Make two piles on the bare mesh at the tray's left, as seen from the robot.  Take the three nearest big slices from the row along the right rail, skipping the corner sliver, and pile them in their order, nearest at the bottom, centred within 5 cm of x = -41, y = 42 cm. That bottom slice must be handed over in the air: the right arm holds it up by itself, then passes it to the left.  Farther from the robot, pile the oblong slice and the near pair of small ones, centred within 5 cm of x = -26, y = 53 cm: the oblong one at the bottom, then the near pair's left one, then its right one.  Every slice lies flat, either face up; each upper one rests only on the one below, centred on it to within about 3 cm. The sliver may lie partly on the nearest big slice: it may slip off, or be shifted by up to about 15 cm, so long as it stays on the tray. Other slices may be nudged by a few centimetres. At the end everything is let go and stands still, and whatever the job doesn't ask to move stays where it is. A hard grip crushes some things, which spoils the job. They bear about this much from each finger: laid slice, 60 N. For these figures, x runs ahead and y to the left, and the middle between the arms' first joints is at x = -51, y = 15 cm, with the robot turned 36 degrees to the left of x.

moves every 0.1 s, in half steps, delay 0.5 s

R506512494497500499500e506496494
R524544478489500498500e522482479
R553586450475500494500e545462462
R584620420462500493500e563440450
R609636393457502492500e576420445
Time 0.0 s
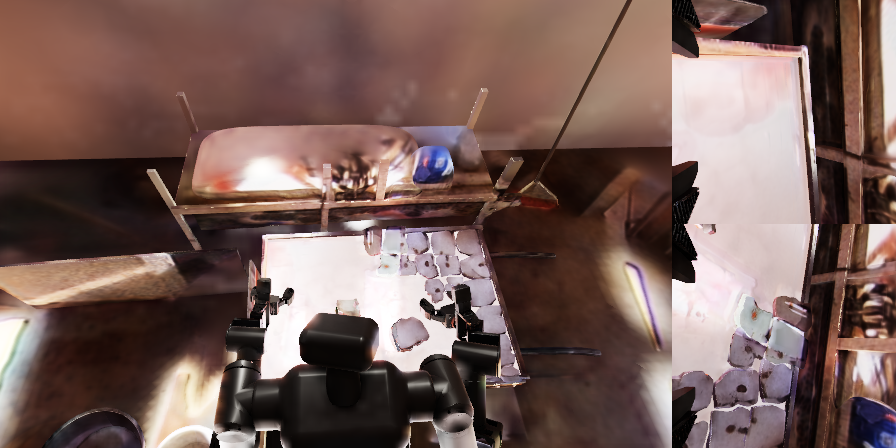C556 R588800380478560577596499527082e589785259 L448834404512559580599497487082e436794272

R635636369453504490500e583400445
R652624351450506489500e588384456
R664598348453510490500e587374476
R670572354458512489500e581374493
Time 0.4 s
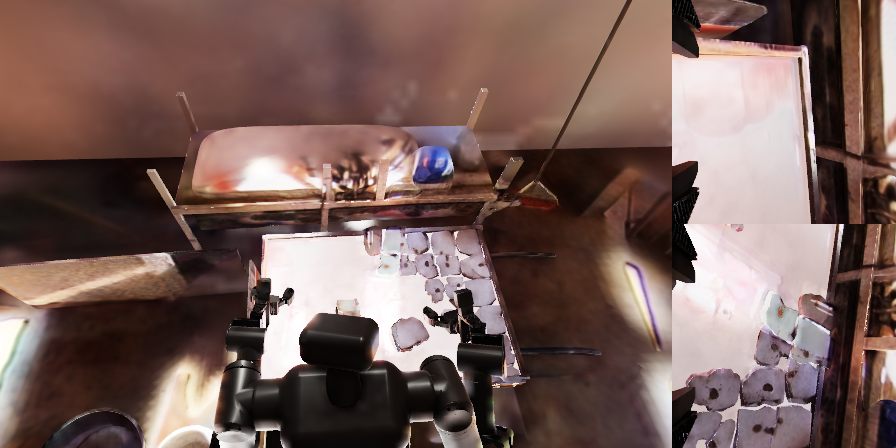C556 R593812374479568570596501529082e595780254 L448834404512559580599497487082e436794272

R668544372464512488500e571380514
R654522395470512486500e561394530
R635508421475512487500e551412539
R609500445481510488500e538432542
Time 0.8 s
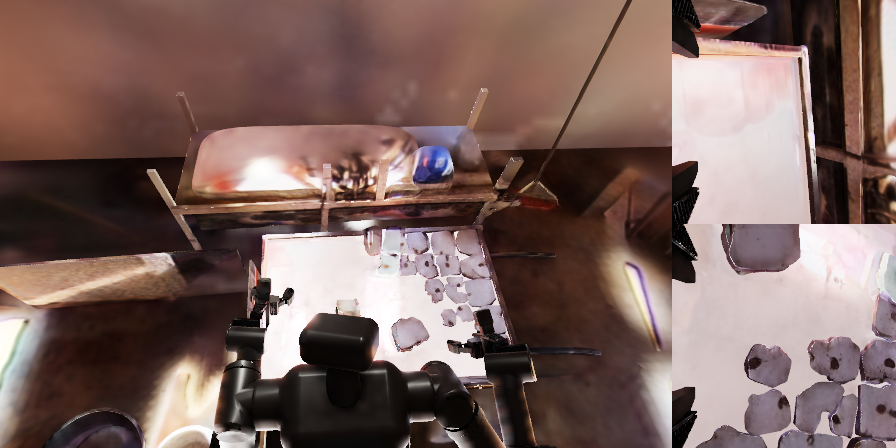C556 R619836349484588545596505526082e611760246 L448834404512559580599497487082e436794272

R585498465489506490500e527452535
R550498482494504494500e514472522
R522498491e506490510
R504498500
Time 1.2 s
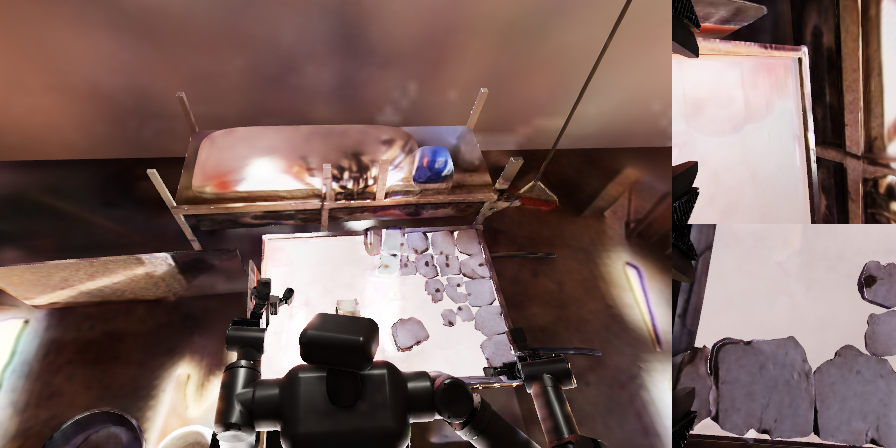C556 R649845326493597524598503517082e625738248 L448834404512559580599497487082e436794272

hold
hold
hold
R498522497485502498500
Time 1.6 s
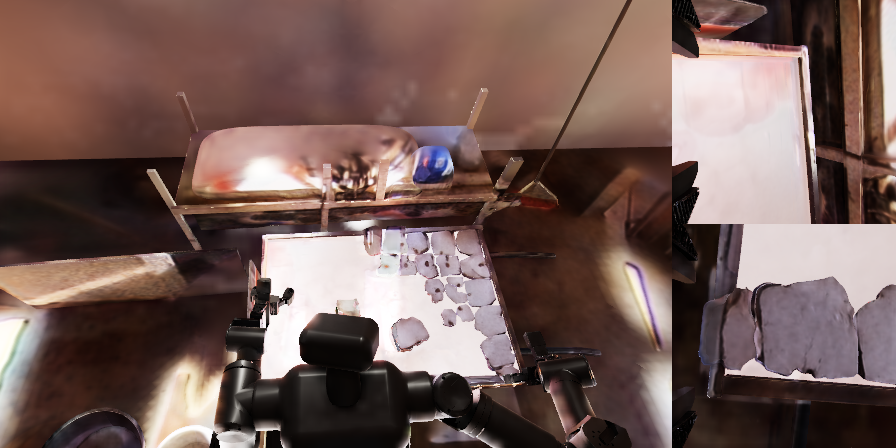C556 R663845320499598518599499513082e630729255 L448834404512559580599497487082e436794272

R494540494471506499500
R492530503478502500500
R501526497488502500500
R500530493493502500500
R502528499
R498520501496500500500
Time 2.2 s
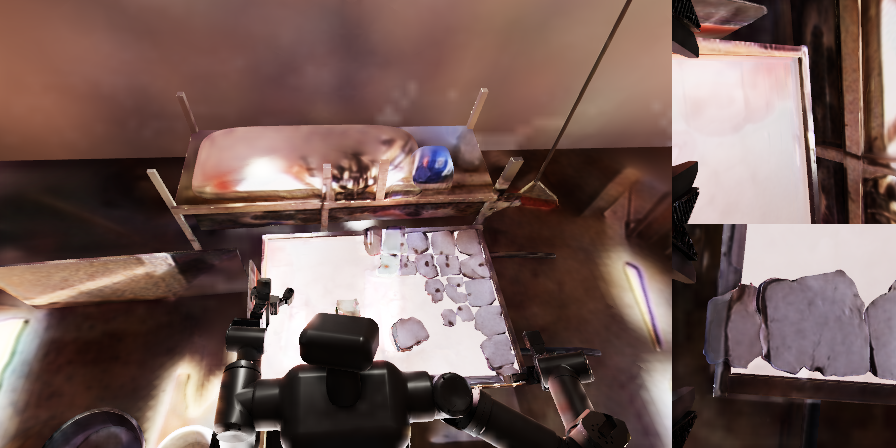C556 R663847319500599510599499511082e632729258 L448834404512559580599497487082e436794272

R500514500
R501512502
R502512499
R501512502
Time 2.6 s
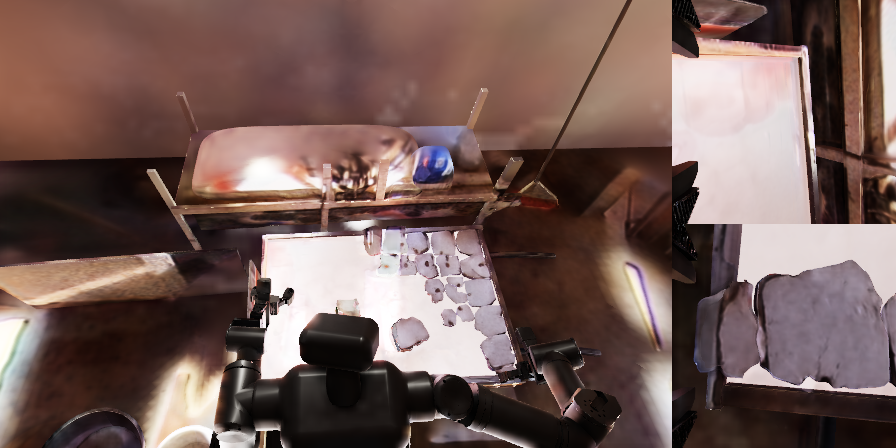C556 R662853319500600502599500510082e635731268 L448834404512559580599497487082e436794272

R501512502
R498512501
R498508501
R501504502
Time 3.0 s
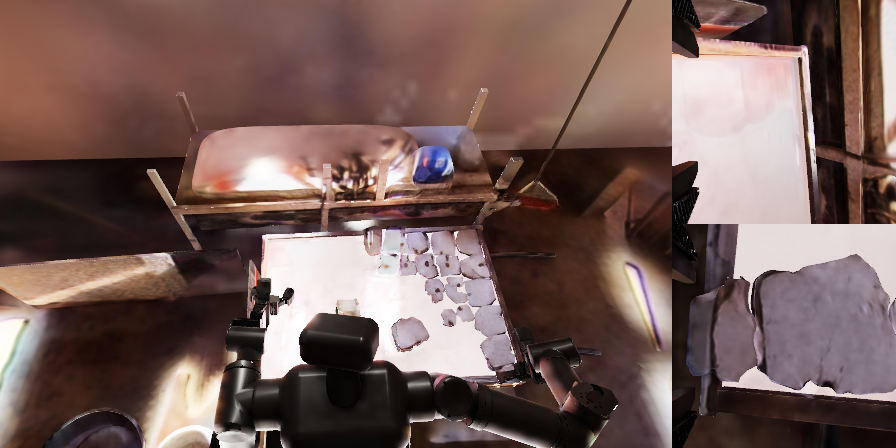C556 R662856319500600500600500510082e635732271 L448834404512559580599497487082e436794272

hold
hold
hold
hold
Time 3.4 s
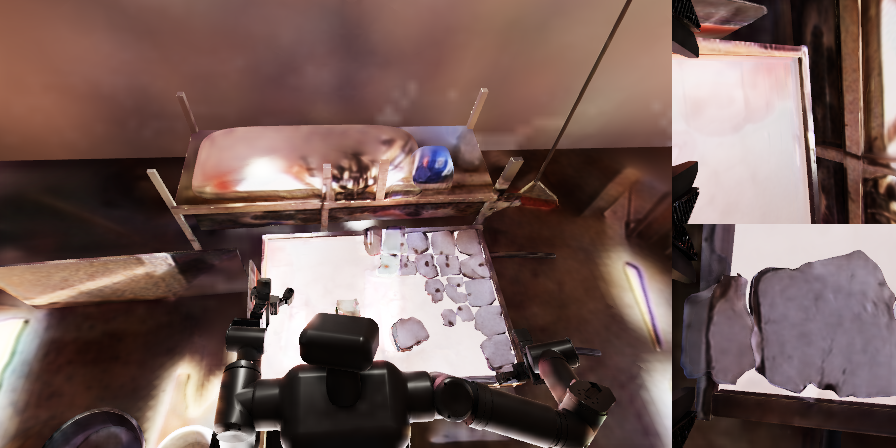C556 R662858319500600500600500510082e635732273 L448834404512559580599497487082e436794272

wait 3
R498500501500500500460
R498500501500500500460
R500500500500500500460
R502498499502500499460
R500500500500500500460
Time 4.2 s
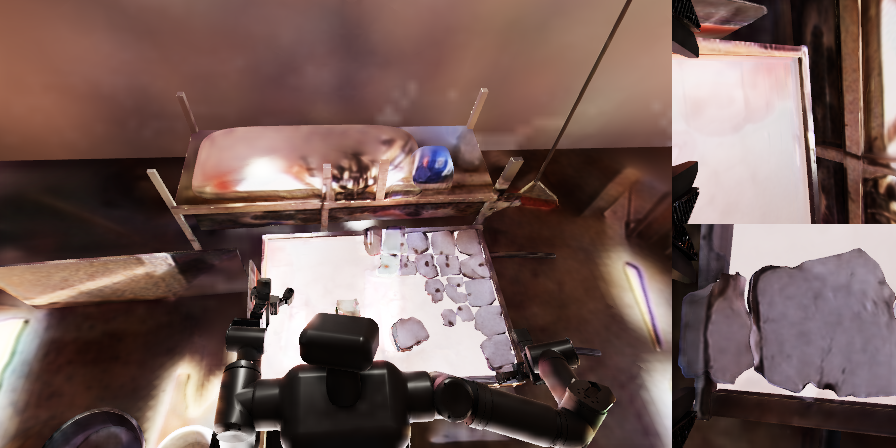C556 R662858319500600500599500510082e635732273 L448834404512559580599497487082e436794272

R500500500500500500460
R500500500500500500460
hold
hold
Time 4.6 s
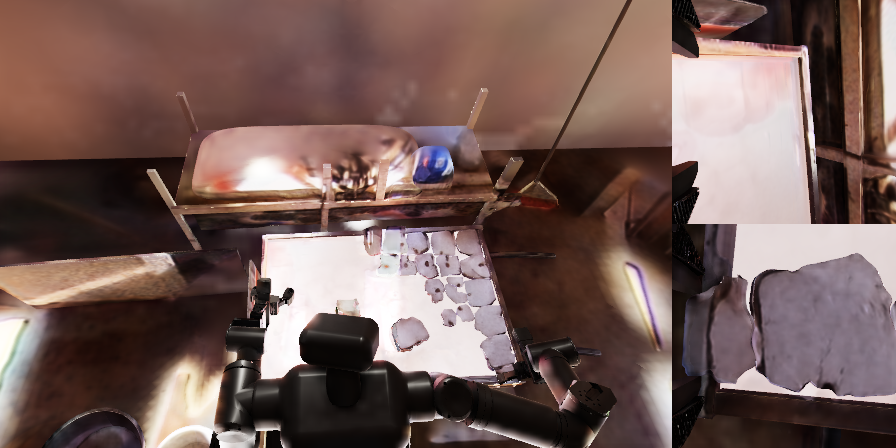C556 R662857319500600500600500510067e635732272 L448834404512559580599497487082e436794272

hold
R493484507509502499490
R487470513516504499490
R484460520519506500490
R484458520518506498490
R490474511511504498490
R498490504
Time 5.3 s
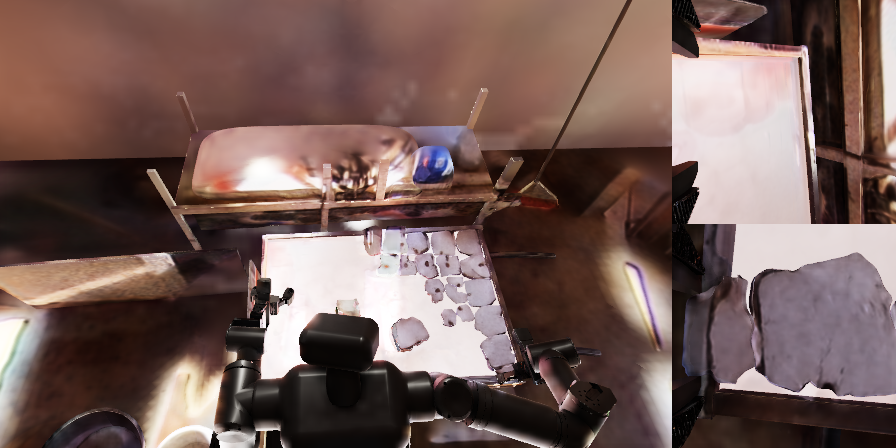C556 R662856319500600501600500510067e635732271 L448834404512559580599497487082e436794272

hold
hold
hold
R474502507504502500490
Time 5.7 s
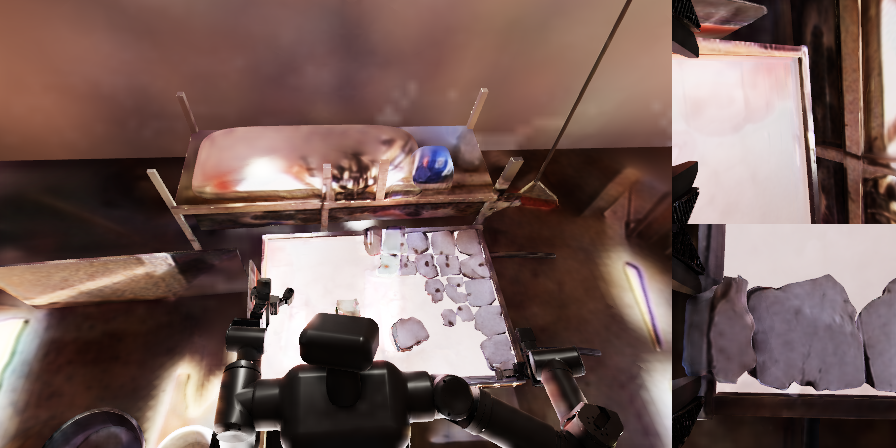C556 R658850322500599512600499506067e632732261 L448834404512559580599497487082e436794272

R443504515507502500490
R439504515507502503490
R438504518508502502490
R434504518507502500490
R436504515506500501490
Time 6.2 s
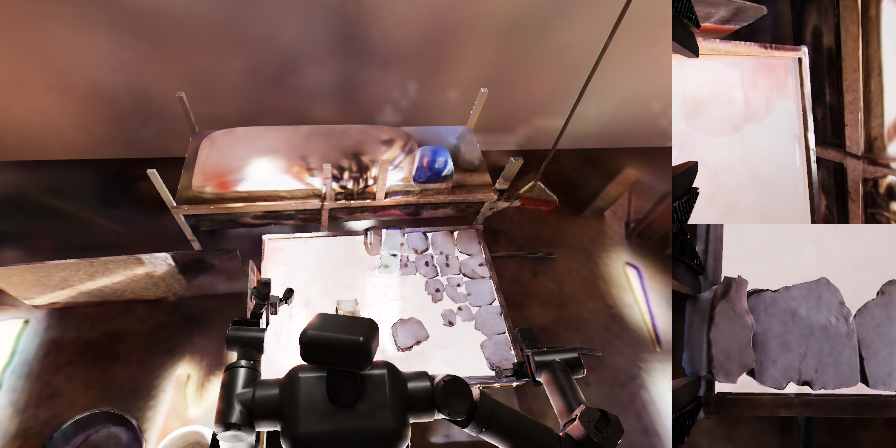C556 R658849323501599514600498505067e632732259 L448834404512559580599497487082e436794272

R438504518507500500490
R432506517508504502490
R439506515507502503490
R455520512
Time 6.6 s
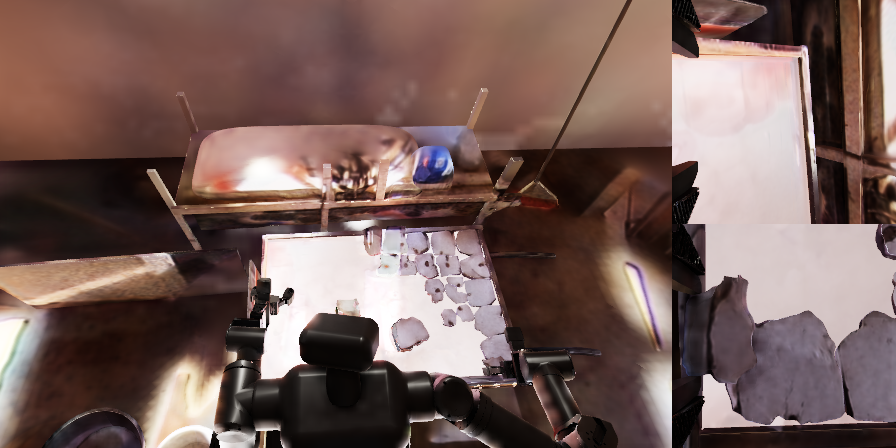C556 R647850326502598519600498503067e629735255 L448834404512559580599497487082e436794272

R468532509503500501490
R471534507504502502490
R485522502
R493520500
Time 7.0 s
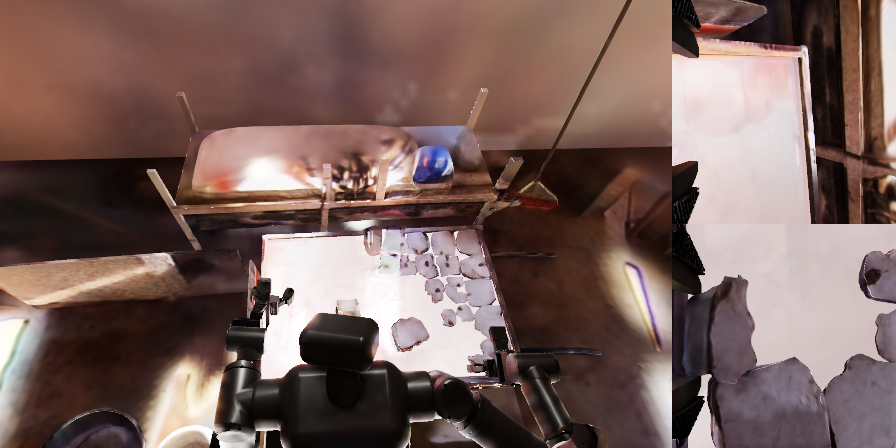C556 R634851329502597523600498501067e627740252 L448834404512559580599497487082e436794272

R498520501
R500520500
R501516502
R501514502
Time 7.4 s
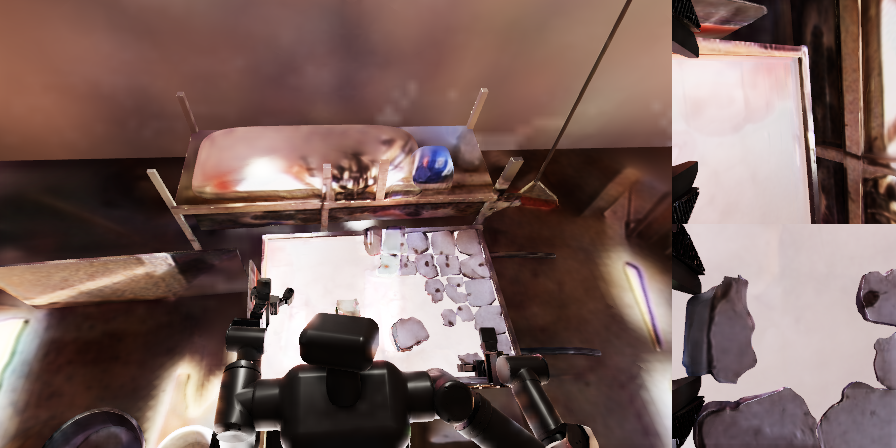C556 R628856331501597526600498501067e625744252 L448834404512559580599497487082e436794272

R498512501
R498512501
R498512501
R498510501
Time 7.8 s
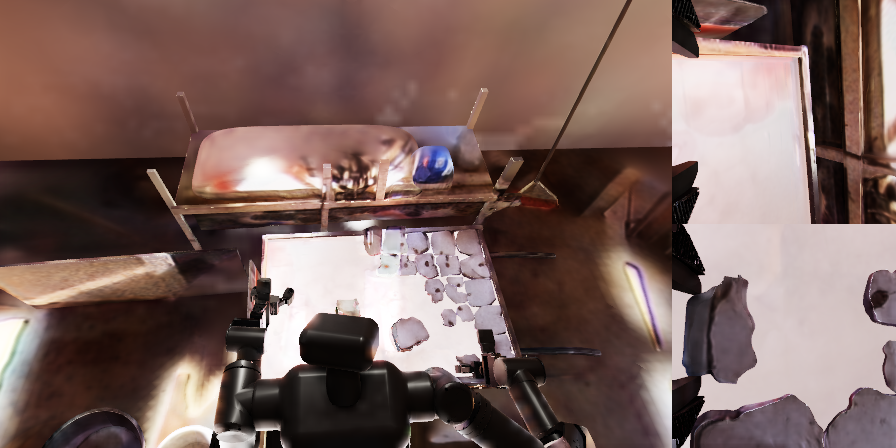C556 R628859331502597526600498500067e625745253 L448834404512559580599497487082e436794272

R498504501
hold
hold
hold
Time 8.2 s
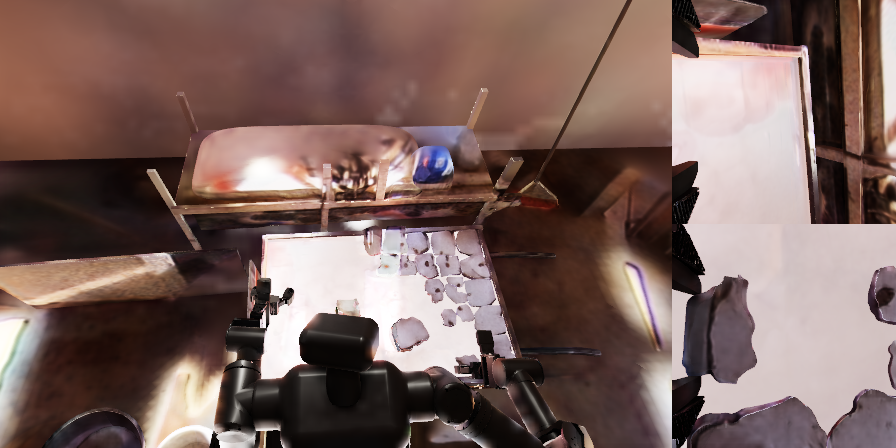C556 R628862331502597526600498500067e625746253 L448834404512559580599497487082e436794272

R500500500500498500515
R500498500500498500515
R500480500500500500514
R501462502500502500508
R518446529503512498500
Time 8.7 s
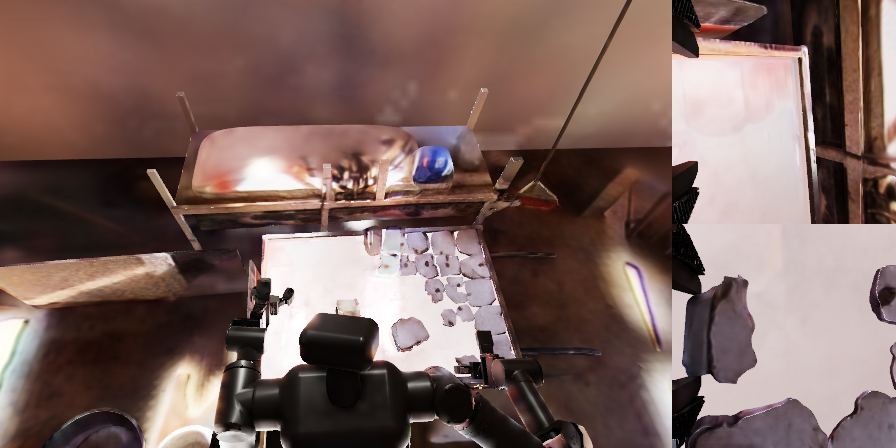C556 R628863331502597526600498500067e625747254 L448834404512559580599497487082e436794272

R535438551505522497500
R528456544507514496500
R514482522505504497500
hold
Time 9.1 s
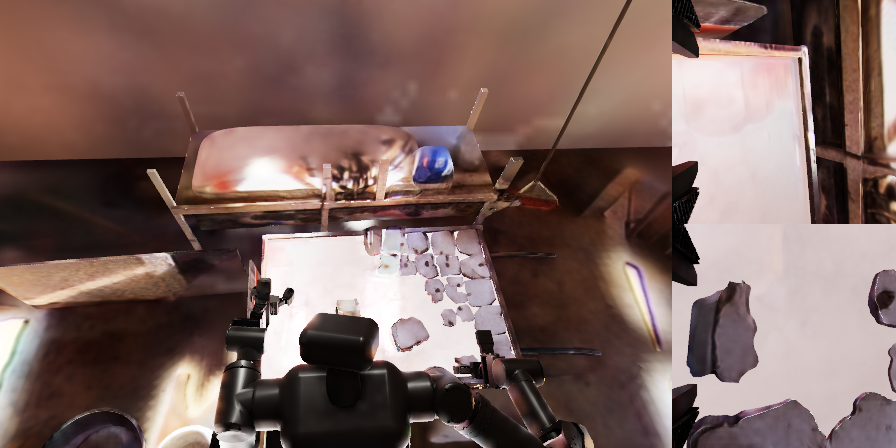C556 R628860331501597526600499500080e625746254 L448834404512559580599497487082e436794272

hold
hold
R502500503502502499500e499504498
R509498518508510497500e491512494
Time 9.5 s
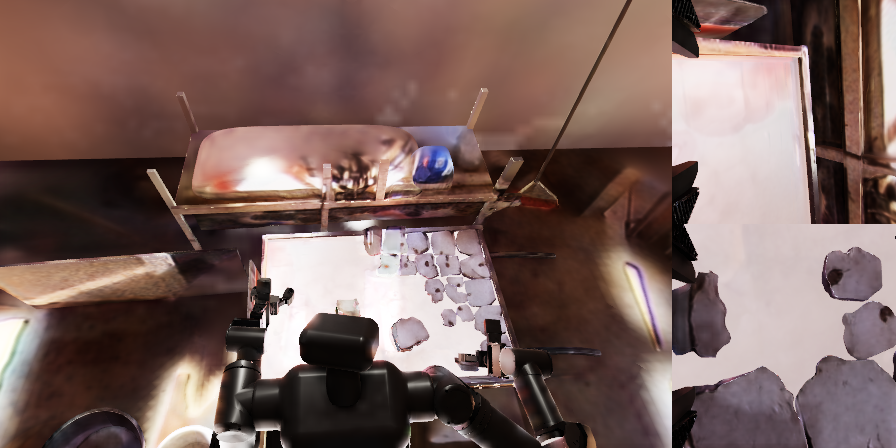C556 R632851338505596528600497491082e625747254 L448834404512559580599497487082e436794272

R518494536516518495500e484524489
R524490549522528491500e473536484
R531486556526538488500e466548484
R533484555529546489500e457556485
R535480551530552491500e450562489
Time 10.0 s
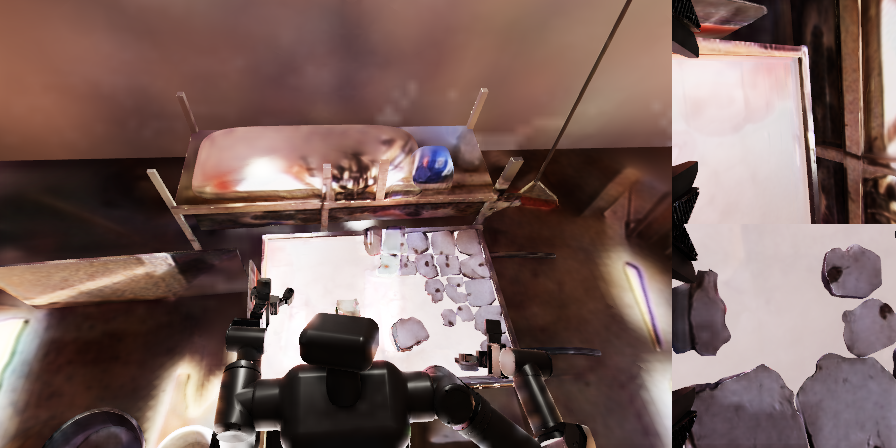C556 R633851338507595529599496489082e624748253 L448834404512559580599497487082e436794272

R530484536526558493500e444566493
R524486523522562498500e440568503
R511492510518562503500e437568509
R500498500514560508500e439562515
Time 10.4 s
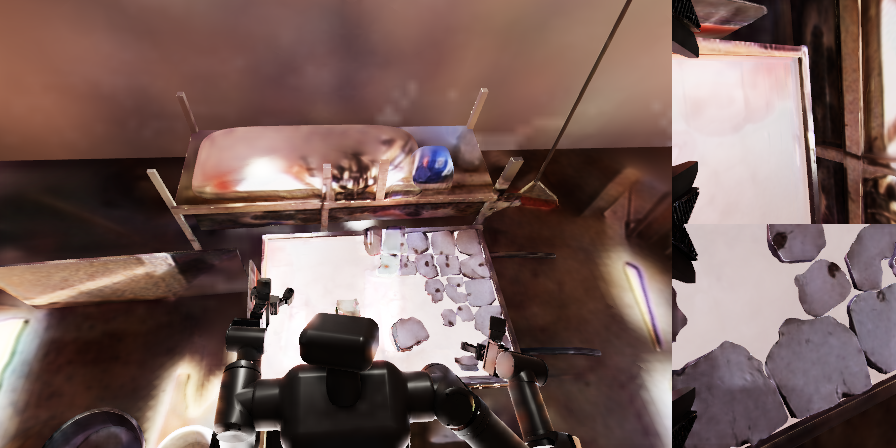C556 R639849348522589540594492466082e618755250 L448834404512559580599497487082e436794272

R484506494509556511500e441556519
R475510490506550513500e446548523
R467512490504540514500e454540520
R471510492501530513500e466528517
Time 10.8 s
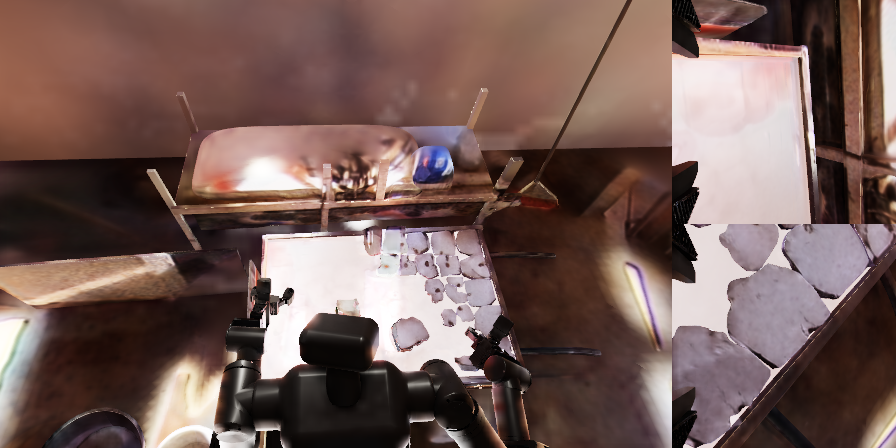C556 R646846353545580539570496429082e607768249 L448834404512559580599497487082e436794272

R481506496500518507500e480516513
R494502502501506502500e492506505
hold
hold
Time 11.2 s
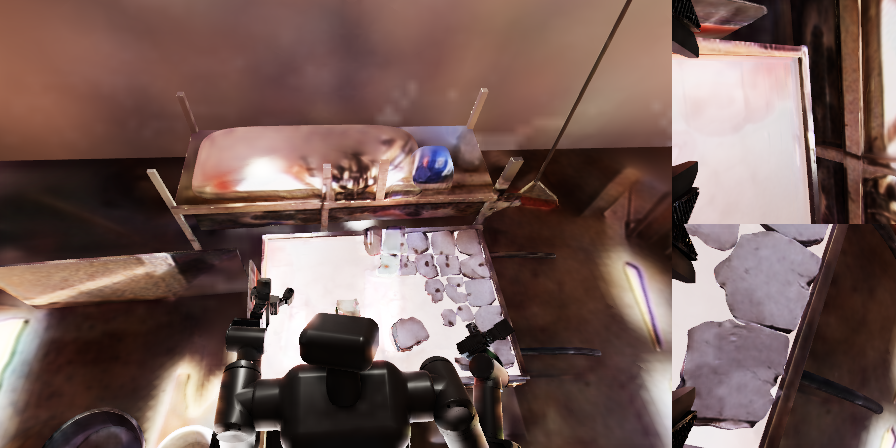C556 R643847350552582524537504407082e596779252 L448834404512559580599497487082e436794272

hold
hold
R500514500500500500460
R500528500500500500460
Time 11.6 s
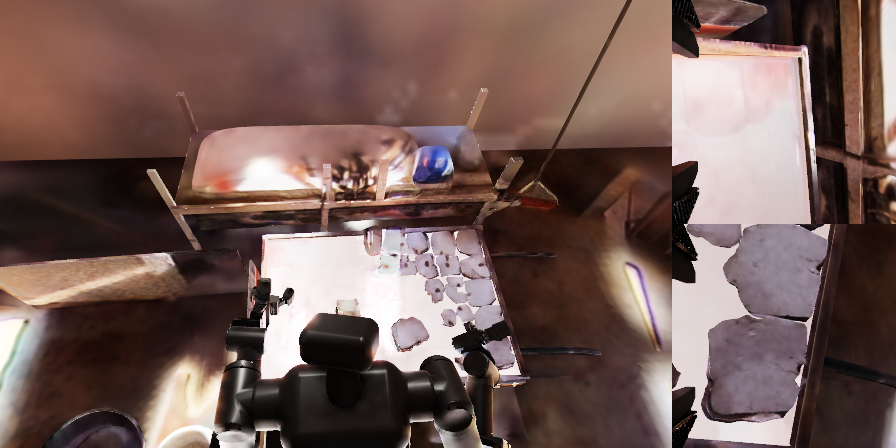C556 R640849349550584519527506404082e592782254 L448834404512559580599497487082e436794272

R494536499499500503460
R494534499498500501462
R498532501500500500479e514496503
R497530502501500502490e517492501
R500522496
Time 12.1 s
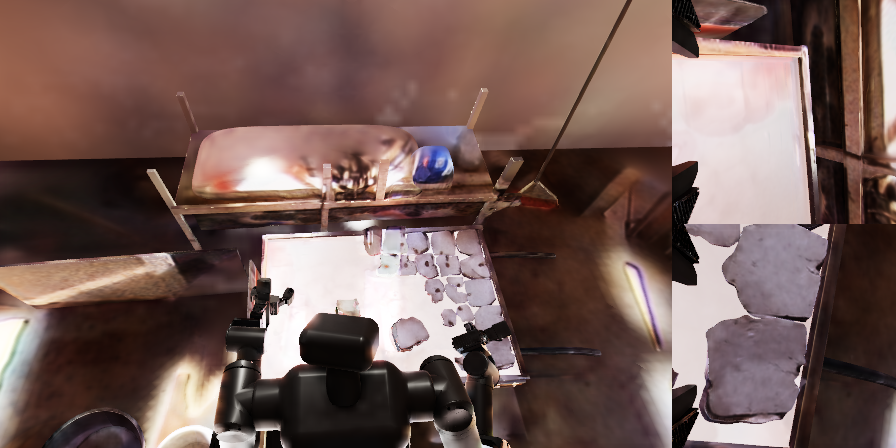C556 R640850349550584519527506404074e592782255 L448834404512559580599497487082e436794272

R504514495
R512506500
R514504500
R514500503
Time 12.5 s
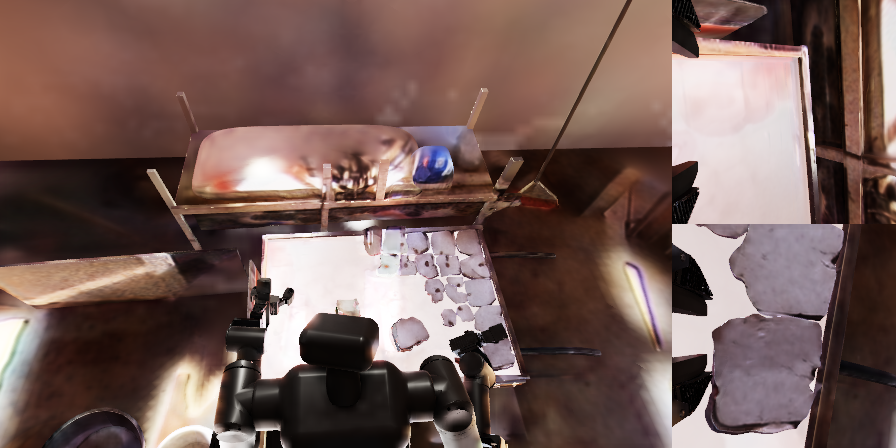C556 R640857349550584519527506404032e592783256 L448834404512559580599497487082e436794272

R513498501
R515496502e520490502
R517496501e520490502
R511498498
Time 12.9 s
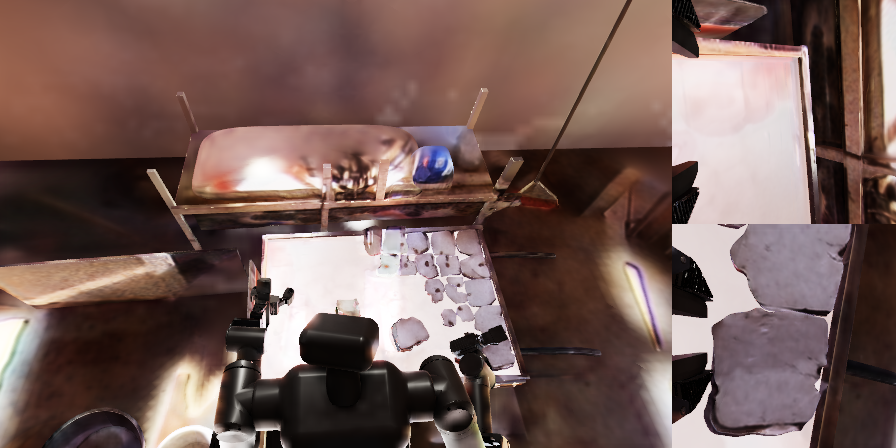C556 R641859349549585519527506404031e593782256 L448834404512559580599497487082e436794272

R508498497
R508498497
R508498497
R508498497
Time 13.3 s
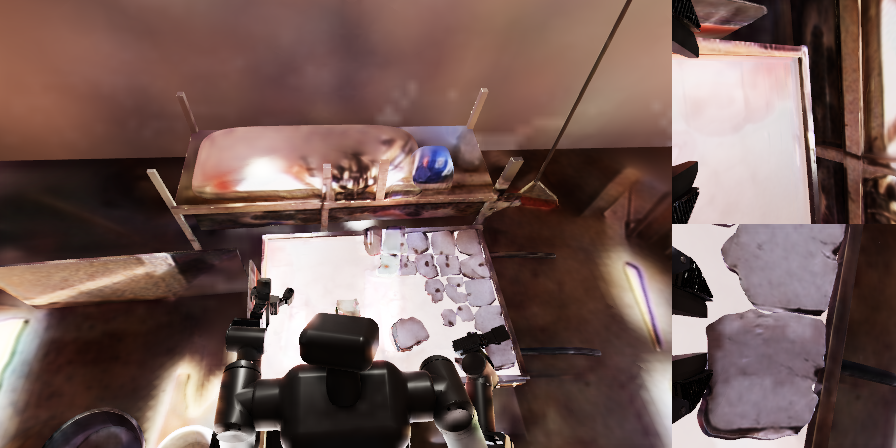C556 R642859349549585519527506404031e595781256 L448834404512559580599497487082e436794272

R508498497
R508498497
R508498497
R508498497
R508498497
R508498497
R508498497
R508498497
R508490497500492496500 L507494489506510506460
R511482498501482494500 L516490476515520512460
R508482497497474492500 L521494466517524515460
R509484499494472490500 L523498462514524515467e432470453
R509484499490470488500 L521494463516524514484e433468462
R509484499490470488500 L520492464516526514492
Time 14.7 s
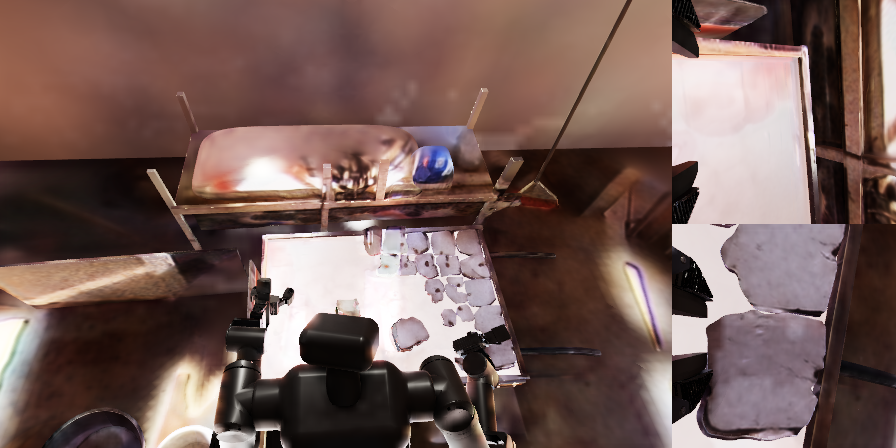C556 R643859349549585520528506404031e596780256 L448834404513558581599497486081e435793271

R511486498491472486500 L521496463514526515500
R512486497492472484500 L518496465515524516500
R512486497492472484500 L520496464516524514500
R512486497491472486500 L521498463516524514500
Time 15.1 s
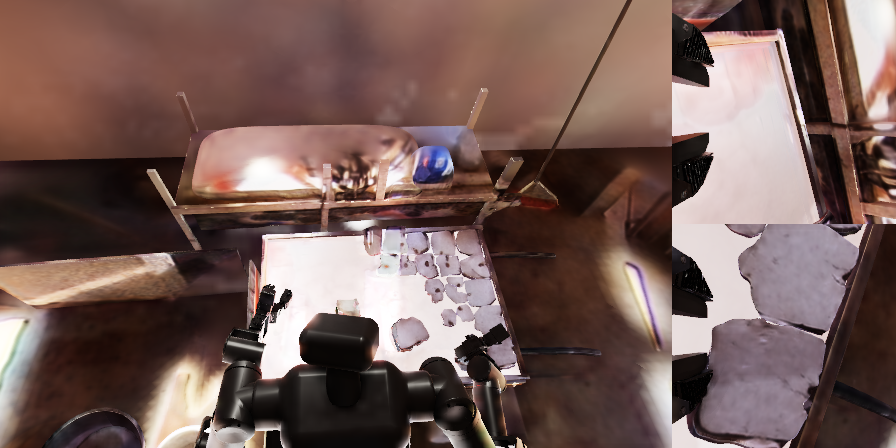C556 R641858349547584526546502411030e601775252 L452831399520549585595510472037e425789263

R512486497493474485500 L520498464514524515500
R513486499493476485500 L521496466514524515500
R515488498493478485500 L519494467517524515500
R513488499493478485500 L520496464517524515500
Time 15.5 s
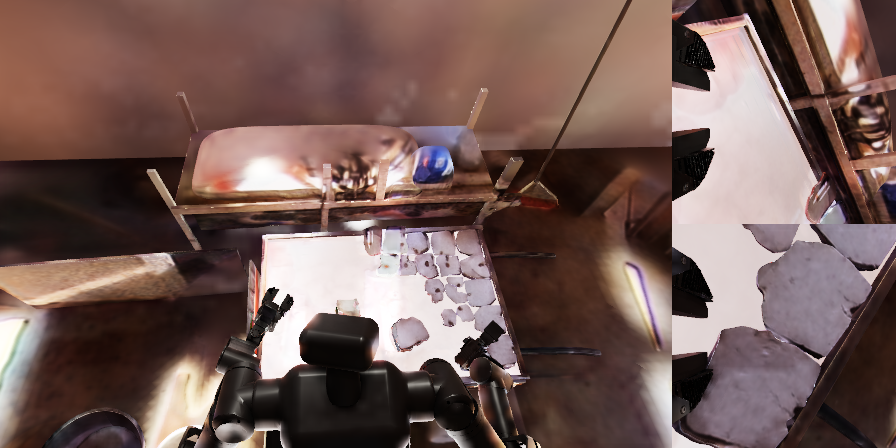C556 R640857348547583531564493423030e608769251 L456828393531541586587524458032e416783257

R515488498495480484500 L518496465514524515500
R515490498496480486500 L518494465514524515500
R515490498496480486500 L519492467516526514500
R515490498495480484500 L517494468516524514500
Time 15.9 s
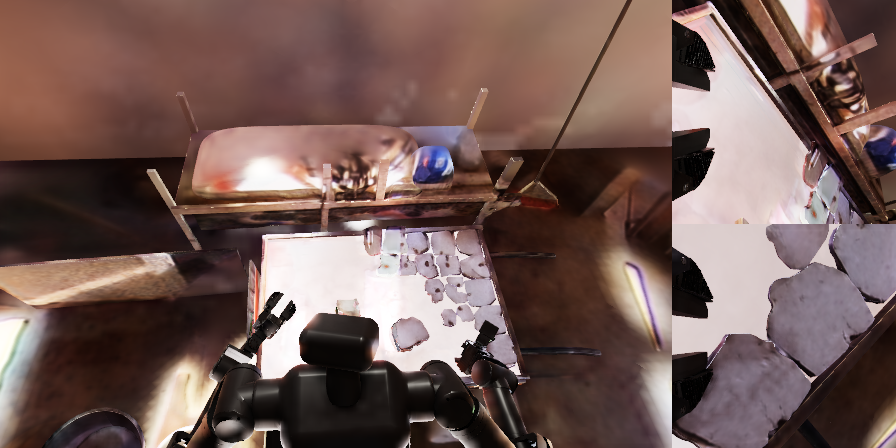C556 R640856347546582535576484437029e613763250 L460825387541534585576538447032e409778254

R516490499495482484500 L517494468517524515500
R516488499495482484500 L518494465517524515500
R516488499495480484500 L516494466517524515500
R516490499496480483500 L517494468516524514500
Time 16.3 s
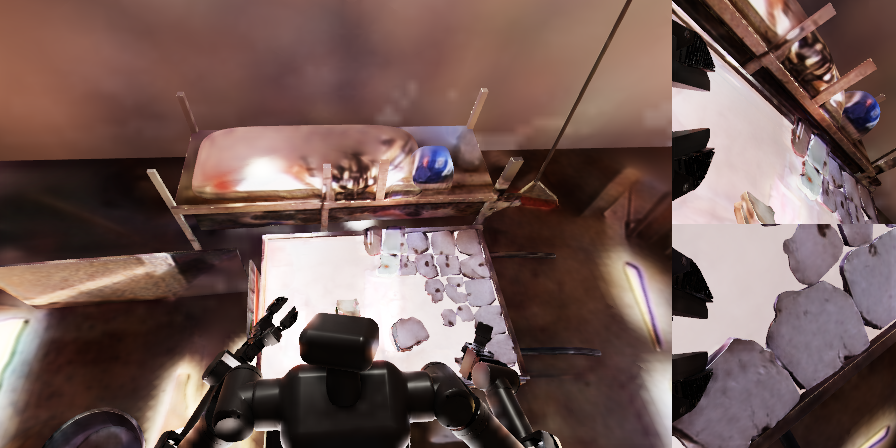C556 R640855346545580540584477451029e616759250 L464823380553529580562552441032e403773254

R518490498496482483500 L517492468516524514500
R516488499496482483500 L518490469517524515500
R517488501496482483500 L518490469517524515500
R517488501496482483500 L517490470517524515500
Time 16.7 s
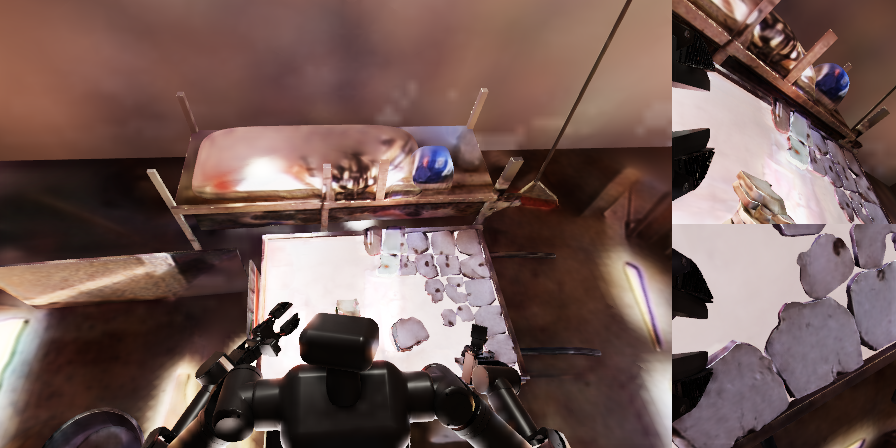C556 R640855346545578543588469464028e620754251 L467821374563525573545565439032e398770256

R517488501496482483500 L515490471517524515500
R518488503498482482500 L515488471519524514500
R518488503497482481500 L517486470517524513500
R520488502497482481500 L516488473517522513500
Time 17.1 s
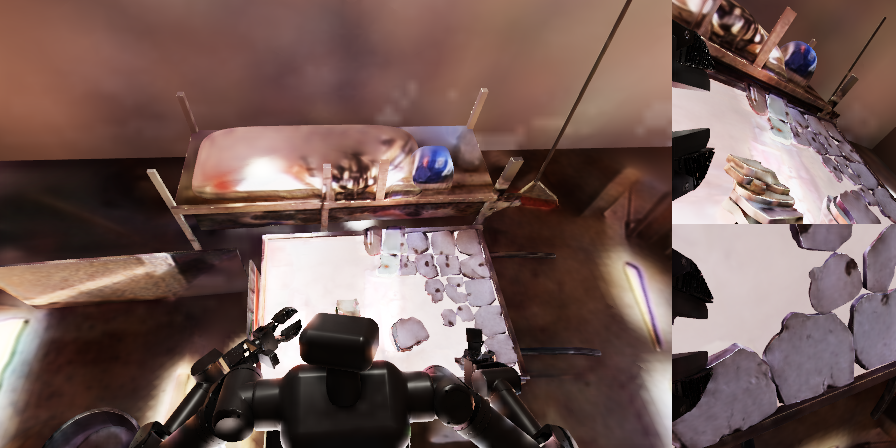C556 R640854344545576547589460479028e622750252 L472819367573524564527576441032e394766258

R518490503499490487500 L509490485511514510500
R520490502499490487500 L502496496504504502500
R521490503498486482500
R522490500497484481500
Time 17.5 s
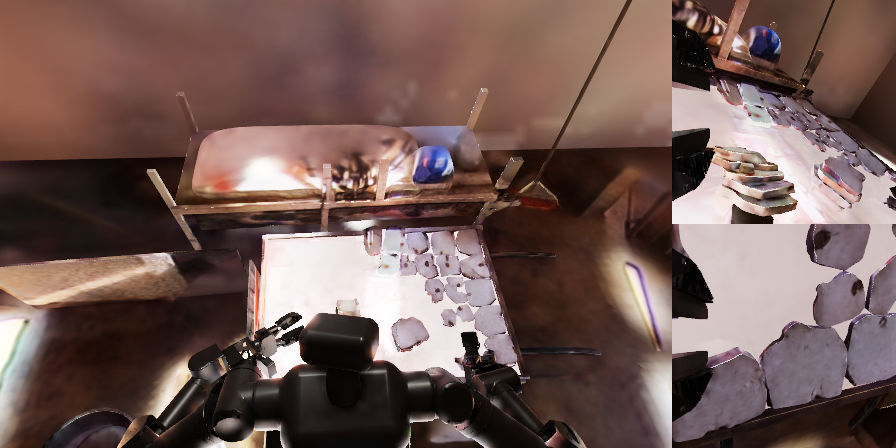C556 R640854344545574550587452492028e625746253 L475817360581525554509585448032e390763261

R523490499497484481500
R524492497496484479500
R524492497496484479500
R524492497496484479500
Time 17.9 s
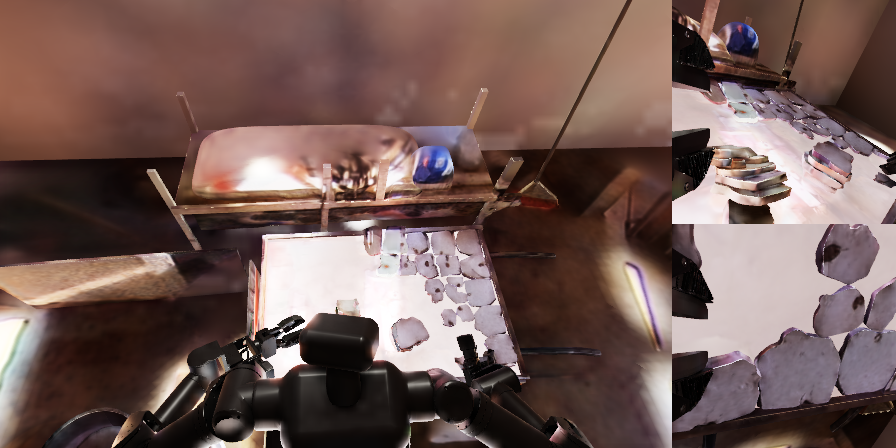C556 R640853343545572554584446502028e627743255 L477816358583525549501588453032e389762262

R524492497498486478500
R526492496498486478500
R526494496496486479500
R526496496495486477500
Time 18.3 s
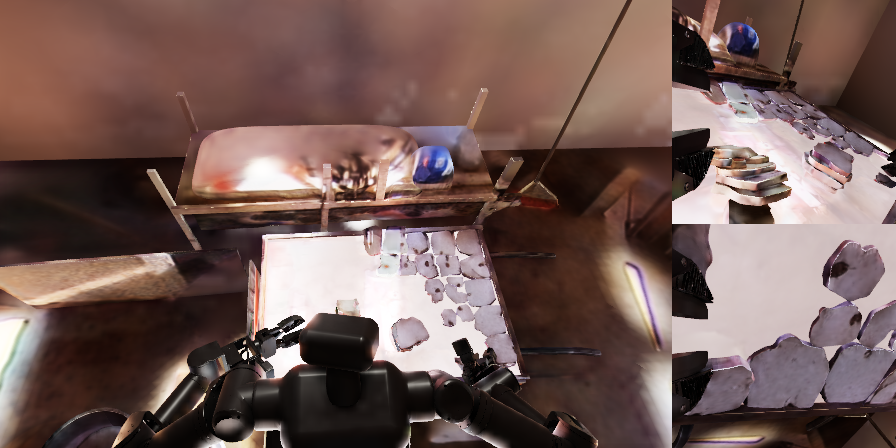C556 R640853343545568558577438514028e629741257 L477816358583525549501588453032e389762262

R526496496497486476500
R527496497497486476500
R527496497494486475500
R527494497496486474500
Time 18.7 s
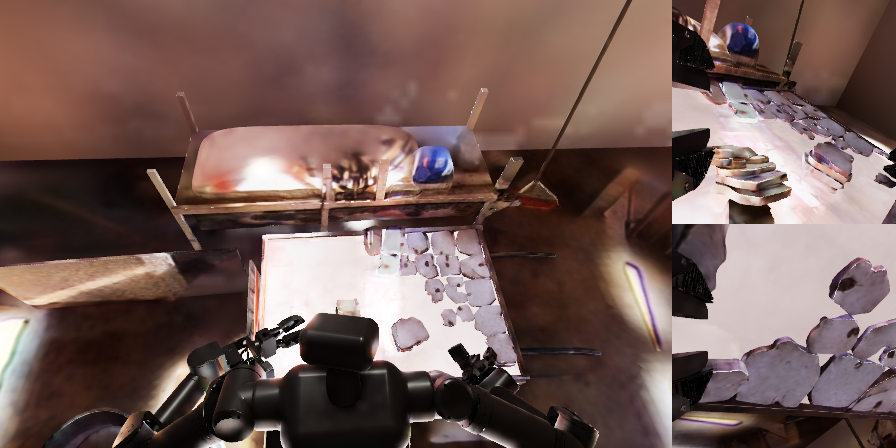C556 R641852343545565562567430524028e630739260 L477816358583525549502588453032e389762262

R527494497496486474500
R527496497496486474500
R527496497496488474500
R527494497496488474500
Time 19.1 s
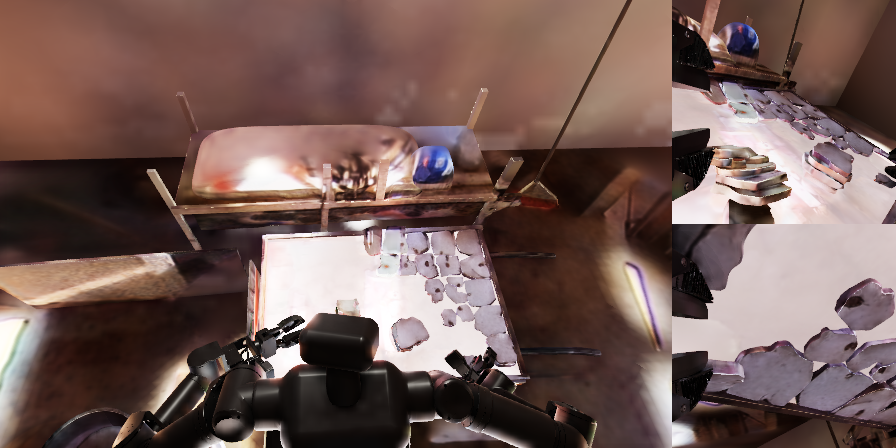C556 R642852342545560566555423533028e632738264 L477816358583525549502588453032e389762262

R525494498495488473500
R525496498496488472500
R525496498497488473500
R525496498496490474500
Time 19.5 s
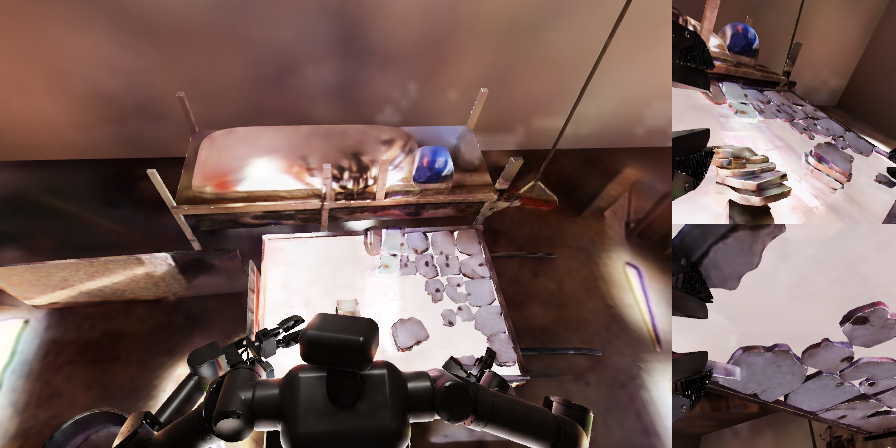C556 R643851342546556569539417541028e632739267 L477816358583525549502588453032e389762262

R525494498495490473500
R525496498495490473500
R524496497496490472500
R524496497496492472500
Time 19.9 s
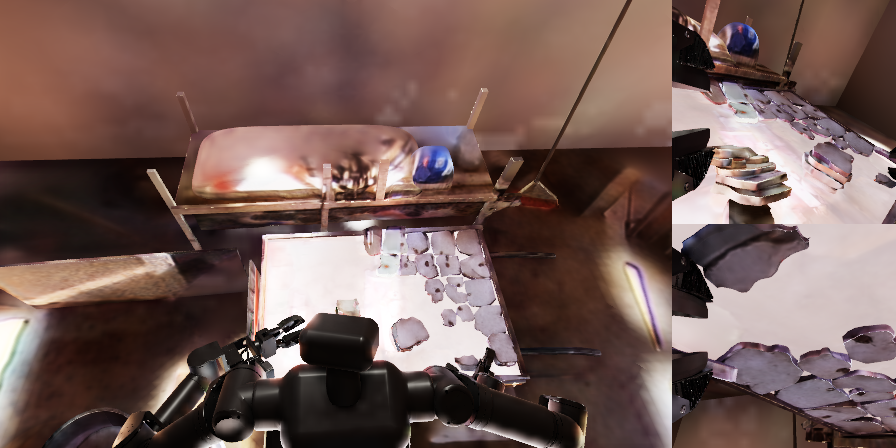C556 R644851342547550573521414546029e632742268 L477816358583525549502588453032e389762262

R523498495495494473500
R521500496495498482500
R517504494496502493500
R516504492
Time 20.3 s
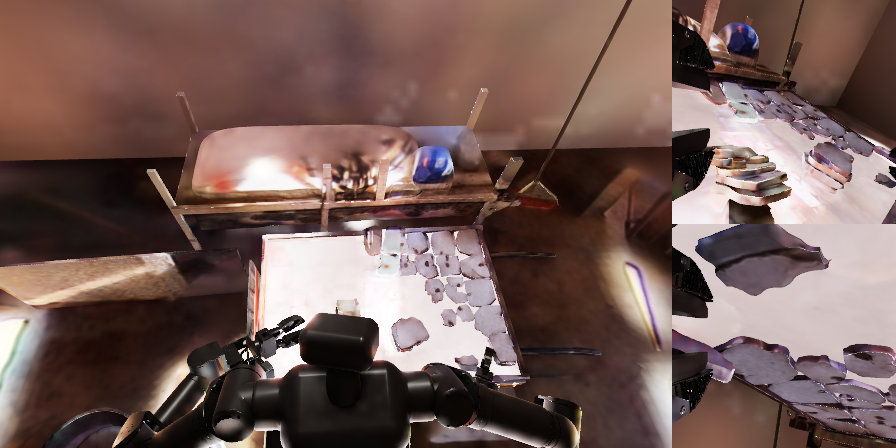C556 R645850342547544576503413549030e631745269 L477816358583525549502588453032e389762262

R516504492
R516504492
R516504492
R516504492
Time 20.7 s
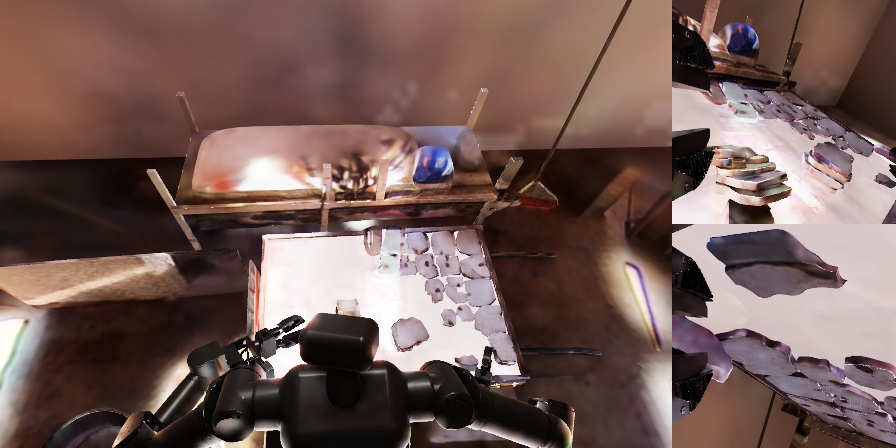C556 R646849343548538579489414549030e629749268 L477816358583525549502588453032e389762262

R516504492
R516504492
R516504492
R516504492
R516504492
R516504492
R514502491496502498515
R511500491496502498515
R502498489496504498512
R493500485497504499506
R494504487505514508500
R502506489514526515500
R506508491517530520500
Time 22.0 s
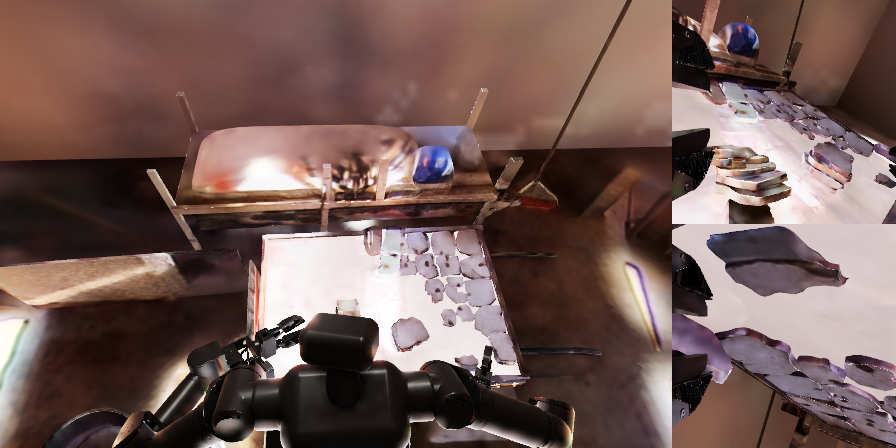C556 R646849343548538579488414549036e629749269 L477816358583525549502588453032e389762262

R508506490517530520500
R509506492519532519500
R507506493520532520500
R509506499518532521500
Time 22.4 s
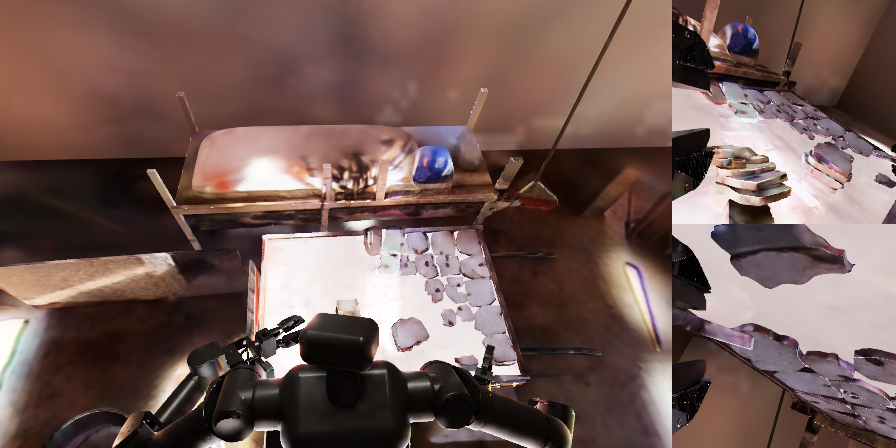C556 R647847343553536577492412547043e629750267 L477816358583525549502588453032e389762262

R509502504517532520500
R506498510518528517500
R506492517517522513500
R507490519516518511500
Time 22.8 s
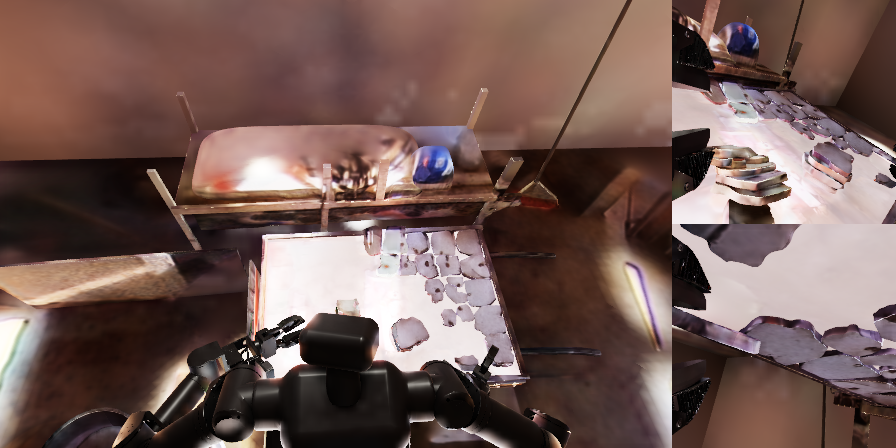C556 R649847343564533569513406533043e624756261 L477816358583525549502588453032e389762262

R506492513510510505500
R505494511508512505500
R505496511510516508500
R507492515514516510500
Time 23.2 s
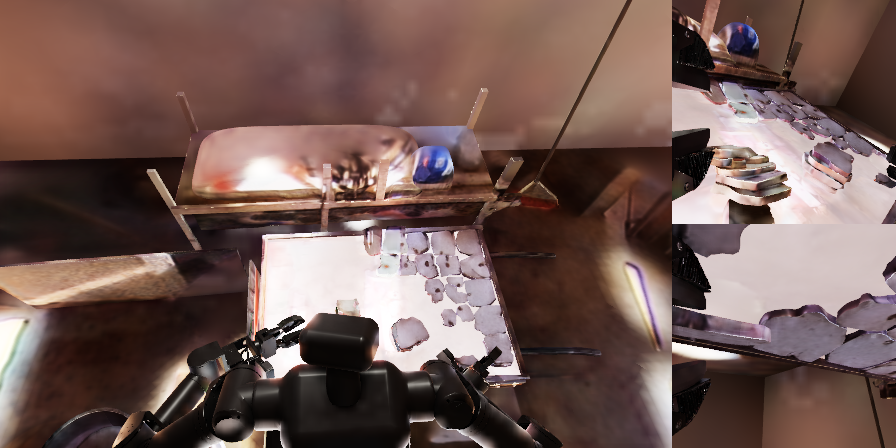C556 R650848343573535559530406518045e619761258 L477816358583525549502588453032e389762262

R506490513511514507500
R503492508507508503500
R500496504
hold
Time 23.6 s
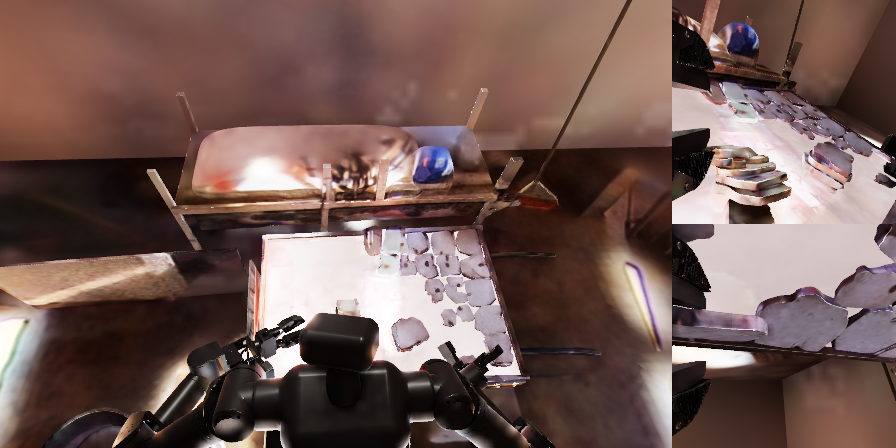C556 R651848345577535554537407508045e616765257 L477816358583525549502588453032e389762262

hold
R499498503500500500460
R499498503500500500460
R499498503502500499462
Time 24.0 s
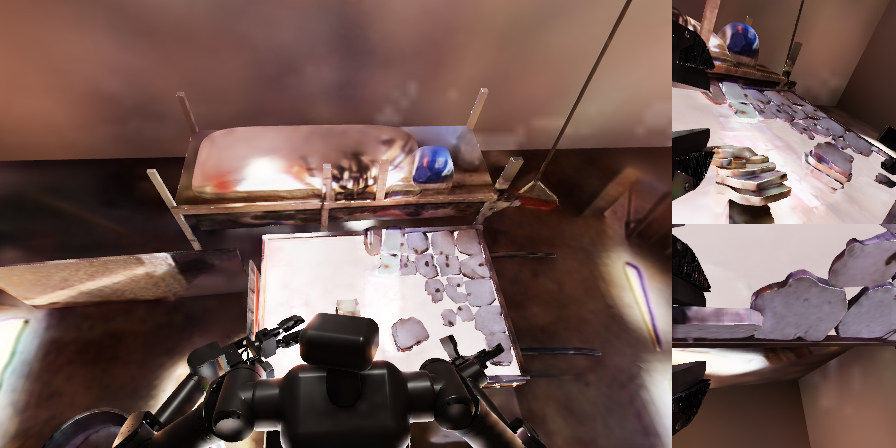C556 R652847346579535550541409500045e613767257 L477816358583525549502588453032e389762262

R500498500500500500480
R500498500500500500487
R501500502500500500487
R500500500500500500487
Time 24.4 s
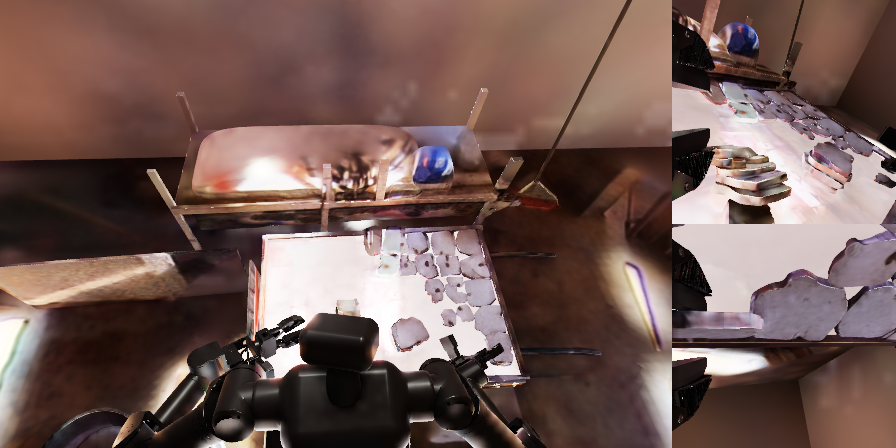C556 R652847346579535550541409500029e613767257 L477816358583525549502588453032e389762262

R497484499
R493466500
R481448503502494499490
R467440507503486501490
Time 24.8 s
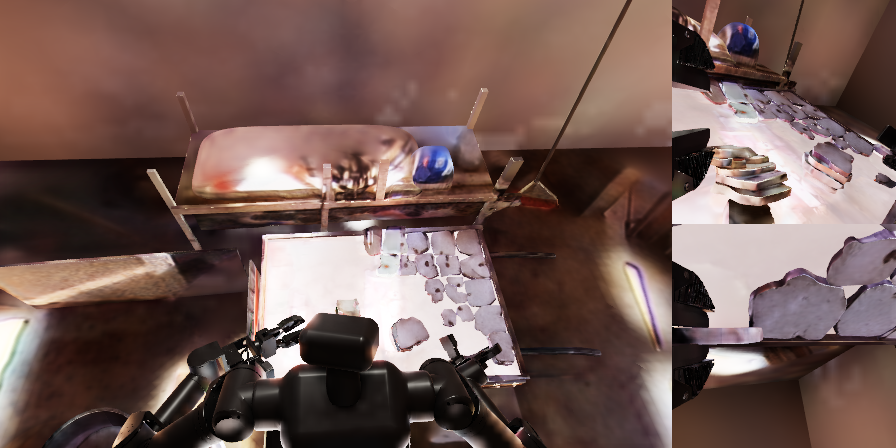C556 R652847347579535550541409499013e613767257 L477816358583525549502588453032e389762262

R439440508502476503490
R418440509500468504490
R444466505499480503490
R479488501501494502490
hold
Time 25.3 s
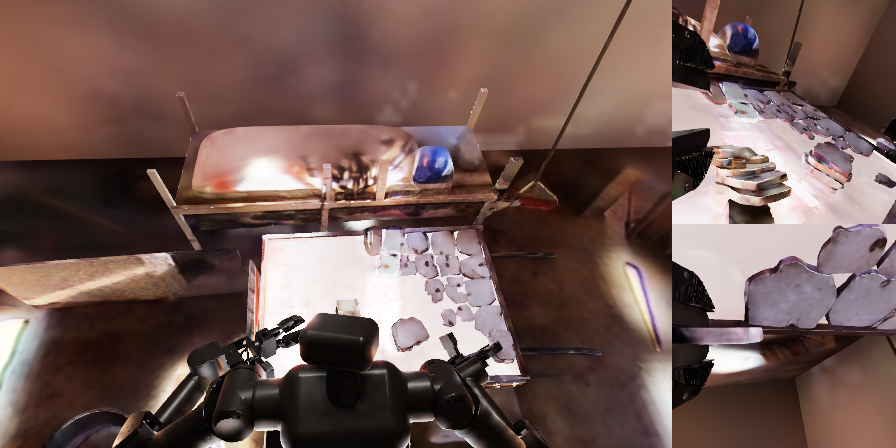C556 R649840347578535552541409500013e615764255 L477816358583525549502588453032e389762262

hold
hold
hold
R492500510502498503490e499502503
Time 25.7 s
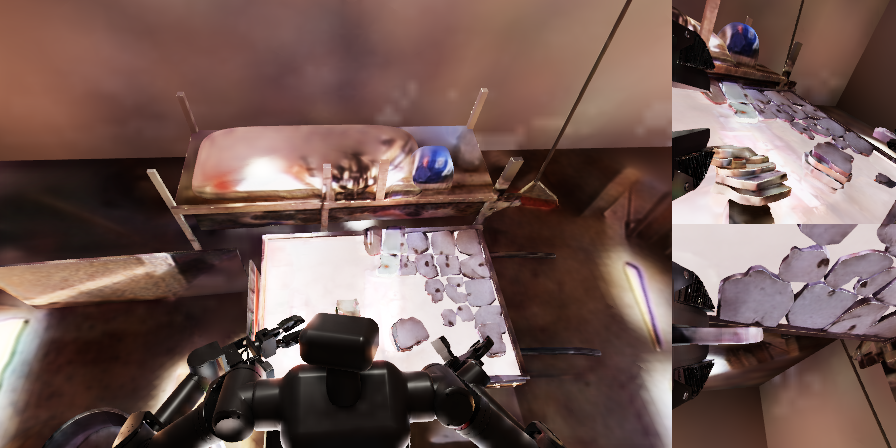C556 R638831349568536564542410506013e620755252 L477816358583525549502588453032e389762262

R466504540508490509490e499510510
R427508582515476516490e498522520
R381506618521462525490e496530531
R337496639524450530490e495536541
R292476646527436531490e494540551
R248456636525422529490e494540558
R216442602524412523490e495538563
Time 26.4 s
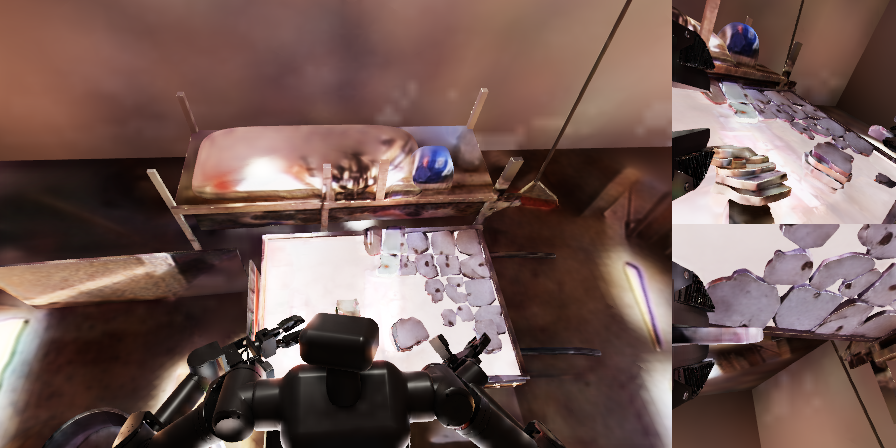C556 R633831354563536569546411504013e620756254 L477816358583525549502588453032e389762262

R198436554522404512490e495532567
R199444499517398501490e495528570
R222460447514398491490e495520567
R266482407514406484490e496514562
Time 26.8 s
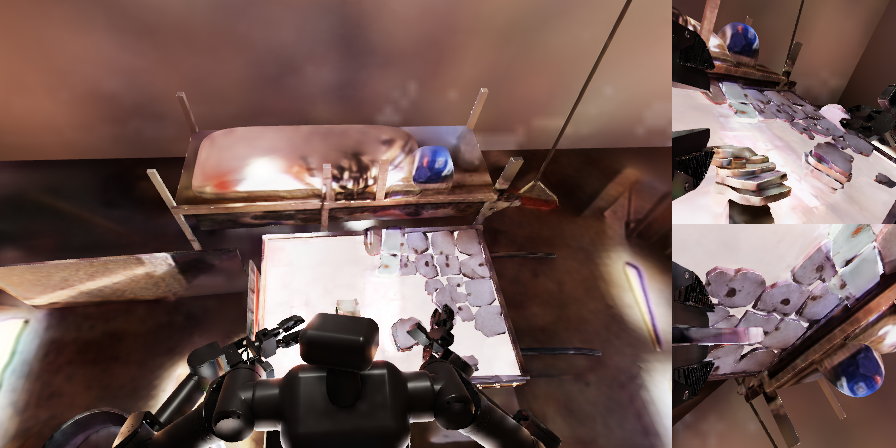C556 R597828382523531592560421512013e619763262 L477816358583525549502588453032e389762262

R314506386512416478490e497510554
R367522388510430475490e497506547
R414526410508448479490e499502536
R456520445506470487490e500500522
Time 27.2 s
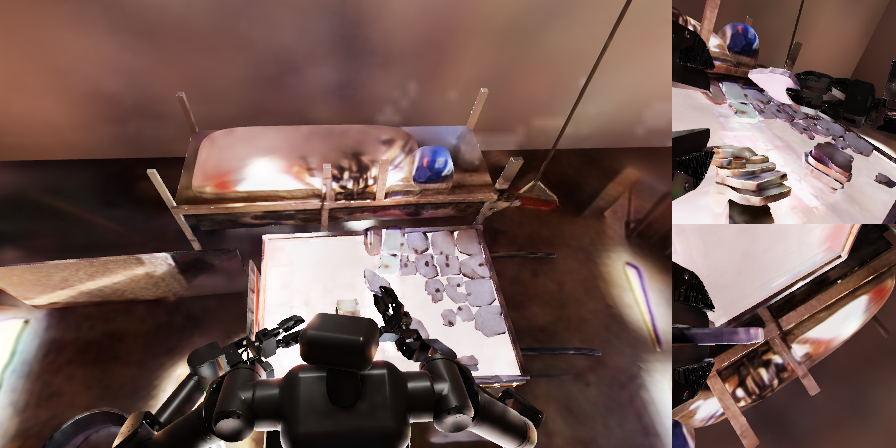C556 R536815389455518587546420540013e618769274 L477816358583525549502588453032e389762262

R483510477501488494490e499500510
R497504495
hold
hold
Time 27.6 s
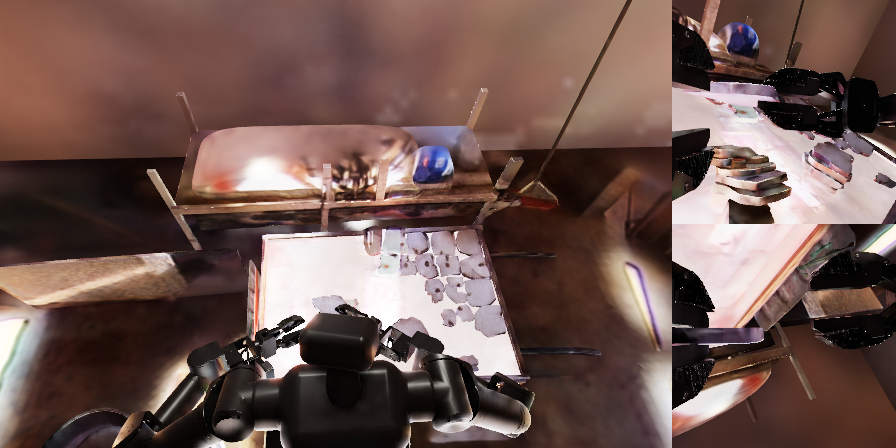C556 R501817368417522552507413548013e617771284 L477816358583525549502588453032e389762262

hold
L521506510
L537510521
L540510522
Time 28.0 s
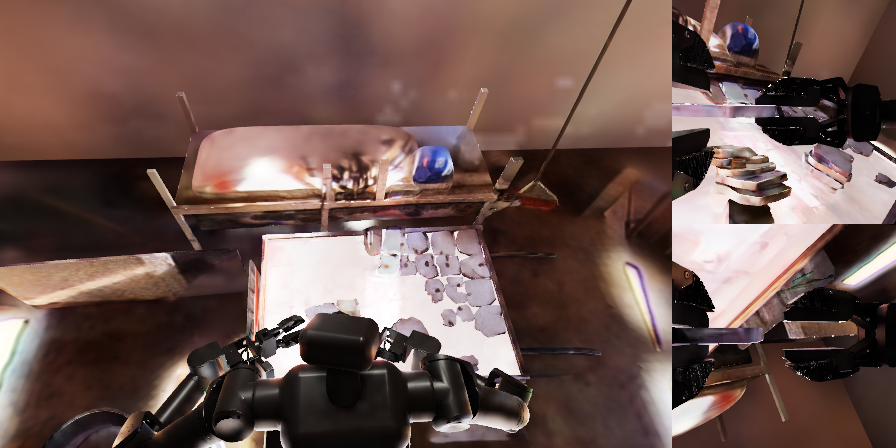C556 R498818363414525545499412547013e617771286 L477816358583525549502588453032e389762263

L521504515
L517504513
L517508513
L519506512
L515506509
L513504509
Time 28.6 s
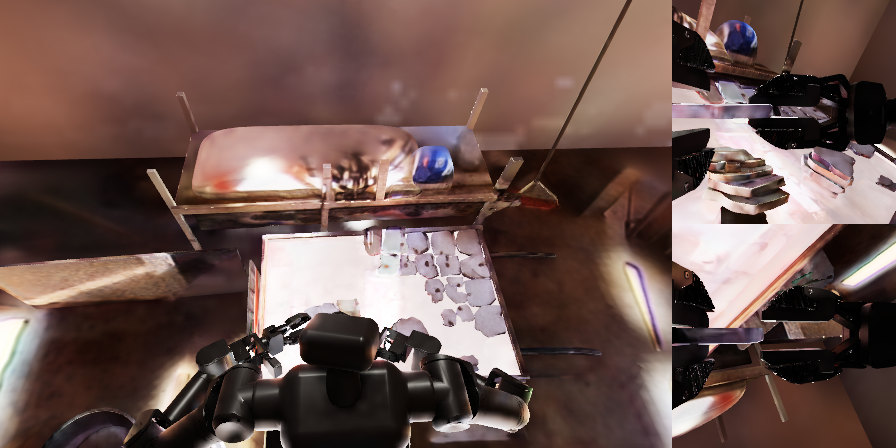C556 R498818363414525545499412547013e617771286 L483817361584525549502588453032e392767264

L513506509
L513506509
L511506507
L508504505
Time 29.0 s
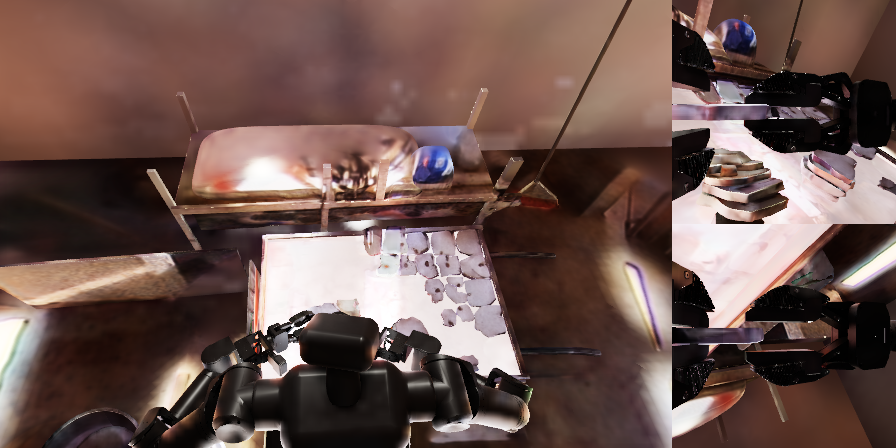C556 R498818363414525545499412547013e617771287 L486818363584525549502588453032e395770266

L502502503
hold
hold
hold
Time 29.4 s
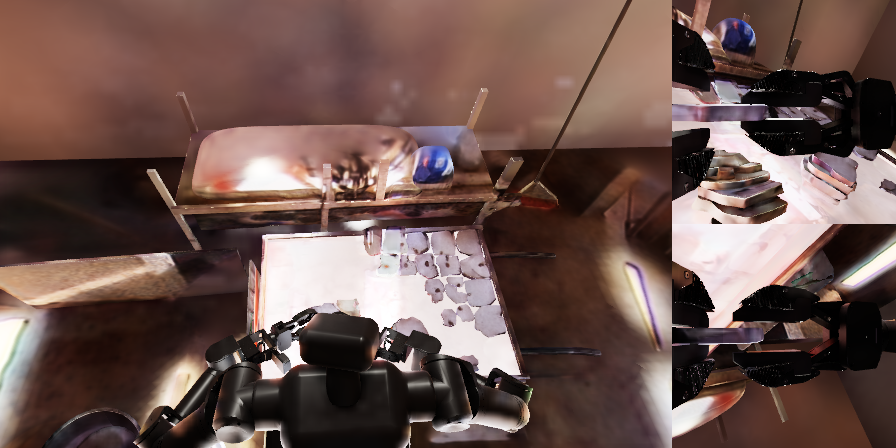C556 R498818363414525545499412547013e617771287 L489819365584525549502588453032e396772267

L500502500499500503468
L500502500500500500468
L502498499500500500476
L501498497500500500488
L500498500500500500488
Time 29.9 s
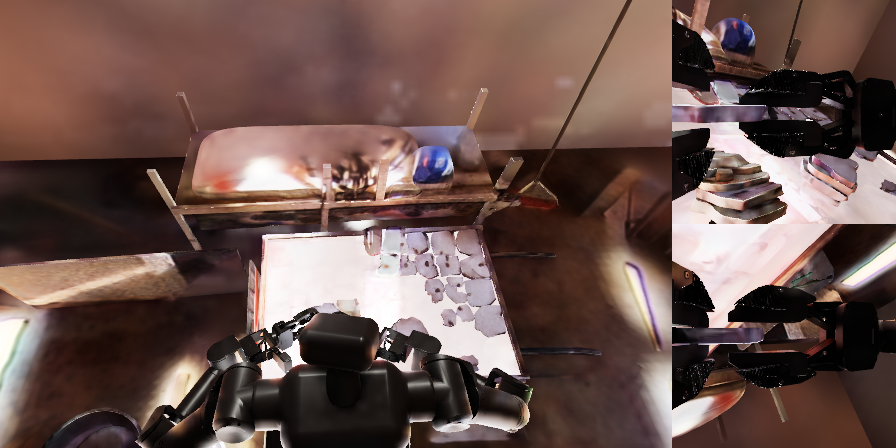C556 R498818363414525545499412547013e617771287 L489819365584525549502588453032e397773267

L500498500500500500488
hold
hold
hold
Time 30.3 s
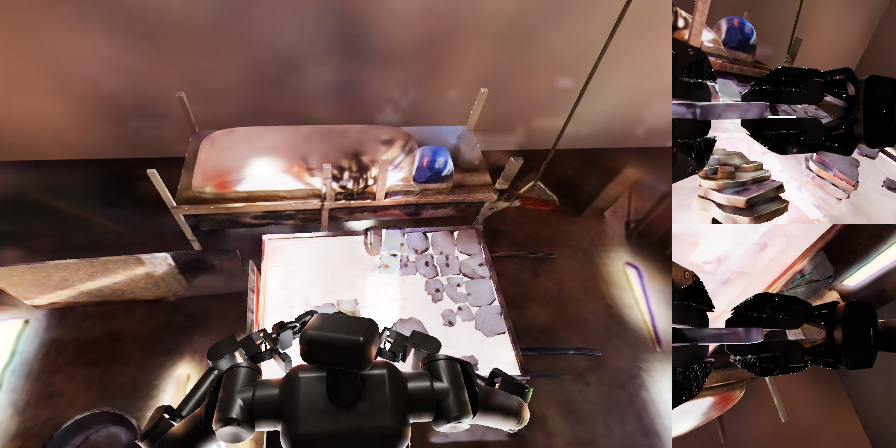C556 R498818363414525544499412547013e617771287 L489820365583526549501588453013e397773267

hold
R502500499500500500540
R502500499500500500540
R525494487500500500540
R548486474500500500533
R563486469499500498520
R563484469497502499512
R568492483493508500505 L489504490502502503490
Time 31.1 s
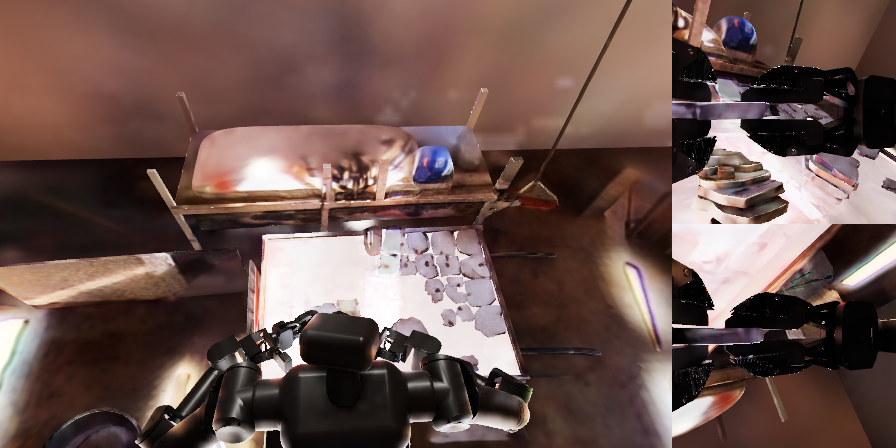C556 R498818363414525544499412547025e618770286 L489820365583526549501588453013e397773267

R571498495487512499500 L478508481505502508490
R560502502487510499500 L478508481505502508490
R557506511485514498500 L478508481504500510490
R562514522480520498500 L474508478505500511490
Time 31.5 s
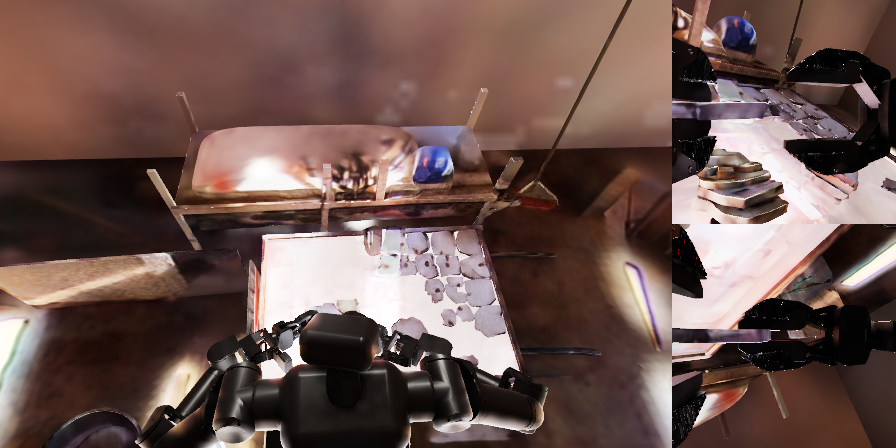C556 R507816359414525545499412547064e624762285 L489819365583525549501588453013e396772267

R551512520485516498500 L478506481505502508490
R551512520485516498500 L478508481505502508490
R558512525480520498500 L474508478505500511490
R549512521485516498500 L478508481504500510490
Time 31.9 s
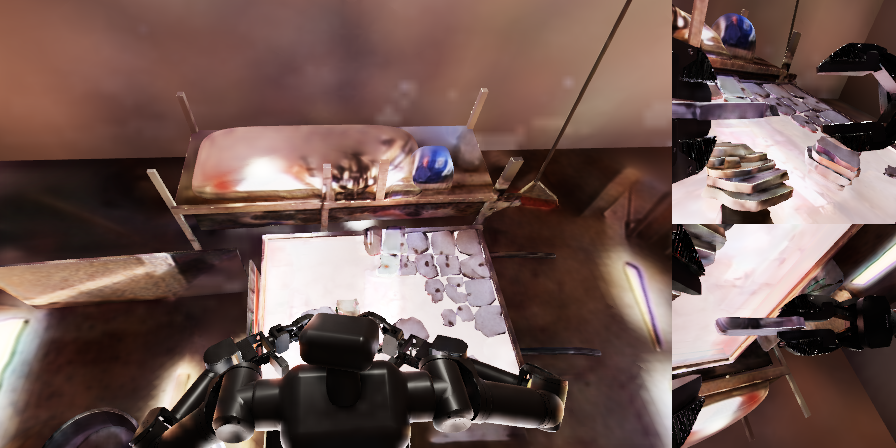C556 R520815358418529549503416555067e631749285 L486821362583528549496589455013e394770265

R548510519485516498500 L478508481504502510490
R560514524480520498500 L473510479505502511490
R550510523485516498500 L478508483505500508490
R549512521485516498500 L479508482505500508490
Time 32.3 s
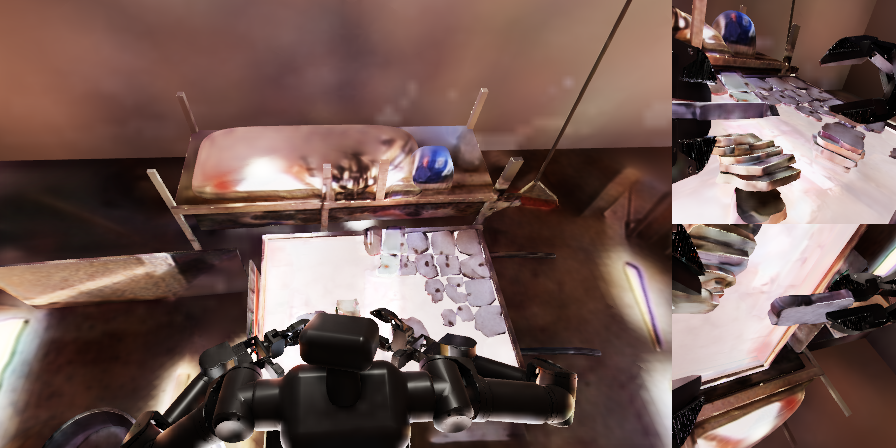C556 R532818362425537555511424565067e634741287 L481822358581532549490590458013e391765263

R561516525480520498500 L474508478505502511490
R553512523485516498500 L477506482504502510490
R551510524485516498500 L477506482505500508490
R558512527480520498500 L474508478506500510490
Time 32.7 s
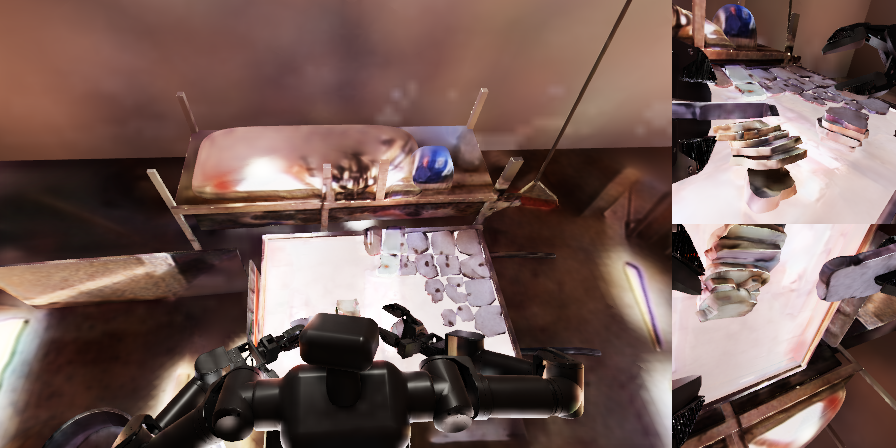C556 R542820367433545559519433572067e636733290 L477824354579536550483590461013e388760260

R549508526486514497500 L478510481504500510490
R551510524486514497500 L479508482504500510490
R562514527480520498500 L475508480506502510490
R552508526485516498500 L479508482504502507490
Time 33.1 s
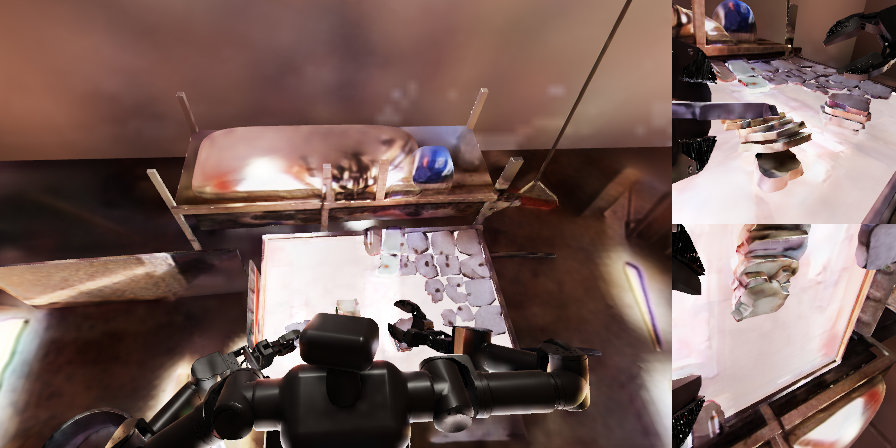C556 R553823371441553561528443577067e636727294 L472825350577539550477590464013e387755257

R551508524485516498500 L480514484503500508490
R560512528480520498500 L478518483504500510490
R552508526486516497500 L483516485504500507490
R552506526487516499500 L485518488503500505490
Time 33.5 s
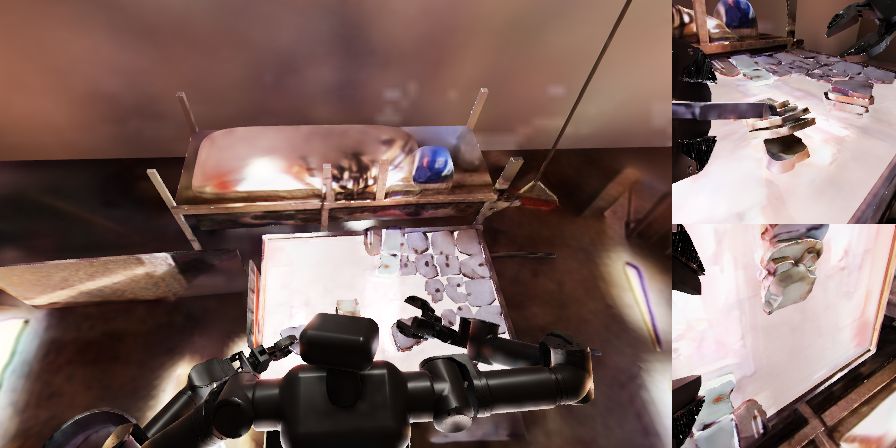C556 R563826375449561560538453580067e637722296 L468827346574543551471590467013e386751254

R561512525481520500500 L484526489502500506490
R558510527486516497500 L486524492
R554510530486516497500 L494524494502500503490
R560514528483518499500 L495526496
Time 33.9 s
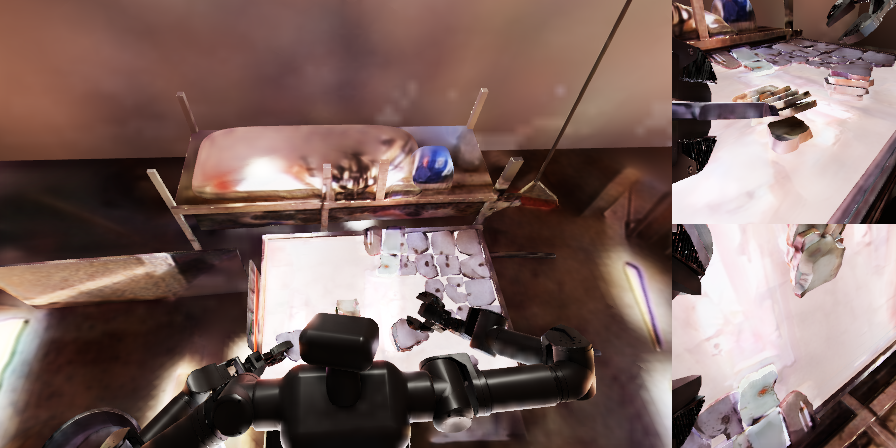C556 R574828380457569558548464580067e636719297 L464830342573545552466589470013e385748252

R563510531486518500500 L495526496
R563514529487516499500 L497526499
R565518528486516500500 L499528503
R562516527487516499500 L499526503
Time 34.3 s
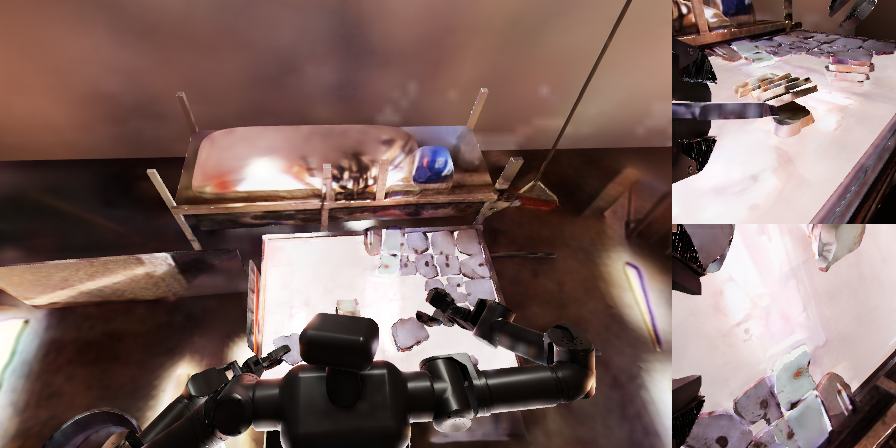C556 R585831384464576554557472577067e636719297 L462834340571547552463588471013e386748251

R563516529490514499500 L501526502
R565520528490514499500 L502528499
R560518524493512500500 L502526499
R556518521493510500500 L500524500
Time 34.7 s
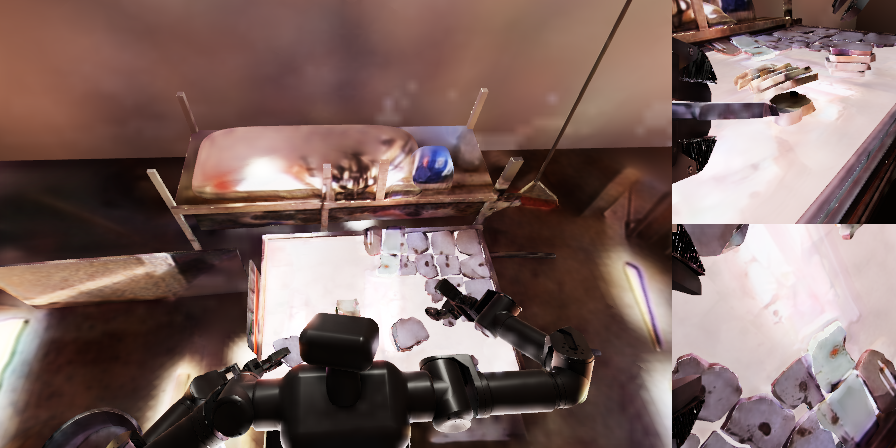C556 R597835388470583547566481573067e636726296 L461839340571547552462588472013e387751251

R557524516490510499500 L501520502
R552522514493510500500 L500518500
R531512511496506500500 L501510502
R526510507496504500500 L500508500
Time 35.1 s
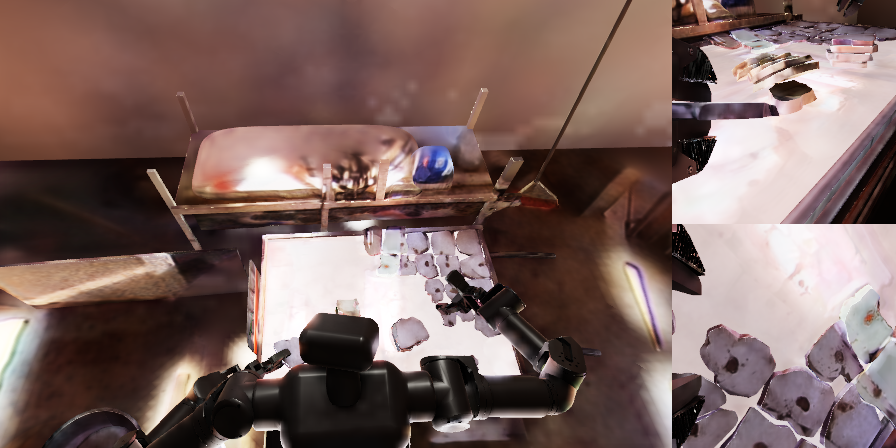C556 R609839393475587543572487568067e635737295 L461845340571547552462588472013e388755252

R524512508496504500500 L500508500
R528512506497506499500 L502508499
R520510506 L503506501
R517508504497502499500 L500504500
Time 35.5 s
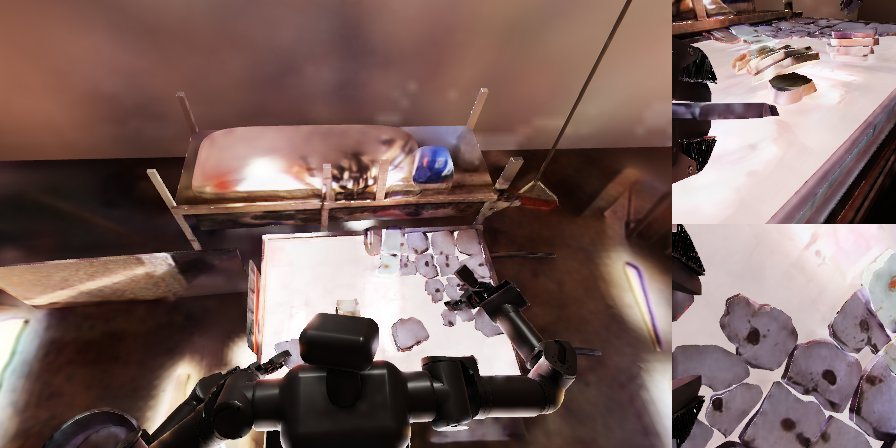C556 R620843396478589540576490565067e632744297 L461848340571547552462588472013e390757253

R512506504497502502500 L500504500
R511506502
R511506502497502499500 L502504499
R508506502 L500504500
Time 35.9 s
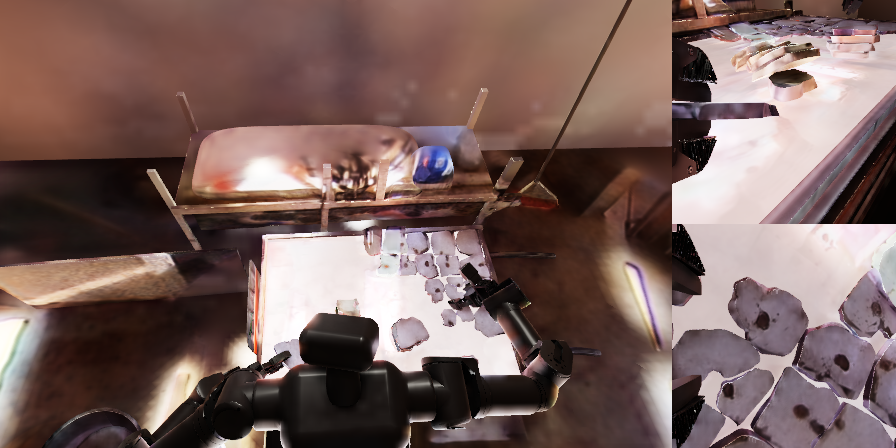C556 R624845397479590538577491563067e631747299 L461850340571547552462588472013e390758253

R509504504498502501500 L500504500
R508504502
hold
hold
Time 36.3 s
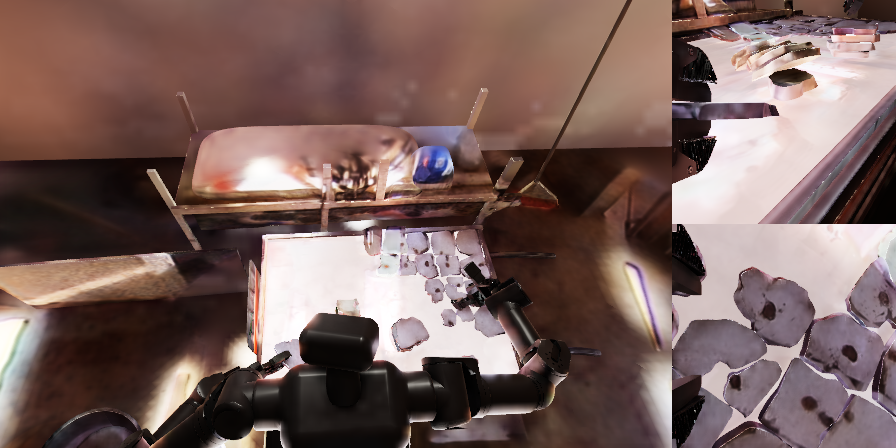C556 R627846398479591537578493562067e630748300 L461850340571547553462588472013e390759253

hold
hold
L502500499500500500516
L500500500500500500516
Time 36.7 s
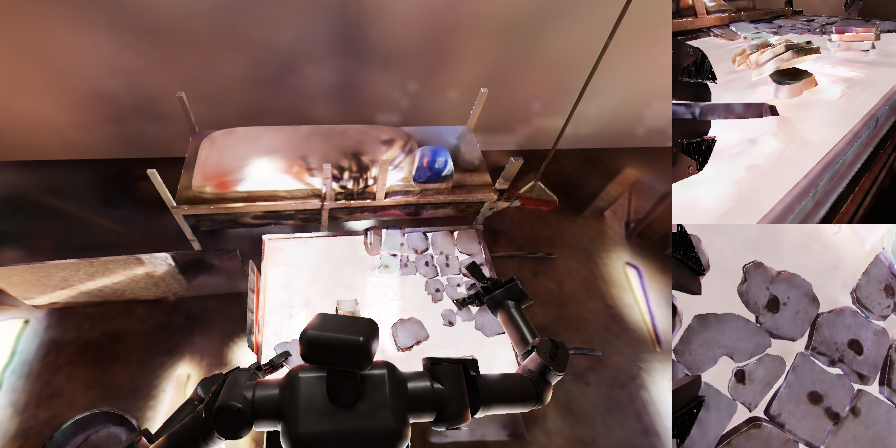C556 R629847398480591536579493561067e630749301 L461850340571547553462588472013e390759254

L500500500500500500514
L500500500500500500506
hold
hold
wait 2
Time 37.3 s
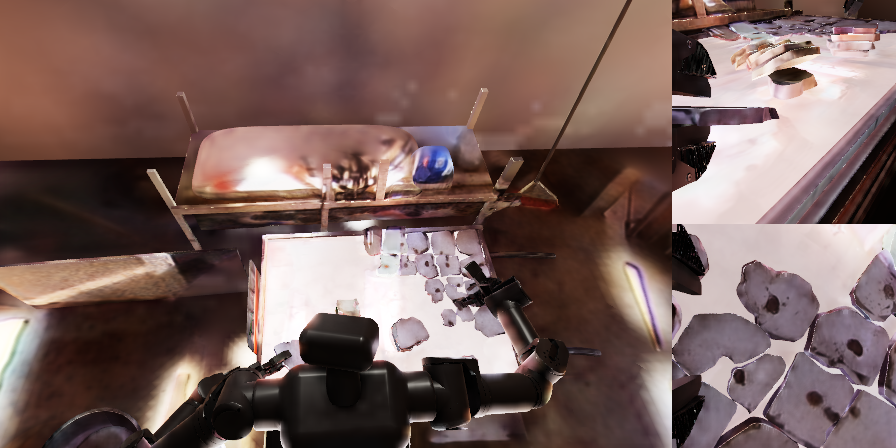C556 R629847398480591536579493561067e629749301 L461851340571547553462588472024e391759254

R495518508500504500500 L493508493497500507500
R492538517500506500500 L484514486493500511500
R488548519500506500500 L480516484491500513500
R492544521500508500500 L480516487491500513500
R497524514 L489508493494500506500
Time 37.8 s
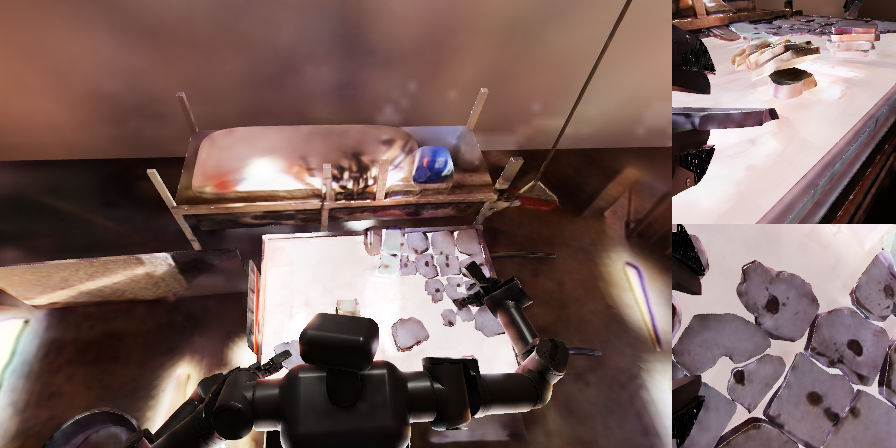C556 R629847398480591536579493561067e629750302 L461851340571547553462588472027e390759254

R499518510 L489508493494500506500
R502520511 L484512489493500511500
R494522509 L481514486491500513500
R497516507 L484512486492500510500
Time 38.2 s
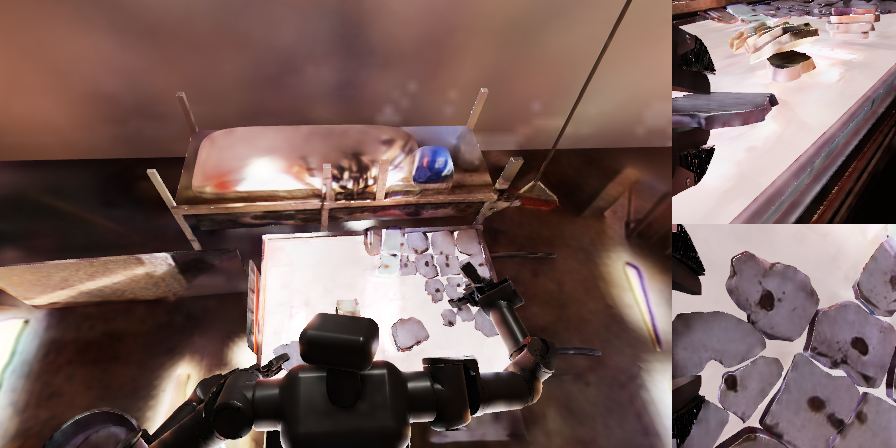C556 R627854401481591537581493559067e626755304 L458854337567555550456584467027e389757253

R500508504 L487508491495500508500
R501504502 L490502495
L489500493498500504500
L487500494
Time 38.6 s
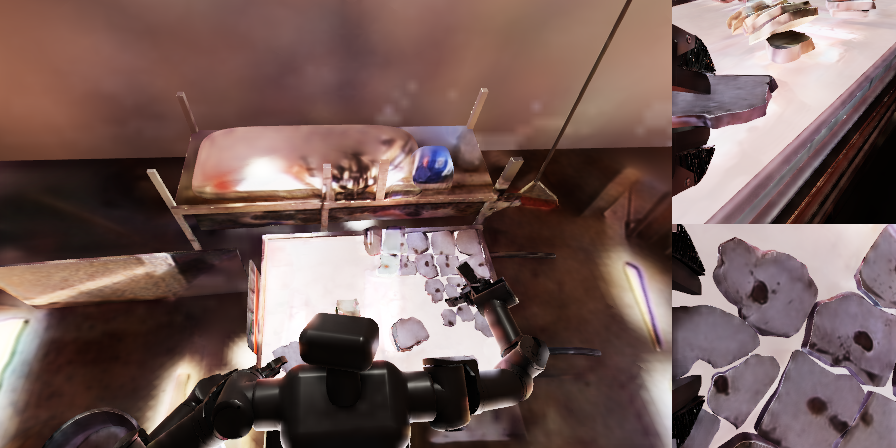C556 R626859404481591537582493557067e622759307 L456856335563562547451579463027e388755253

L487498494
L487500494
L489500493499498503500
L491500496
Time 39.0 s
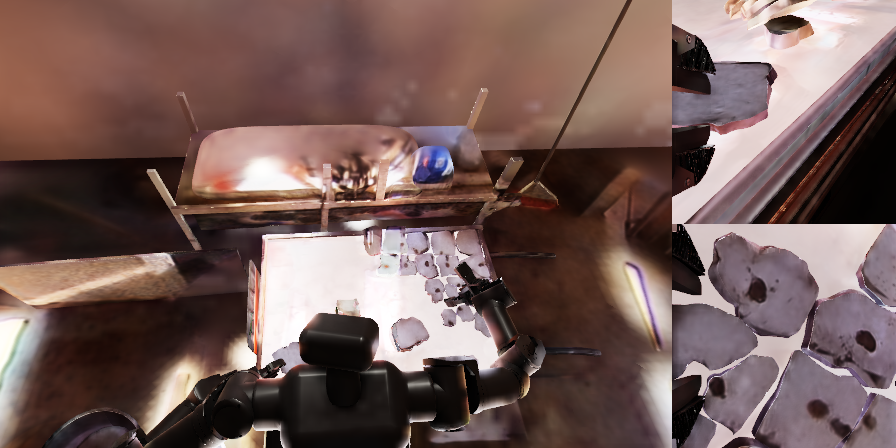C556 R626861404481591537582493557067e621760309 L453858333561566545447575461027e387754253

L496500498
hold
hold
hold
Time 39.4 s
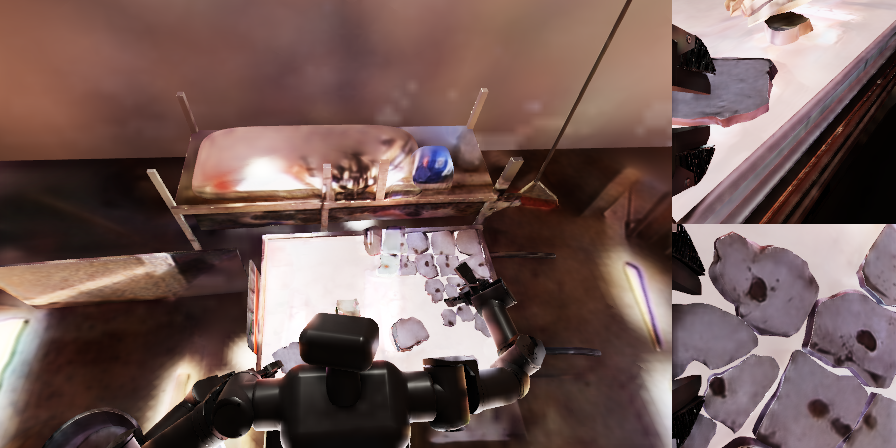C556 R626861404481591537582493557067e621760309 L452858331560567544446575460027e387752253

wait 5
R500500500500500500460
R500500500500500500460
R500500500500500500460
R501504497500502500460
R501502497500502500460
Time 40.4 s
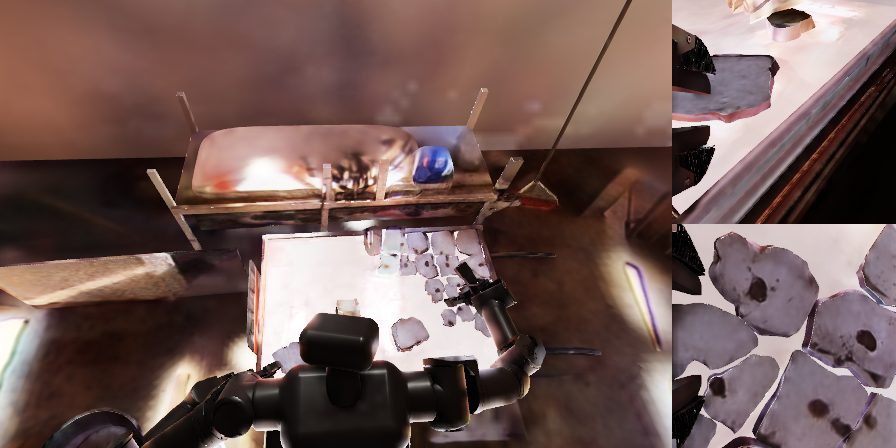C556 R626861404481591537582493557067e621760309 L451858331559567544446574460027e386751252

R501502497500500500460
R498480497 L486478492
R498460497 L472458482
R465436501500496500490 L454444487
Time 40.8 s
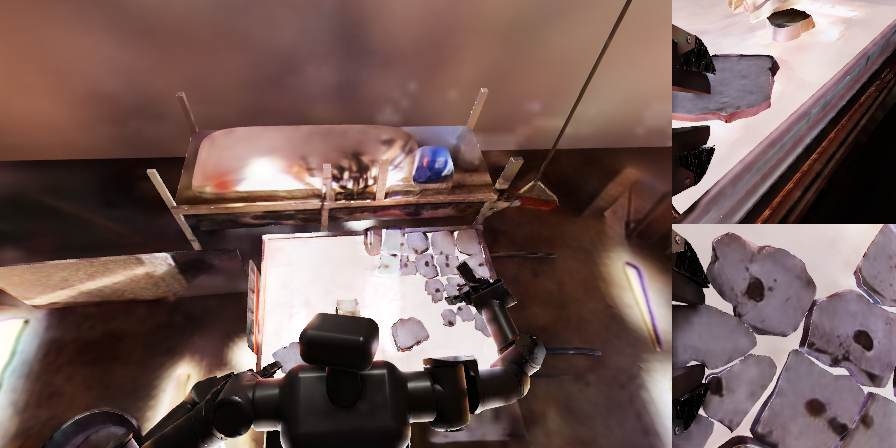C556 R626860405481591538582493557051e621760309 L451858331559567544446574460027e386751252

R431426499501492502490 L444442490497500502500
R401424497502486503490 L432438501
R400426492501486502490 L430438502497500502500
R397426494501486502490 L426438507498500504500
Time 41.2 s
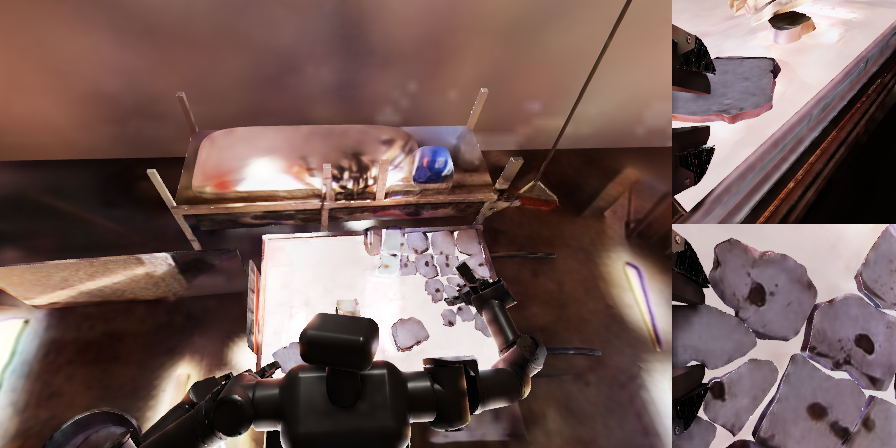C556 R625859404481591537582494557051e622759307 L449855330559567545446574460027e385748252

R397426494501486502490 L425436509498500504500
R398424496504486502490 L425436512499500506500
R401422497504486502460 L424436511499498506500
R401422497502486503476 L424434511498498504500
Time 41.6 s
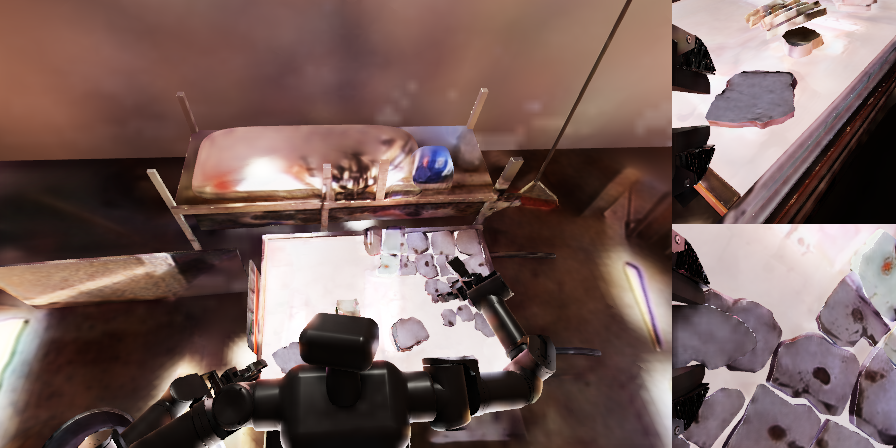C556 R611846402478591535579495561051e626754305 L438843329559568543445573459027e382735250

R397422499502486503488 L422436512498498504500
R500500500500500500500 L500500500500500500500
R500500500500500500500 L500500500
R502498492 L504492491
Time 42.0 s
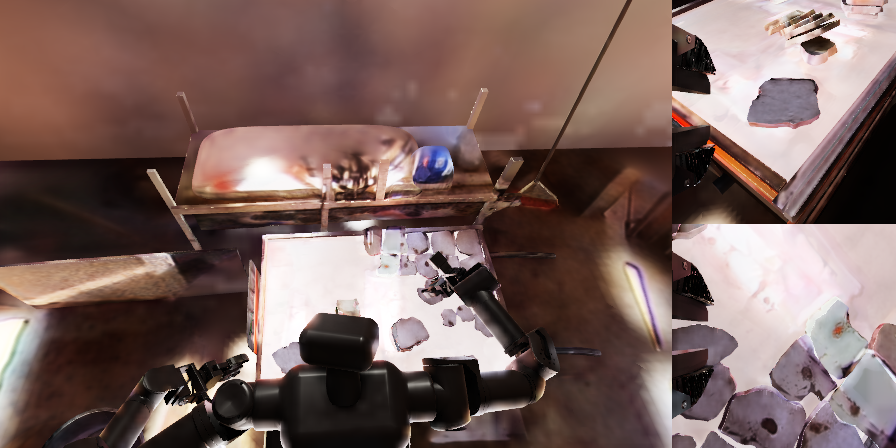C556 R591833400474591533573497568018e627752305 L424830331557570542443571458027e382728247

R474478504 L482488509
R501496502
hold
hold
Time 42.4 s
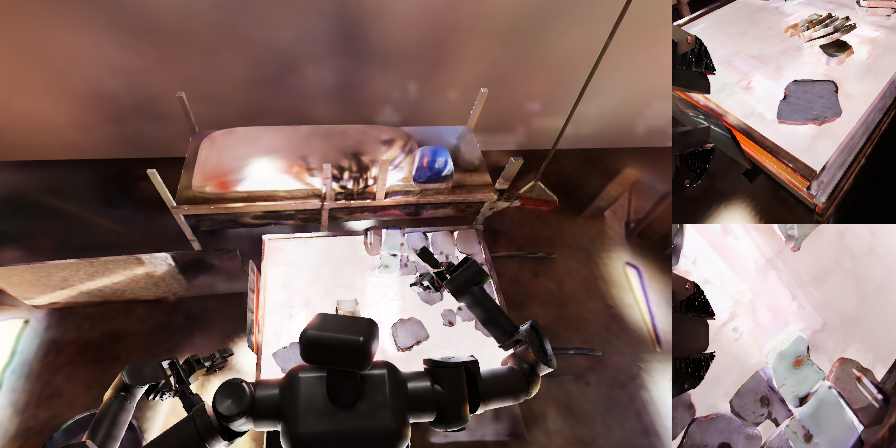C556 R580825399471590531570497572000e626752308 L416823332556572541442570457027e383725245

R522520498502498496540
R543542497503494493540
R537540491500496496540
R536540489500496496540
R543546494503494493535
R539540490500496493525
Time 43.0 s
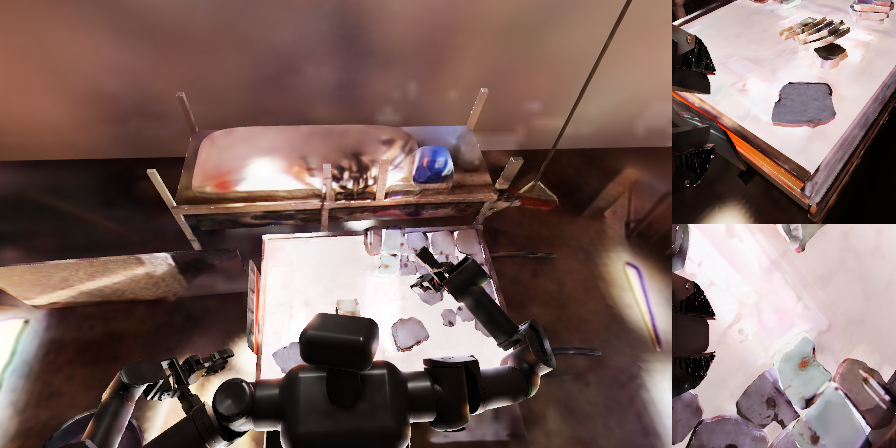C556 R579824399471590532569497572003e626752308 L415822332557571541443570458027e382725246

R534538490500496496513
R536536496502494496500
R540542491501496494500
R521526492
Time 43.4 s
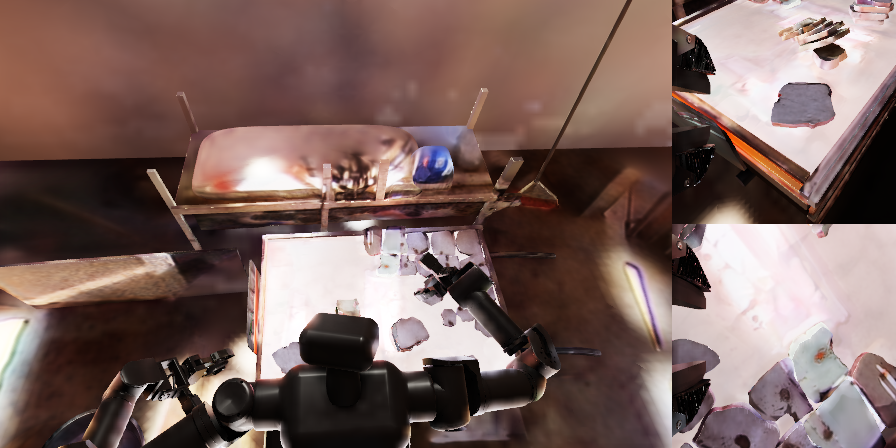C556 R587831399473591533566493575051e628751305 L415822332557571541443570458027e382725245

R517518494501498497500
R519516500502496496500
R521520496
R516518495
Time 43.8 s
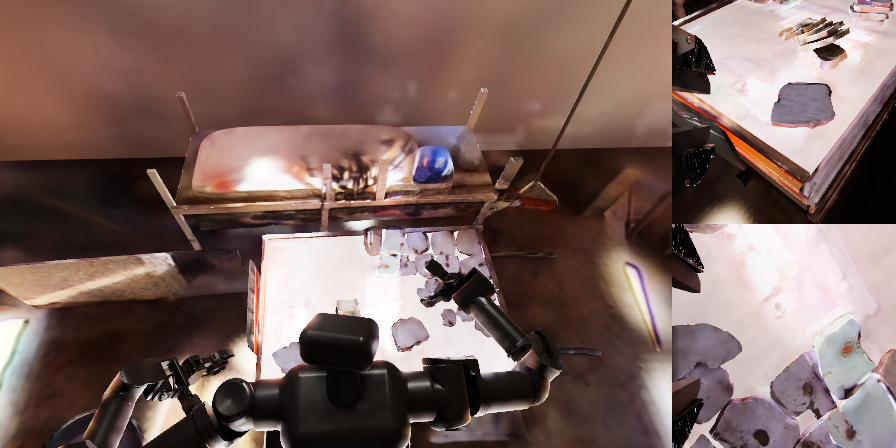C556 R594839398476591533563489577070e629750303 L415822332557571541443570458027e382725245

R512514497499498498500
R511510498
R507508500501498497500
R507508500
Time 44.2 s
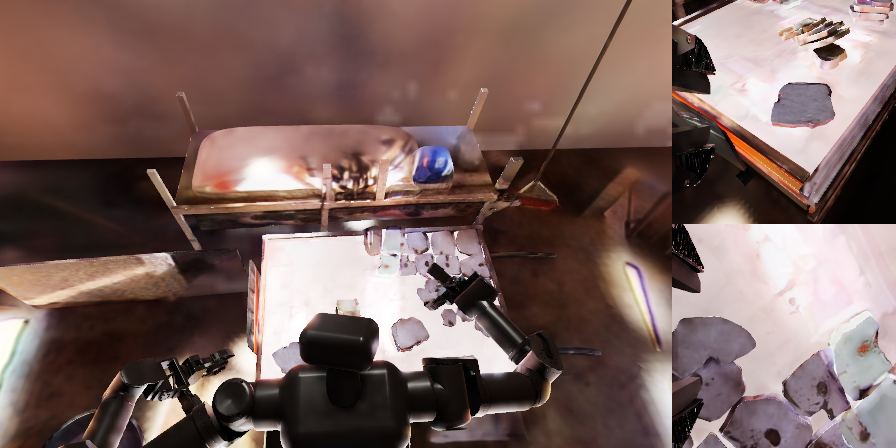C556 R598843397477591533561487578070e629750302 L415822332557571541443570458027e382725245

R506510498
R507508500
R503506498
R500502500
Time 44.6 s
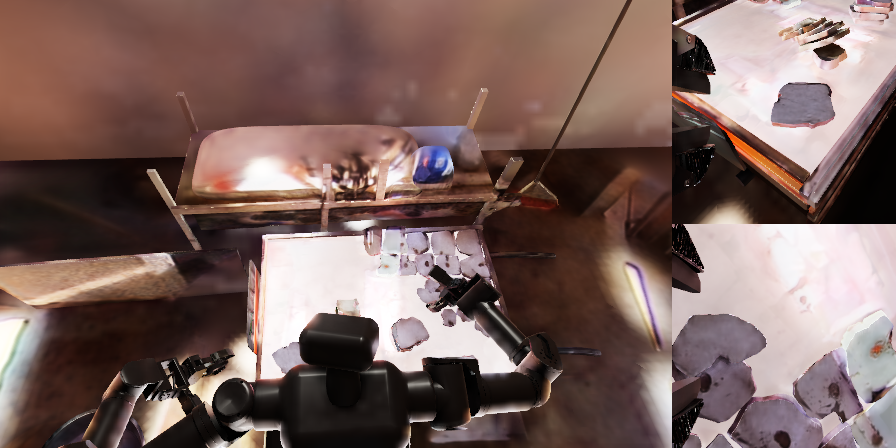C556 R600846396478592533560487579070e629750302 L415822332557571541443570458027e382725245

hold
hold
hold
hold
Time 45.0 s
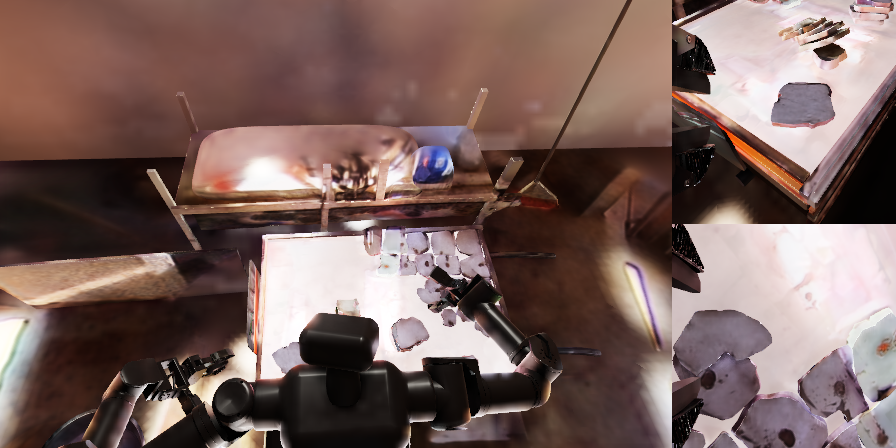C556 R602847396478592533560486579070e629751302 L415822332557571541443570458027e382725245

R485520514501490497500
R477534527501484497500
R473534522498486501500
R488528519499494498500
R494526516499498498500
R489526509
R495518508500498500500
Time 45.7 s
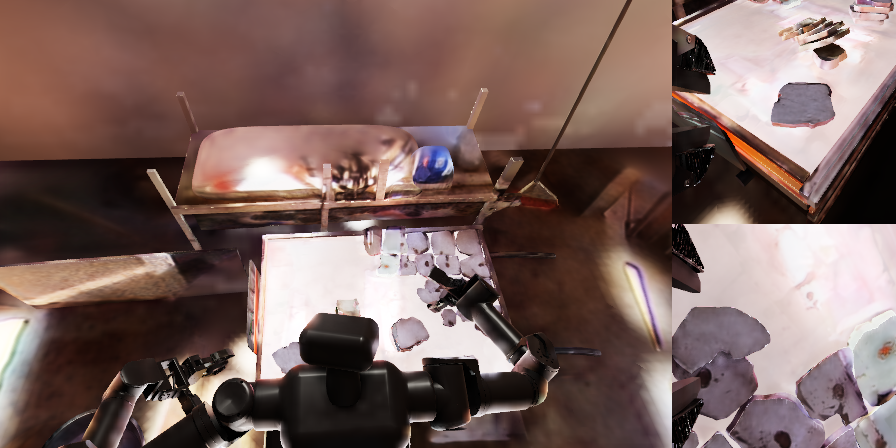C556 R600850398478592532556485582070e627753303 L415822332557571541443570458027e382725245

R497514507
R499512506
R498512504
R498510504
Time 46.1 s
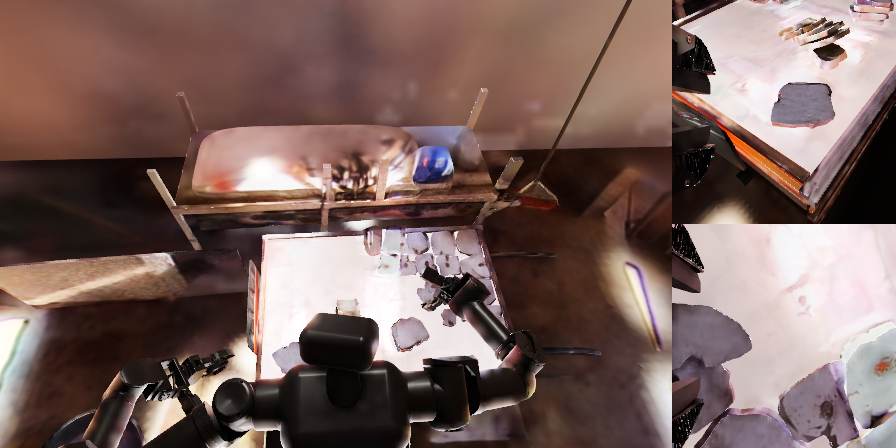C556 R597856401477592530552485584070e623758307 L415822332557571541443570458027e382725245

R498508504
R498510504
R498510504
R499506503
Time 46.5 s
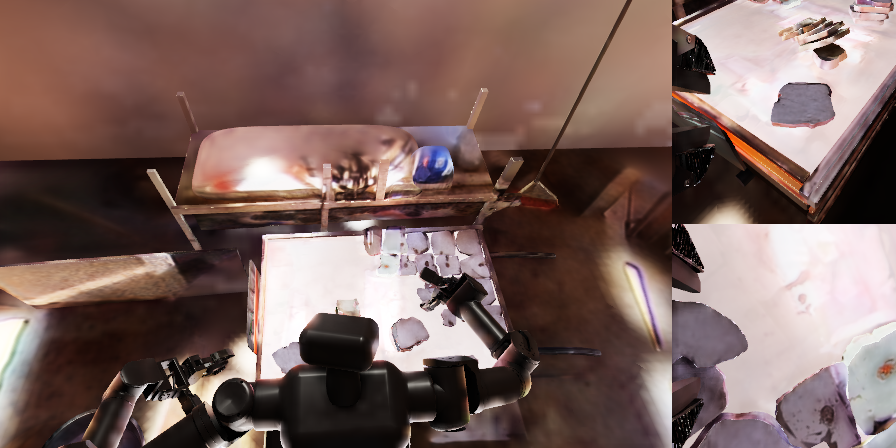C556 R596859403476592530551485585070e621760309 L415822332557571541443570458027e382725245

hold
hold
hold
hold
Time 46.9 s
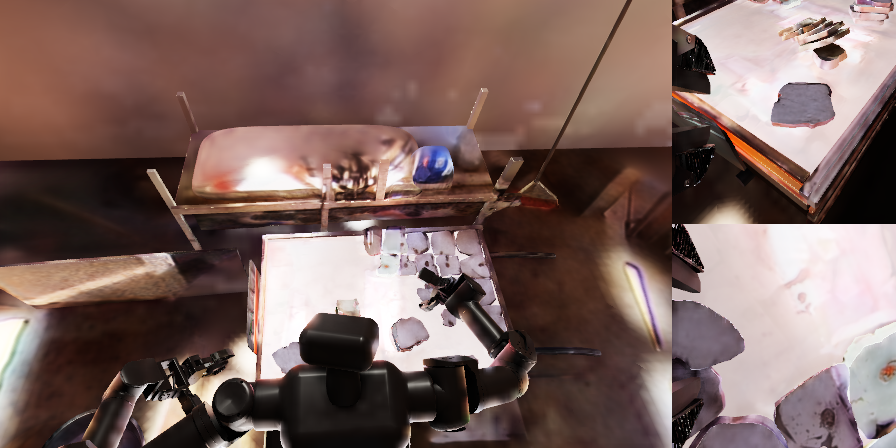C556 R596861403476592530551485585070e620761309 L415822332557571541443570458027e382725245

R500500500500500500460
R500500500500500500460
R500500500500500500460
R502504496499500498460
R502504496499500498460
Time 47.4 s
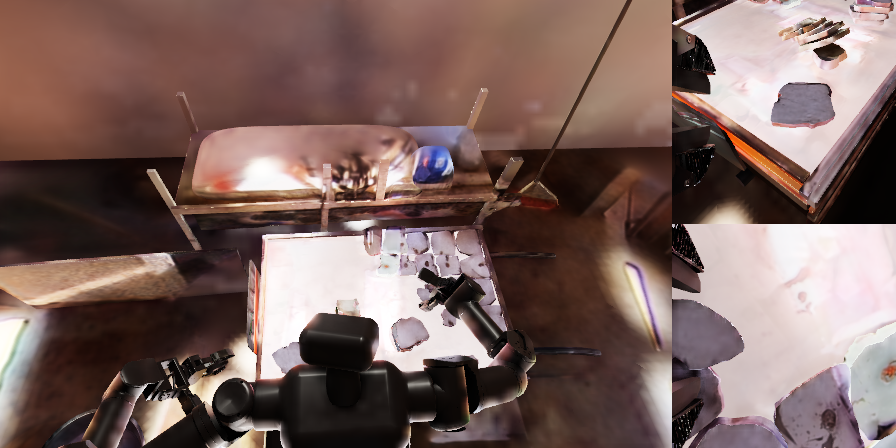C556 R596861403476592530551485585070e619762310 L415822332557571541443570458027e382725245

R502504496500500500460
R501482497
R498460497
R461434499498496501490
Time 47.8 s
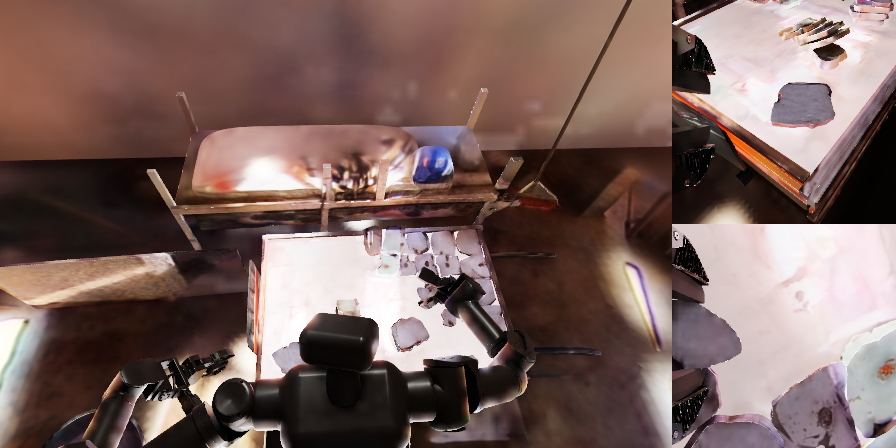C556 R595861404476592530551485585054e620762310 L415822332557571541443570458027e382725245

R427424497499490503490
R399422498500486507490
R400424495499486506490
R395422495500486504490
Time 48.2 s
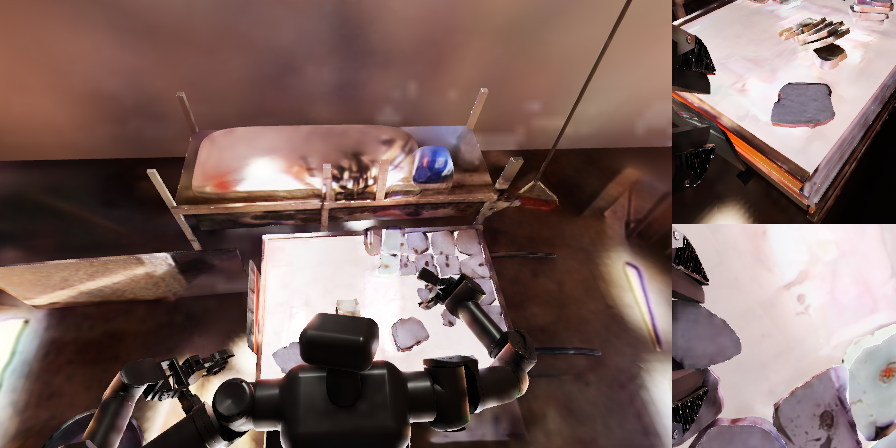C556 R595859403477593530551486585054e620761309 L415822332557571541443570458027e382725245

R391424493500486504490
R393426492499486506490
R394424494499486506490
R396424493499486506490
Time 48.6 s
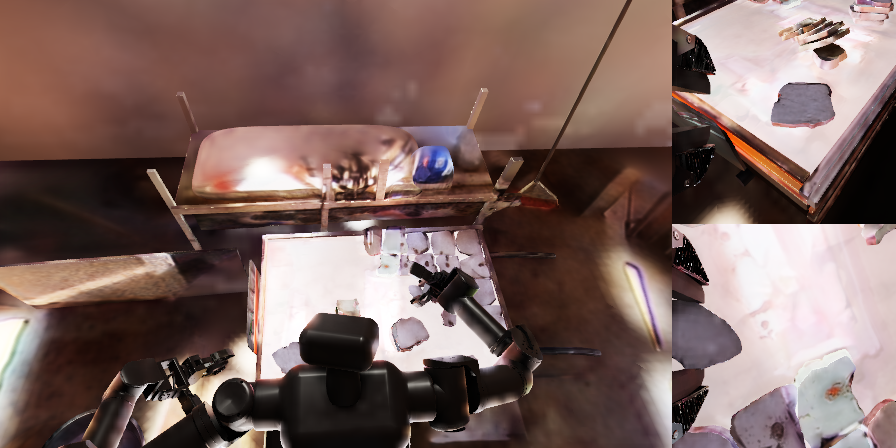C556 R582846401473593526546489588054e622758310 L415822332557571541443570458027e382725245

R396424493500486504490
R399426493500486504490
R398426492499486506490
R438452496500492504490
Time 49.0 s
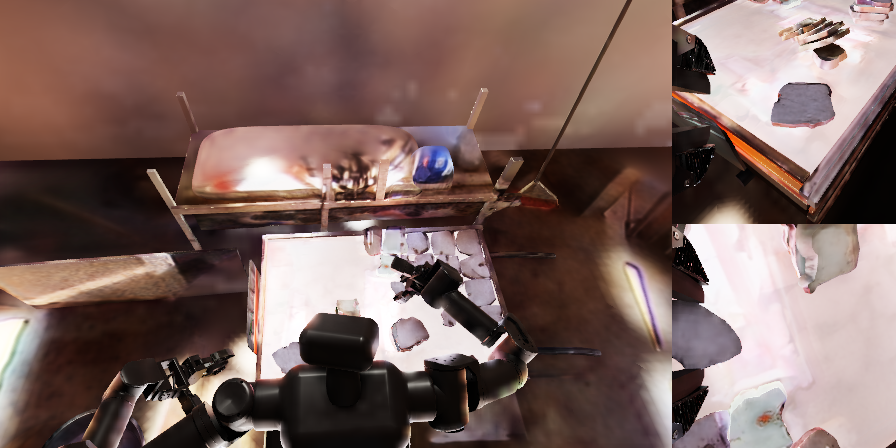C556 R561833398468592521538492592054e619758316 L415822332557571541443570458027e382725245

R479480504
R504498502
R502498503
R501496502
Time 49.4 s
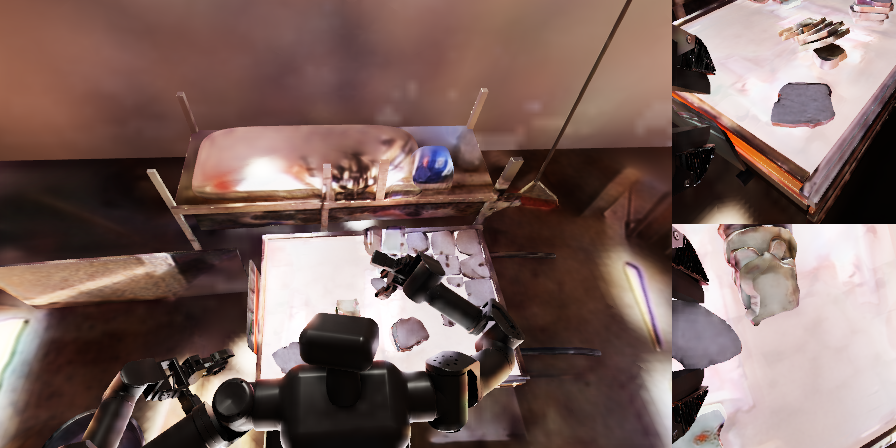C556 R541819396464592516530495595054e613758325 L415822332557571541443570457027e382725245

R501496502
R501496502
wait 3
R488506500500498500490e494502506
R451524498496494505490e477506519
R400548488491488508490e451512538
R358564479488482510490e427514553
R334572470488480510490e408510561
R324574465489482509490e394502565
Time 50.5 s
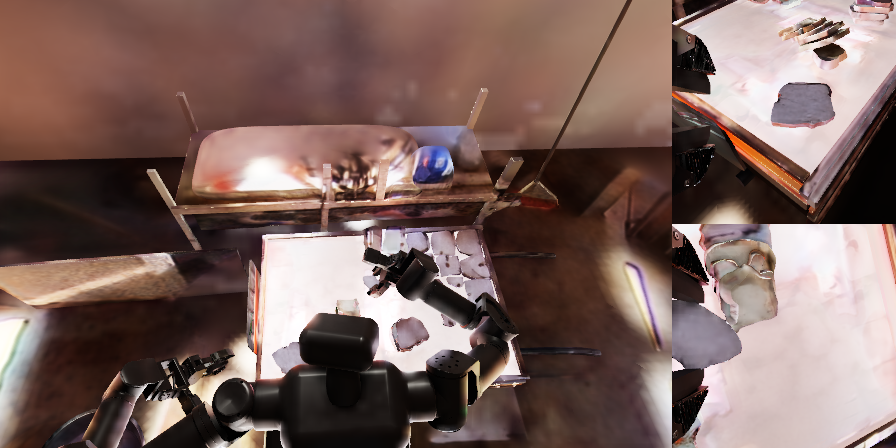C556 R535815396462591516528495596054e609758330 L415822332557571541443570457027e382725245

R326574461492484505490e385490561
R345570468496488500490e380480557
R371562480502494496490e384470548
R404554497509498492490e395466536
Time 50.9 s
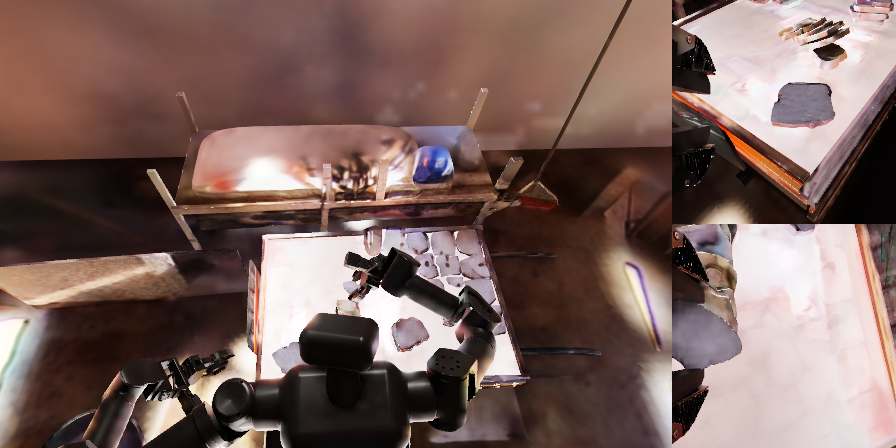C556 R513824393455589507519502598054e599760337 L415822332557571541443570457027e382725245

R431542511511500491490e409468525
R455530519511504491490e430472516
R479518518507504493490e456482509
R495508510e481492503
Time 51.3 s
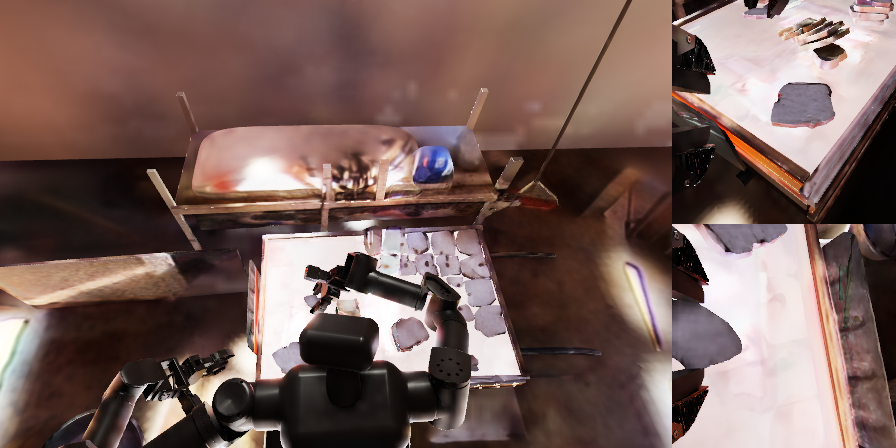C556 R478838385450586498510508599054e576758348 L415822332557571541443570457027e382725245

R500504504
hold
hold
hold
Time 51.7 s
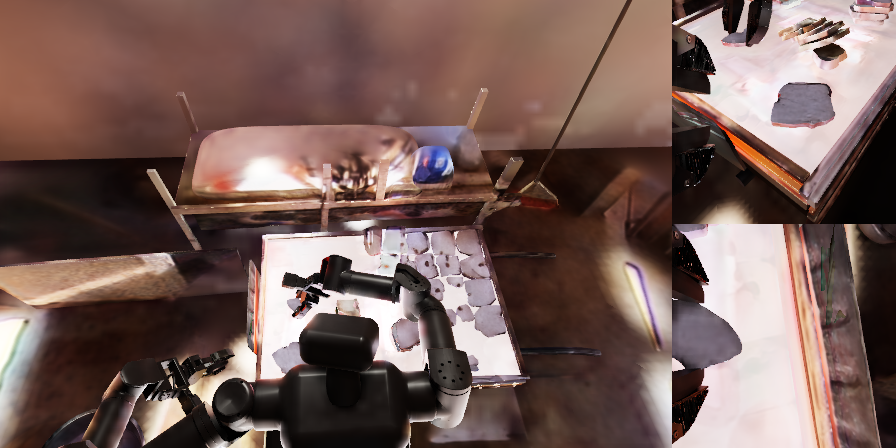C556 R464845386454589504511502599054e560753353 L415822332557571541443570457027e382725245

R499528498
R499550498
R503560493
R504536495
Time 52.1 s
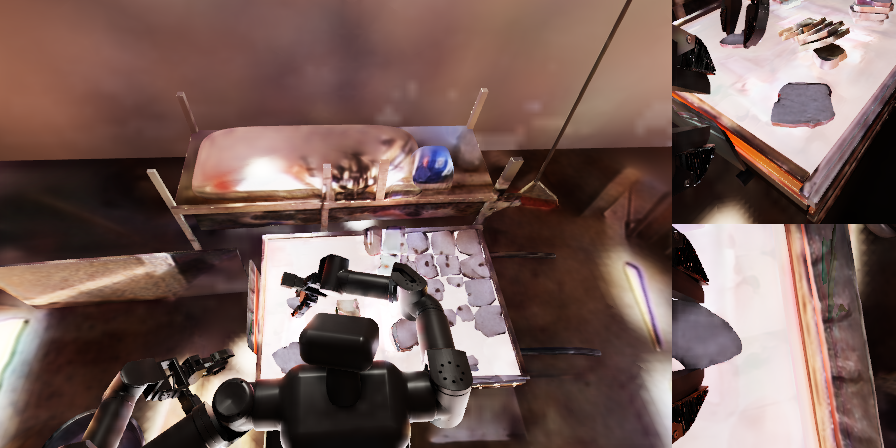C556 R463845387455589505512501599054e558752353 L415822332557571541443570457027e382725245

R502526496
R499528498
R501532494
R502526496
R502520499
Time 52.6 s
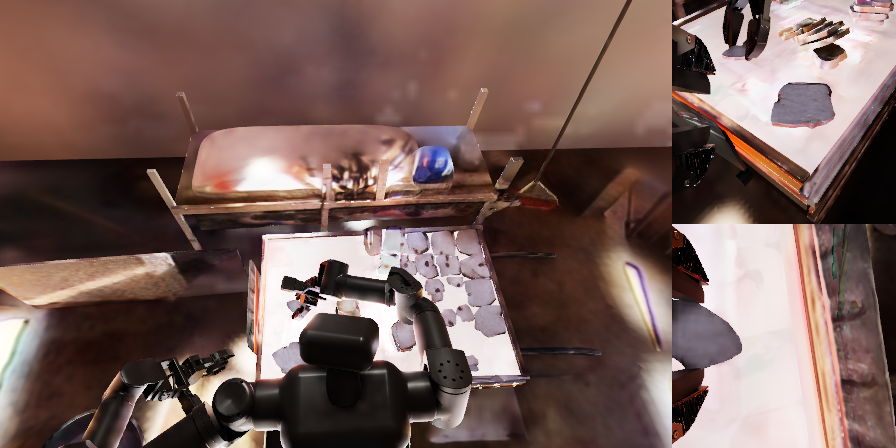C556 R463853387455589505512500599054e556755352 L415822332557571541443570457027e382725245

R501516497
R500510496
R500510496
R500512496e498516489
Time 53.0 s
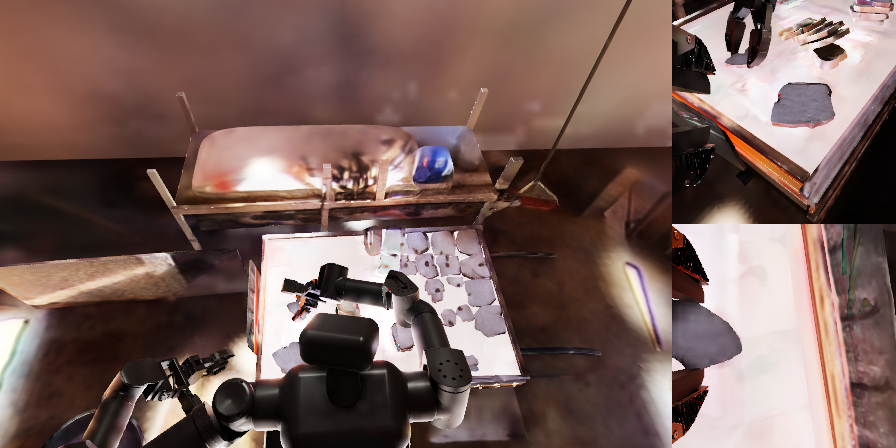C556 R463858388455589505512500599054e554757350 L415822332557571541443570457027e382725245

R502516496e498518489
R498514494
R499508498
hold
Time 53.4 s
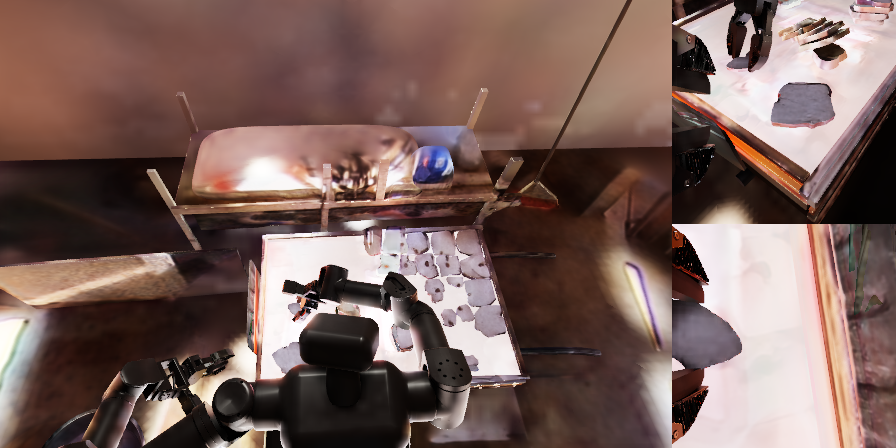C556 R463860388455589505512500599054e553759349 L415822332557571541443570457027e382725245

hold
hold
R499500498500500500528
R499500498500500500528
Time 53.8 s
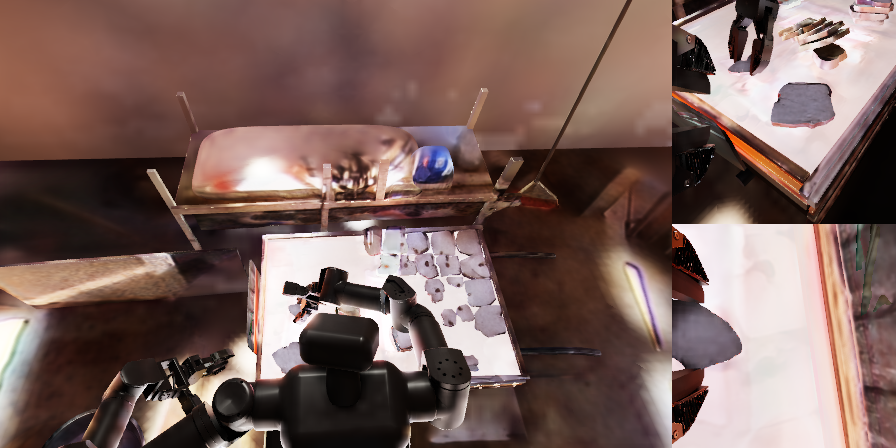C556 R464863387455589505512500599054e552761348 L415822332557571541443570457027e382725245

R499482498500500500526
R500464500500500500515
R525446503502500499505
R550440504
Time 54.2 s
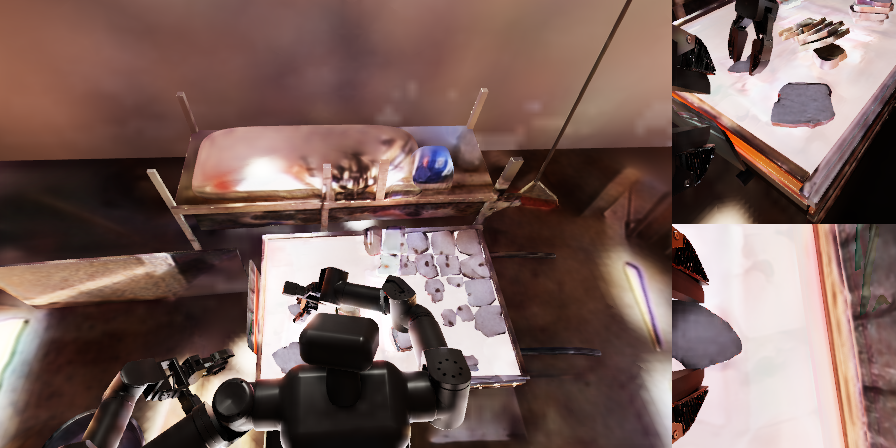C556 R463863388455589505512500599055e552761348 L415822332557571541443570457027e382725245

R570438503504500495500
R577436498504500495500
R581436496504500495500
R583436500
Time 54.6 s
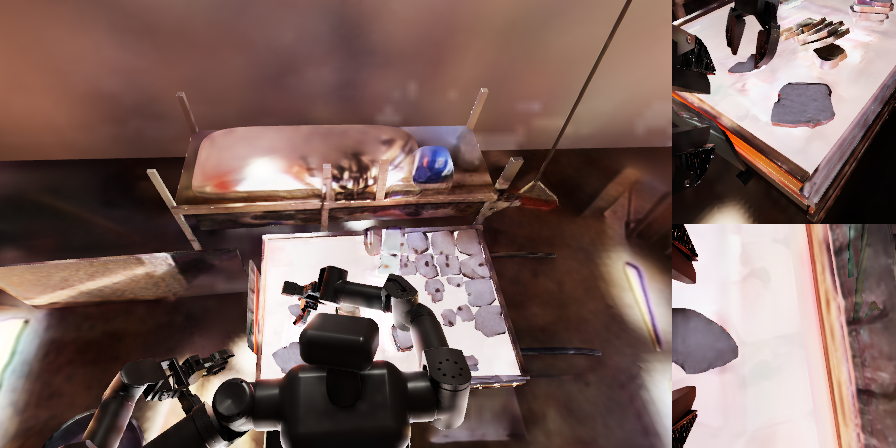C556 R464859386455589504511501599082e555759349 L415822332557571541443570457027e382725245

R579436497503500498500
R583438500504500495500
R547460499
R513482501
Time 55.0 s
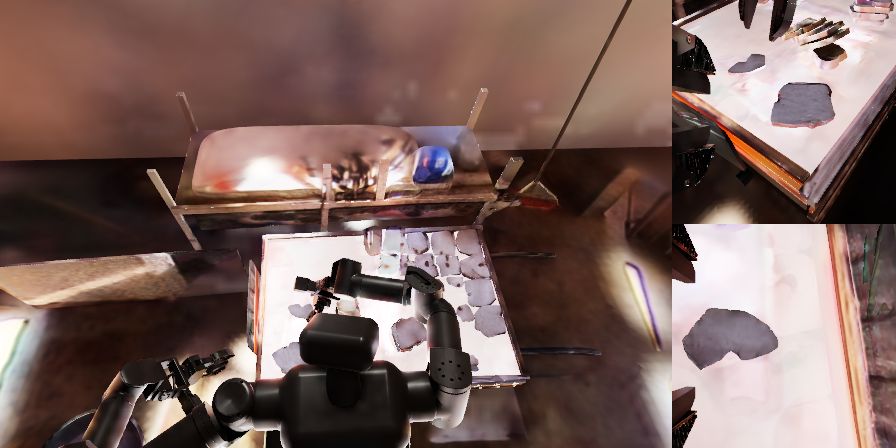C556 R479848386458591506512499599082e571753352 L415822332557571541443570457027e382725245

R499496498
hold
hold
R500498504499502503500e505502497
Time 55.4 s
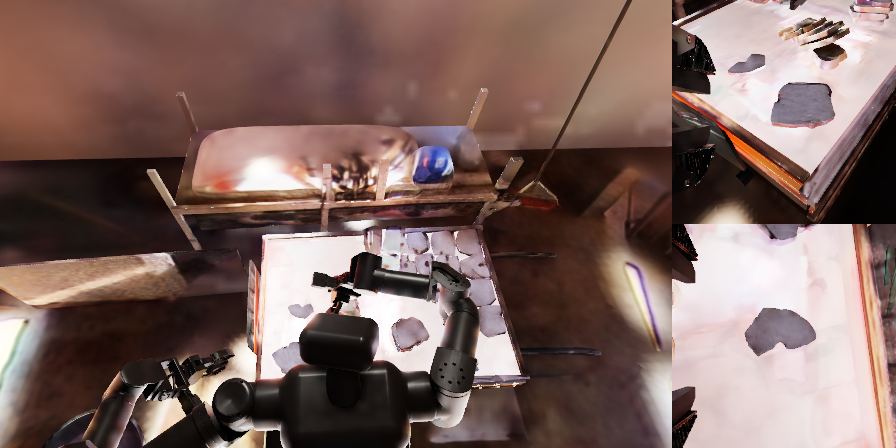C556 R495837386461592508513497599082e585747352 L415822332557571541443570457027e382725245

R495498515499506510500e514514489
R496498531497512521500e527530476
R508500550497518528500e540542463
R530502569499522532500e551550449
R562508579500522533500e558554435
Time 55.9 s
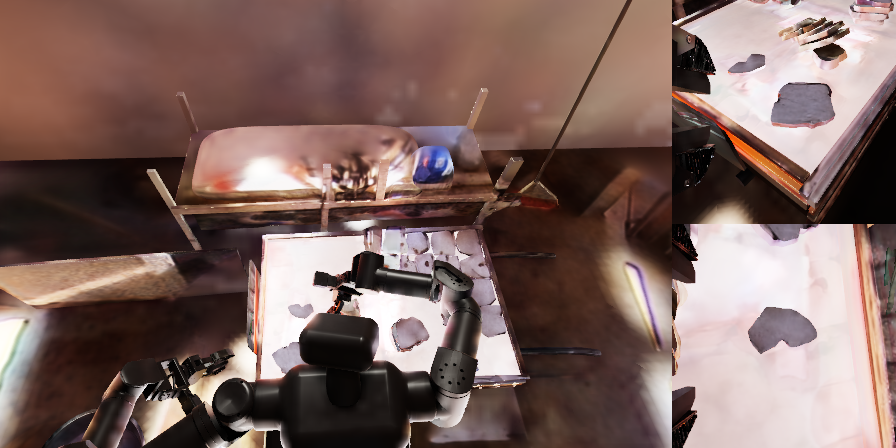C556 R495836386461592508512496599082e587746351 L415822332557571541443570457027e382725245

R606518582502524529500e566552420
R655532572506524520500e571544410
R696540551509518511500e573532402
R731550524510512501500e573518399
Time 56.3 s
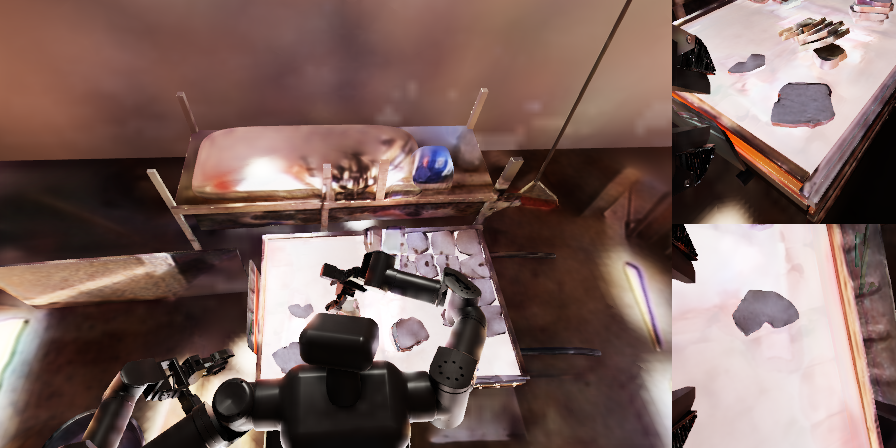C556 R495835393448584511521500598082e593752346 L415822332557571541443570457027e382725245

R753554491510508489500e571502398
R761552455506500480500e565488402
R754544426502492473500e559476410
R741532409497486469500e551466423
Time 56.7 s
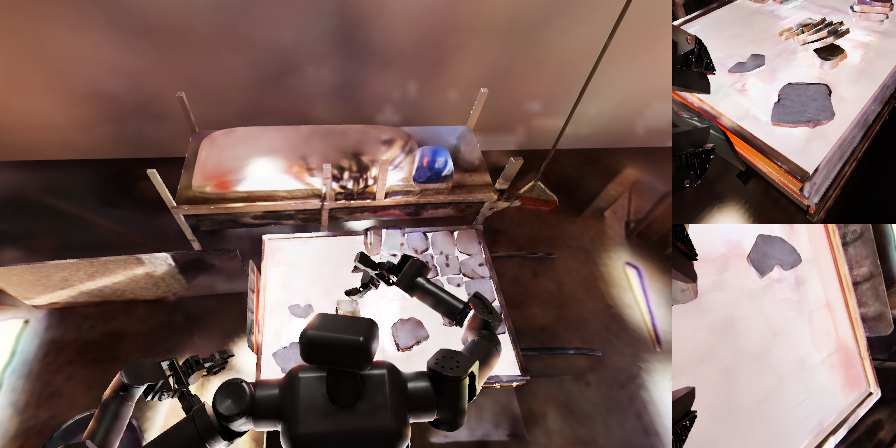C556 R518838409436573522533501594082e606760330 L415822332557571541443570457027e382725245

R718520399493484467500e543462437
R685508404490482469500e534460450
R648500413487482473500e527464464
R609496433491488478500e519472474
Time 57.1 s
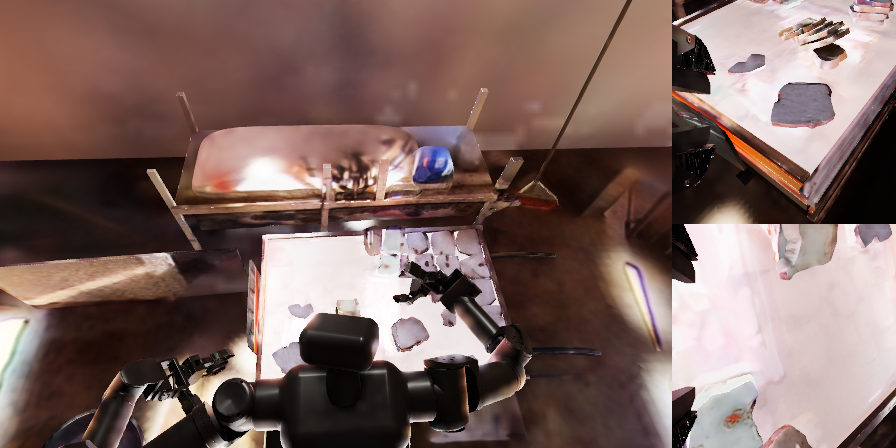C556 R568847405443577527533491594082e620760311 L415822332557571541443570457027e382725245

R564496459494494487500e511482484
R524498482e504492495
R507500496
hold
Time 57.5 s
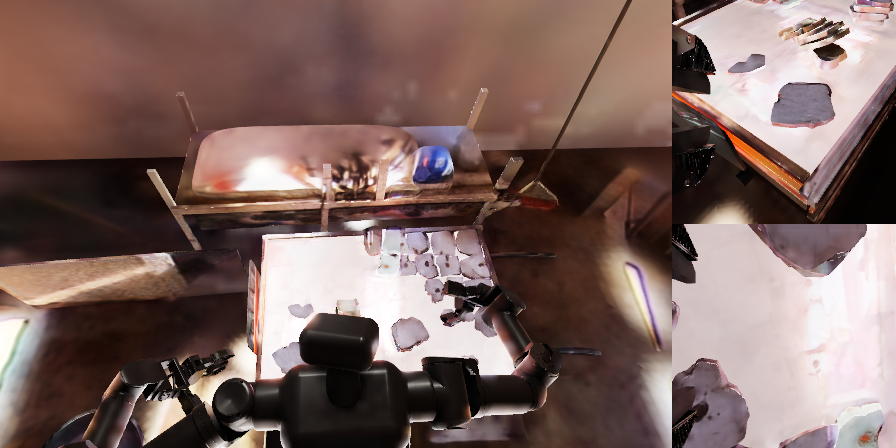C556 R609851385459590516518491598082e628753299 L415822332557571541443570457027e382725245

hold
hold
R493518500
R485538502
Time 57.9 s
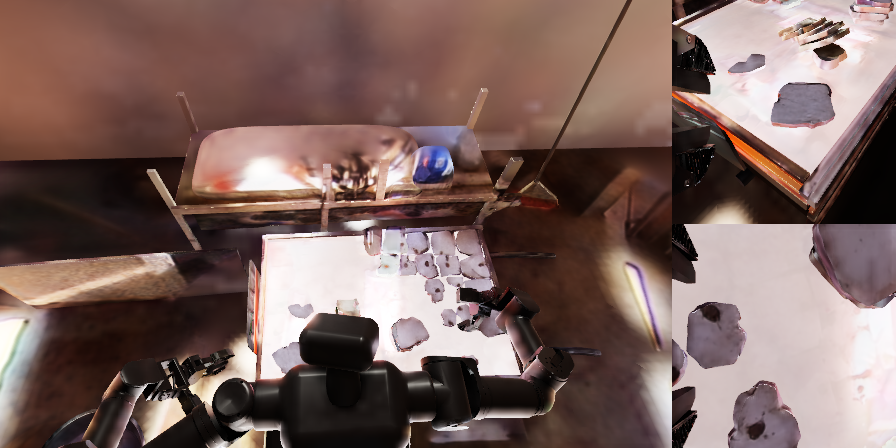C556 R620850379465593511514493599082e630750296 L415822332557571541443570457027e382725245

R485530502
R489524505
R491524508
R483530504
R490518504
R493514504
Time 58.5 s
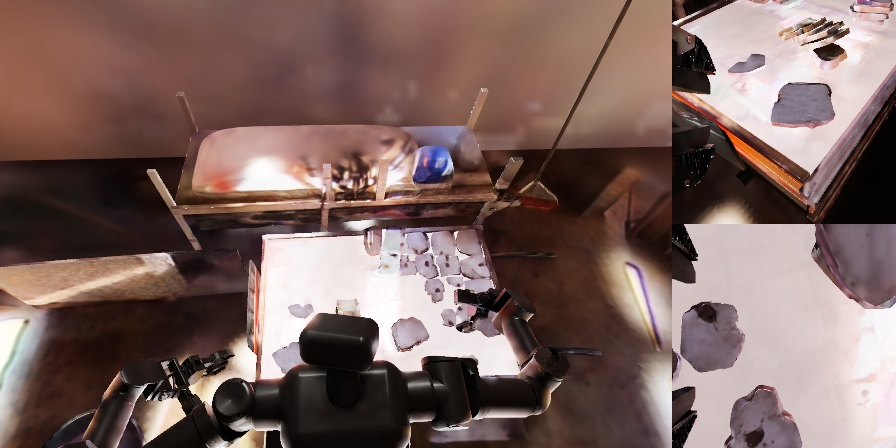C556 R619854378466593511513493599082e628753297 L415822332557571541443570457027e382725245

R493514504
R492514503
R494512502
R497508502
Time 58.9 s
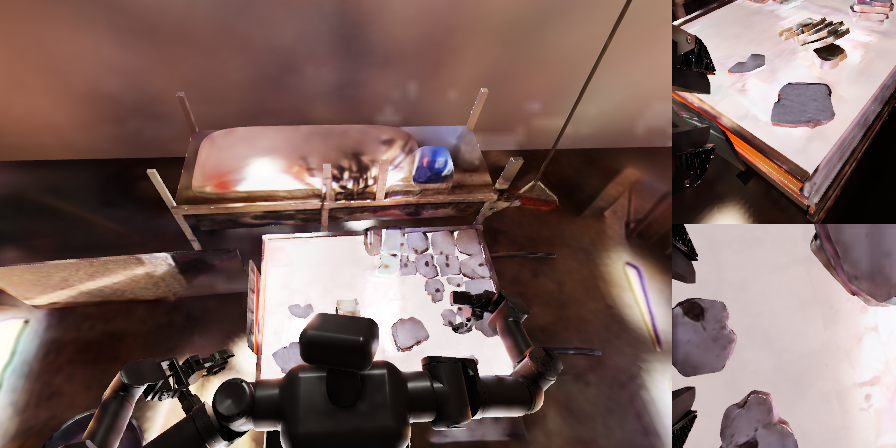C556 R617859379466593511513493599082e626757299 L415822332557571541443570457027e382725245

R495508503
R495510503
R494512502
R496508500
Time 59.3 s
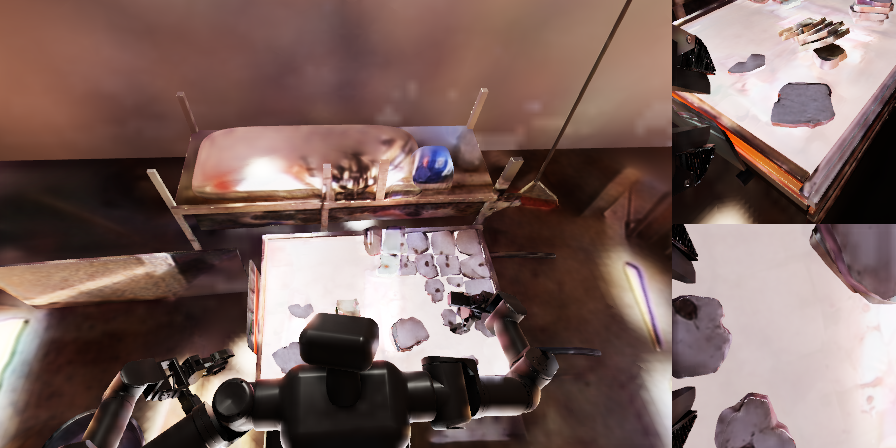C556 R616861380466593511513493599082e625759300 L415822332557571541443570457027e382725245

R497502502
hold
hold
hold
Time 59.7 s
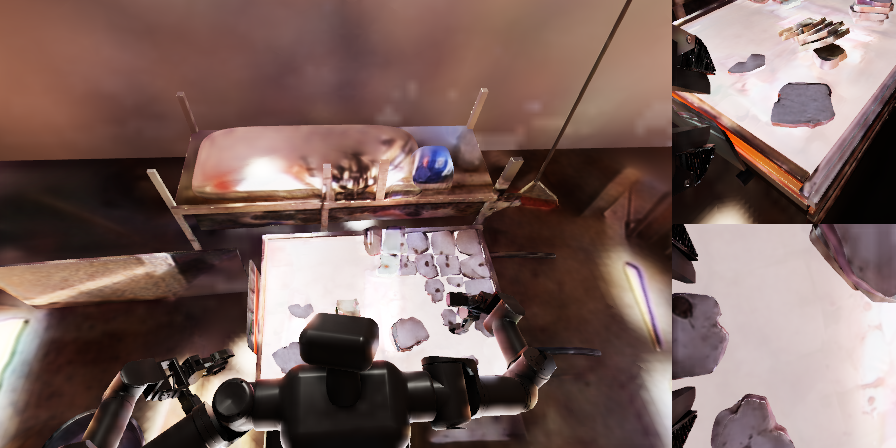C556 R615863380466593511513493599082e624760300 L415822332557571541443570457027e382725245

R498502501501500502460
R498500501501500502460
R500500500500500500460
R500500500500500500460
R499502498500500500460
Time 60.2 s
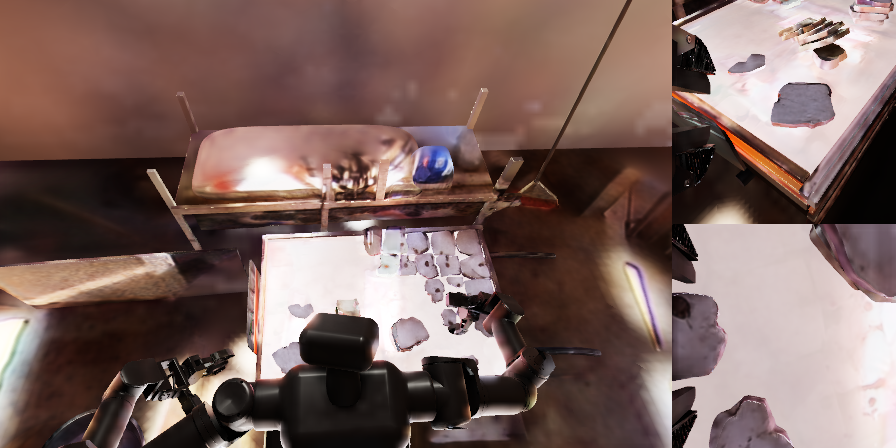C556 R615864380466593511513493599082e624760300 L415822332557571541443570457027e382725245

R499502498500500500460
hold
R498480497
R496458498
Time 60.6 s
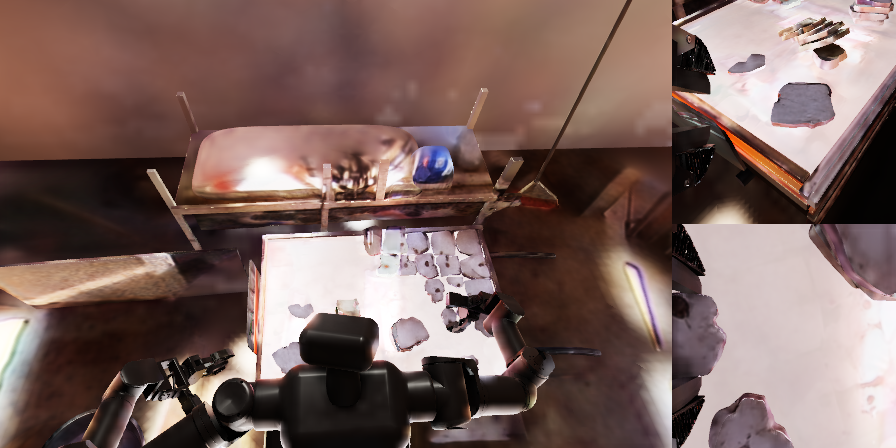C556 R615863380465593512513493599067e624760300 L415822332557571541443570457027e382725245

R465436505500498500490
R430426509
R401426508499494503490
R398426508499494503490
R396426507500496504490
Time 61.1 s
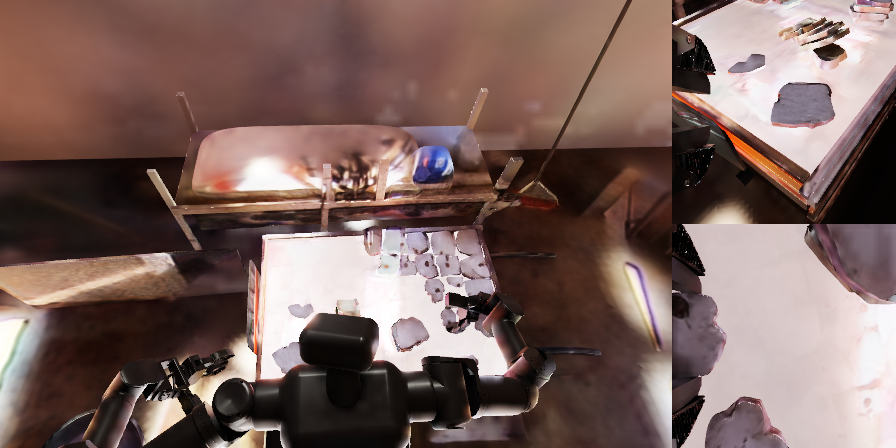C556 R614862380465593511514493599067e625759299 L415822332557571541443570457027e382725245

R398426508500496504490
R398426508
R398424510499496503490
R394426508499496503490
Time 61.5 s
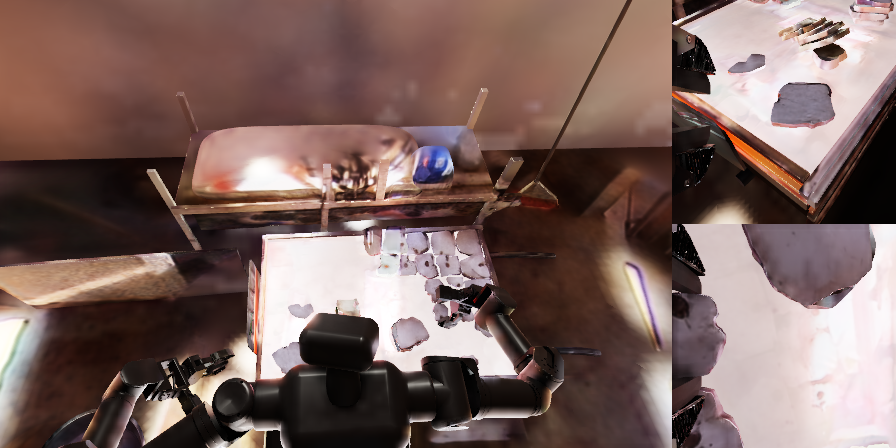C556 R600849381464593510513495599067e629753297 L415822332557571541443570457027e382725245

R395426510500496504490
R395424510500496504490
R398424510
R438452506
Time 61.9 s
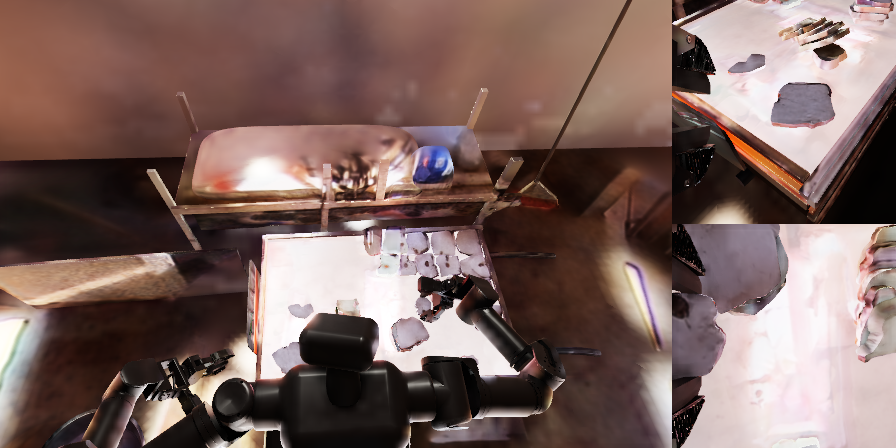C556 R580835381463592508512496599067e629752298 L415822332557571541443570457027e382725245

R476480503
hold
R504496502
R504496502
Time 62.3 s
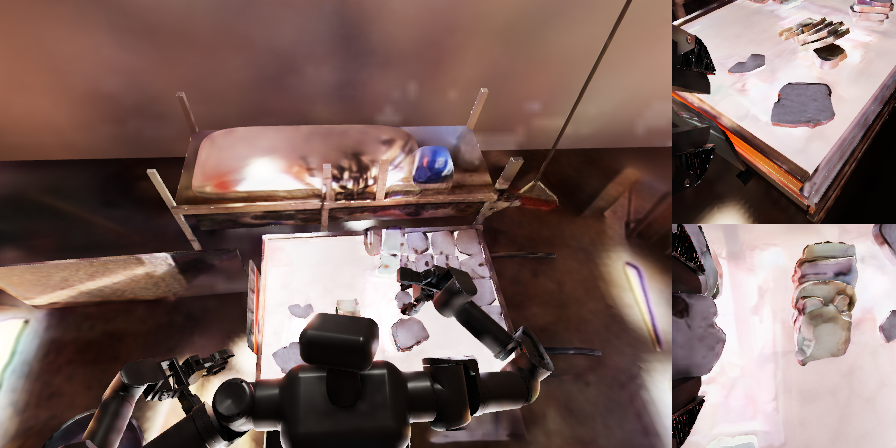C556 R560822382461592506510498599067e625756305 L415822332557571541443570457027e382725245

R504496502
R504498502
hold
hold
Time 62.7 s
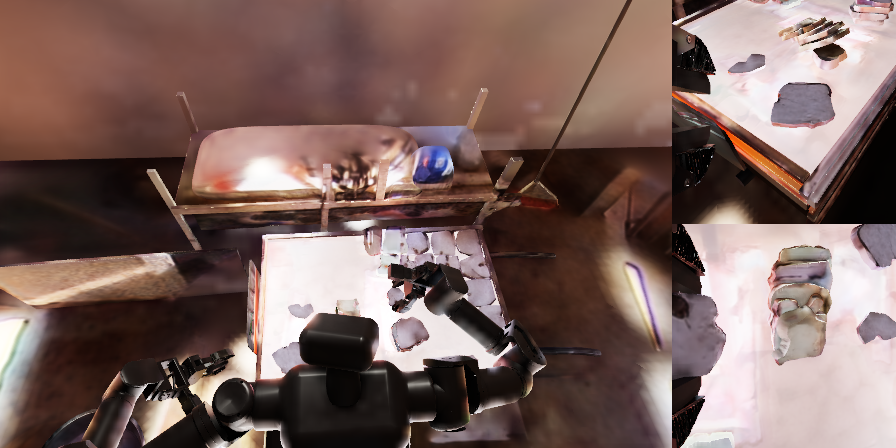C556 R554818383460591506509497600067e622758309 L415822332557571541443570457027e382725245

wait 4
R489504502499500503490e495504503
R461518510496502509490e482518516
R420536520495504518490e461534532
R380552524492506521490e441546549
R350558524490506521490e420548565
R322562518487504520490e403544578
R306560512488500515490e387532586
R303556499490496504490e374516589
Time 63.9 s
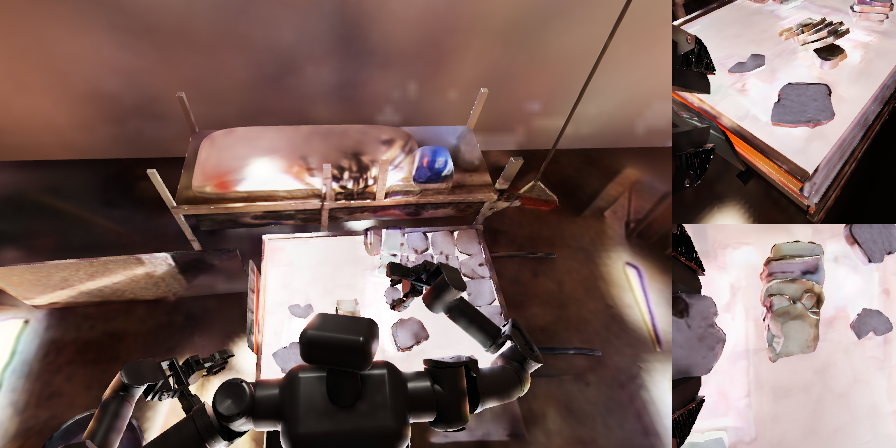C556 R550820385456590506511499599067e619760312 L415822332557571541443570457027e382725245

R311550490495492496490e368498586
R329544485500490488490e368482579
R363540485505490482490e375470565
R394532489510490479490e388464552
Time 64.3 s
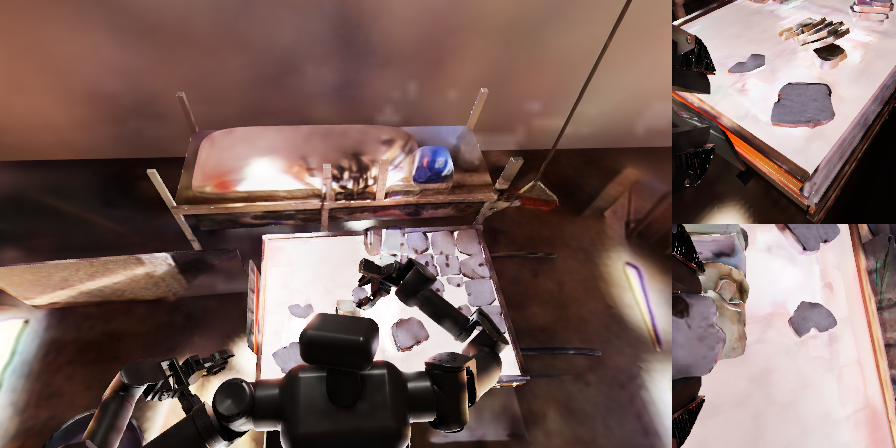C556 R517831390443582502515508599067e603768324 L415822332557571541443570457027e382725245

R426526495513492480490e408464537
R452518502513494483490e430470523
R476512503507496489490e458480512
R494508502504498495490e483492506
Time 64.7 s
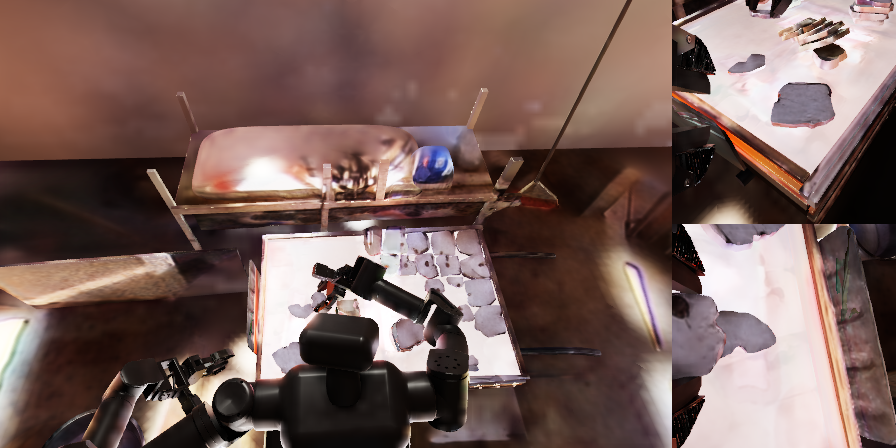C556 R480840388445583498511510599067e578768341 L415822332557571541443570457027e382725245

R501504502
hold
hold
R498502497
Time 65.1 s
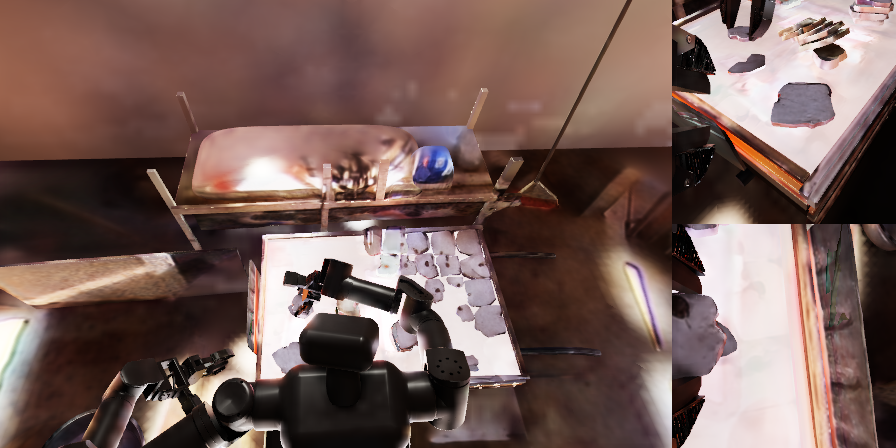C556 R465843387455589502506501600067e560762348 L415822332557571541443570457027e382725245

R498502497
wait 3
R499528498
R499550498
R505560497
R505534497
R503526498
R500526500
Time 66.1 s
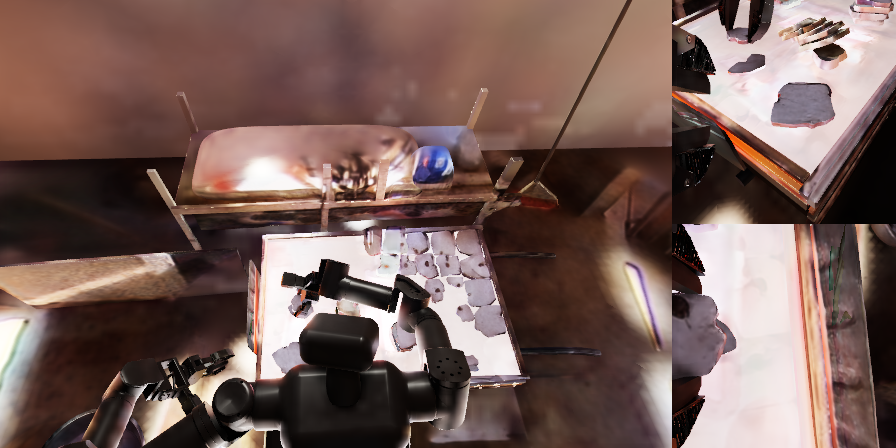C556 R465845388456590503506499600067e559762348 L415822332557571541443570457027e382725245

R502530499
R502526499
R502520499
R502518499
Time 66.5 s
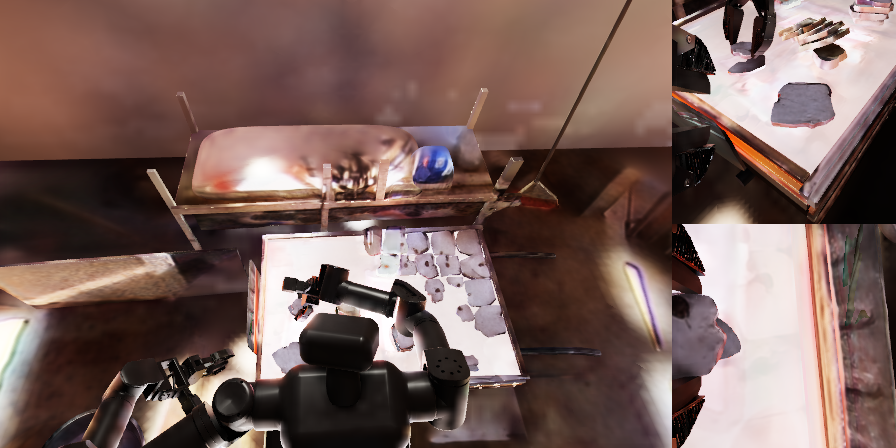C556 R465853387456590503506500600067e557764346 L415822332557571541443570457027e382725245

R501510497
R501510497
R502512499
R502514499
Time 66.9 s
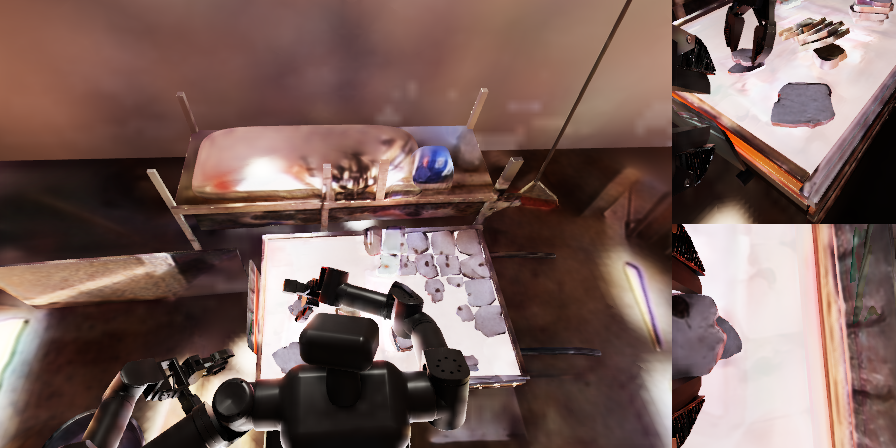C556 R465858388456590503506499600067e555765345 L415822332557571541443570457027e382725245

R501514497
R501508497
R501504497
R501504497
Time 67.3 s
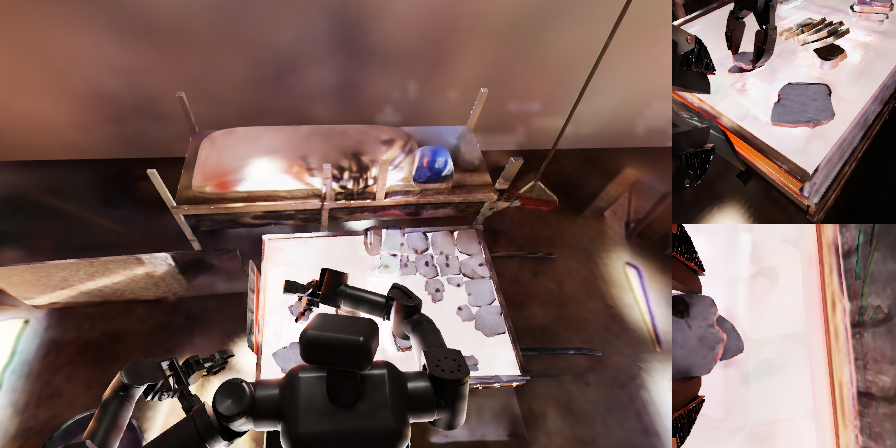C556 R465860388456590503506499600067e554766345 L415822332557571541443570457027e382725245

R501504497
R501504497
R501504497
hold
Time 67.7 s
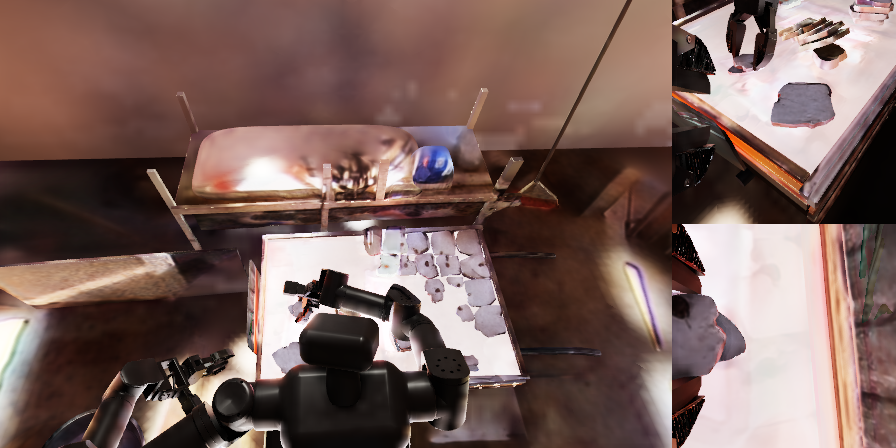C556 R465861388456590503506499600067e554766344 L415822332557571541443570457027e382725245

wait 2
R501500497499500498516
R501500497499500498516
R502484499498500501514
R500464504500502500509
R520448509503498493500
R536438508504492488500
R560436509504486481500
R573438506505484478500
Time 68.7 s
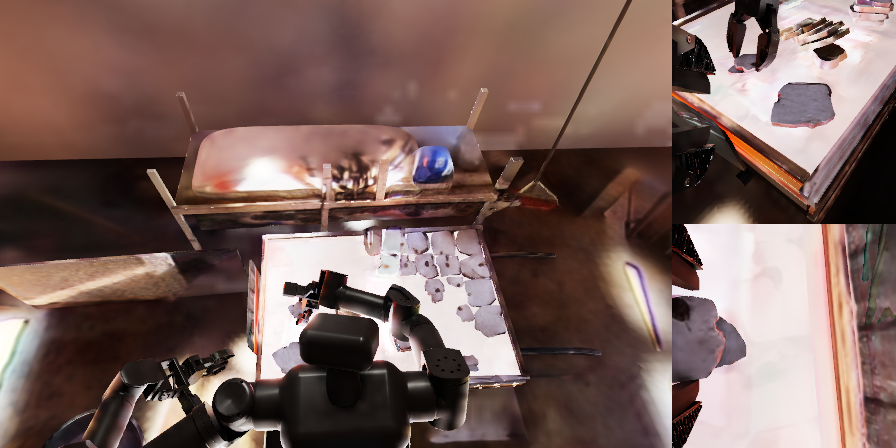C556 R465862386457590502505500600076e554766344 L415822332557571541443570457027e382725245

R545460507506490487500
R513484506502496496500
R498496501
R499494506
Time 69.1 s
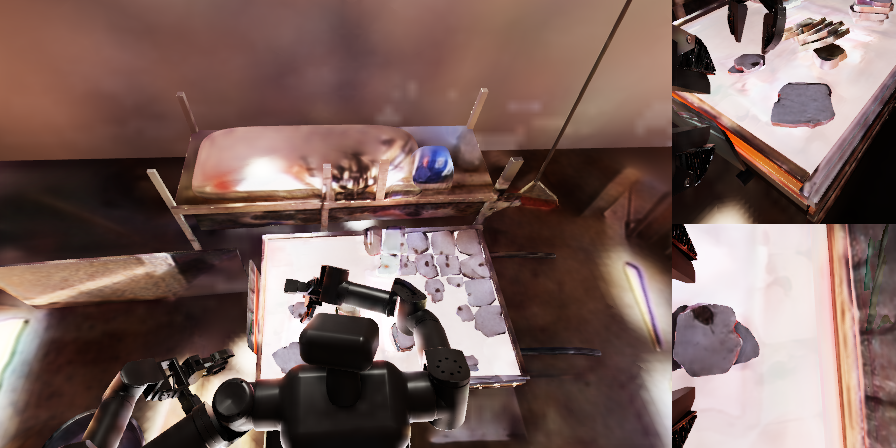C556 R471853386463593501502500600082e558762347 L415822332557571541443570457027e382725245

R497492507
R496494505
R498496504
hold
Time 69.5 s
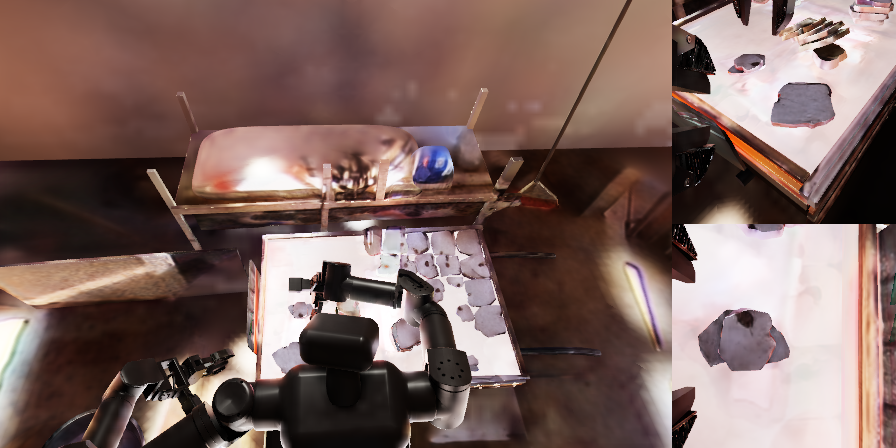C556 R479848386470595500496499600082e562757351 L415822332557571541443570457027e382725245

hold
hold
hold
R498498504501502502500e502502499
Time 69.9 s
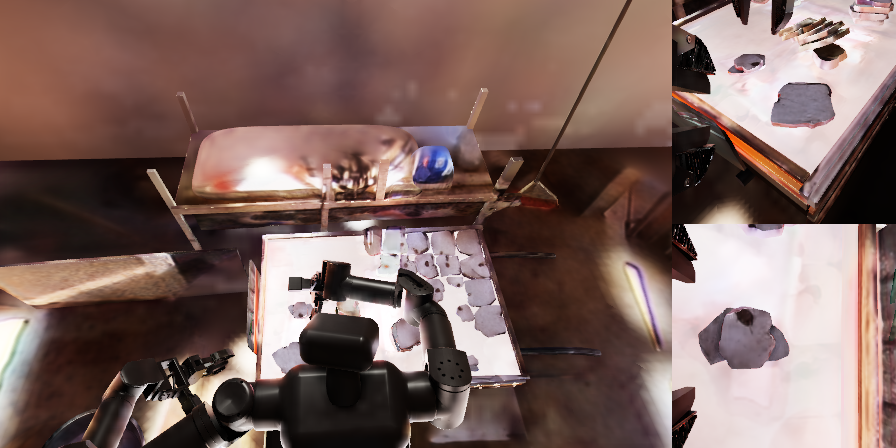C556 R478847387470595500496498600082e562757351 L415822332557571541443570457027e382725245

R495494515502502506500e510506496
R495490529501504513500e519512493
R499488548500508519500e527520487
R510484565501510523500e534524483
R525482577503512527500e544528479
R550484589505512527500e552530474
R576488594508512523500e555530467
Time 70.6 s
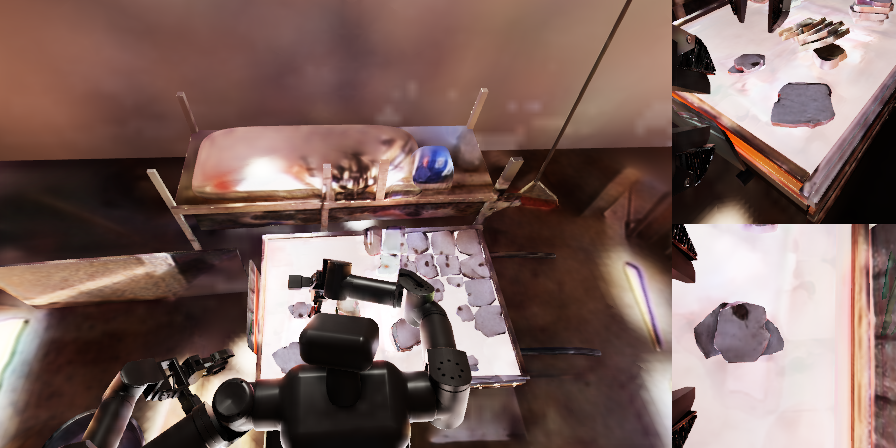C556 R477846389467594501497497600082e563757351 L415822332557571541443570457027e382725245

R609494594510512520500e559530462
R640502586512510516500e565530457
R675512574513508509500e569526452
R701522552512506500500e569522449
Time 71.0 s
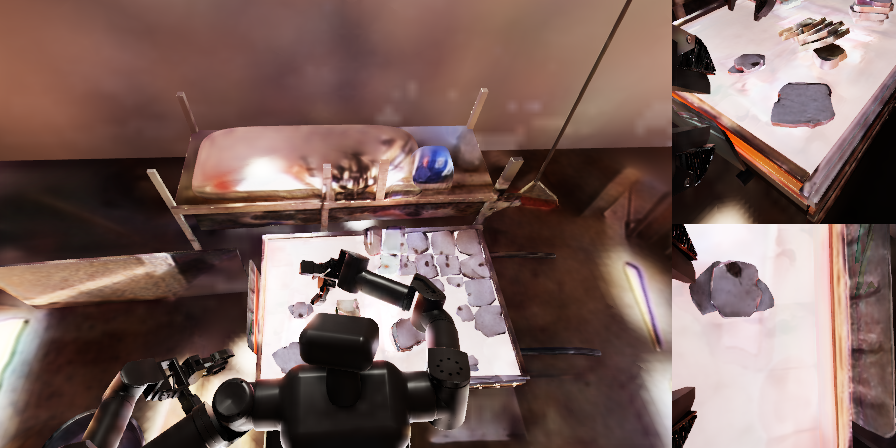C556 R480842403451587506503495600082e571762347 L415822332557571541443570457027e382725245

R723530527510504494500e571518443
R736538499508502486500e570512442
R748542473503500479500e568506440
R745540446501496476500e566500439
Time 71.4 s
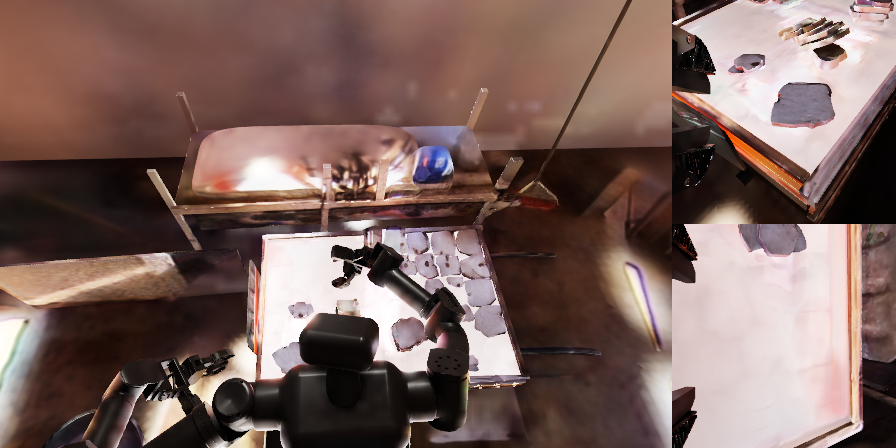C556 R503840421441579516509487599082e583767340 L415822332557571541443570457027e382725245

R740536426497496473500e564494440
R730532406492494472500e559490444
R713522398489492471500e551486449
R695514393486492471500e545484455
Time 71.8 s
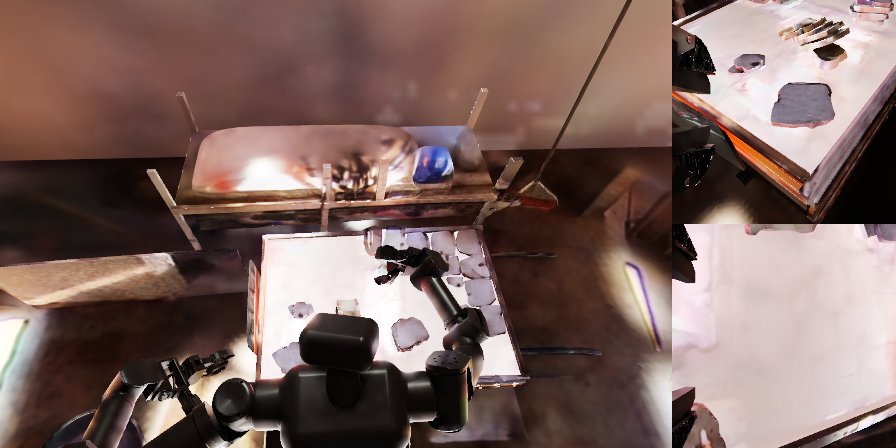C556 R548846425447582521507479598082e597770329 L415822332557571541443570457027e382725245

R668504396484494475500e539482461
R641498406484494479500e533482467
R612496419489494483500e526486474
R580496440492496488500e518490479
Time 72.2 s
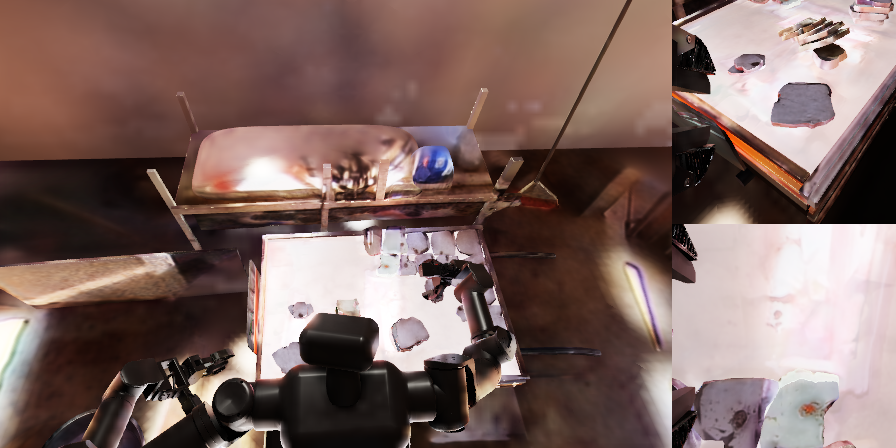C556 R595852409464592516497481598082e609769318 L415822332557571541443570457027e382725245

R546498461493498493500e510494489
R519498485e505496497
R505500497
hold
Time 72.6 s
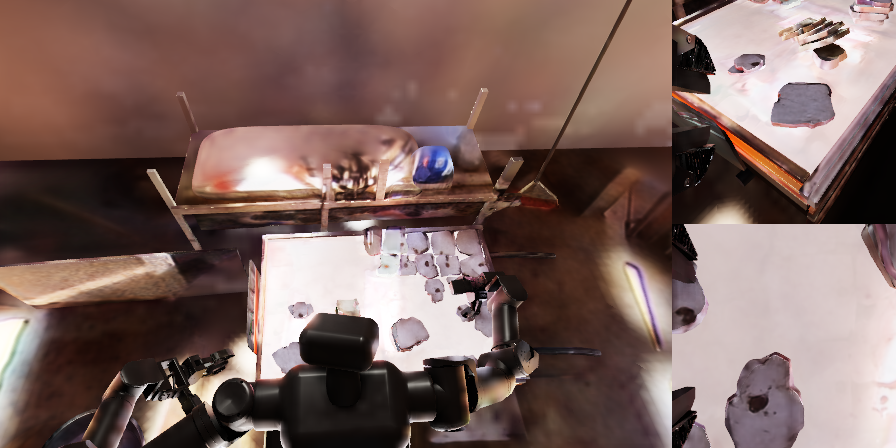C556 R627853389480598505488493599082e616765311 L415822332557571541443570457027e382725245

hold
hold
R497518499
R493532500
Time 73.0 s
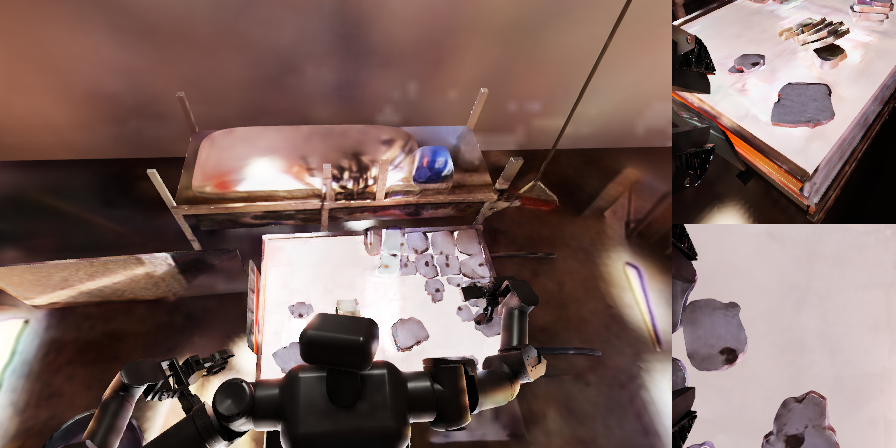C556 R635852383484599501487497599082e618764309 L415822332557571541443570457027e382725245

R486536497
R490522499
R494516499
R496518500
R493520500
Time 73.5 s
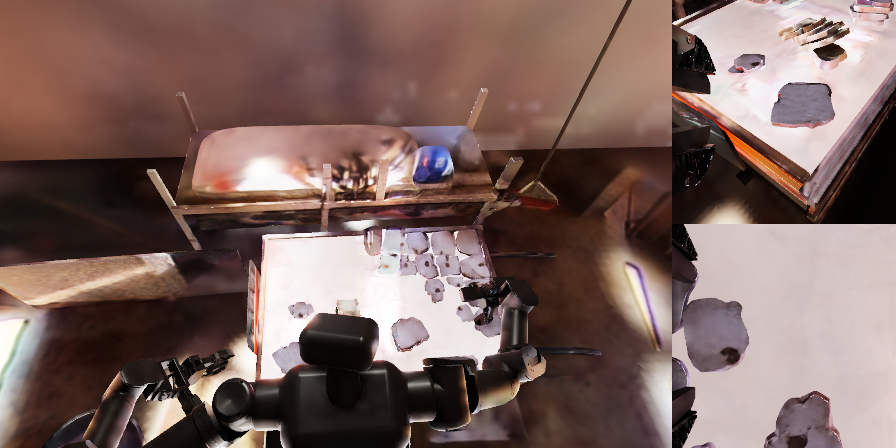C556 R636854383484599501487497599082e618764309 L415822332557571541443570457027e382725245

R493516500
R496512500
R496512500
R496512500
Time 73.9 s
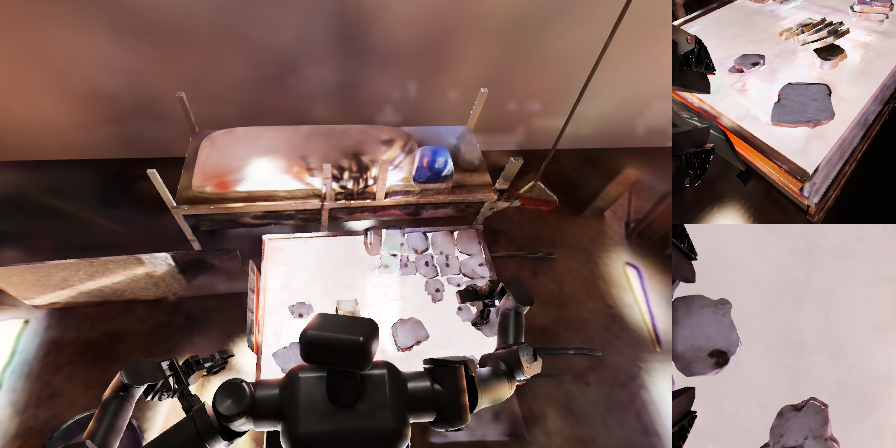C556 R634859383484599501487497599082e616765311 L415822332557571541443570457027e382725245

R496514500
R497512499
R497506499
hold
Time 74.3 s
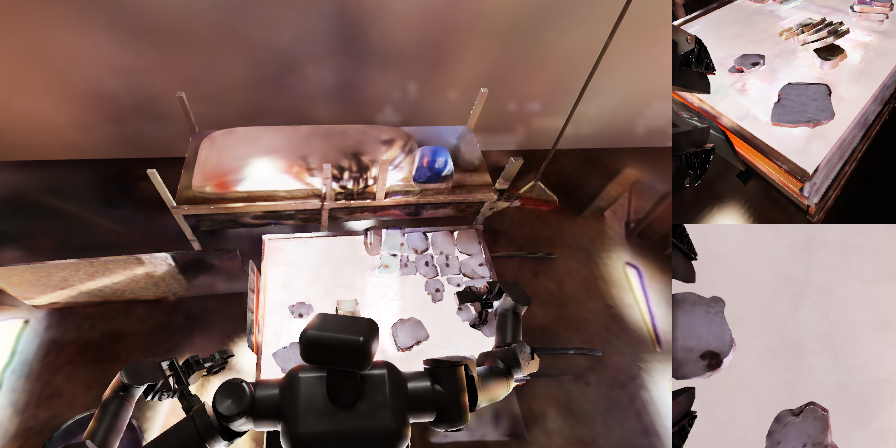C556 R634861383484599501487497599082e615766312 L415822332557571541443570457027e382725245

hold
hold
hold
hold
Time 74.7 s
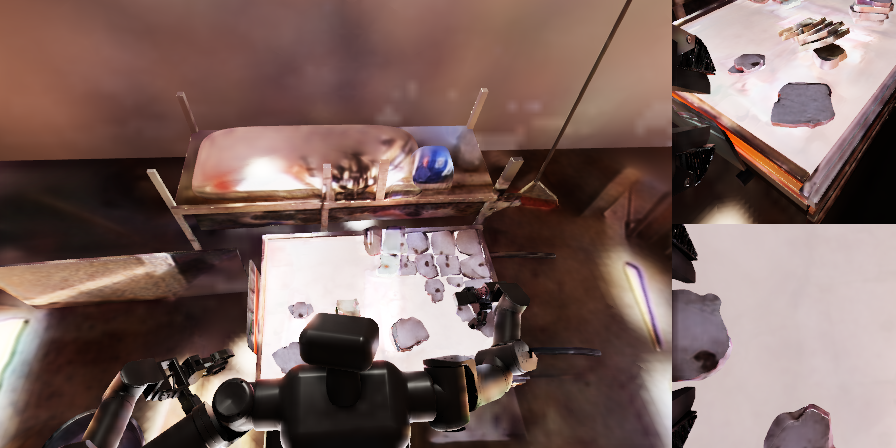C556 R633863383484599501487497599082e614766314 L415822332557571541443570457027e382725245

R498500501501500502460
R498500501501500502460
R500500500500500500460
R499502498500500500460
R501502497500500500460
R501500497500500500460
R501480497
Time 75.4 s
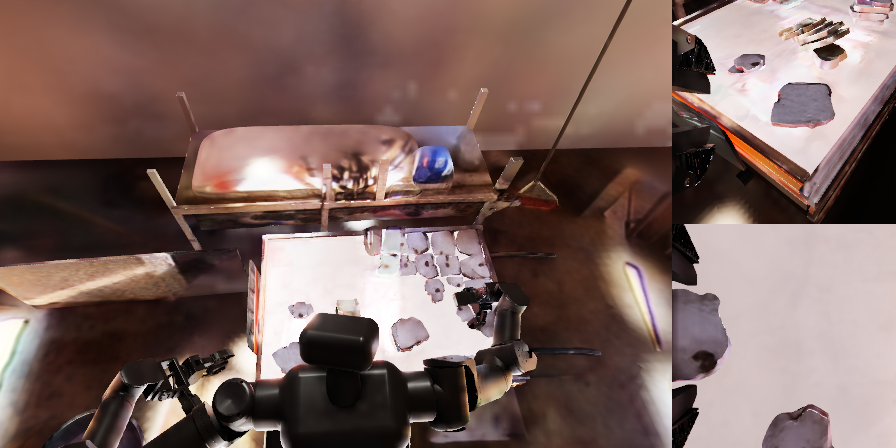C556 R633863383484599501487497599075e614766314 L415822332557571541443570457027e382725245

R502462499
R503428505501508509490
R500406504499514517490
R508436505499508510490
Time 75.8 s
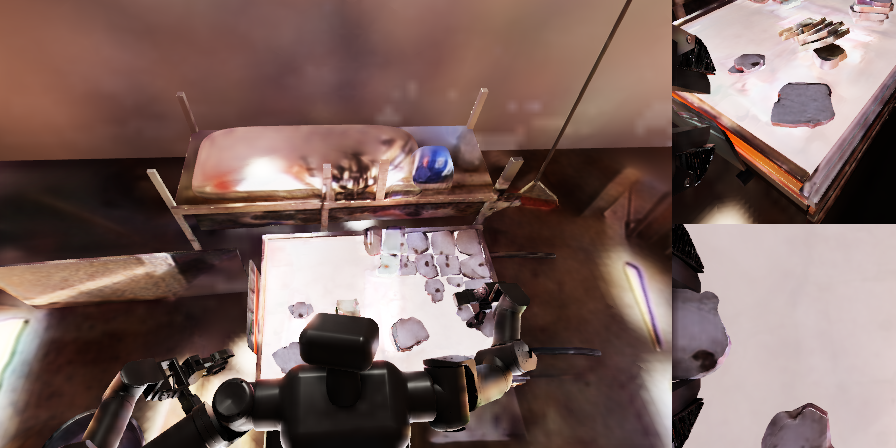C556 R633863383484599501486497599070e615766313 L415822332557571541443570457027e382725245

R506478506
hold
hold
hold
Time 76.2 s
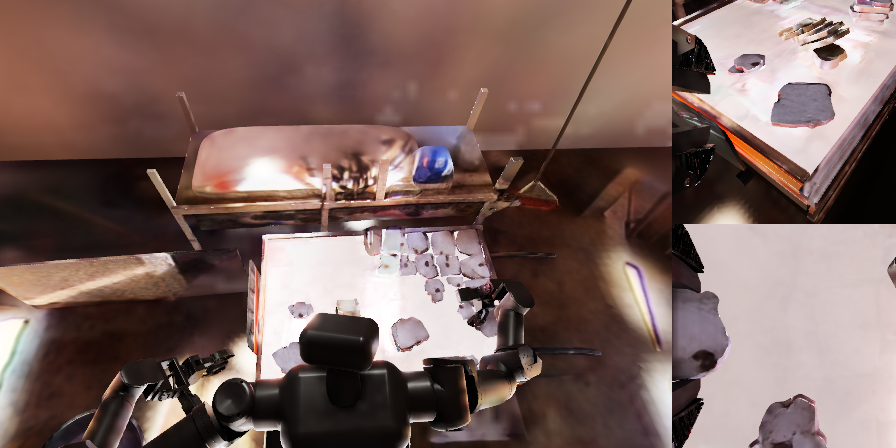C556 R632854382479598500490498599070e617765310 L415822332557571541443570457027e382725245

R491500508502500503490e498502501
R465502527507502507490e493504507
R428504555511504514490e485510514
R390504577513506520490e477514524
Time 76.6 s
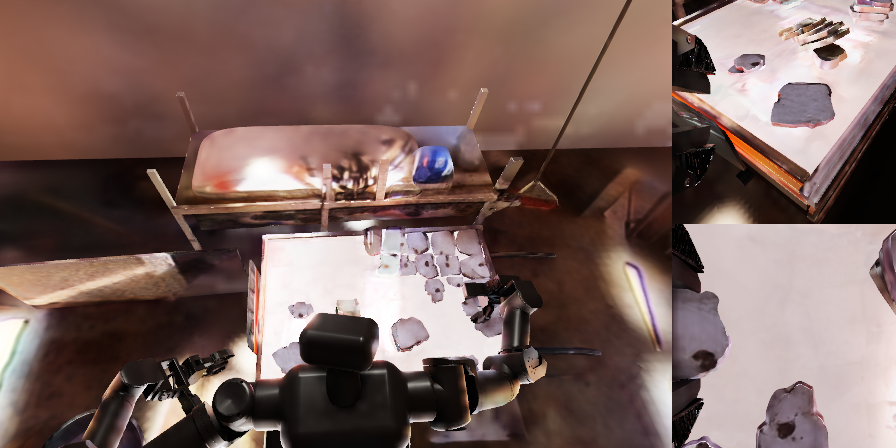C556 R633849383476597500492498600070e618764309 L415822332557571541443570457027e382725245

R355500597516506525490e468518532
R325492609518508531490e461518539
R298482614515508535490e453518546
R278472610514508536490e448516552
R257462602512508537490e442512554
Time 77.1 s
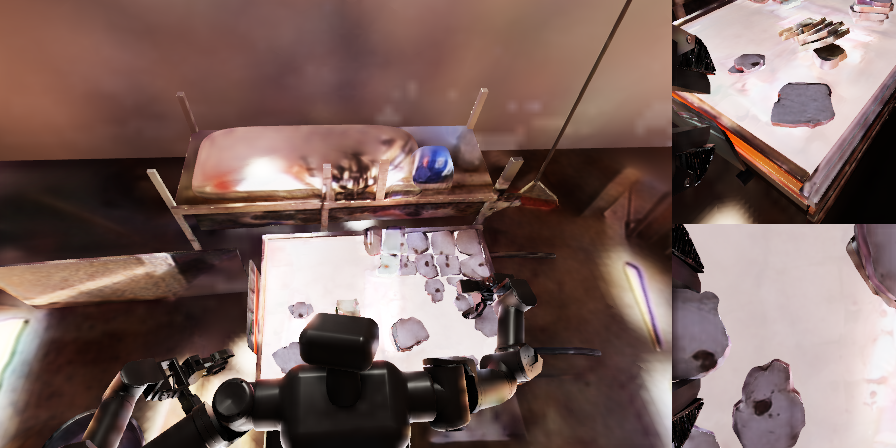C556 R623849390469595506495492600070e616765311 L415822332557571541443570457027e382725245

R248456584504508536490e438506559
R240454561499506532490e431500563
R240454537496502527490e428494562
R245464505488500519490e425486562
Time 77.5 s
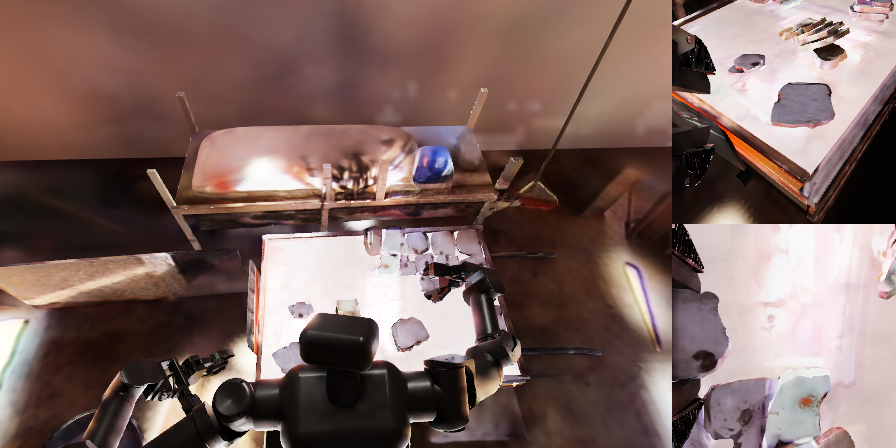C556 R586847412449584520506481598070e608769319 L415822332557571541443570457027e382725245

R260474477485498510490e424480560
R281486447484494501490e426474554
R311502423483492492490e427470549
R346518406484490482490e431466544
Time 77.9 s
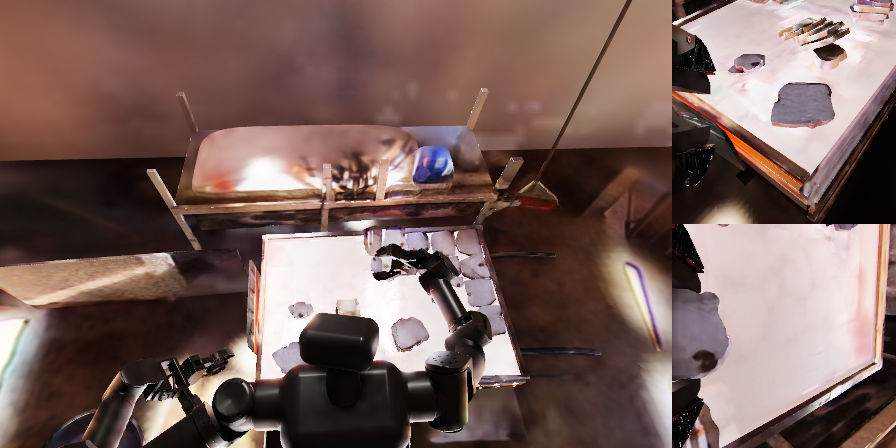C556 R535838429431567526519482597070e595770331 L415822332557571541443570457027e382725245

R382532397487488475490e435464539
R419540395491488470490e440462533
R457546402493488467490e449464528
R482544412497488466490e453466523
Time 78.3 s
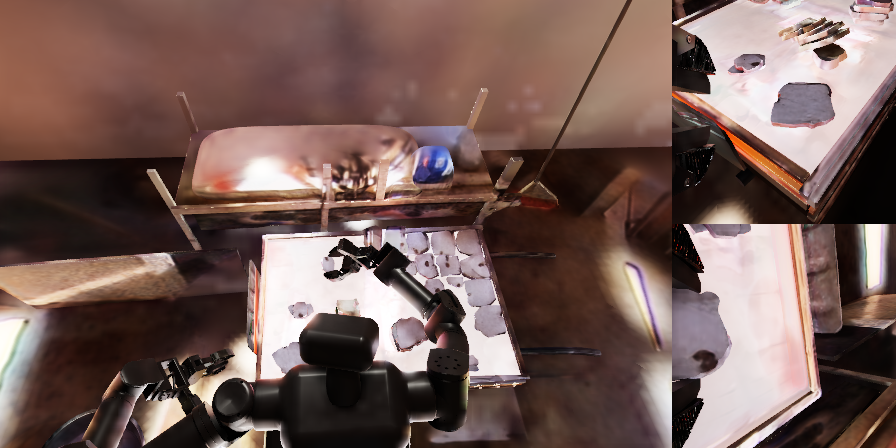C556 R488834423426565519520495598070e579766342 L415822332557571541443570457027e382725245

R502540428498490468490e461470517
R514534444499490472490e468476513
R517524463502494480490e479482508
R514514481501496487490e489488505
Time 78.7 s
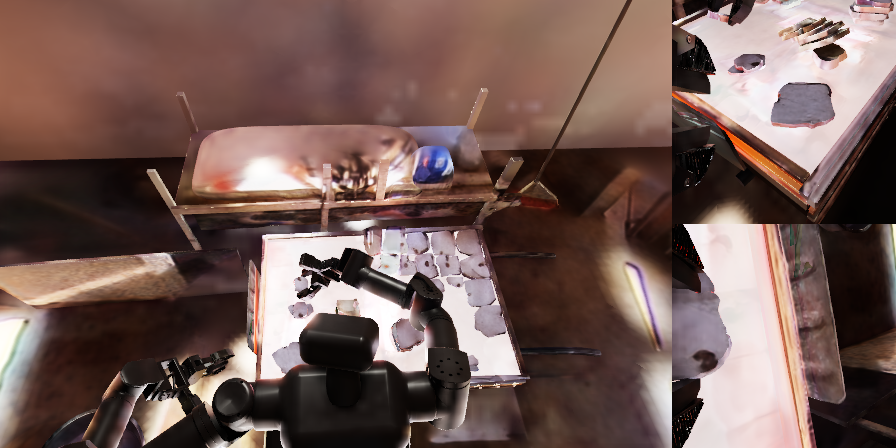C556 R465841402438578507513502599070e567759349 L415822332557571541443570457027e382725245

R506506491501498494490e495494503
hold
hold
hold
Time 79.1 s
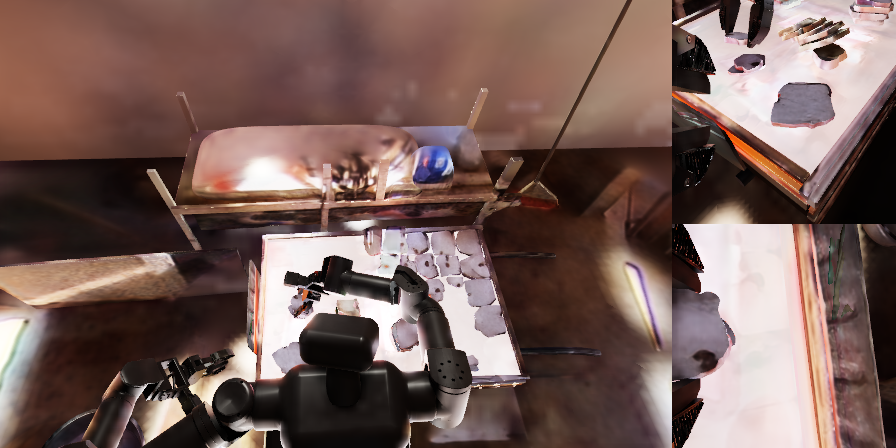C556 R465848388454589502507501600070e559754352 L415822332557571541443570457027e382725245

hold
R501514502
R501528502
R501534497
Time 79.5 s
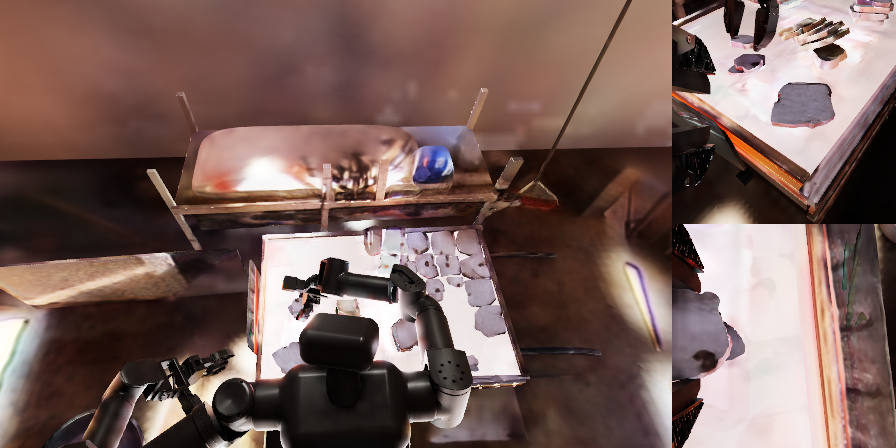C556 R466850387458591502506500600070e558753353 L415822332557571541443570457027e382725245

R498530494
R501522497
R501518497
R501512497
R498512497
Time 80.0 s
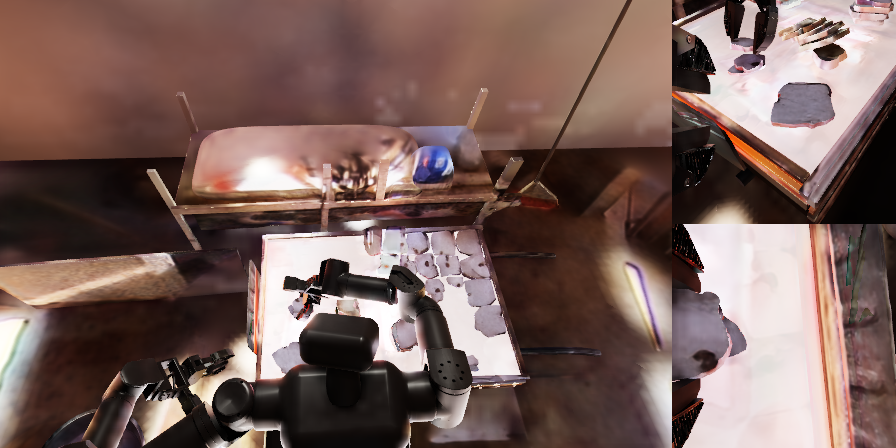C556 R467852387458591503506500600070e557754352 L415822332557571541443570457027e382725245

R499512498
R500514496
R500514496
R500510496
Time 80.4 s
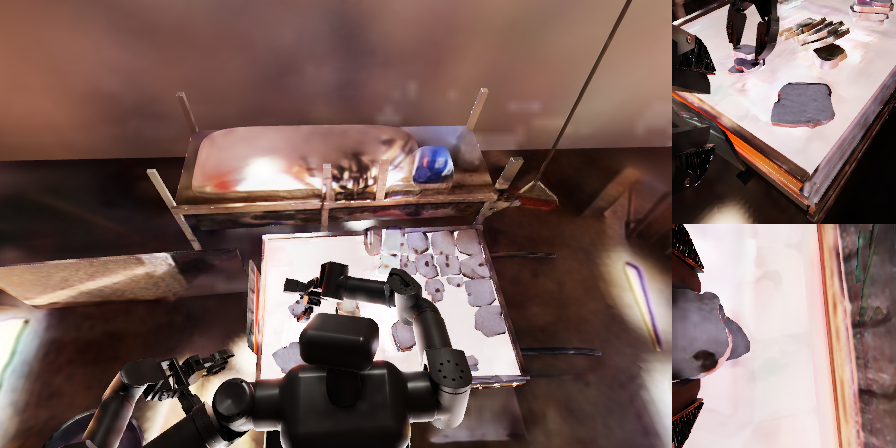C556 R467856387458591503506500600070e556756351 L415822332557571541443570457027e382725245

R498506497e500512493
R498504497e500512493
R498502497
R498502497
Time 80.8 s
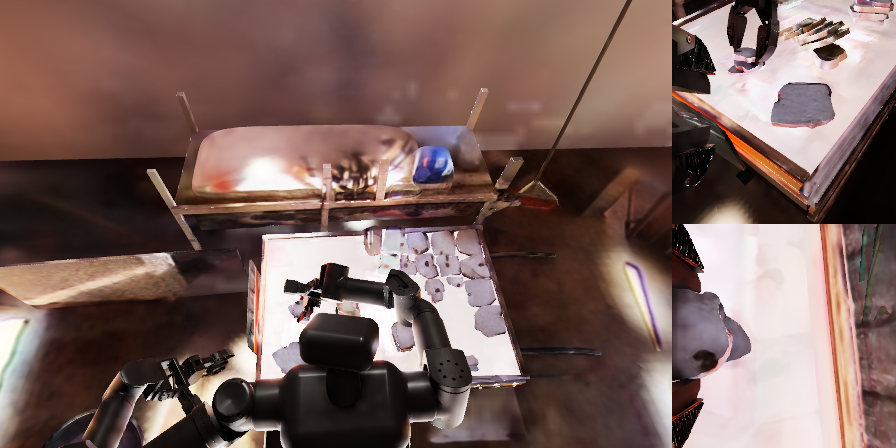C556 R467858387458591503506500600070e555757351 L415822332557571541443570457027e382725245

R498502497
R498502497
R498502497
R498500497
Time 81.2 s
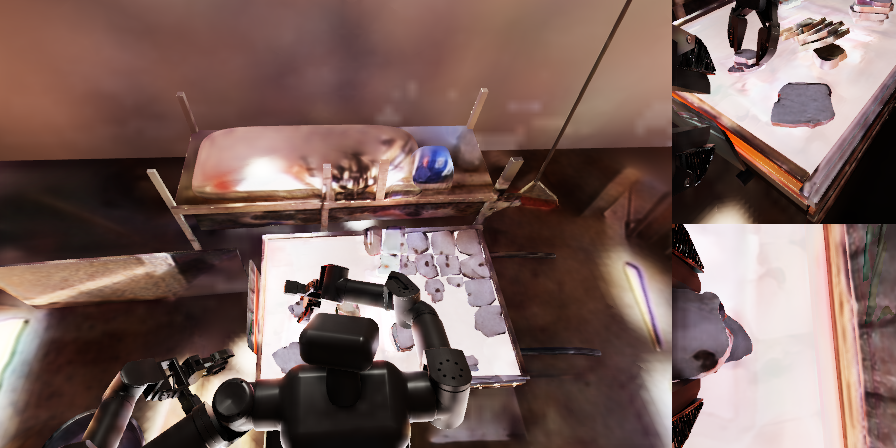C556 R467859387458591503506500600070e555758350 L415822332557571541443570457027e382725245

R498500497
R500502496
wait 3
R499500498500500500514
R499498498500500500513
R499478498500500500511
R503458505502502499507
R502422515503514501500
R500398514503524501500
R497380514507530503500
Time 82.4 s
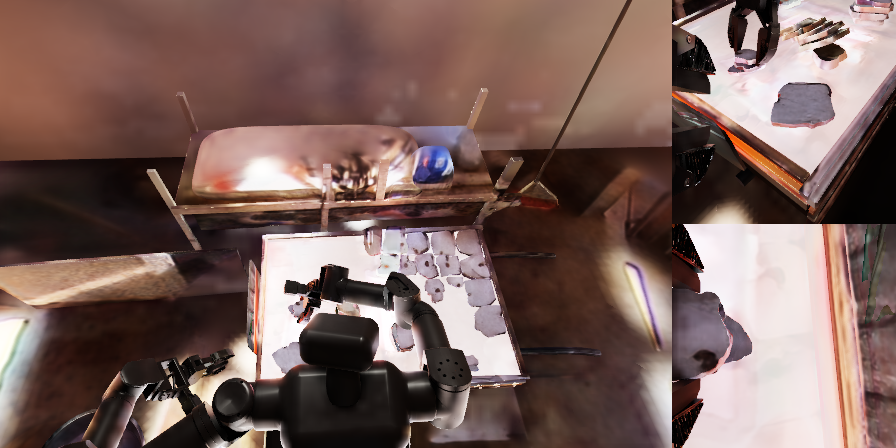C556 R466859387458591503506500600073e555758350 L415822332557571541443570457027e382725245

R496374512507534503500
R498422508504520502500
R494468509502506503500
R502498506
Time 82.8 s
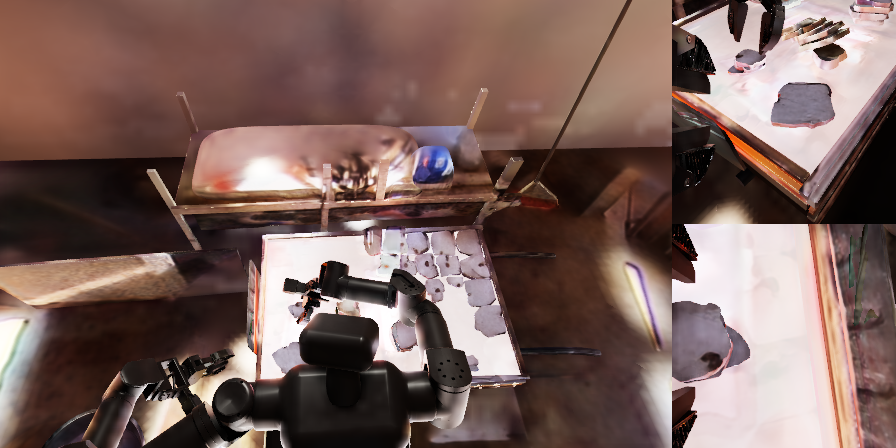C556 R467850385459591504513501599082e558756351 L415822332557571541443570457027e382725245

R504500507
R503498508
R503498508
R503498508
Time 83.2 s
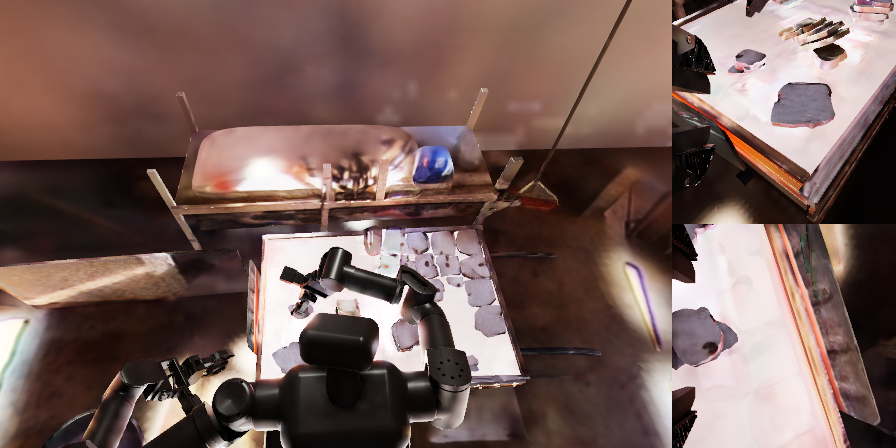C556 R466832386459590514529499596082e561756352 L415822332557571541443570457027e382725245

R503498505
R502498503
hold
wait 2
R499500503498502501500e502500499
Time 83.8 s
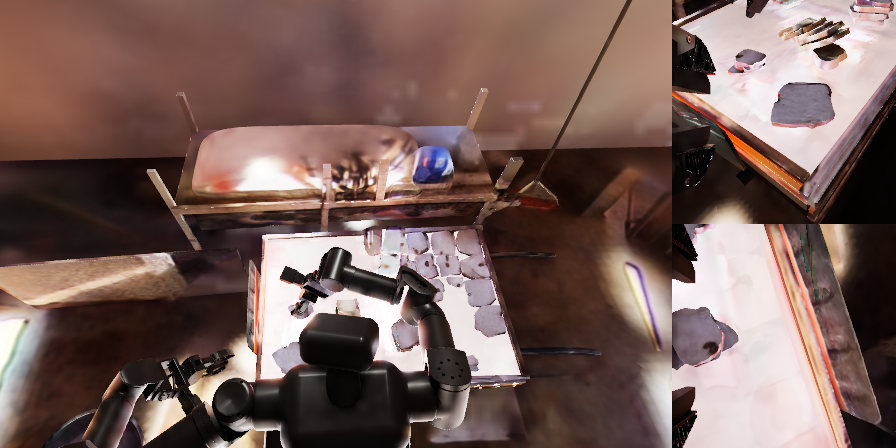C556 R466832387459590514530499595082e561756352 L415822332557571541443570457027e382725245

R497500507499506506500e508506497
R493500511499512513500e519514493
R492502517497518521500e529524486
R496502527494526525500e537530479
R506500539496534527500e543534475
R519500552495544529500e551538468
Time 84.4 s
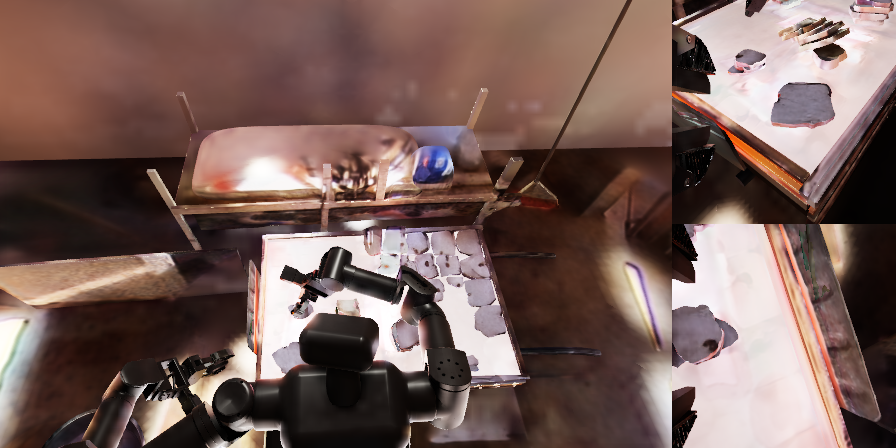C556 R466832388458590515531499595082e562756351 L415822332557571541443570457027e382725245

R539502565496552531500e558540461
R568506578495560529500e563540453
R601512585493566526500e566538447
R635520590492574521500e568534443
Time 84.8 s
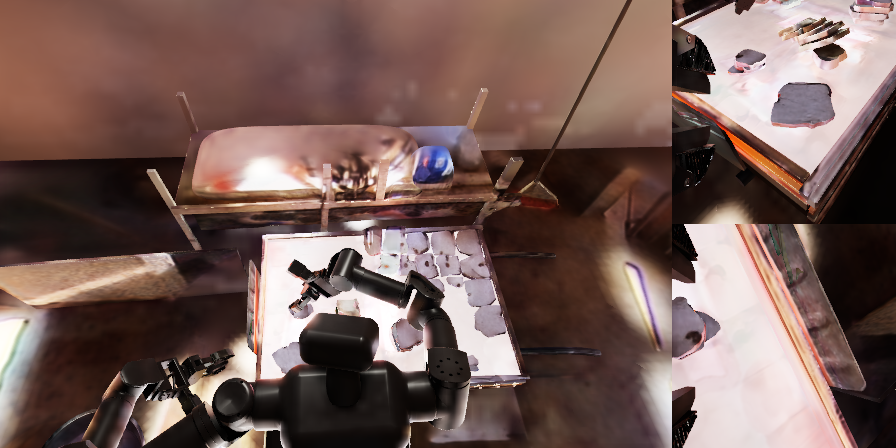C556 R465831393449583521545505589082e568760348 L415822332557571541443570457027e382725245

R672530585492580517500e571528436
R706540571490584514500e573522432
R736548551488588510500e573516428
R758554526486588504500e570508427
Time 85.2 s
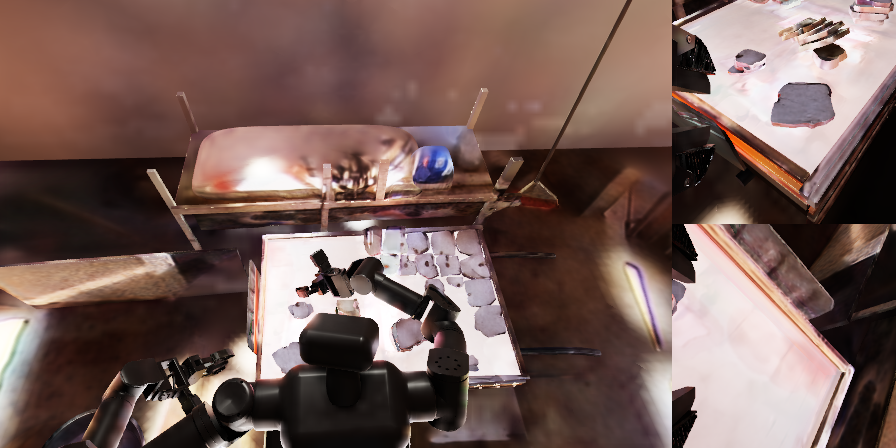C556 R476831408444573541573519565082e580768340 L415822332557571541443570457027e382725245

R771554494483586499500e566500429
R777550466483586496500e563492431
R770542440482584495500e560486434
R751536414481580493500e554482440
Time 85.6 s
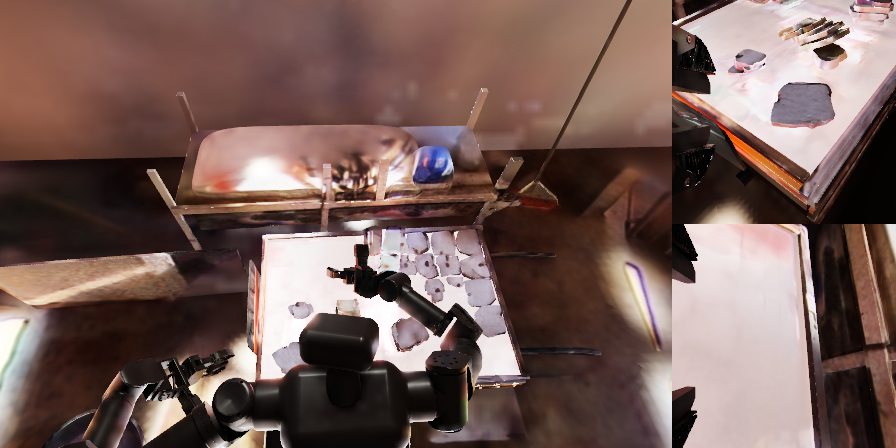C556 R514837425468570563594532513082e594772328 L415822332557571541443570457027e382725245

R731524401483574492500e548476446
R702514393483566492500e544474450
R677504390484560494500e539472456
R645496396487554494500e532474465
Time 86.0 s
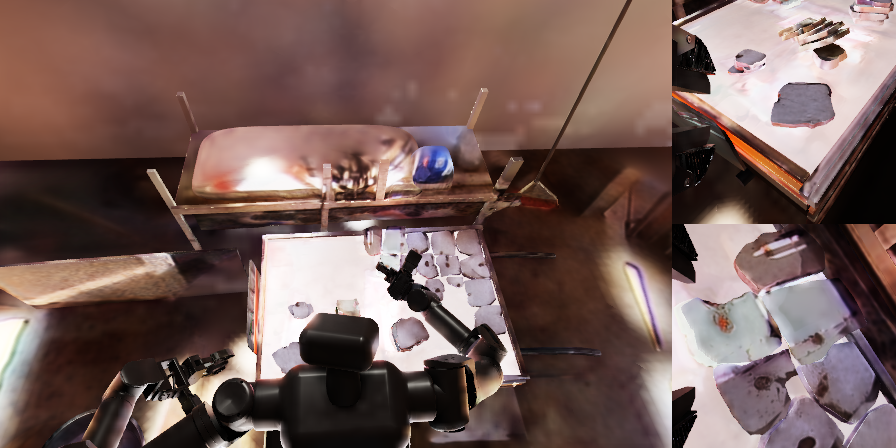C556 R569846423510578562583528452082e608772314 L415822332557571541443570457027e382725245

R615492405489546493500e527476471
R586492422492534495500e519480478
R559494444493524497500e515484483
R534498464496516498500e507492493
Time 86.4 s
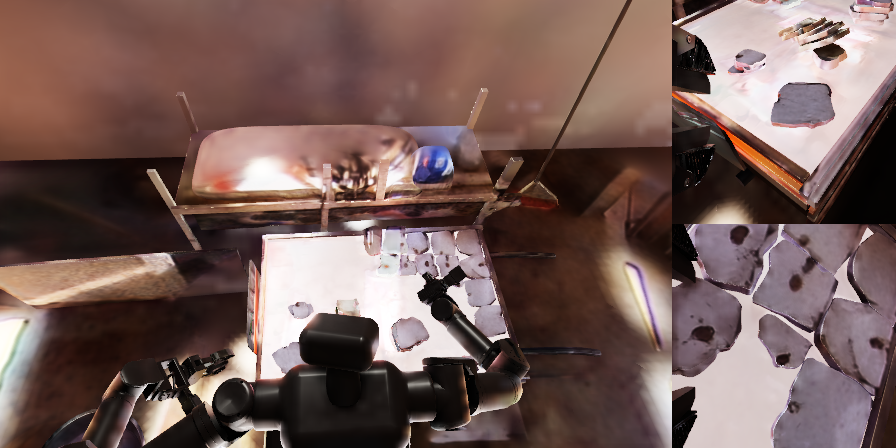C556 R615850403541583538548516414082e617767304 L415822332557571541443570457027e382725245

R513500487498506501500e502498496
R503502493
R501502497
R500504496
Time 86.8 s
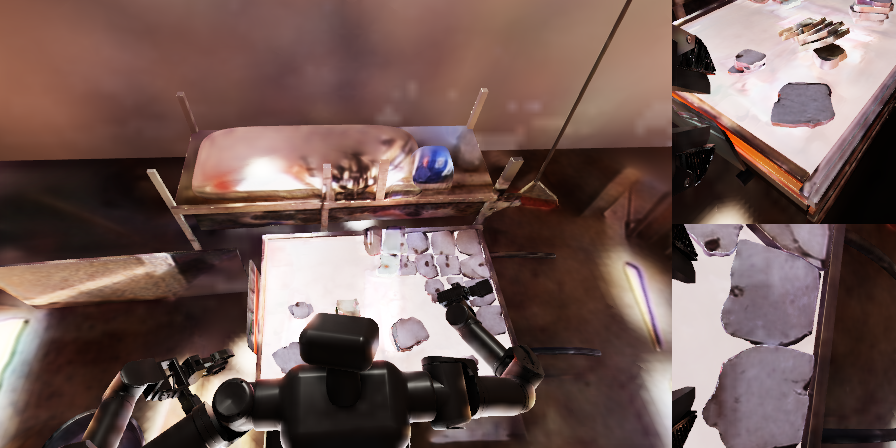C556 R637848386553583518521508403082e623762299 L415822332557571541443570457027e382725245

R500504496
R500504496
hold
hold
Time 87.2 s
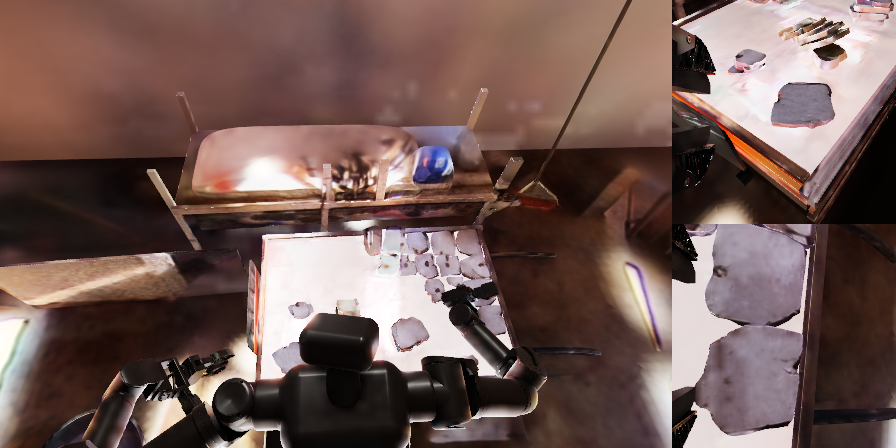C556 R640848384553583515517507402082e623761298 L415822332557571541443570457027e382725245

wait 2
Re486524485
Re471546473
Re461554468
R506498498e456556471
R506502494e446560470
R509506485e439564470
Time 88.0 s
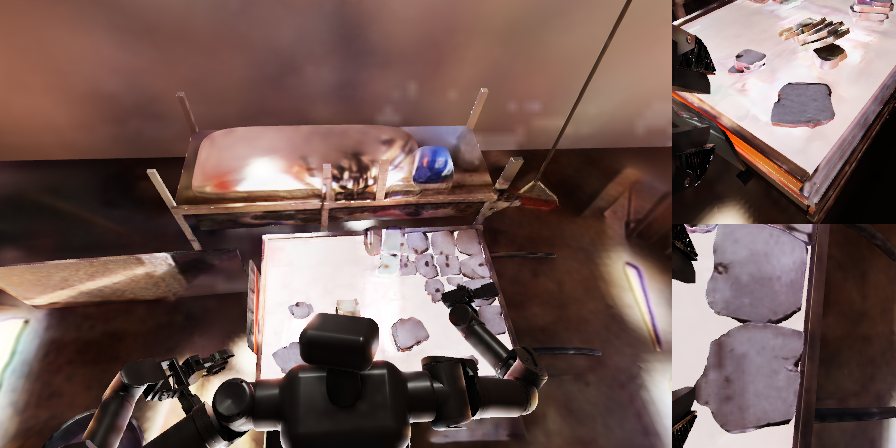C556 R640848383554583515517506402082e623763297 L415822332557571541443570457027e382725245

R512506481e432564472
R516504480498504497500e426562476
R513508480496504498500e420560482
R512508478494504499500e415556490
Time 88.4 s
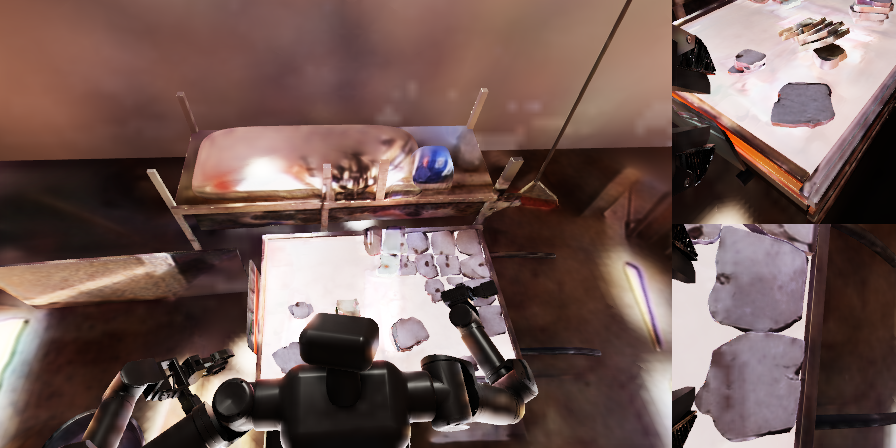C556 R639847385553583516518508402082e617771293 L415822332557571541443570457027e382725245

R512506481e412552496
R510506482e409548503
R505508482e419538507
R504508483
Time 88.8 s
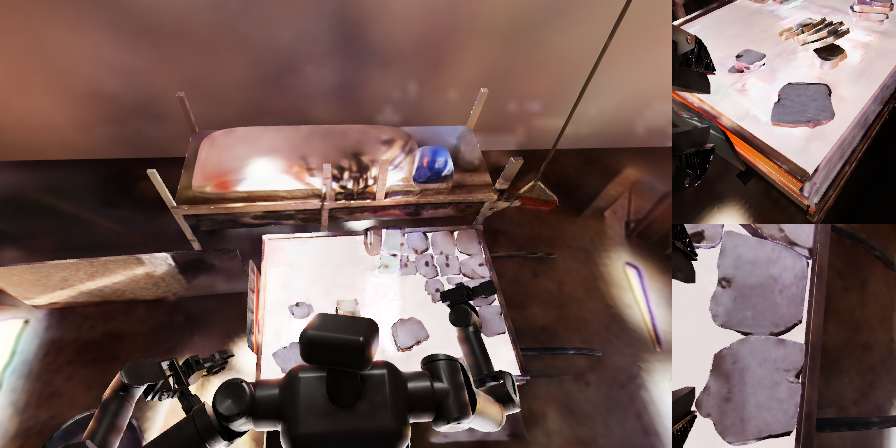C556 R639847386553583517518509402082e607780290 L415822332557571541443570457027e382725245

R503508486
R501508487
R499508491
R500504496
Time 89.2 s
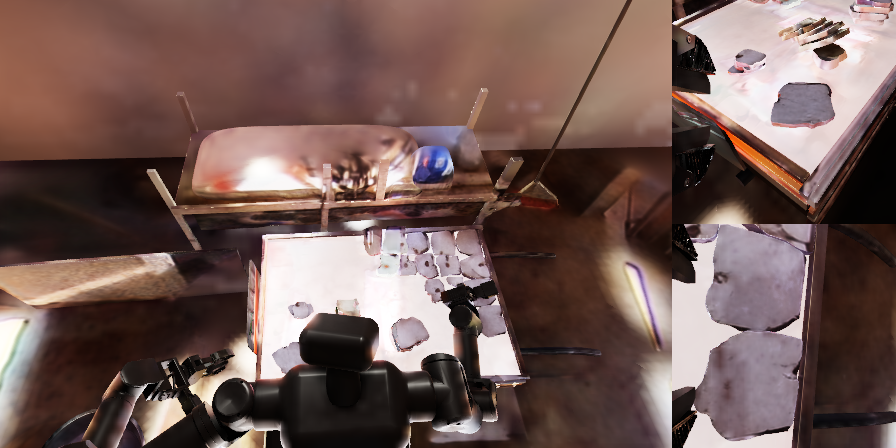C556 R640847385554583516517508402082e595787290 L415822332557571541443570457027e382725245

hold
hold
hold
hold
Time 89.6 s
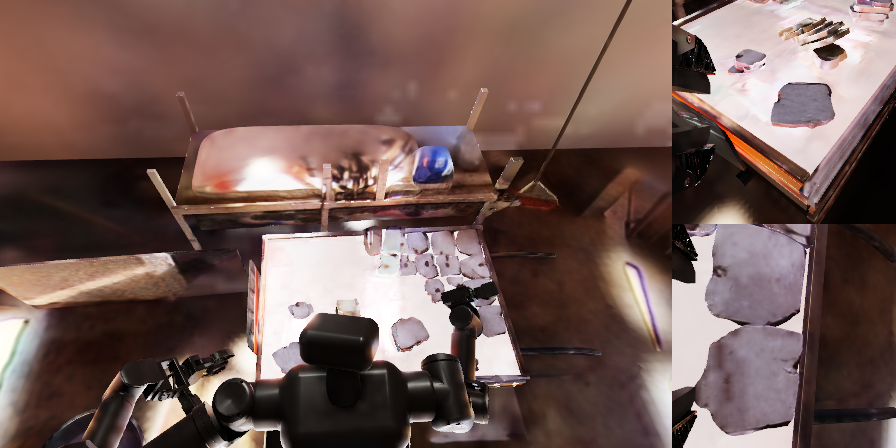C556 R640848384554583515517507402082e591789290 L415822332557571541443570457027e382725245

hold
hold
R499514498500500500460
R499528498500500500460
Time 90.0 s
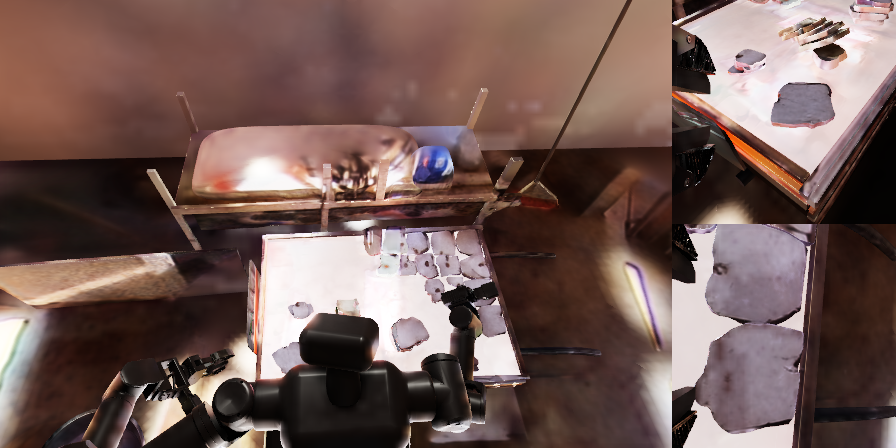C556 R640848383554583514517506402082e589790291 L415822332557571541443570457027e382725245

R497538495500500500460
R494538494500500500460
R494538494498500501471
R497534495498500501482
R498524497500500500491e511496498
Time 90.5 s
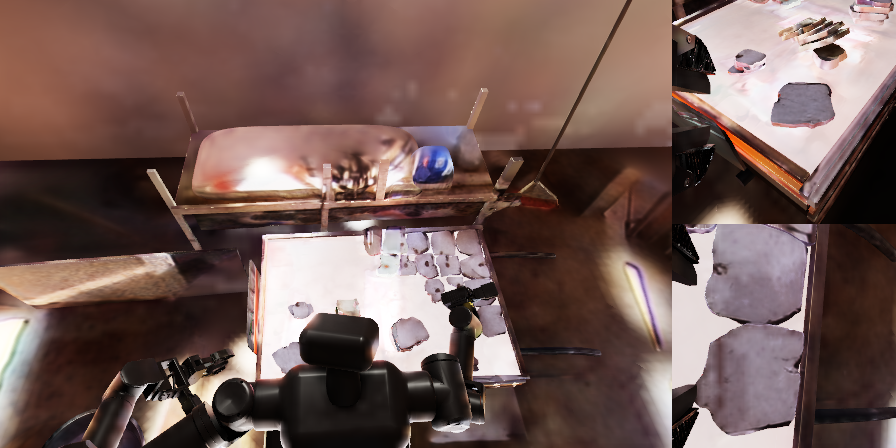C556 R640849383554583515517507402073e589790291 L415822332557571541443570457027e382725245

R504514500e516494499
R512510497
R512510497
R506506498
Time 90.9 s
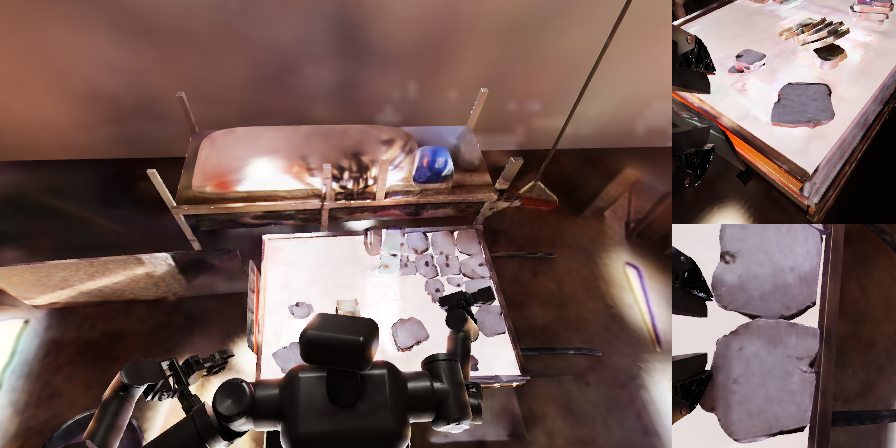C556 R640856383554583515517507402028e588790291 L415822332557571541443570457027e382725245

R507500500
R512500500
R515500498
R518498498
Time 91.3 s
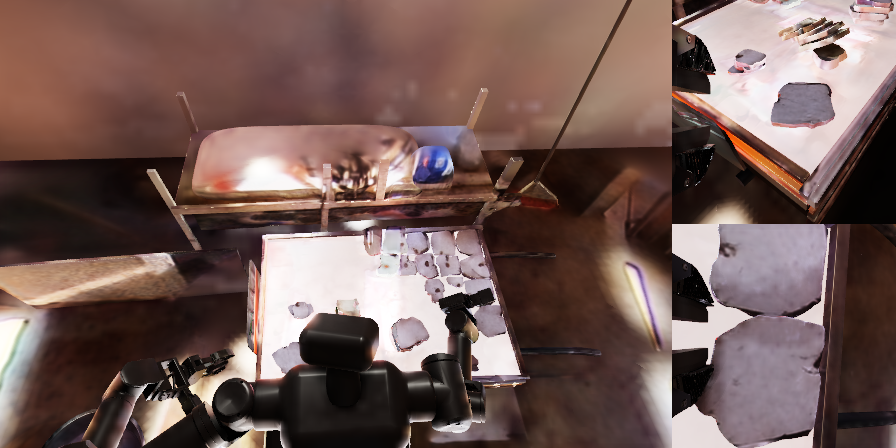C556 R641859383554583515517507402022e589790291 L415822332557571541443570457027e382725245

R518498498
R515500498
R515500498
R514500496
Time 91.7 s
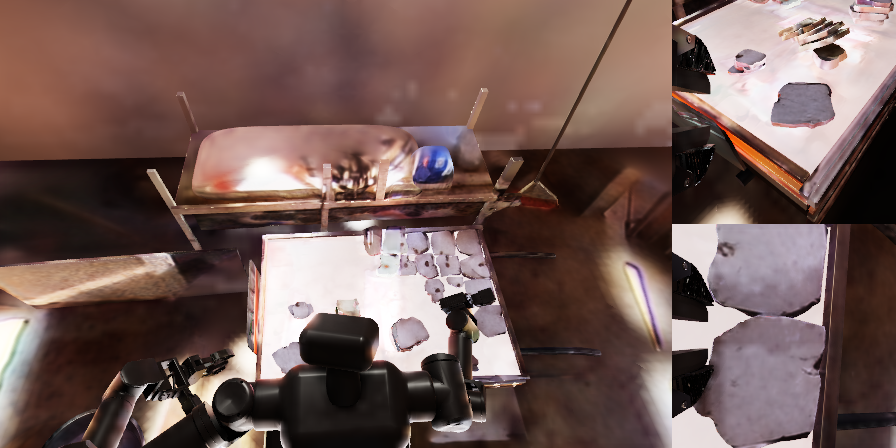C556 R641859383553583515517507402024e590790291 L415822332557571541443570457027e382725245

R514500496
R514498496499502498507e513494499
R514498496
R514500496
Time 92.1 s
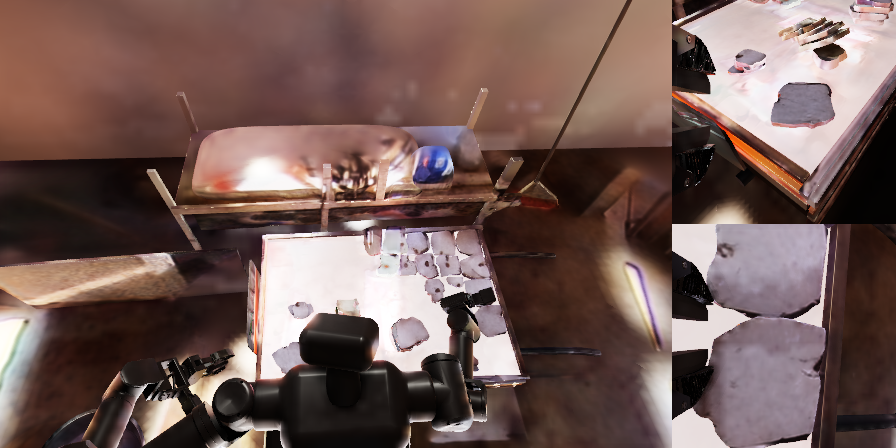C556 R641859383553584515517507402025e590789291 L415822332557571541443570457027e382725245

R514500496
R514498496
R514498496
R514500496
R514500496
R515492498500490496500
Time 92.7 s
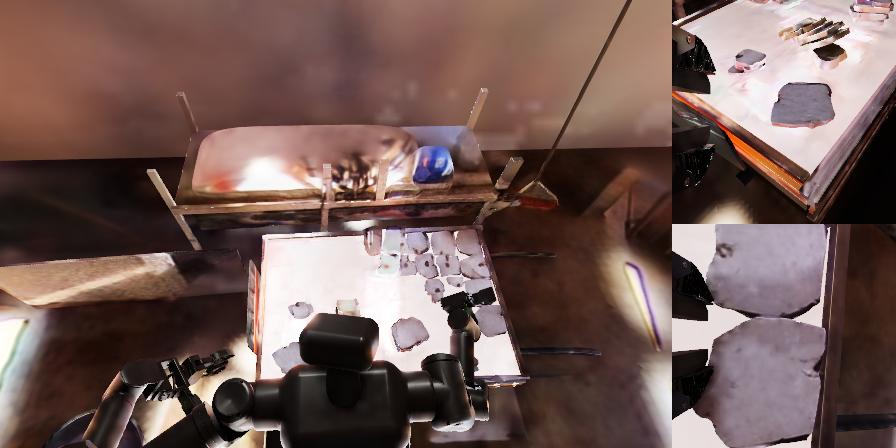C556 R641859383552584515517507402025e592789291 L415822332557571541443570457027e382725245

R515482498498478494500
R515480498494468490500
R512482497488466489500
R513482499487466487500
R514480500489466486500
R516480499489466486500
R518478498489466486500
R519478497490468485500
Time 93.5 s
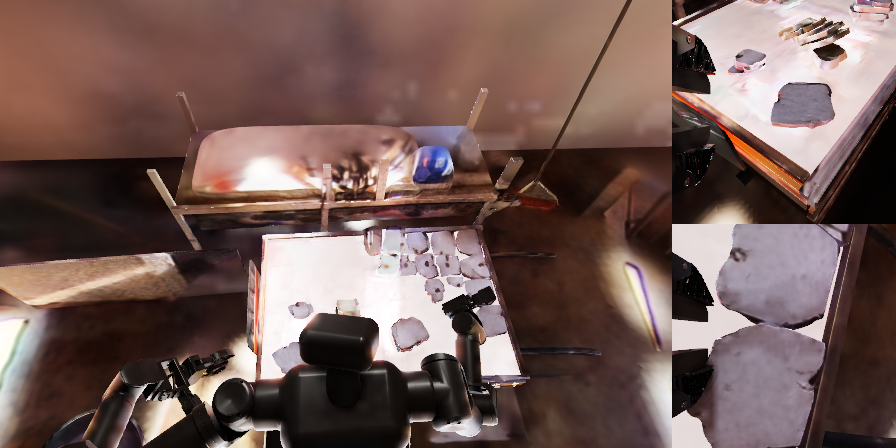C556 R641859383551583521534502406023e597787287 L415822332557571541443570457027e382725245

R519480497491470482500
R522480498491472482500
R522482498491472482500
R522482498491474482500
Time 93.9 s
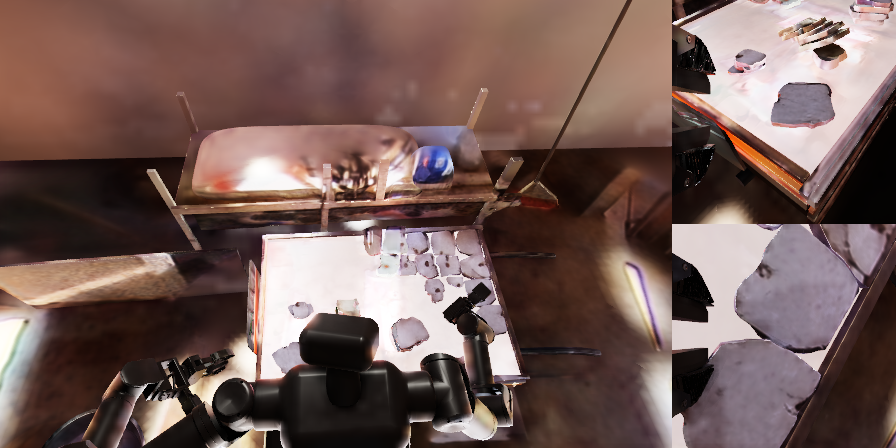C556 R639858382550583526557491419022e604782285 L415822332557571541443570457027e382725245

R524482497492476484500
R525482498494474483500
R526482496493474481500
R526484496493476481500
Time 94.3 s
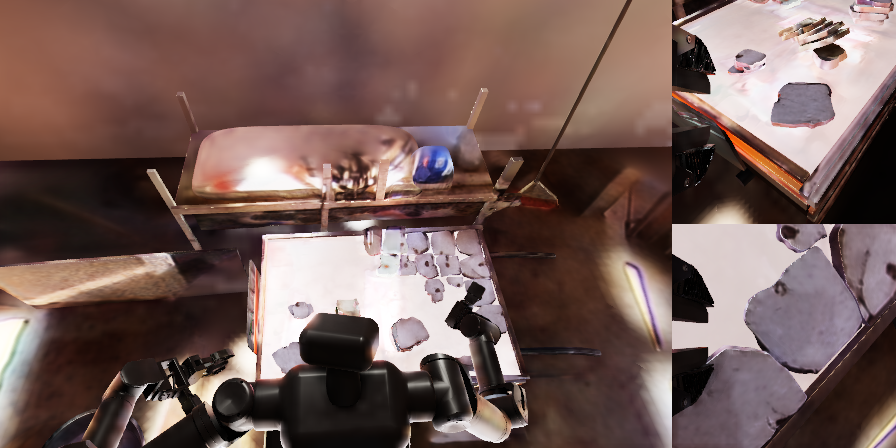C556 R639856381549581532574481435021e611777283 L415822332557571541443570457027e382725245

R525484498494476480500
R523484499494476480500
R522482498493476478500
R522482498493476478500
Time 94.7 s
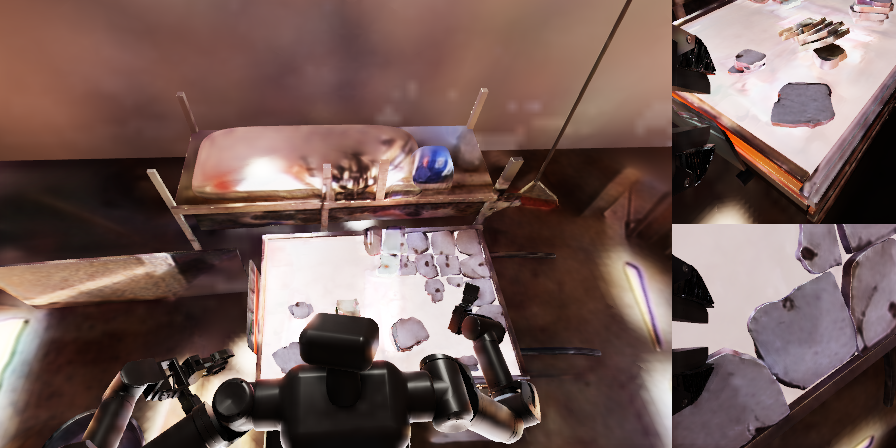C556 R639855380548580537583472452021e617772282 L415822332557571541443570457027e382725245

R523484499494474480500
R522484500496474479500
R524482501495476477500
R524480504497476476500
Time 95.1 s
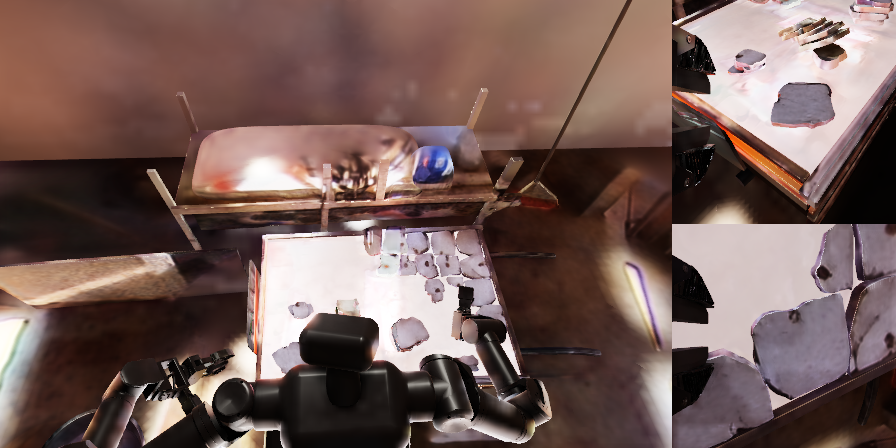C556 R639855379548577542588462470020e621766281 L415822332557571541443570457027e382725245

R523482502497476476500
R524484501497478476500
R525484503497478476500
R525482503497476476500
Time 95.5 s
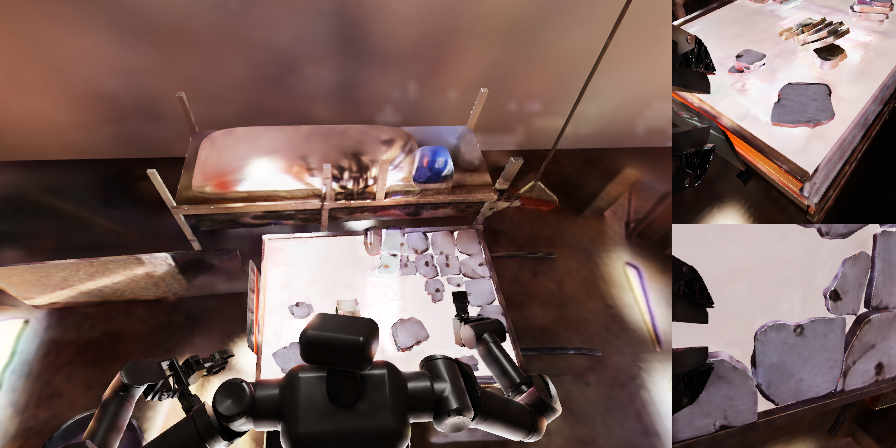C556 R639854378547575547587452489020e625761281 L415822332557571541443570457027e382725245

R525482503496476474500
R525482503496478474500
R525482503497478473500
R527482504497478473500
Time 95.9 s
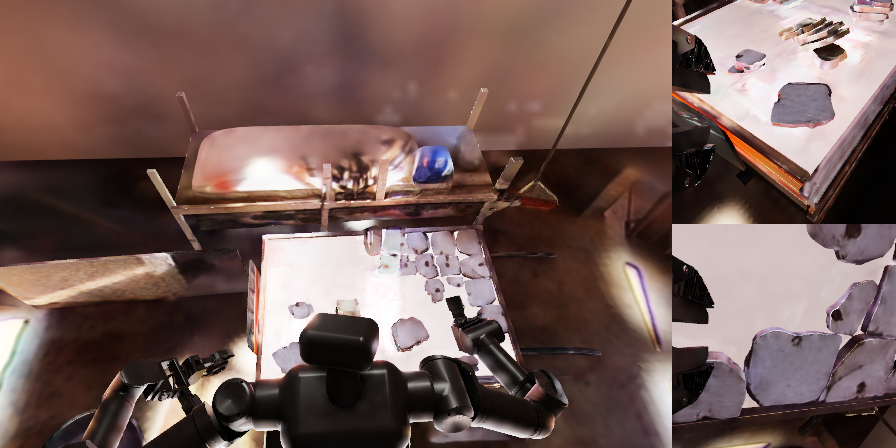C556 R639853377547571552581442506020e628756282 L415822332557571541443570457027e382725245

R527486502496478472500
R527486502495478470500
R527486502495480470500
R528486503497480469500
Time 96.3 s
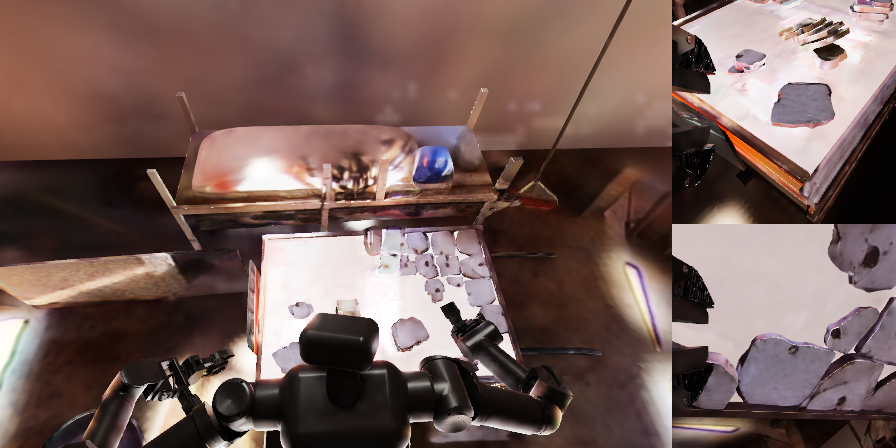C556 R640852376547567558571432521020e630752283 L415822332557571541443570457027e382725245

R530488502496478467500
R529490498494480468500
R529492493493482467500
R530492495495482465500
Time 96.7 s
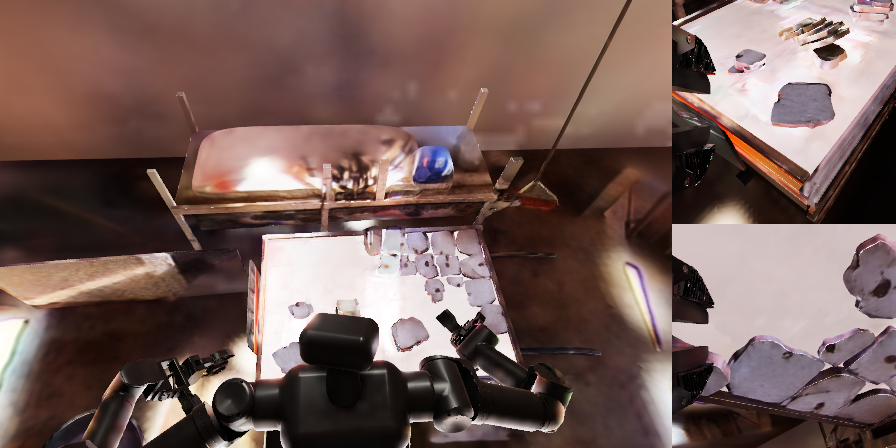C556 R641851376547561563554423534020e631750284 L415822332557571541443570457027e382725245

R527494495495484465500
R527494495495484465500
R528494496495484465500
R528494496494486464500
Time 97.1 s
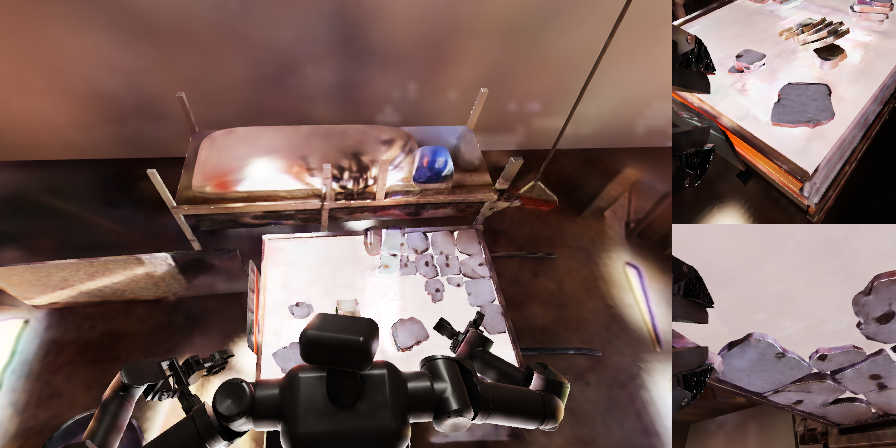C556 R642850376547554570533416543020e631750285 L415822332557571541443570457027e382725245

R529494493494488464500
R527494495495494477500
R525496494498502489500
R524494497498504494500
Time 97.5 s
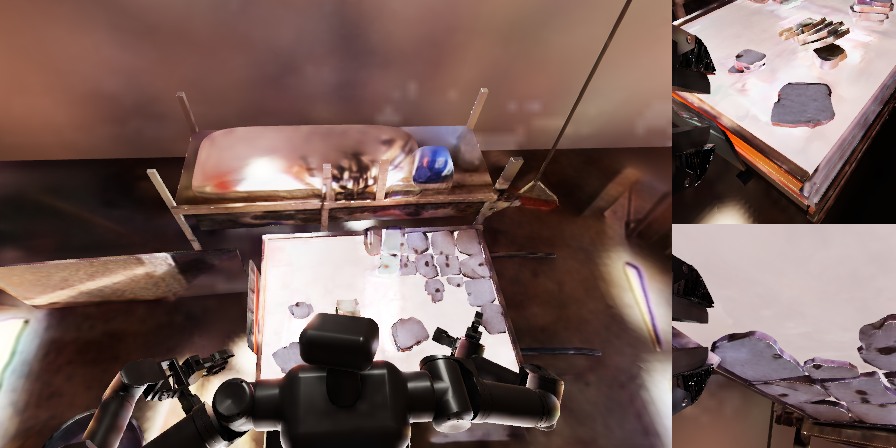C556 R643849376547546575508413548021e630753286 L415822332557571541443570457027e382725245

R524494497498502494500
R525494498
R525492498
R525492498
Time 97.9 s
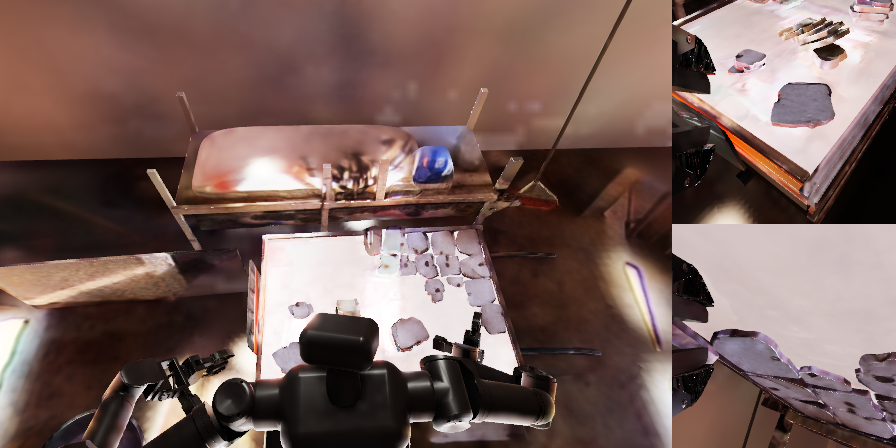C556 R643849376548540578490414550022e628756287 L415822332557571541443570457027e382725245

R525492498500504496500
R525492498500504496500
R525492498500504496500
R525492498501502494500
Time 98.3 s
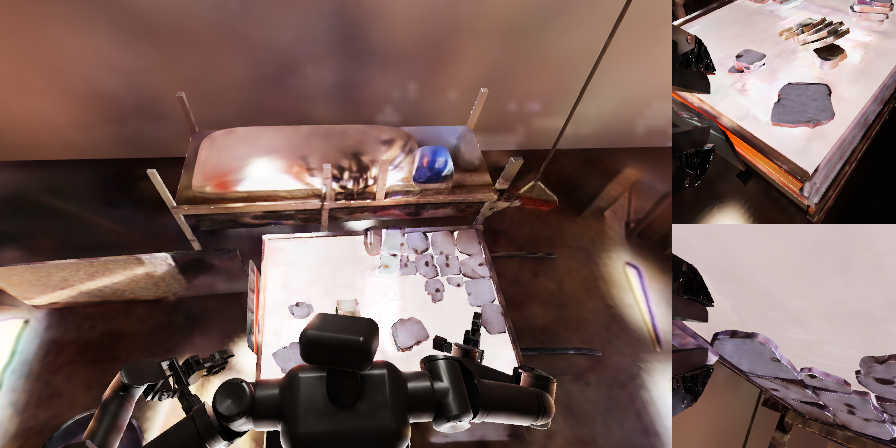C556 R643850376548540578489414551022e628756287 L415822332557571541443570457027e382725245

R525492498501502494500
R524492497498504494500
R524492497498504494500
R523492499498504494500
R523492499
R525492498
R521490496500502496523
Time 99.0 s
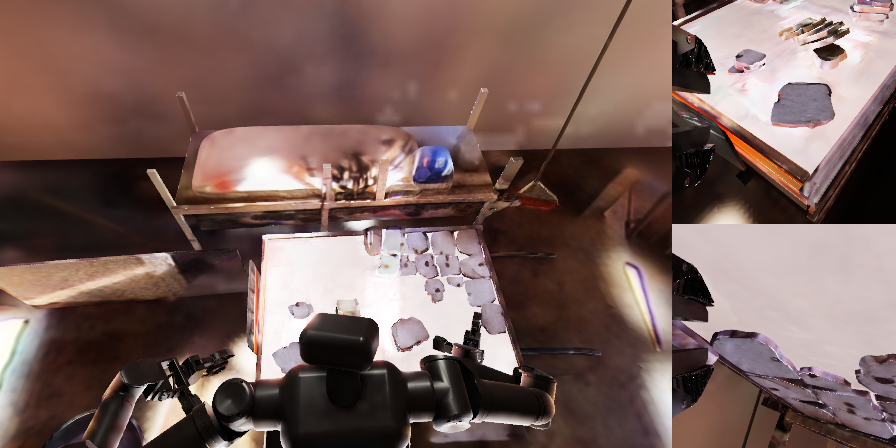C556 R643850376548540578489414550022e628756287 L415822332557571541443570457027e382725245

R519490497500502496523
R513488499501502494518
R502490499501502497508
R499494498509512506500
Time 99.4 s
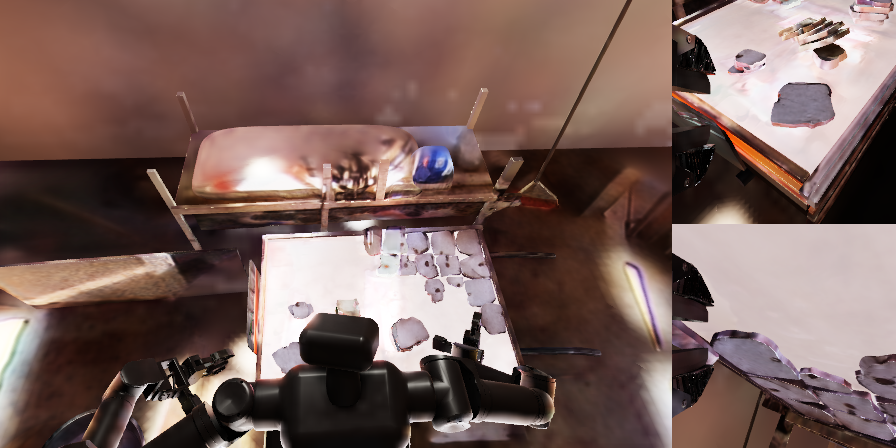C556 R643850376548540578490414551022e628756287 L415822332557571541443570457027e382725245

R504498500517524515500
R509500499521530518500
R514496500520530516500
R514496500520530516500
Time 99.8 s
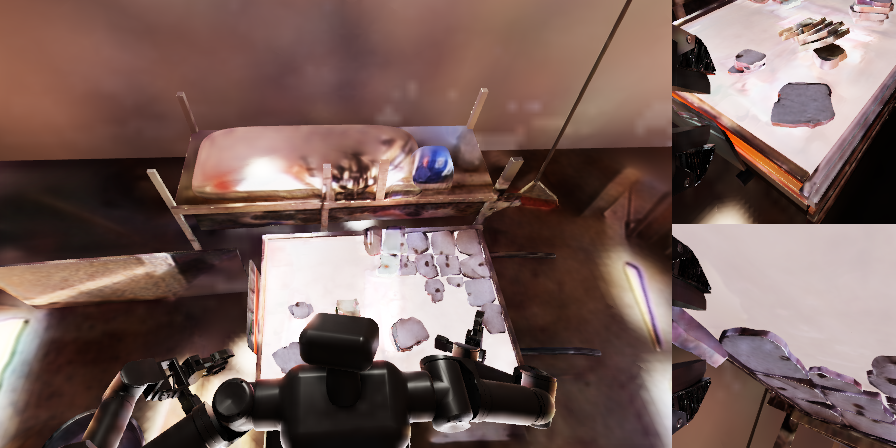C556 R646848376550539577488415551044e628756287 L415822332557571541443570457027e382725245

R513494501522530517500
R511496502522530517500
R514496503521530518500
R515494505521530518500
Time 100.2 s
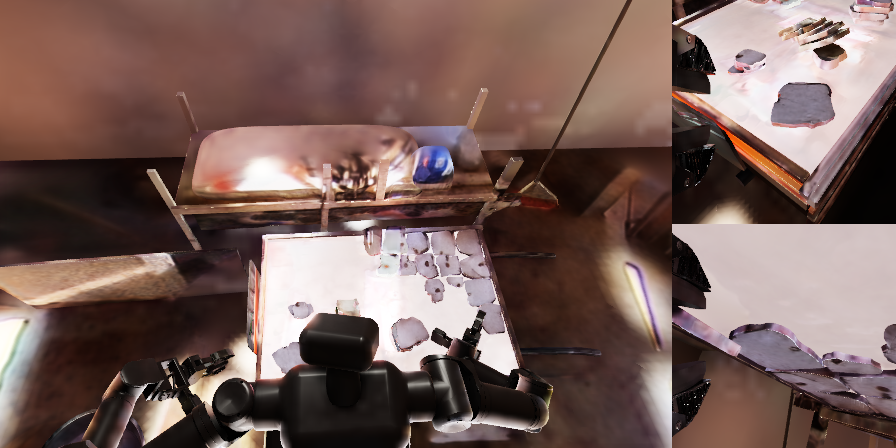C556 R646848375559536572505409542045e625761285 L415822332557571541443570457027e382725245

R513492506521530515500
R513494506521530515500
R513492509522532517500
R511492507514520510500
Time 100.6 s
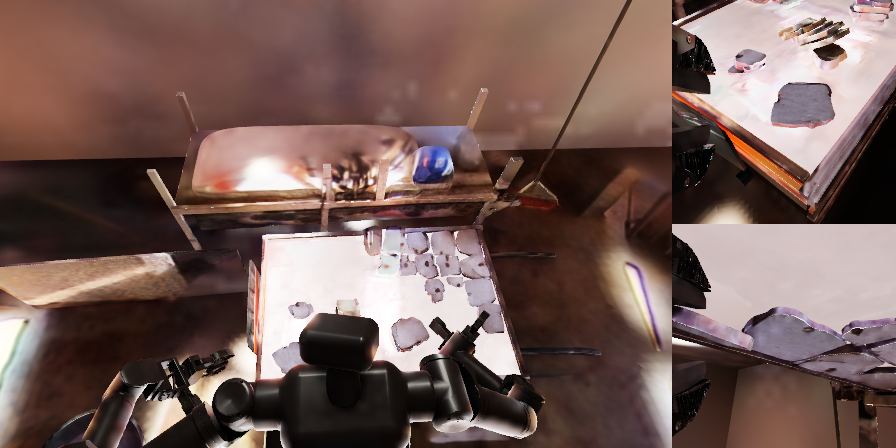C556 R648848376569534564524406525045e620768282 L415822332557571541443570457027e382725245

R506494506507506503500
R506496501
R502498499
hold
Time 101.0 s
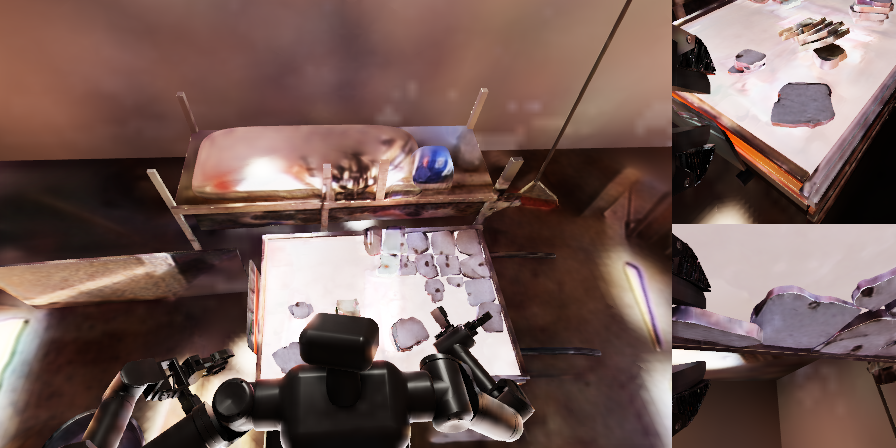C556 R649848376577535553538408506045e614774281 L415822332557571541443570457027e382725245

hold
hold
hold
R501498502500500500460
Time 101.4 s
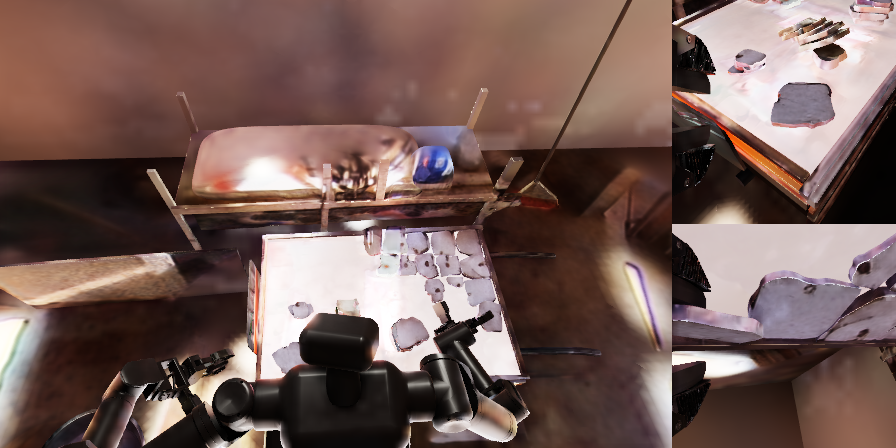C556 R650847377579535550542409499045e611777282 L415822332557571541443570457027e382725245

R501498502500500500460
R500500500500500500461
R500500500500500500479
R500502500500500500488
R500500500500500500488
R500500500500500500488
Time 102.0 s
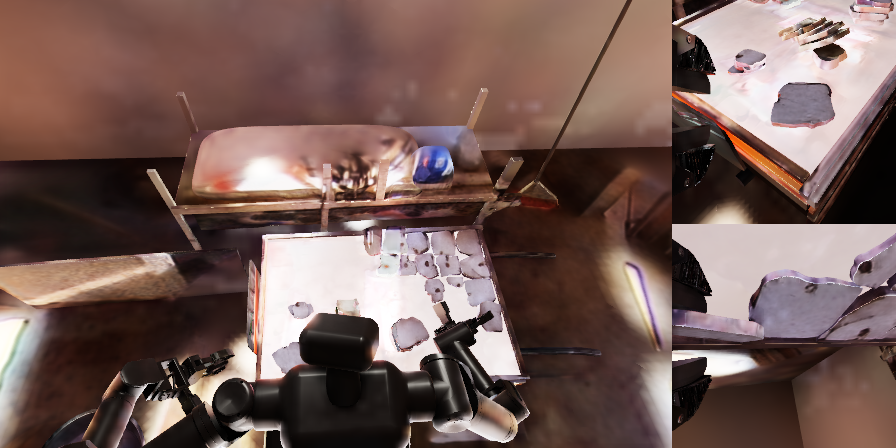C556 R650847377579535550541409499030e611777282 L415822332557571541443570457027e382725245

R497484499
R493466500
R478446500500492500490
R465438496500486500490
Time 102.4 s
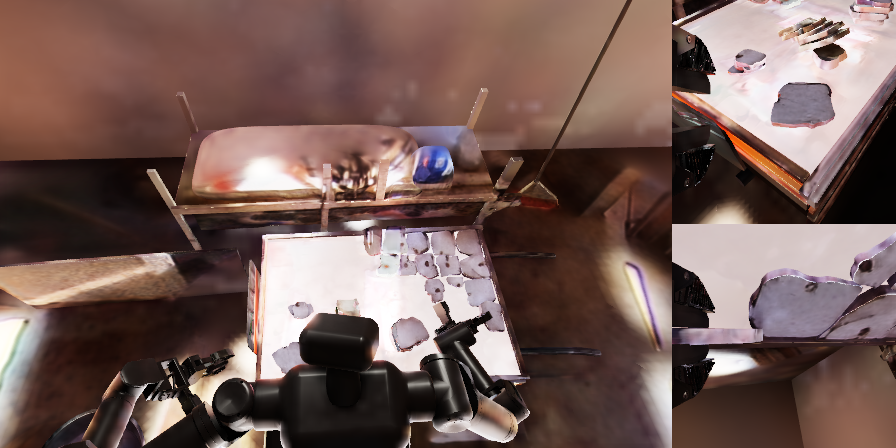C556 R651847377579535550541409499012e612776281 L415822332557571541443570457027e382725245

R438438488499476498490
R417438484499468498490
R406442482498464501490
R406440482498464501490
R406440482498464501490
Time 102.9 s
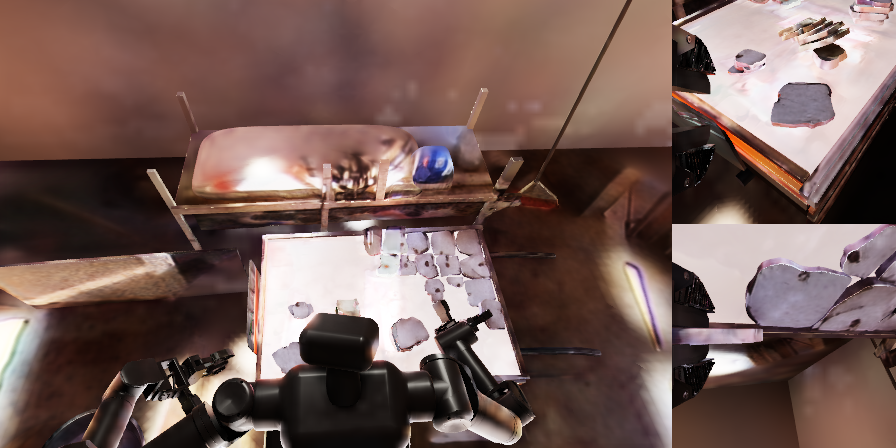C556 R648839376577536553541409501012e615773279 L415822332557571541443570457027e382725245

R406440482498464501490
R445464488500480500490
R480488494500494500490
hold
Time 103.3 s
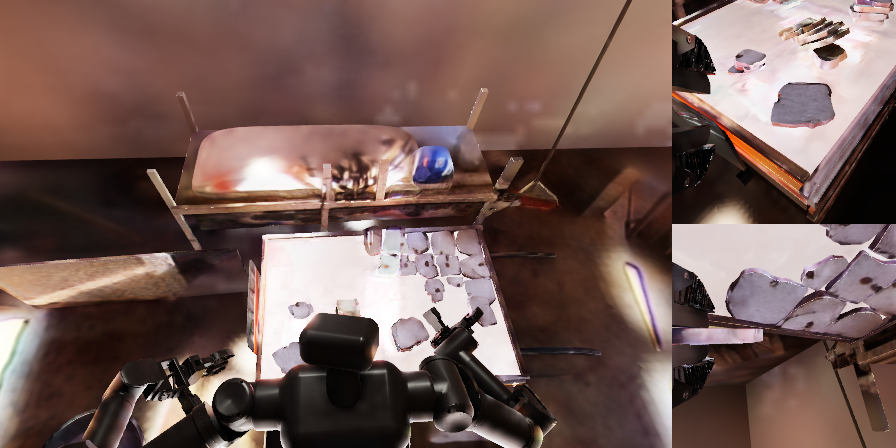C556 R632827374564536568540409510012e622763273 L415822332557571541443570457027e382725245

hold
hold
R498502501e499500498
R492506505503498505490e498504497
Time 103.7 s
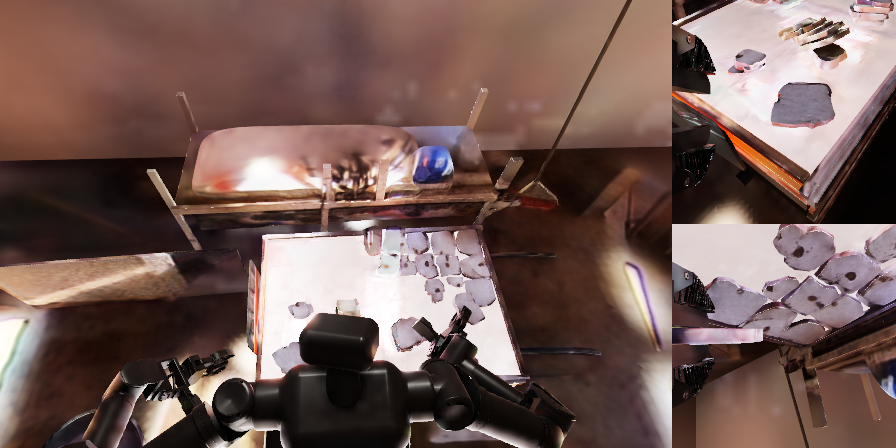C556 R618818371551536578537409518012e628753271 L415822332557571541443570457027e382725245

R482510516505496508490e494508494
R472518520506494513490e490516492
R459518528508492516490e486522492
R446520534511488517490e481528493
R430520542512482519490e479532492
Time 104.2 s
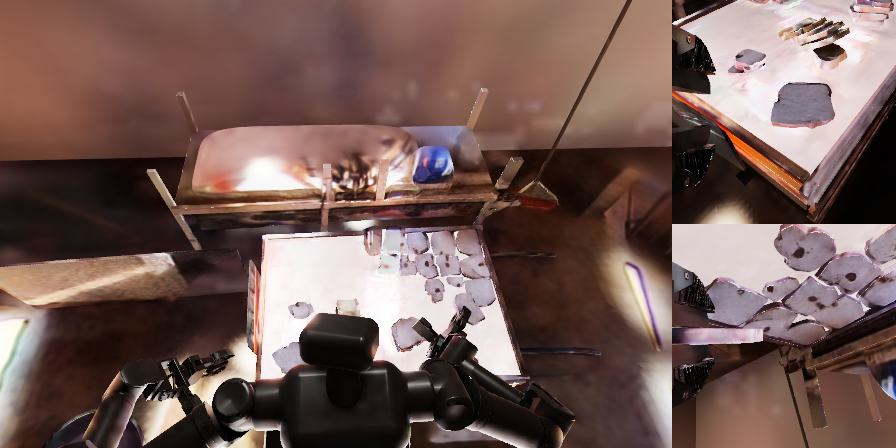C556 R617818371550536579537409518012e628754271 L415822332557571541443570457027e382725245

R412520544510478520490e474536493
R391516545510472520490e471540492
R369510543512466519490e467540493
R352508535511460517490e465540494
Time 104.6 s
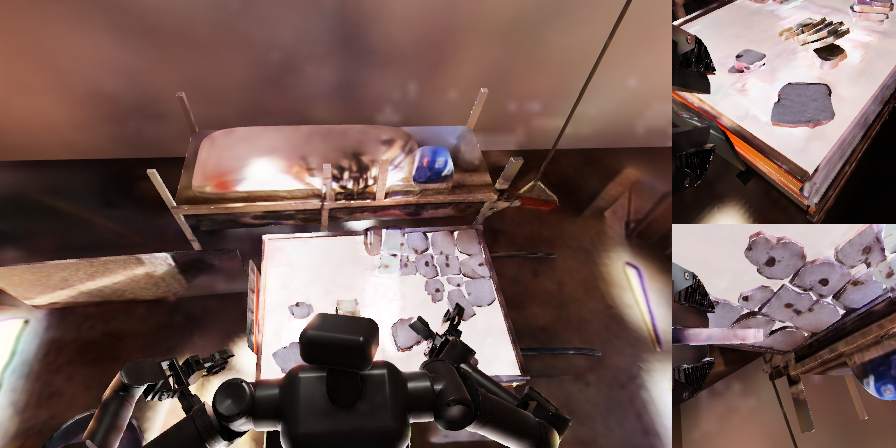C556 R611821377543536583545412515012e625757269 L415822332557571541443570457027e382725245

R329504526510452515490e462542496
R312500510509446511490e461542499
R298500491507442507490e458542501
R288502471506440501490e456542505
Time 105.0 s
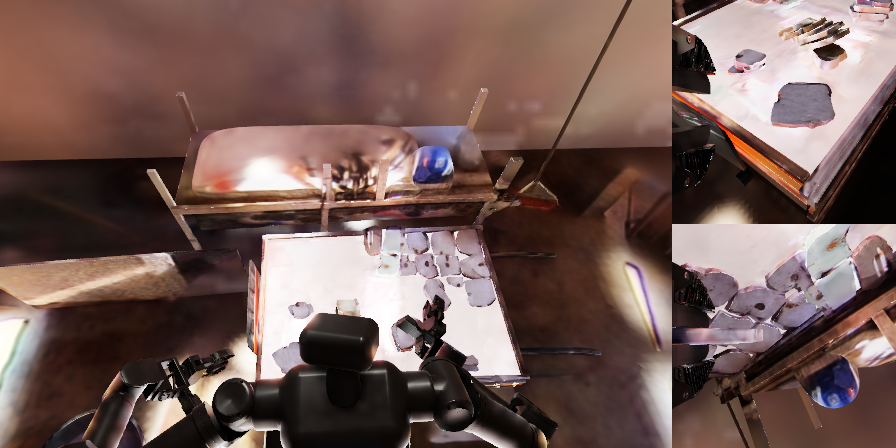C556 R591823386522533592553417517012e620764268 L415822332557571541443570457027e382725245

R285502452505436497490e453540508
R286506432505436492490e454538510
R298512413506436487490e454536510
R310518398506436484490e455532512
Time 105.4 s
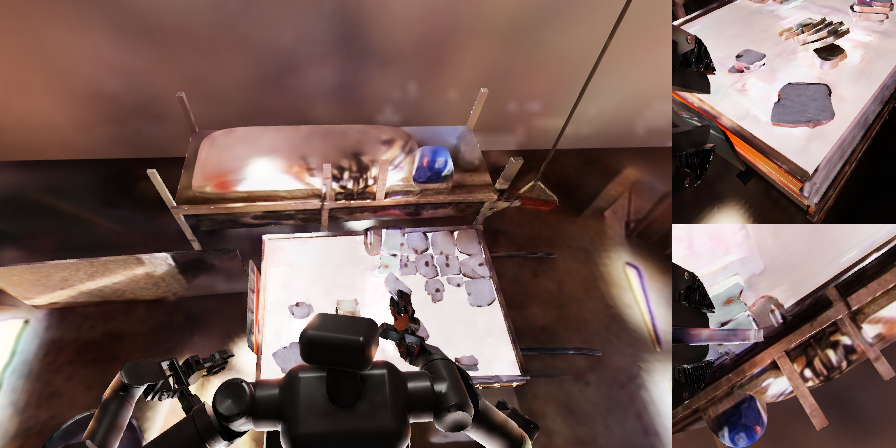C556 R555823390485526595551420530012e612773267 L415822332557571541443570457027e382725245

R332526391507440481490e458528512
R354530389506444480490e459526514
R378532390507450477490e463522512
R402532401508456479490e467518511
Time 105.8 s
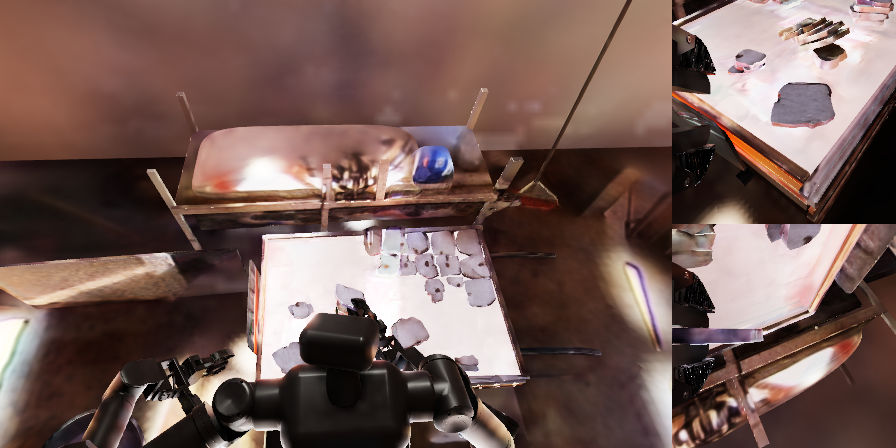C556 R512824379446524580529416545012e603780268 L415822332557571541443570457027e382725245

R422532414507462481490e471516511
R443528432506470484490e476512511
R461520449504478488490e484508508
R478512469503486493490e490504504
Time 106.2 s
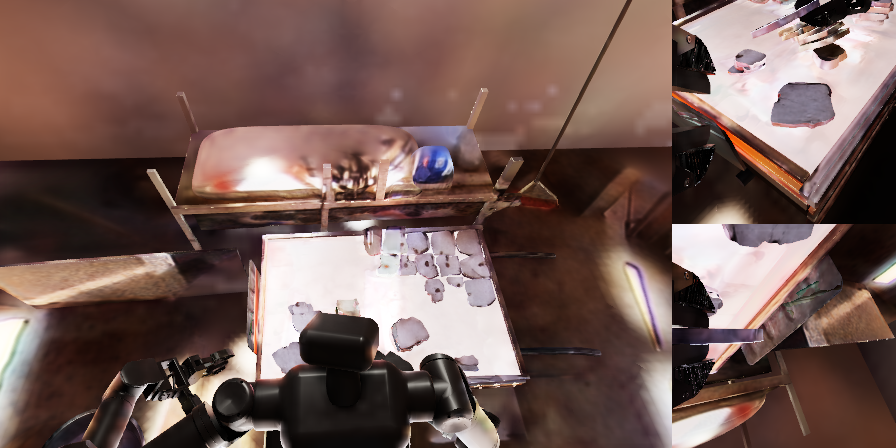C556 R480829357421532553496412547012e595786270 L415822332557571541443570457027e382725245

R491504489502494496490e497502502
hold
hold
R496496498
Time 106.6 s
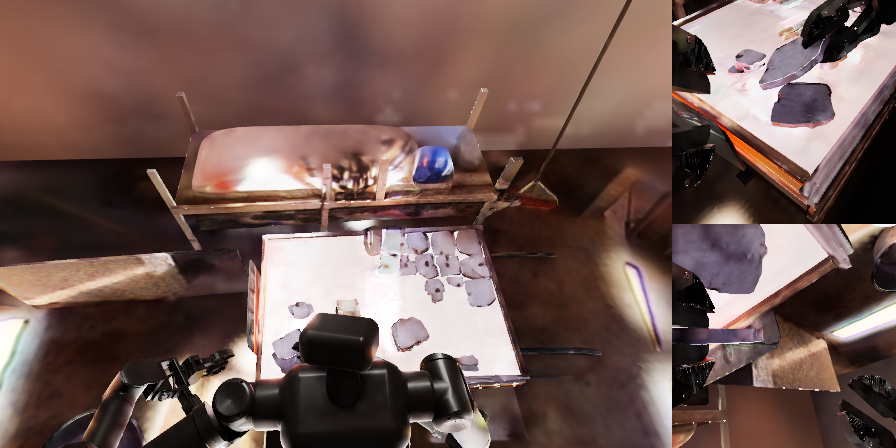C556 R466836341415541535473412538012e590789272 L415822332557571541443570457027e382725245

R497498499
hold
hold
hold
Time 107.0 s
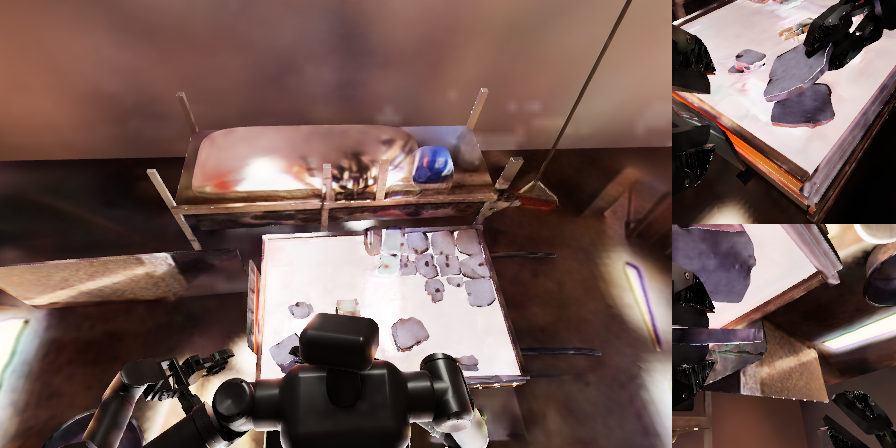C556 R464837339415542532469412536012e589789272 L415822332557571541443570457027e382725245

hold
R499518498
R499532498
R501536497
R502528499
R500524500
R500518500
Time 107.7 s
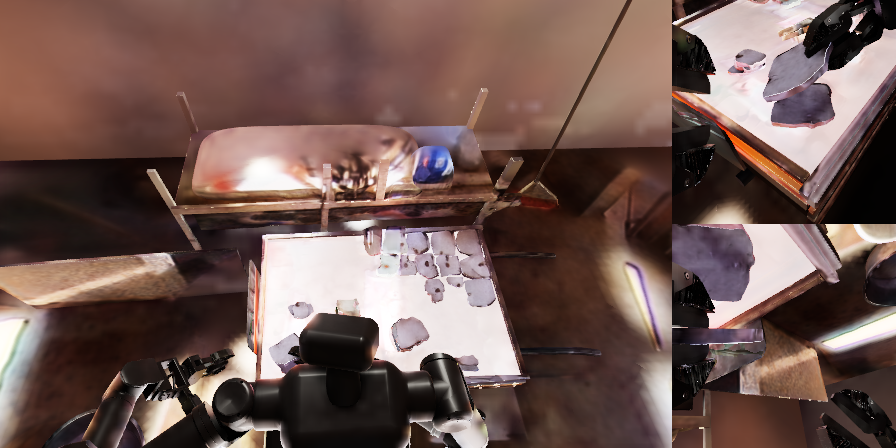C556 R464837339415542532470412536012e588789273 L415822332557571541443570457027e382725245

R499510498
R499508498
R499510498
R500512500
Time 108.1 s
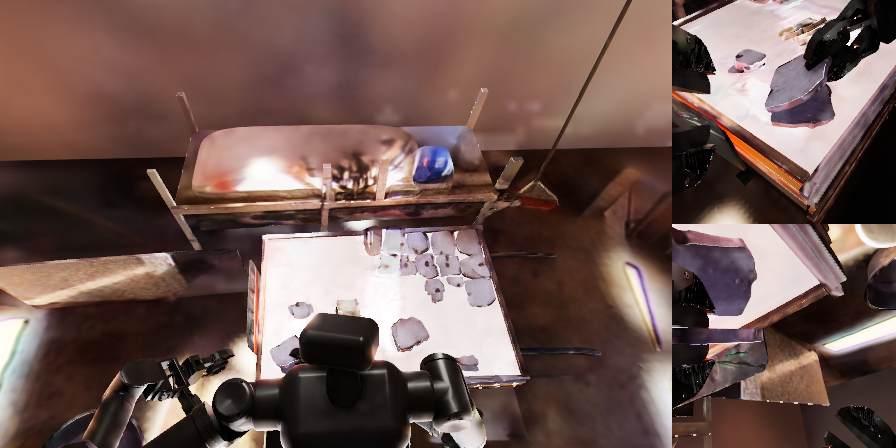C556 R464843338415542532470412536012e587790273 L415822332557571541443570457027e382725245

R500512500
R500510500
R499506498
hold
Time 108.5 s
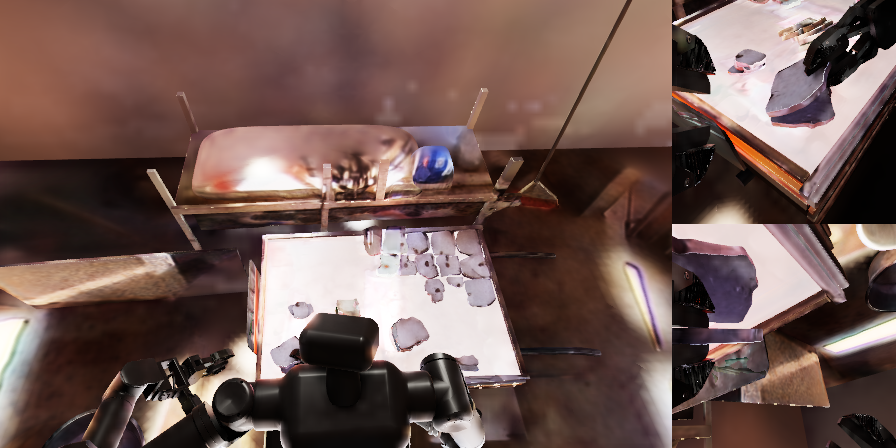C556 R464846338415543532469412536012e587790274 L415822332557571541443570457027e382725245

hold
hold
hold
R500498500501500502516
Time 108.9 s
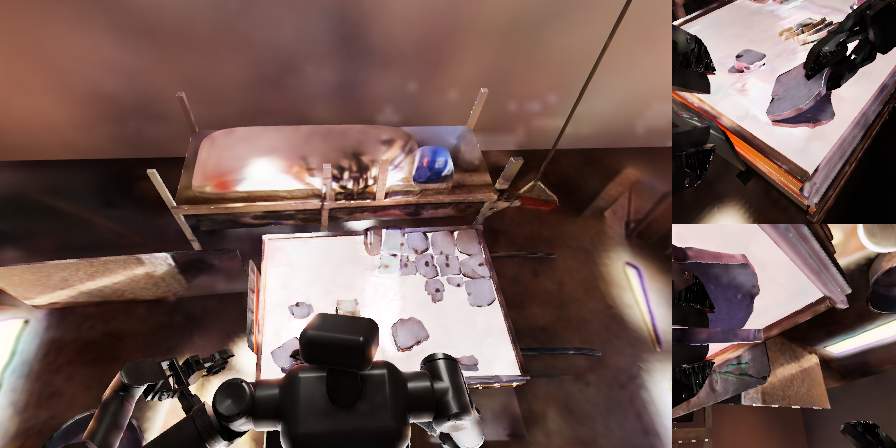C556 R464848338415543532469412536012e586790274 L415822332557571541443570457027e382725245

R500498500500500500516
R502502499500500500515
R500500500500500500507
hold
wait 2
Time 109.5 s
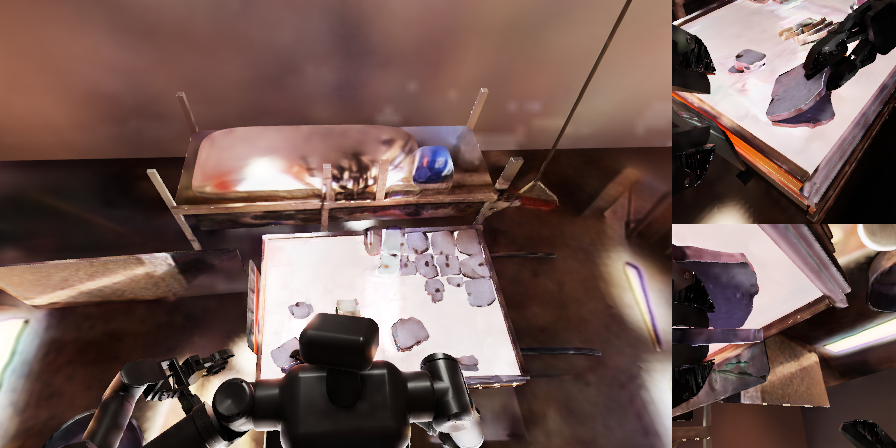C556 R464848338415542532470412536017e586790274 L415822332557571541443570457027e382725245

hold
R506508491495500496500
R513514483489500493500
R515516479486500490500
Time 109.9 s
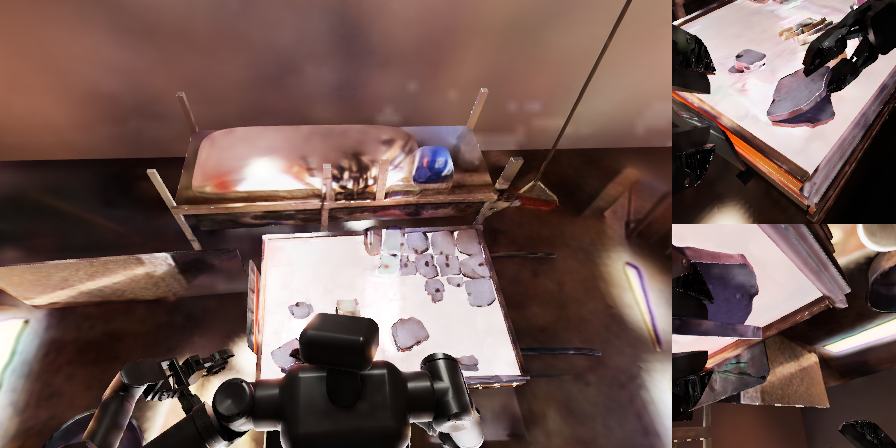C556 R464848338415542532470412536027e586790274 L415822332557571541443570457027e382725245

R517516482488502489500
R517514482487502491500
R518516479486500490500
R519518481488500489500
R516514480489502490500
R523504483491502494500
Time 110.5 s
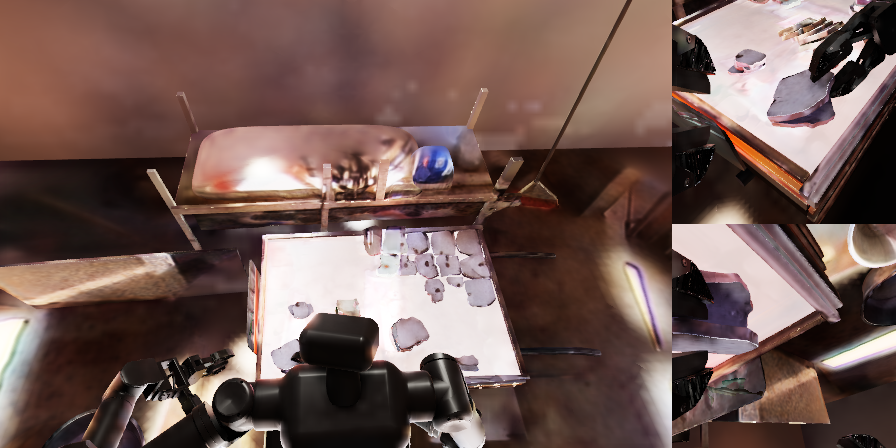C556 R466850335417549528465416542027e587790273 L415822332557571541443570457027e382725245

R529492489495502496500
R525472498
R514456500499498498500
R526432512503488493500
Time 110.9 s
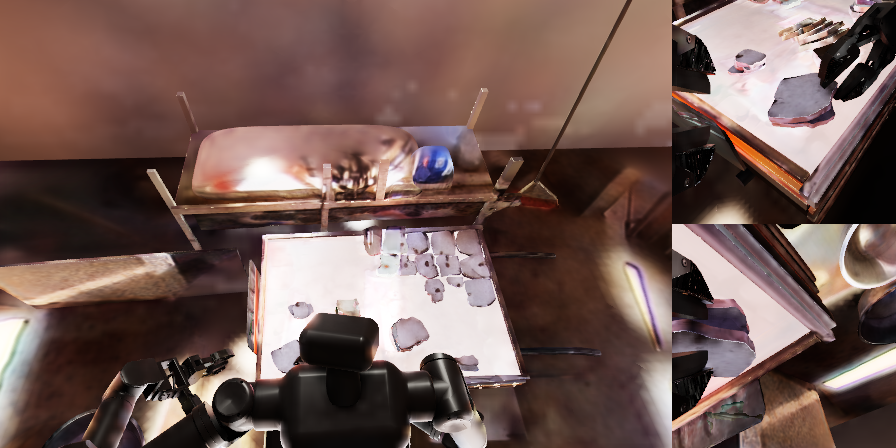C556 R469853331421557523459423549027e588789271 L415822332557571541443570457027e382725245

R548420519506478487500
R534444524506486491500
R511478517
hold
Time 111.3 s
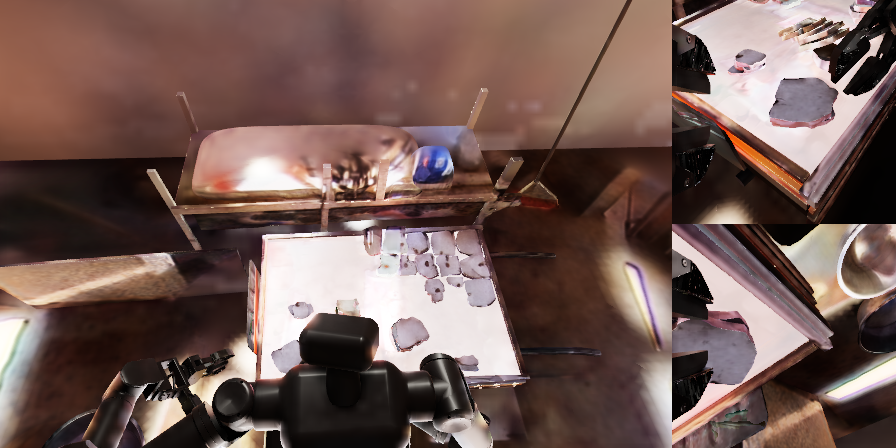C556 R473850328423560522456426552027e591787270 L415822332557571541443570457027e382725245

hold
hold
R500500504499502503500e500500500
R497492518499506506500e498502501
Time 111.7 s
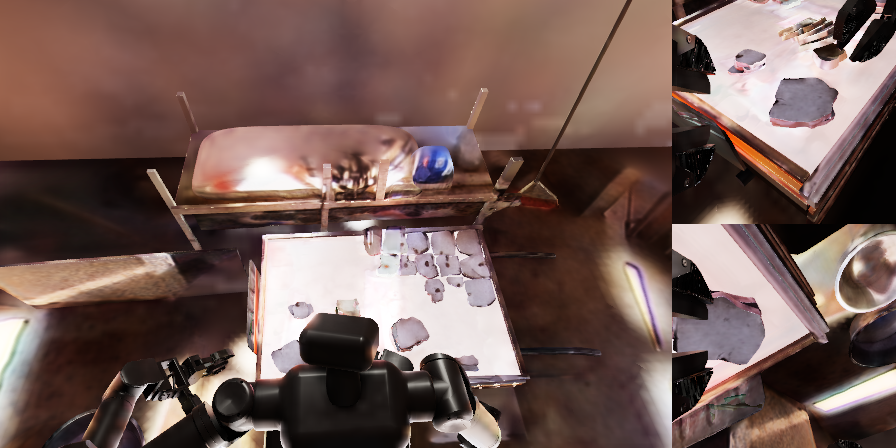C556 R479839331425564516447428545027e598785274 L415822332557571541443570457027e382725245

R496482538498510511500e496504505
R496472562497518518500e494504509
R501462587498524523500e493506511
R505454606497528525500e490508514
R514442626499534532500e489508516
R530432644498540537500e488508519
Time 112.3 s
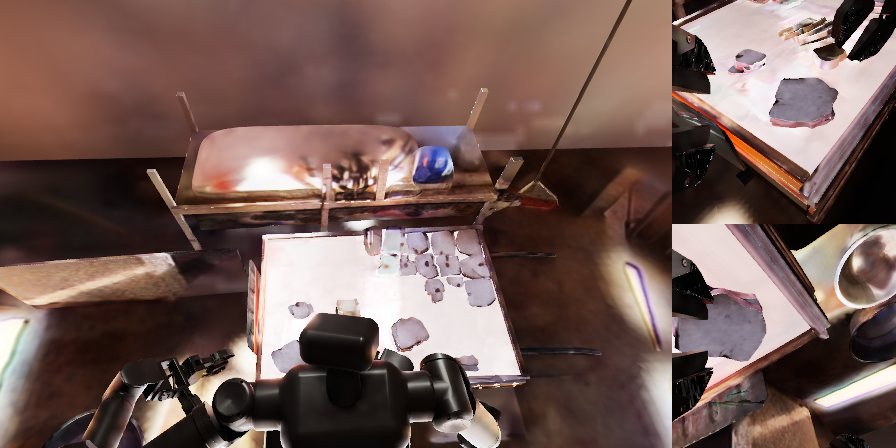C556 R478838333424562517451427547027e597785274 L415822332557571541443570457027e382725245

R549426659497544540500e487508520
R571418675498550542500e485508521
R595414684497556544500e484508524
R622412685499560548500e484508524
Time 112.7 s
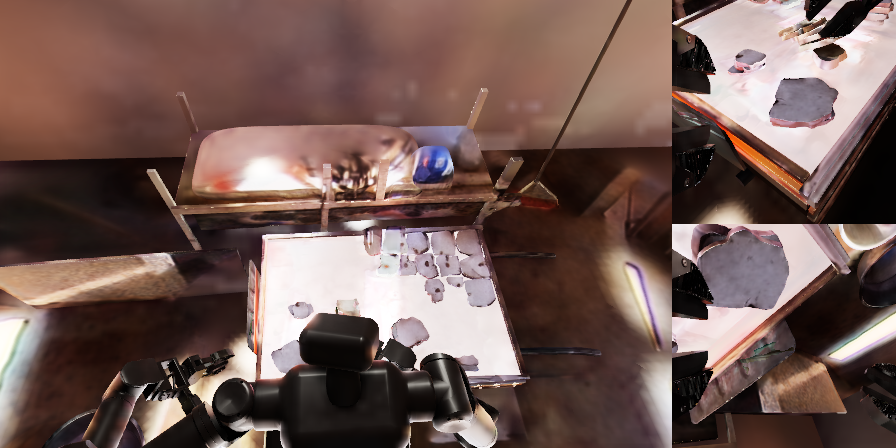C556 R478829350417548529473421556027e596787276 L415822332557571541443570457027e382725245

R652414683499564550500e484508524
R683422676497568552500e484508527
R710432658498570553500e484506527
R732446637498572553500e484506527
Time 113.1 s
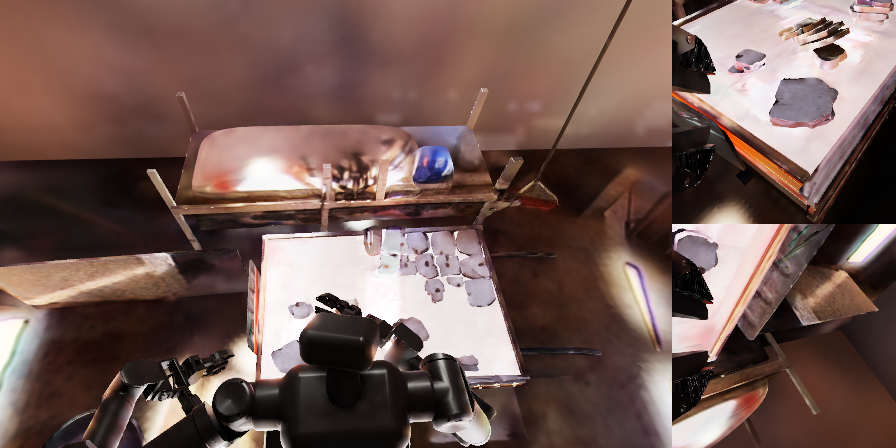C556 R488812382420524555518422560027e593788280 L415822332557571541443570457027e382725245

R749468612495574553500e483506525
R754488583494574554500e481506526
R756512553490574556500e483504525
R748536525488572555500e484504527
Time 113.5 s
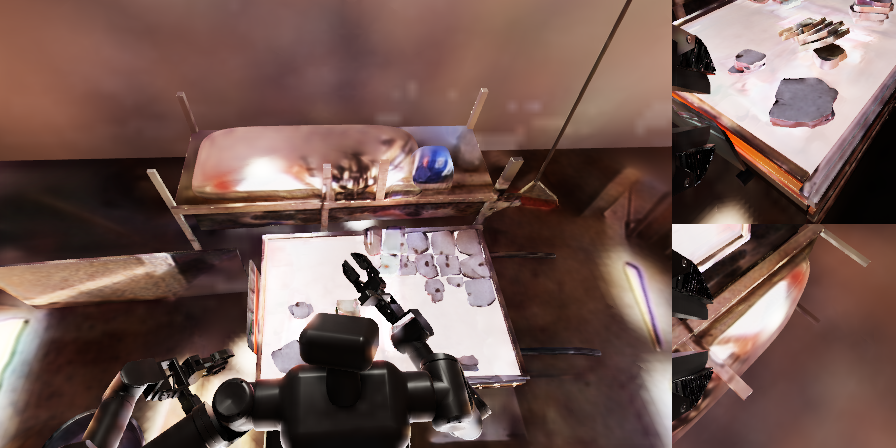C556 R520795418449499586569440541027e590790285 L415822332557571541443570457027e382725245

R731556498488570555500e483502525
R706574474485566555500e483502525
R675590455482562554500e483502522
R646596443484558553500e485502521
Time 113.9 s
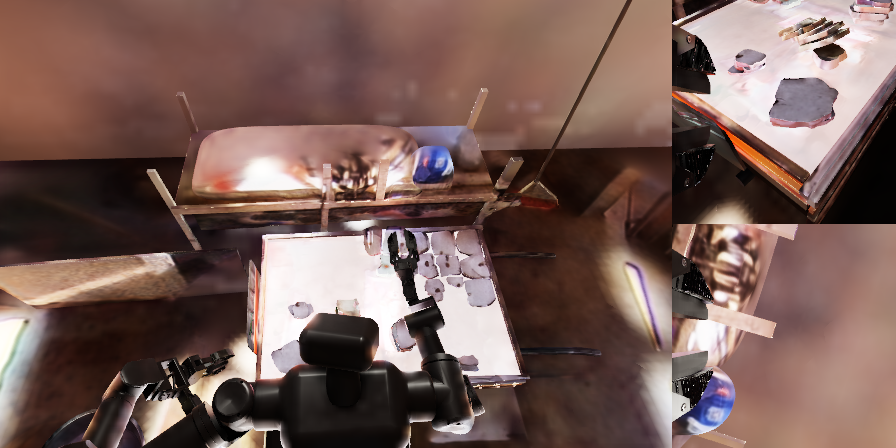C556 R570790439502493600597476497027e586791290 L415822332557571541443570457027e382725245

R615602434483552551500e487500520
R585604432482546550500e487500517
R559598432482540547500e487500517
R536590437484534546500e486500516
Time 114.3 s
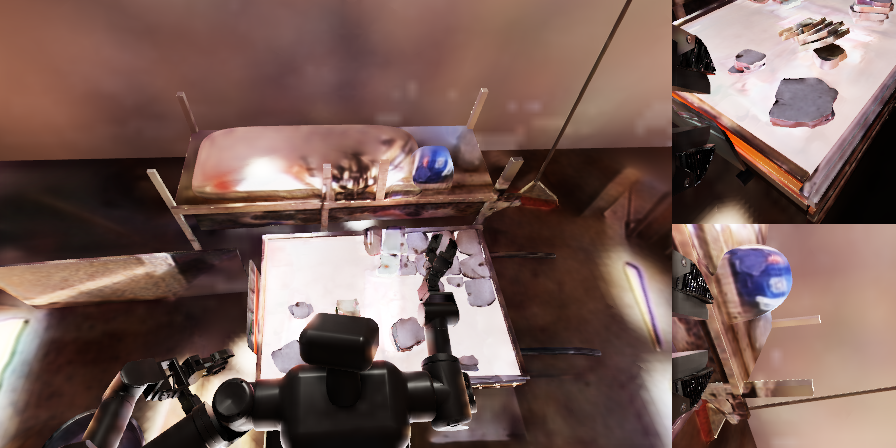C556 R614803437547514587586512451027e583792295 L415822332557571541443570457027e382725245

R520580442485528540500e487500513
R508566450486524535500e490500511
R498556456489520531500e492500510
R493542467492514524500e493500507
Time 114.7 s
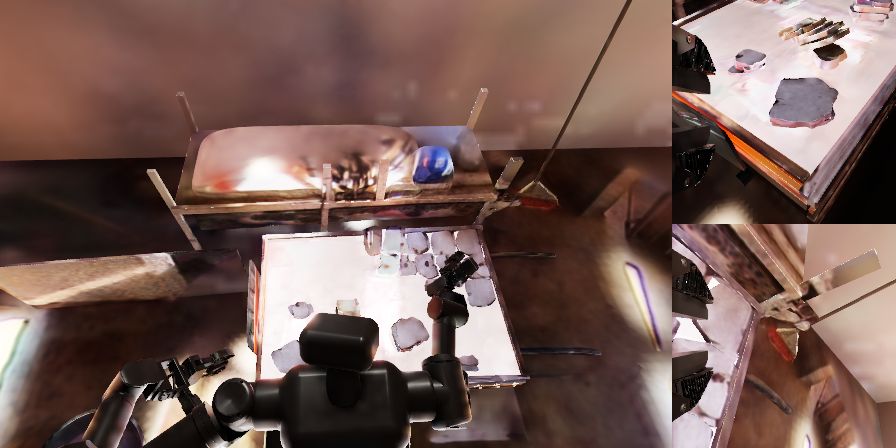C556 R635824423563546562555531422027e580792299 L415822332557571541443570457027e382725245

R492530477495510518500e494500506
R497518488496506509500e498500504
R500508496e499500503
hold
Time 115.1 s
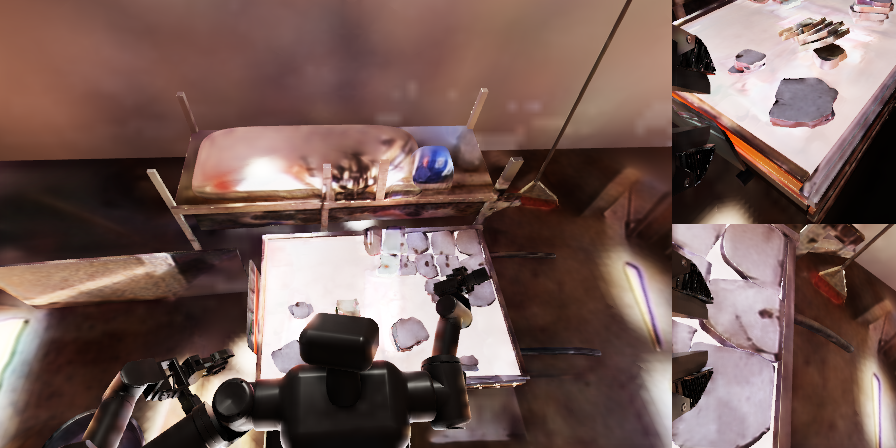C556 R638840412558568545529534411027e578792301 L415822332557571541443570457027e382725245

hold
hold
hold
R499526498501500502494
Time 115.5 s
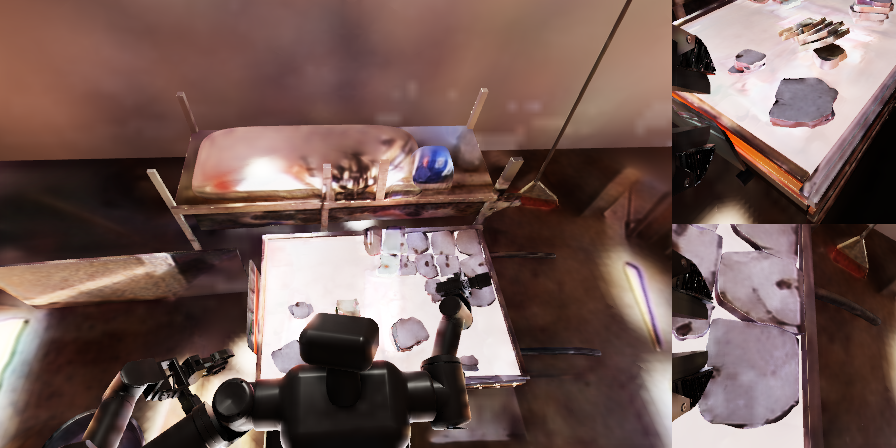C556 R637845408553576539521533408027e577792302 L415822332557571541443570457027e382725245

R498546501501500502494
R498550497498500501495
R497540499e527494497
R498532501e533494496
R502524496
R503512498
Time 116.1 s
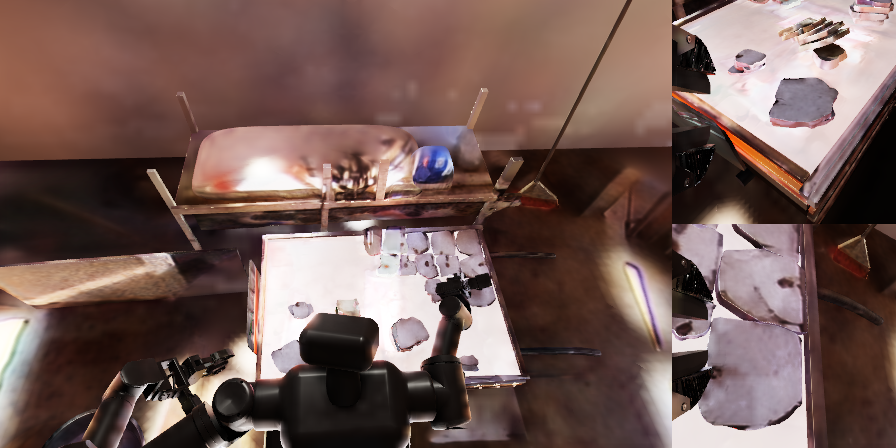C556 R637848408552576539520534408025e578792302 L415822332557571541443570457027e382725245

R514500500
R517498501e531492500
R515498502e532490498
R513498499
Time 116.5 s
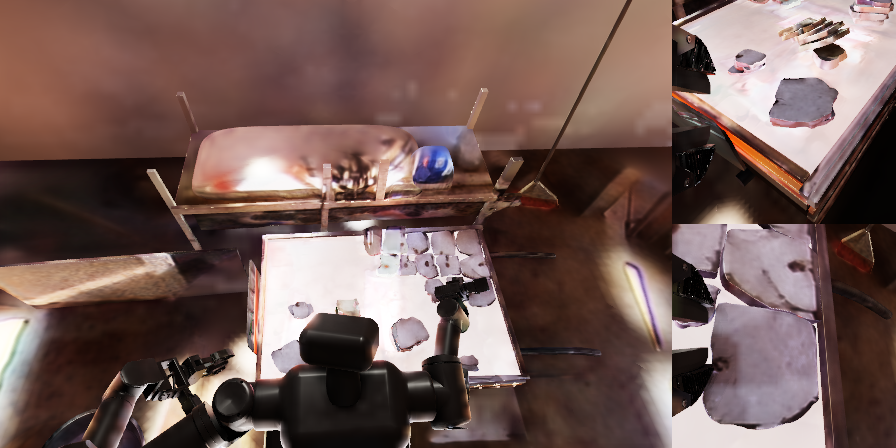C556 R637856408552576539519534408022e581791302 L415822332557571541443570457027e382725245

R511500498
R512498497
R513498499
R513498499e518494498
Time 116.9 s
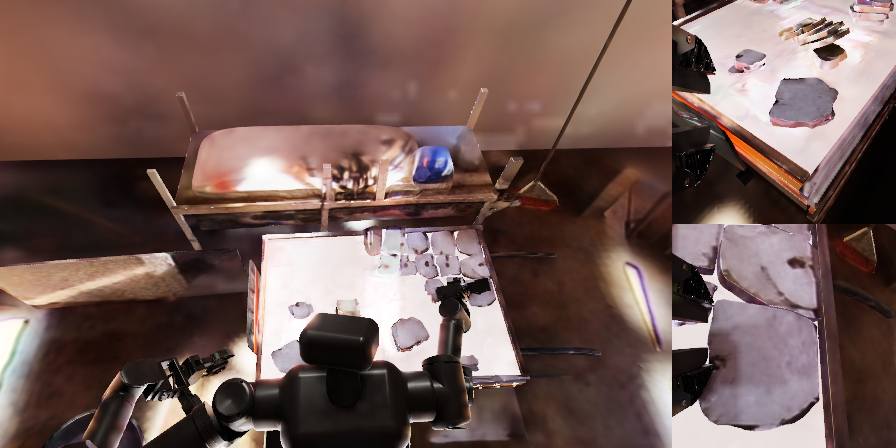C556 R639856409551576539519534408022e584790302 L415822332557571541443570457027e382725245

R512496500e518494498
R511496498
R512496497
R512496497
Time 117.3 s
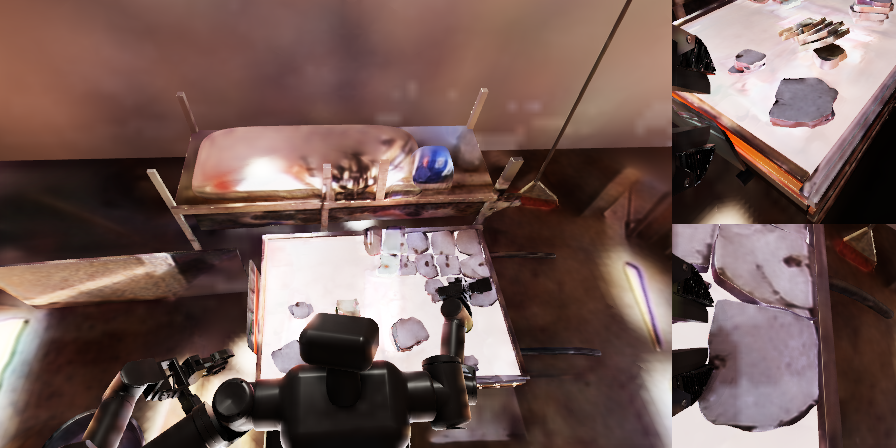C556 R640856409551577539520533408022e586789302 L415822332557571541443570457027e382725245

R512496497
R512496497
R512496497
R512496497
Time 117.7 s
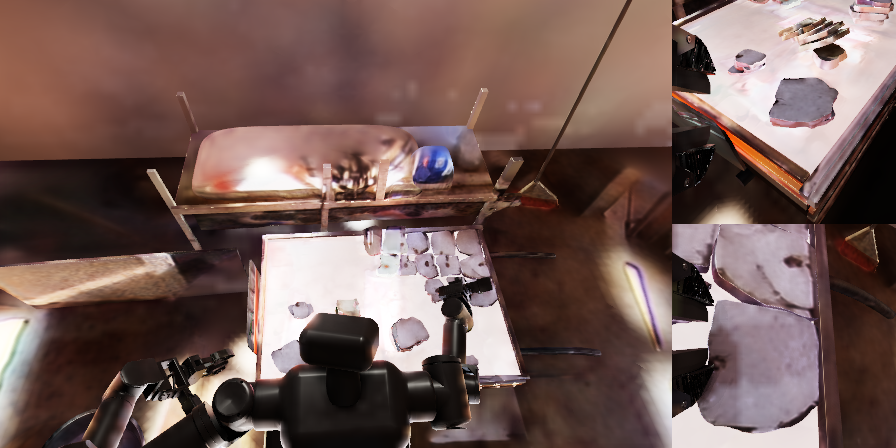C556 R640856409551577539520533408023e588789302 L415822332557571541443570457027e382725245

R512496497
R512496497
R512496497
R511496498
R511490498499492491500
R512482497496482486500
R511480498488474481500
R508480502483470480500
R509482504482468479500
R513482501482470479500
R514482500482470479500
R514480500484472479500
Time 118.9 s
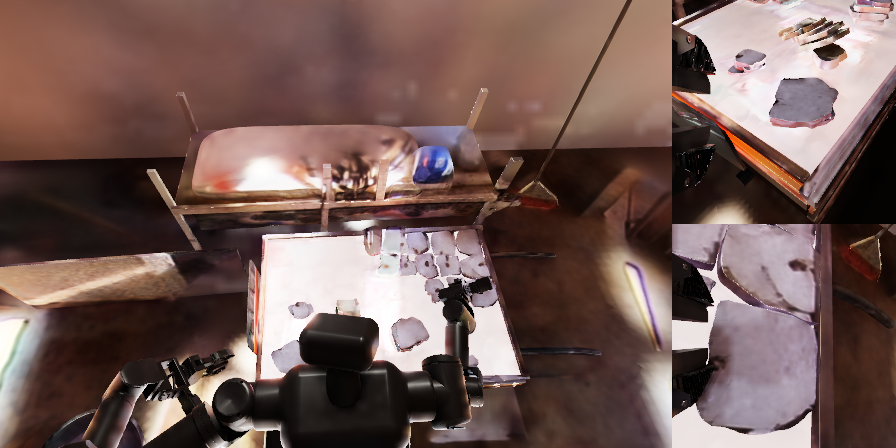C556 R640856408551576540529529409022e590788300 L415822332557571541443570457027e382725245

R516480499484472479500
R516482499484472479500
R519482500486474478500
R519482500487476480500
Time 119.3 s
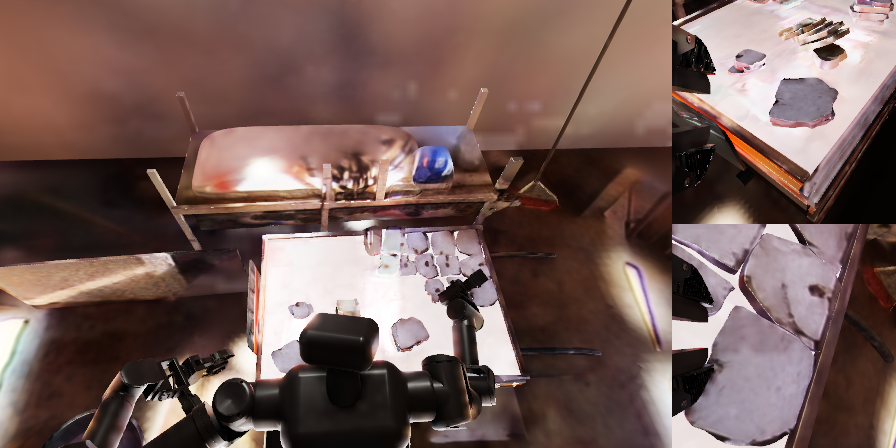C556 R639855407550576541552512415022e597785299 L415822332557571541443570457027e382725245

R520480502487476480500
R521480503489476479500
R521480503490476480500
R523480502490478480500
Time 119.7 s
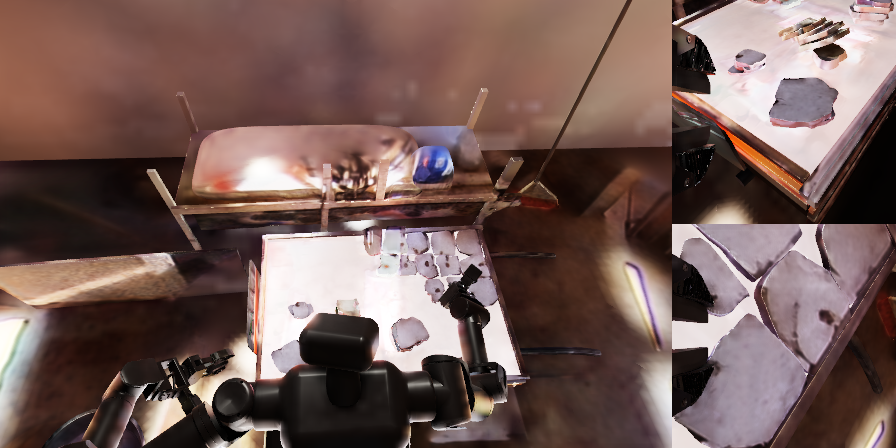C556 R638854406549576542569495428021e604781299 L415822332557571541443570457027e382725245

R523478502489478479500
R524478504489478479500
R522478505490476480500
R524478504492476479500
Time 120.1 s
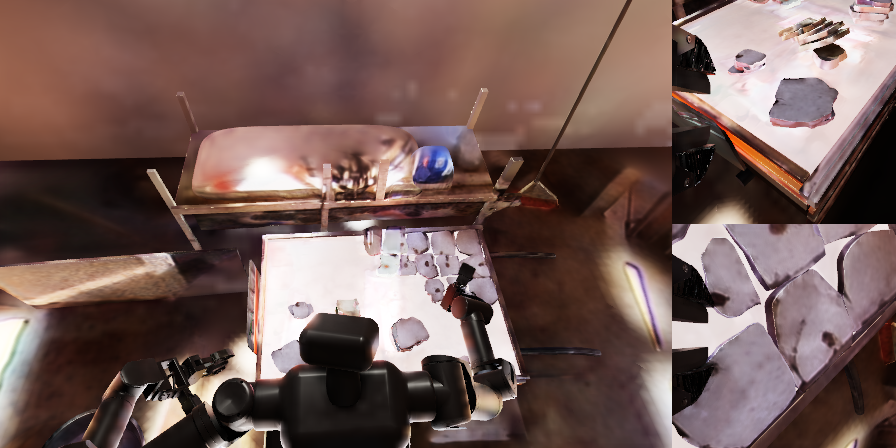C556 R638854405549575544580481443021e609777299 L415822332557571541443570457027e382725245

R524478504491476478500
R523480502491478478500
R524478504491478478500
R523480502491476478500
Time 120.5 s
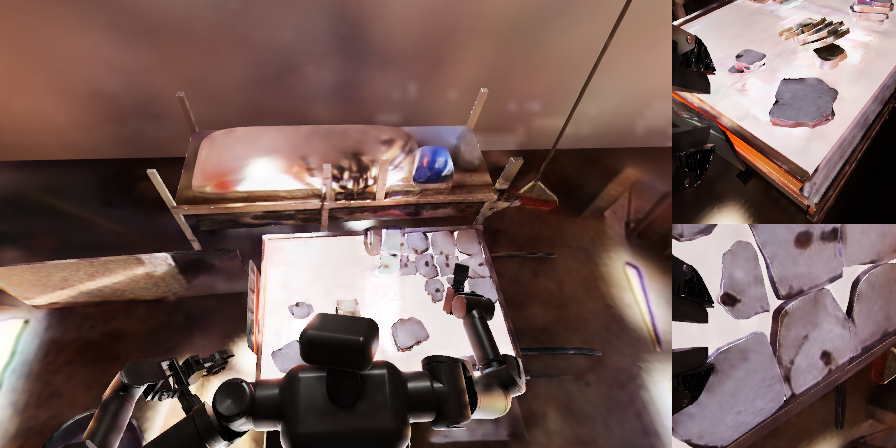C556 R638854404549575545586468460020e613773300 L415822332557571541443570457027e382725245

R523480502491476478500
R523480502491476478500
R524482501491476478500
R524482501492476477500
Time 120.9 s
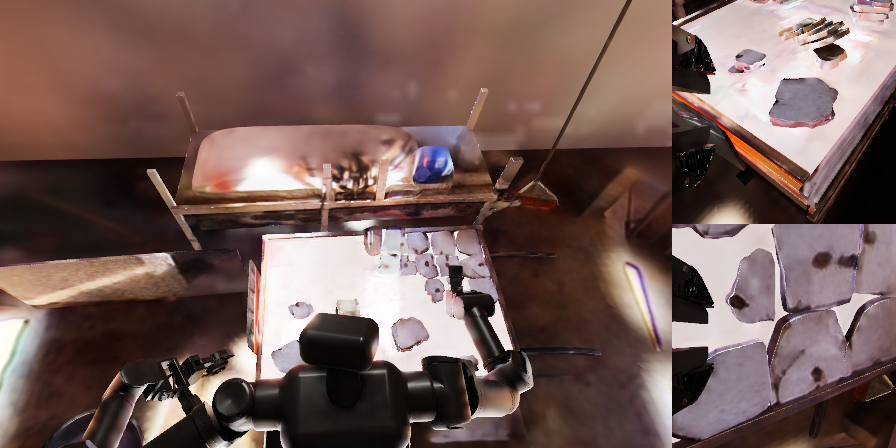C556 R638853403548573548587456479020e617769300 L415822332557571541443570457027e382725245

R524480501494476475500
R526480500496476474500
R526480500496478474500
R526482500496478474500
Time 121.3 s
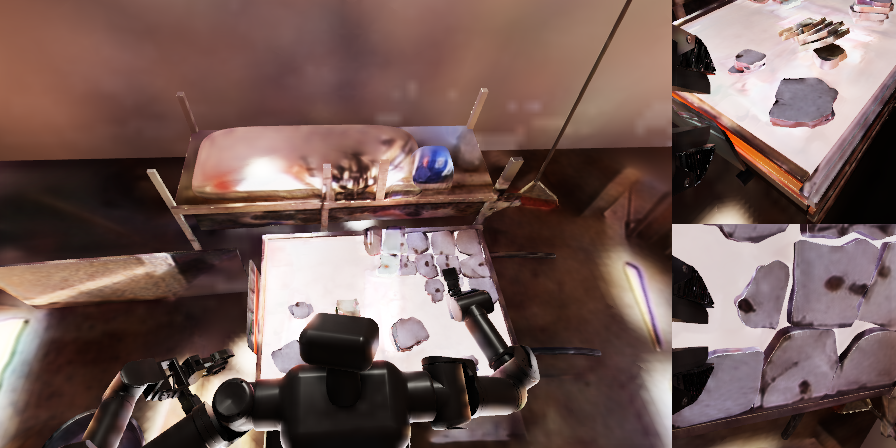C556 R638852403548572551584445498020e620765301 L415822332557571541443570457027e382725245

R527482502497478473500
R529484501496478472500
R529484501496478472500
R531484500495478470500
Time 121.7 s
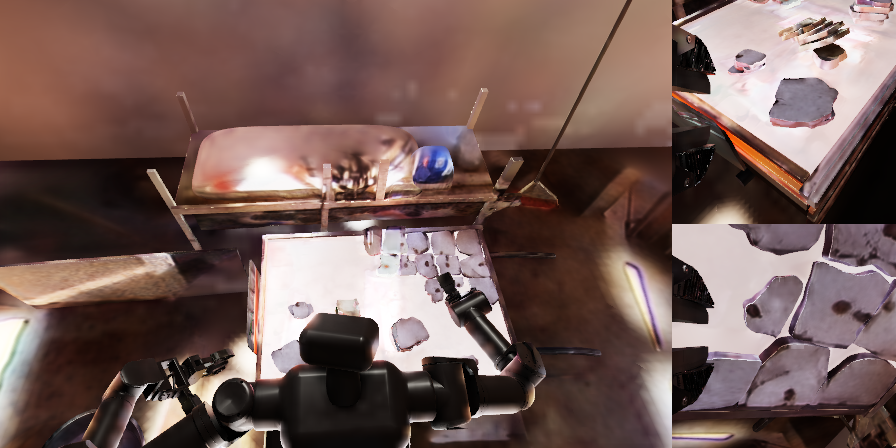C556 R639851402547568556575435516020e623761301 L415822332557571541443570457027e382725245

R531484500496478467500
R532484498496478467500
R533488496494480468500
R532488494495482465500
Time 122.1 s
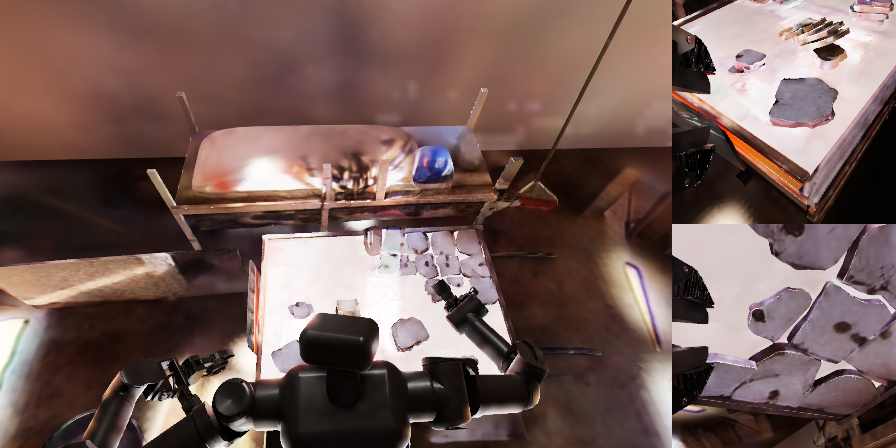C556 R639850402547563561560426530020e625759301 L415822332557571541443570457027e382725245

R532488494494482464500
R531492492494482464500
R531494492495484465500
R530498491493486467500
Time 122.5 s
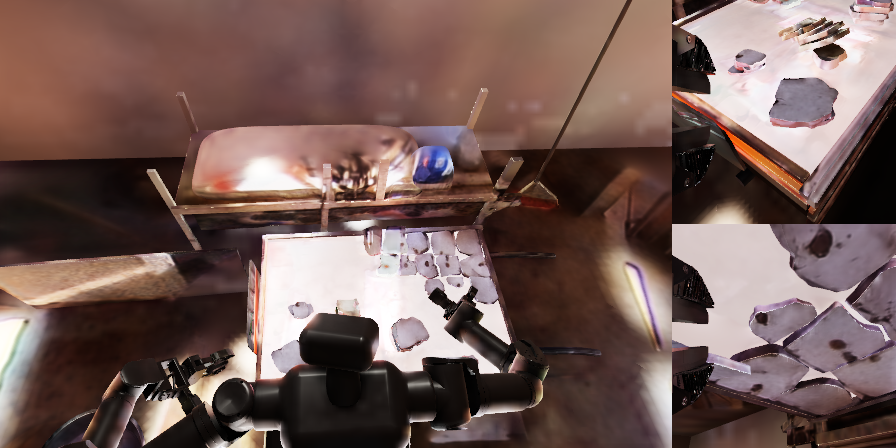C556 R640849402547556568540418541020e625757301 L415822332557571541443570457027e382725245

R530498491492486465500
R528496492494488464500
R528496492497494476500
R525498491498502489500
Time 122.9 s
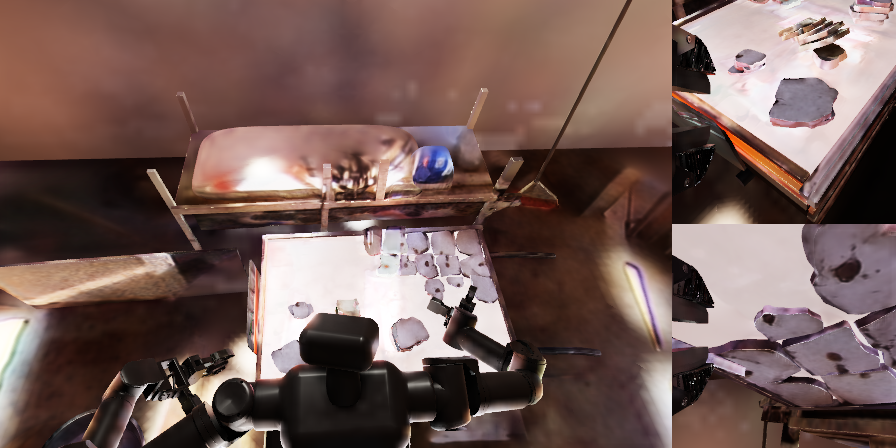C556 R642848402547547574514413547020e625758301 L415822332557571541443570457027e382725245

R523494495500504496500
R523494495
R523494495
R523494495
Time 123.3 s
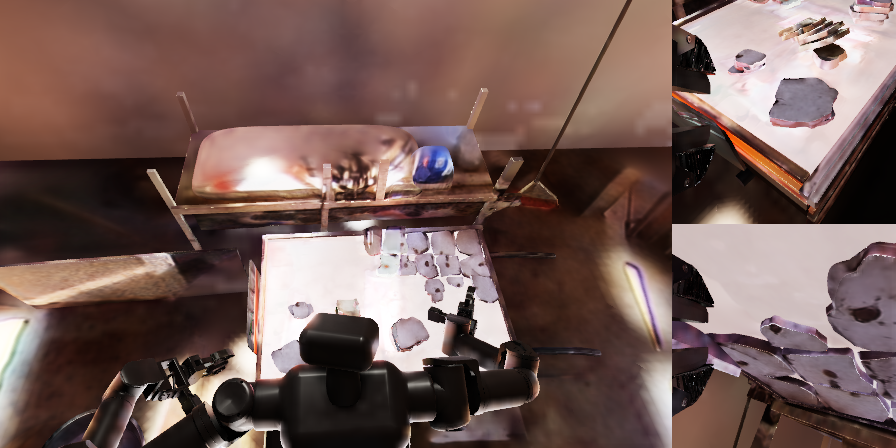C556 R643848402548540578490414550021e624759302 L415822332557571541443570457027e382725245

R523492495
R523494495
R523494495
R524492497
R524494497
R523494495
R523492495
R521492496500504496524
R518490495500504496524
R511488495498502497519
R499490498499500498508
R500494500509512506500
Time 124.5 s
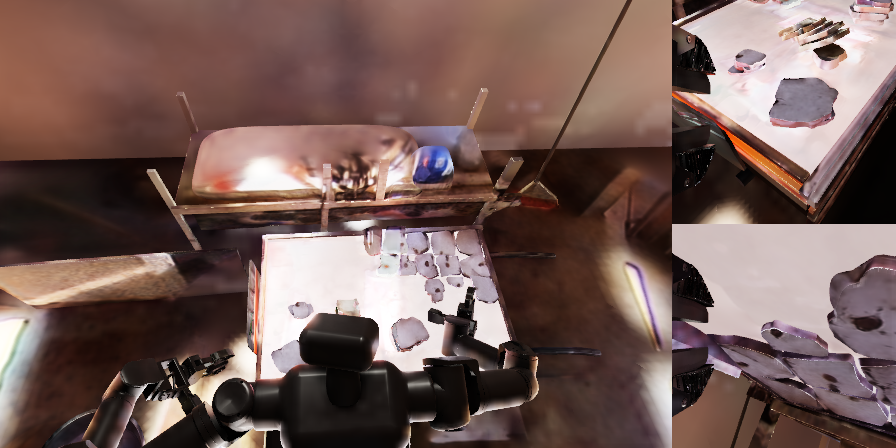C556 R643848402548540578489414550022e623760303 L415822332557571541443570457027e382725245

R506498498517522515500
R507500500521526518500
R512498500521528518500
R512498500521528518500
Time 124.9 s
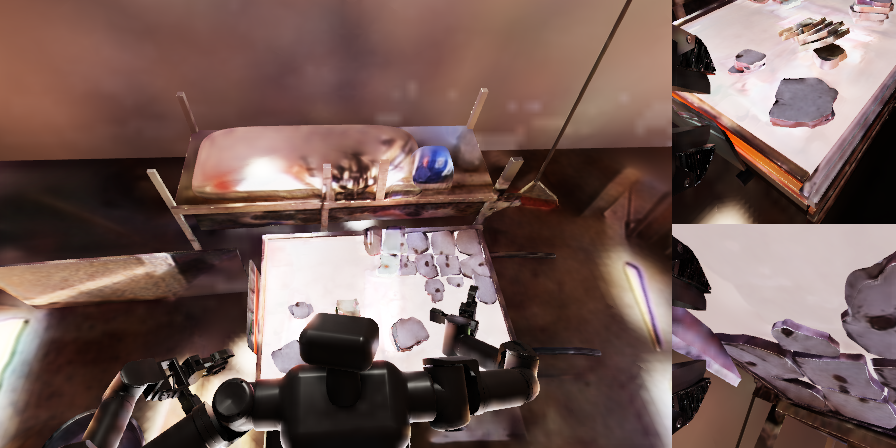C556 R645847401550539577488415551044e623760302 L415822332557571541443570457027e382725245

R513496501521528518500
R513498506521528518500
R512496511521528518500
R512496511520526516500
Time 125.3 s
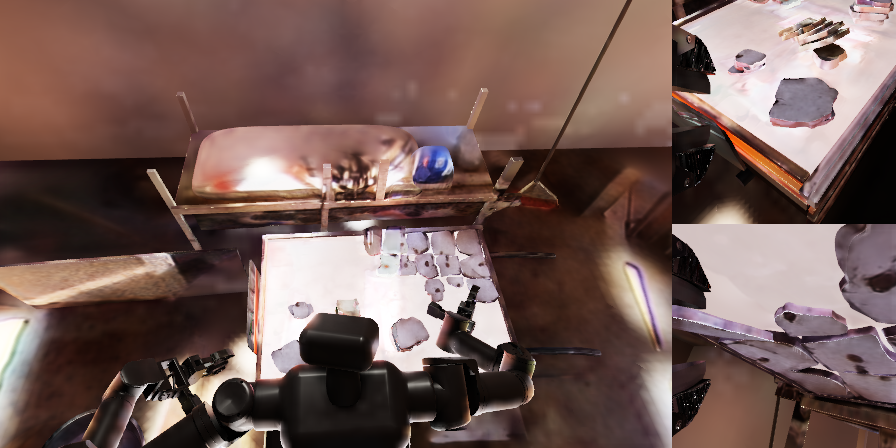C556 R645846401557536574504409541045e621764302 L415822332557571541443570457027e382725245

R510496512517522513500
R510496508514518510500
R508496509514518510500
R509494514515518512500
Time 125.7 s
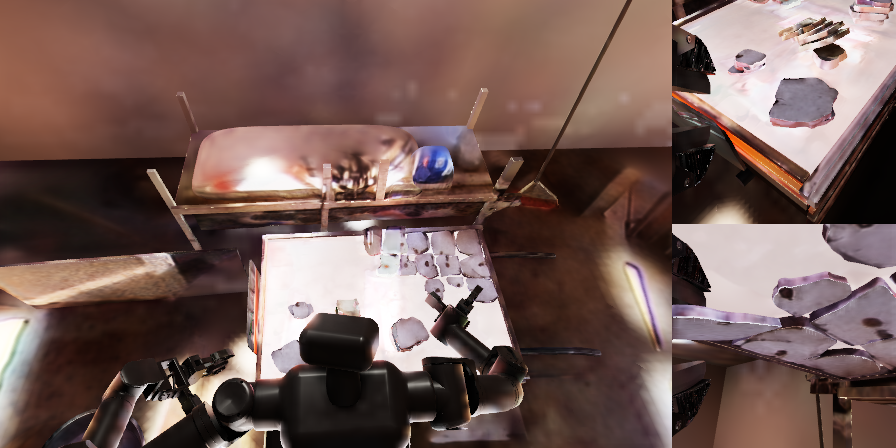C556 R647846402567534566523406525045e616770302 L415822332557571541443570457027e382725245

R509496514515518512500
R508494509509512506500
R504496502
R503496501
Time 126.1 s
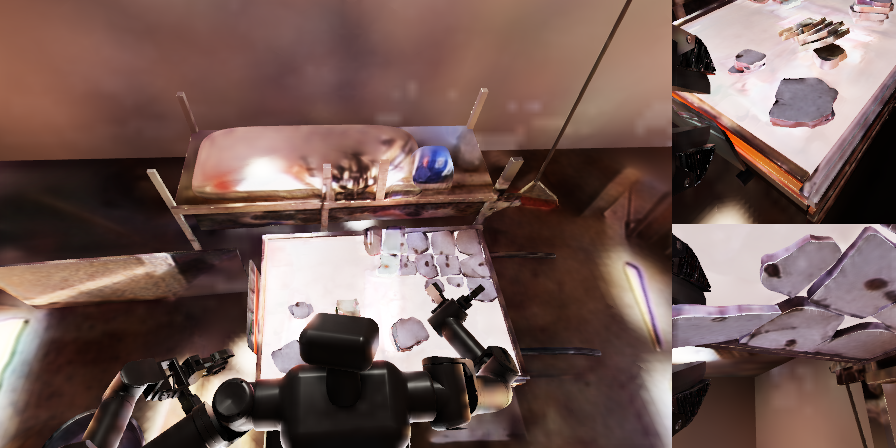C556 R648846403573534559535407510045e611774303 L415822332557571541443570457027e382725245

hold
hold
hold
hold
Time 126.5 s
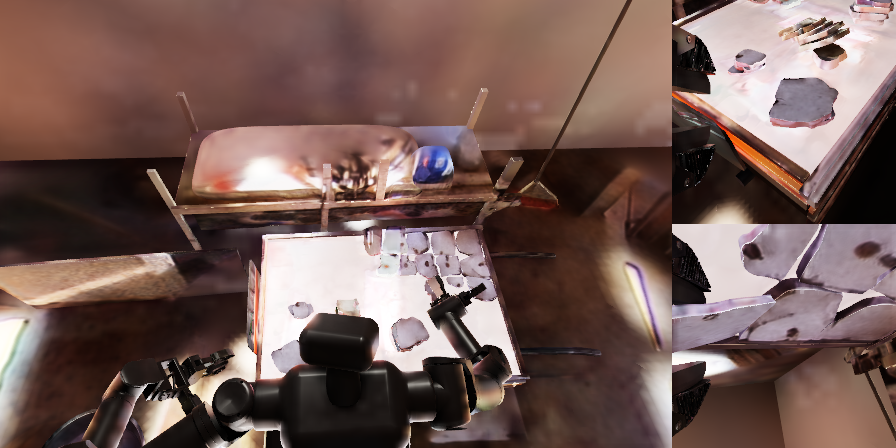C556 R649846405576534554541409500045e607777305 L415822332557571541443570457027e382725245

R500498500502500499460
R500498500502500499460
R500500500500498500462
R500502500500498500480
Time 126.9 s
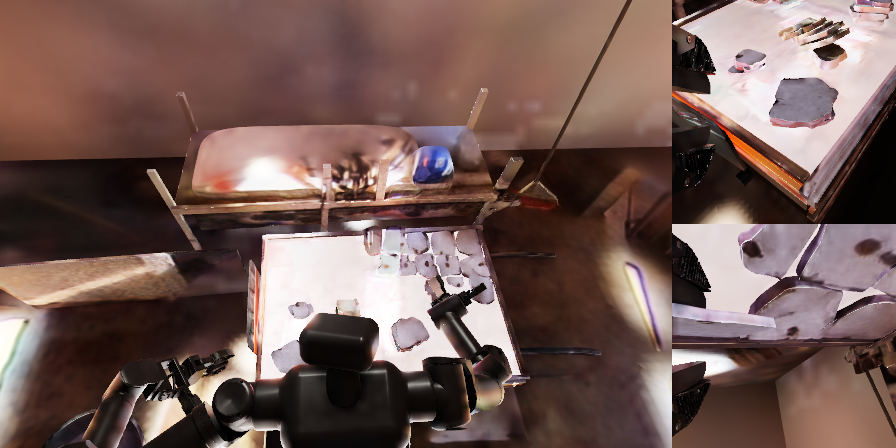C556 R649846405577534554541409500045e607777305 L415822332557571541443570457027e382725245

R503498501500500500491
R500500500500500500491
R500500500500500500491
R497484499
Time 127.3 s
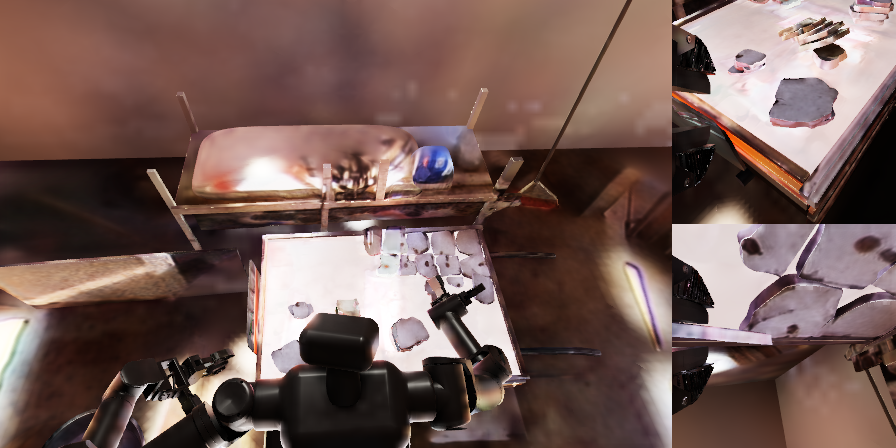C556 R649845405577534554541409499015e607777305 L415822332557571541443570457027e382725245

R493466500
R479448497500492500491
R464440492500486500491
R438438480500476500491
R417438477500468500491
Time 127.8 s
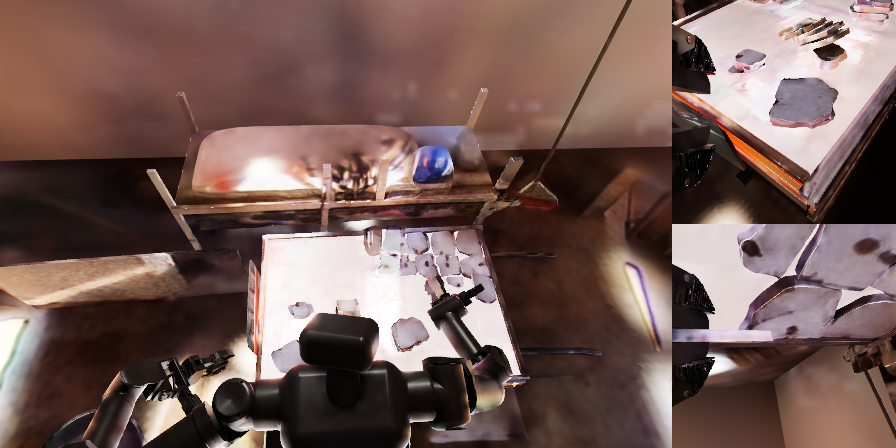C556 R649845405576534555541409500010e608776305 L415822332557571541443570457027e382725245

R408442471498464501491
R406442472498464501491
R408440471498464501490
R407440469498464501491
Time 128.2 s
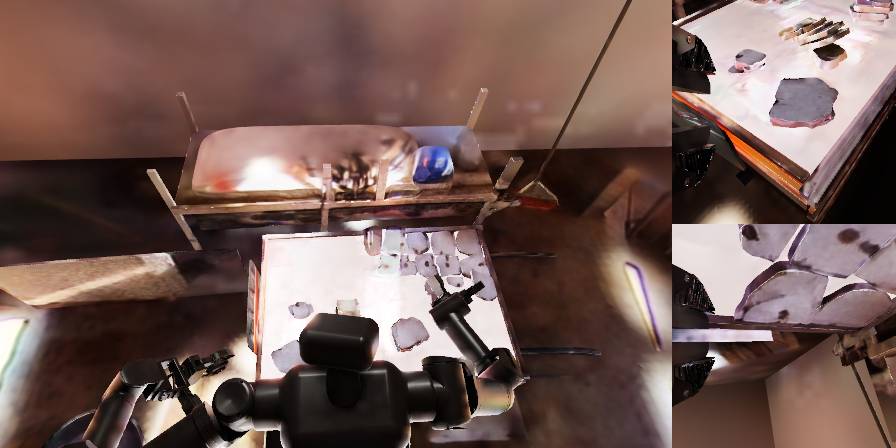C556 R644835404573534559540409503010e614772300 L415822332557571541443570457027e382725245

R443464482500478500491
R478488495500492500491
R499500498
hold
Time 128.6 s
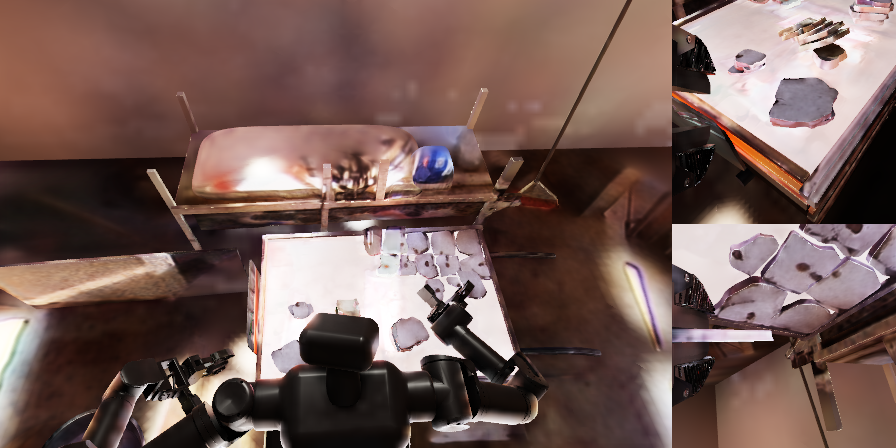C556 R627823398557535575539409513010e624762292 L415822332557571541443570457027e382725245

hold
hold
R496502500e500500500
R487506506500498504491e498506497
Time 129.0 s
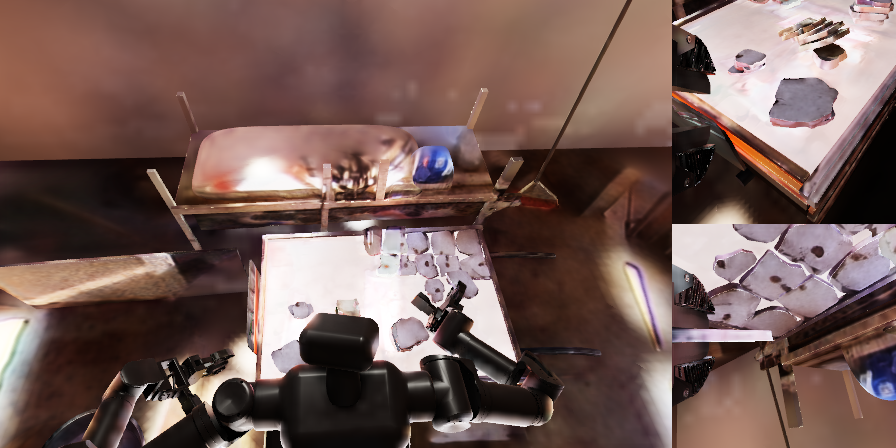C556 R618817395547535581536409518010e628755289 L415822332557571541443570457027e382725245

R475510513504494510491e494512494
R460514519508490512491e490518492
R447520522507488515491e486524492
R430524523506484517491e483530492
R416524525508480516491e479534490
R399524524508476516491e476536489
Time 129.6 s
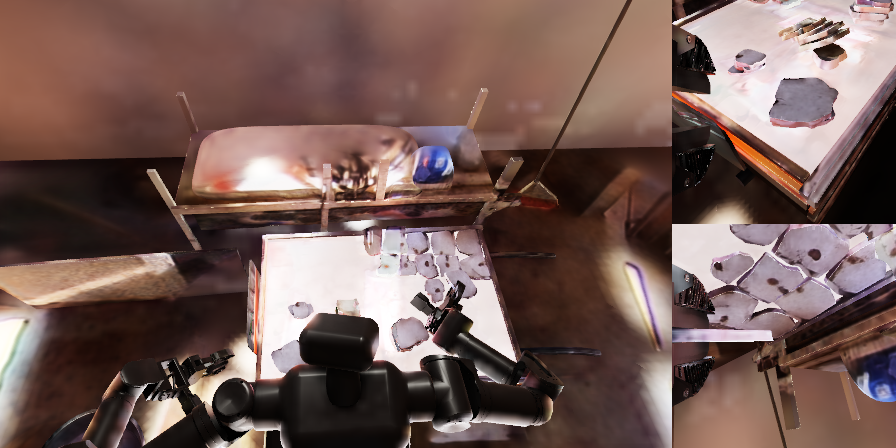C556 R616817396545535582537409518010e628756289 L415822332557571541443570457027e382725245

R380522520507470519491e473538487
R361514517509464518491e470540486
R348512507508460516491e466542484
R334514492506456513490e462542484
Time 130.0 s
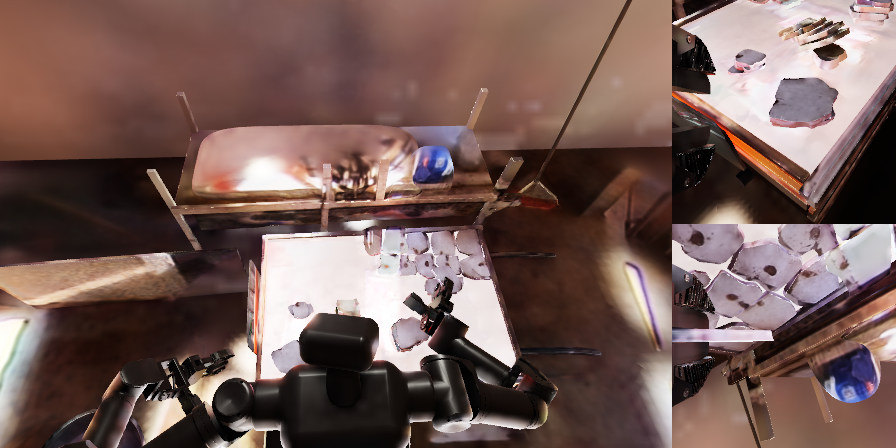C556 R604820402532533589544412517010e625760287 L415822332557571541443570457027e382725245

R321510479505452508491e460542485
R313510463504448507491e457540485
R305508444502446503491e456538483
R306510426503444498491e454536484
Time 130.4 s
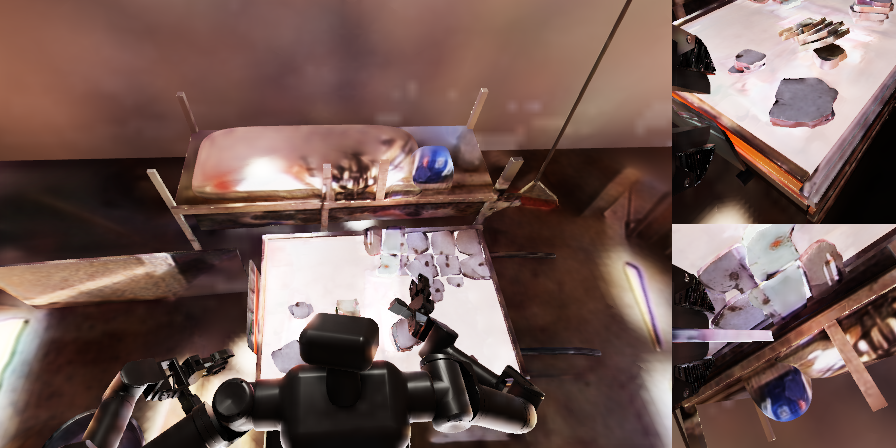C556 R578822406506529595550416522010e620768285 L415822332557571541443570457027e382725245

R307512409504444495491e453534482
R318520396502444492491e452532483
R329522384501444487491e454528484
R347524379504446483491e455526486
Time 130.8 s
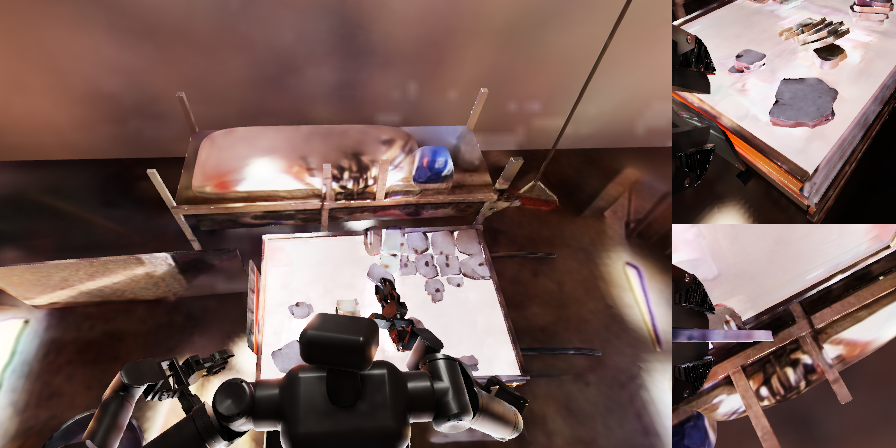C556 R541823401471525592543417536010e612776281 L415822332557571541443570457027e382725245

R363528378504450483491e455522486
R383532383504456483491e459520488
R401532390505460482491e462516489
R420530399505464482491e467514490
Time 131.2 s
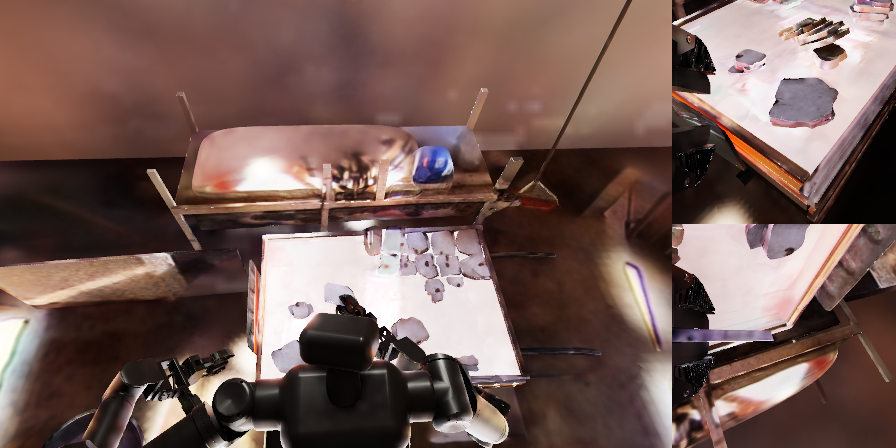C556 R503826382437525574520413546010e602783278 L415822332557571541443570457027e382725245

R438528414504470483491e471510492
R453524430503476486490e477508493
R466516450502482492491e482506495
R479508471501490497490e489504498
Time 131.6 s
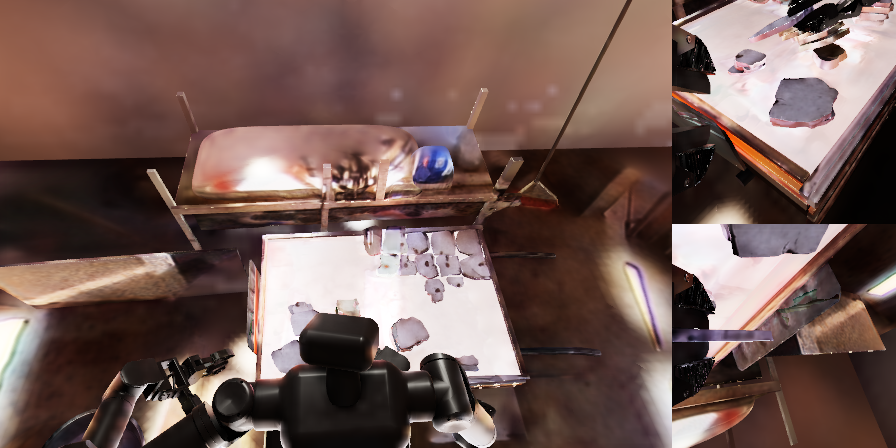C556 R477832358420533550491411544010e594787276 L415822332557571541443570457027e382725245

R491502489e494502499
R495500496
R496498498
R497498499
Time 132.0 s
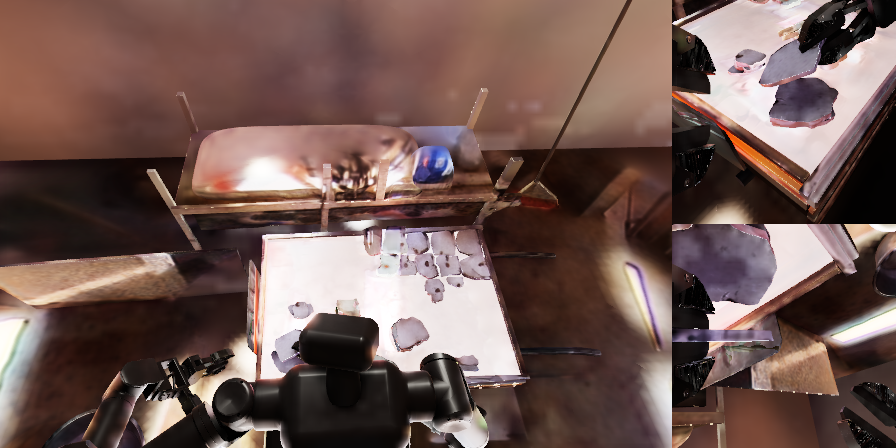C556 R465837342415541534472412537010e589789274 L415822332557571541443570457027e382725245

R497496499
R497496499
R497496499
hold
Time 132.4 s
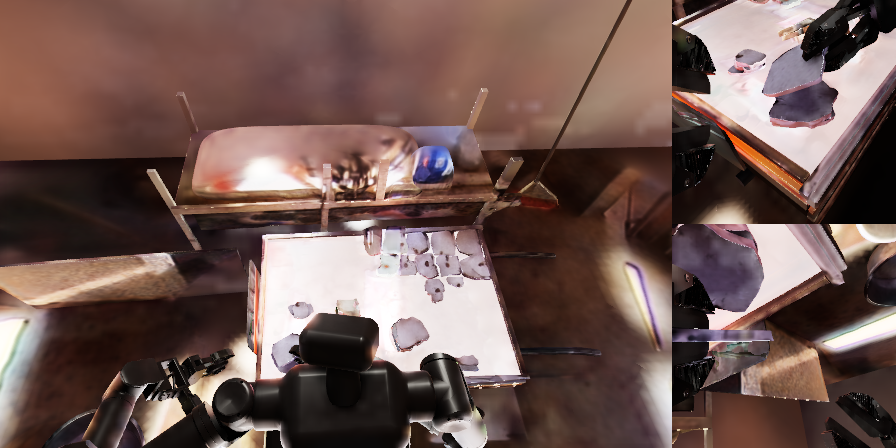C556 R464838340415542532470412536010e588790274 L415822332557571541443570457027e382725245

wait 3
R500512500
R500522500
R502528499
R500522500
R500516500
R501510502
R501510502
R498512501
R500514500
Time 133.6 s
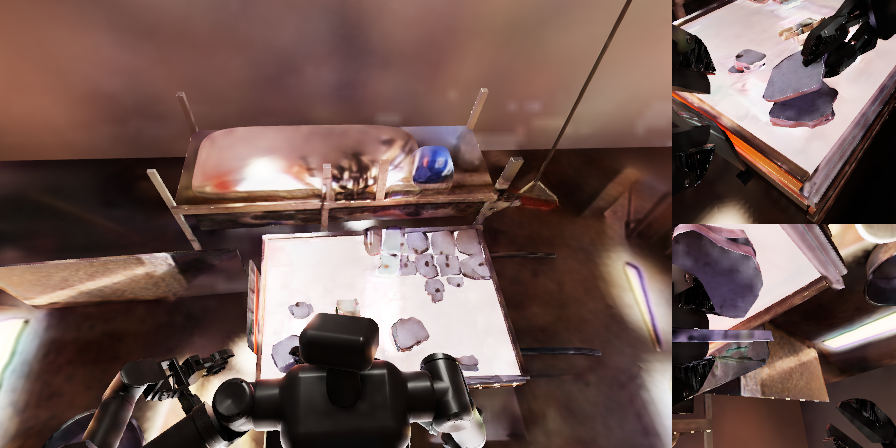C556 R464841339415541532471412537010e587790274 L415822332557571541443570457027e382725245

R500512500
R501508502
hold
hold
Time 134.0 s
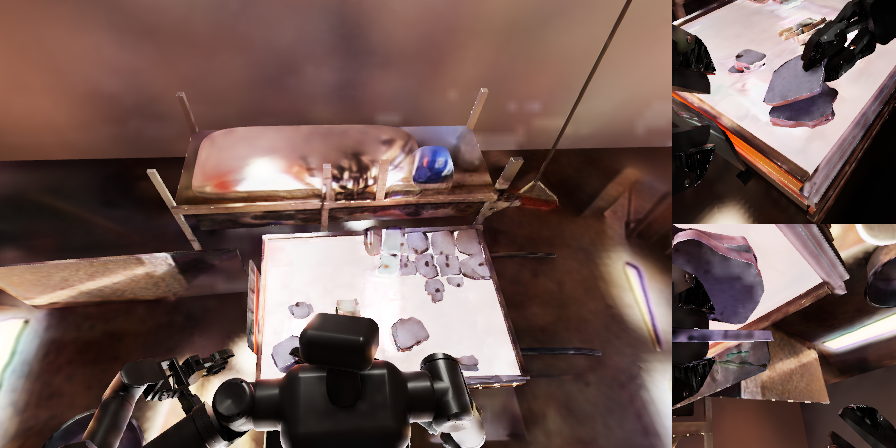C556 R464844340415542532471412537010e587790274 L415822332557571541443570457027e382725245

hold
R500502500502500499519
R500500500500500500519
R500500500499500498516
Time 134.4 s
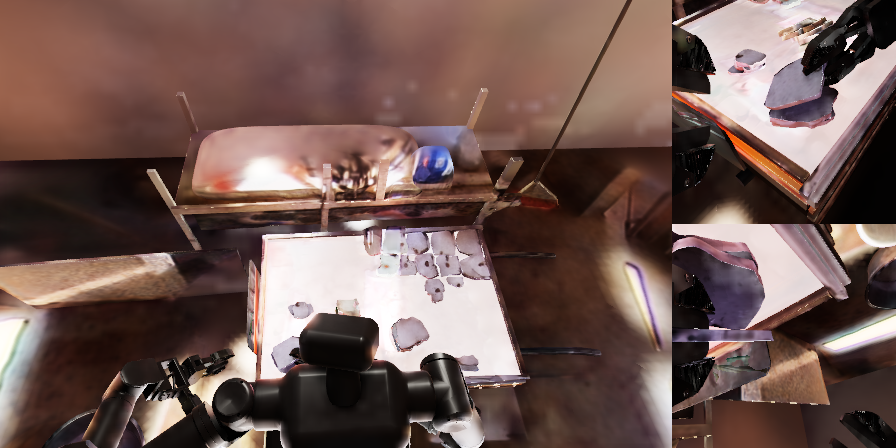C556 R464845340415542532470412537010e586790275 L415822332557571541443570457027e382725245

R501502502499500498507
hold
hold
hold
hold
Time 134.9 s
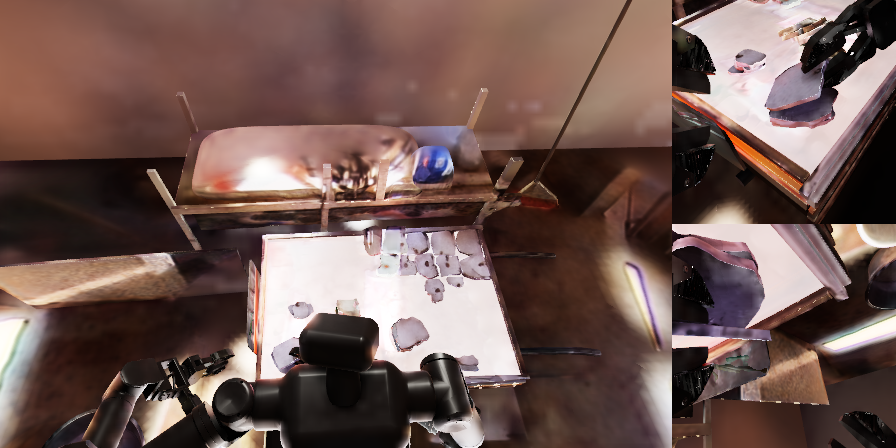C556 R464845339415542531470412536023e586790275 L415822332557571541443570457027e382725245

R506506491495500496500
R511514484490500492500
R514516477486500490500
R517516478485500488500
R518514479488502489500
R516514480488502489500
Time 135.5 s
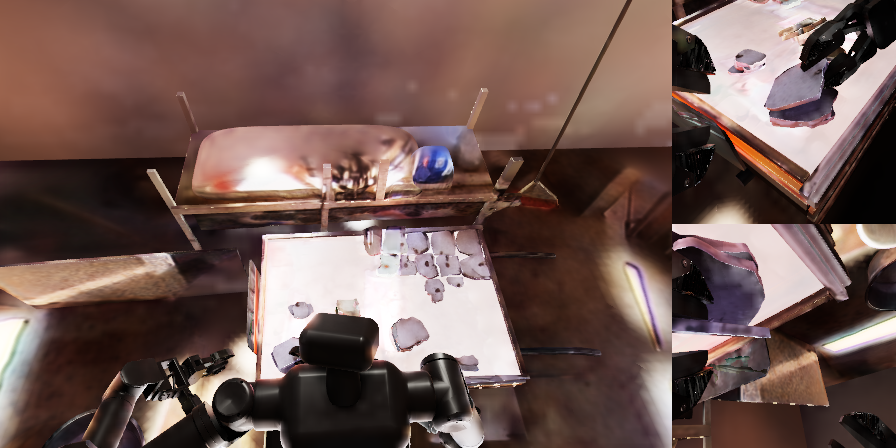C556 R464846339415543531469412537027e586790275 L415822332557571541443570457027e382725245

R518516477486500490500
R518514479487500491500
R524498485493500493500
R527484487
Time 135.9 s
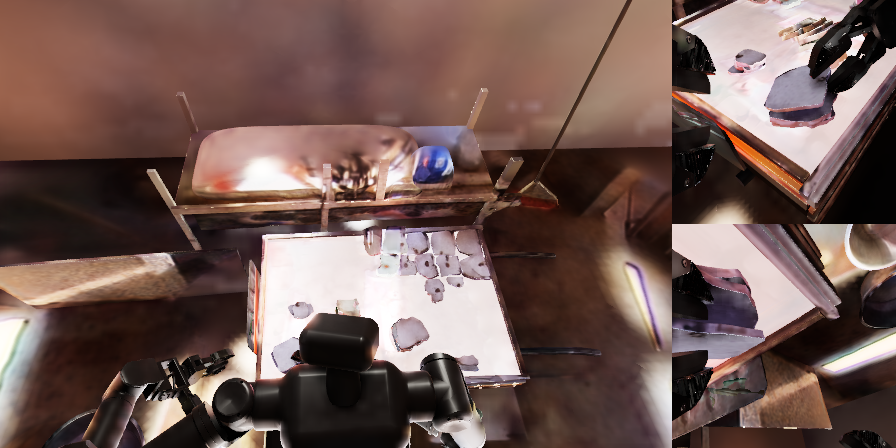C556 R466849335419551527463418545027e587790273 L415822332557571541443570457027e382725245

R523458492
R518440495
R526420493
R539412490
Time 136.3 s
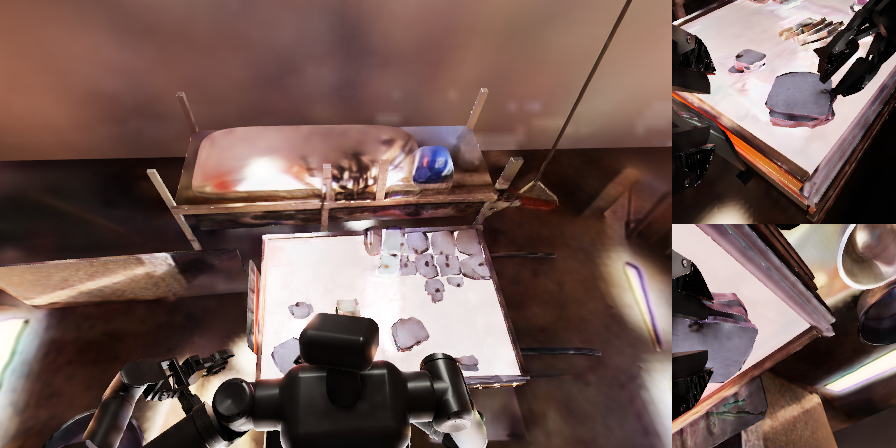C556 R469851331422559522458425551027e588789271 L415822332557571541443570457027e382725245

R542408488
R540406489
R525444494
R509480499
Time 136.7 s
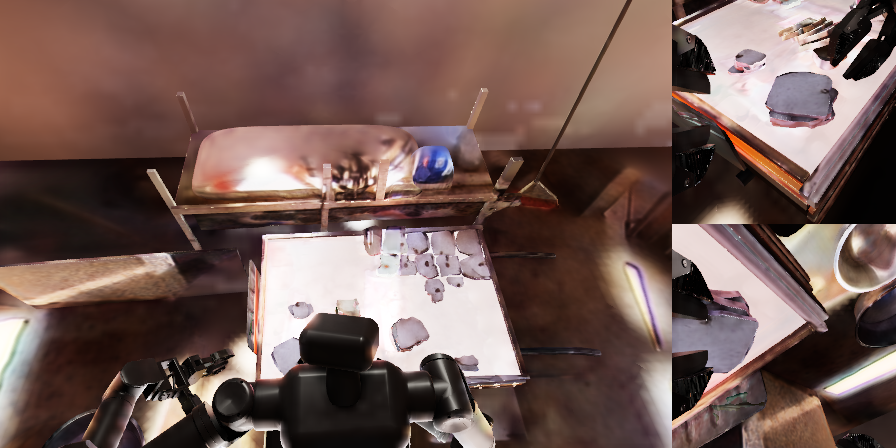C556 R474842330423560522457426552027e593786269 L415822332557571541443570457027e382725245

hold
R503502498
R503504498
R503504498
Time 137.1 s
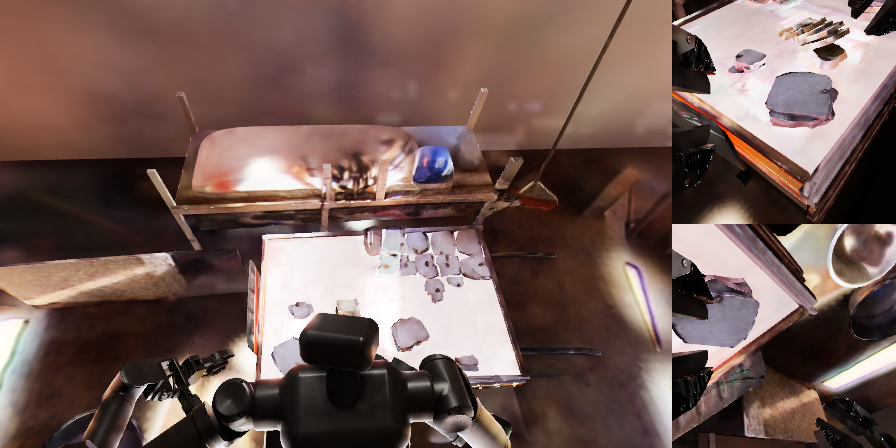C556 R481825328423560522457426552027e601781265 L415822332557571541443570457027e382725245

hold
hold
hold
hold
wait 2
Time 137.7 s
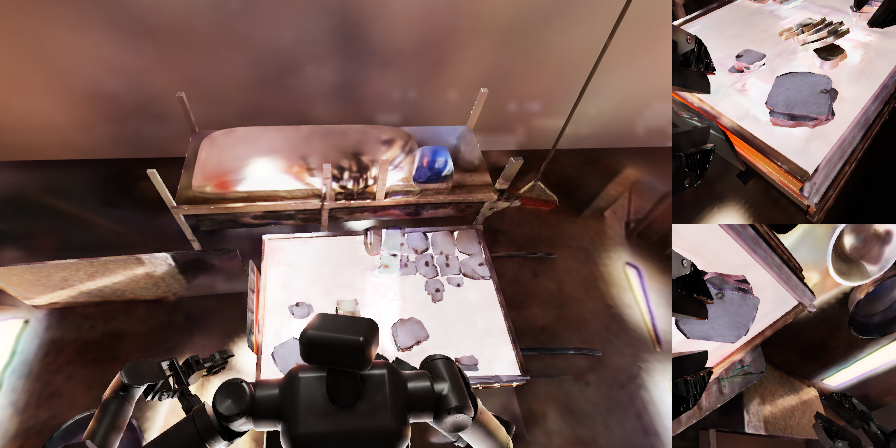C556 R482823327423560522457426552027e602780265 L415822332557571541443570457027e382725245

hold
hold
hold
hold
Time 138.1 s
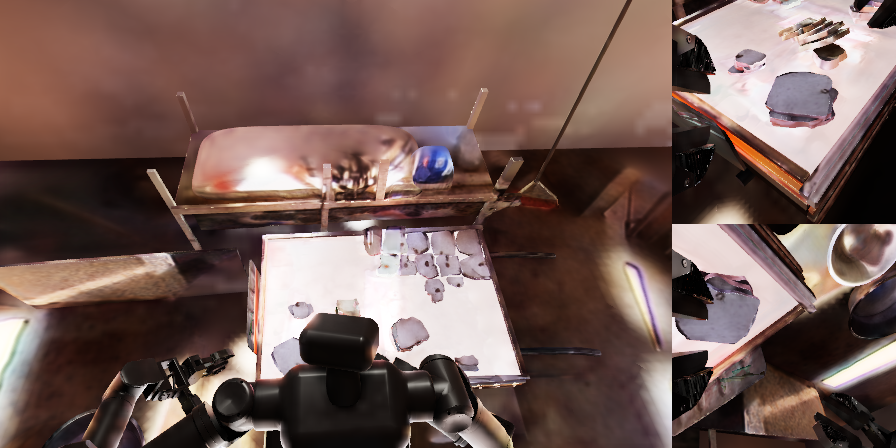C556 R482823327423560522457426552027e602780265 L415822332557571541443570457027e382725245

hold
hold
hold
hold
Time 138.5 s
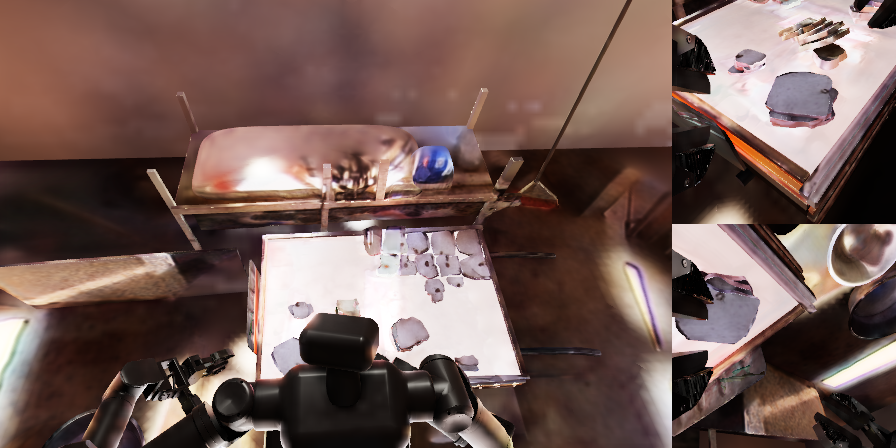C556 R482823327423560522457426552027e602780265 L415822332557571541443570457027e382725245

done
